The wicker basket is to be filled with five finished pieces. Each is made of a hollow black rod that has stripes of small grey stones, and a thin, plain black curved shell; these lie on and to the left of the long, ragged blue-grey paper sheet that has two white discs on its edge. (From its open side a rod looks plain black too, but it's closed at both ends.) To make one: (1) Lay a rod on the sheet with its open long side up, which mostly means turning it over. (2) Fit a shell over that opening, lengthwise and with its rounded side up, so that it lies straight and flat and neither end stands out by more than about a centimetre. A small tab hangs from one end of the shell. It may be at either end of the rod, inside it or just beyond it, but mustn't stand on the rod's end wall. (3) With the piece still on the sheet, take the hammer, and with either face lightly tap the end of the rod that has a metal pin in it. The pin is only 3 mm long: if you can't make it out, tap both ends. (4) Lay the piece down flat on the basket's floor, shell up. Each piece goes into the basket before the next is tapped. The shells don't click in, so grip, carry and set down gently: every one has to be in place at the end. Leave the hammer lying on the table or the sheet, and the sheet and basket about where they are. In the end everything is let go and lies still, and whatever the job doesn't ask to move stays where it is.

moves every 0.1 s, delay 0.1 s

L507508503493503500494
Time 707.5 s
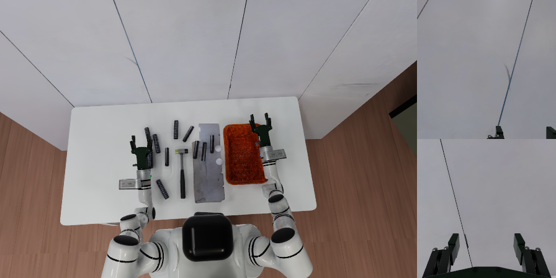C571 R553797378482483597595522521063e562766271 L424796352491472596596472501064e428770252

L514515507486507499494
L508517506483509499487
L504518506483509500487
L509519507484509501487
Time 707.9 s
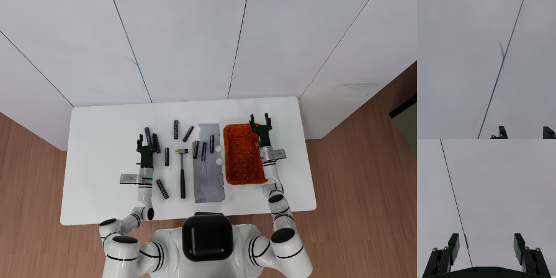C571 R553797378482483597595522521063e562766271 L431802355501490600595471496052e412766249

L511519507484509502492
L514519507483508503500
L515518507483507504500
L517519505483505504500
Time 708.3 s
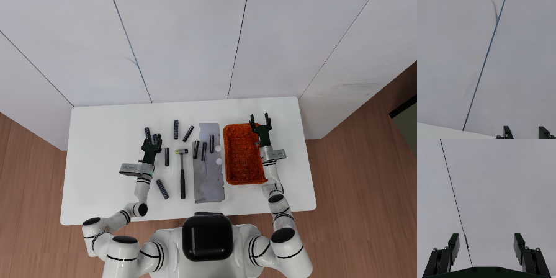C571 R553797378482483597595522521063e562766271 L437810358513515598596473491042e401759250

L518519504483504506500
L520519502482502505500
L520518502483500505500
L522517502483499505500
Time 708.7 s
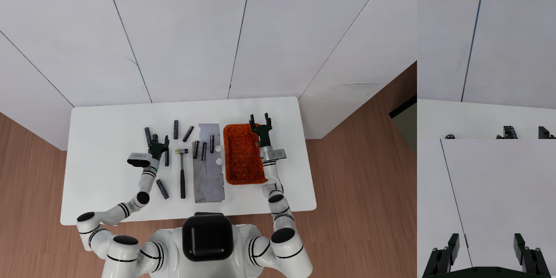C571 R553797378482483597595522521063e562766271 L445818358514540590598483492042e399755255

L521516503483498506500
L520512503485498506500
L518510502488498505500
L517509501490499504500
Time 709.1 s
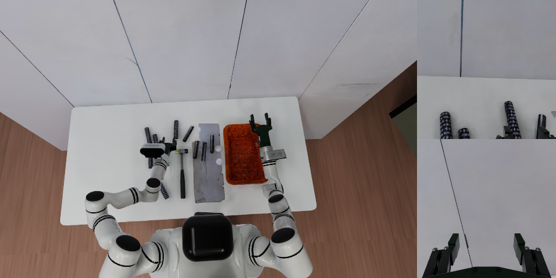C571 R553797378482483597595522521063e562766271 L452825359507561579600492498042e405749271

L509505501495499502500
L508504501496499501500
L506507500494499502500
L509505501495500502500
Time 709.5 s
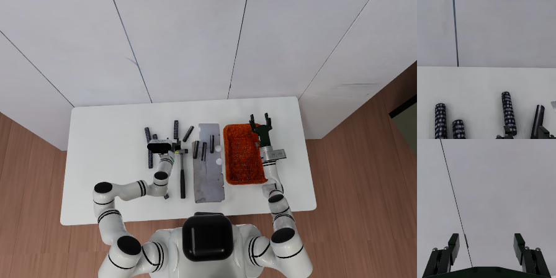C571 R553797378482483597595522521063e562766271 L456828359503568573600496500042e411746278

L507504501496500502500
L506504500495500502500
L506504500495499501500
L507504501496499501500
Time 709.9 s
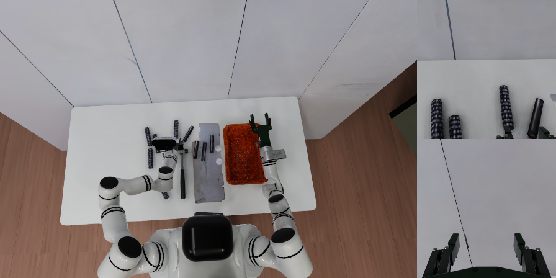C571 R553797378482483597595522521063e562766271 L458830359500573568600499500042e415744282

L505503500
L504501500
hold
hold
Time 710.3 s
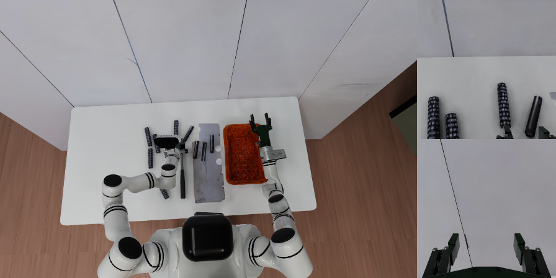C571 R553797378482483597595522521063e562766271 L460831359499575566600500501042e418744284

hold
L497507511
L494514523
L495517526
L500517522
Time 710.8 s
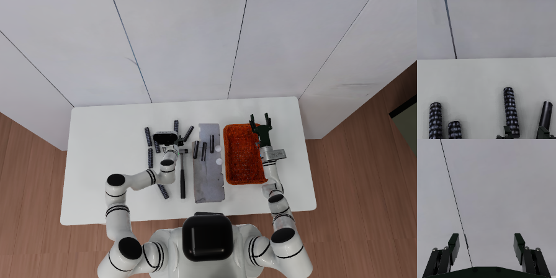C571 R553797378482483597595522521063e562766271 L457835365498575566600501502042e421744284

L501515517
L502513513
L503508507
L505509502
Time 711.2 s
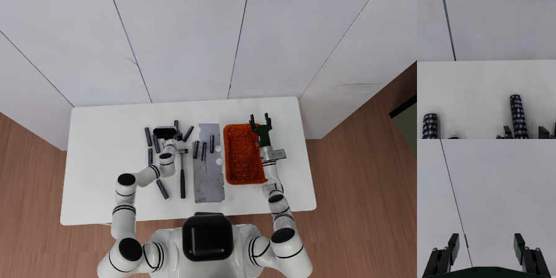C571 R553797378482483597595522521063e562766271 L455840373498575566600501502042e428746285

L504511500
L503511499
L503508499
L502507499
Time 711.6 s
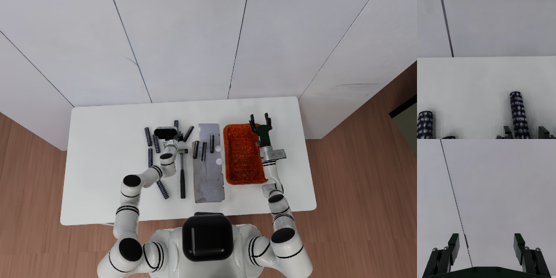C571 R553797378482483597595522521063e562766271 L456844373499575566600500502042e432748284

L502507500
L503508500
L504507499
L504504499
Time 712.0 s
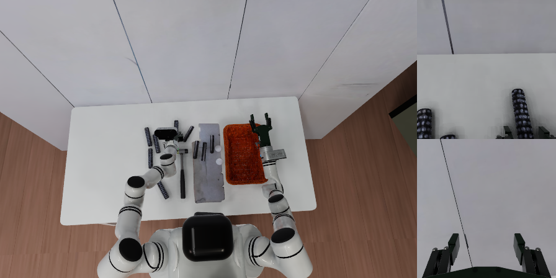C571 R553797378482483597595522521063e562766271 L456847373499575566600500502042e435750284

L502501499
hold
hold
L498500501
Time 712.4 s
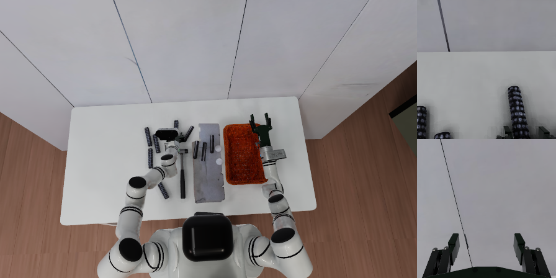C571 R553797378482483597595522521063e562766271 L457847373500575566600500501042e436750283

L498500501
hold
hold
hold
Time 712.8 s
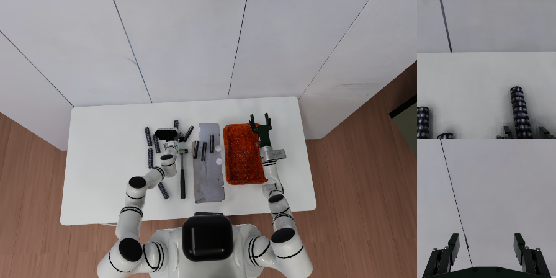C571 R553797378482483597595522521063e562766271 L456847373499575566600500501042e436750283

L501502500
L500503500
L501502499
L502501499
L502501499
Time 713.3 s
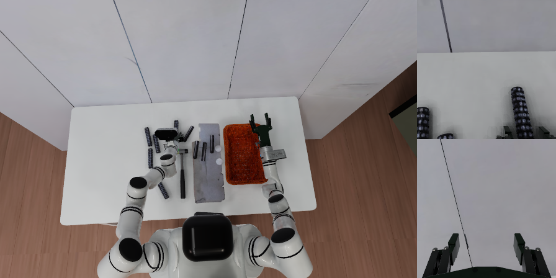C571 R553797378482483597595522521063e562766271 L456848373499575566600500501042e436751283

L501501499
L502501499
L502501499
L501501499
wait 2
L501502499
L501503499
L501503499
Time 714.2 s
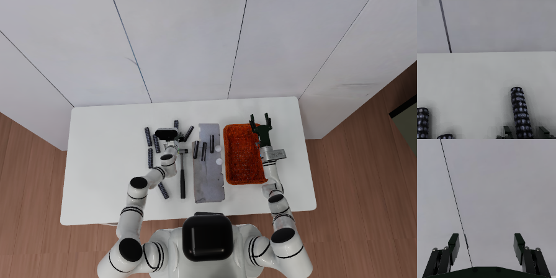C571 R553797378482483597595522521063e562766271 L456848373499575566600501501042e437751283

L500500500
L500500500500500500500
L498495501
L498495501
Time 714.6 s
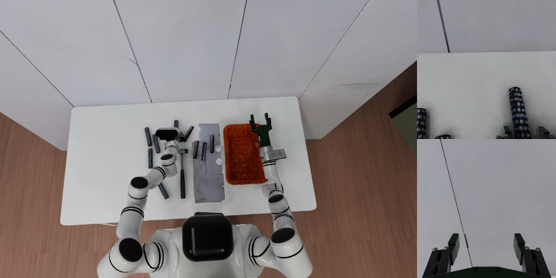C571 R553797378482483597595522521063e562766271 L457848373500575566600500500042e437751283

L494496503e496498501
L492497503
L494497503
L494497503
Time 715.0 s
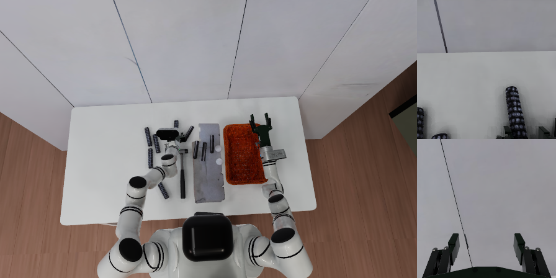C571 R553797378482483597595522521063e562766271 L458847373500575566600500500042e436750283

L494497503
L496498502
hold
hold
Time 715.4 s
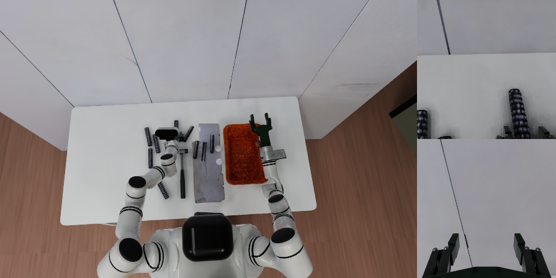C571 R553797378482483597595522521063e562766271 L457847374499575566600501500042e436750284

hold
L500501499
L500502498499499499500
L500502498
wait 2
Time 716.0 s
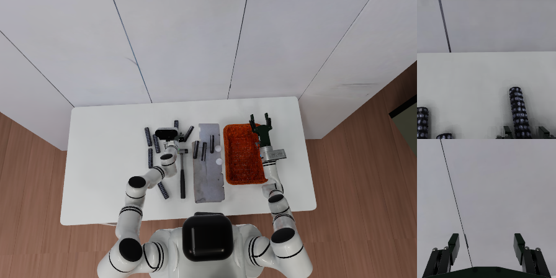C571 R553797378482483597595522521063e562766271 L456847373499576566600500501042e435750284

hold
L500501500
hold
L502502499
L503501499
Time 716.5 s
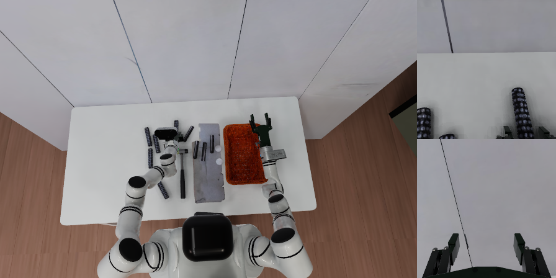C571 R553797378482483597595522521063e562766271 L456847373499575566600500501042e436750283

hold
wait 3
R500500500500500500494 L500500500500499500494
R500500500500500500494 L500500500500499500494
R500500500500500500487 L500501500500500500487
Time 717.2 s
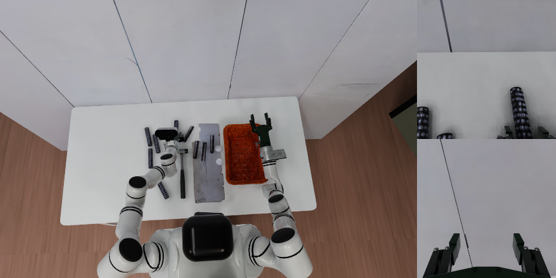C571 R553797378482483597595522521060e562766271 L456847373499576566600500502038e436750283

R500500500500500500487 L499501500500500500487
R500500500500500500487 L500500500500500500487
R500500500500500500487 L501500499500500500487
R500500500500500500490 L501500499500500500487
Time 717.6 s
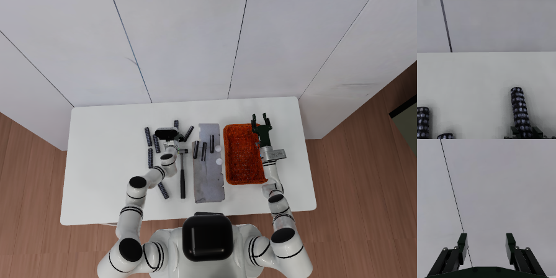C571 R553797378482483597595522521042e562766271 L456847373499575566600500502022e436750283

R500500500500500500495 L499500500500500500489
L498500500500500500494
L499500500500500500494
L499500500500500500494
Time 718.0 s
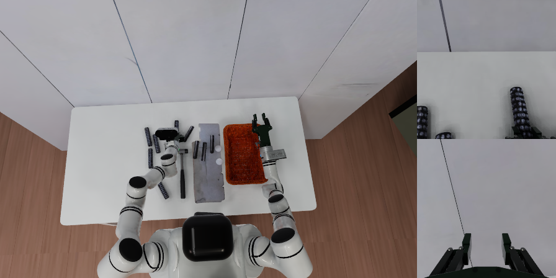C571 R553797378482483597595522521035e563766271 L457847373499576566600500502020e435750284

L499500500500500500504
R492499493496494504500 L500487500
R484498486493489508500 L500473499
R489491484492486510500e553471511 L500467495499500494500
R492491486493486508500 L500469489497500488500
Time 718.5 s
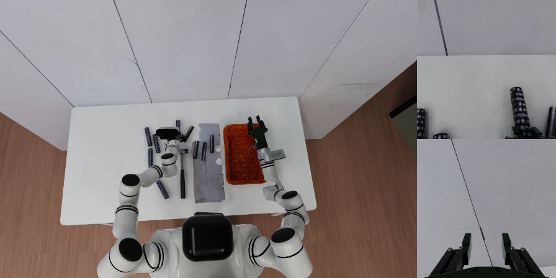C571 R547798374473488595590532530035e575760273 L459841371502576565600497500020e429746285

R488494487493486507500 L500476485496500485500
R484494487493486507500 L501480484495501485500
R483494486493486506500 L504483482495501484500
R483495485492486506500 L506483483495500483500
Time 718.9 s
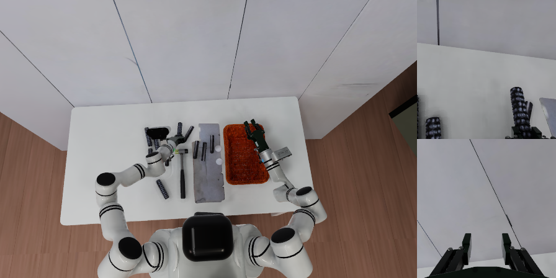C571 R540795368454493589577547543035e585752276 L462832364520579558597476499020e413738284

R483496483491486506500 L506484481495500484500
R482496482491486505500 L508483482495500483500
R482498480490486505500 L509483481495500483500
R482498479490487505500 L510480483496498483500
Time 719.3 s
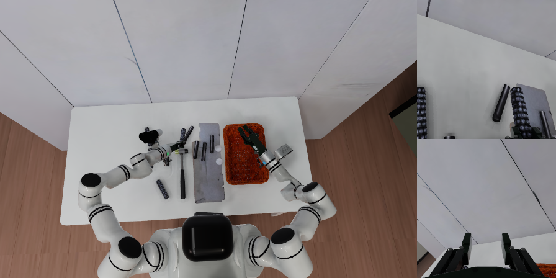C571 R532795361437500578562561550035e589745279 L466827354540577550588453501020e403730282

R481499476489488505500 L514478483498498482500
R481500475488488505500 L514479481498498482500
R482501474487489505500 L516478480500498483500e484499486
R482501473487490505500 L517480476501498483500e478512476
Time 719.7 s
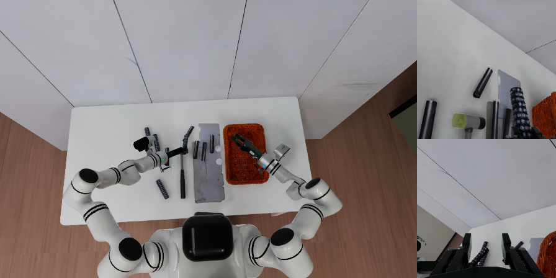C571 R524796351424507565547575547035e591740282 L471819345557567548574433507020e400721282

R482503472487490505500 L512488470500497484500
R482503473487491505500 L512488470501496484500
R488501483492494503500 L509491482500497489500
R489502483492495503500 L509495480500497490500
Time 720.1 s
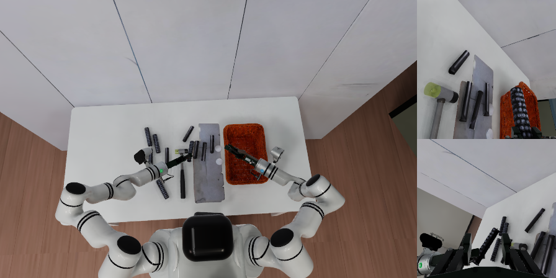C571 R517797340416511553535586537035e591737284 L477813334568553550557418509020e392728272

R486503476488493504500 L517487476504497487500e490528468
R488502480491494503500 L513494477501497489500e493524472
R489501482492495504500 L511495477502497489500
R486504476488494505500 L516489474505497487500
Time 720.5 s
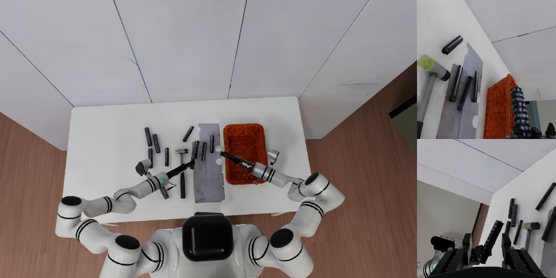C571 R512798332412513545527592527035e590736285 L481810325573540555543410508020e389736263

R487504480491495504500 L513493477503497490500
R488502482492495504500 L513492480503497490500
R488503480491495504500 L514490480504498489500
R488503481492495504500 L513493479503499490500
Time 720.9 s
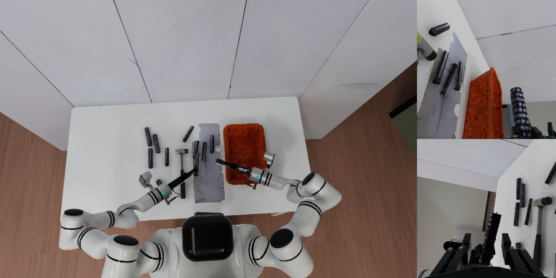C571 R507800324408513536520597514035e588737286 L485806316576526559529404505020e389744254

R492501488495497503500 L509494488502499493500
R494501490496497502500 L507495490502499494500e505512487
R494501490495497502500 L507495490502499494500e505512487
R494501491496497502500 L507496490502499495500
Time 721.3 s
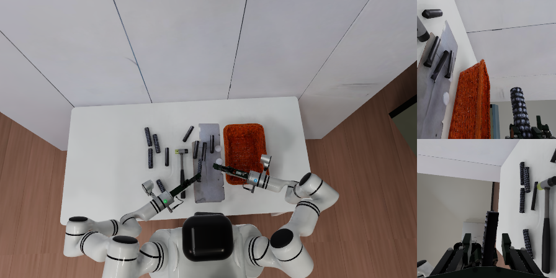C571 R503801319406512531515599507035e586739286 L488804310578517561519402502020e391749249

R495500492497497502500 L506496493501499496500
R495500493497498502500 L505497494501500497500
R495501494497498502500 L504497494501500497500
R496501494498498501500 L504497494501500497500
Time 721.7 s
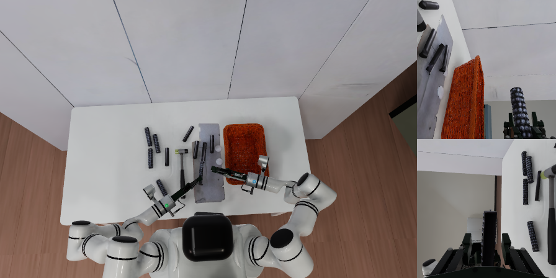C571 R501801316404511527512599502035e585740286 L490803307578512562514401501020e393752246

R496501494498498501500 L505497494501500497500
R497500495498499501500 L504497496501499497500
R498500497 L503498498
L502499499
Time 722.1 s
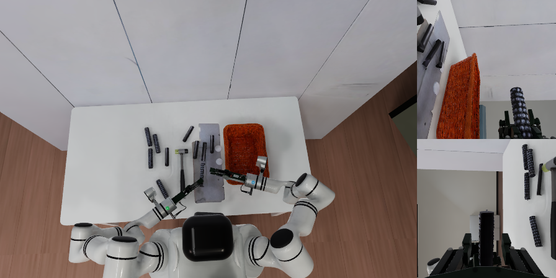C571 R500801314404510525510599500035e584741286 L491802305578508563510401500020e394754245

hold
hold
R493501499
R487502499
R486501499499499501500
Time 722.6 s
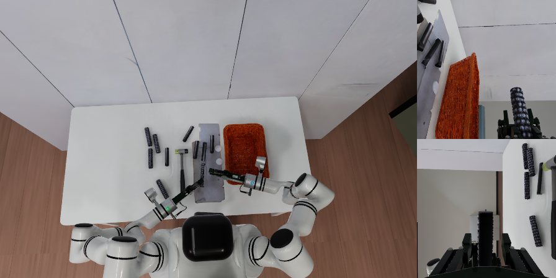C571 R498802314404510525511599500035e583741286 L491802305578508563510400500020e394754244

R492500500
R493500500
R493501501
R492501500
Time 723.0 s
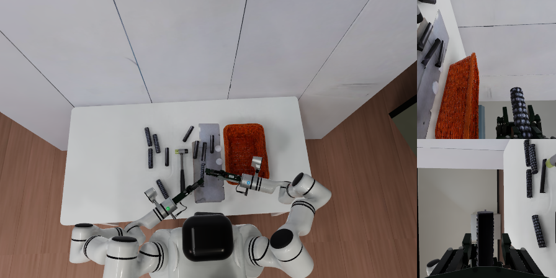C571 R495802314404510525510600499035e582742287 L491802305578508563510400500020e394754244

R492501500
R492500500
R492500500
R495500501
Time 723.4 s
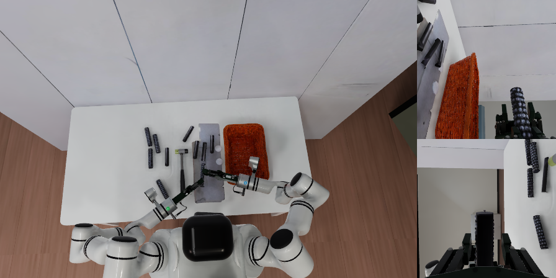C571 R492803314404510525510600499035e580743287 L491802305578508563510400500020e394754244

hold
hold
hold
R500500501500500500494
R500500501500500500494
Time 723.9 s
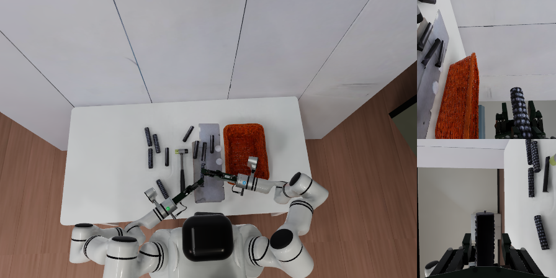C571 R491803314404510524510600499034e580743287 L491802305578508563510400500020e394754244

R500500500500500500487
R500500500500500500487
R500500500500500500487
R501500500500500500489
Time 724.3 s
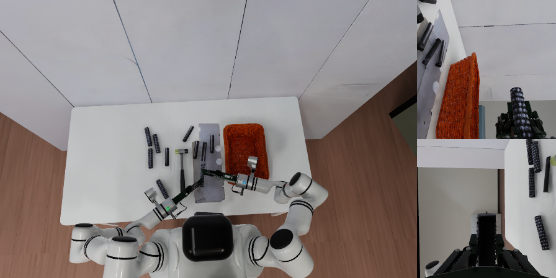C571 R491802314403509524509600499020e580743287 L491802305578508563510401500020e394754244

R501500500500500500494
R500500500500500500494
R500500500500500500494
R501500500500500500504
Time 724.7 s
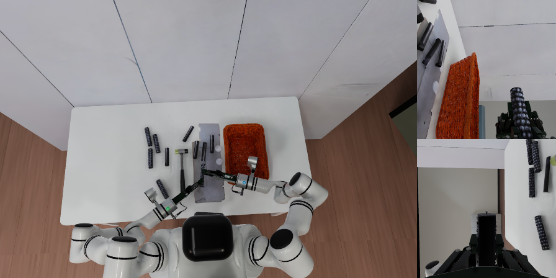C571 R491802314403509524509600499020e580743287 L491802305578508563510401500020e394754244

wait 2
L500500500500500500517
L500500500500500500517
L500500500500500500512
hold
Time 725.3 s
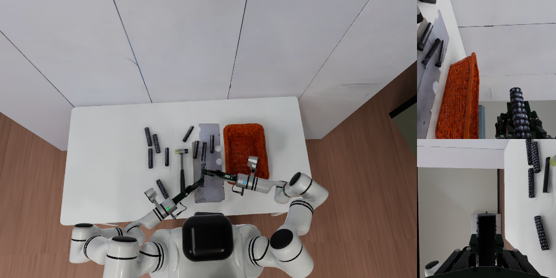C571 R491802314403509524510600499020e580743287 L491802305578508563510401500035e394754244

hold
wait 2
R502503496504499496500 L490500501
R505506493508497492500 L480500502500501501500
R504509490511496489500 L475505505499502505500
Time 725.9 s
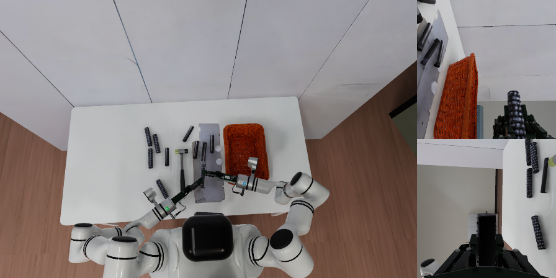C571 R492803313404512524513599503020e581741288 L489802305578507562509400500036e393753245

R502511488513496487500 L475507508498502508500
R500511487513497486500 L477510512496503510500
R500510489513497486500 L476513516495503512500
R500510489512497486500 L479514518496504513500
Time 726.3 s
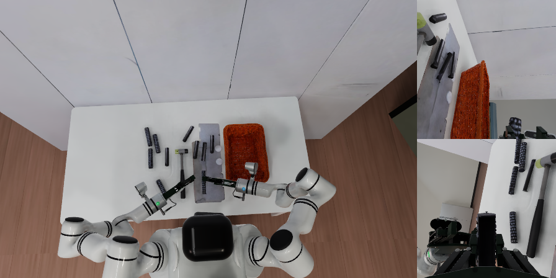C571 R492808307406527522532592523020e583735290 L480805309579518559520402504036e388745250

R500510489512498486500 L482514517496505513500
R500510488511498486500 L483514516496504512500e495479516
R500511489510497485500 L483514515496504512500e497481514
R500511491509497484500 L484515514497504513500
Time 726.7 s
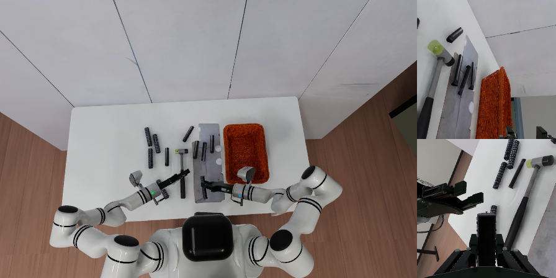C571 R492812302413542525549577541020e586730290 L474810316577535553536407508036e386736258

R500510492509497485500 L484513516498504514500
R500510495508496485500 L485513514497504513500
R499510497507495485500 L485512513498504513500
R496507504507492485500 L485513513499503514500
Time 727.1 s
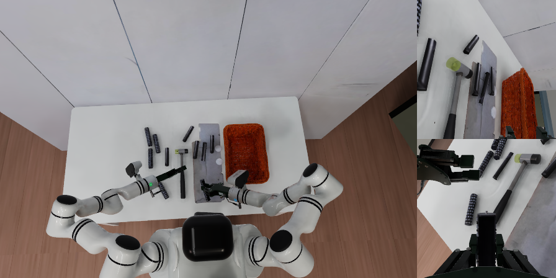C571 R492817300424559527562556555020e584726292 L469816321573550547553416508036e387729264

R495506509506490485500 L485513512498502514500
R495504518505487487500 L487512510498502513500
R496504522503484489500 L488511510499502513500
R499503530502482490500 L488512509499501513500
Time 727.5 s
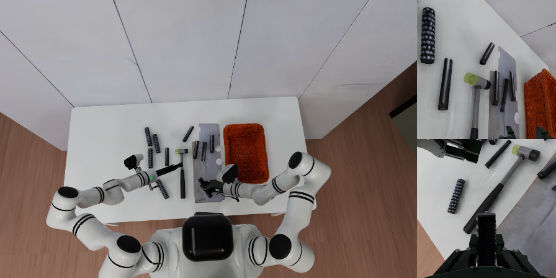C571 R491821305433572520563540567020e574717299 L464822326563564543569428507036e389724270

R499503527501482492500 L488512509499501513500
R509508519501490493500 L492508504499500508500
R516516512499491492500 L495507503499500507500
R504509513500484493500 L492511503498500511500
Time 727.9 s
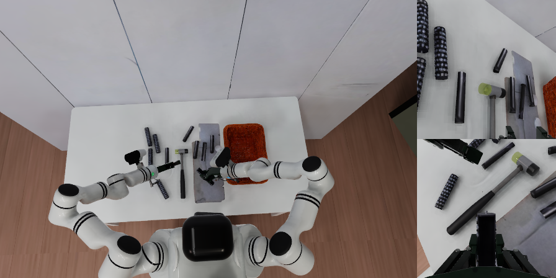C571 R491821315438578508550532581020e580722295 L460825329553573543579439506036e390723272

R501509513499485493500 L490513504498501513500
R501512505500483492500 L491514503498501513500
R496510503503483492500 L491513504499500513500
R496511499504484491500 L493512504499501513500
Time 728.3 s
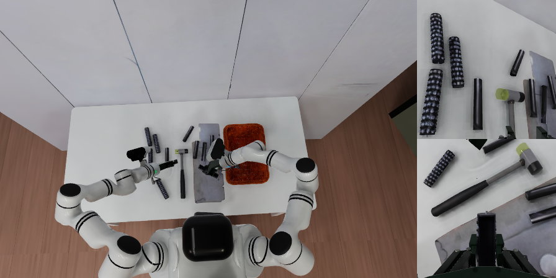C571 R493826321447585496533525591020e574728296 L456830332539582542589455506036e392726273

R497512495506483490500 L491514502498501513500e514503516
R498512494507484490500 L492512505499500513500e517502518
R498513492508484489500 L492511507500501513500
R498515491508485489500 L493511505499501513500
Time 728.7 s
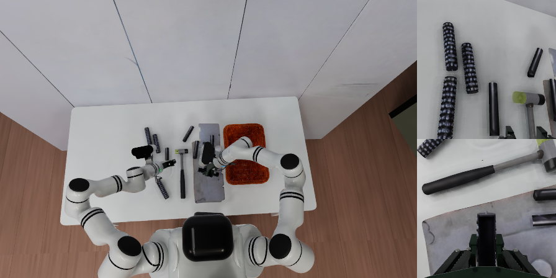C571 R494831320462592493515514598020e563727300 L452835334523588541596472507036e397728278

R496518491509485490500 L492511505499500513500
R496519491508487491500 L494510505499500512500
R496513492506490494500 L496507503499500508500
R496510496503495498500 L498505502499500505500
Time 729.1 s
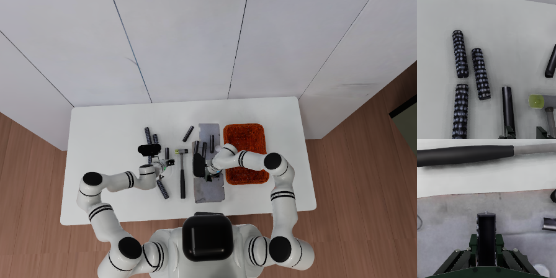C571 R494839317477597498498502600020e552727301 L449839336508591540599489506036e405730283

R497511498 L495505502499500505500
R499511499 L496504502500500504500
R500509498500499499500 L498503501500500503500
R500508498 L497503501499500503500
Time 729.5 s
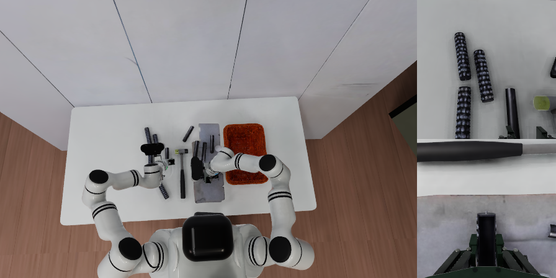C571 R493843316478598499495500600020e549729300 L448840337502592540600495506036e408731285

R499507498 L497503501499500503500
R499507499 L497503501500500503500
R499507499 L497503500500500503500
R499505498500499500500 L498501501
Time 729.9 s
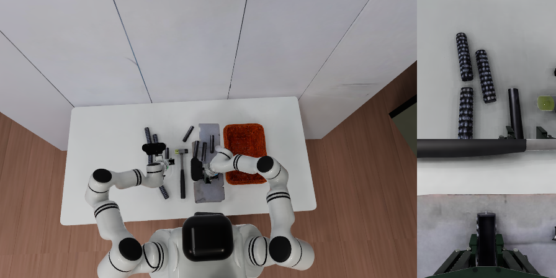C571 R493845316479598499495500600020e548731299 L447842337499592539600498506036e410732286

R500503498
hold
L498501500
L498501500
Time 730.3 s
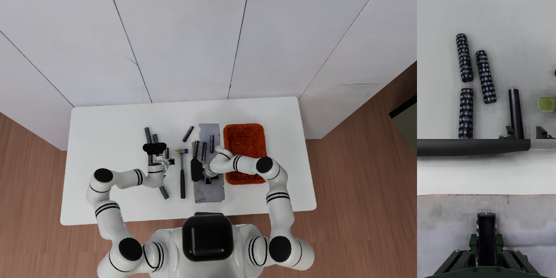C571 R493846316479598499494500600020e548732299 L447842337498592539600499506036e411732286

hold
hold
hold
R500500500500500500514
R500500500500500500512
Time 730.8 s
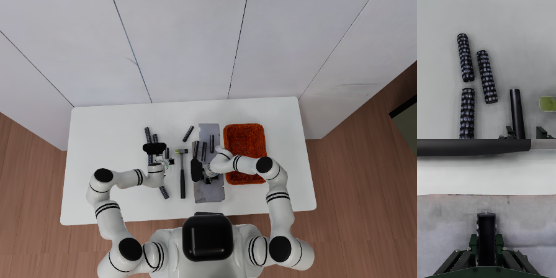C571 R493847316479598499494500600021e548732299 L447842337498592539600500506036e411732286

R500500500500500500507
hold
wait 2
R500490500 L499505504
R500482500 L499509507
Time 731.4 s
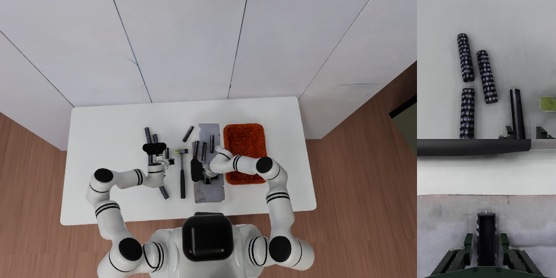C571 R493846316479598499494500600031e548731299 L446842338498592539600500506036e411732286

R500480502 L502509505
R500487502 L504506502
R500490502 L502505502
R500489500 L501505503
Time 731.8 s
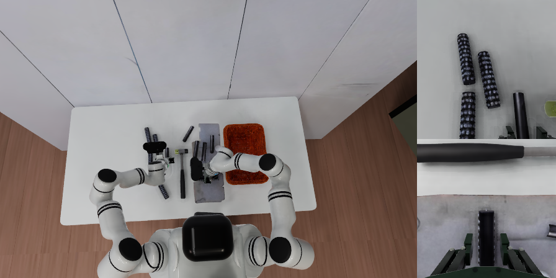C571 R493840316479598499494500600031e549726301 L446845340497592539600500506036e413734287

R499489500 L501505503
R500491501 L502504502
R500492500 L502504502
R500492500 L502504502
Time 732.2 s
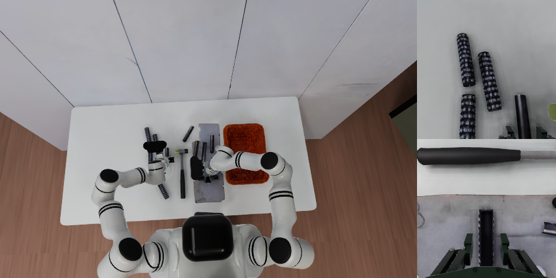C571 R493837316479598499494500600031e550724301 L446847341497592539600500507036e414735287

R499492500 L502503502
R500493500 L502503501
R500495500 L502502501
R500498500 L502501500
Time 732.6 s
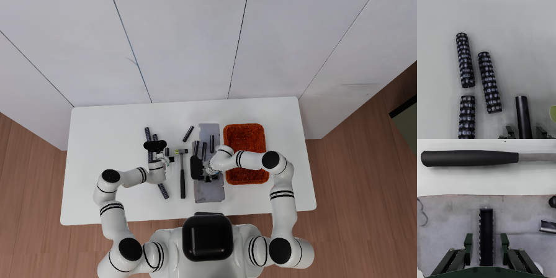C571 R493834316479598499494500600031e551722302 L446848342497592539600500507036e415736287

hold
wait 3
L501500500500500500494
L501500500500500500494
L501500500500500500487
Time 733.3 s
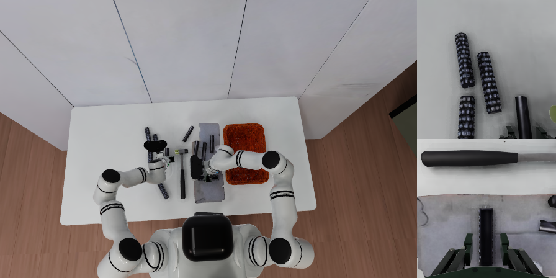C571 R493834316479598499494500600031e551722302 L446848342497592539600500506033e415736287

L501500500500500500487
L500499500500500500487
L499499500500500500488
L499500500500499500490
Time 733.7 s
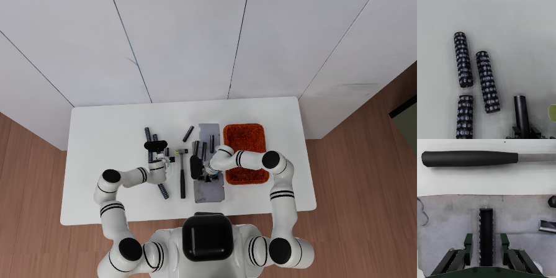C571 R493834316479598499494500600031e551722302 L446848342498592539600500506018e416736287

L499499501500499500490
L499499501500500501494
L499500501500500501494
R500493500 L500486500500501500494
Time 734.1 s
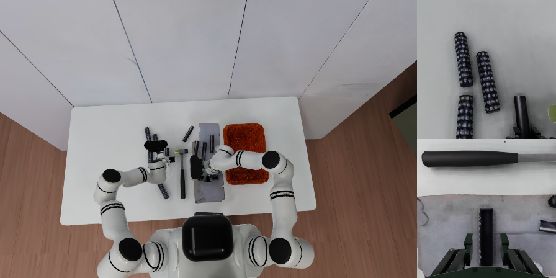C571 R493834316479598499494500600031e551721302 L446848342497592539600500507018e415735287

R500486500 L502472498499502500504
R500483502 L507472498499508499500
R500484502 L512480494499515499500
R504481502 L516490490498518498500
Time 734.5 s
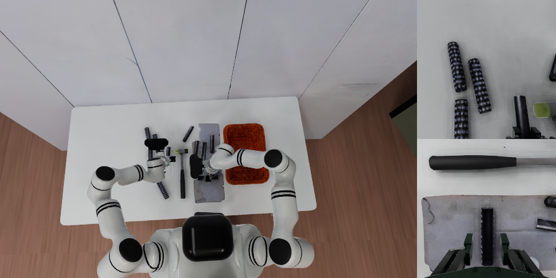C571 R493829316479598498494500600031e552717302 L449840340502593538600499497018e412729288

R508478502 L517494491498518498500
R511476503501500501500 L518496490498517497500
R511476503 L520497490498518497500
R517482504500501502500 L518498490498518497500
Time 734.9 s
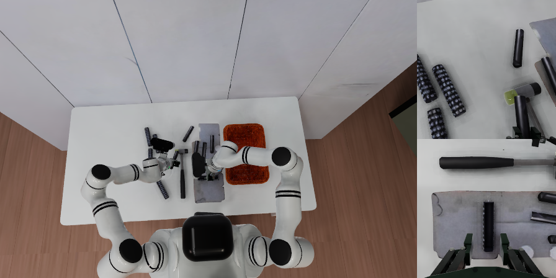C571 R496820315478598498493500600031e557711302 L457838335514594532595496469018e411724289

R522488504500501503500 L519498490498518496500
R527492504500502503500 L519498491498517496500
R526492504500501503500 L520498490498516496500
R526493504500501504500 L521498489499516496500
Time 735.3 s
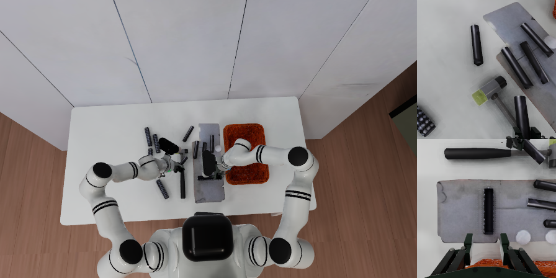C571 R504815315475597498493500600031e568706300 L465838329527594523581491443018e411722289

R527495503500502504500 L522500487499516495500
R528496503500502503500 L521502484499516495500
R527495503499502503500 L520504482499516496500
R523496503499502503500 L522505482500517496500
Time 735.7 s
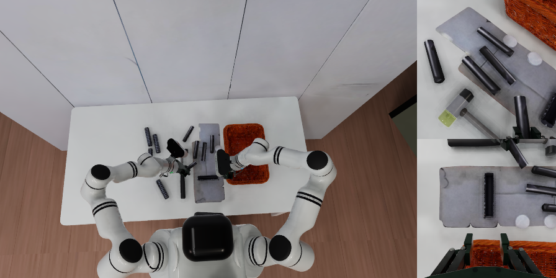C571 R514812316470595499494500600031e579705296 L474837324537592515562487423018e410726288

R521498502 L523505482501517496500
R519498500500502502500 L522505480501517496500
R518497501 L523504480501517496500
R512499501 L514503487500509498500
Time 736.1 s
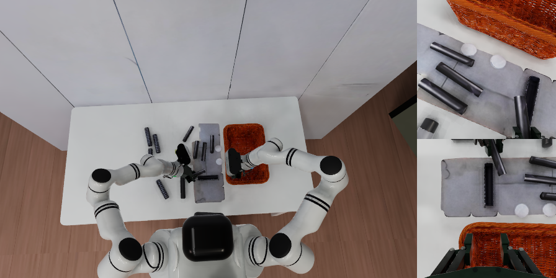C571 R522811316467594499495500600031e587705292 L483838317545589506538487408018e411732286

R505500501 L512503489500508498500
L514503489501511498500e504514496
L515503487500510498500
L508503490500506499500
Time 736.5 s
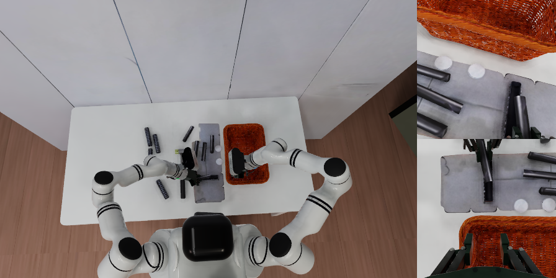C571 R524811316466594499496500600031e589704291 L488839313549587501523488404018e412737285

L507502493500505499500
L508502494501506499500
L508502493500505499500
L507501494500505499500
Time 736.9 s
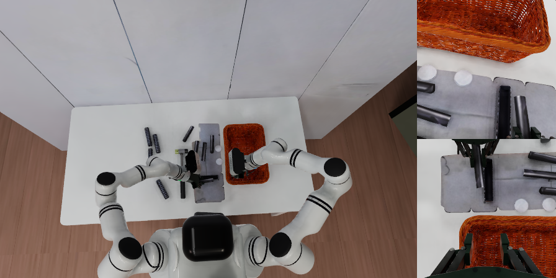C571 R524811316466594499496500600031e589704291 L491840310550587498515489402018e414739285

L507501495500505499500
L507501495500505499500
L507500495500504499500
L505500496
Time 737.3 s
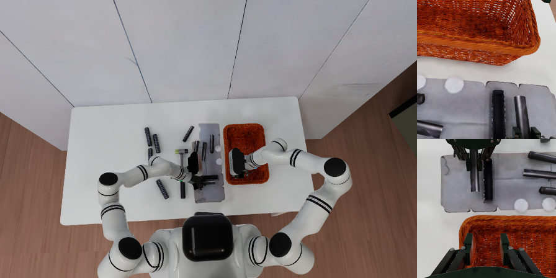C571 R524811316466594499496500600031e589704291 L493840309550586495507490401018e415740285

L503500498
hold
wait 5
L502499509
L505498516
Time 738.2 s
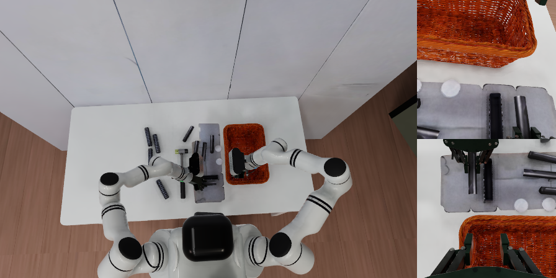C571 R524811316466594499496500600031e589704291 L494840309551586494506489401018e417741285

L507498516
L506499510
L504503507
L503506504
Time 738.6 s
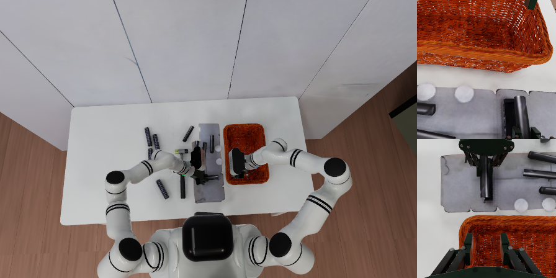C571 R524811316466594499496500600031e589704291 L496840315551586494507490401018e421741286

L502507502
L502506502
L502505502
L502505502
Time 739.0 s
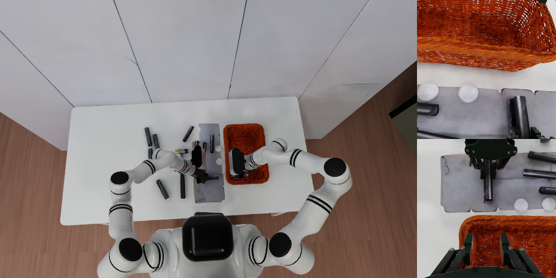C571 R524811316466594499496500600031e589704291 L496842316551586494507490401018e425743286

L502505502
L502503500
L502501499
hold
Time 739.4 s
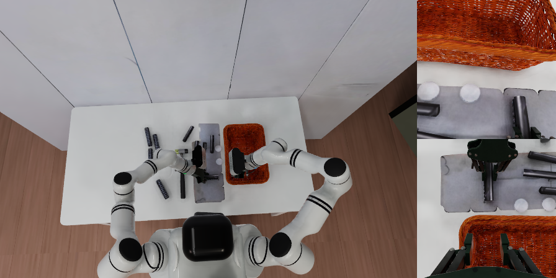C571 R524811316466594499496500600031e589704291 L497844317551586494506489401018e427744286

hold
hold
L500500500500499500514
L500500500500499500507
hold
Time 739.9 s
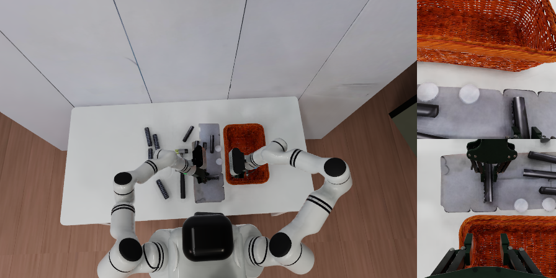C571 R524811316466594499496500600031e589704291 L498844317551586494507489401023e427744286

L498500501
L498500501
hold
hold
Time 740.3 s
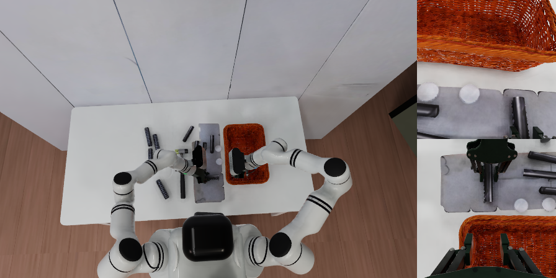C571 R524811316466594499496500600031e589704291 L497844317551586494507489401025e426744286

L498491500500498501500
L496482501500495501500
L489484505500489503500
L483492507500484505500
L482495506501484505500
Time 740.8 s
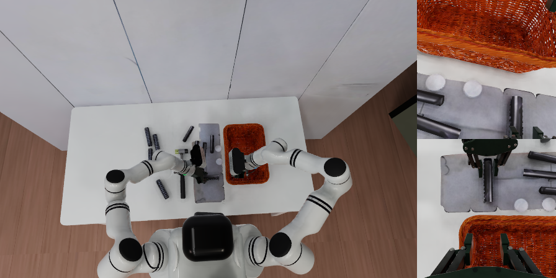C571 R524811316466594499496500600031e589704291 L495839316548588499521487403025e420739287

L483495507501483505500
L483496507501483505500
L485495507502484504500e493488501
L486496506502484504500e493494499
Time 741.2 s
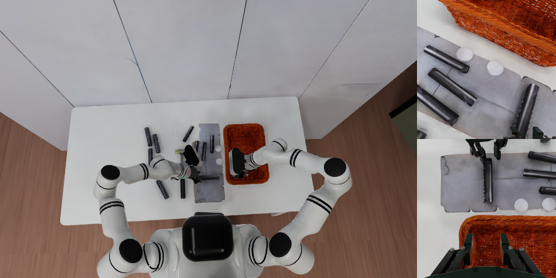C571 R524811316466594499496500600031e589704291 L488838318541591511548489413025e416731289

L484500504500484505500
L483501504499485505500
L485500505499484504500
L486501504498483504500
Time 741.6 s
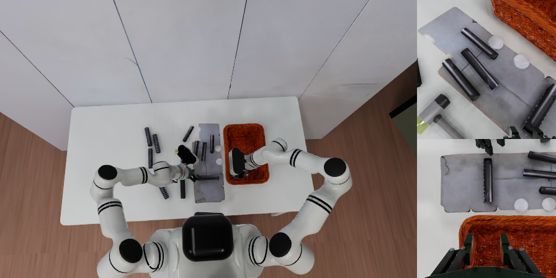C571 R524811316466594499496500600031e589704291 L482838320531593519570491429025e415730289

L487502504497483504500
L490502503497483503500
L489503503496483503500
L489504504496483503500
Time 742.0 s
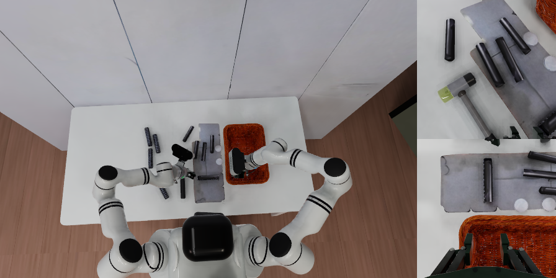C571 R524811316466594499496500600031e589704291 L476838322521595522587493451025e416731289

L490503505495483503500
L492503504495483503500
L492503505495482503500
L493504503494485503500
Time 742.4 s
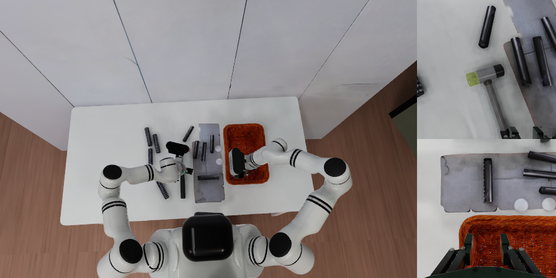C571 R524811316466594499496500600031e589704291 L470840325510597520597495476025e419732290

L495503502495487502500
L497502501496489502500
L499501500498495501500
L500501500498495501500
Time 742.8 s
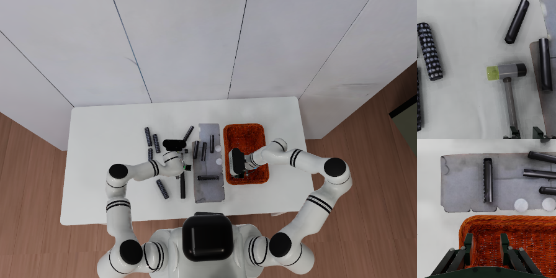C571 R524811316466594499496500600031e589704291 L467841327504599516600497493025e424733291

L497502500497492501500
L497502502497491502500
L497502501497491502500
L501500499499495501500
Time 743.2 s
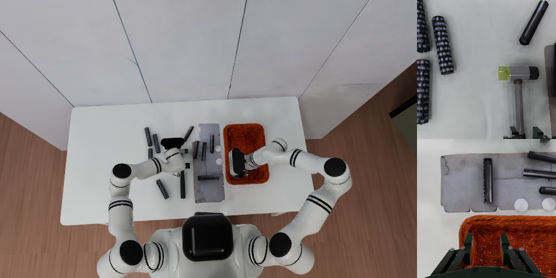C571 R524811316466594499496500600031e589704291 L465842328499599513600500505025e427733292

L502500498
L502500499
hold
hold
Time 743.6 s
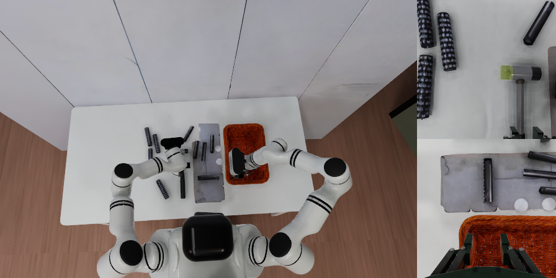C571 R524811316466594499496500600031e589704291 L465842328499599513600500508025e428734292

L500505503499501500512
L500510506499501500512
L502510505500499499507
L504506501
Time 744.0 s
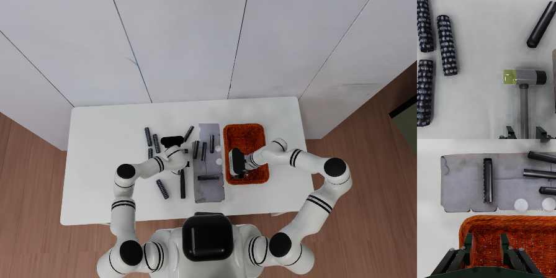C571 R524811316466594499496500600031e589704291 L465844330498599512600501507035e430735291

L502505501
L501505503
L502506502
L502506502
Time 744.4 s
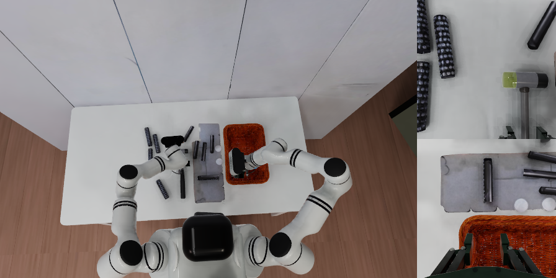C571 R524811316466594499496500600031e589704291 L465846331498599513600501507035e431737291

L503506502
L502505502
L503503500
L503501500
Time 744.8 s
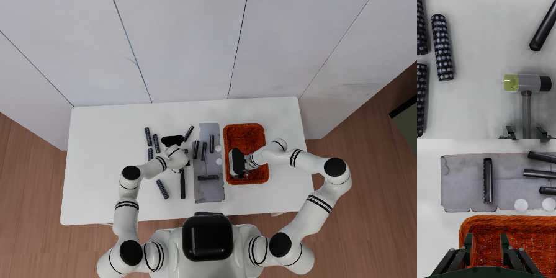C571 R524811316466594499496500600031e589704291 L465848332498599513600501507035e433738291

L502500500
hold
L502500500
L502500500
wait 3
L500500500500500500465
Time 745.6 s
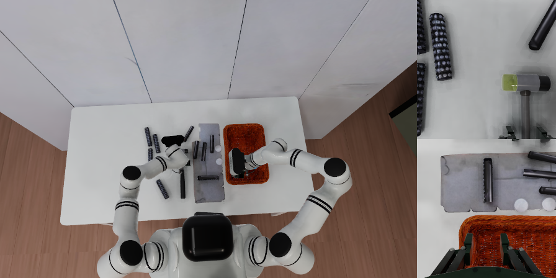C571 R524811316466594499496500600031e589704291 L465848332499599512600500508035e433738291

L500500500500500500465
L500500500500500500478
L500500500500500500490
L500500500500500500490
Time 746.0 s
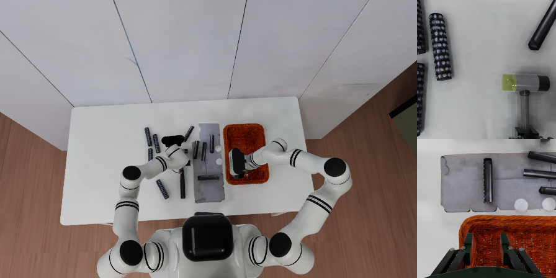C571 R524811316466594499496500600031e589704291 L465848332499599512600500508011e433738291

L500500500500500500490
L500485500
L500469500
L501472490
L501484476
L503491469
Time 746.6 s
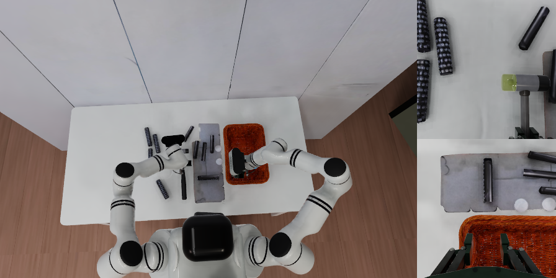C571 R524811316466594499496500600031e589704291 L468840328500599512600499508011e429733292

L502494471
L503498470
L505500467e494509495
L502500479500502501490e496509495
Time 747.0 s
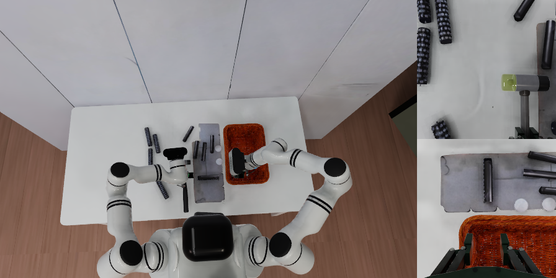C571 R524811316466594499496500600031e589704291 L470838314499599512600500508011e425731292

L504502477
L506503471
L509505463
L505503478
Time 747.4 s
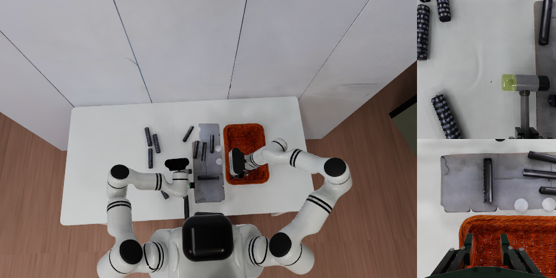C571 R524811316466594499496500600031e589704291 L472839303499599512600500508011e424735290

L502516491
L499530498
L501522496
L516506498
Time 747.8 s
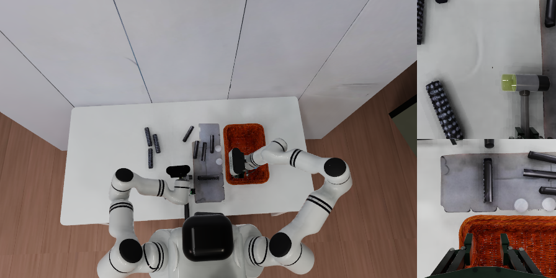C571 R524811316466594499496500600031e589704291 L472846298498599512600501507011e426740289

L524500502
L521499501
L501499498
L488499498
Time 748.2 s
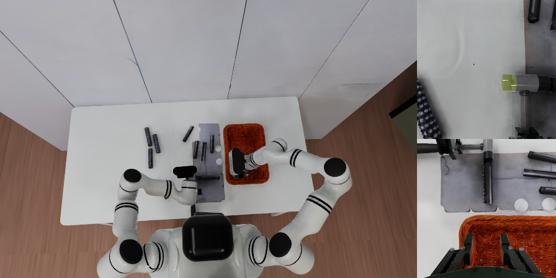C571 R524811316466594499496500600031e589704291 L479847298499599512600500506011e431742289

L483499500
L486499502
L489499501
L492499500
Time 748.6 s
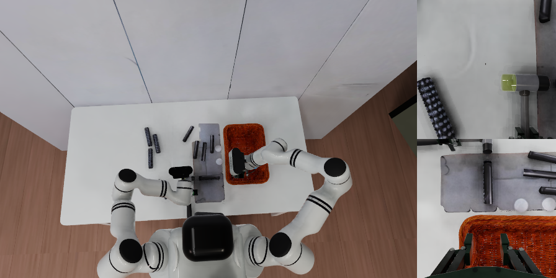C571 R524811316466594499496500600031e589704291 L474846298499599512600500507011e427741288

L493495501
L494490501
L495492501
L497497502
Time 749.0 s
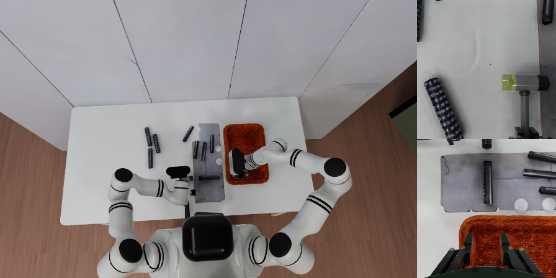C571 R524811316466594499496500600031e589704291 L472844298499599512600500506011e425739288

L498499501
hold
L498499501
L498499501
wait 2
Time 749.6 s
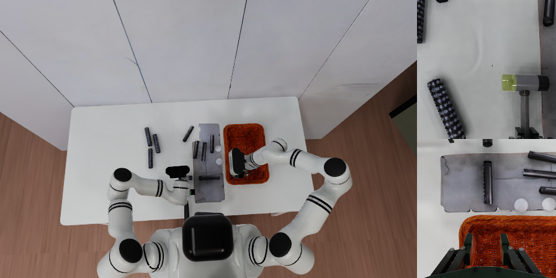C571 R524811316466594499496500600031e589704291 L471844298499599512600500507011e425739289

hold
L500503500
L500506500
L501508500
L502508499
L502508498
L501507498
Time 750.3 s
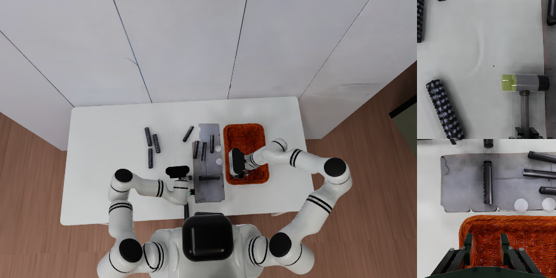C571 R524811316466594499496500600031e589704291 L471846298498599512600501507011e425740288

L502504499
L501502499
L501501499
L501501499
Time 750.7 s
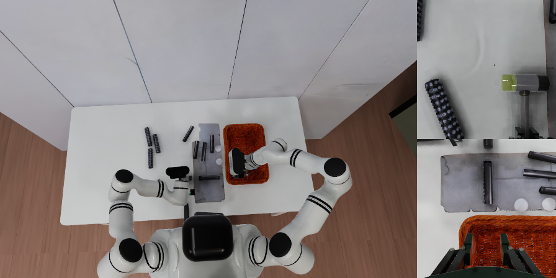C571 R524811316466594499496500600031e589704291 L471847298498599512600501507011e425741288

L502501499
L502501499
hold
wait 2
L500500500500501500526
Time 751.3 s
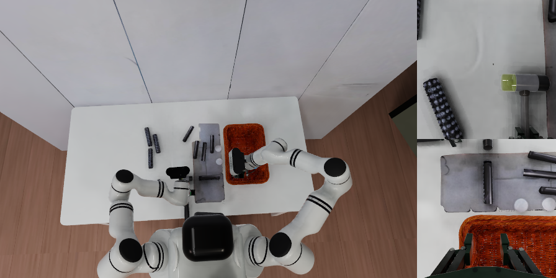C571 R524811316466594499496500600031e589704291 L472848298499599512600500507011e425741288

L500500500500501500526
L500500500500500500520
L499500500500500500505
hold
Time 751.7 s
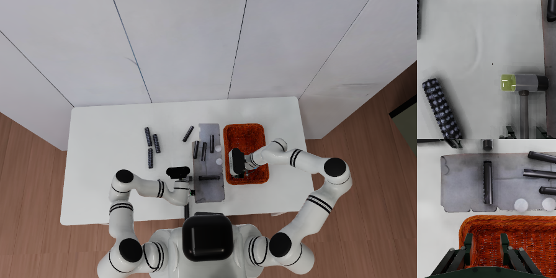C571 R524811316466594499496500600031e589705291 L472848298499599512600500506035e425741288

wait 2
R488503499498499501500 L499489500
R475506499495499501500 L499478500501499501500
R465507497494499501500 L492481501502496501500
R462508496494498501500 L487488499503494501500
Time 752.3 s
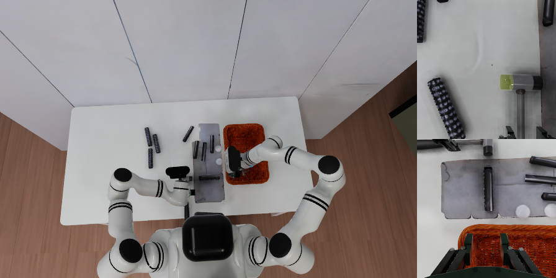C571 R519812317466594495496504600031e585708294 L472843297499599513600500507036e424739289

R465507496494498501500 L485492499503493502500
R468513496495498501500 L485495498504492502500
R469519496495498501500 L482498497505491502500
R472519495495499501500 L483499496504492502500
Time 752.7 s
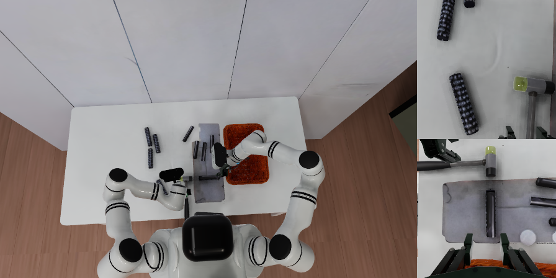C571 R506817317465593488494511599031e573715299 L466840297495598518598501519036e421739288

R480525495496499501500 L483501497504492502500
R488532495 L482502497504491502500
R492532494 L484502496503492502500
R495531496 L486502497504492501500
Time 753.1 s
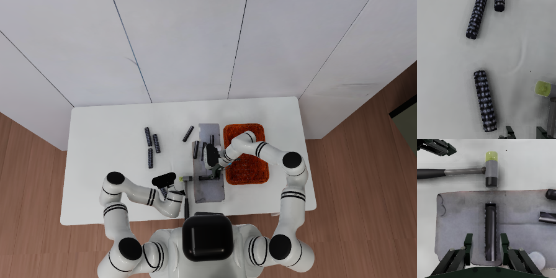C571 R499827317464592484493514599031e564725300 L459840296491597523595502532036e418741285

R497529498 L487502497504493501500
R499526497 L488502496502494501500
R498521497 L492502497502495501500
R499513497 L494501498501497501500
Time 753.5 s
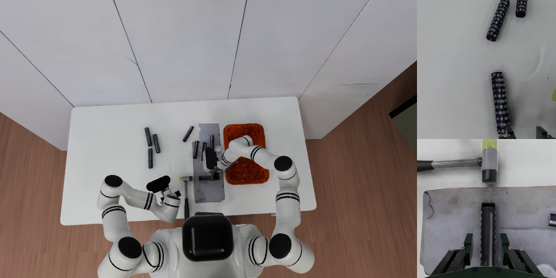C571 R498838317464592484493514599031e560733298 L453841295487596526591501541036e416743283

R499510497 L495501497501497500500
R499511500 L494501498502496500500
R499510499 L492501498502497501500
R498508497 L494501499501497501500
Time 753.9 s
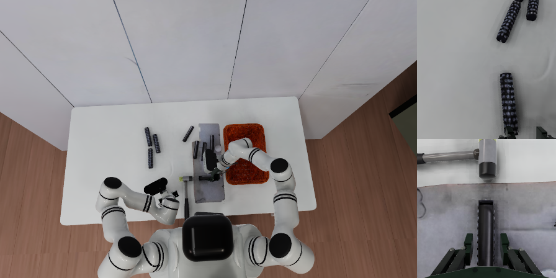C571 R498843317464592484493514599031e558737297 L451841295485595528589500546036e415745281

R499507498 L495501498501497501500
R499507499 L496501499501497501500
R499507499 L496501498501498500500
R499506498 L496501498501498500500
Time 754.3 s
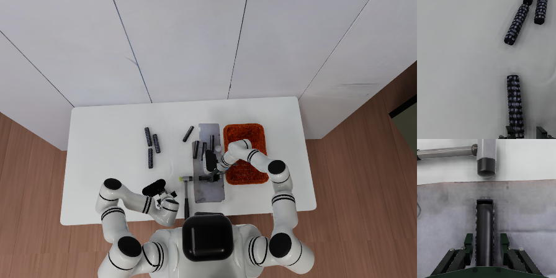C571 R498846317464592484493514599031e556739296 L449842294483594529587500549036e414746280

R499504498 L497500499
R499501498
R499500498
hold
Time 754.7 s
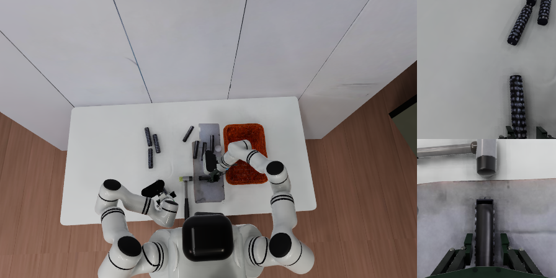C571 R498847316464592484493515599031e555740296 L448842294483594529586500551036e414746280

hold
hold
R500500500499500500494
R500500500499500500494
R499500499500500500487
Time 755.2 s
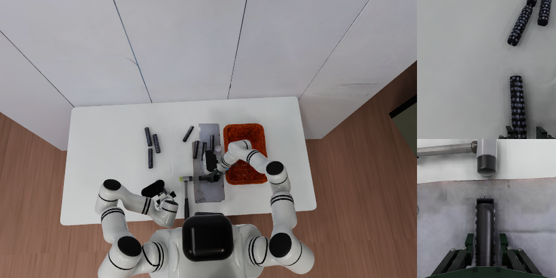C571 R498847316464592483493515599027e555740296 L448842294483594529586500551036e414746280

R498500499500500500487
R501500502500500500488
R501500501500500500489
R500500500500500500494
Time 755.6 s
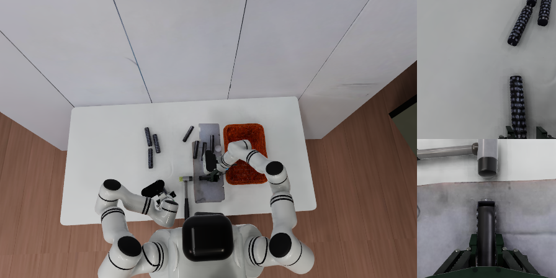C571 R498847316463592483493515599020e555740296 L448842294483594529586500551036e414746280

R500500500500500500494
R500500500500500500494 L498506503
R500500500500500500504 L496510505
L496510505
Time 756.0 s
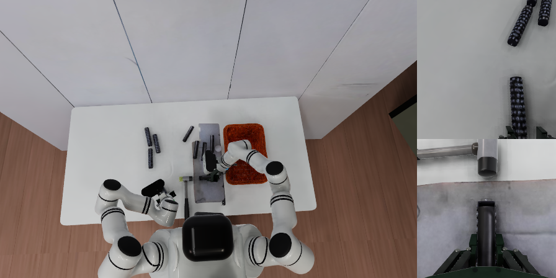C571 R498847316464592483493515599020e555740296 L448843295482594529586500551036e414746280

L498506503
L498505503
L497506503
L497506503
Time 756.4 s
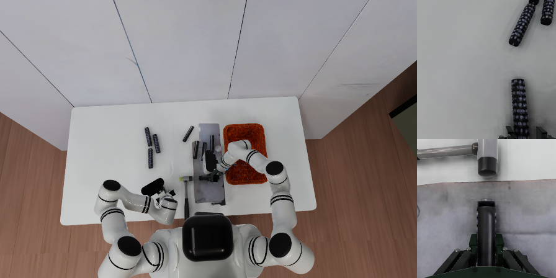C571 R498847316464592483493515599020e555740296 L447846296482594529586500551036e414747279

L497506503
L497506504
L497505503
L498503501
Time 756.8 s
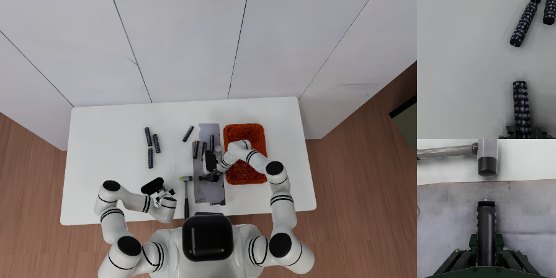C571 R498847316464592483493515599020e555740296 L446848298483594529586500551036e413747279

hold
hold
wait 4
L500500500500500500494
L500500500500500500494
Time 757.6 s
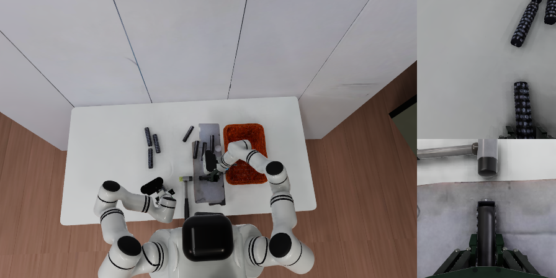C571 R498847316464592483493515599020e555740296 L446848298483594529586500551035e413747279

L500500500500500500487
L500500500500500500487
L500500500500500500487
L500500500500500500488
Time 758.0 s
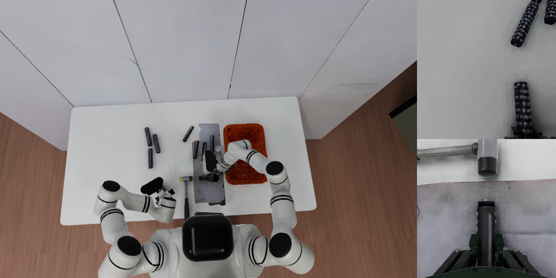C571 R498847316464592483493515599020e555740296 L446848298483594529586500551021e413747279

L500500500500500500489
L500500500500500500494
L500500500500500500494
R500483500500505500500 L501486500500501499494
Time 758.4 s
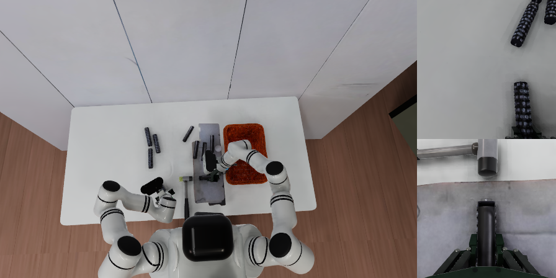C571 R498847316464592483493515599020e556739296 L446848298483594529586500551020e413746279

R500467500500509500500 L502472501500501499504
R502460506502509500500 L503473503501502496500
R503461508502509500500 L506481503501503493500
R502462506502509500500 L506484503501503491500
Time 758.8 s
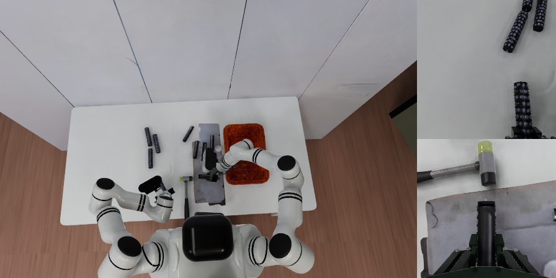C571 R497835315462591487506517598020e564729299 L448840298488595530587496548020e409742280

R502474505502506500500 L504488503500502493500
R505474507502508500500 L505489503500503492500
R509469508501514499500 L512487503500505488500
R507473509502511500500 L508490503500504490500
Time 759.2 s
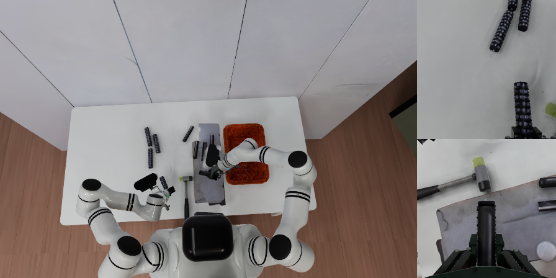C571 R499823316461592493521517596020e570718300 L451835299503595530589484543020e401735278

R512483513503512500500 L507489503500503489500
R519489515502517499500 L513487502500505485500
R524492519503518498500 L513485504500505483500
R524495521504518498500 L512485504500504483500
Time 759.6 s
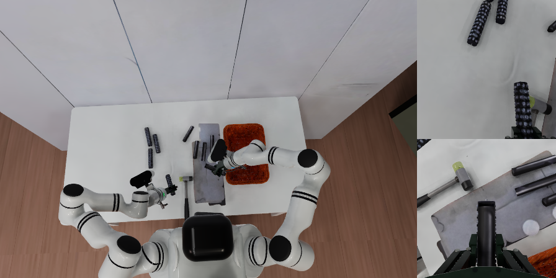C571 R505817320462593503543514589020e574707299 L457830300524593528587467536020e391727272

R524497520504518498500 L512485506501503483500
R523497520503518498500 L514486504501503483500
R522497519503517499500 L515485504501503483500
R522497519504517499500 L517484505502503483500
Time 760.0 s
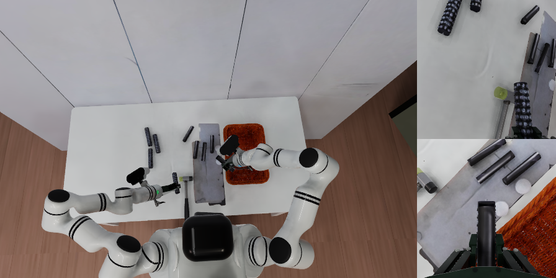C571 R517817328469594516568510573020e574699298 L464824301548584526578446530020e386719267

R522497518504517498500 L519483507504503483500
R519496519504516498500 L520483505504502482500
R518498518503515498500 L521484504504502482500
R524500517503516497500 L522485502505502482500
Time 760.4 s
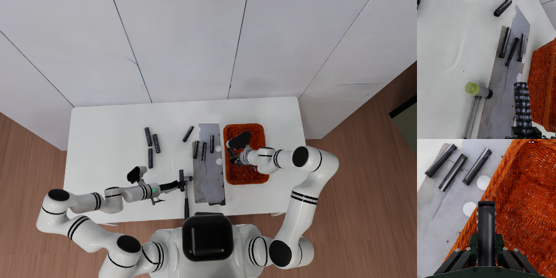C571 R527816335477593528586506551020e569693297 L470818303568568527563427525020e385718266

R528503516502519497500 L524484501506502482500e499526489
R527506515502518498500 L523486500506502483500
R523517514502519498500 L524486499507502483500
R519528511501519498500 L525485500508502483500
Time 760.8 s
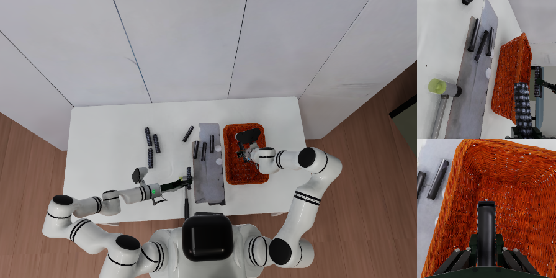C571 R538818342489593536597502525020e573697297 L479811304583547530544412516020e385727263

R510536502500512499500 L522487499506501485500
R503536497499507499500 L518489499505501489500
R500533495499505500500 L514491500504501491500
R498526497499504500500 L512492500503501492500
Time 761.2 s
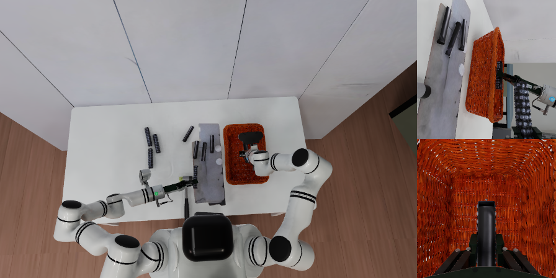C571 R542831344497592538600500508020e572710299 L485807304591528532527404507020e388738261

R499517497 L509495500502501495500
R499513498 L509495500502501495500
R500513499 L508494501502501494500
R500513498 L509494500502501494500
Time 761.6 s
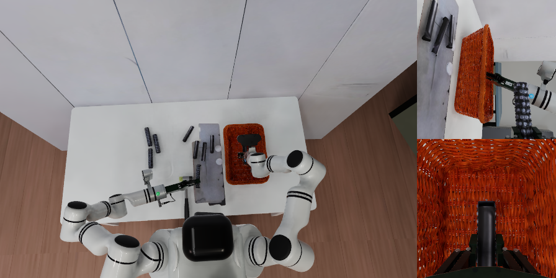C571 R542837344499593537600500505020e570716300 L488805305593520531520402504020e391742261

R499511498 L508495500502501495500
R500509498 L507495500502501496500
R499508499 L507495500501501497500
R499508499 L506496500501500497500
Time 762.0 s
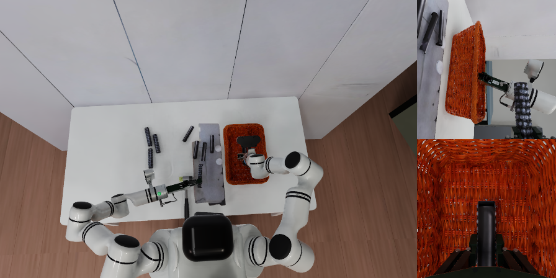C571 R542841344498593537600500505020e570720300 L490804305594514531515401501020e393745261

R499508499 L506496500501500496500
R500507498 L506497500501501496500
R500504498 L505497500
R500502499 L503498500
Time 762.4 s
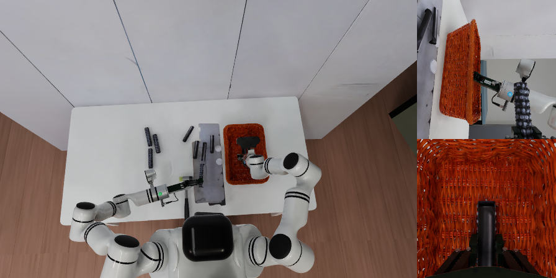C571 R542844344498593537600500505020e569722299 L491803305595510530511401500020e395748261

L502498500
L503499500
L503499499
hold
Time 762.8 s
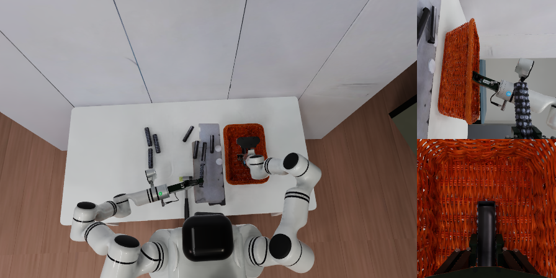C571 R542844344498593537600500505020e569722299 L492802305595509530510401499020e395748261

hold
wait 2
R499500500500501500514
R499500500500501500513
R500500500500500500509
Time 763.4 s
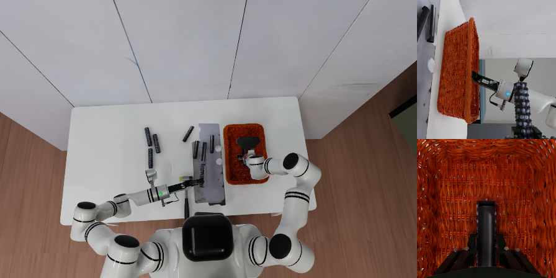C571 R542844344498593537600500505027e569722299 L492802305595509530510400500020e395748261

hold
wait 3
R500486500
R500473500
R500457500
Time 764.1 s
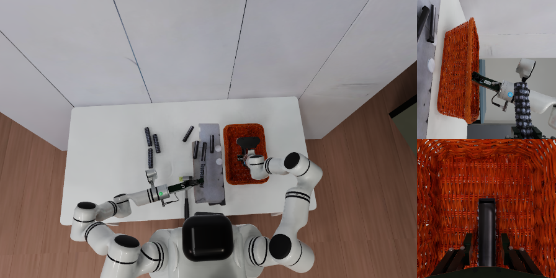C571 R541841343498593536600500505032e570719299 L492802305595509530510400500020e395748261

R502449497
R499446495501501503500
R497447493501501506500
R492463491500500512500
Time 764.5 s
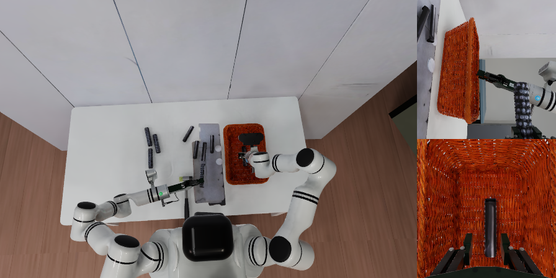C571 R540822340495593536600503505032e575704298 L492802305595509530510400500020e395748261

R486478490499500517500
R487490487497500518500
R486493487497500519500
R485494487497500519500
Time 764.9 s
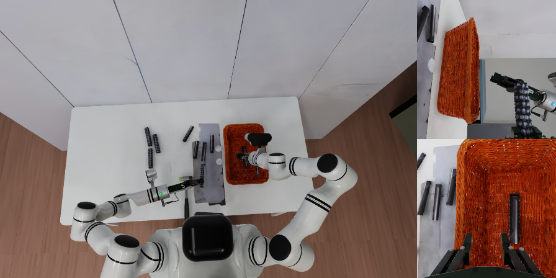C571 R533813335473590535596527506032e586698291 L492802305595509530510400500020e395748261

R486495486497500519500
R486495487497500519500
R486495486497500519500
R484494487497500519500
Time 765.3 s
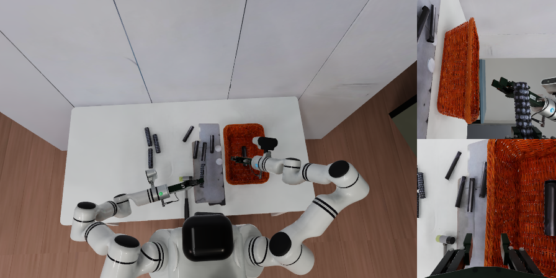C571 R526810330448579532585553506032e594701286 L492802305595509530510400500020e395748261

R484494486497500519500
R482495486497500519500
R482495485496500520500
R483496484496499520500
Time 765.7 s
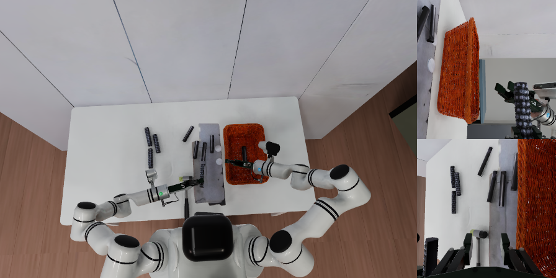C571 R519807326428562530566575504032e597708284 L492802305595509530510400500020e395748261

R482495484497499519500
R481495484497499519500
R481495484497499520500
R481495483497499520500
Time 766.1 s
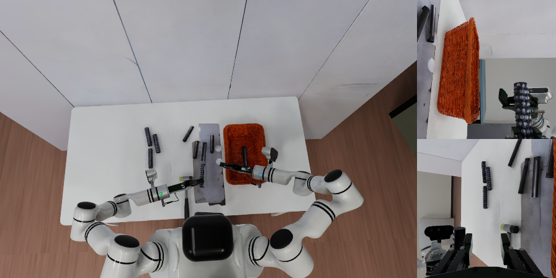C571 R512804321413540528543590503032e598721283 L492802305595509530510400500020e395748261

R481495482496499519500
R476496485496499517500
R474497488497499515500
R476497489498499513500
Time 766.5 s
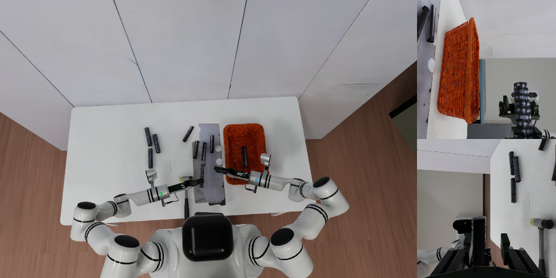C571 R504802316405518526519598501032e594736281 L492802305595509530510400500020e395748261

R486499493499499507500
R488500496
R488500499
R487500499
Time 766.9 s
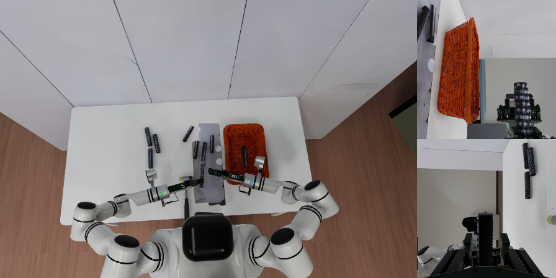C571 R498802314404510525511599500032e590744280 L492802305595509530510400500020e395748261

R489500500
R491500500
R491500500
R491500500
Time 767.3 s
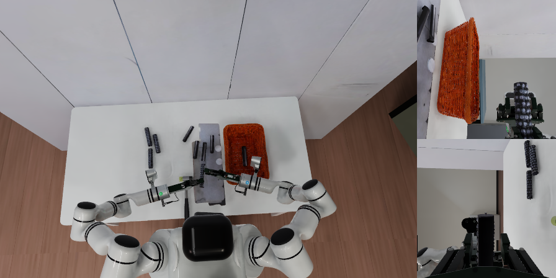C571 R494802314404510525511599500032e588744281 L492802305595509530510400500020e395748261

R491500499
R494500499
R497500500
hold
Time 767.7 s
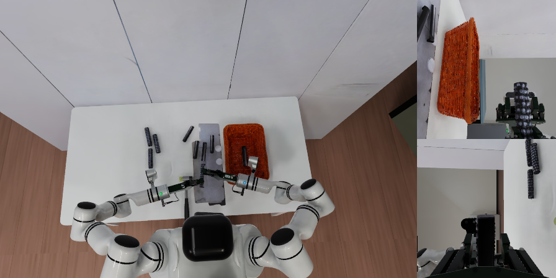C571 R491802314404510525510599500032e587745281 L492802305595509530510400500020e395748261

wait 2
R499499500500500501494
R500500500500500501494
R500500499500500500487
R500500499499500500487
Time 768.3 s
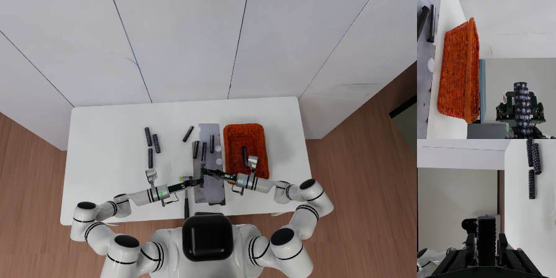C571 R491802314404509525510600500025e587745281 L492802305595509530510400500020e395748261

R501500500500501500487
R501500501500501500489
R500500501500500500494
R500500501500500500494
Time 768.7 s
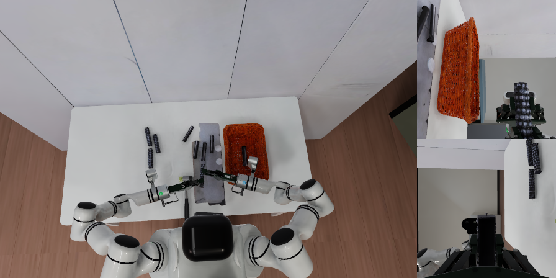C571 R491802314404509525510600500020e587745281 L492802305595509530510400499020e395748261

R500500501500500500494
R500500500500500500504
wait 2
L500500500500500500517
L500500500500500500517
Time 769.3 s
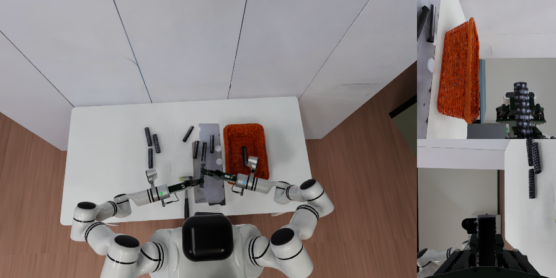C571 R491802314404509525510600500020e587745281 L492802305595509530510400499022e395748261

L500500500500500500512
hold
hold
hold
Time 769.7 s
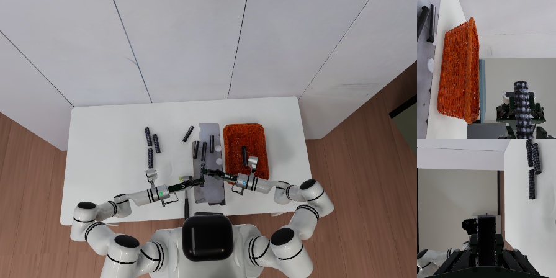C571 R491802314404509525510600500020e587745281 L492802305595509530510400499036e395748261

hold
R503503498505498497500 L490499500500500501500
R505505497509496493500 L480499501500499502500
R502506496512496491500 L476500502501499505500
R499506495515497490500 L477502500502499507500
R497507494514497489500 L478504501503498511500
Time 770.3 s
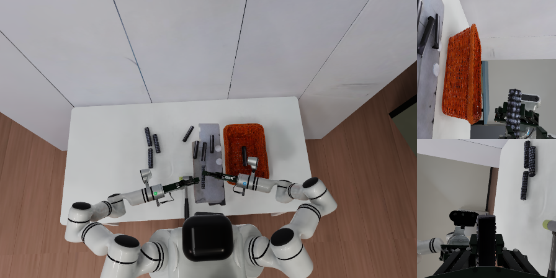C571 R492804313404516522520597516020e589742282 L486802305594513531514401499036e392744260

R497508494514498488500 L479506502502497513500
R497507495514499488500 L480506503502497513500
R498508494512499487500 L482507503503496514500
R499509495512499486500 L484506502502496514500
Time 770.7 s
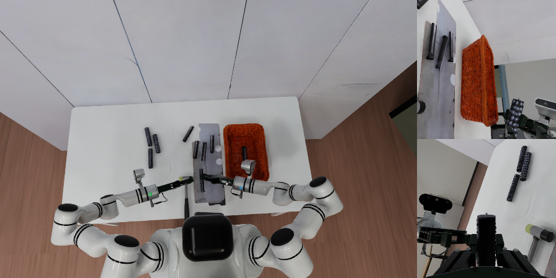C571 R490807310407529524536585537020e593738281 L479804305590527534530405495036e386735257

R498508495511498487500 L484507502501496513500
R499510494510498486500 L483507503502496513500e490487483
R499510494510498485500 L484507502502496513500e491489482
R500512493507497485500 L484509500501496514500
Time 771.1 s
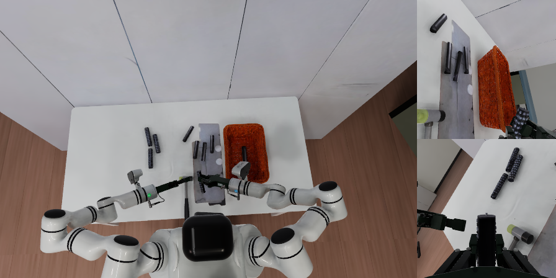C571 R488810309414544527551566555020e597738276 L474806306582541540547412493036e381729252

R500514492506496485500 L484508501500496514500
R499514493506494484500 L483508502499496513500
R499514493504493484500 L483508502499496513500
R498511497505491485500 L483508502499497513500
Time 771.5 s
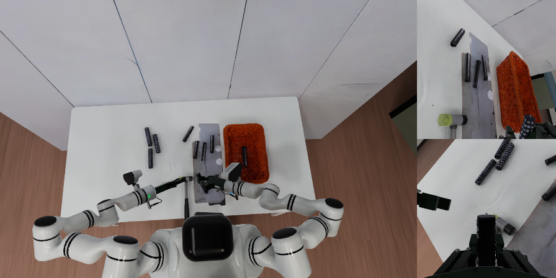C571 R489816307425560526560546565020e598748266 L468808307570555544564423495036e379726247

R498510500505490485500 L484509501498497513500
R498509503505488486500 L483509502498497514500
R498509504505487486500 L484508502497498513500
R500510506503487486500 L485509503497498513500
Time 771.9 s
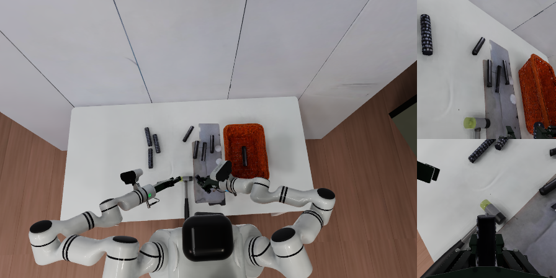C571 R489821307436574520558529576020e591747275 L462812308557569546577437499036e378725245

R500510505503485487500 L485507505497499513500
R500509507503485488500 L486507504496500512500e503491524
R501509508502485488500 L486507505496500512500
R500509508502485488500 L484506507496501513500
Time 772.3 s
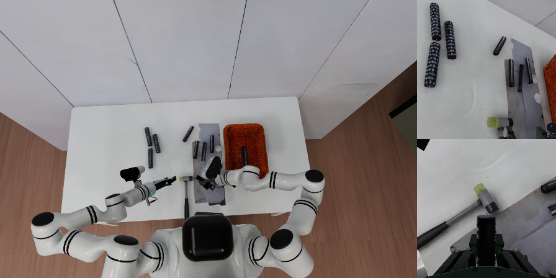C571 R490826309449585510544516588020e582738289 L456816309542580543587452504036e380723252

R500509507502485489500 L486507506495501512500
R500510506502484490500 L485506508496501512500
R500511506502485490500 L485507508495501513500
R500512505502485490500 L487507507495501512500
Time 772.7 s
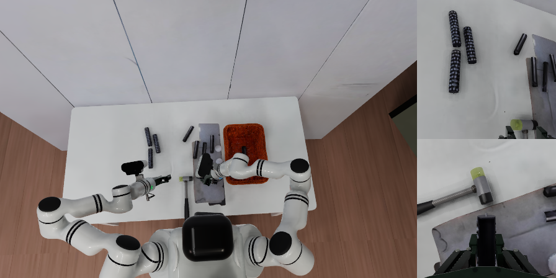C571 R491830313462593503524507597020e570733296 L449819312527589537595469506036e384719263

R500513504502484491500 L488506507496502512500
R500517503503484491500 L487507505495502512500
R500519502503486492500 L489506506496502510500
R498513499502491495500 L493504505497501507500
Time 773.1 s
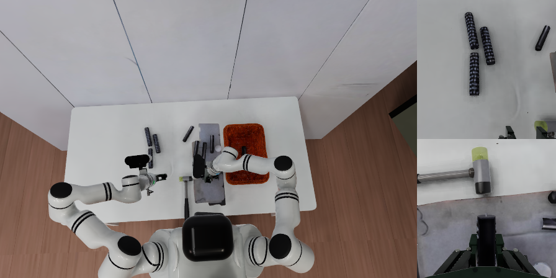C571 R493837316475597500501501600020e559733299 L443822314511595530599487506036e390717273

R498511498501497498500 L496503502498500505500e510496512
R499511499 L497502502499501504500
R499511499 L497501503499501504500
R499509498499499500500 L496502502499500503500
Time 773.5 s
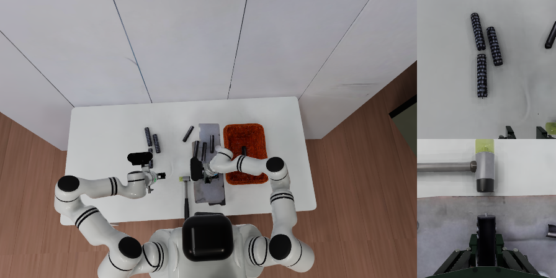C571 R493841316479598500495499600020e554735298 L441823315504596528600494505036e394716278

R499508498 L497502501499501502500
R499508498 L497502501499501503500
R499508498 L497501502
R499507498500500500500 L498502501499500502500
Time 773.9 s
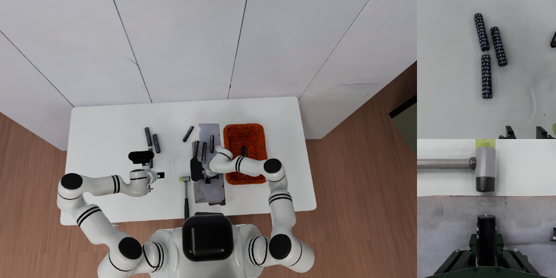C571 R493844316479598499494499600020e552737297 L439824316501596527600498504036e396716280

R499505498 L498501501
R499502499
hold
hold
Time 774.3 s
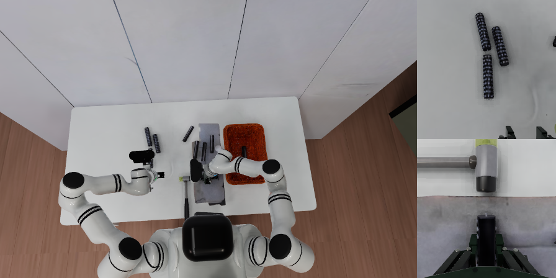C571 R492846316479598500494499600020e551738297 L439824316499597526600500504036e397716280

hold
R500501499500500500514
R500501499500500500512
R500500499500500500507
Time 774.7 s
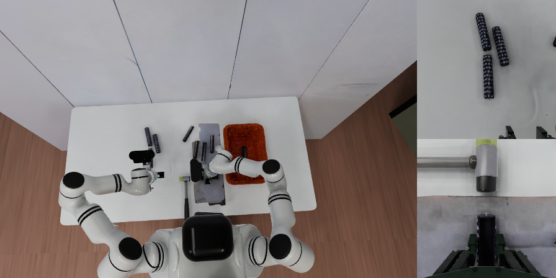C571 R492846316479598500494499600027e551738297 L439824316499597526600500504036e397716280

hold
hold
hold
R500486500
R500472500
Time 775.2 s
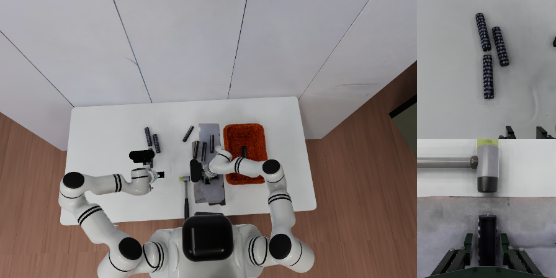C571 R492845315479598499494500600031e552737297 L439824316499597526600500504036e397716280

R500465503
R501463504
R501463503
R506463504 L510504507501501500500
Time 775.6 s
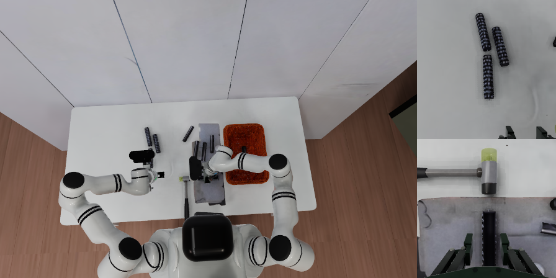C571 R492832315479598499494500600031e556728300 L439824316499597526600500504036e397717281

R511464503500500501500 L519508515503502500500
R513467504 L524509516503503500500
R522477504500501502500 L526510516503503500500
R529484504500501503500 L528511519503503500500
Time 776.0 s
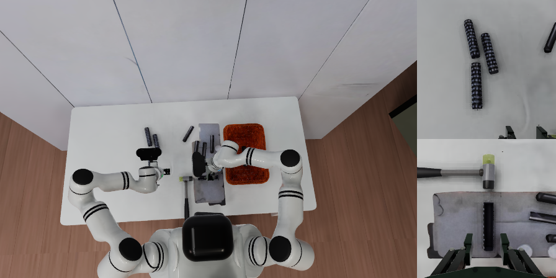C571 R496818315477597499493500600031e563719301 L446827321499596529600500502036e402721284

R535488504500502503500 L530512519503504500500
R522492504500502503500 L521508512503503500500
R524494503500501503500 L522508512503503500500
R528493501499500504500 L525511518503503500500
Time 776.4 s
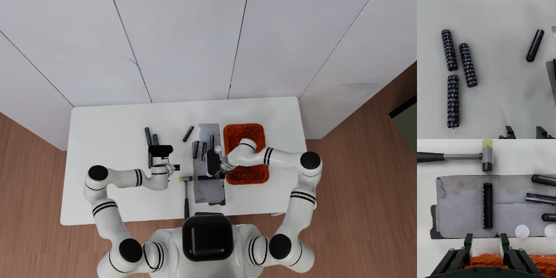C571 R507814316473596499494499600031e576716298 L456831328500594534600500499036e411726288

R535494503499502503500 L531511520503504499500
R524496503500503502500 L523508512502503499500
R519496502500502502500 L522508512503503500500
R518495501500500503500 L524510517503503500500
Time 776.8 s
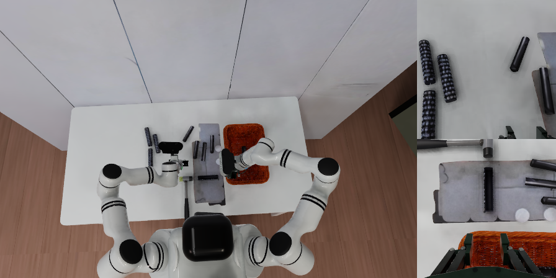C571 R517812316469595499495500600031e587714293 L465835335502593537600500495036e420731291

R520496502499501502500 L528510516503503499500
R517497501499502502500 L523508512502502499500
R509499501 L520506509502503500500
R503500500 L516505508
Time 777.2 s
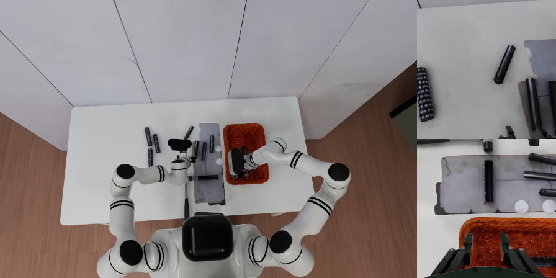C571 R524811316466594499496500600031e592713289 L473838341503591541600501492036e428735291

L514504507501502499500
L510503506
L508503504501501499500
L508502503
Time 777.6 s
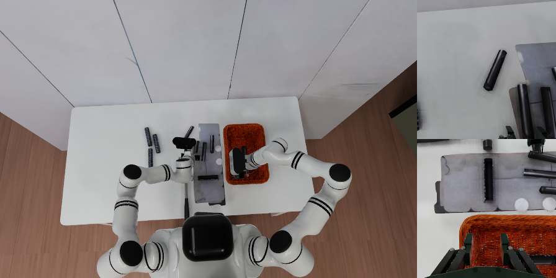C571 R524811316466594499496500600031e593713288 L478840344504591542600500490036e433736291

L507502503
L507502504501501500500
L507502503
L506502502
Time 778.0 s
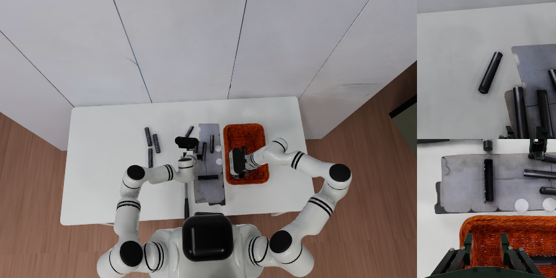C571 R524811316466594499496500600031e593713288 L480841345504590543599500490036e435737291

L503501502
L502500500
hold
hold
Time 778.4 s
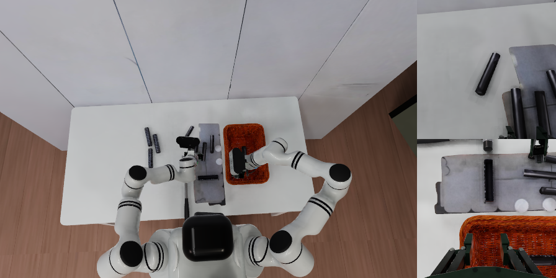C571 R524811316466594499496500600031e593713288 L481841346504590543599500489036e437738291

L501505504
L501509507
L502510505
L503506501
L502505501
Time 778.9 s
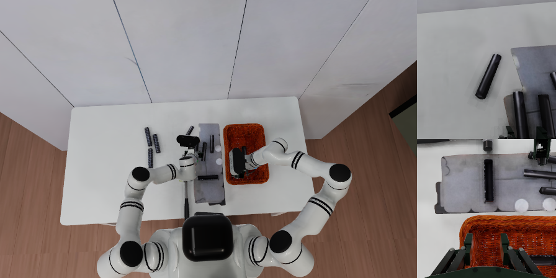C571 R524811316466594499496500600031e593713288 L481844348504590543599500490036e439740290

L501506503
L501506503
L502506503
L502506503
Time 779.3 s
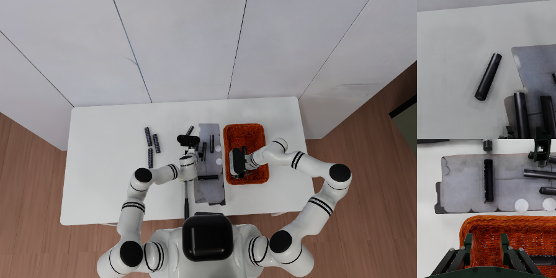C571 R524811316466594499496500600031e593713288 L481846350504590543599500489036e441741290

L502505502
L503502500
L502500500
hold
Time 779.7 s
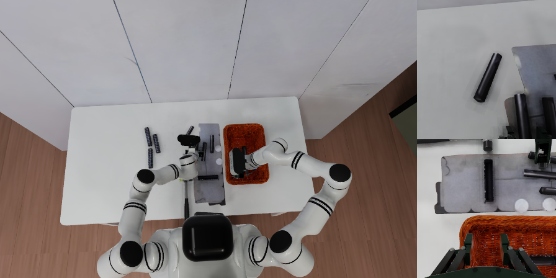C571 R524811316466594499496500600031e593713288 L482847350505590543599500489036e442742289

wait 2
L500501500500500500494
L500500500501500500494
L500500500500500500487
L499501500500501500487
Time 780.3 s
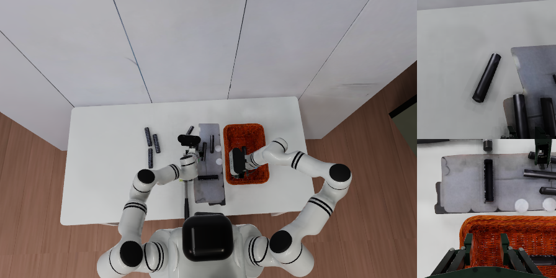C571 R524811316466594499496500600031e593713288 L482847350505590544599500489029e442742289

L498500501500499500487
L500500500500500500488
L499500500500500500490
L500500500500500500491
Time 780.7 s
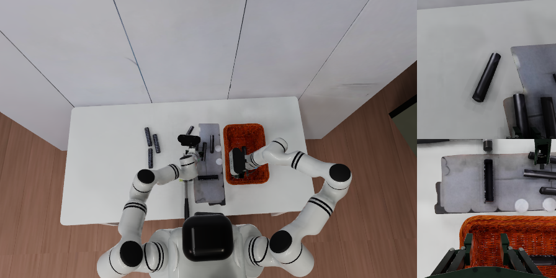C571 R524811316466594499496500600031e593713288 L482848350505590543599500489017e442742289

L500500500500500500494
L500500500500500500494
L500486500500501500504
L500472499
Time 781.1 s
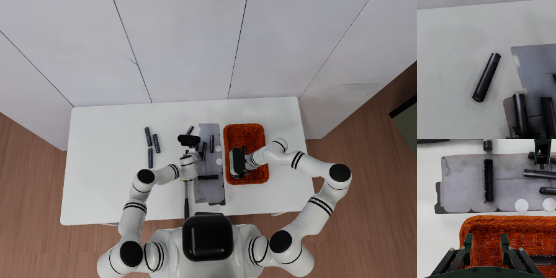C571 R524811316466594499496500600031e593713288 L482847350505590543599500489017e441741289

L500472497501508500500
L501479492501516500500
L501489487500518499500
L502493488499517499500
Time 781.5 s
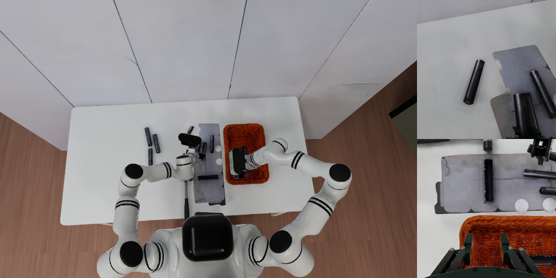C571 R524811316466594499496500600031e593713288 L484838346513590542596499472018e433735292

L503497485498517499500
L505497485499517498500
L505498484499517497500
L505498484499517497500
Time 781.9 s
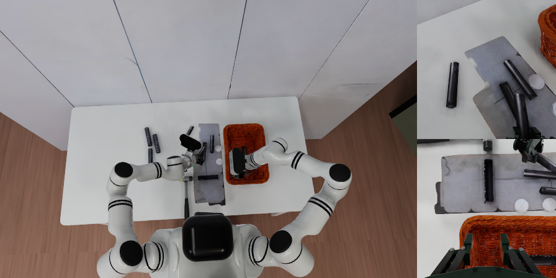C571 R524811316466594499496500600031e593713288 L486836339525590535585497447018e426731292

L505498484499517497500
L505499483499517497500
L506500482499516497500
L506501481498516497500
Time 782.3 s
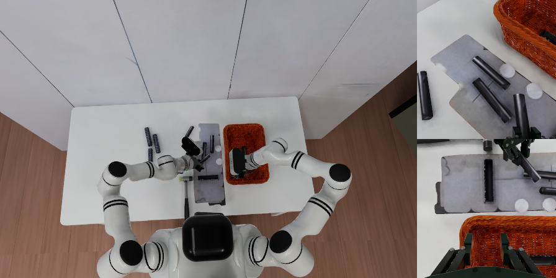C571 R524811316466594499496500600031e593713288 L489836332536590526567494426018e421728292

L506501479498516496500
L505502480499515495500e485516488
L504505478499515496500
L503508475498515497500
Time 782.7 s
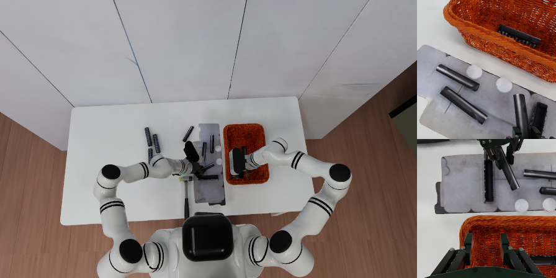C571 R524811316466594499496500600031e593713288 L491836324546587514543492410018e417731289

L506507475498515496500
L505506479499512497500
L504505482499509498500
L504502489499505498500
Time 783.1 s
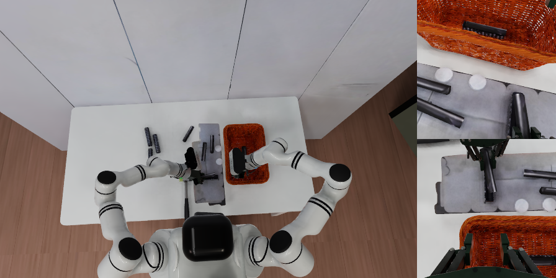C571 R524811316466594499496500600031e593713288 L492838315551586504523491403017e414737285

L503502491499504498500
L503502491500506499500
L503502491499505499500
L504501492499505498500e501509495
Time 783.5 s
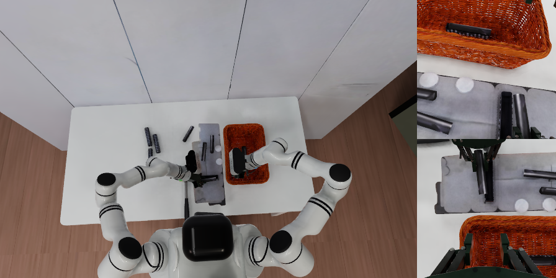C571 R524811316466594499496500600031e593713288 L493839312553585499515490402018e414740284

L503502491499505499500
L502503490499505499500
L503502493500504499500
L502501496
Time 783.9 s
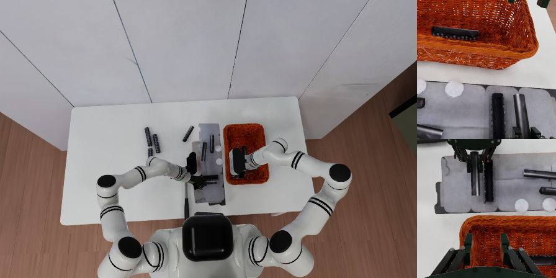C571 R524811316466594499496500600031e593713288 L494840309554584495507490401018e414742283

L502501497
L501501498
L501500498
hold
hold
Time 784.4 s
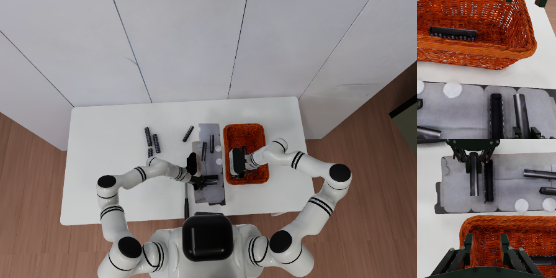C571 R524811316466594499496500600031e593713288 L494840309554584495507490401018e415742283

L503500508
L504499516
L506497517
L505498510
L504502507
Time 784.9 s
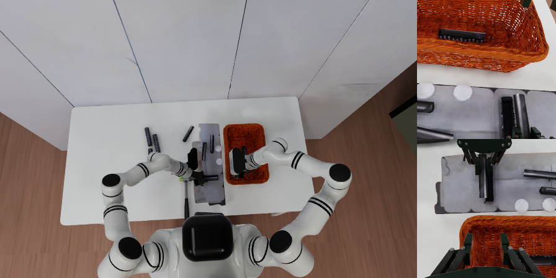C571 R524811316466594499496500600031e593713288 L495840314554584495507490401018e418743284

L503505505
L503506502
L503505502
L503505503
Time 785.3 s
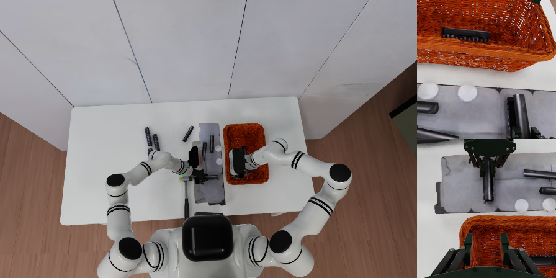C571 R524811316466594499496500600031e593713288 L496842316554584495507490401018e422745284

L502506503
L503504502
L502502501
L502500500
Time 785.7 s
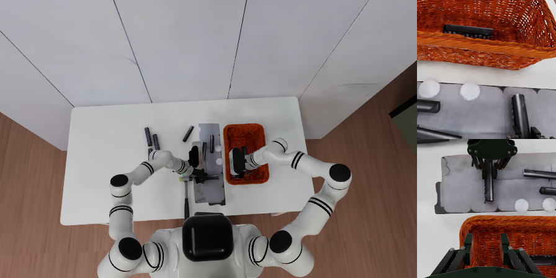C571 R524811316466594499496500600031e593713288 L496844317554584495507490401018e424746284

hold
hold
L501499501500500500514
L501499501500500500507
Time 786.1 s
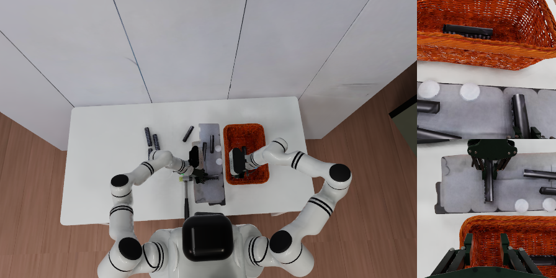C571 R524811316466594499496500600031e593713288 L496844317554584495506490401019e424746284

hold
hold
hold
hold
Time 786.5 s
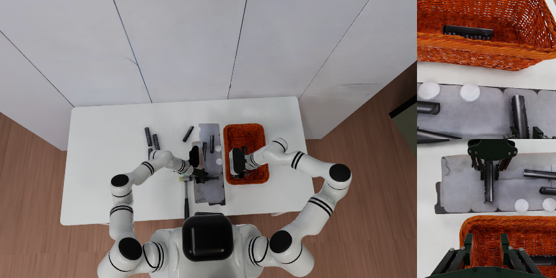C571 R524811316466594499496500600031e593713288 L496844317554584495506490401025e424746284

hold
L499491498499497500500
L498482497499495501500
L489487497499490504500
L484495497498484506500
L485498495498484506500
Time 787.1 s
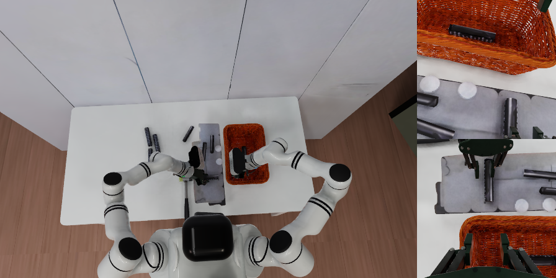C571 R524811316466594499496500600031e593713288 L495839314552585497520485403025e418741286

L487498496499484506500
L488498496499484506500e493484504
L489498496499486505500e495489503
L488500494498485505500
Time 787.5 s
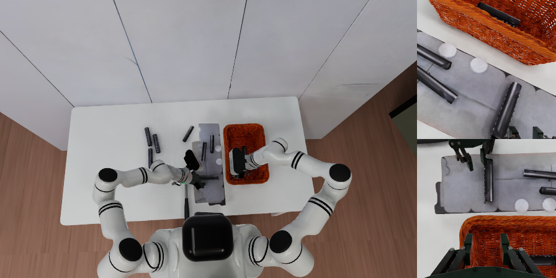C571 R524811316466594499496500600031e593713288 L491839310544590506547482414025e414734287

L489500493498485506500
L490500493498486506500
L488502491498485506500
L490502489497484505500
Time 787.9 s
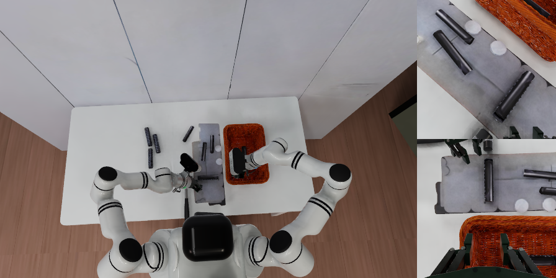C571 R524811316466594499496500600031e593713288 L486839307534593512569483430025e414732288

L491503488496485505500
L490503489496484506500
L491502488496484506500
L492502487496485505500
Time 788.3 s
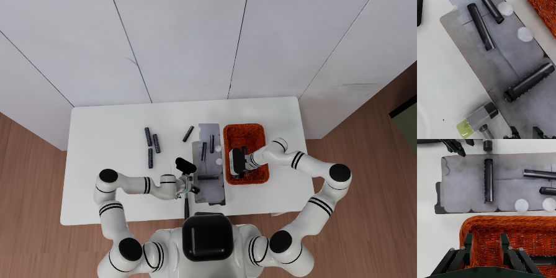C571 R524811316466594499496500600031e593713288 L481840303523596514586486451025e415736287

L491502487496484505500
L491502488496484505500
L492502488496484505500
L492502489496485505500
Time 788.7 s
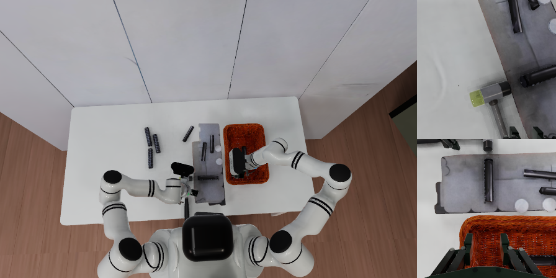C571 R524811316466594499496500600031e593713288 L477841299512598513597491476025e418739286

L494501490497488504500
L495501492498490503500
L497501496499495501500
L498501496499496501500
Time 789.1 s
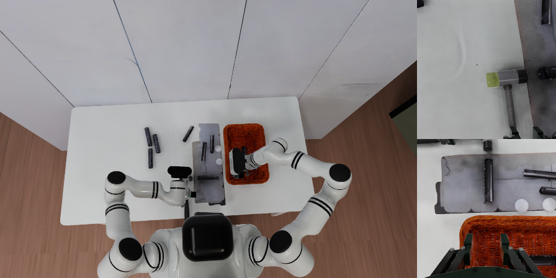C571 R524811316466594499496500600031e593713288 L474842295505599510600496493025e421741286

L496501495498493502500
L496501494498492503500
L495501495498492503500
L498500496498495501500
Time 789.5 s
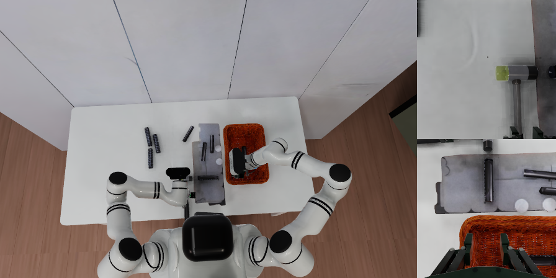C571 R524811316466594499496500600031e593713288 L472842294500600508600499504025e422742286

hold
hold
hold
hold
L499506504500500500512
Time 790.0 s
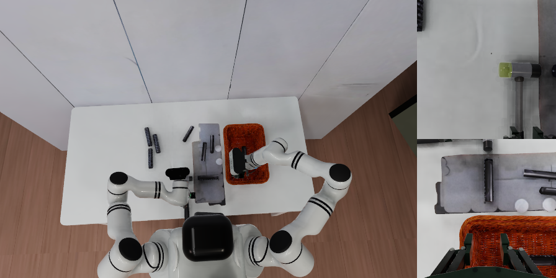C571 R524811316466594499496500600031e593713288 L472842293500600507600500506025e422743286

L499510507500500500512
L500510506500500500508
L501505502
L502504501
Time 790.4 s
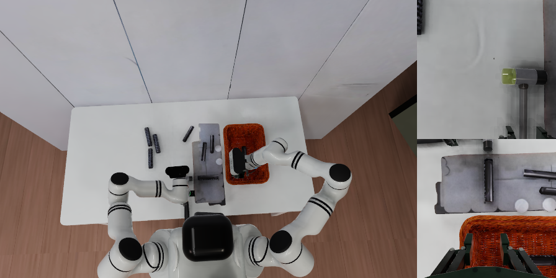C571 R524811316466594499496500600031e593713288 L471845296499600507600500507036e423744285

L502505503
L501506503
L501506502
L501506502
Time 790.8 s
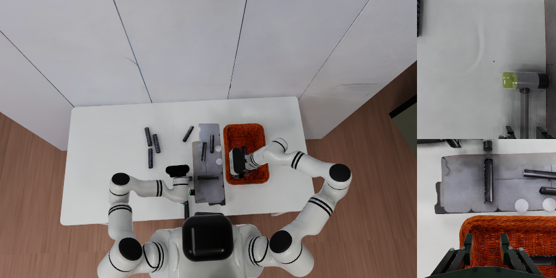C571 R524811316466594499496500600031e593713288 L471847297499600507600500507036e423744285

L501505502
L501503500
L502501499
L502501499
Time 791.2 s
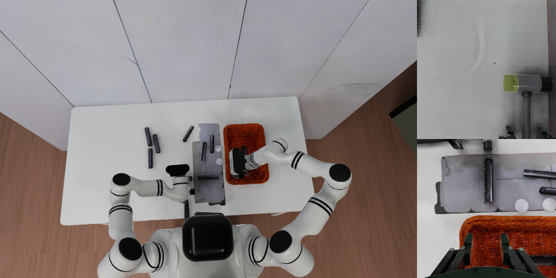C571 R524811316466594499496500600031e593713288 L471848298499600507600500507036e424745285

hold
hold
hold
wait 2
L500500500500500500464
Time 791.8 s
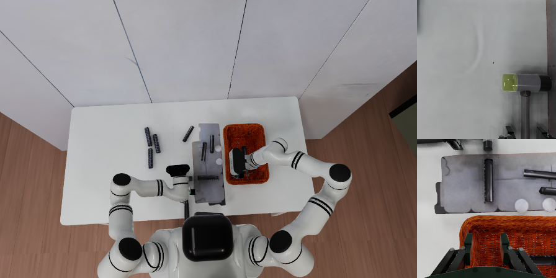C571 R524811316466594499496500600031e593713288 L472848298499600507600500507036e424745285

L500500500500500500464
L500500500500500500478
L500500500500500500490
L500500500500500500490
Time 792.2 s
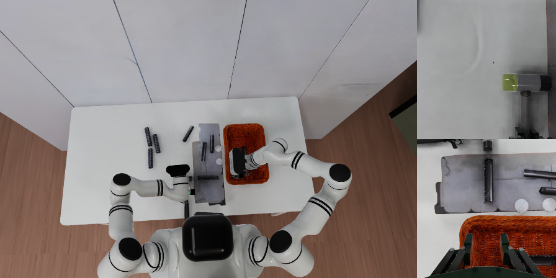C571 R524811316466594499496500600031e593713288 L472848298499600507600500507011e424745285

L500499500500500500490
L501497501
L502494502
L515495503
L523498504
L521499501
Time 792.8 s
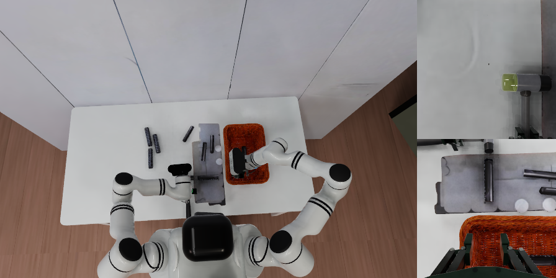C571 R524811316466594499496500600031e593713288 L475847299499600507600500507011e426745286

L502499499
L488498499
L484498500
L486499502
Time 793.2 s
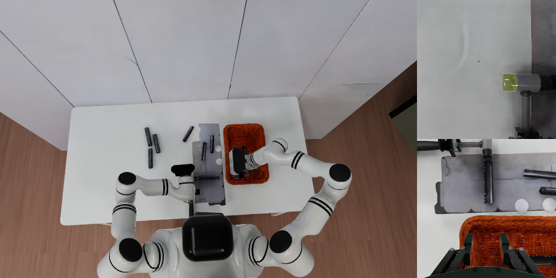C571 R524811316466594499496500600031e593713288 L476847298500600507600500506011e428745286

L488499502
L492499502
L494494502
L494489501
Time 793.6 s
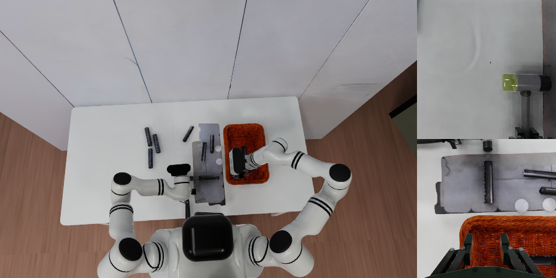C571 R524811316466594499496500600031e593713288 L473846298499600507600500507011e424744286

L495492501
L496497502
L499499502
L499499502
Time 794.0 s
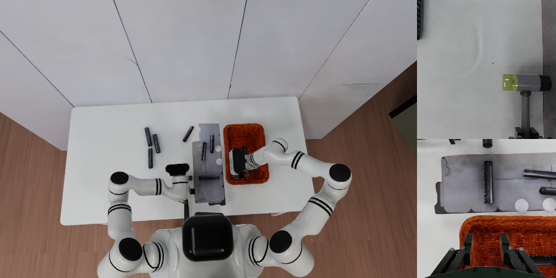C571 R524811316466594499496500600031e593713288 L472844298500600507600500507011e423743286

L499499502
L499499502
L499499501
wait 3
L500503500
L500506500
L500508499
L502508498
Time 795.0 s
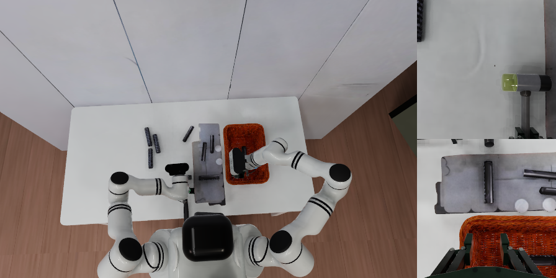C571 R524811316466594499496500600031e593713288 L471845298499600507600501507011e423743286

L502508498
L502507498
L501504498
L501502498
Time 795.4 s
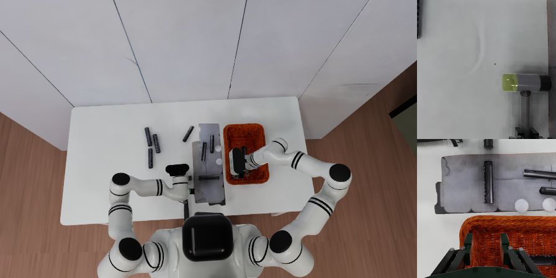C571 R524811316466594499496500600031e593713288 L471848298499600507600500507011e424744285

L501501499
L501501499
L501501499
L501501499
L501501499
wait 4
L500500500500501500526
L500500500500501500526
L500500500500500500520
L500500500500500500505
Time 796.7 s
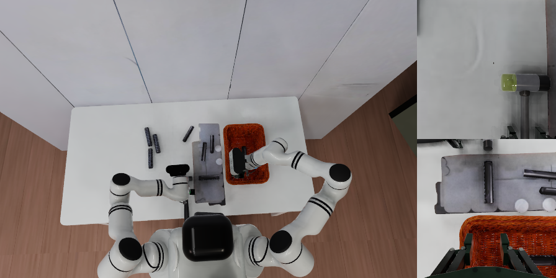C571 R524811316466594499496500600031e593713288 L471848298499600507600500506033e424744285

hold
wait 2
R487503499498499500500 L499486501
R474506499496499499500 L498472501
R464506497495498500500 L484476512503500501500
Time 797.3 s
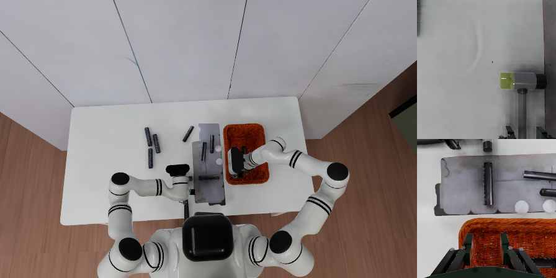C571 R521812317466594497496502600031e590714290 L472844297500600507600500506036e422743286

R462506497495498500500 L471488519505499502500
R464507496495498500500 L466493522506498502500
R466511496495498500500 L468497521505499501500
R468515496495499499500 L467501522505499501500
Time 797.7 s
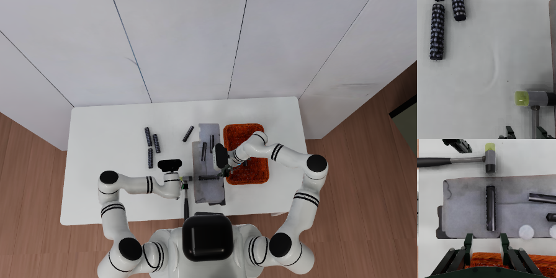C571 R507814317466594490495508600031e577719297 L463839305499599513600500506036e415738286

R469517495495499499500 L466502522506498501500
R479510495497498500500 L478501514504499501500
R488517495 L478501513503499501500
R491527498498499500500 L474502517504499500500
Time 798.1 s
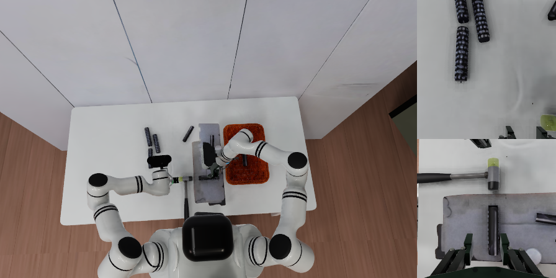C571 R498820317467593485494513599031e566724300 L453840312498598519600500507036e408736283

R489532497 L464502521505498501500
R492521496 L478501513504499501500
R496522496 L478501514504499501500
R500527499 L476502516504500500500
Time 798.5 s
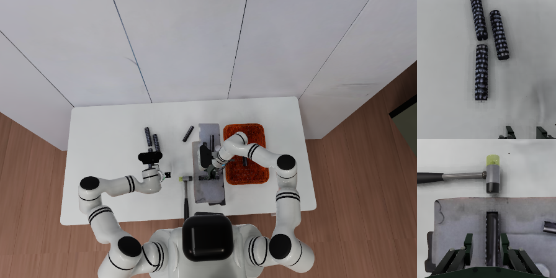C571 R495830317467593484493515599031e560731299 L443841319498597525600500508036e402734280

R500529497 L470502517504498501500
R499523497 L477501513503498501500
R499518497 L482501511503499501500
R499514498 L486500509
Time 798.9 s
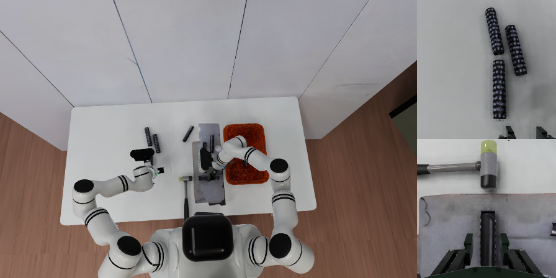C571 R495840317467593484493515599031e556737297 L435841325497595530600500510036e399733277

R499511498 L487500507502500500500
R499509498 L490500506
R499507499 L490501504
R499506499 L492500504501499501500
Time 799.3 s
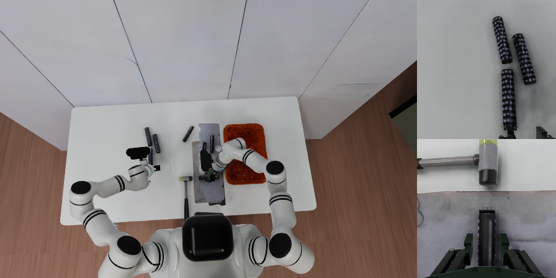C571 R495844316467593484493515599031e553740296 L431842328497595532600500509036e397733276

R498506499 L492500503
R499506499 L492501504501500501500
R499505499 L492501504
R499503499 L495500502
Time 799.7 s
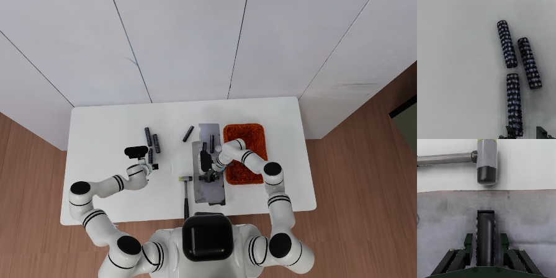C571 R495846316467593484493515599031e552742295 L428842330497594534600500510036e397733276

R499502499 L497499501
L499500500
hold
hold
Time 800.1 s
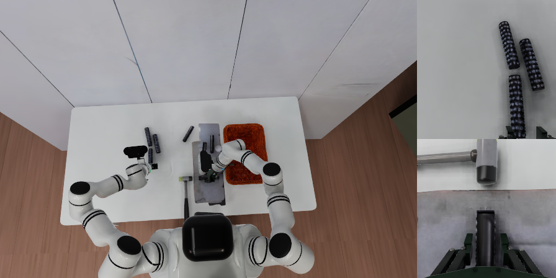C571 R495847316467593484493515599031e551742295 L427842330496594534600500510036e397733275

hold
R500500500499500500494
R500500500499500500494
R499500499500500499487
R499499499500500500487
R501499501500500500488
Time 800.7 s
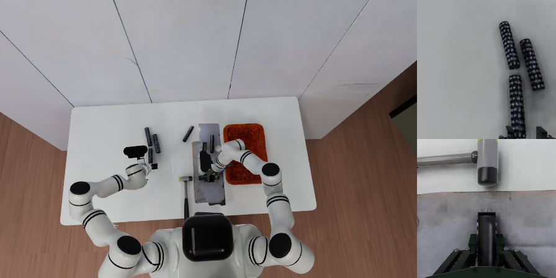C571 R494847316467593483493516599021e550743294 L427842330496594534600501510036e397733275

R501500501500500500489
R500500500500500500494
R500500499500500500494
R500500499500500500494 L499505503
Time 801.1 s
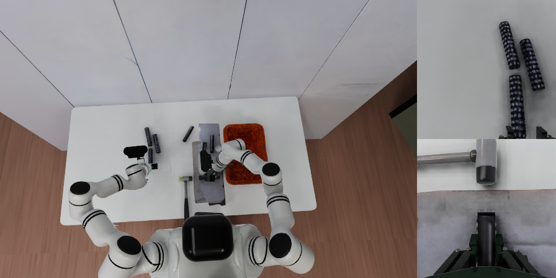C571 R495847316467593483493515599020e551742295 L427842330496594534600501510036e397733276

R501500501500500500504 L499509506
L502510505
L505506503
L504505502
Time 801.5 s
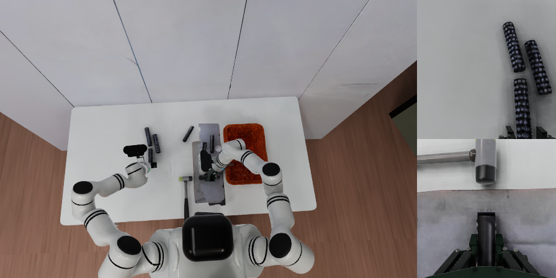C571 R495847316467593483493515599020e551742295 L426845333495594534599501510036e398734276

L503506503
L503506503
L504506503
L504506503
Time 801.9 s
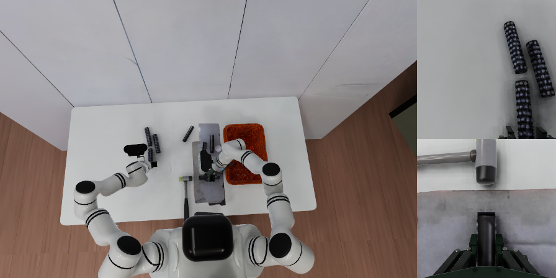C571 R495847316467593483493515599020e551742295 L426847334495594534599501510036e400736277

L503505503
L503503501
L504501500
L504501499
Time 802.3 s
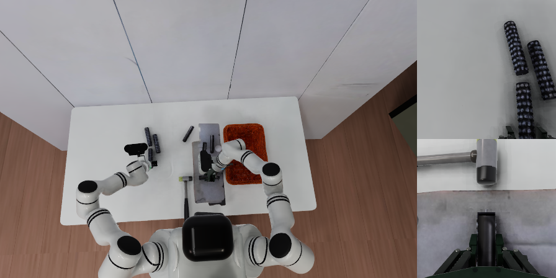C571 R495847316467593483493516599020e551742295 L426848335496594534599501510036e401737277

L503501499
L503501499
L503500499
L502500500
hold
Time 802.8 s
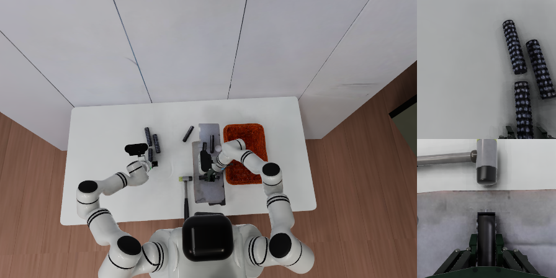C571 R495847316467593483493516599020e551742295 L426848335496594534599501510036e401737277

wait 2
L500500500501500499494
L500500500501500499494
L498500499500499500487
L498499501500499500487
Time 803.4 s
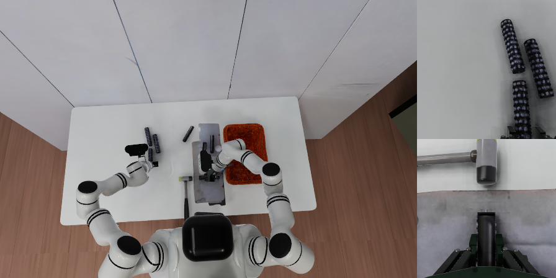C571 R495847316467593483493516599020e551742295 L427848335497594534600500510029e401737277

L499499501500500500487
L499500501500500500488
L500500501500500500489
L500500500500500500494
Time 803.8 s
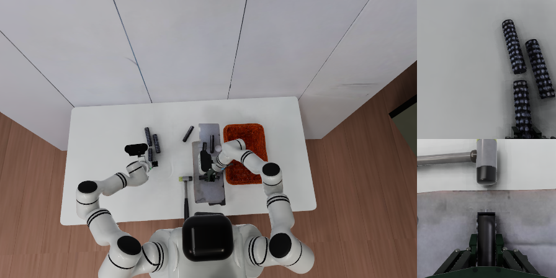C571 R495847316467593483493516599020e551742295 L427848335497594534599500510020e400737277

L501500500500500500494
R500484500500505500500 L501486499501500500494
R499467500500510500500 L502473499501500499504
R503452505502512500500 L510468495503500494500
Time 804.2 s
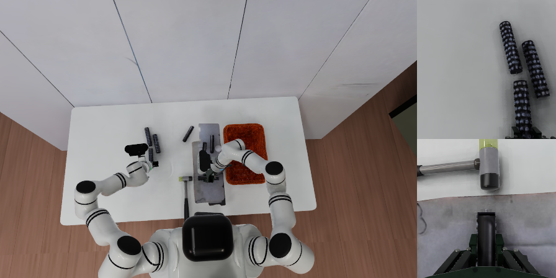C571 R493842315466592484499517599020e555739296 L428845334498594534600499510020e399735276

R506444507502514499500 L519469489504499489500
R508450512502514500500 L523477484505500487500
R510461516503514500500 L521482486505500487500
R509474513502511499500 L515489488503501491500
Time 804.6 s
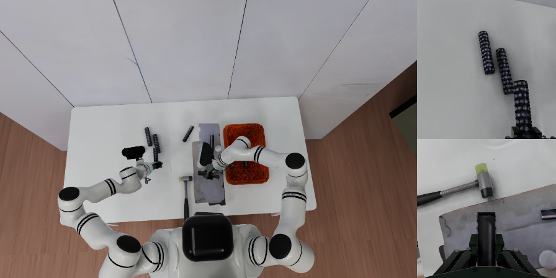C571 R495823316463593491520517596020e567724299 L438833330513591540598482509020e391730270

R511484516502512499500 L517488489504501490500
R516490520502516499500 L524486486506501487500
R514494517502511500500 L517491487504500491500
R515497519501512500500 L517491487503501490500
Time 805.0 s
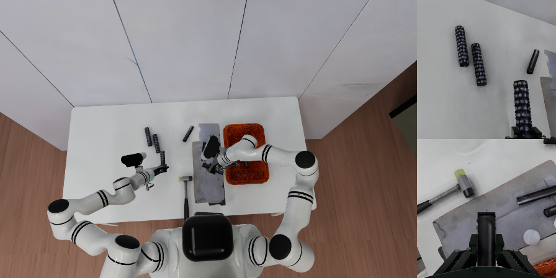C571 R499816322464593500539515591020e572717299 L446828325528585545594466506020e385731260

R519500523501517499500 L525486487504503486500
R515501518501511499500 L517490489503502490500
R515500518501511499500 L516490490502502490500
R520501524501518499500 L525485488503504486500
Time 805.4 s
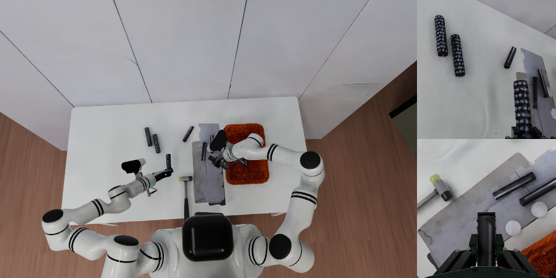C571 R506816329465593507555514582020e575714298 L455823320543577547587451501020e382731253

R515501518502511499500 L516490491502502491500
R514500518501511500500 L513491493501503491500
R519501524501517500500 L522486490501505486500e499484513
R525501529502520499500 L523481493500506484500
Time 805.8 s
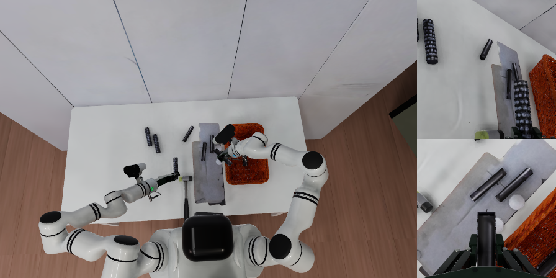C571 R512816337468594515571513569020e577713298 L463818315558568545577436496020e381729253

R524500528502519499500 L524481493500508484500
R523499529502519499500 L522480498500507484500
R522500529501519499500 L524481496500508484500
R522502529501518499500 L525483494499508484500
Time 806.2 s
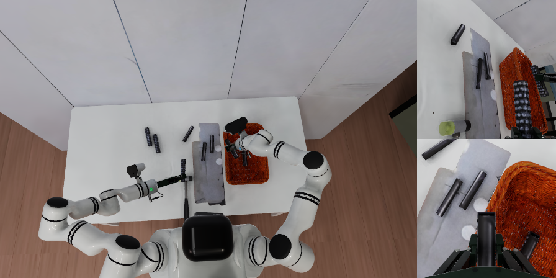C571 R523817349476594525589511545020e577711298 L472812311576553537559420492020e384724262

R521504526501519499500 L525483493497508484500
R518516520501519499500 L523484493497508485500
R513526517501517499500 L522485493497508485500
R506520508500509499500 L515491494498506490500
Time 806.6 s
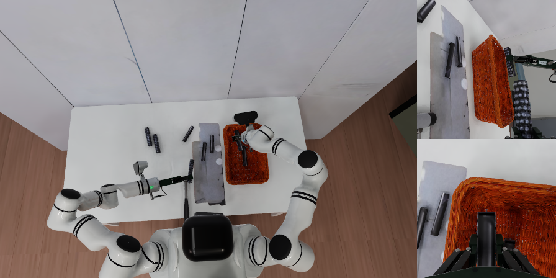C571 R532821359485594532598509517020e574714299 L480805309589536527539408492020e389727269

R500523501500505500500 L513493495498504492500
R500530500500506500500 L513492495497504492500e507515501
R500532497499505500500 L513493495498504492500
R498526498500503500500 L510495495498503493500
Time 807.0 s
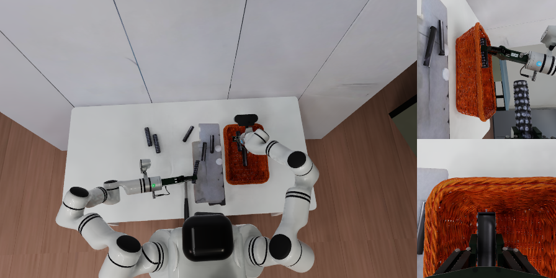C571 R533831361489594534599509507020e569721300 L485801307595526520527404494020e392733271

R499517498 L506498496498502496500
R499514498 L507497496499502496500
R500513500500501500500 L508496496499502495500
R500513498 L509496495499502494500
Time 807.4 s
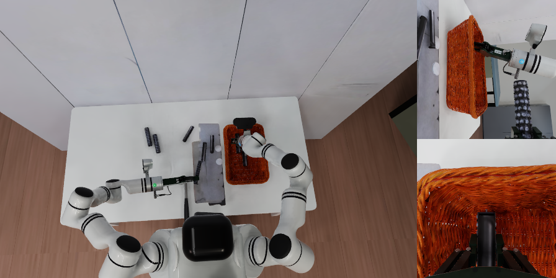C571 R533838361491593534600508505020e566726299 L487800306597519517520402495020e395736271

R499511498 L507497496499502495500
R500509499 L506497496498502496500
R501508499 L506497497499502497500
R500508499 L506498497499501497500
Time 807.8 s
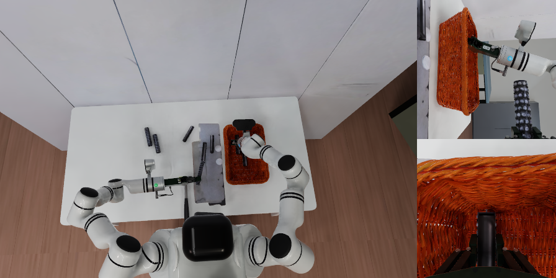C571 R533841360491594534600508505020e565730299 L489798305598513515514401497020e397740272

R500508499 L505498497499501497500
R499507499 L504498498499501497500
R499504500 L503499499
L502500498
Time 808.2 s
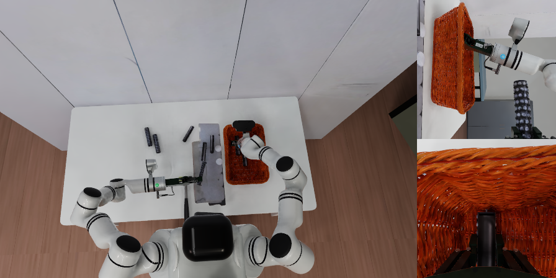C571 R533844360491594534600508505020e564732298 L491797305599510513510401498020e399742272

hold
hold
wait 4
R500500500500500500514
R500500500500500500513
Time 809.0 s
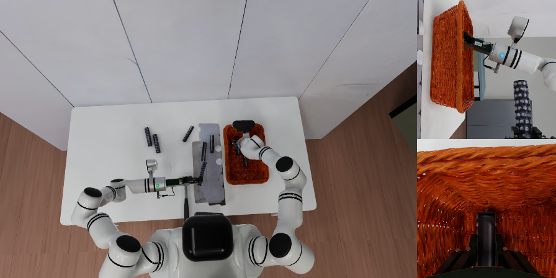C571 R533844360491594534600508505022e564732298 L491797305599510513510401498020e399742272

R500500500500500500509
hold
hold
hold
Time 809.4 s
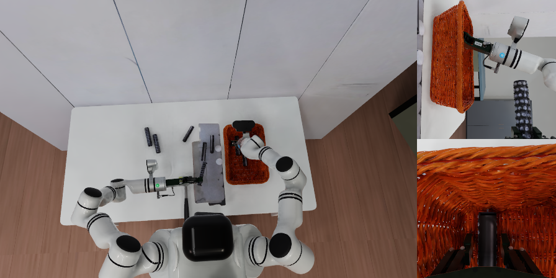C571 R533844360491594534600508505032e564731298 L491797305599510513510401498020e399742272

hold
R500486499
R500473499
R503456501
R504448498
R502444494502500502500
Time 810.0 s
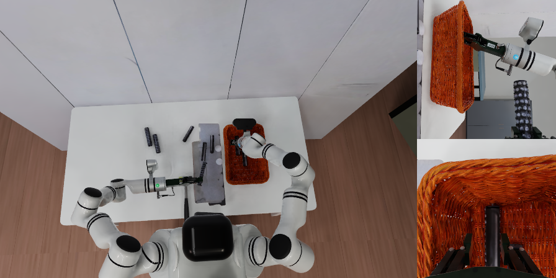C571 R532833358490594533599509504032e569721299 L491797305599510513510401498020e399742272

R501444489502502505500
R497460484503503511500
R492474481505503516500
R492485476504503517500
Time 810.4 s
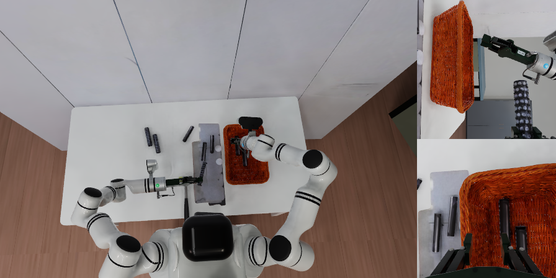C571 R528814352479591537597522501032e579706296 L491797305599510513510401498020e399742272

R492488476504503517500
R491490475504502518500
R494494473504501518500
R495496472503501518500
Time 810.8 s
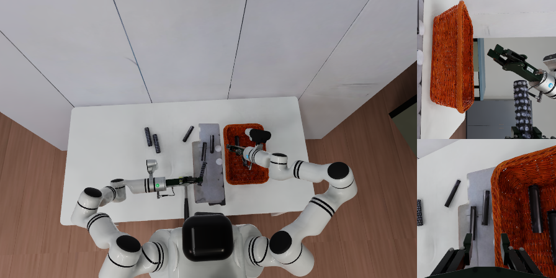C571 R522808343457578544588548501032e595710286 L491797305599510513510401498020e399742272

R494497471501500518500
R491496472499498518500
R489494474499497519500
R489492478498496519500
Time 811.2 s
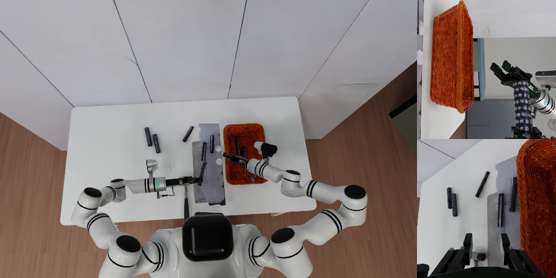C571 R517804332436562545572570504032e607722272 L491797305599510513510401498020e399742272

R489493478497494518500
R488492482497493517500
R487492483496492517500
R486490483495491517500
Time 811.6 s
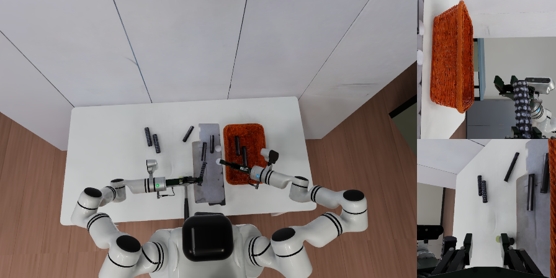C571 R512802323419545537550586506032e607725269 L491797305599510513510401498020e399742272

R485490483494491517500
R485491484494491516500
R484492483494491516500
R479493484494492516500
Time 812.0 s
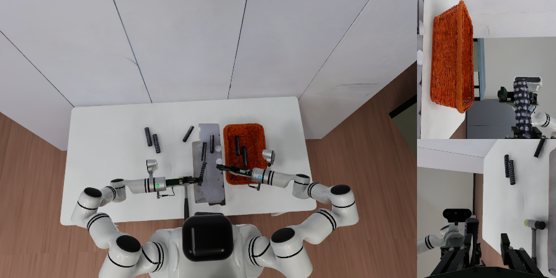C571 R507798317406526524527596503032e602732274 L491797305599510513510401498020e399742272

R476495487494494513500
R478496490496495510500
R482498495498497505500
R485501498
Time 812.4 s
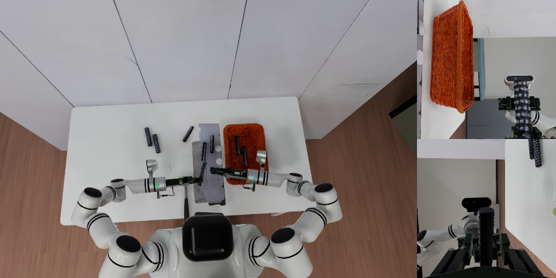C571 R499796314402511516511599499032e595742277 L491797305599510513510401498020e399742272

R488501501
R490501501
R491500501
R491500501
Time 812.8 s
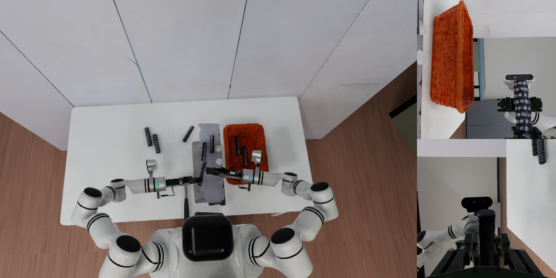C571 R495797314402510515510599498032e592743278 L491797305599510513510401498020e399742272

R491500501
R491500501
R494500501
R497500500
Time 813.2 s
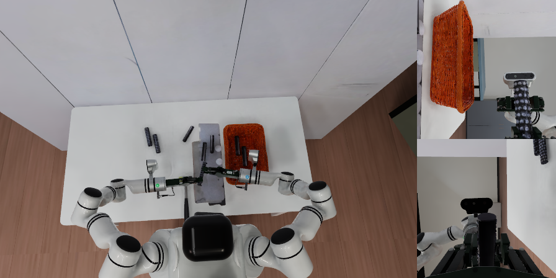C571 R492797314402510515510599498032e591744279 L491797305599510513510401498020e399742272

hold
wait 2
R500500501500499500494
R500500500500499501494
R500500499500500500487
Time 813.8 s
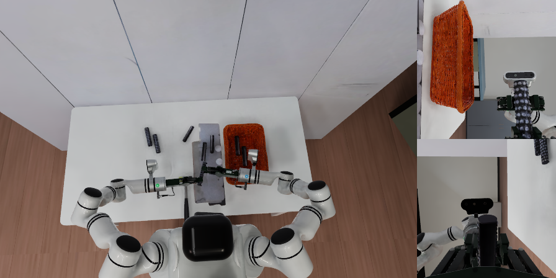C571 R492797315402510515510600498029e590744279 L491797305599510513510401498020e399742272

R500500499499500500487
R501501501500500500487
R501500501500500500489
R501500501500500500494
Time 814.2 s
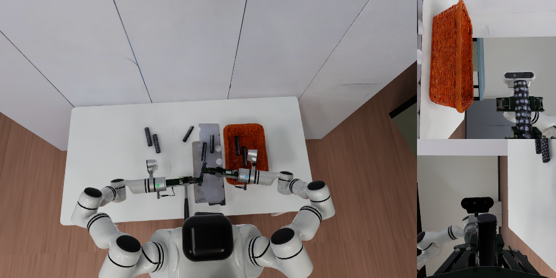C571 R492797314401510514510600498020e590744279 L491797304599509513510400498020e399742272

R501500501500500500494
R500500501500500500494
R500500501500500500504
hold
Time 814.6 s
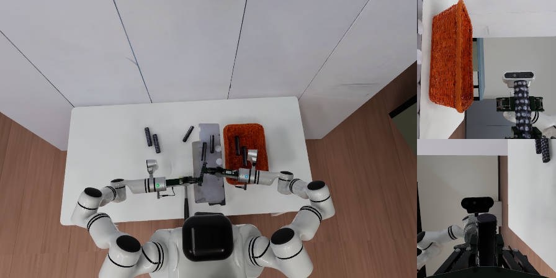C571 R492797314401510514510600498020e590744279 L491797304599509513510400498020e399742272

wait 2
L500501500500500501517
L500500500500500501517
L500499500500500500511
R499500498 L501498500
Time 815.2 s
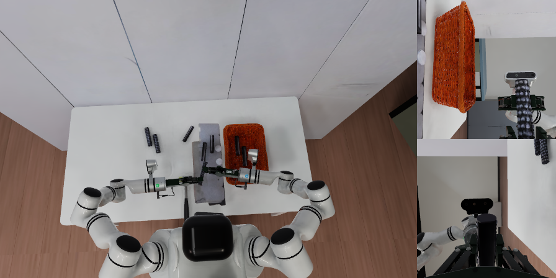C571 R492797315402510515510599498020e590744279 L491798305599511513511401498035e399742272

L501498500
hold
hold
R503504500496503497500 L489499502
R507508501491506493500 L478499505501500501500
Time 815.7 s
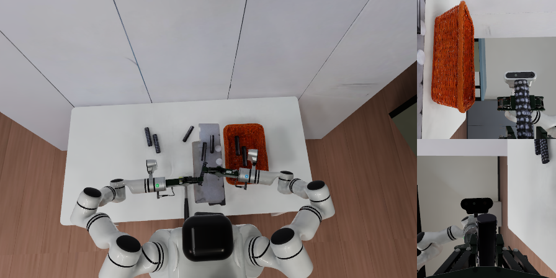C571 R492797314402511515510599497020e591743279 L490797305599510513510401498035e398741272

R508513504488508490500 L474505508502499507500
R506515506487509488500 L475509508503498512500
R503515505486509488500 L478511510504497515500
R503514506486508488500 L479512511504496516500
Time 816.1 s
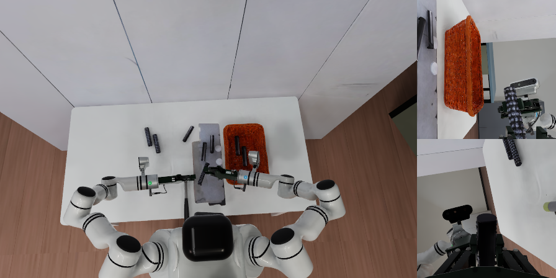C571 R493802315406527522521595477020e596737279 L482799308597520515521402495035e395736272

R502514506487508488500 L481513511504496516500
R501514505487508488500 L482513511504496515500
R502514504487508488500 L483512511504496515500
R502514505488508487500 L484512511504496516500
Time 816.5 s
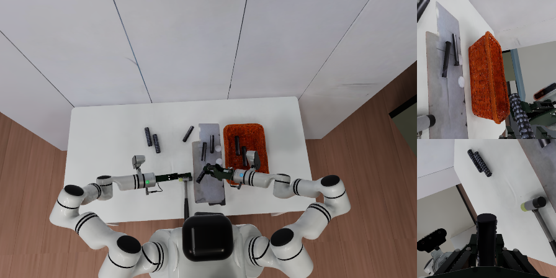C571 R494808317415546525532583454020e596730282 L476804311590539521542410490035e390725271

R502514504488508487500 L484512512504496516500
R502514502487508487500 L483512512504496515500e493486492
R503514501488509487500 L483512511504496515500e493490492
R502514501489509487500e490508505 L482515507504497516500
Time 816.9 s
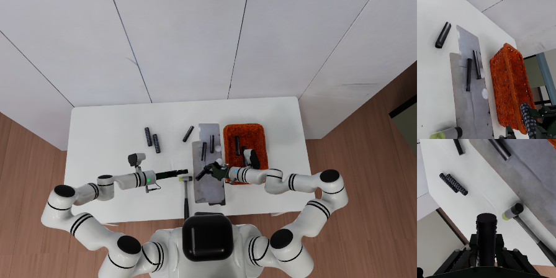C571 R495814319429565525538566435020e594727285 L471809316578555529560421486035e387718270

R503517497488510486500 L483514508504497516500
R503516497489510486500 L484512510504496516500
R502515496490509487500 L484512509504496515500
R503516497490509487500 L483514508503496515500
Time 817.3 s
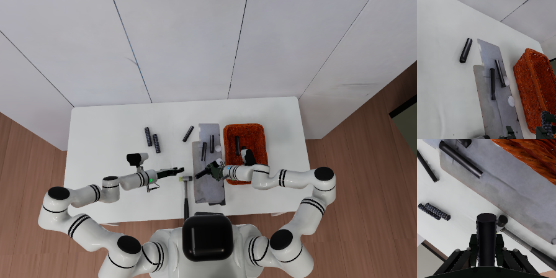C571 R497821319446582522537546419020e588729289 L465814320563569537577438484035e386716268

R503514498491510487500 L483515507503496515500
R502513498491510487500 L487513507504497515500
R503514497491510487500 L487514505503497515500
R503514496491511488500 L488513506503497515500
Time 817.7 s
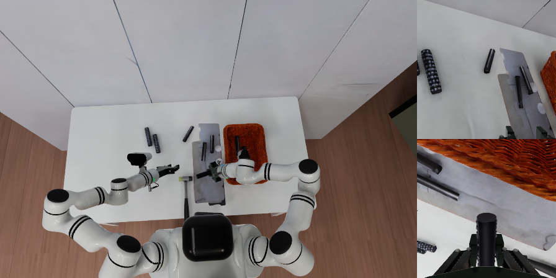C571 R499827318466593516529526408020e576730295 L459819324544578544589458485035e386720267

R503515495491511488500 L488512507504497514500
R503516496490512488500 L489512507504497514500
R502519496490511488500 L489513506504497514500
R501521495491510490500 L492510506504497513500
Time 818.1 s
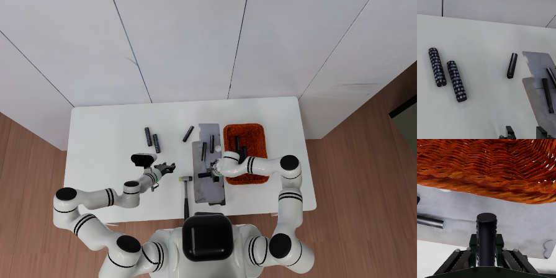C571 R502834318484599506514509401020e562731299 L452824328525582551597479487035e390727270

R500516494494507493500 L496507503502498508500e513509513
R499513495497502497500 L499505502501499505500e510504511
R499512497 L496503505502500506500
R500511498499501499500 L496504503501499505500
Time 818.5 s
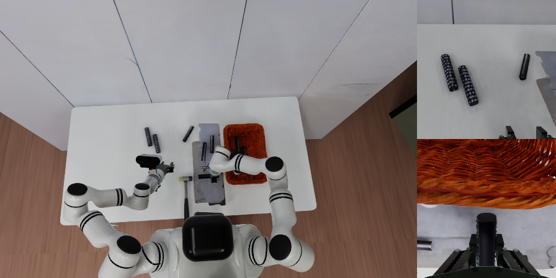C571 R502840317492600500507501400020e552734298 L450827329513582555599491489035e395731274

R501510499 L497504502501499504500
R500508499 L498503502501499503500
R500508498 L498503501501499503500
R501508498 L497502502
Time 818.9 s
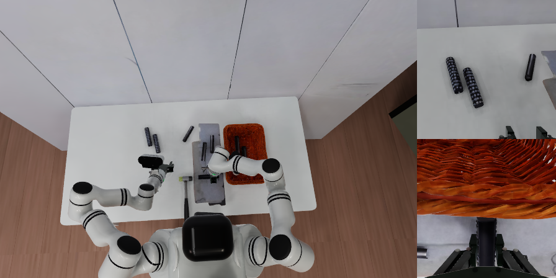C571 R502844317493600500506500400020e550737297 L449828330508582557599497490035e397733275

R501508499 L497502502500500503500
R501506500 L497502502
R501503499
L499501499
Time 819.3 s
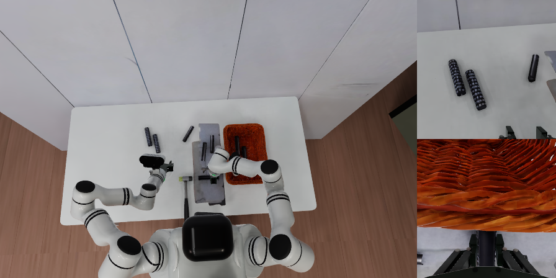C571 R502846317493600500506500400020e550738297 L449829331506582557600500490035e398734276

hold
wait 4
R500500500500500500514
R500500500500500500512
R500500500500500500507
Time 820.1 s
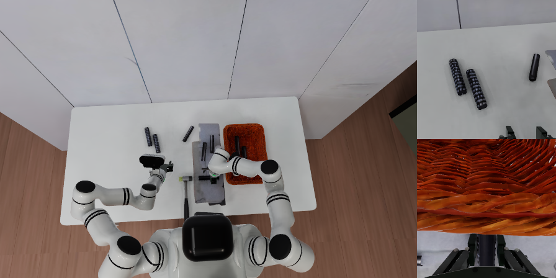C571 R502846316493600499506500400027e550738297 L448829331505582557600500491035e398734276

hold
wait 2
R500485500
R500470500
R501476503
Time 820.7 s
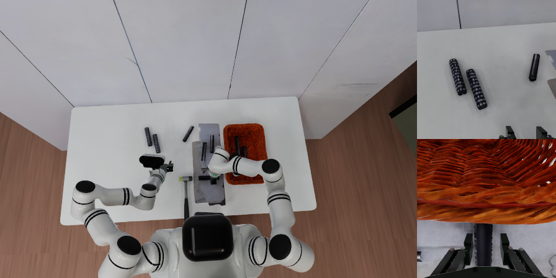C571 R502843315493600499506499400031e551736297 L448829331505582557600500491035e398734276

R502476504
R501468501
R500462503
R501474504
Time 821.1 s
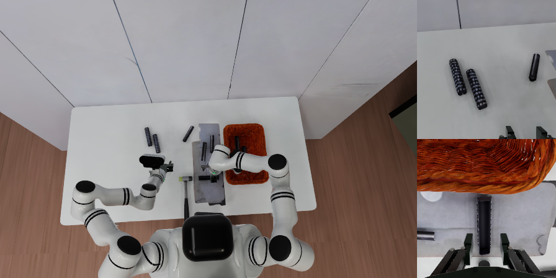C571 R502831316493600499506499400031e554729300 L448829331505582557600500491035e398734276

R506475503501495499500
R510469500502489498500
R508476503502492498500
R511485503502489498500
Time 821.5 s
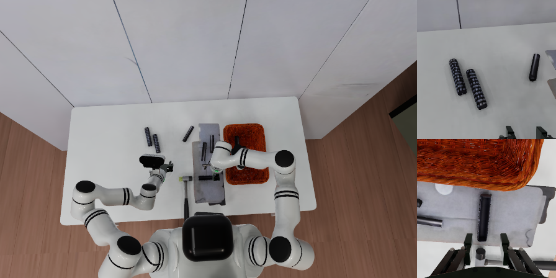C571 R504820316495600500515501401031e557722301 L448829331505582557600500491035e399734276

R515487501503483498500
R517488502503482498500 L513504506
R518491502503483497500 L526508512
R512495501502490498500 L524505509
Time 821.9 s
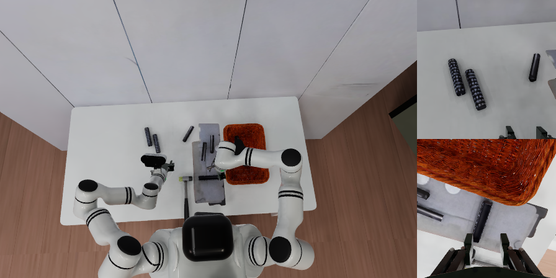C571 R509815316497600502539503408031e561717302 L451830333505582557600501491035e401736278

R510497501502492499500 L524505508
R512497501502489498500 L526507512
R512496501502488498500e506490500 L535507514
R512496501502488498500 L535508513
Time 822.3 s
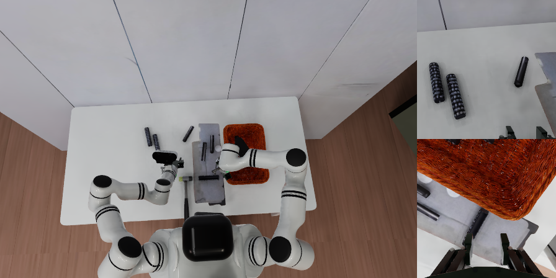C571 R514814315499600505553504416031e564715301 L461833337505582557600500491035e411740282

R511495502502487499500 L535509513
R511496502502488499500 L535508512
R512497501502488498500 L536508512
R512496501503487498500 L537509512
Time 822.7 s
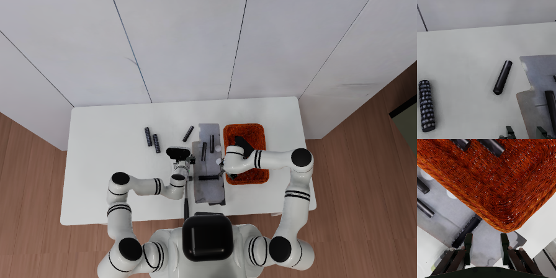C571 R518813315500600507569505428031e567712301 L474836342504582557600501491035e424743286

R511496501503488499500 L536508511
R514496501502486498500 L537508511
R516496501502484498500 L536508512
R510497502502490499500 L526506506
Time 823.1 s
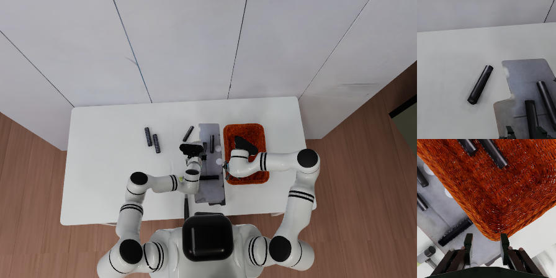C571 R523811315501599510583505445031e571710300 L487840348504582557600501491035e438746287

R511497502502489498500 L513502500
R514496501503483498500
R518495501503482498500
R519495501503482498500
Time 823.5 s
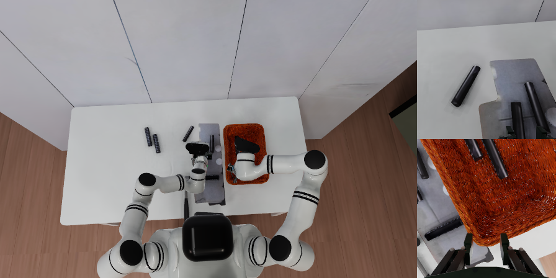C571 R528810315501599514593504465031e576707298 L492841348505582557600500490035e444746286

R517495501503484498500 Le503494504
R514496501503487498500e510488494 Le503493504
R511496502503490498500e508489495 L500498502
R505496503502494499500
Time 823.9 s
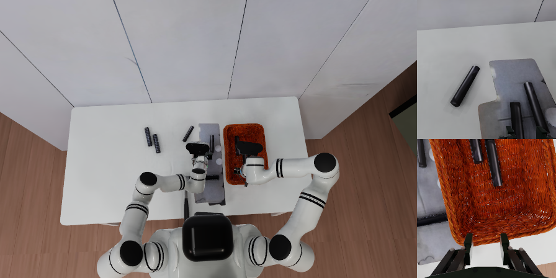C571 R535809314500598518599502487031e582704295 L492841348506582557600500490035e444745287

R504497502501495500500
R506498500501494500500
R508498501501493499500
R507498501501493499500
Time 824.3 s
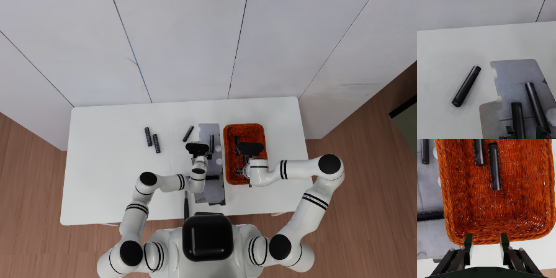C571 R537808315499598519600501497031e584702293 L492841348505582557600500491035e444745287

R507498501501494499500
R505499500501496499500 Le504494503
R502499501 Le504494503
L501499501
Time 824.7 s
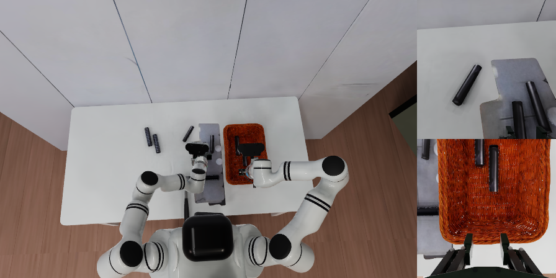C571 R539807315499598520600500504031e586701292 L492841348505582557600500491035e445744288

hold
hold
hold
hold
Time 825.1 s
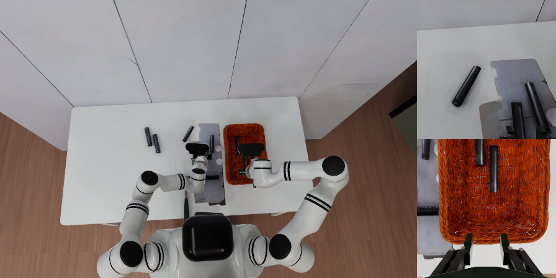C571 R539807315499598521600500504031e586701292 L492841348505582557600500491035e445743288

hold
L500505504501500500496
L500509507
L502510505
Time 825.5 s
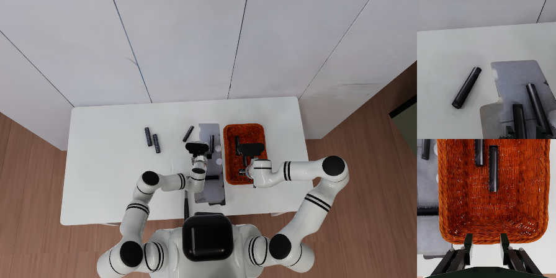C571 R539807315499598521600500504031e586700292 L491842350505581558600500491034e446744288

L503507501
L502506500
L502506502
L502507502
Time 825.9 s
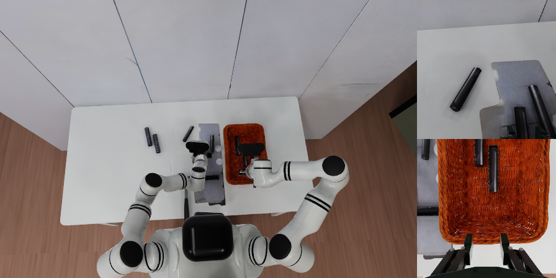C571 R539807315499598521600500504031e586700292 L492844352505581558600500491032e448745286

L503507502
L503507502
L503505501e509499499
L503503499e507497501
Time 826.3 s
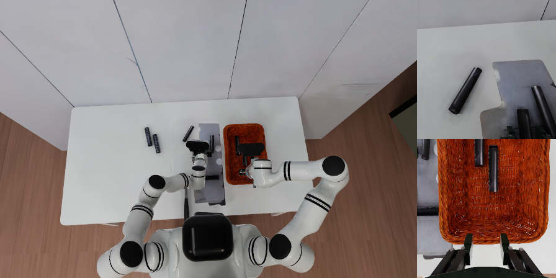C571 R539807315499598521600500504031e586700292 L492847353505581558600500491032e450746285

L502500499
L501500499
hold
hold
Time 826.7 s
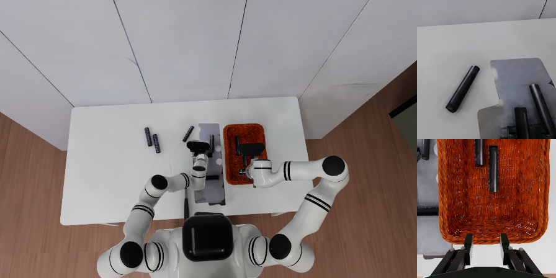C571 R539807315499598521600500504031e586700292 L492847353506582557600500490032e451746285

hold
L500500500500499500494
L500500500500499500494
L501501499499500500487
L501501499499500500487
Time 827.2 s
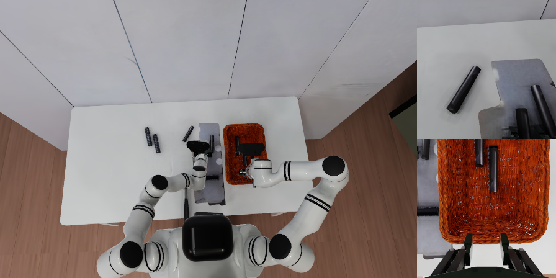C571 R539807315499598521600500504031e586700292 L492847353505582557600500491026e452746285

L501500500500500500487
L501500500500500500490
L500500500500500500490
L500500500500500500494
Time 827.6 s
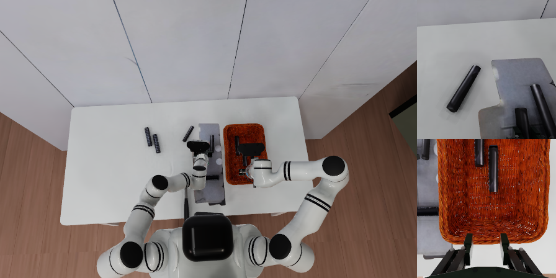C571 R539807315499598521600500504031e586700292 L492847353505582557600500491017e452745285

L500500500500500500494
L500487500500501500494
L500473499499501500504
L496472499497507502500
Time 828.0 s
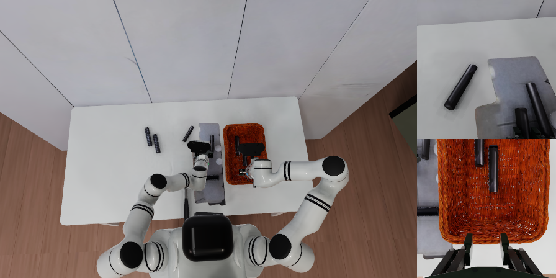C571 R539807315499598521600500504031e586700292 L494845351506583556599499490017e450743287

L494478495494513503500
L495487492492514502500
L496491493492514501500
L498494490491515500500
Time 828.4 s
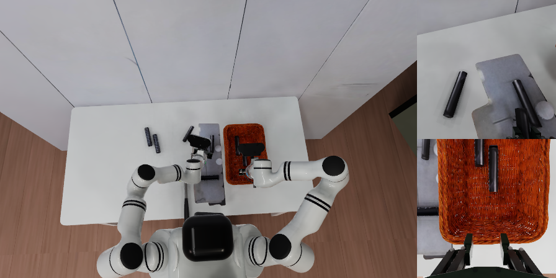C571 R539807315499598521600500504031e586700292 L493838348513588546595502470017e442734292

L499496490491515499500
L499496490491514499500
L498497489492513498500
L498498485493513498500
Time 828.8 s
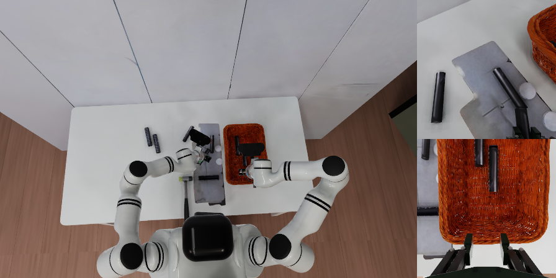C571 R539807315499598521600500504031e586700292 L494836342523593530584497446018e437730294

L496500483493514498500
L498500482495516497500
L497502481497515497500
L497503478500516497500
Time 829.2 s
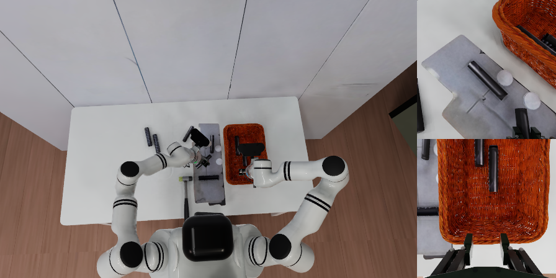C571 R539807315499598521600500504031e586700292 L494836335531594516567490427018e431732293

L498503476502516497500
L498503477504516497500
L497504478506516497500
L497505477508515497500
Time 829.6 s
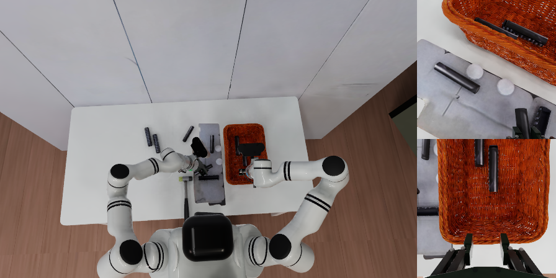C571 R539807315499598521600500504031e586700292 L495837325539591511546491412018e424734291

L497505477509515498500
L497502488505509499500e487507491
L497501491505507500500e489507492
L498504486506509500500
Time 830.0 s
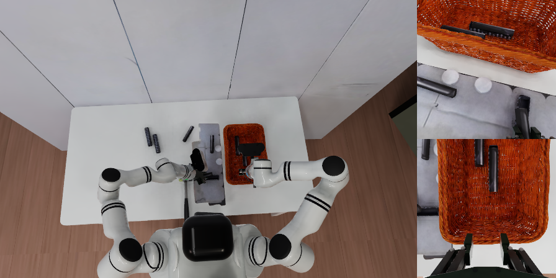C571 R539807315499598521600500504031e586700292 L494838317544589512529499404018e417736288

L499504483505510500500
L498501493503505500500
L498501494503504500500
L498502493503505500500
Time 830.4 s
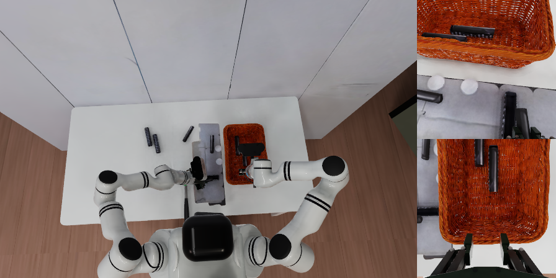C571 R539807315499598521600500504031e586700292 L494839312546588513518505402018e414737286

L498502492502505500500
L499501494502504500500
L499501494502504500500
L498502493502505500500
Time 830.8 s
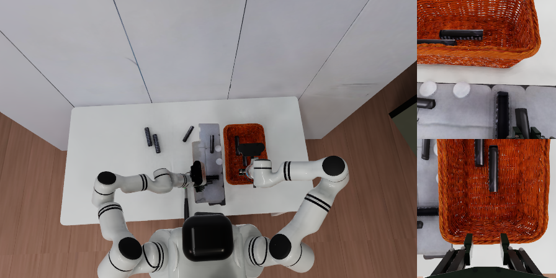C571 R539807315499598521600500504031e586700292 L494840309547587512511508401018e413737285

L498501494502504501500
L498501497
hold
hold
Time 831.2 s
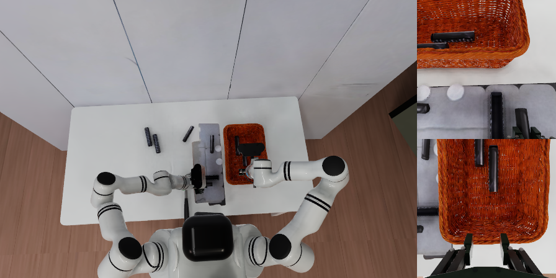C571 R539807315499598521600500504031e586700292 L494840307547587512506510401018e413738285

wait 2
L505499509
L510498517
L514497517
L513498511
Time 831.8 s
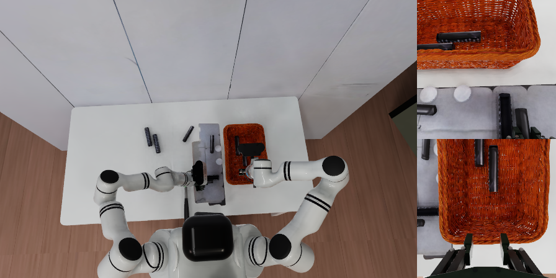C571 R539807315499598521600500504031e586700292 L496840312546588512506511401018e415737286

L510502507
L507505505
L506506504
L506505503
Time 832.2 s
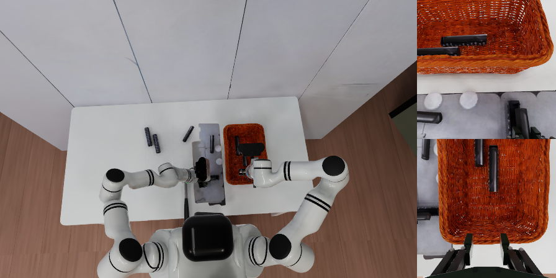C571 R539807315499598521600500504031e586700292 L498841315546588512506511401018e419738288

L506504502
L506504503
L506504503
L505502502
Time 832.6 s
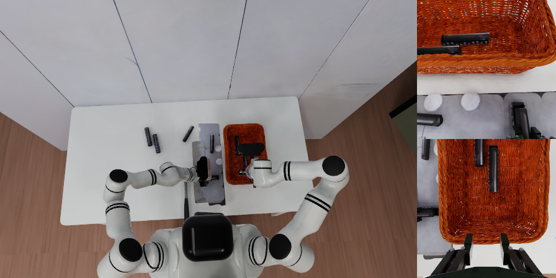C571 R539807315499598521600500504031e586700292 L499844316546588512506511401018e421739287

L504500500
L502500500
L502500500
L502499500
L502499500
hold
L501500500500500499514
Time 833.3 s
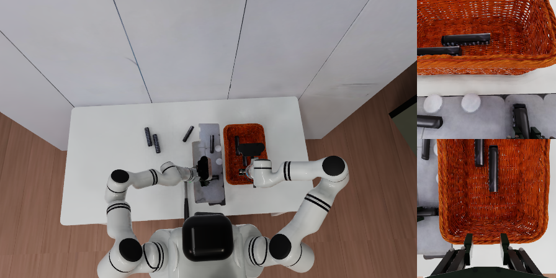C571 R539807315499598521600500504031e586700292 L500844316546588512507510401018e422740287

L501500500500500499507
hold
hold
hold
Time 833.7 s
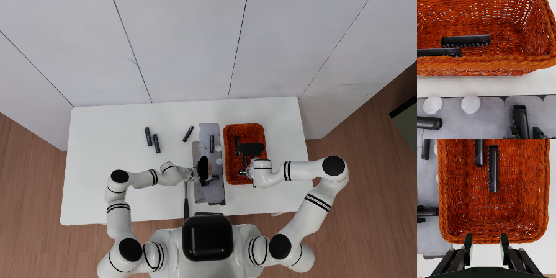C571 R539807315499598521600500504031e586700292 L501844316547587512506510401025e422740287

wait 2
R498501500501492501500 L498491499499498501500
R495502500501485501500 L496481498498495501500
R496502499501484501500 L490484498496491502500
R495502500501484502500 L484492497493486503500
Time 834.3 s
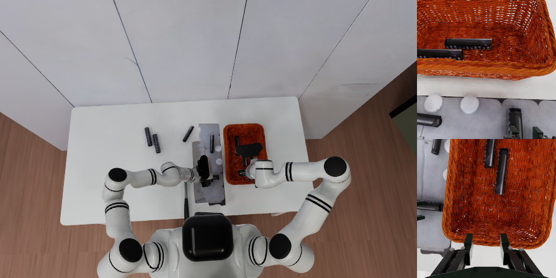C571 R537807315495598521598501519031e587700291 L500840315546588512514506401025e421737288

R495502500501483501500 L484496494492484504500
R495502500501484501500 L486496494492484504500
R495502500501484502500 L486497495492485504500
R496502500500484502500 L485498495492485504500
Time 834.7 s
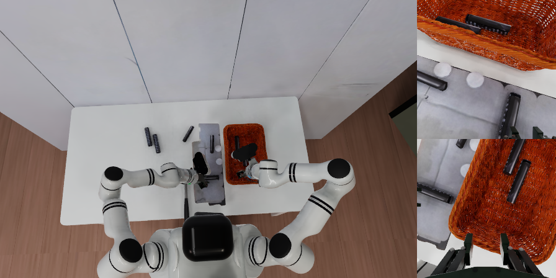C571 R535808315488597521590502545031e590700289 L495838312539591511538495408025e419735289

R496502500500484501500 L485499493493484505500
R496502501501485501500 L486500492493484505500
R495502500501484502500 L487500493494485505500
R495502500501484502500 L486500492494484505500
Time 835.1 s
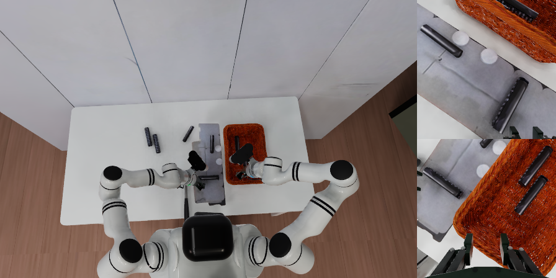C571 R532808316481596518575502566031e591700288 L489838309530595509561488421025e419734289

R496502500500485501500 L487500491495484506500
R496502500500485501500 L487501490495483506500
R495502500501485502500 L489502489496484505500e502508497
R494503499501484502500 L489503489497483505500e501510496
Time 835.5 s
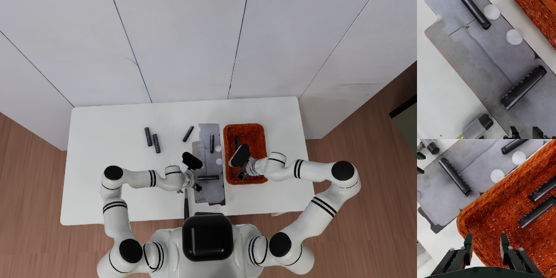C571 R530809316475596514555502583031e592700287 L484838306521598508580488442025e420734289

R494503499500484502500 L488504486497482505500
R494502499500484501500 L489503486498483505500
R494503498500485501500 L489504487498483505500
R494503498500484501500 L489504487498483505500
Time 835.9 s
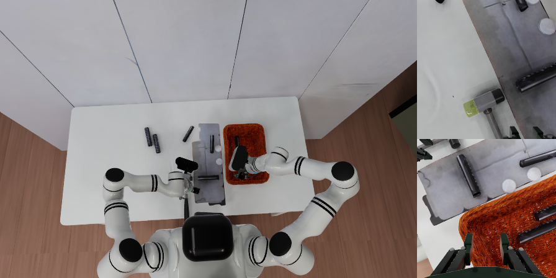C571 R528809316470595509532501595031e593702288 L479840301511599509594492467025e420738288

R497502498499492501500 L494502492499491503500
R498502498499493501500 L495502493500493502500
R498502498500489501500 L493502493500489502500
R497502498500491501500 L493503491499490503500
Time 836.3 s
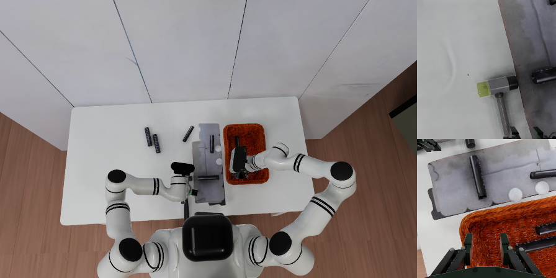C571 R526810317467594505515500599031e593705288 L475841297506599509599496485025e421740287

R498502498499495500500e497501503 L496502495500494502500
R498502498499496500500 L497501496500495501500
R497501499500494500500 L495501495499494501500
R497501499500493500500 L495501495499493501500
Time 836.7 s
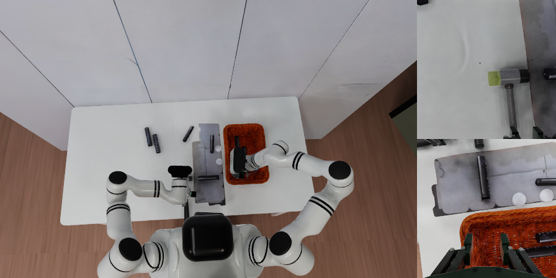C571 R525810316467594501506500600031e592707289 L473841295502600508600498496025e422742286

R497501499500493501500 L495501495499493501500
R497501499500494501500 L495501495499493502500
R500501498500497500500 L497500497500496501500
R500501498
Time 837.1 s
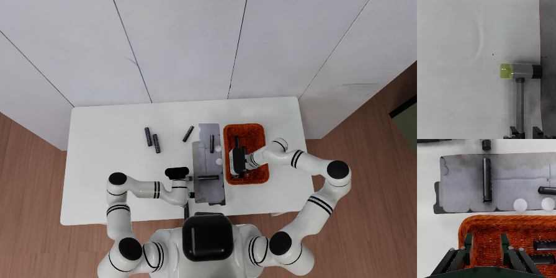C571 R524811317466594499496499600031e591708290 L472842293500600507600500507025e421743285

hold
hold
hold
L498505504500500501512
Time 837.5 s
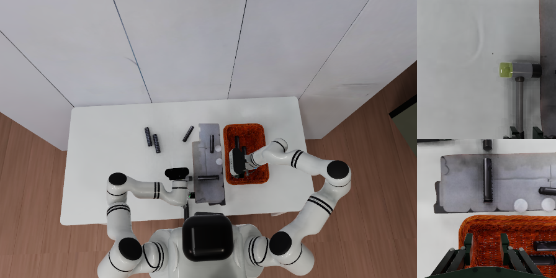C571 R524811316466594499496499600031e591708290 L472842293500600507600499507025e422743285

L498510507500500501512
L501510506500500500508
L503505502
L502505502
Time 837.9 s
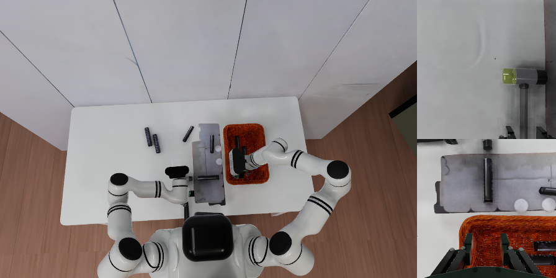C571 R524811316466594499496499600031e591708290 L471845296499600508600501507036e422744285

L501506503
L501506503
L501506503
L501506502
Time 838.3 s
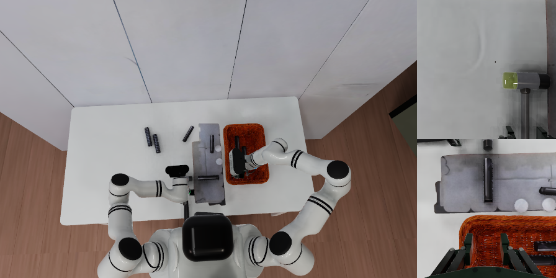C571 R524811316466594499496500600031e591708290 L471847297499600508600501507036e423745285

L501505501
L502503500
L502501499
L502500499
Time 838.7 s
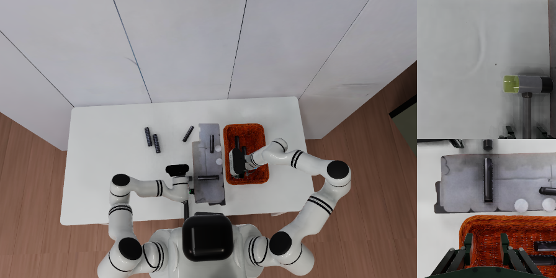C571 R524811316466594499496500600031e591708290 L471848298499600508600501507036e423745285

hold
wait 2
L501500499500500499464
L501500500500500499464
L500500500500500500478
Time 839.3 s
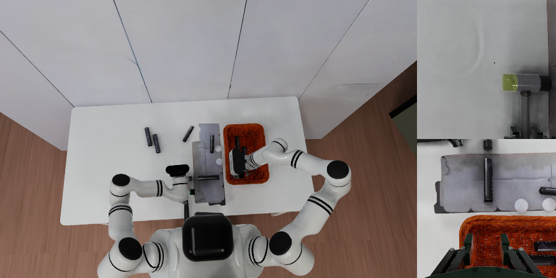C571 R524811316466594499496500600031e591708290 L471848298500600507600500507017e423745285

L499500501500500500490
L499500501500500500490
L499500500500500500490
L503497500
L507494501500501501490
L520496502
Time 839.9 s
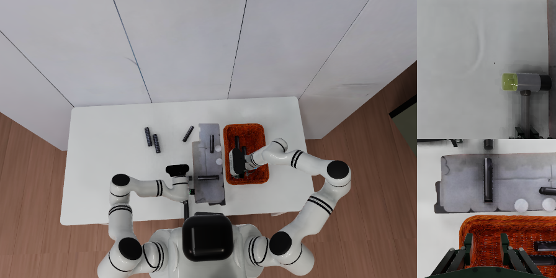C571 R524811316466594499496500600031e591708290 L472848298499600507600500507011e424745285

L528499501
L523500499
L503499497
L489499497
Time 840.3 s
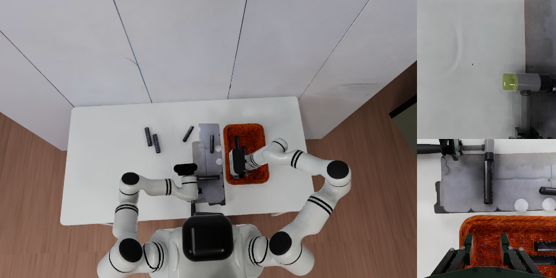C571 R524811316466594499496500600031e591708290 L479847299499600508600500506011e430745286

L484499498
L486499500
L490500500
L493500500
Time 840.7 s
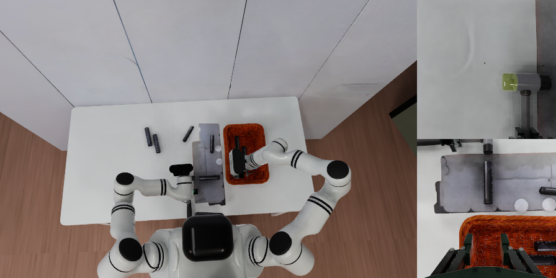C571 R524811316466594499496500600031e591708290 L474847298499600507600501506011e426745286

L495495499
L496490499
L496493500
L498498501
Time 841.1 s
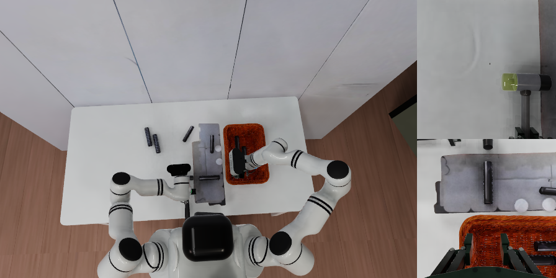C571 R524811316466594499496500600031e591708290 L472845298499600507600501506011e424744286

hold
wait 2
L500502500
L500505500
L500507499
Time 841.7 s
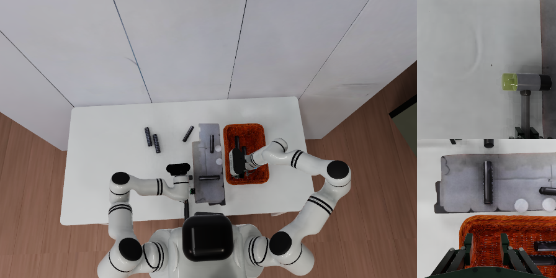C571 R524811316466594499496500600031e591708290 L472845298499600507600501506011e424744286

L501508498
L501508499
L502507499
L502504498
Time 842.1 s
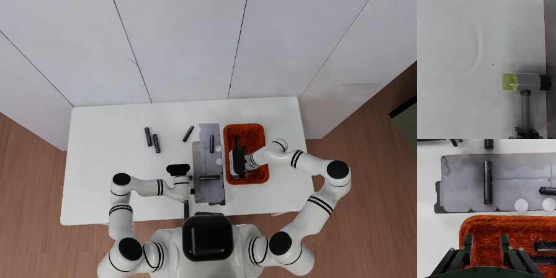C571 R524811316466594499496500600031e591708290 L471847298498600507600501506011e424745285

L502502498
hold
hold
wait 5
L500500500500500500526
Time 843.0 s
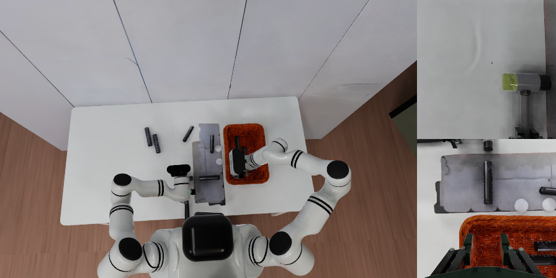C571 R524811316466594499496500600031e591708290 L472848298499600507600501506011e425745285

L500500500500500500526
L500500500500500500520
L500500500500500500505
hold
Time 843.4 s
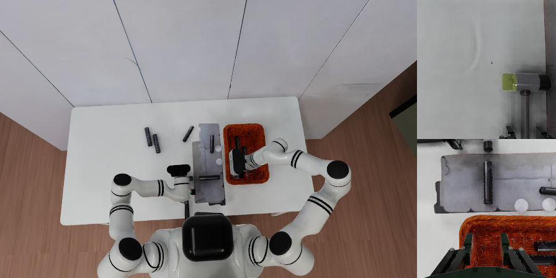C571 R524811316466594499496500600031e591708290 L472848298499600507600501506035e424745285

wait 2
R489502500501500500500 L499486501
R477505499503500500500 L499473501
R468505499505498501500 L488477515503498501500
R468504499505497501500 L478486526505497502500
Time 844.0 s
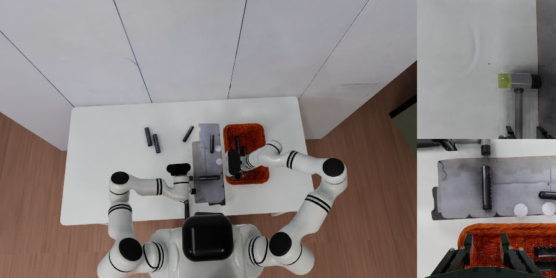C571 R519812316466594502497497600031e588709292 L472842298500600508600500506036e423742286

R471504499505497501500 L476490527505497502500
R471507498505498501500 L477495527505497501500
R471509498504498501500 L476500529506496501500
R470509498504497501500 L475502530506496501500
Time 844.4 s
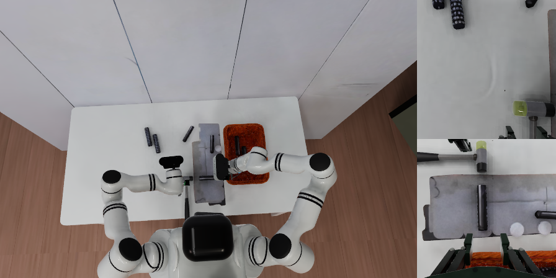C571 R508815316466594507496491600031e580710296 L464839309498599515599501510036e418739286

R475514499504498501500 L476502529505497501500
R479519498503498500500 L475501529505496501500
R481521498503499500500 L476501529505496501500
R485523498 L476501529505496501500
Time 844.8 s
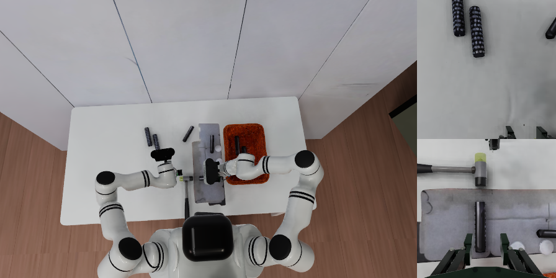C571 R499822316466593511495486599031e572716299 L455840322496597522599501515036e414738285

R490527498 L476501529506496501500
R494529499 L476501529506496502500
R495528498 L476501528505497502500
R497526498 L479501526505497501500
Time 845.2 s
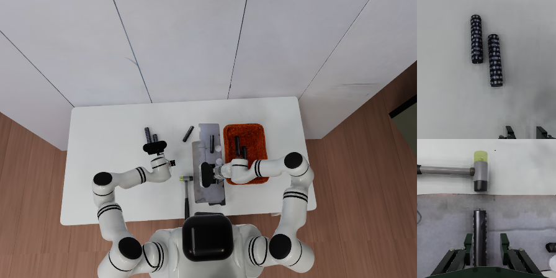C571 R495833316466593513495485599031e567724300 L446841334493595529598501520036e412737285

R499522498 L482501523504497500500
R499517499 L485500518503498500500
R499514499 L488500514503498500500
R499511499 L490500511502498501500
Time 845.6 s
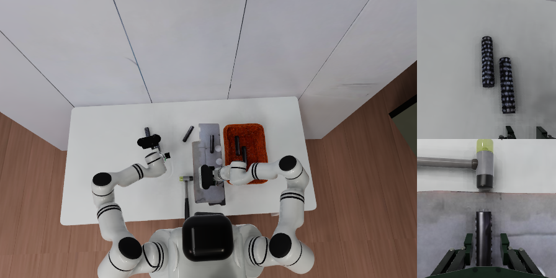C571 R495841316465593512494485599031e565730298 L440841343492594534597500523036e412738284

R499509500e495502500 L491500509
R499507501e495501500 L496500508502499500500e500504498
R498504501 L498500507e500505497
R499504500 L496502504
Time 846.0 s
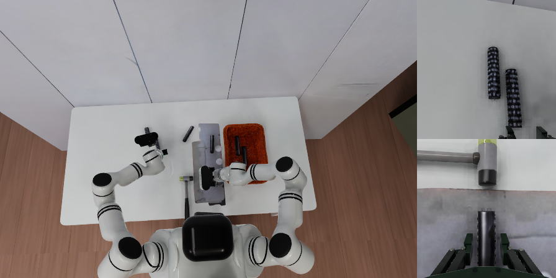C571 R495845316465593512494485599031e564732298 L437841347490592537597500525036e412738284

R500505501 L496501504
R500505501 L497501504501499500500
R499504500 L497500505
R500503500 L499500503
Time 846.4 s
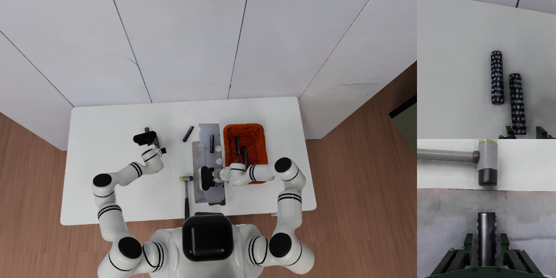C571 R495847316465593512494485599031e563734298 L435842349490592538597500526036e412739284

hold
hold
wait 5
R500500501501500500494
R500500500501500500494
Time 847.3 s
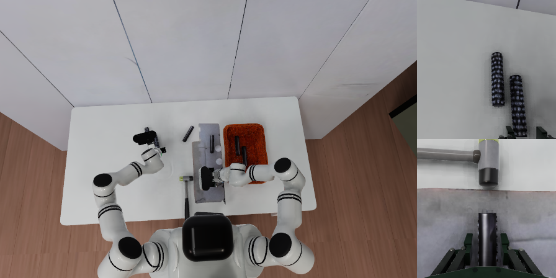C571 R495847316465593512495485599030e563734298 L435842349490592538597500526036e412739284

R500500499500499500487
R500500499500500500487
R500499501500500500488
R500499500500499500489
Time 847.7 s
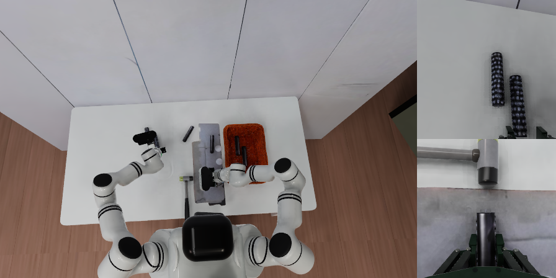C571 R495847316465593512494485599020e563734297 L435842349490592538597500526036e412739284

R500499501500501500494
R499499501500500500494
R499500500500499500494 L499505503
R500500501500500500504 L498509506
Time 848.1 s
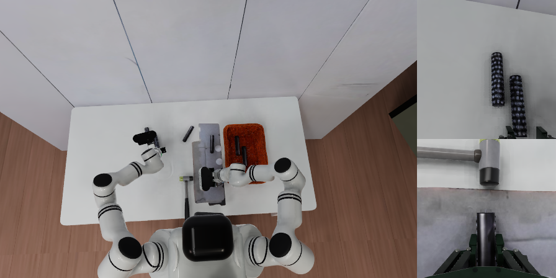C571 R495847316465593512494485599020e563734298 L435842350489592538597500526036e413739284

L499510505
L501506503
L501505502
L500505503
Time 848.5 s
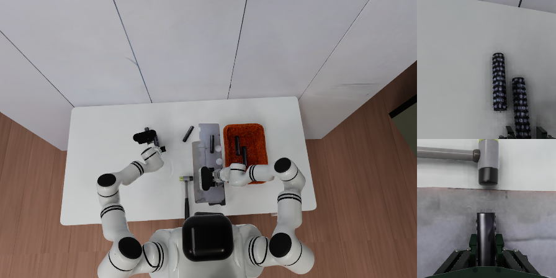C571 R495847316465593512494485599020e563734298 L434845352489592538597500526036e415741284

L500506503
L500505504
L500505504
L501505503
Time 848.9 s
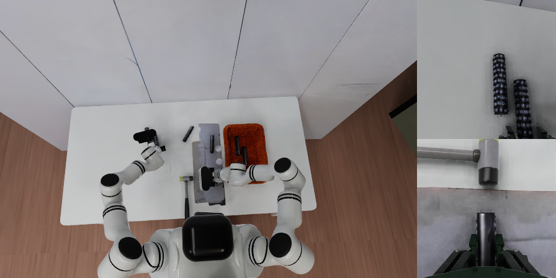C571 R495847316465593512494485599020e563734298 L433847353489592538597501526036e417742284

L501503501
hold
hold
hold
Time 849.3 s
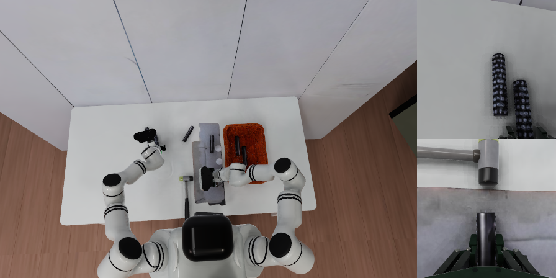C571 R495847316465593512494485599020e563734298 L434848354490592538597500526036e419743284

L500500500500500500494
L500500500500500500494
L500500500500500500487
L500500500500500500487
L500500500500500500487
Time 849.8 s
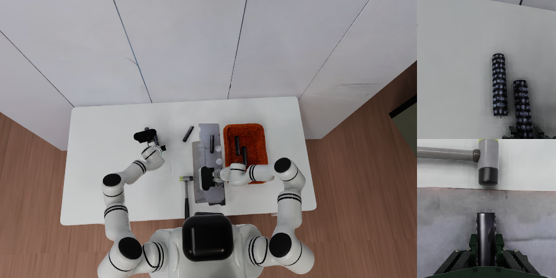C571 R495847316465593512494485599020e563734298 L434848354490592538597500526025e419743284

L500500500500500500488
L500500500500500500489
L500500500500500500489
L500500500500500500494
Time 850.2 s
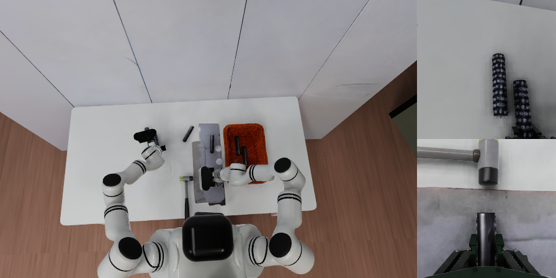C571 R495847316465593512494485599020e563734298 L434848354490592538597500526020e418743284

L500500500500500500494
R500483500500505500500 L501487499500500499494
R500467500500510500500 L501473499501500499504
R500461503502509500500 L501472497502499497500
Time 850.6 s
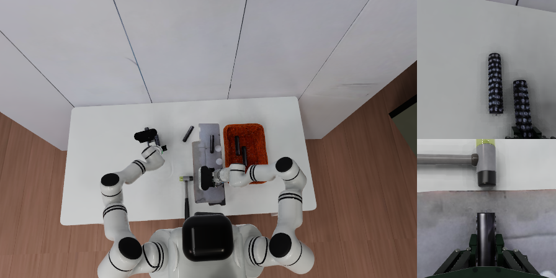C571 R495843315466593513500486599020e564732298 L436845353491592538597499525020e416741284

R503464503502509499500 L503478494503499494500
R503464503501510499500 L505482490503500492500
R502475503501506500500 L500488494502500495500
R505476506501508500500 L504489493503500494500
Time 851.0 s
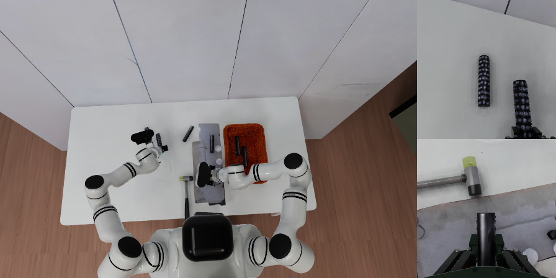C571 R495828316468593519514485598020e568724299 L439836350500591541596489525020e406737281

R510470508500514499500 L514487488504500489500
R508472508501511500500 L510489488503500490500
R516483514500512500500 L508489488504500490500
R524490522499517500500 L516486486506500487500
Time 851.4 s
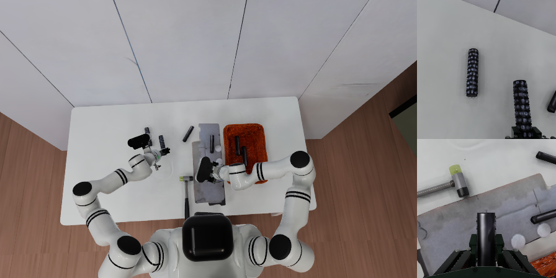C571 R498818318471593524530485594020e570719300 L445831346514588544593474524020e399736275

R519494517500512500500 L509492488503500491500
R519499516500511500500 L507493489503500492500
R524500520499515500500 L515488487504501489500
R523501519500513500500e509495497 L512492487503501491500
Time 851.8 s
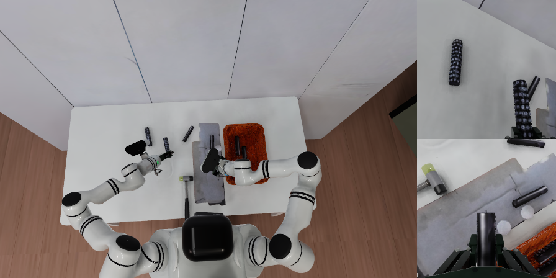C571 R506816325476593528548486587020e574717298 L452827341528582549588457521020e392737267

R523501519500513500500 L510491488503501491500
R525500523499515501500 L516488486504502488500
R521500520500512501500 L512491488503501490500
R522500518500513500500 L511493486503501490500
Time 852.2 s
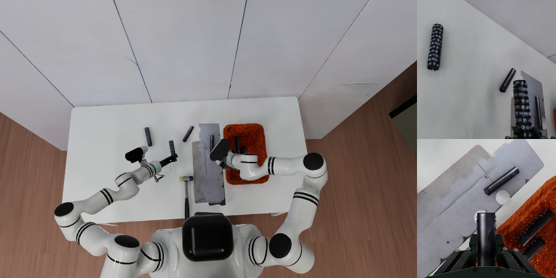C571 R516816333481593532564487576020e578716297 L459822336542574552581443516020e388738259

R524500521499515501500 L516490484503503488500
R522500519499512500500 L512492486502502490500
R523501518499513500500 L512489489503502490500
R525501522499515501500 L517489484502503488500
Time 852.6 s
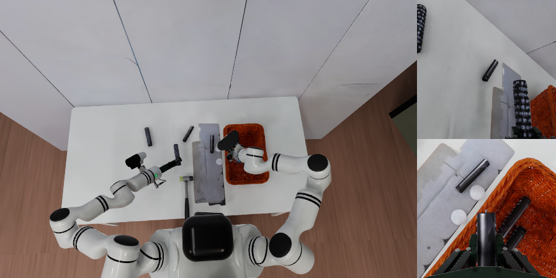C571 R524816341486593534577488563020e581715296 L465818330555565553571431511020e385737255

R523501519500513500500 L511492488501502490500
R522501517500513501500 L511490491502503490500
R524501520499515501500 L516488488503504488500
R522501518499513500500 L513488491503504491500
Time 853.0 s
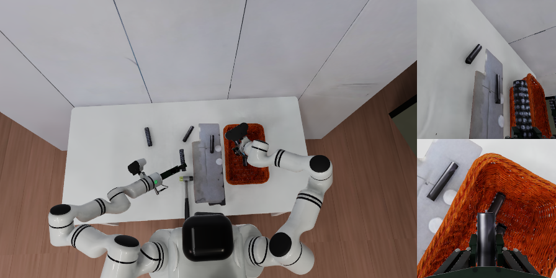C571 R534816349492593536588490547020e582716295 L471815323567554551559420508020e385733258

R520502517499513500500 L515489489502504490500
R523503520499515501500 L518489485501505488500
R519502517500512501500 L515492487501505491500
R515514511499512501500 L516490488502505490500
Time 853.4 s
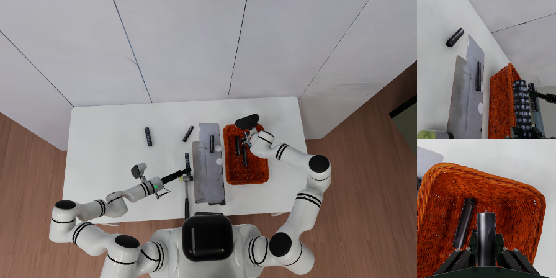C571 R544817357499593536595490529020e581717296 L477811318577542547546411504020e386733260

R514526510499515501500 L519490484501505487500
R511524507499512500500 L517493485500504490500
R502527501499507500500 L515493488500504491500
R499531499500506500500 L513493488500504491500
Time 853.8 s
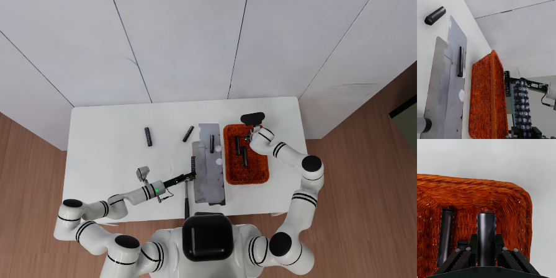C571 R549825361504593535599491511020e577723296 L483807313585530543532405501020e389737262

R498532496499504500500 L514494488500504492500e506513496
R498526497499503500500 L512494490500503493500e505512495
R499516498 L506499492500501496500
R499514498 L507498492500501496500
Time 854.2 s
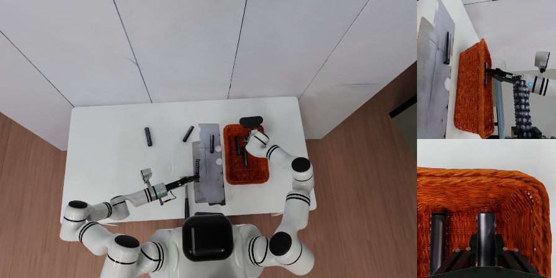C571 R549835361507594535599491505020e572730296 L487805309590520539522403499020e391742261

R500513499 L508497492500502495500
R500513497 L508497492499502495500
R500511498 L506497493499502496500
R500510498 L505498493500502496500
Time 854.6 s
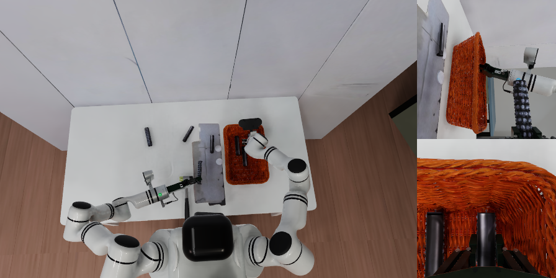C571 R549840361507594535599491505020e570734296 L490803307592515537516401500020e393745261

R500509498 L505498494500501497500
R500508499 L506498494500501497500
R500508499500501500500 L505498494500501497500
R500507498 L504499495
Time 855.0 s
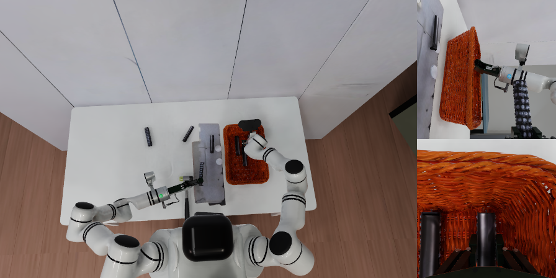C571 R549843361507594535599491505020e569736296 L491802305593511536512401499020e394746260

R500504498 L502500496
R501502499 L501500498
L501501498
L501501498
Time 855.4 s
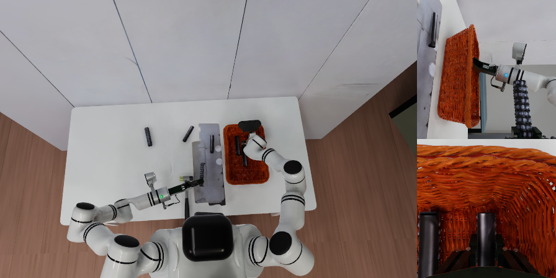C571 R549844361507594535600491504020e568737295 L492802305593510536511401499020e394747260

L501501498
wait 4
R500500500500500500514
R500500500500500500513
R500500500500500500509
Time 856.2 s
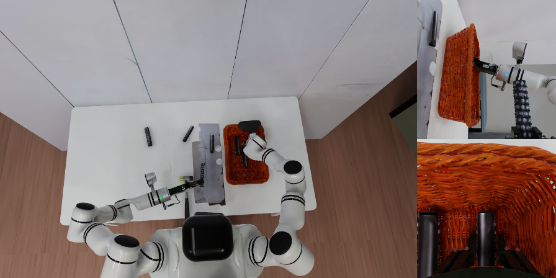C571 R549844361507594535600491504027e568737295 L492802304593510536511401499020e394747260

hold
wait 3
R500486500
R500473499
R502457499
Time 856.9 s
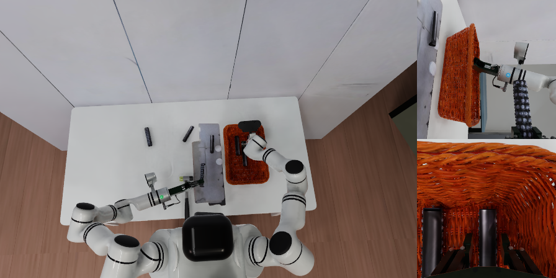C571 R548842360506594534600492504032e570734296 L492802304593510536511401499020e394747260

R503448497
R501444494501500502500
R498445489502501505500
R491461483503502511500
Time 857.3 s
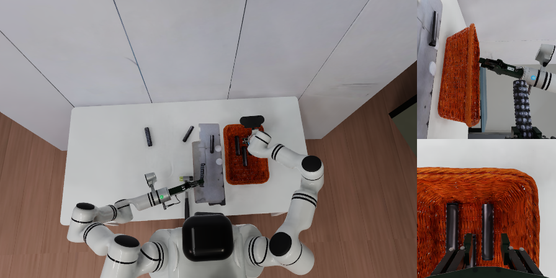C571 R547822356504594534600495504032e579722296 L492802304593510536511401499020e394747260

R485477480504502516500
R493492485502502510500
R492494485503501510500e520495487
R481491480505501516500e526499481
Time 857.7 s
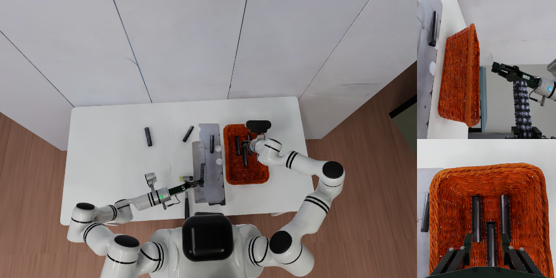C571 R541813350488591539599512502032e591716289 L492802304593510536511401499020e394747260

R480492475504500518500
R481492476504500518500
R481493476503500518500
R482495475502499518500
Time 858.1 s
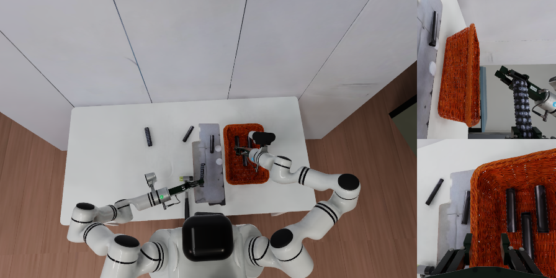C571 R530809341465582546593537504032e601718279 L492802304593510536511401499020e394747260

R483495476500498519500
R483495477499498519500
R484495480499498519500
R484496481498497519500
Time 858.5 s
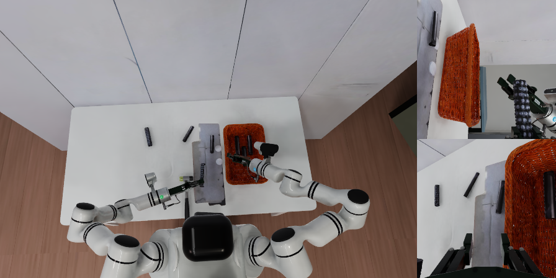C571 R521806332442568546579561509032e608723270 L492802304593510536511401499020e394747260

R485495484497496519500
R484491488497495518500
R483489490497495518500
R481490488497494519500
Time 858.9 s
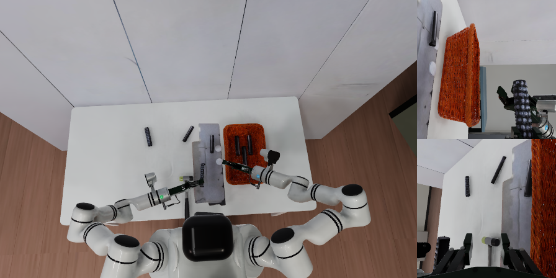C571 R515805325424551539559581508032e606721273 L492802304593510536511401499020e394747260

R482494486496495518500
R482494486495495518500
R482495485494495519500
R483497484494495518500
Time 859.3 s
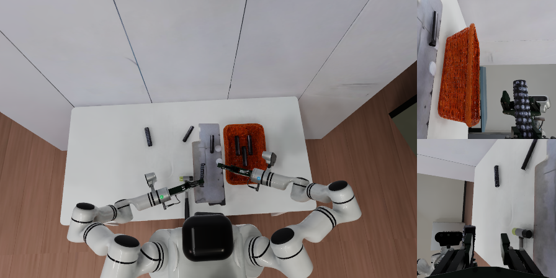C571 R509802320410531531535594507032e601730276 L492802304593510536511401499020e394747260

R477497484494496517500
R475498487495497514500
R477498489496497511500
R482500493498499506500
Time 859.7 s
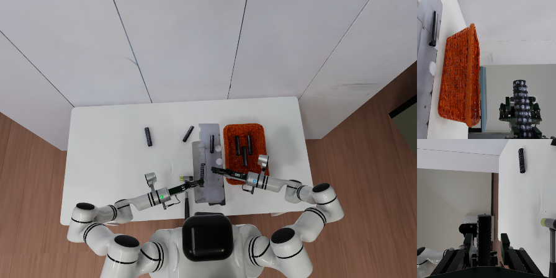C571 R501801315404512525513599502032e594742277 L492802304593510536511401499020e394747260

R485501497
R488501500e493502505
R490500500
R490499500
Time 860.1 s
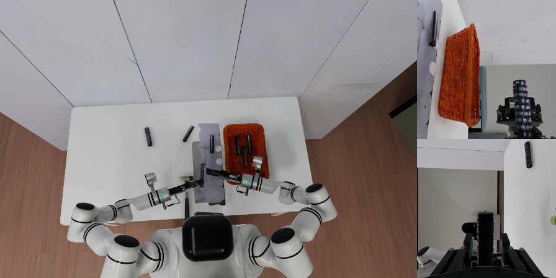C571 R495802314404509525510600501032e590746277 L492802304593510536511401499020e394747260

R492500501
R492500501
R491500501
R494500500
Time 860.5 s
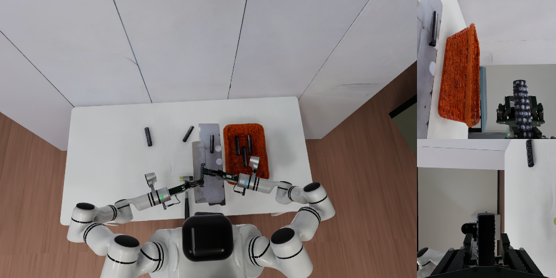C571 R492802314404509525510600501032e589746278 L492802304593510536511401499020e394747260

R497499500
hold
hold
hold
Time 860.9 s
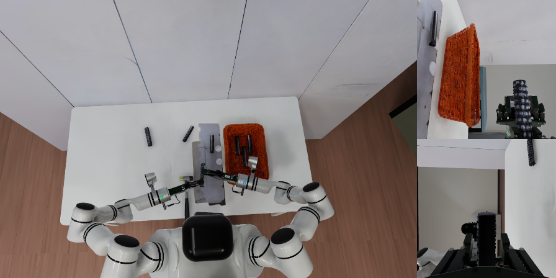C571 R491802314404509525509600500032e589747278 L492802304593510536511401499020e394747260

R500500501500500500494
R500500501500499500494
R500500501500499500487
R499500499500500500487
R500500499499500500487
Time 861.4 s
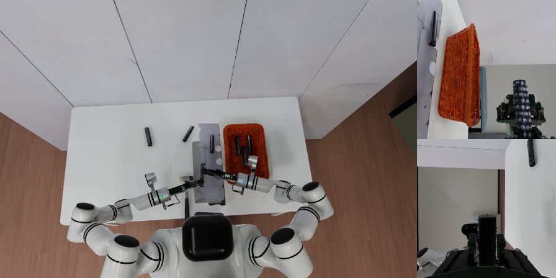C571 R491802315403509525510600501022e588747279 L492802304593510536511401499020e394747260

R500500499499500501489
R500500499500500501494
R500500500500500500494
R500499500500500500494
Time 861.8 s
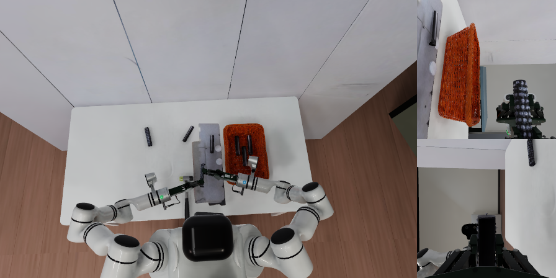C571 R491802314403509525509600500020e588747278 L492802304593510536511401499020e394747260

R500500500500500500504
hold
hold
L499500500500500499517
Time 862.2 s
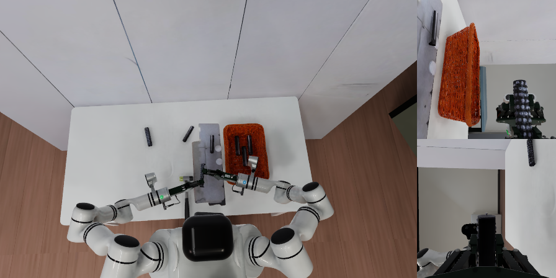C571 R491802314403509525509600500020e588747279 L492802304593510536511401499020e394747260

L499500500500500499517
L500500500500500500512
hold
hold
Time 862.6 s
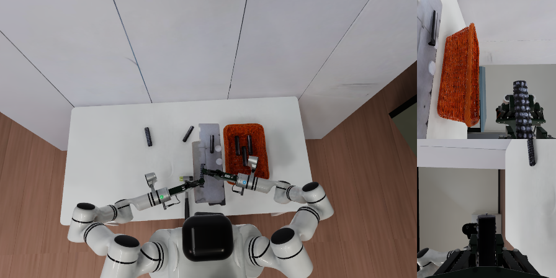C571 R491802314403509524509600500020e588747279 L492802304593509536510401499036e394747260

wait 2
R502502499504498496500 L490500501
R504505497509496493500 L480499502500501502500
R502507496512497489500 L477501505501501505500
R498509495514497487500 L479502507502501507500
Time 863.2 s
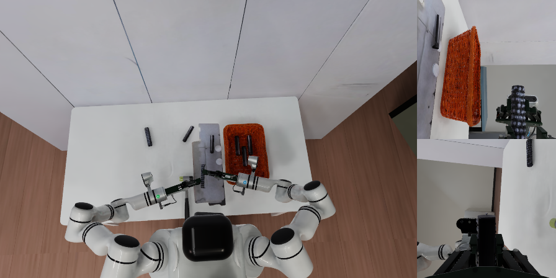C571 R492804313404514522516598509020e590744279 L487802305593511535512401499036e393745261

R496508496513498487500 L481504509503502509500
R496508496513499486500 L483506511503503512500
R496508495512499486500 L486507513503502513500
R498510495511499485500 L488507512503502512500
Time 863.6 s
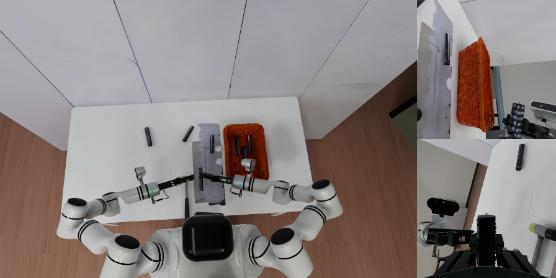C571 R489807311407529524535589530020e594740279 L480804309591523534526403495036e390738263

R498510495511499484500 L488507513503503512500
R497510494510499484500 L489507513504503513500
R498512494508498484500 L489506513504503513500e497483505
R498513492507497484500 L489506512504503512500
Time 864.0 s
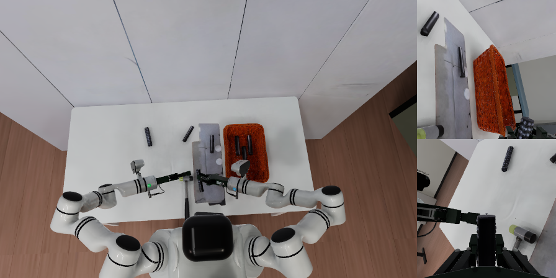C571 R488810310415546528553571545020e598741273 L475808314587537532542410489036e389730267

R498512493507496484500 L489508512504503513500
R497513493506495483500e490523489 L490507512504503513500
R497512496506492483500 L489506513505503512500
R497510495505491485500 L488507512505503512500
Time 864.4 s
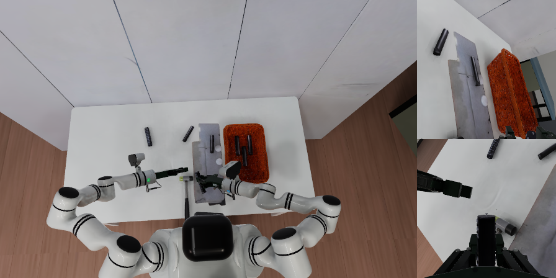C571 R487816309427563528566551556020e596748269 L471811319581550532557420482036e389724270

R498509500506489485500 L489508511505502512500
R498509501505488485500 L490507512505502512500
R500510503504486486500 L490508512505502512500
R501510504503485486500 L490507512506503512500
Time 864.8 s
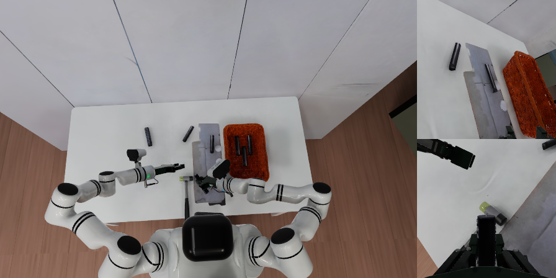C571 R487820308439576521565533569020e588744280 L466815324572560533569432474036e389720272

R503509508503485487500 L490507511506502511500
R502508507503484488500 L489507511506502511500
R503508508503484489500 L489509510506501511500
R502507508503484490500 L490508511507501511500
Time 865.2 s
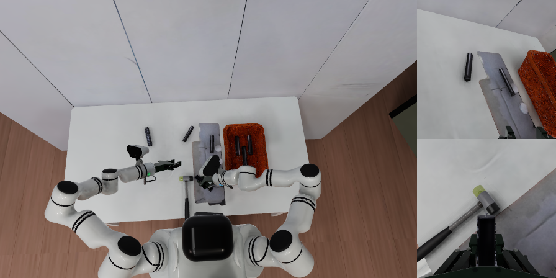C571 R489825309451586510552519583020e578734293 L462818329563568538578447466036e390718273

R502508507502484491500 L490509509506501511500
R502509506502484491500 L490510508506501511500
R503510506502484491500 L491509508506501510500
R503511504502483492500 L491511507506500510500
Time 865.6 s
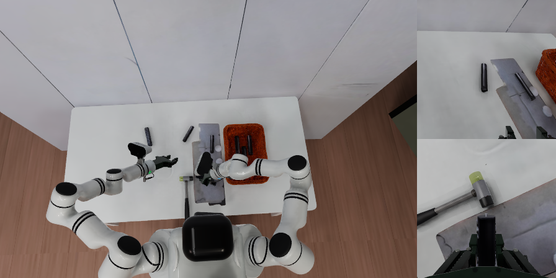C571 R491829313462592503531510594020e568728298 L457821334552573545585464460036e389720272

R504512504502484492500 L491511508506500511500
R503513504503484492500 L492511506506500510500
R502516503504483492500 L492510507506500510500
R502518502504484493500 L492511505505500510500e504512500
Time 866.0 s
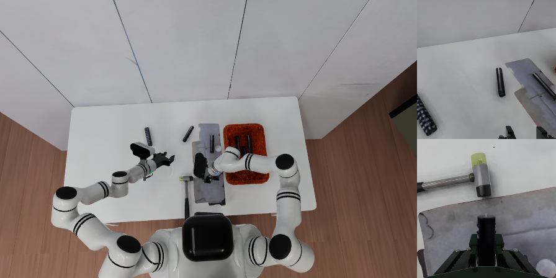C571 R493835315473596499507503600020e560729299 L452825339540575553589482457036e389725270

R501513500502491496500 L497506504503500506500
R499511498500497498500 L500503504503502504500
R500511499 L500502503502501503500
R500511498500499499500 L499503503502500503500
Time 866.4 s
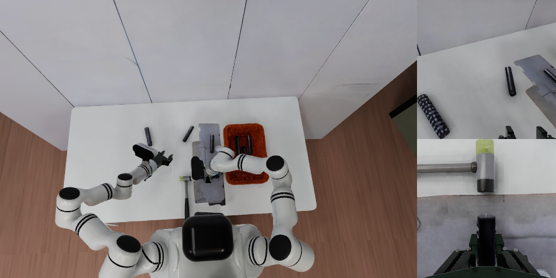C571 R493840316478598499496500600020e554732299 L450827340534576556590492457036e390728270

R501509498 L499502502502500503500
R500508499 L500502501
R500507500 L500502501501500502500
R500507499500499500500 L500502502
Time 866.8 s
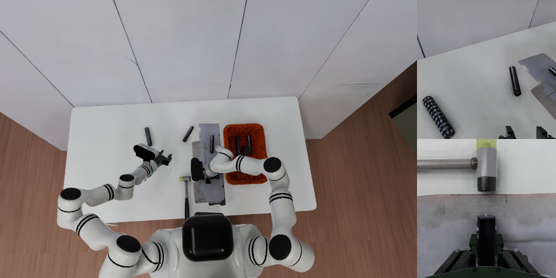C571 R493844316479598499495500600020e552735298 L448828341530576558590497457036e391730270

R501507499 L501502502501500502500
R501505499 L501501502
R500503500 L502500501
R500501500 L502499500
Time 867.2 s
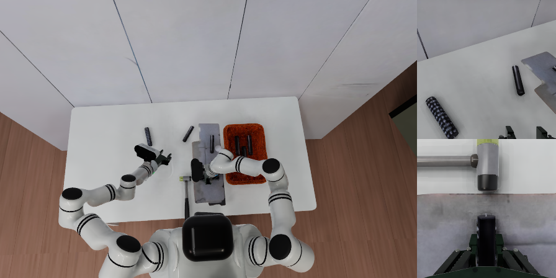C571 R493846316479598499494500600020e552736297 L448829342528576559590499457036e391731270

L502500500
L502500500
hold
hold
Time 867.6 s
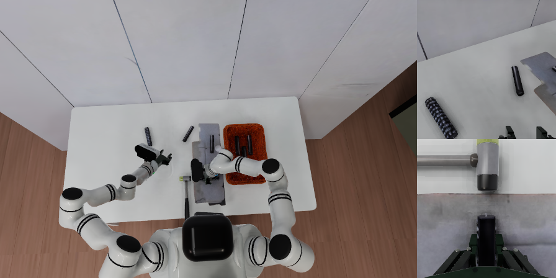C571 R493846316479598499494500600020e552737297 L448829342529576559590500457036e391731270

hold
R500500500500500500514
R500500500500500500512
R500500500500500500508
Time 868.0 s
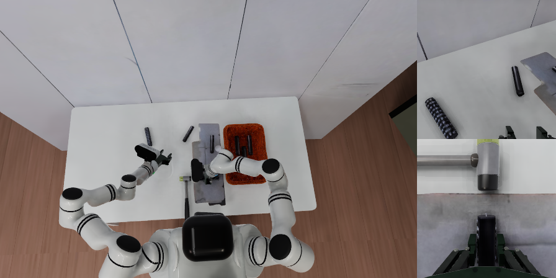C571 R493846316479598499494500600027e552736297 L448829342529575559590500457036e391731270

hold
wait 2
R500486500 L505503507
R500473500 L510506513501500500500
R501465503 L513506515
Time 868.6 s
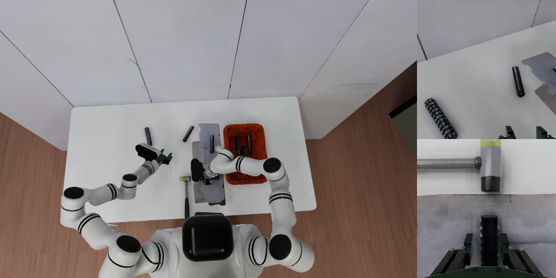C571 R493843315479598498495501600031e553734298 L449830344528575559590500457036e393732271

R502463504 L513507513
R501464504 L512506513501501499500
R506465504 L514507514
R511465503501499501500 L515508516
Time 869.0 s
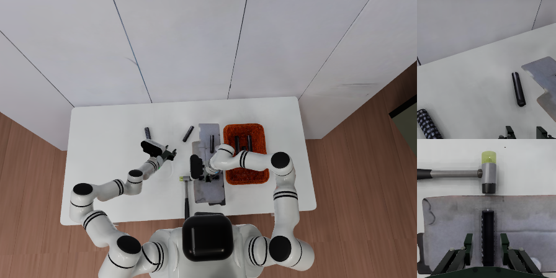C571 R493828315478598498494501600031e557725301 L453833349529574560590500457036e398736275

R513467504 L516507515501500499500
R522476504500501502500e527478499 L515507514
R531484504500501503500e536482495 L515508515
R536487505500502503500 L515507515501501499500
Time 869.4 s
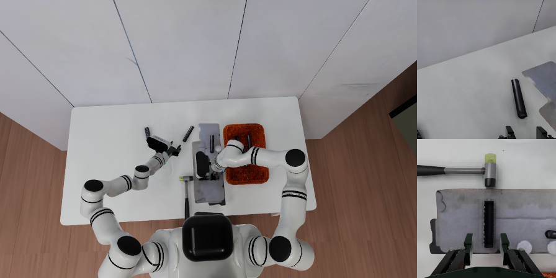C571 R499817315475597498493500600031e566716301 L459836356529574561590500457036e404739278

R536490505500502504500 L515506513
R533493504500502504500 L512506511
R530495503499502502500 L511504510
R523495502499501502500 L509504508501500499500
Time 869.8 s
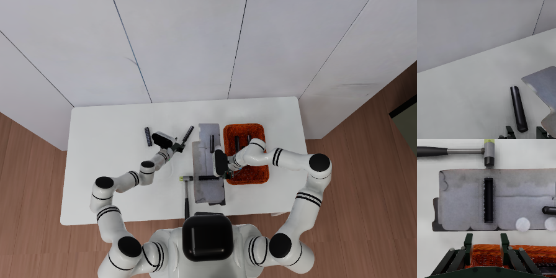C571 R513813316470595498494500600031e581713296 L463839361530573562590500456036e411742281

R514498502 L506502505
R512499501500501501500 L505503503
R511498500 L504503505
R511498501500501501500 L505502505
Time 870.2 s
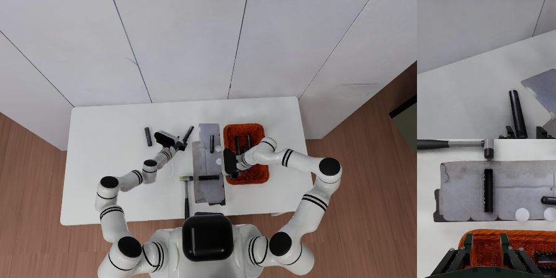C571 R519812316468595498495500600031e587712293 L465840363530572562590500457036e414743282

R508498501 L505501504
R508498501 L503501503
R507498500500500501500 L503501503
R507499500 L503501503
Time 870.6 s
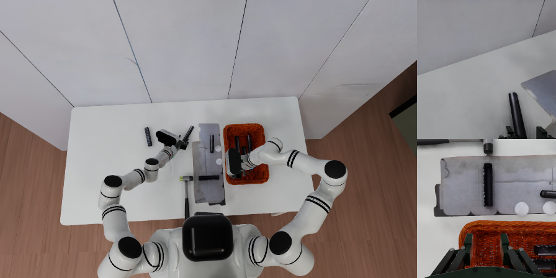C571 R522811316467594499495500600031e590712290 L467841364530572562590500456036e416744283

R507499500 L503501504
R505499501 L502501503
R502500500 L502500501
hold
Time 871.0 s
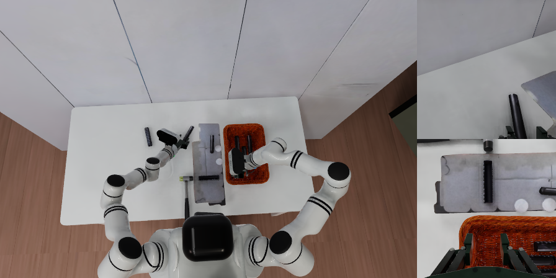C571 R524811316466594499496500600031e592712289 L467841365530572562590500456036e418744284

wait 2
L502505504
L503509506
L505509505
L505505502
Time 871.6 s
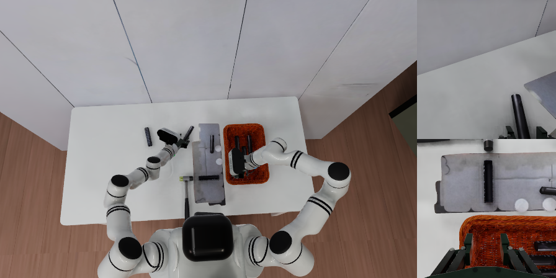C571 R524811316467594499496500600031e592712289 L468843367530572563590500457036e421745284

L504504502
L503505503
L503506504
L504506503
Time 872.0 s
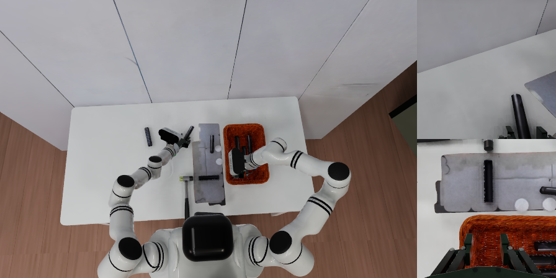C571 R524811316467594499496500600031e592712289 L468846368530572562590500457036e425747284

L504505503
L504504502
L503502501
L502500500
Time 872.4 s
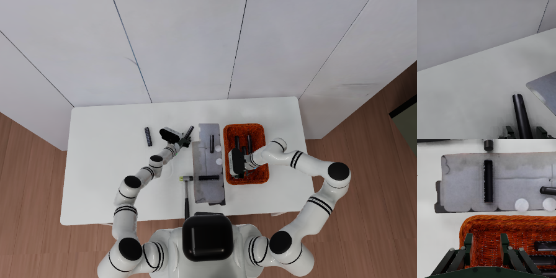C571 R524811316467594499496500600031e592712289 L469847369530572562590500457036e429749284

hold
hold
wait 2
L499500501501500500494
L499500501501500500494
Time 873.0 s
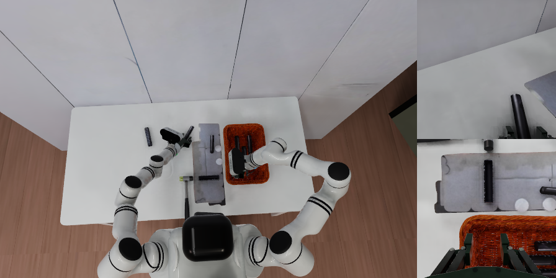C571 R524811316467594499496500600031e592712289 L470847370530572563590500456035e430749284

L499502498500500500487
L501501499500500500487
L501500500500500500487
L500500500500500500488
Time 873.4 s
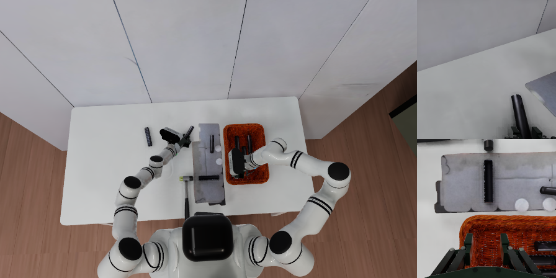C571 R524811316467594499496500600031e592712289 L470848369530572563590500457020e429749283

L500500500500500500490
L500500500500500500490
L500500500500500500494
L500500500500500500494
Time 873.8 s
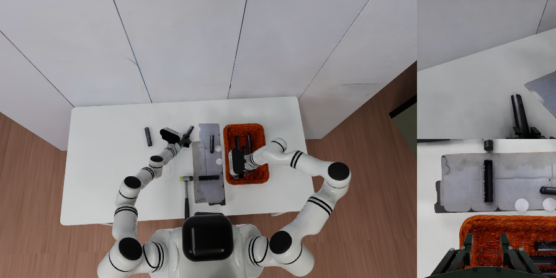C571 R524811316467594499496500600031e592712289 L470847369530572563590500456017e429749284

L500486500500500500494
L501472499500501500504
L500472491502506499500
L501481480502511498500
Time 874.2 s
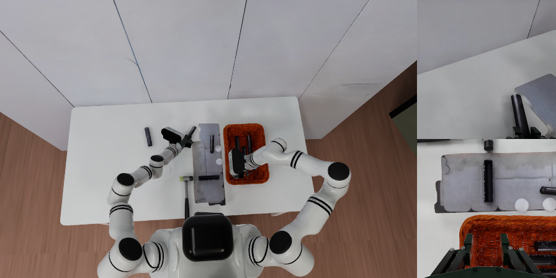C571 R524811316467594499496500600031e592712289 L473841367534571561588499453017e423745285

L500493478501509498500
L503496479501510498500
L509500471501514497500
L507501476501510498500
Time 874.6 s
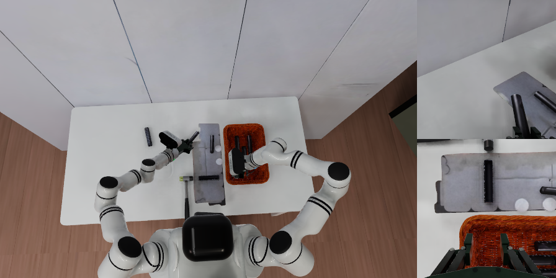C571 R524811316467594499496500600031e592712289 L476837358546569556579497439017e413743281

L506501476501510498500
L511500470501514497500
L507501476500510498500
L507501477500511498500
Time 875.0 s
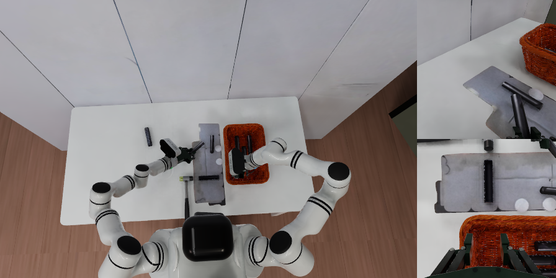C571 R524811316467594499496500600031e592712289 L479838346557566548568495427017e408745277

L511501471501515498500
L506502477500511499500
L507502477499511499500
L510501472500515499500
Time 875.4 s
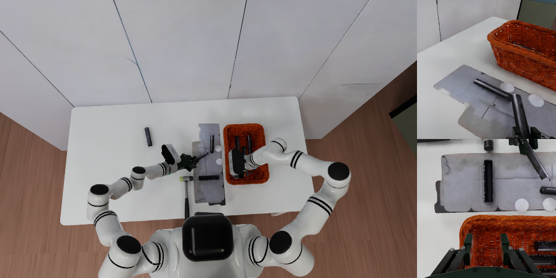C571 R524811316467594499496500600031e592712289 L483838336567564537554493416017e406746275

L508500479500511500500e499503497
L508501479499511500500e501503498
L511503469499516499500
L509502477499511499500
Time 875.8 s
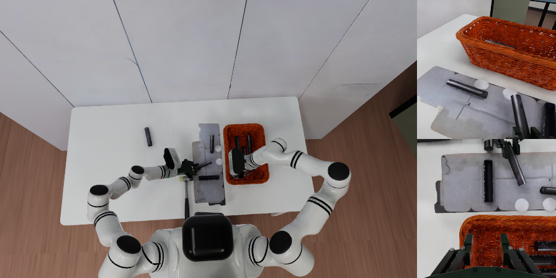C571 R524811316467594499496500600031e592712289 L487839326573564524537493407017e406746275

L509500482499509499500
L509501479499511500500
L510501478499512500500
L506500487499508499500
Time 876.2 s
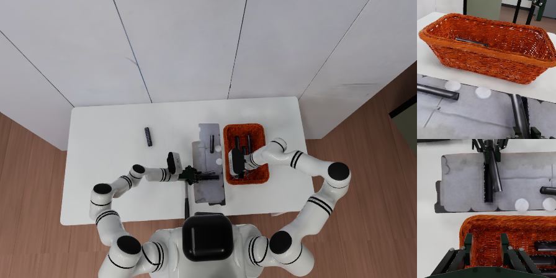C571 R524811316467594499496500600031e592712289 L490839317576564512522491403017e408746276

L505501490499506499500
L505501489500505500500
L506500488500505500500
L503500491499505500500
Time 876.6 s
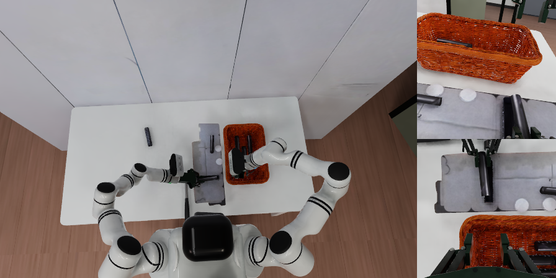C571 R524811316467594499496500600031e592712289 L492839312577563505514490402017e411747277

L502500493499504500500
L504500493500504500500
L504501492500504500500
L503500492499504499500
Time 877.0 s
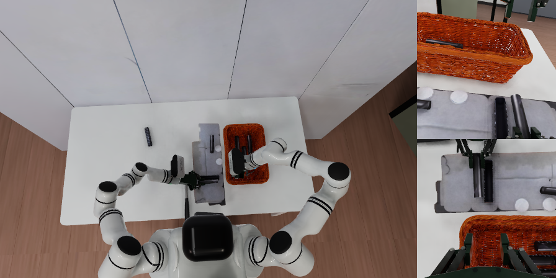C571 R524811316467594499496500600031e592712289 L493840310577563500509489401017e412747278

L501500495
L501500498
hold
hold
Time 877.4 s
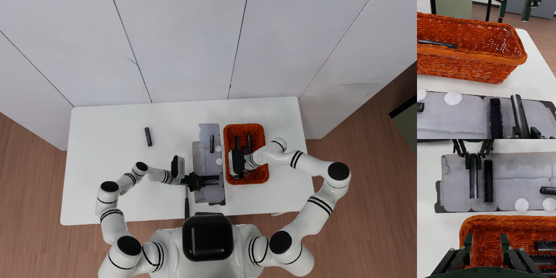C571 R524811316467594499496500600031e592712289 L493840308578563498506488401017e413748279

hold
L502499508
L503498516
L505497517
L505497510
L504502506
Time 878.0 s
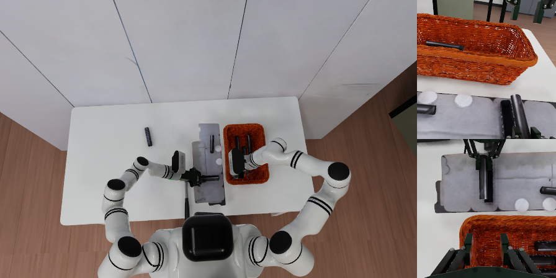C571 R524811316467594499496500600031e592712289 L493839314577563498506489401017e419748280

L503505504
L504506502
L505505501
L504505501
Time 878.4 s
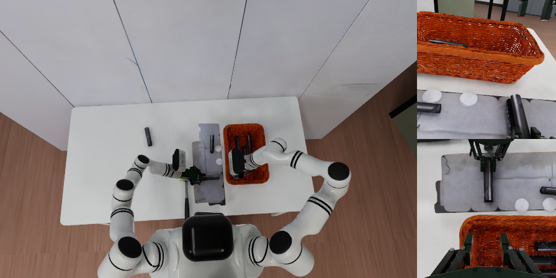C571 R524811316467594499496500600031e592712289 L494841316578563498506489401017e425751281

L503506500
L505504500
L505501500
L503500500
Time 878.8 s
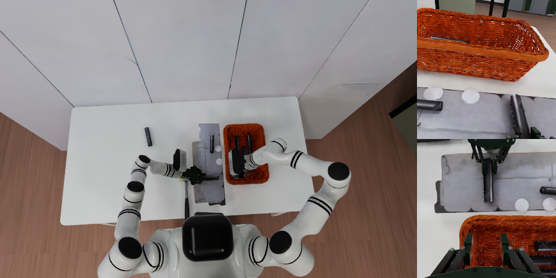C571 R524811316467594499496500600031e592712289 L494844316577564498507489401017e433754280

hold
hold
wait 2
L500500500500500501514
L500499499500500501507
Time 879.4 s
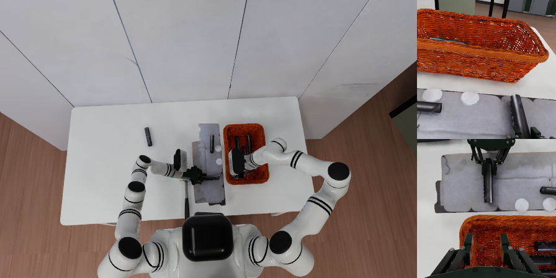C571 R524811316467594499496500600031e592712289 L495843316577563498507489401019e433754280

L499498499
L496498501e469489502
L495494502e466486503
L494490502
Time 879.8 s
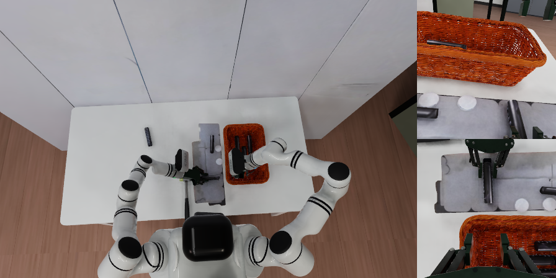C571 R524811316467594499496500600031e592712289 L496842316578563497506489401025e427751281

L494486503
L494483502
L494490502
L495497502
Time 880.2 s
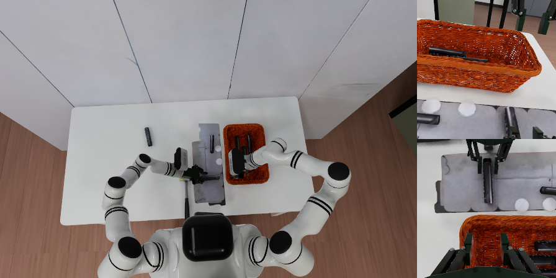C571 R524811316467594499496500600031e592712289 L495836316577563498506489401025e418746282

L498500500
hold
hold
hold
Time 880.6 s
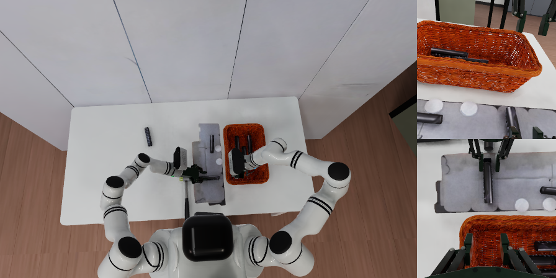C571 R524811316467594499496500600031e592712289 L495836316577564498507489401025e417745282

hold
hold
L495501495499492502512
L489502490498483503512
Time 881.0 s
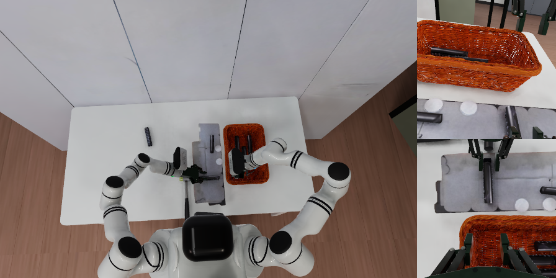C571 R524811316467594499496500600031e592712289 L495835316577564500509489401026e415745281

L480504488498480503508
L477504491498479502500
L481503489497479501500
L481504488496479501500
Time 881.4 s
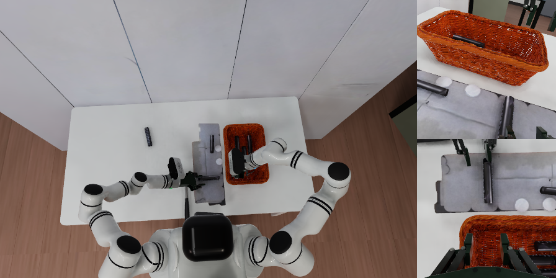C571 R524811316467594499496500600031e592712289 L490836311573566518535486407036e401742273

L482504487495480501500
L484504487494480501500
L486503489492481502500
L487504489491482503500
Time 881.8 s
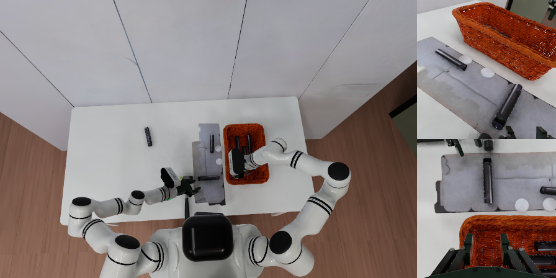C571 R524811316467594499496500600031e592712289 L484837306564569532560481422036e394743264

L489503491491483505500
L490503490489483505500
L493502492489485506500
L494503492489486506500e514492527
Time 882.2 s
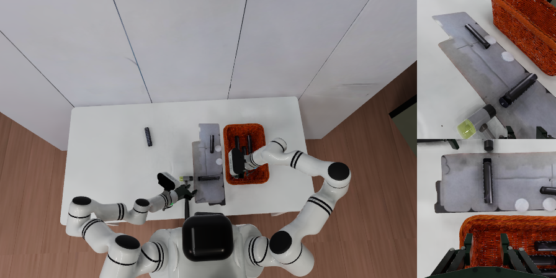C571 R524811316467594499496500600031e592712289 L479839302550579536579476443036e394742266

L497502492489487506500e519492530
L497501495489488508500
L499501493488487508500
L500501493488488508500
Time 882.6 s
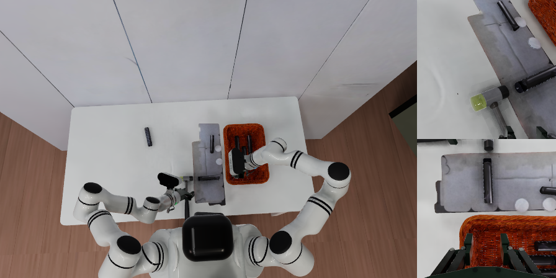C571 R524811316467594499496500600031e592712289 L475840299533589531591478466036e402739277

L500502492488489508500
L499502493488488509500
L499502493489488509500
L500502492489489509500
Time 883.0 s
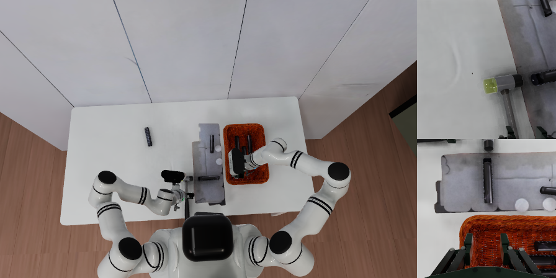C571 R524811316467594499496500600031e592712289 L473841297516597520598487486036e413736286

L500501494493493506500
L501501494494494505500
L498502492492490506500
L500501494493491505500
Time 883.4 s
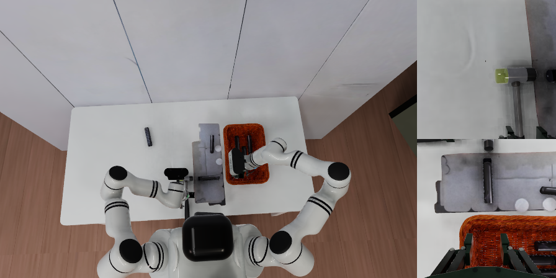C571 R524811316467594499496500600031e592712289 L472841295503599510600497501036e422735290

L501501495497496503500
L502501497
L502500498
hold
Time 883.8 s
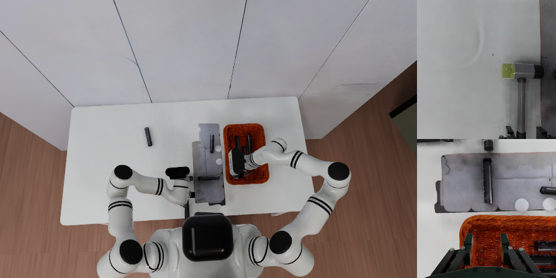C571 R524811316467594499496500600031e592712289 L472842294499600507600501507036e426735291

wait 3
L501506503
L500510506
L500510506
L501506502
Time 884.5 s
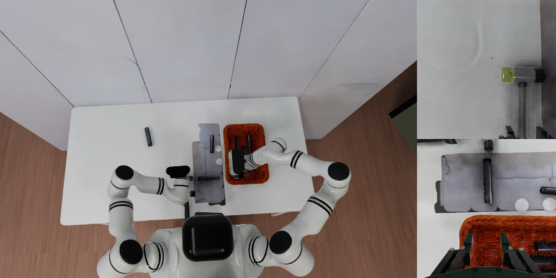C571 R524811316467594499496500600031e592712289 L472844295499600507600501506036e426736290

L501505501
L500506502
L499506503
L500506503
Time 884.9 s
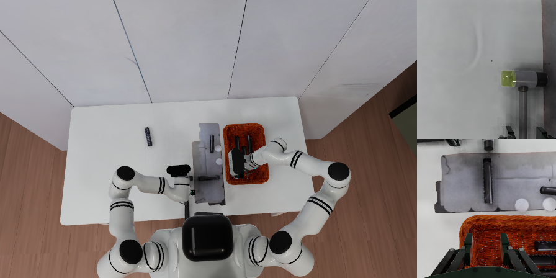C571 R524811316467594499496500600031e592712289 L472846297499600507600501506036e427737290

L500507503
L500506502
L500503500
hold
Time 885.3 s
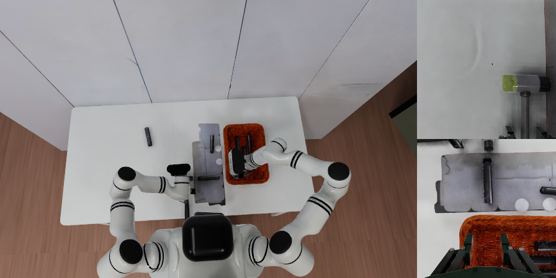C571 R524811316467594499496500600031e592712289 L472848298499600507600501506036e427738290

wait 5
L500486499
L500472499
L503470506501506499500
L506476510501511499500
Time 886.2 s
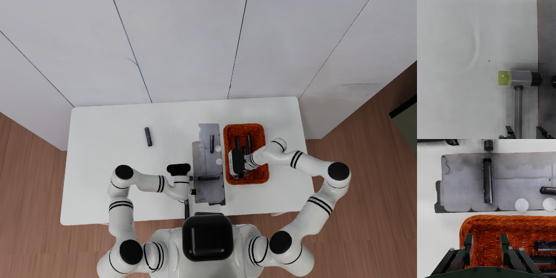C571 R524811316467594499496500600031e592712289 L473841297500600506600500504036e426735291

L512485511501515498500
L515493511502517497500
L516497511502517496500
L516497511501517496500
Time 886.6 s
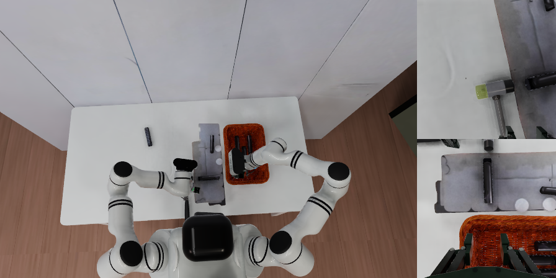C571 R524811316467594499496500600031e592712289 L479836300505600506598496480036e427730293

L516497511501517496500
L517496511502517496500
L517497509502516496500
L518497509502517496500
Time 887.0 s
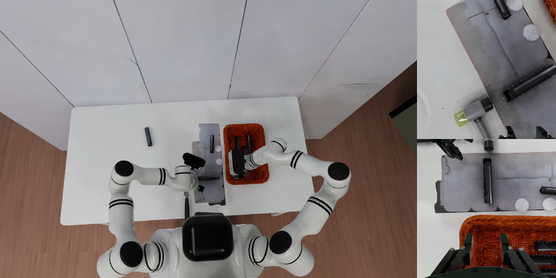C571 R524811316467594499496500600031e592712289 L485836304512599506589492455036e428729293

L519498508502517495500
L519498508502516495500
L519499506503516495500
L520499506504517495500e502507498
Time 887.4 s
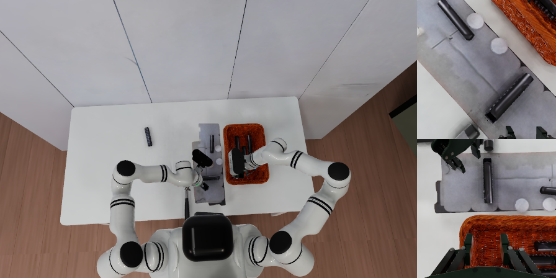C571 R524811316467594499496500600031e592712289 L493835307520598504573488433036e430730294

L520499506504517495500
L518501505504516495500
L519501505505516495500
L520500505505515495500
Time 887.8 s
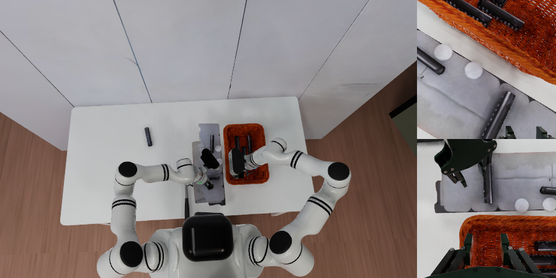C571 R524811316467594499496500600031e592712289 L501835309528596504552489415036e431732293

L520500504505515495500
L520501504506516496500
L519501504506516496500
L520500504506516496500
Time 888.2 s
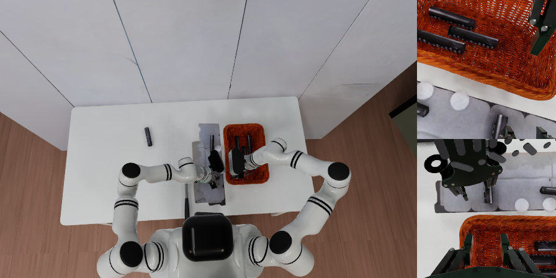C571 R524811316467594499496500600031e592712289 L508836311535593504528494404036e434734292

L519506504505514496500
L517511503504512497500
L510509500502506498500
L505509498
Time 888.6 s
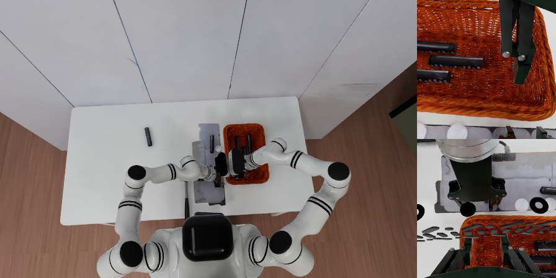C571 R524811316467594499496500600031e592712289 L515838313541591504509500400036e437738291

L501511499
L500511499
L501508499
L501505499
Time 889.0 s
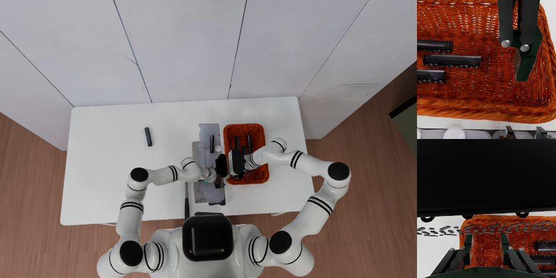C571 R524811316467594499496500600031e592712289 L515842313541591504508500400036e439741290

L499502499
L497500499
L495500500
L495499501
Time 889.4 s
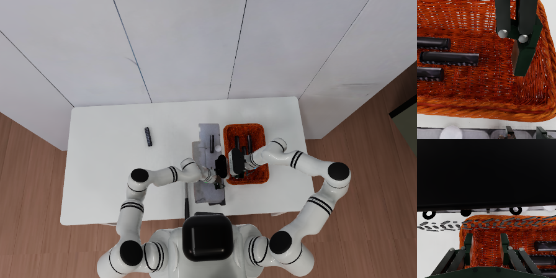C571 R524811316467594499496500600031e592712289 L515843312542591503508500400036e438742289

L494499501
L495499502
L496499503
L498499502
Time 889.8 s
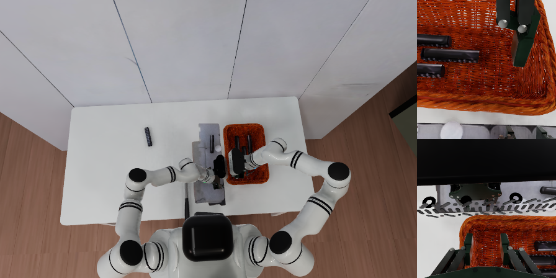C571 R524811316467594499496500600031e592712289 L514843312541591503508500400036e437742289

L498499501
hold
L498500501
L499500501
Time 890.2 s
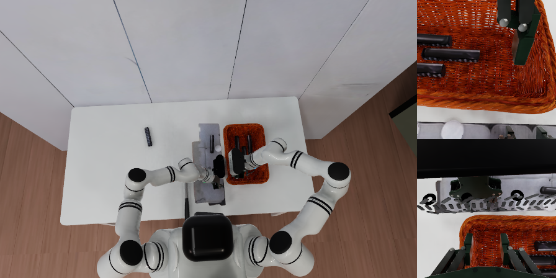C571 R524811316467594499496500600031e592712289 L513843312541591503508500400036e436741289

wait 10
L501489500
L502477500
L494479499499492502500
L485487496498484503500
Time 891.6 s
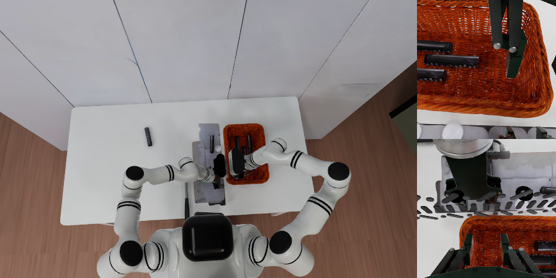C571 R524811316467594499496500600031e592712289 L514838311541591504512499401036e435738291

L481495494498484504500
L482498495498484504500
L481502494497483504500
L481503493497483504500e491507495
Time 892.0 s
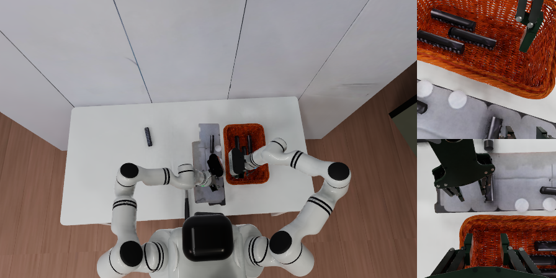C571 R524811316467594499496500600031e592712289 L507835308535593509538495408036e431734292

L480504492497483504500
L481504490496483503500
L482505490496482503500
L481504492496482504500
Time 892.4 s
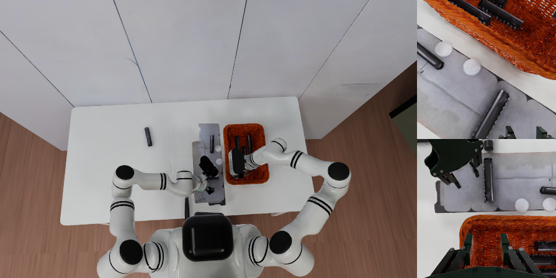C571 R524811316467594499496500600031e592712289 L499837305527595513562493422036e427737290

L482504490496483504500
L484504489496482503500
L484504489496482503500
L483504489496483503500
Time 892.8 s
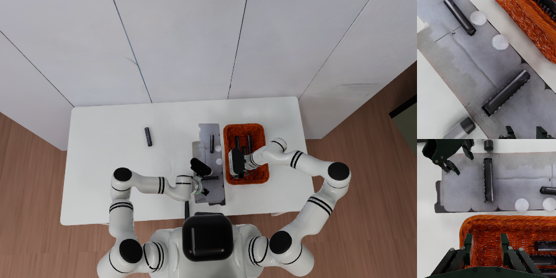C571 R524811316467594499496500600031e592712289 L491838303518597514581493442036e426739289

L483504489496483503500
L483504489496482503500
L484503489496482503500
L484504488496482503500
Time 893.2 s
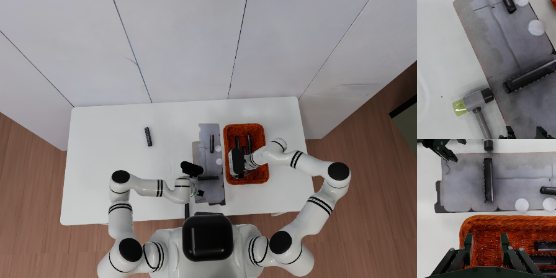C571 R524811316467594499496500600031e592712289 L483839299510599513594494467036e424742287

L485504489496484503500
L488503491496487503500
L491502492497489502500
L495502495498494501500
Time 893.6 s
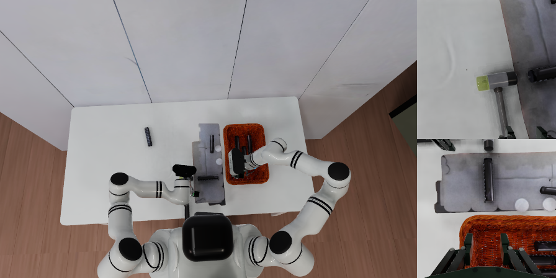C571 R524811316467594499496500600031e592712289 L477841296504599510599498489036e423744285

L496502495499495501500
L495501495499494501500
L495501495498494501500
L495501496498494501500
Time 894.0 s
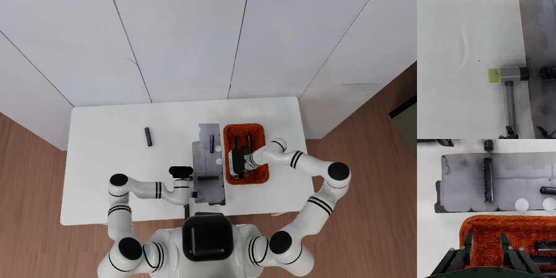C571 R524811316467594499496500600031e592712289 L475841295501600508600499498036e423745285

L494502495498493501500
L494502495498494501500
L497501497499497501500
hold
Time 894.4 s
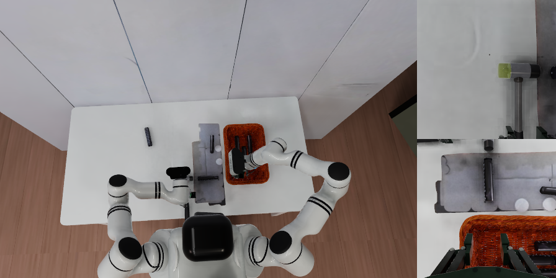C571 R524811316467594499496500600031e592712289 L472841293500600506600500506036e422746284

hold
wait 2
L500506503
L499510507
L500510506
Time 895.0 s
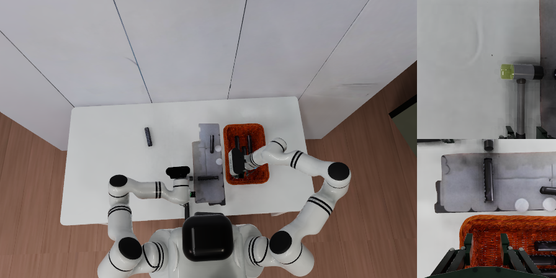C571 R524811316467594499496500600031e592712289 L472843294499600506600501506036e422746284

L501506502
L501505502
L500505503
L500506503
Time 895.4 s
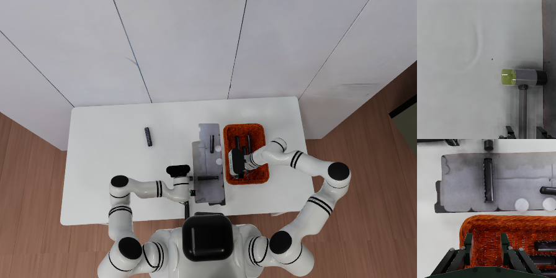C571 R524811316467594499496500600031e592712289 L472845296499600506600501507036e423747284

L501506503
L501506502
L501505502
L501503500
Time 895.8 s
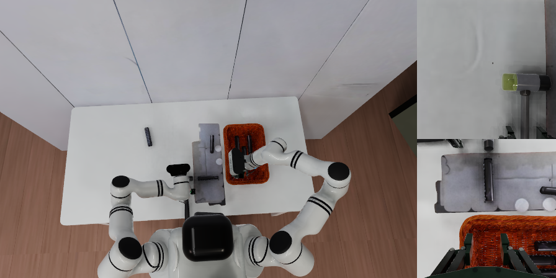C571 R524811316467594499496500600031e592712289 L472847298499600506600501507036e424747283

hold
hold
hold
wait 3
L500500500500500500464
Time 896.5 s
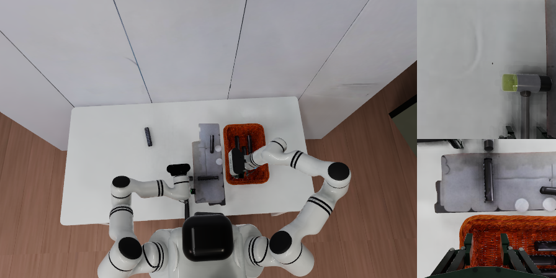C571 R524811316467594499496500600031e592712289 L472848298499600506600501506036e424747283

L500500500500500500464
L500500500500500500478
L500500500500500500490
L500500500500500500490
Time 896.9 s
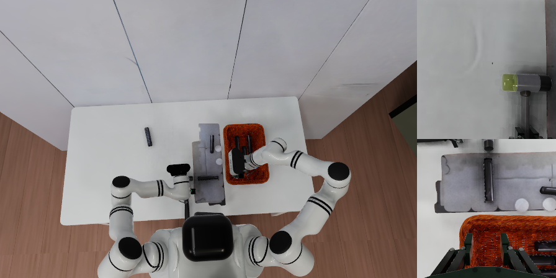C571 R524811316467594499496500600031e592712289 L472848298499600506600501506011e424747283

L500500500500500500490
L502497498499499500490
L504493496499498500490
L516494499
L524498503
L521499503
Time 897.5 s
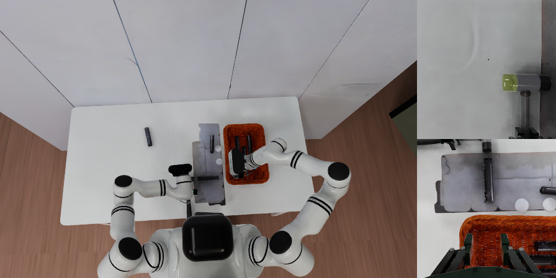C571 R524811316467594499496500600031e592712289 L476847297499600505600501509011e426747284

L501498500
L488498499
L483499500
L486499502
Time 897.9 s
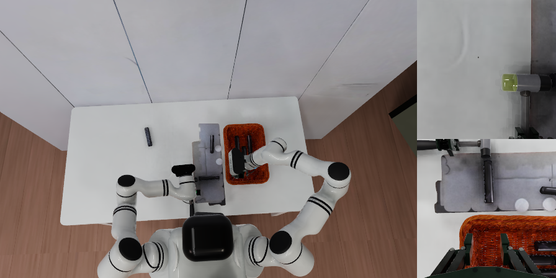C571 R524811316467594499496500600031e592712289 L477846296499600505600500508011e428748284

L488498503
L492498503
L493494502
L494490501
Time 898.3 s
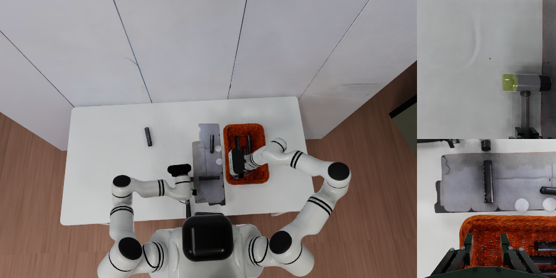C571 R524811316467594499496500600031e592712289 L473846296499600505600501508011e425747284

L495493502
L496497503
L498498502
L498498502
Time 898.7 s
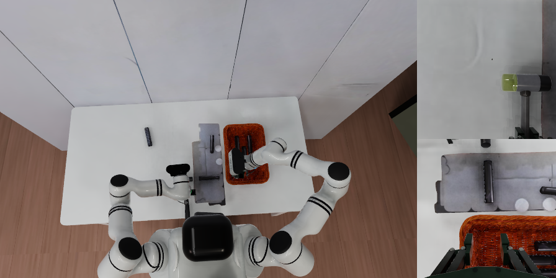C571 R524811316467594499496500600031e592712289 L472844296499600505600501508011e423746284

L499499502
L499499503
L499499502
hold
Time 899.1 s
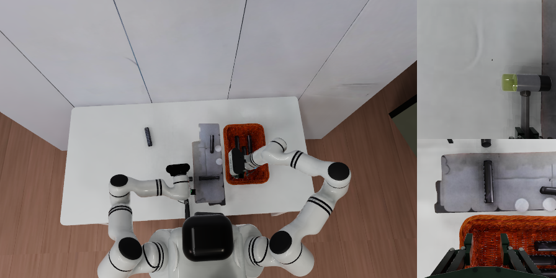C571 R524811316467594499496500600031e592712289 L472843297499600505600500508011e423746284

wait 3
L499503500
L499506500
L499508499500501500490
L501508498
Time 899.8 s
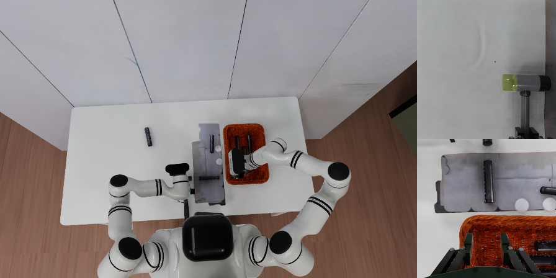C571 R524811316467594499496500600031e592712289 L471845297498600505600501508011e423746284

L501508498500502500490
L501507498
L502504498
L502502498
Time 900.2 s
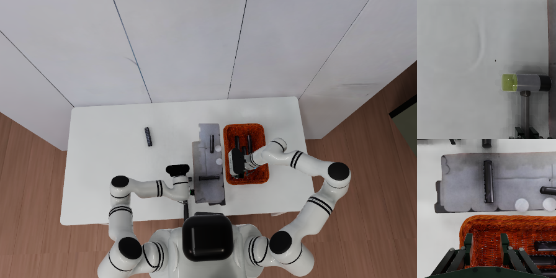C571 R524811316467594499496500600031e592712289 L471847297498600506600501507011e423747283

L501501499
L501501499
L502501499
L502501499
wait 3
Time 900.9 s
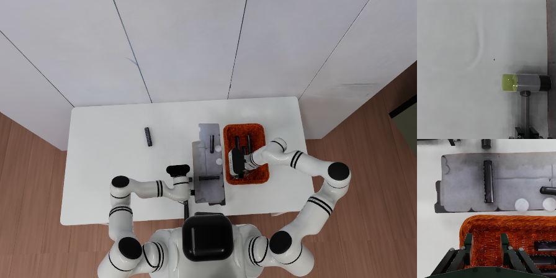C571 R524811316467594499496500600031e592712289 L471847297498600506600501506011e423747283

L500500500500500500526
L500500500500500500526
L500500500500500500520
L500500500500500500505
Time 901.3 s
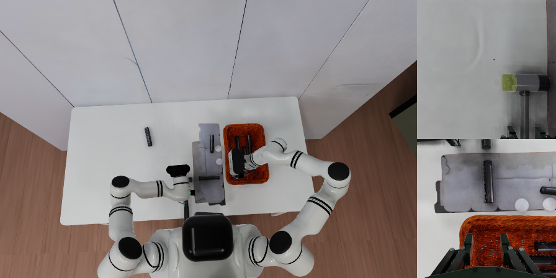C571 R524811316467594499496500600031e592712289 L471847296498600506600501506033e423747283

hold
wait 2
R491502500498500500500 L499486501
R482505499496499499500 L498472501
R478506498496499498500 L487476514506499502500
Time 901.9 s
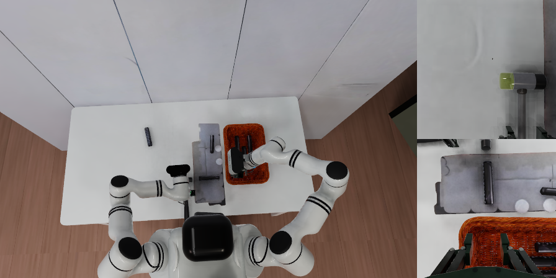C571 R522811316467594497496502600031e590712291 L472844296499600505600501506036e423746284

R479506497496499498500 L476486525510497504500
R480505498497498499500 L473490528511497504500
R479507498497498499500 L474495528511497503500
R478508497496498498500 L473499528511497503500
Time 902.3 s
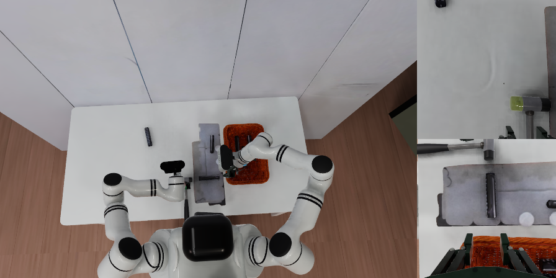C571 R514814317469595492495507600031e581716296 L465838306496598518600503509036e418742285

R477509497496498498500 L474500528511497503500
R484505497497499499500 L484500517507498502500
R489509497498499499500 L484500517506498502500
R490515499498499498500 L479500524508498502500
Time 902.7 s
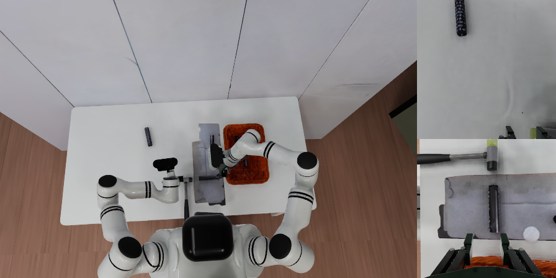C571 R507817316471595487494511599031e572719299 L457838315492595531599504513036e414742283

R487519498498499498500 L473500529509497502500
R490511497 L483500517505498501500
R493512497498499500500 L483501517504498501500
R493518500 L479502524505497501500
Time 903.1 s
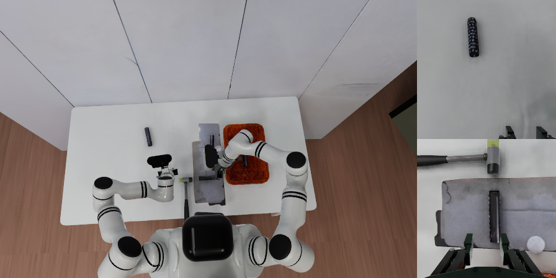C571 R503823316473595485493514599031e566723300 L450838324490591539599504516036e411742281

R491522498498500499500 L472501529506497502500
R494514497 L484500517504498501500
R497514497 L484501517503498500500
R500520499 L480502524503498499500
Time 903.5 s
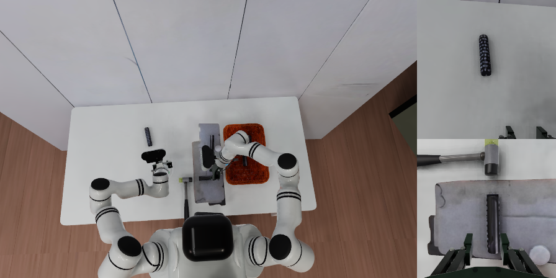C571 R501829316473595483493515599031e560729300 L443839334488588545598504519036e409742280

R500524499 L473501529504496500500
R499515498 L484500517502497500500
R499513498 L486501516501498500500
R500516500 L483502523502498499500
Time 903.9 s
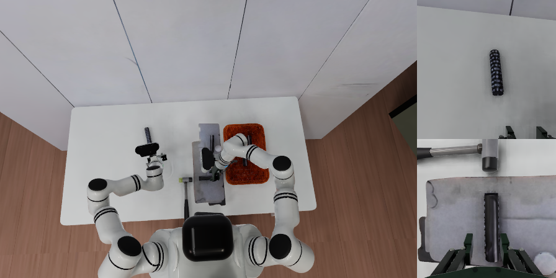C571 R501836316474595483493516599031e558733298 L436840343487587548597503522036e407741280

R500517499 L480501525502497499500
R499513498 L485500518
R500511499 L489499515502498499500
R500510500 L491499513
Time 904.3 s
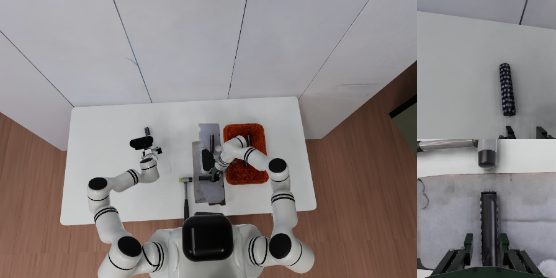C571 R501842316474595483493516599031e555737297 L429841351486586549597501525036e408740280

R499508499 L492500511
R498506499 L495501509
R499505500 L497500507
R500504500 L498500506500499499500
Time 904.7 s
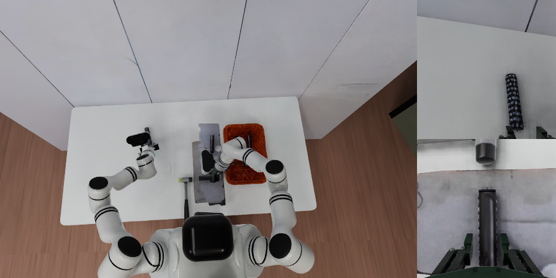C571 R501845316474595483493516599031e553739296 L426841355486585550597501525036e408740281

R499504499 L497500506
R499504500 L498500506
R499504500 L498500506501499500500
R499503500 L500499504
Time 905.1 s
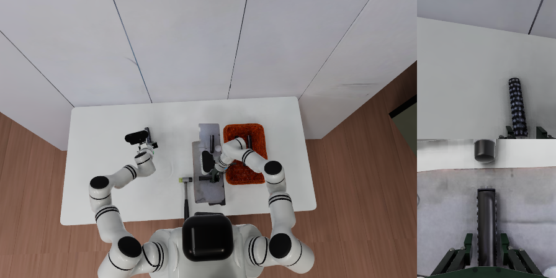C571 R501847316474595483493516599031e552740296 L424841358485585550596501526036e409740281

R499501499 L501499502
L501499501
hold
hold
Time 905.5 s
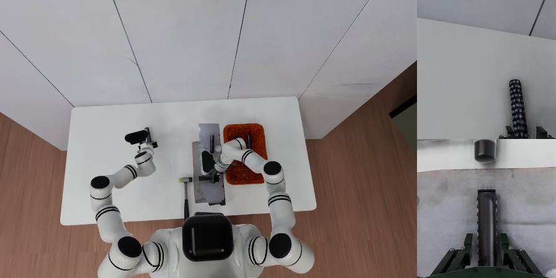C571 R501847316474595483493516598031e552741296 L424841358485585550596501527036e410740282

hold
R500500500500500500494
R500500500500500500494
R500500500500500500487
R500500500500500500487
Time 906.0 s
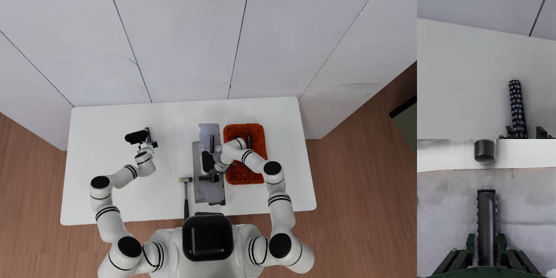C571 R501847316474595483493516598024e552741296 L424841358485585550596501527036e410740282

R500500500500500500488
R500500500500500500489
R500500500500500500494
R500500500500500500494
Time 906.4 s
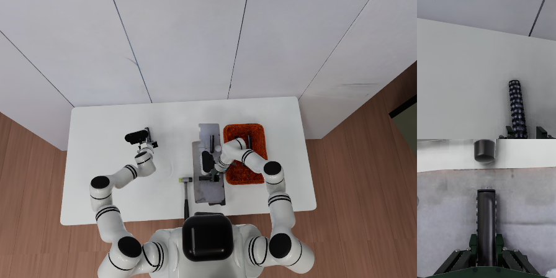C571 R501847316474595483493516598020e552741296 L424841358485585550596501527036e410740282

R500500500500500500494 L499505504
R500500500500500500504 L498509507
L500511505
L502507502
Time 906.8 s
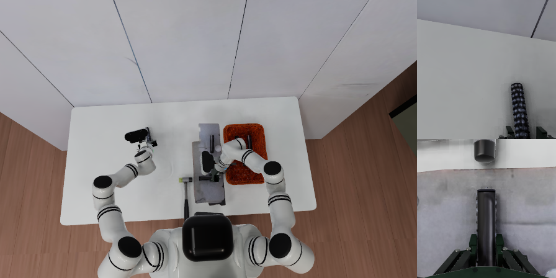C571 R501847316474595483493516598020e552741296 L423843360485585551596501527036e412741282

L502506501
L500506503
L500507503
L500507502
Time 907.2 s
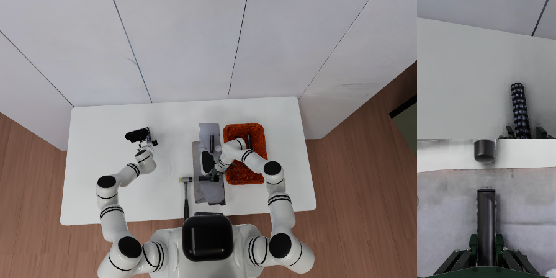C571 R501847316474595483493516598020e552741296 L423845362485585551596501527036e414743283

L501507502
L501506502
L502504501
L501502499
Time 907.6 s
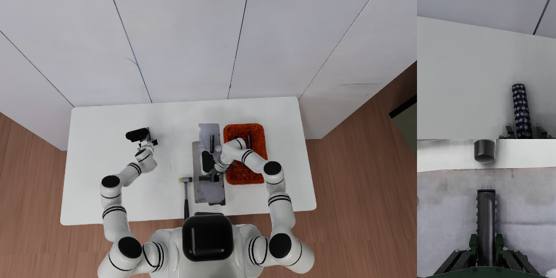C571 R501847316474595483493516598020e552741296 L423847363485585551596501527036e417744283

hold
hold
hold
hold
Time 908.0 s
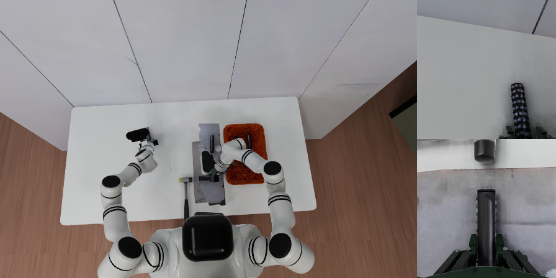C571 R501847316474595483493516598020e552741296 L423847363485585551596500527036e417744283

L499501499500500500494
L499501500500500500494
L499500500500500500487
L500500500500500500487
L500500500500500500487
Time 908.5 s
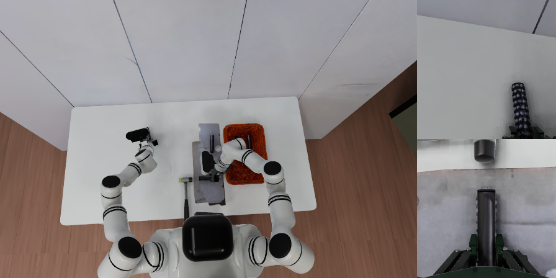C571 R501847316474595483493516598020e552741296 L423848363486585551596500527025e417744283

L500500500500500500488
L500500500500500500489
L500500500500500500489
L500500500500500500494
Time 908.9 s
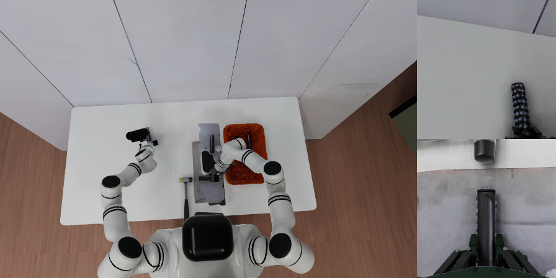C571 R501847316474595483493516598020e552740296 L423848363486585551596500527020e417744283

L500500500500500500494
R500485500500504500500 L501487500500500499494
R500469500500508500500 L501474499500500499504
R503463505501509500500 L502473497501500496500
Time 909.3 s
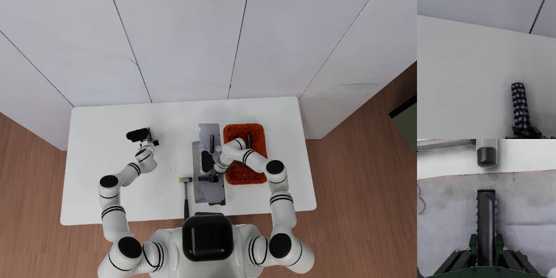C571 R500843315473595483498517599020e555738297 L425845362487586550596499526020e414742283

R504463507502509500500 L505478493502501494500
R503463506502509500500 L507482489502501493500
R503477505501505500500 L501489494501501496500
R505477506502507499500 L505489492502502494500
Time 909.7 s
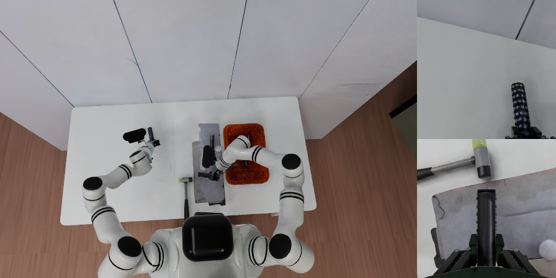C571 R501829315471595487511517598020e565727299 L429837359496585552596490525020e404737280

R506469503501512499500 L516486487503502489500
R505472506502509500500 L512489488503502491500
R513481508503511499500 L511489487503503490500
R519485507503516498500 L520486482504504486500
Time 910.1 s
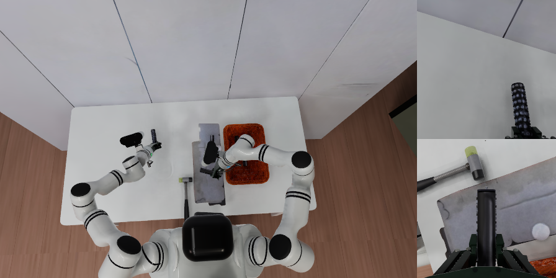C571 R503819316470595492526516595020e571718299 L435832354509583554595476521020e397735274

R526490509504517497500 L522485479504504485500
R528495511504517497500 L521487479503504485500
R529498510504517497500 L522486480503505485500
R528499510504517497500 L522485479503505485500
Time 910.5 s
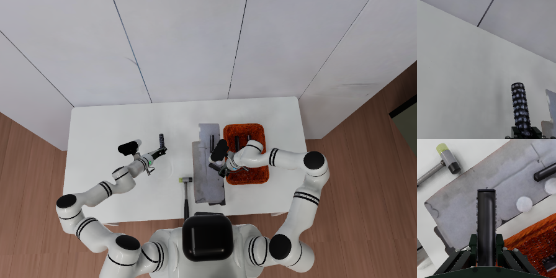C571 R513816318474596504551511585020e578711297 L445826345531577556588455512020e389734265

R528500509504516497500 L523485479503505485500
R528500509504516497500e508485495 L523485480502505485500
R528500508504517497500e507486495 L524485481502506485500
R526498510504516497500 L524483483502507485500
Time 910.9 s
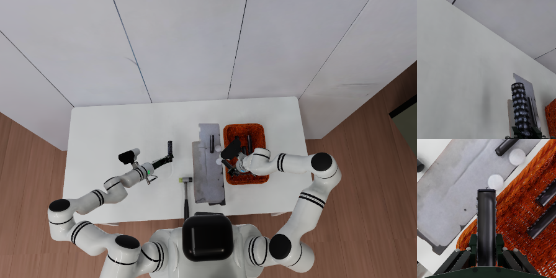C571 R525817321481597514573505568020e582706295 L455821335552566554577436505020e385730261

R526499509504516497500 L524483484502507485500
R529500508504517497500 L525482485502507485500e502501504
R530501507503516496500 L526484482501507485500
R530501507503517496500 L527487478500508485500
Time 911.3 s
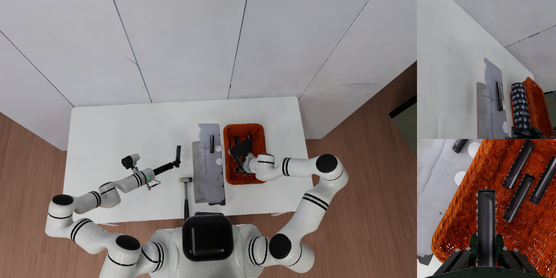C571 R536817324489597523588499547020e585704293 L465814327570552549561420498020e386727264

R528504506503517497500 L527488479498508485500
R527507506503517497500 L528486480499508485500
R522519504502517497500 L528486480499508485500
R516530502501515497500 L527488479498508485500
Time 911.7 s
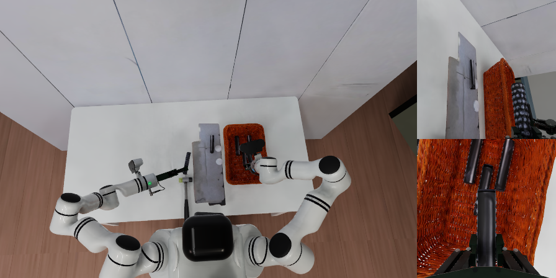C571 R547819326500596528597493522020e587706292 L475809318584537539542409495020e388732266

R508523500500509498500 L518492487499505491500
R502524498500505500500 L516493489500504492500
R500528500500504500500 L515493489499504492500e506515497
R500529497499504500500 L515495488499504492500
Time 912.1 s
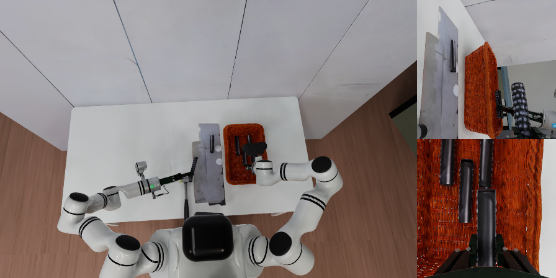C571 R551829327506596529599491508020e585715293 L481806312591525532528404495020e392737267

R497523499500503501500 L511495490499503494500
R499515498 L508497493499502496500
R499512498 L508496494500502496500
R499511500e494507501 L508497493499502495500
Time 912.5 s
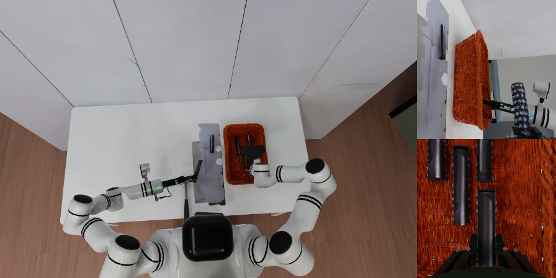C571 R550838326507596528600492505020e584723294 L485804309594519528521402496020e394741266

R500511500 L509497492499502495500
R499508501 L508497493500502496500
R499507501 L506497494500502496500
R500508500 L505498495499501497500
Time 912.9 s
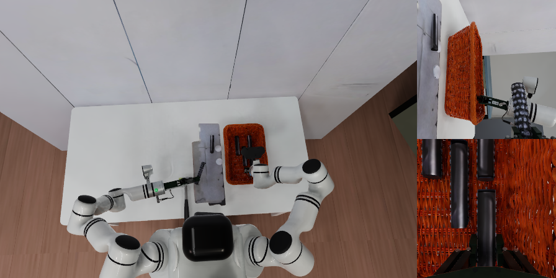C571 R550841326507596528600492505020e582725294 L488803306596513526514401496020e396744266

R499507500 L506498495499501497500
R499507500 L506497495500501497500
R500505500 L505498496
R500503500 L503499498
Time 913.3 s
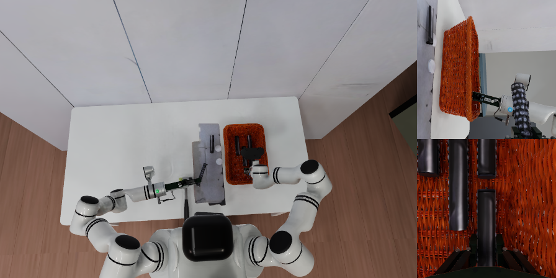C571 R550844326507596528600492505020e582727293 L489802305596510525511401497020e397746266

hold
hold
hold
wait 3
R500500500500501499514
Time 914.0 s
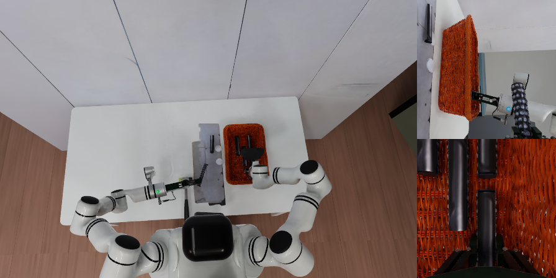C571 R550845326507596528600492505020e581728293 L490802304596509525511401497020e397746265

R500500500500501499513
R500499500500500500509
hold
hold
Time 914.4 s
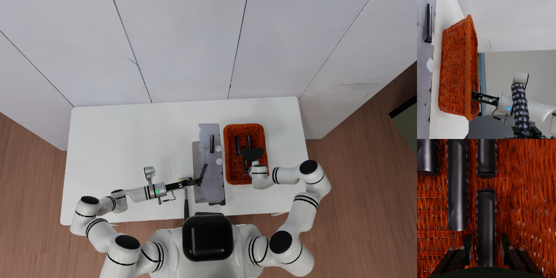C571 R550845326507596528600491504032e581728294 L490802304596509525510401497020e397746265

hold
hold
R500487500
R500474500
R501459500
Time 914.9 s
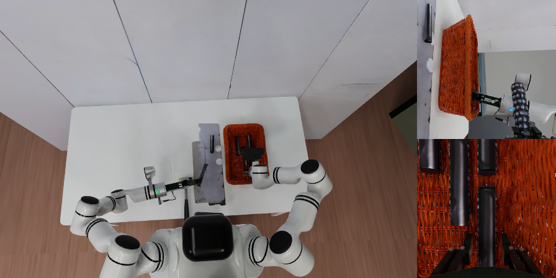C571 R550842325507596527600492505032e582725294 L490802304596509525510401497020e397746265

R503450497
R501447496501501502500
R498447495502501504500
R491462493502502511500
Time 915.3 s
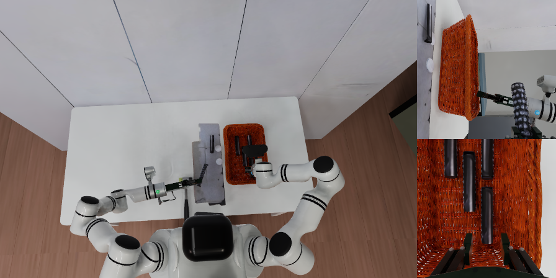C571 R549822322504596527600494504032e587711292 L490802304596509525510401497020e397746265

R484476493502502516500
R483486491501503518500
R481490491502502519500
R482492490502502519500
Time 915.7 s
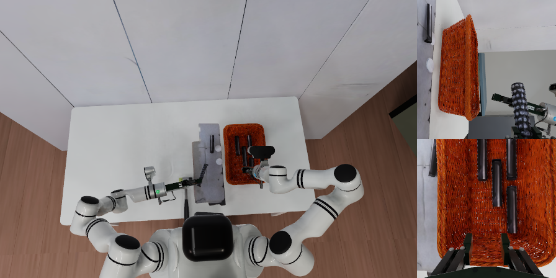C571 R540812320482593531598518503032e597704284 L490802304596509525510401497020e397746265

R482493489501502518500
R482493490501501518500
R481494490500501519500
R483495490500501519500
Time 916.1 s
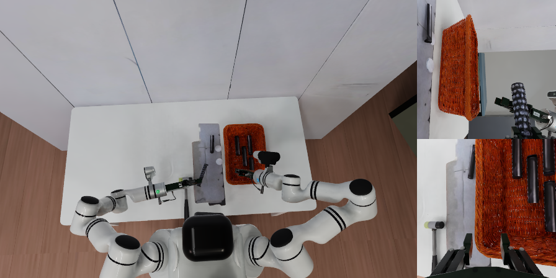C571 R530809316458584534590544503032e606708273 L490802304596509525510401497020e397746265

R483494492500500519500
R483495492499499519500
R482495494498499519500
R481495496498499519500
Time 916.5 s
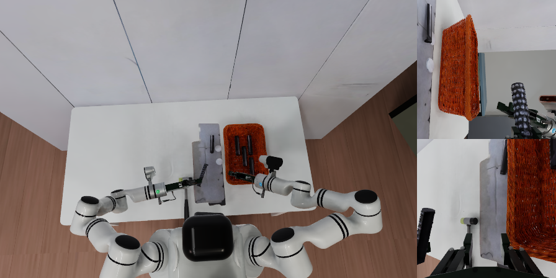C571 R523806313436569534574567504032e610712267 L490802304596509525510401497020e397746265

R480494496498498519500
R481495495497498519500
R481494497497498519500
R480495497497497519500
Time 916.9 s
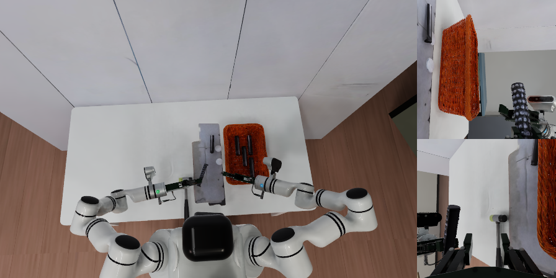C571 R515804312419550531553585503032e608719269 L490802304596509525510401497020e397746265

R480495496497497519500
R479495495496497519500
R479496495496498519500
R475498496496498517500
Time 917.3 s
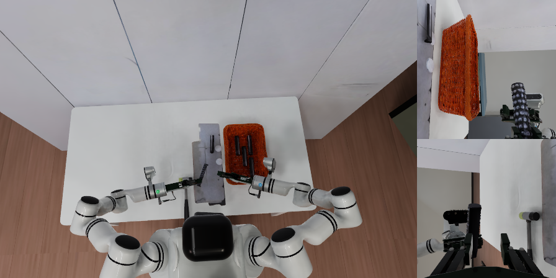C571 R508802311407527526528596501032e603732272 L490802304596509525510401497020e397746265

R474499497496498514500
R476498498498498511500
R480499500499499506500
R484500501
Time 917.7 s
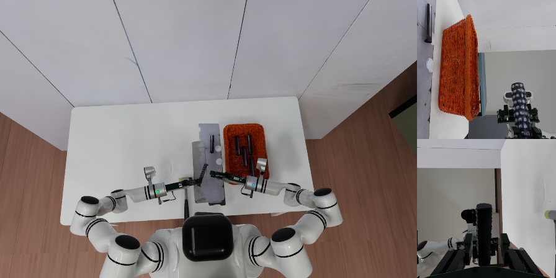C571 R499802311404511524510599497032e595745273 L490802304596509525510401497020e397746265

R489500503
R492501503
R492500503
R492501503
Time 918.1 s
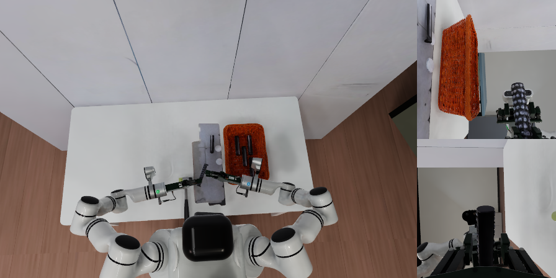C571 R495802312403510524509600497032e592747274 L490802304596509525510401497020e397746265

R493501503
R493501502
R496500502
R498500501
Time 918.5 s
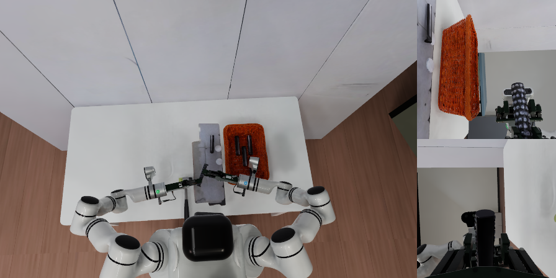C571 R492802313403510524509600497032e591748275 L490802304596509525510401497020e397746265

hold
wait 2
R500500501500500501494
R500500501500500501494
R500499499500500500487
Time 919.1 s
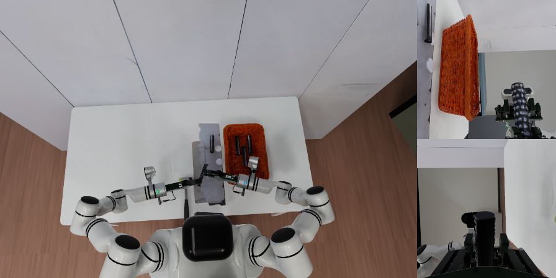C571 R492802313403509524509600497029e591748275 L490802304596509525510401497020e397746265

R500499499500500500487
R501500501500500500487
R501501501500500500489
R501501501500500500494
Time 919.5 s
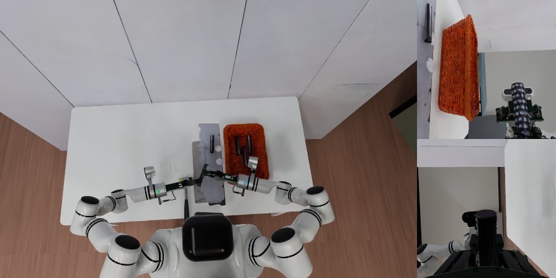C571 R492802313403509523509600497020e591748275 L490802304596509525510401497020e397746265

R501501501500500500494
R500500501500500500494
R500500501500501500504
hold
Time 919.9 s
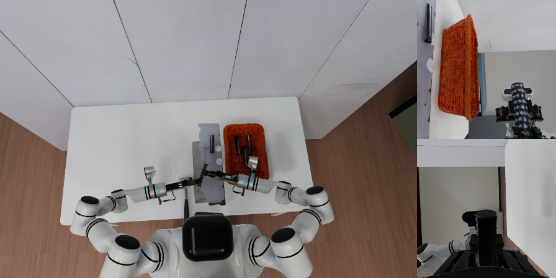C571 R492802313403509523508600497020e590748275 L490802304596509525510401497020e397746265

hold
hold
hold
L500500500500501499517
L500500500500501499517
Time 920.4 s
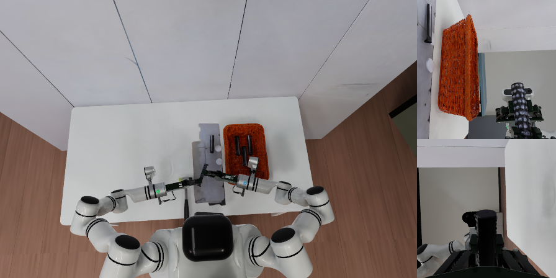C571 R492802313403509524508600497020e590748275 L490802305597509525510401497022e397746265

L501500499500500500511
R500500498
R500500498 L498501502
R499499498 L498501502
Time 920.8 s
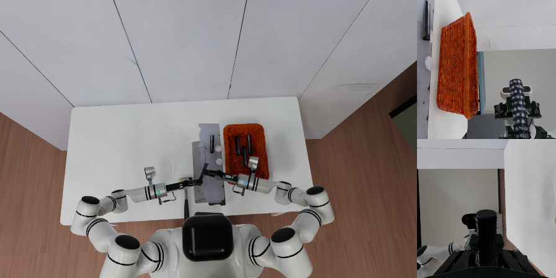C571 R492802314403509525509600497020e591748275 L490802304597509524510401497035e397746265

R499499498
R504503500495502497500 L493499502
R509507501490505494500 L486499503499500500500
R510511504487507493500 L482501504
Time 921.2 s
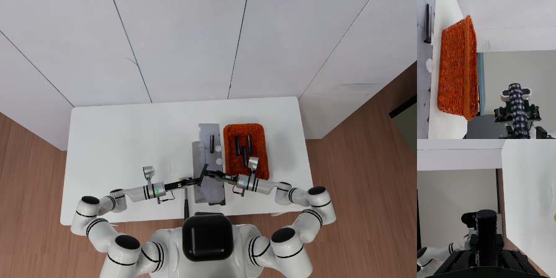C571 R492803313404512526511599492020e592746275 L488802305597508524509400497035e397746265

R508513505485508492500 L481501504500500502500
R506513506484508491500 L480507500499500506500
R505512507483507491500 L478513496498500509500
R505511507484507491500 L476515496498500510500
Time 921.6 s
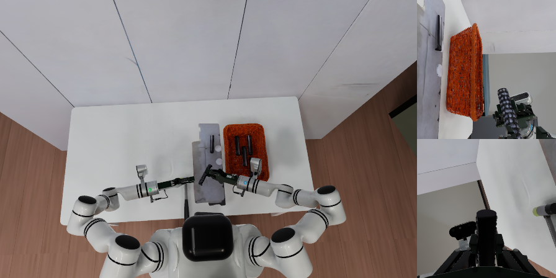C571 R495808315410529531519593467020e597740275 L481803306596514524514401499035e395743265

R504510507485506491500 L476515496498500510500
R504511506484506491500 L478516495497499510500
R503511506485506490500 L479516495497499510500
R503511505486506489500 L479516495498500510500
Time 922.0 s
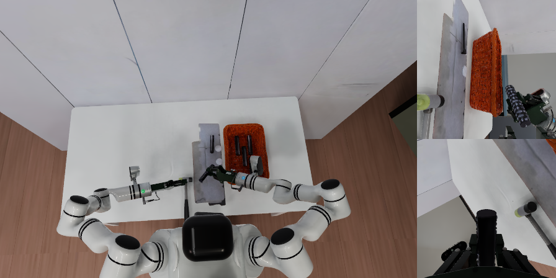C571 R497813317417548530525579444020e597733279 L472809304593527524528404502035e390737265

R503511504486506489500 L479516495498500510500
R502512503486506488500 L480516494497499510500e491488493
R501512502487506487500 L480516494497499510500e491488493
R501512500488507487500e494511501 L479517493497499510500
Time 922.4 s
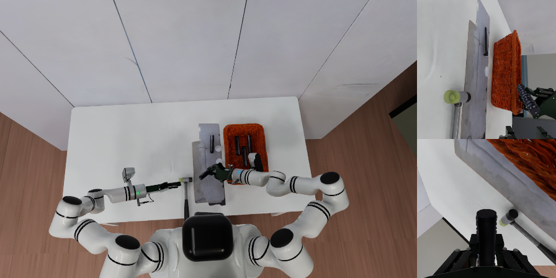C571 R499819319429566526530560426020e595728284 L464816302588540524540409506035e387733263

R502513498487507487500 L479517494497499510500
R502516495487507486500 L481515495498500510500
R500513499490507486500e475505516 L483513496498500509500
R498511498491507486500e471505516 L483512496498500508500
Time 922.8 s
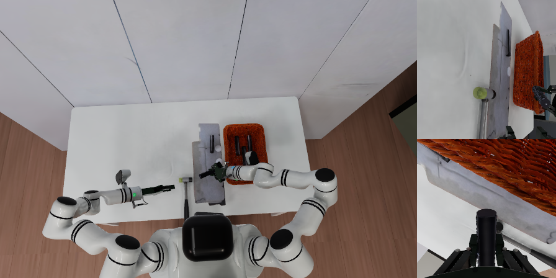C571 R500824319446582519529539413020e589730288 L457822300582553523552415509035e385728263

R499513496491508485500 L483512495498500508500
R497512497492508486500 L490507498499500505500
R497511496492508486500 L496502500
R497512496491509486500
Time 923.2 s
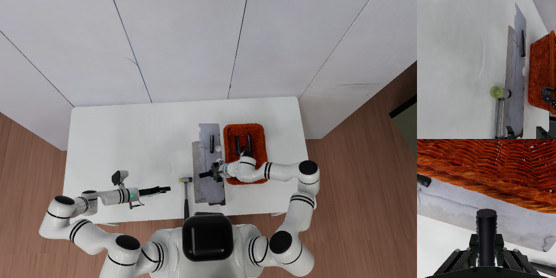C571 R501830318467594512522520405020e575731295 L452826299577560522559420511035e385726263

R496513496492509486500
R496518495492509486500
R496519494492508488500
R496514494494505493500
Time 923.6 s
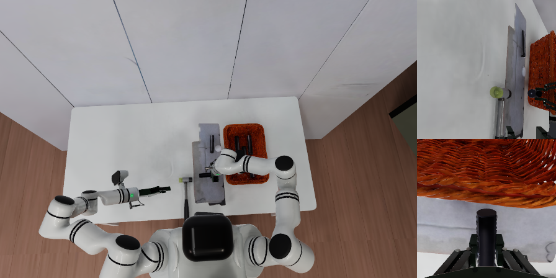C571 R502837318488599503510505401020e559733299 L452826299577560522559420511035e385726263

R496511496497502497500
R498511498
R499511498
R499509498
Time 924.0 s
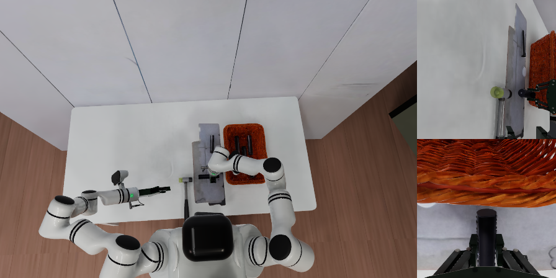C571 R501842317492600500507500400020e551736298 L451826299577560522559420511035e385726263

R500508499
R500507499
R500507499499501499500
R500507499
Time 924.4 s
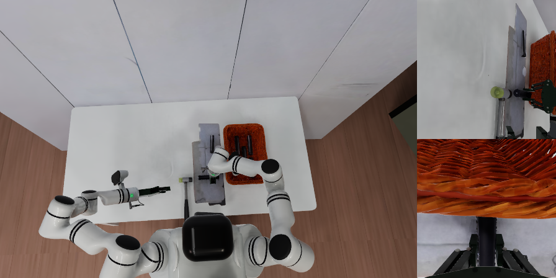C571 R501845317493600499506500400020e550738297 L451826299577560522559420511035e385726263

R498505498
R498502499
hold
hold
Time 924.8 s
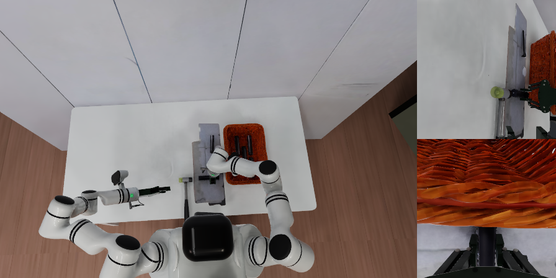C571 R501847316493600499506499400020e548739296 L451826299577560522559420511035e385726263

hold
hold
R499500500500500500514
R500500500500500500512
R500499500500500500507
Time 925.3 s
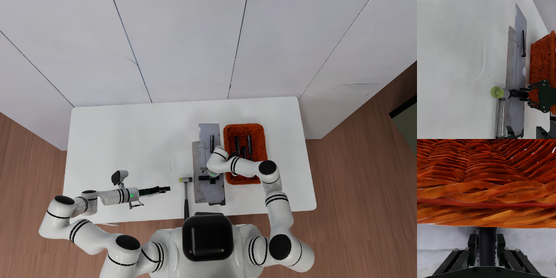C571 R501847316493600499506499400027e548739296 L451826299577560522559420511035e385726263

hold
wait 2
R500485500
R500470500
R502469510502491499500
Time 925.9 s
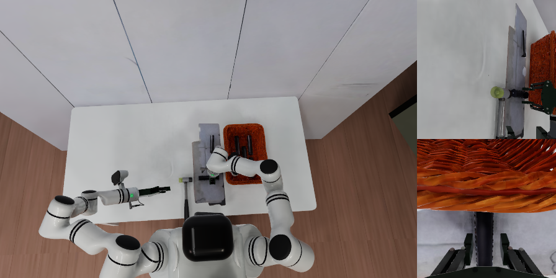C571 R500843316493600498506499400031e549737297 L451826299577560522559420511035e385726263

R504474518504484497500
R503482521504483496500
R502489520503482497500
R502493519503482497500
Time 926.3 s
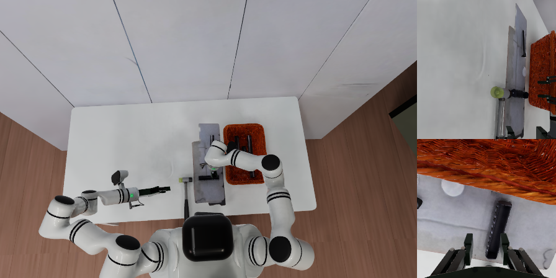C571 R501833322497600501529502404031e548730300 L451826299577560522559420511035e385726263

R502495517504482497500
R501496517504482497500
R502497519505482497500
R501497519505483497500
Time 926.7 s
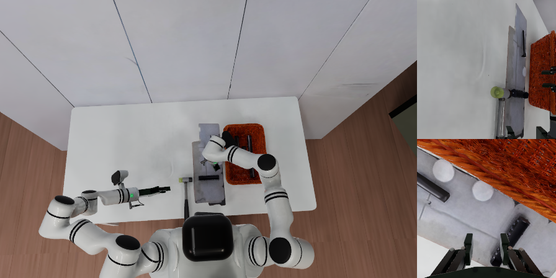C571 R502831330500600506554505416031e545728300 L451826299577560522559420511035e385726263

R501497518506483497500
R500497518507483497500
R500498518507482497500
R500498519508483496500
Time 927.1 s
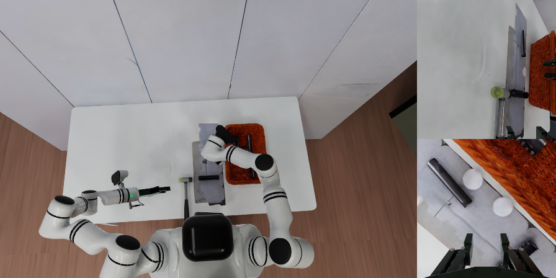C571 R503830337502599515574509434031e543727300 L451826299577560522559420511035e385726263

R500498518508483496500
R498498517508483495500
R498499517509483495500
R497499517509483495500
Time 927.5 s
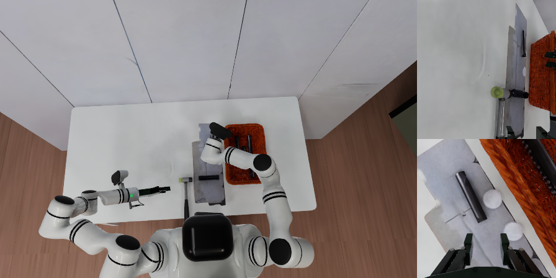C571 R503829345503596527589509456031e543726300 L451826299577560522559420511035e385726263

R498499516509484495500
R498499515509485495500
R497500512507487496500
R498500510506489496500
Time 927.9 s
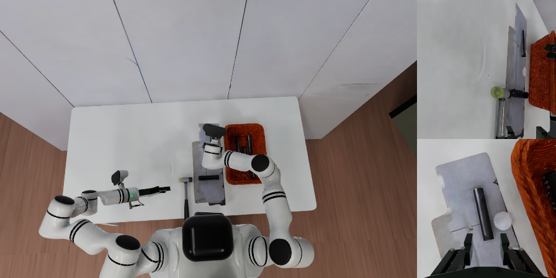C571 R503829351503592539597506478031e542726300 L451826299577560522559420511035e385726263

R499500505503494498500e496496500
R498500504502495498500e497496500
R498498507503494498500
R499499508504492497500
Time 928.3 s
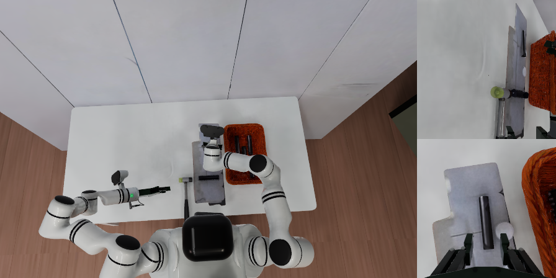C571 R502829354502590544599503488031e541725300 L451826299577560522559420511035e385726263

R500500507504492497500
R500500506503494498500
R500500503501497499500
hold
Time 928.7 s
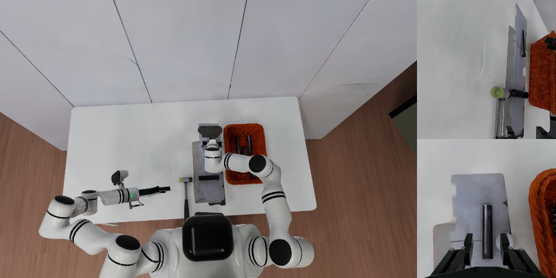C571 R502829356501588548600500498031e541725300 L451826299577560522559420511035e385726263

hold
hold
hold
hold
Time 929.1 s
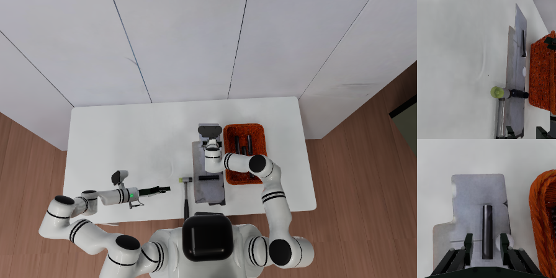C571 R502829357501588548600500498031e541726300 L451826299577560522559420511035e385726263

R501511500500500500505
R501521501500500500505
R499527498
R498525497
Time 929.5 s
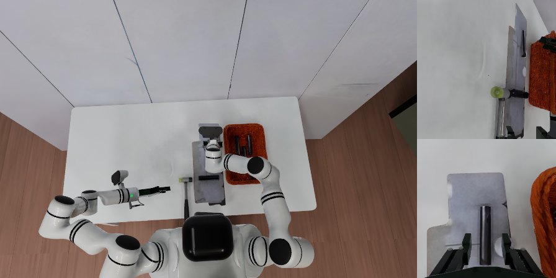C571 R502834358501587549600500498035e540729299 L451826299577560522559420511035e385726263

R498522497
R499518498
R499512497
R499509497
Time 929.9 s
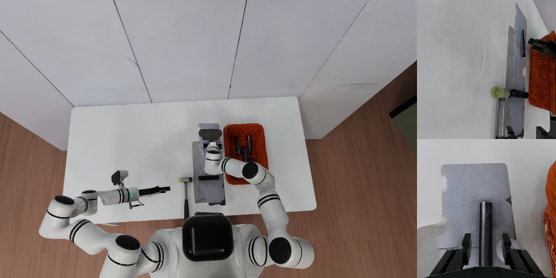C571 R502841358501587549600500498035e537736296 L451826299577560522559420511035e385726263

R499509499
R499509499
R499509498
R499509498
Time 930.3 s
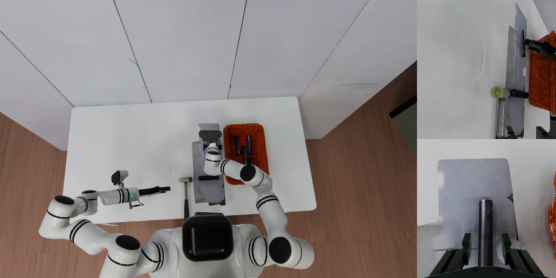C571 R502844358501587549600500498035e536738294 L451826299577560522559420511035e385726263

R499509498
R498506497
R498503497
R499501499
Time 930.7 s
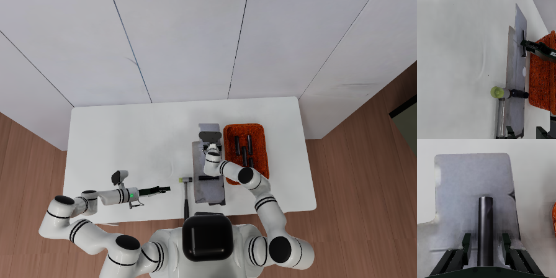C571 R502847358501588548600500498035e534741292 L451826299577560522559420511035e385726263

hold
hold
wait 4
R500500500500500500494
R500500500500500500494
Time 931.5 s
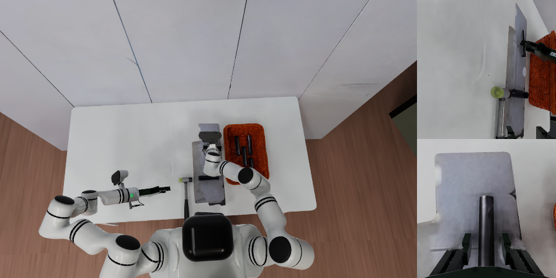C571 R502847357501588548600500498034e534741292 L451826299577560522559420511035e385726263

R500500500500500500487
R500500500500500500487
R500500500500500500487
R500500500500500500489
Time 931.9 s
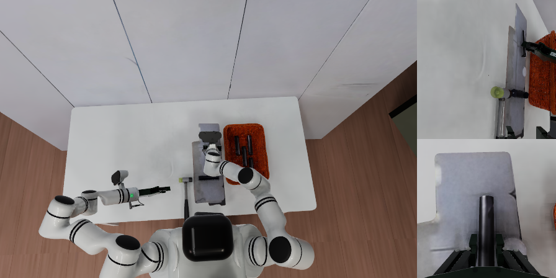C571 R502847357501588548600500498019e534741292 L451826299577560522559420511035e385726263

R500500500500500500490
R500500500500500500494
R500500500500500500494
R499487499500500500494
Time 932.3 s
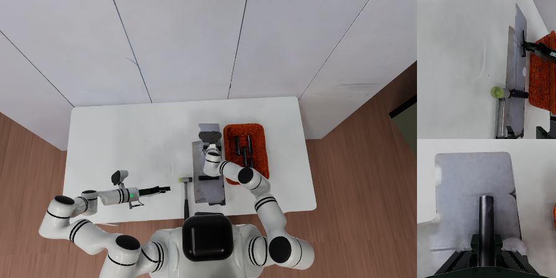C571 R502847357501588548600500498017e535740293 L451826299577560522559420511035e385726263

R499473499500499499504
R498470501501491497500
R496474499501485495500
R494482495499483494500
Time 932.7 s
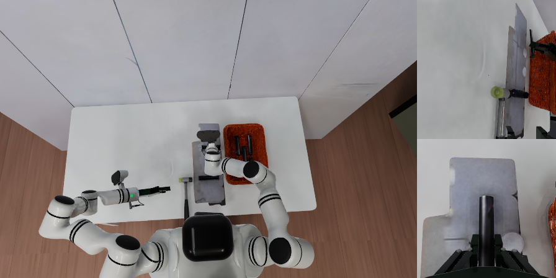C571 R500839355499588547600498507017e538733297 L451826299577560522559420511035e385726263

R492486495499483494500
R491489494498484495500
R490490493497483495500
R490491493497483496500
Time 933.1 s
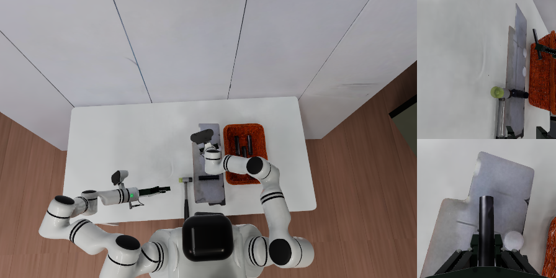C571 R497834352495590543594490533017e540727299 L451826299577560522559420511035e385726263

R490492492497483497500
R492493491497484497500
R494494490497484498500
R495495489497483500500
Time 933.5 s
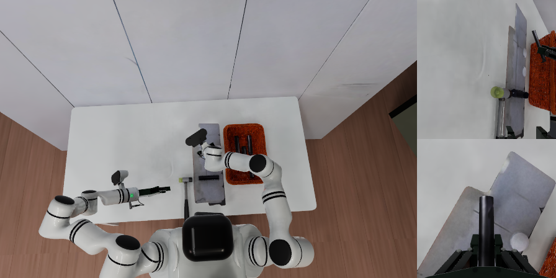C571 R493832348489592536581488557017e542724300 L451826299577560522559420511035e385726263

R498497489497483501500
R501499489498483502500
R502500487498484503500
R505501486499484504500
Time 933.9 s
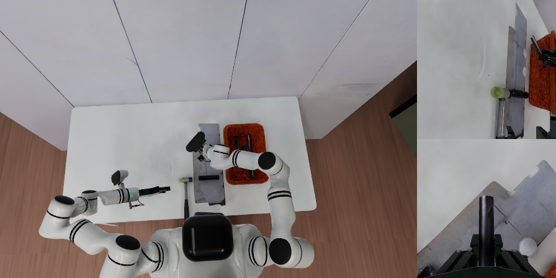C571 R491831342478593529563491577017e549723301 L451826299577560522559420511035e385726263

R506502486499484505500
R509504486500484505500
R509504485500485506500
R510505484501485507500
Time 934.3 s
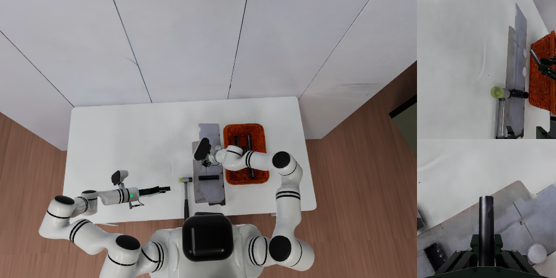C571 R492832336465591521540494591017e560725300 L451826299577560522559420511035e385726263

R512506485501486508500
R513507484501486507500
R513508483501487507500
R509506489500494504500
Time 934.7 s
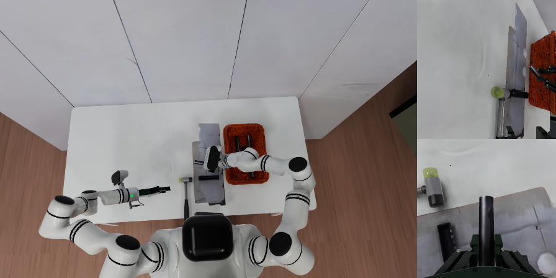C571 R495833329451586514516493598017e573731296 L451826299577560522559420511035e385726263

R510507490499496503500
R506504490502490504500
R509508488500492503500
R506506490499496502500
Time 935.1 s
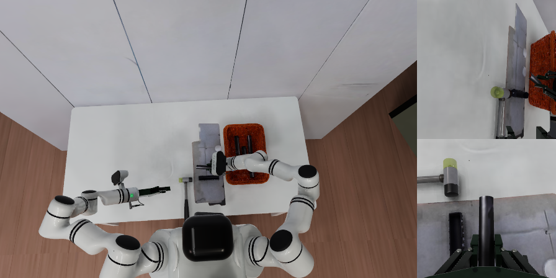C571 R497835326445583510504490599017e579737291 L451826299577560522559420511035e385726263

R503505493499498501500
R502506495500496501500
R502507494501496501500
R502507493500497501500
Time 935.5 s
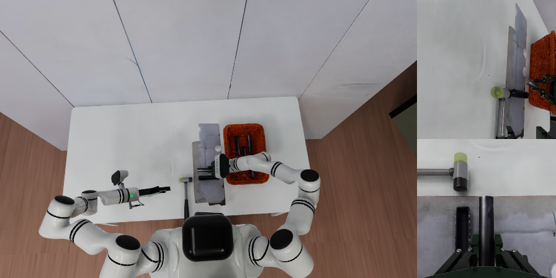C571 R498837323443581508498490599017e581741288 L451826299577560522559420511035e385726263

R501506494500496501500
R501505496
R501503497
hold
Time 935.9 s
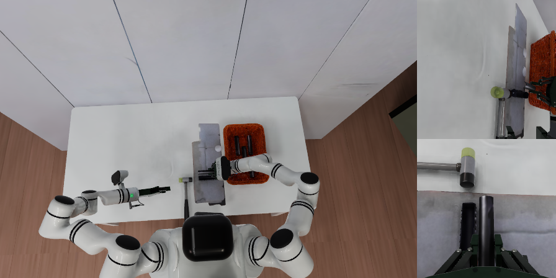C571 R499839322441581506495489599017e581744286 L451826299577560522559420511035e385726263

hold
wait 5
R500499492
R501498486
R502498487
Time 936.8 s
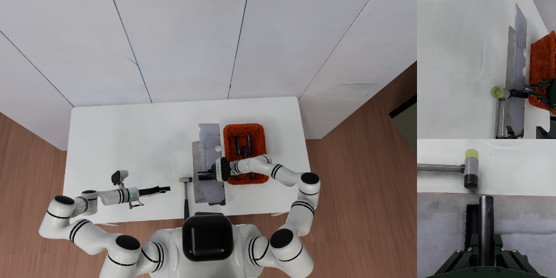C571 R498839319441581505495490599017e582743286 L451826299577560522559420511035e385726263

R503499494
R502503498
R501507499
R500508499
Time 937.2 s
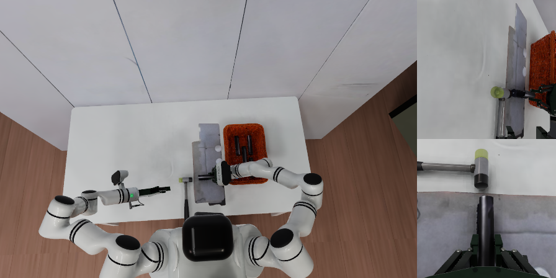C571 R499840316441581505494490599017e583743285 L451826299577560522559420511035e385726263

R499507499
R500507499
R499506499
R499504500
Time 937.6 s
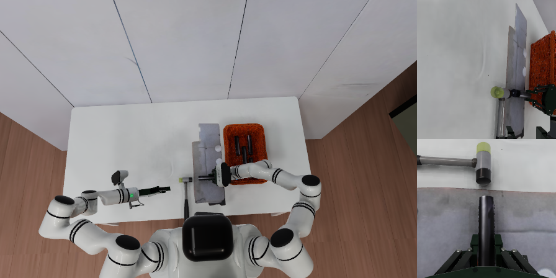C571 R499843316442581505494489599017e583745284 L451826299577560522559420511035e385726263

R499501500
hold
hold
hold
R500499500500500500514
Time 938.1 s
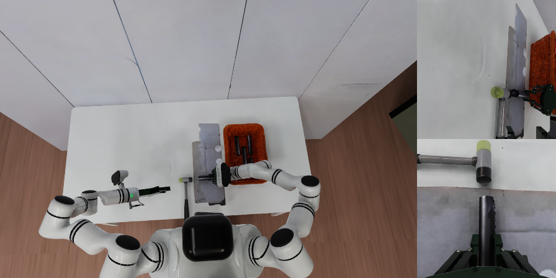C571 R499844316442581505494490599017e582746284 L451826299577560522559420511035e385726263

R500499500500500500507
hold
hold
hold
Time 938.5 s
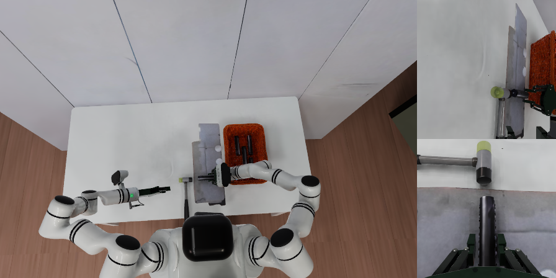C571 R499843316441581505495490599024e582745284 L451826299577560522559420511035e385725263

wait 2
R500492500 L508504496501500508500
R500483500 L516508492503500516500
R500474502 L518507492503499518500
R501471503 L513511492502497519500
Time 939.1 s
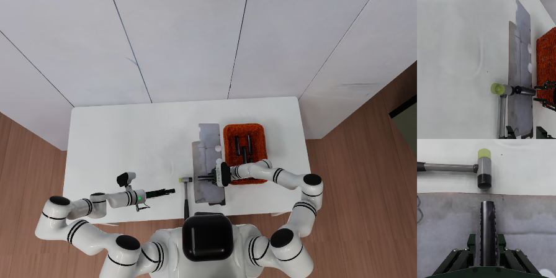C571 R499839315441581505495491599024e584742285 L457828297568569524570429507035e383723261

R503467504 L513512490501497519500
R506465503501499499500 L515513487499497519500
R512466503500499496500 L515513489496499517500
R517467504500500494500 L516512492495500515500e525523535
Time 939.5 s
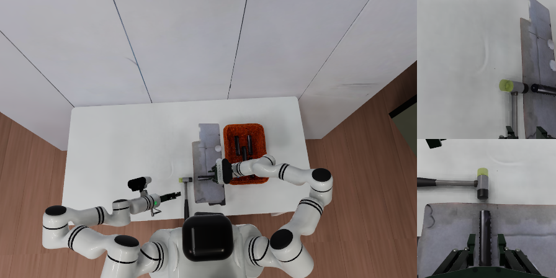C571 R500825315442581504495491599024e588731288 L462832293545585528587451509035e384730257

R513478504501500496500 L513506499497501510500
R520484504500500494500 L515504500496504510500
R529486502497501491500 L511509499493503513500
R522488504499500493500 L513506500496503509500e530508530
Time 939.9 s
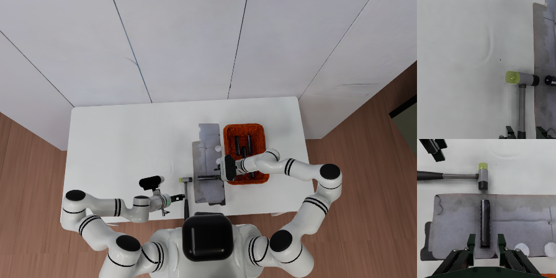C571 R507817315449586503495493600024e591721289 L465836292528594522595469511035e394735270

R519491503499500494500e500480502 L511505499496502508500
R520493501498501493500e499481502 L508507498494502509500
R519493503499501494500 L510505500495503508500
R514494502499500496500 L508504499496502506500
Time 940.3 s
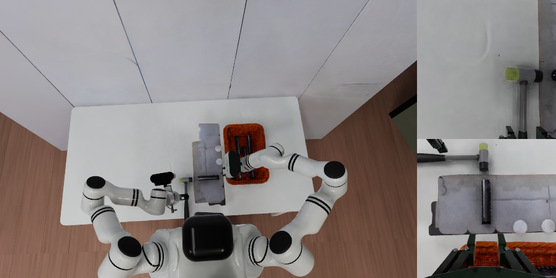C571 R516813316457590501496497600024e591713290 L468839292515598515598483510035e406737281

R511496501499500496500 L507504499496502506500
R510497502499500497500 L506504499497502506500
R509497501499500497500 L507503499498501504500
R508498501 L506503498497501504500
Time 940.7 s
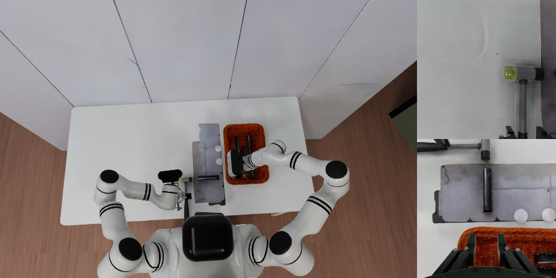C571 R520812316462593500495498600024e591710290 L470840292507599510599492508035e416737287

R506498501500500498500 L504502499497501504500
R507498500499500497500 L505502499498501503500
R507498500 L504503498498502504500
R505499500 L504502498498501503500
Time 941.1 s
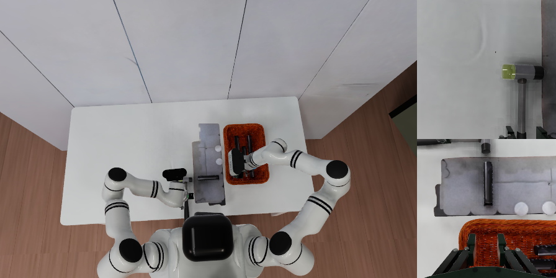C571 R523811316465594499495499600024e591709290 L471841292501600507600499507035e421737289

R503500500 L504500498
L502500499
hold
hold
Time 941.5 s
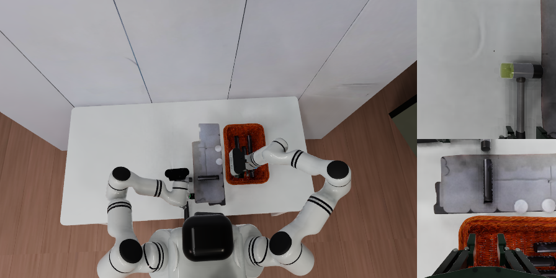C571 R524811316465594499495500600024e591708290 L472842292499600506600500507035e424737289

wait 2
L500506503
L499510506
L500510506
L501506503
L501505501
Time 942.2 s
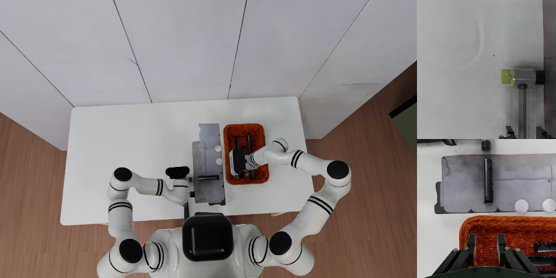C571 R524811316465594499495500600024e591708289 L471844295499600507600501507035e425738289

L500506501
L500506502
L500506502
L500506502
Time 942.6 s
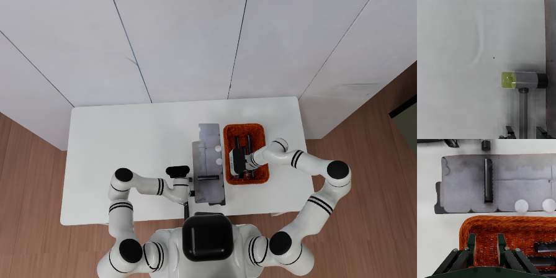C571 R524811316465594499495500600024e591708289 L471846296499600507600501507035e425739289

L500505502
L501503500
L501502499
hold
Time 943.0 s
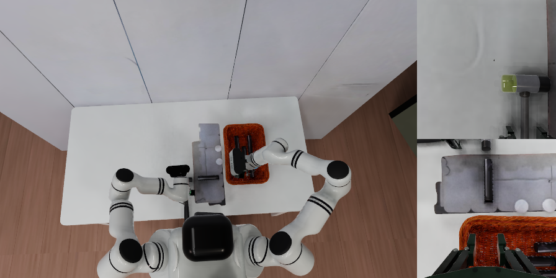C571 R524811316465594499495500600024e591708289 L472848297499600506600501507035e426740288

hold
hold
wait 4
L500500500500500500465
L500500500500500500465
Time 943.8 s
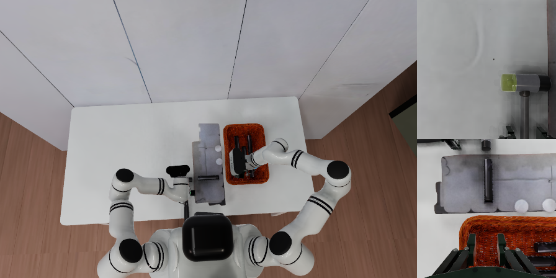C571 R524811316465594499495500600024e591708289 L472848297499600506600500507029e426740288

L500500500500500500478
L500500500500500500490
L500500500500500500490
L500500500500500500490
L503496503
L507493507500501500490
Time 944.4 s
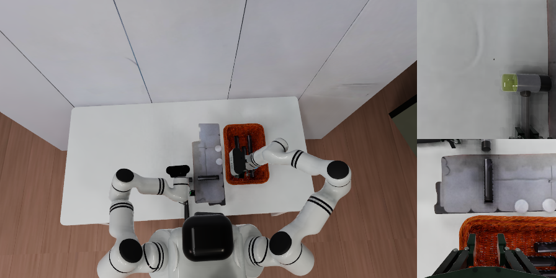C571 R524811316465594499495500600024e591708289 L472848297499600506600501507011e426740289

L518495508
L524498505
L521499500
L502499499
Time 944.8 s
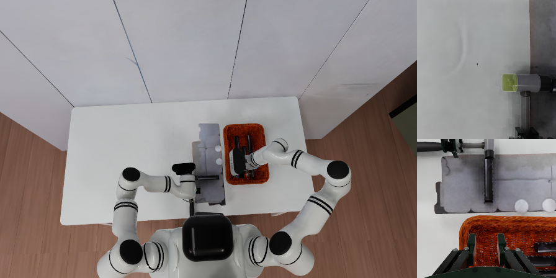C571 R524811316465594499495500600024e591708289 L479847299499600506600500506011e431740290

L488498499
L484498500
L486498502
L489499502
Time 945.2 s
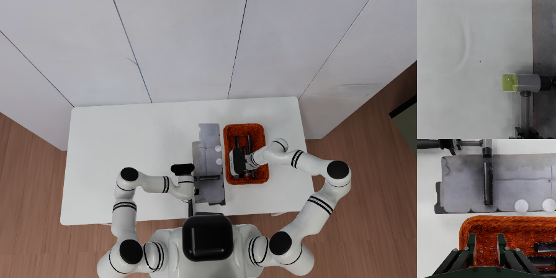C571 R524811316465594499495500600024e591708289 L476846297499600506600500506011e429739289

L492499502
L494494502
L495489502
L495492503
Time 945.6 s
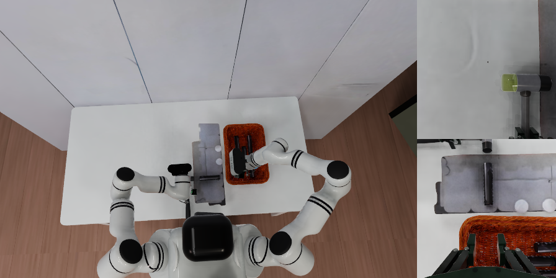C571 R524811316465594499495500600024e591708289 L473845297499600506600500506011e427738289

L497496503
L499498502
L499499501
L499499502
L499499502
L499499501
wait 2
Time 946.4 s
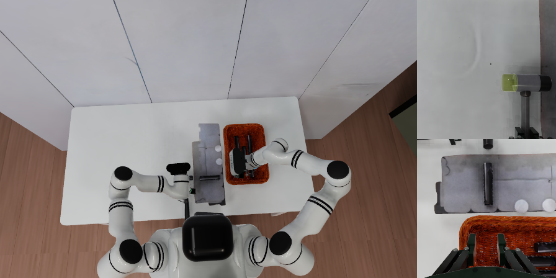C571 R524811316465594499495500600024e591708289 L472844298499600506600500506011e426737290

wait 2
L500503501
L500506500
L500508499
L501508497
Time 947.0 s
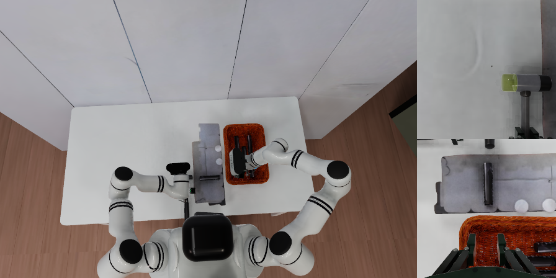C571 R524811316465594499495500600024e591708289 L472845299499600507600501506011e426738290

L501508498
L501507497
L502504497
L502502498
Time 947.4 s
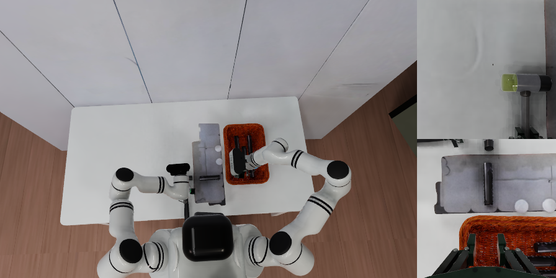C571 R524811316465594499495500600024e591708289 L472847298499600506600501506011e426739289

L501502498
L501501498
L501501498
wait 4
R500500500500500499509 L500500500499500500526
R500500500500500499509 L500500500499500500526
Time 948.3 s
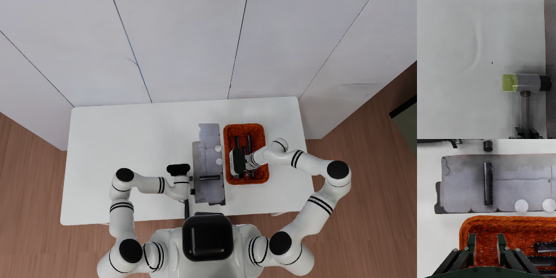C571 R524811316465594499496500600026e591708289 L472848298499600506600501506013e426740289

R500500500500500500506 L501500500500499500520
L501500500500500500505
hold
hold
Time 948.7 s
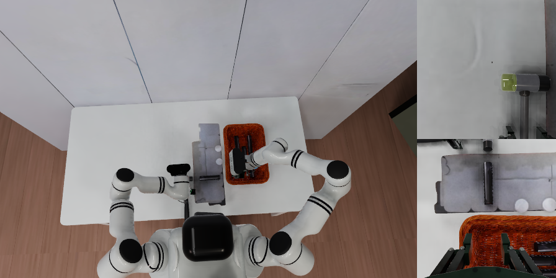C571 R524811316466594499496500600033e591708290 L472848298499600506600501506036e426739289

hold
R485504500503500499500 L499486501
R471508500506499498500 L498473501
R475503498505496499500 L497480503
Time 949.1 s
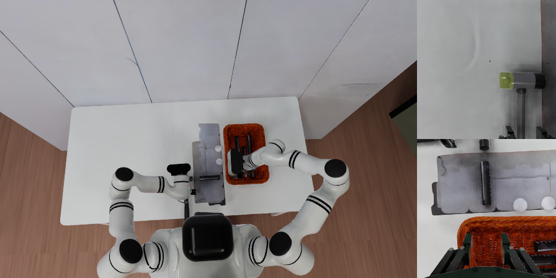C571 R522812317468595501498498600033e589708291 L473844297500600505600500505036e425738289

R476505498505497499500 L485486508503499501500
R472511499506499498500 L477483511504500501500
R462512497507496499500 L470480516505500501500
R475507498504496500500 L480487511503499501500
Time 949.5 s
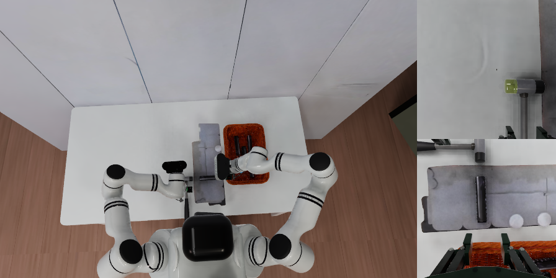C571 R511816317470595508497490599033e580709296 L468837300500600508600500505036e420732290

R483516497503496500500 L478491511503499501500
R486528500503499499500 L473490513505500500500
R482533496503498499500 L466488517506500501500
R488519496 L477493511503500501500
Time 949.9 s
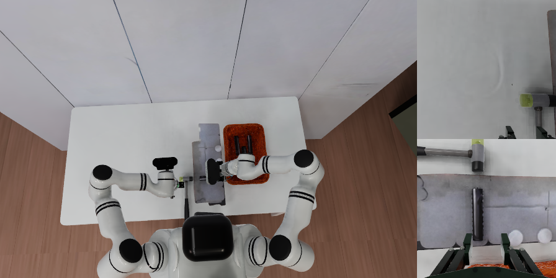C571 R504824317471595513494485599033e572714300 L459832305499599514600500505036e412727288

R495522495 L479493511503499501500
R499528500 L476491512504500500500
R500530497e491519499 L473490513504500500500
R498524497e491515499 L477492510504499500500
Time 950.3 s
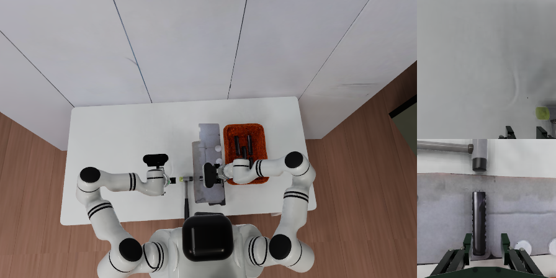C571 R502834317472595513493484598033e568722300 L450829310499598519600500504036e405723286

R497513498 L487495506
R498510498 L489496505
R499512500 L489496505502500500500
R500512499 L487496505
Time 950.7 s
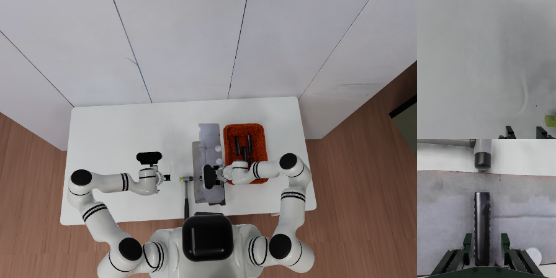C571 R502840317471595513493484599033e565726300 L445826313499598522600500504036e400720283

R499510498 L490497504
R500508499 L492497504501500501500
R500508499 L492497503
R500507499 L492498503e494501494
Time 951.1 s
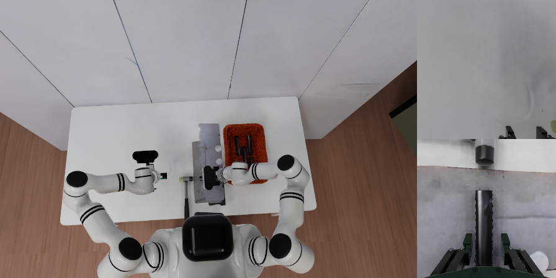C571 R502844317471595513493484599033e565729299 L441825315499597524600500504036e398718281

R500507499 L492498503501500500500e493501493
R500506500 L492499501
R500504499 L495499501
R499501499
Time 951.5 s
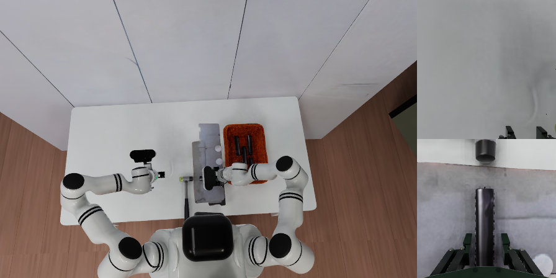C571 R502846317471595513493484598033e564731298 L439824316499597525600500504036e396718280

hold
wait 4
R500500500500500500494
R500500500500500500494
R500500500500500500487
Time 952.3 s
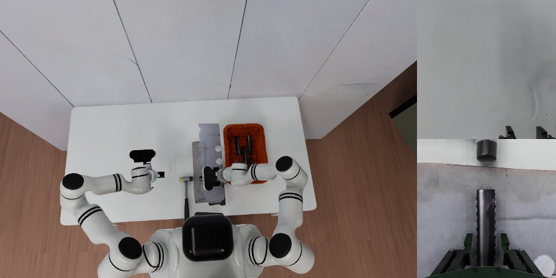C571 R502847316471595513493484599029e564731298 L439824316499597525600500504036e396718280

R500500500500500500487
R500500500500500500487
R500500500500500500489
R500500500500500500494
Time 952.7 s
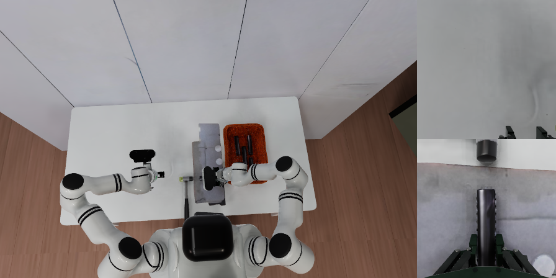C571 R502847316471595513493484599020e564731298 L439824316499597525600500504036e396718280

R500500500500500500494
R500500500500500500494
R500500500500500500504
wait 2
R500483500500505500500
R500467500500510500500
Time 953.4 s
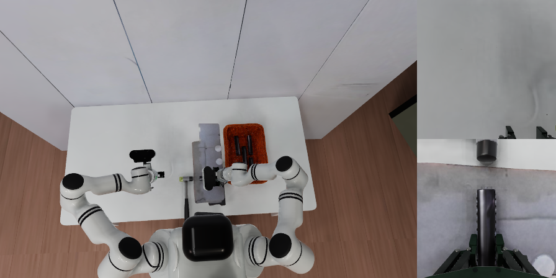C571 R502846316472595513495485599020e564730299 L439824316499597525600500504036e396718280

R501451504501512499500
R504444504501515499500
R506450506501517500500
R511461507501517500500
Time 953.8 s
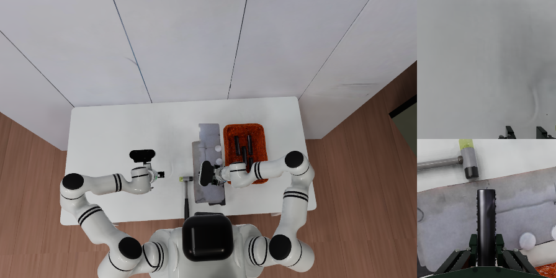C571 R501826316474595518517486598020e568720300 L439824316499597525600500504036e396718280

R516475508499518500500
R517484508498519501500
R520492507498519502500
R520497506498519503500
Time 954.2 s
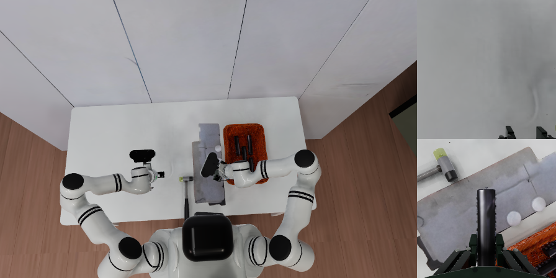C571 R507817318478595522543489590020e572714299 L439824316499597525600500504036e396718280

R522500507497519502500
R522500507497519502500e514497495
R522500507497520503500
R521500507497518503500
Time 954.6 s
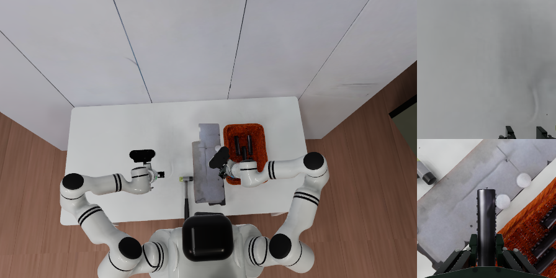C571 R515816320481595524567495574020e578714297 L439824316499597525600500504036e396718280

R521501507497519503500
R521501507497520503500
R522502507497519502500
R522502506497519502500
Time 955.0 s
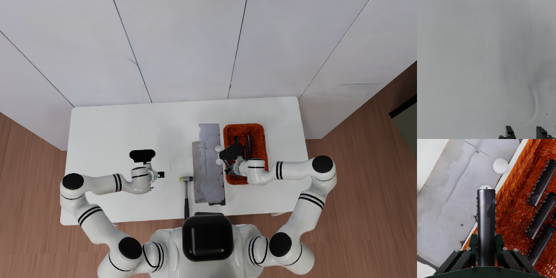C571 R523817323483595525585502552020e584714294 L439824316499597525600500504036e396718280

R521505506497520503500
R521507506497520503500
R519516506498519502500
R516523506498519502500
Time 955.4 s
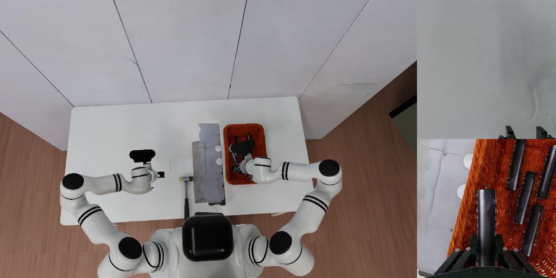C571 R531819325486596526596507525020e588717291 L439824316499597525600500504036e396718280

R509532500498513501500
R503534498499508500500
R498531496499505500500
R498525498500504500500
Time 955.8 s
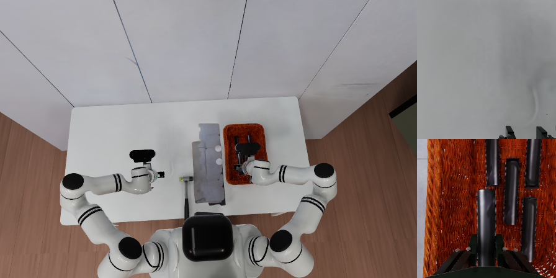C571 R534831326490596527599508508020e588726290 L439824316499597525600500504036e396718280

R498515498
R499512498
R500512500
R501512499
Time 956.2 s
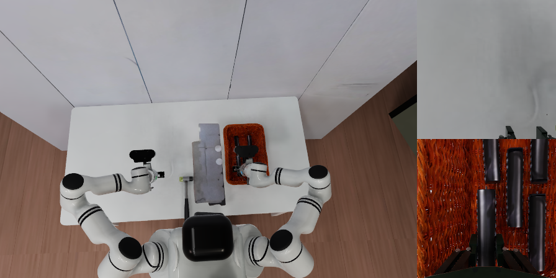C571 R534838326491596527600508505020e586731290 L439824316499597525600500504036e396718280

R499510499
R500509499
R500508499
R500507499
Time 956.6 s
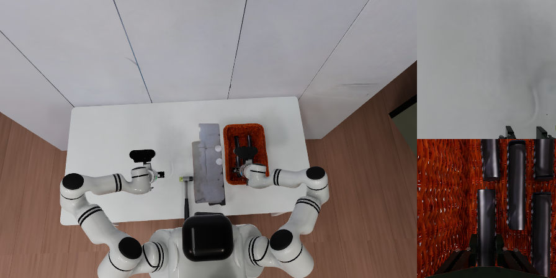C571 R534842326491596527600508505020e585734289 L439824316499597525600500504036e396718280

R500507499
R500506500
R501503500
hold
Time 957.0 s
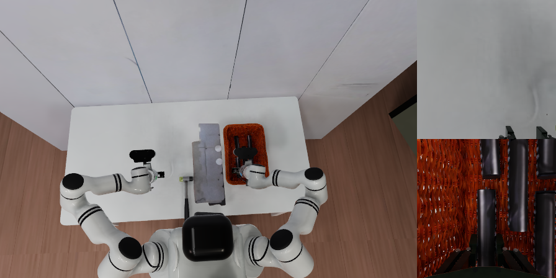C571 R534844326490596527600509505020e584736289 L439824316499597525600500504036e396718280

hold
hold
R500500499500501500514
R500500500500501500513
R500500499500500500509
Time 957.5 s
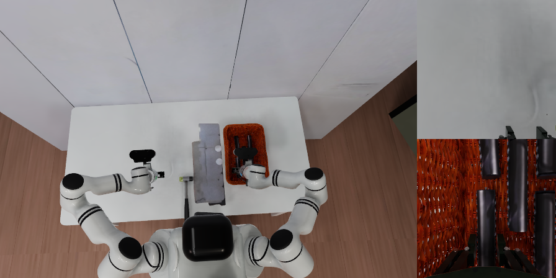C571 R534844326491596527600509504027e584736289 L439824316499597525600500504036e396718280

hold
hold
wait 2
R500486500
R500473500
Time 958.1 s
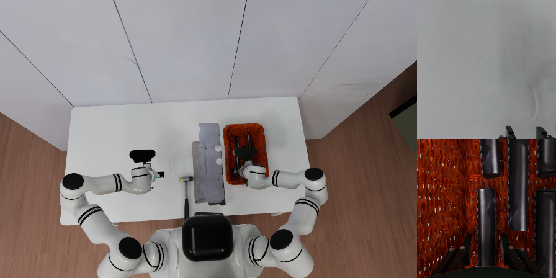C571 R534843325490596527600509504032e585735289 L439824316499597525600500504036e396718280

R501459499
R503451496
R511446494
R519446492
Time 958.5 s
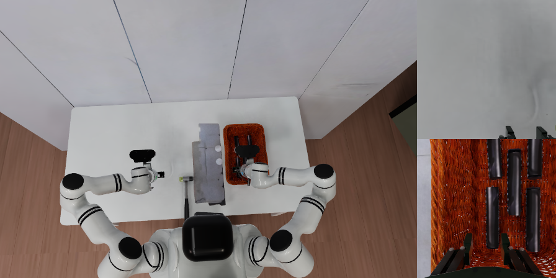C571 R533826323490596527599510505032e589724289 L439824316499597525600500504036e396718280

R534454491
R545462490
R539477493
R524488497
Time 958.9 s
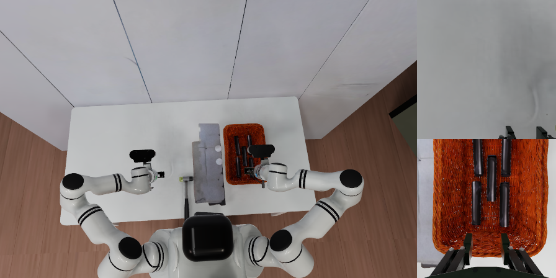C571 R545809318490596527599509505032e599708282 L439824316499597525600500504036e396718280

R512493498
R508495498
R507496498
R506496498
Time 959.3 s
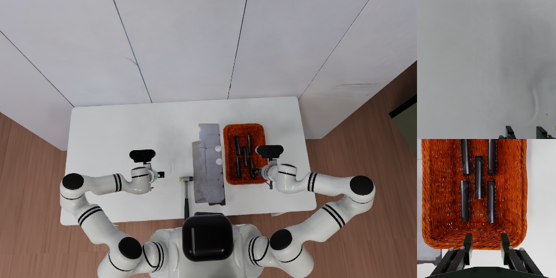C571 R551806317491596527600508504032e603703277 L439824316499597525600500504036e396718280

R506496498
R506496499
R505497499
R502499499
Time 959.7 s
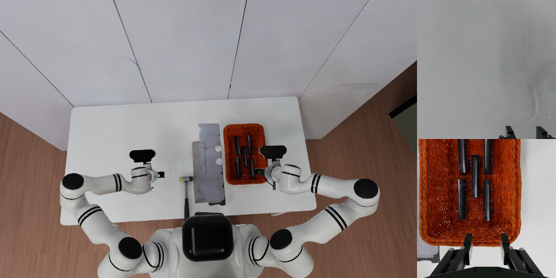C571 R553805316491596527600508504032e604701275 L439824316499597525600500504036e396718280

hold
hold
hold
hold
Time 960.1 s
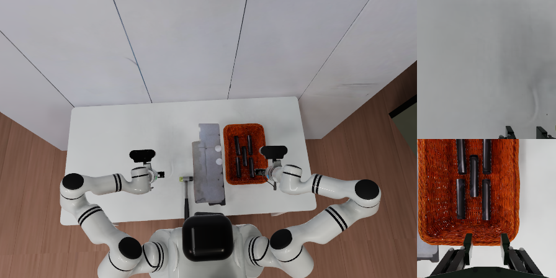C571 R554805316491596527600508504032e605700274 L439824316499597525600500504036e396718280

hold
hold
hold
hold
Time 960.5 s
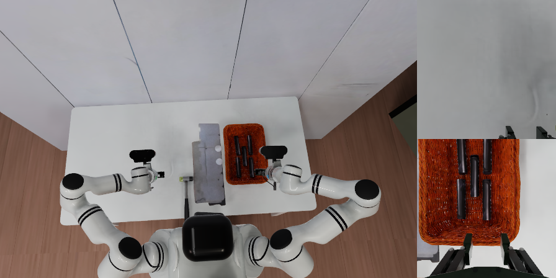C571 R554805316491596527600509504032e605700274 L439824316499597525600500504036e396718280

hold
hold
hold
hold
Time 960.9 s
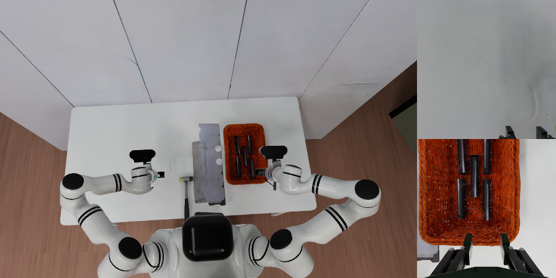C571 R554805316491596527600509504032e605700274 L439824316499597525600500504036e396718280

hold
hold
hold
hold
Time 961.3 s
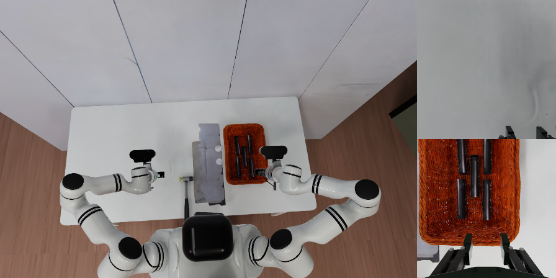C571 R554805316491596527600509504032e605700274 L439824316499597525600500504036e396718280

done
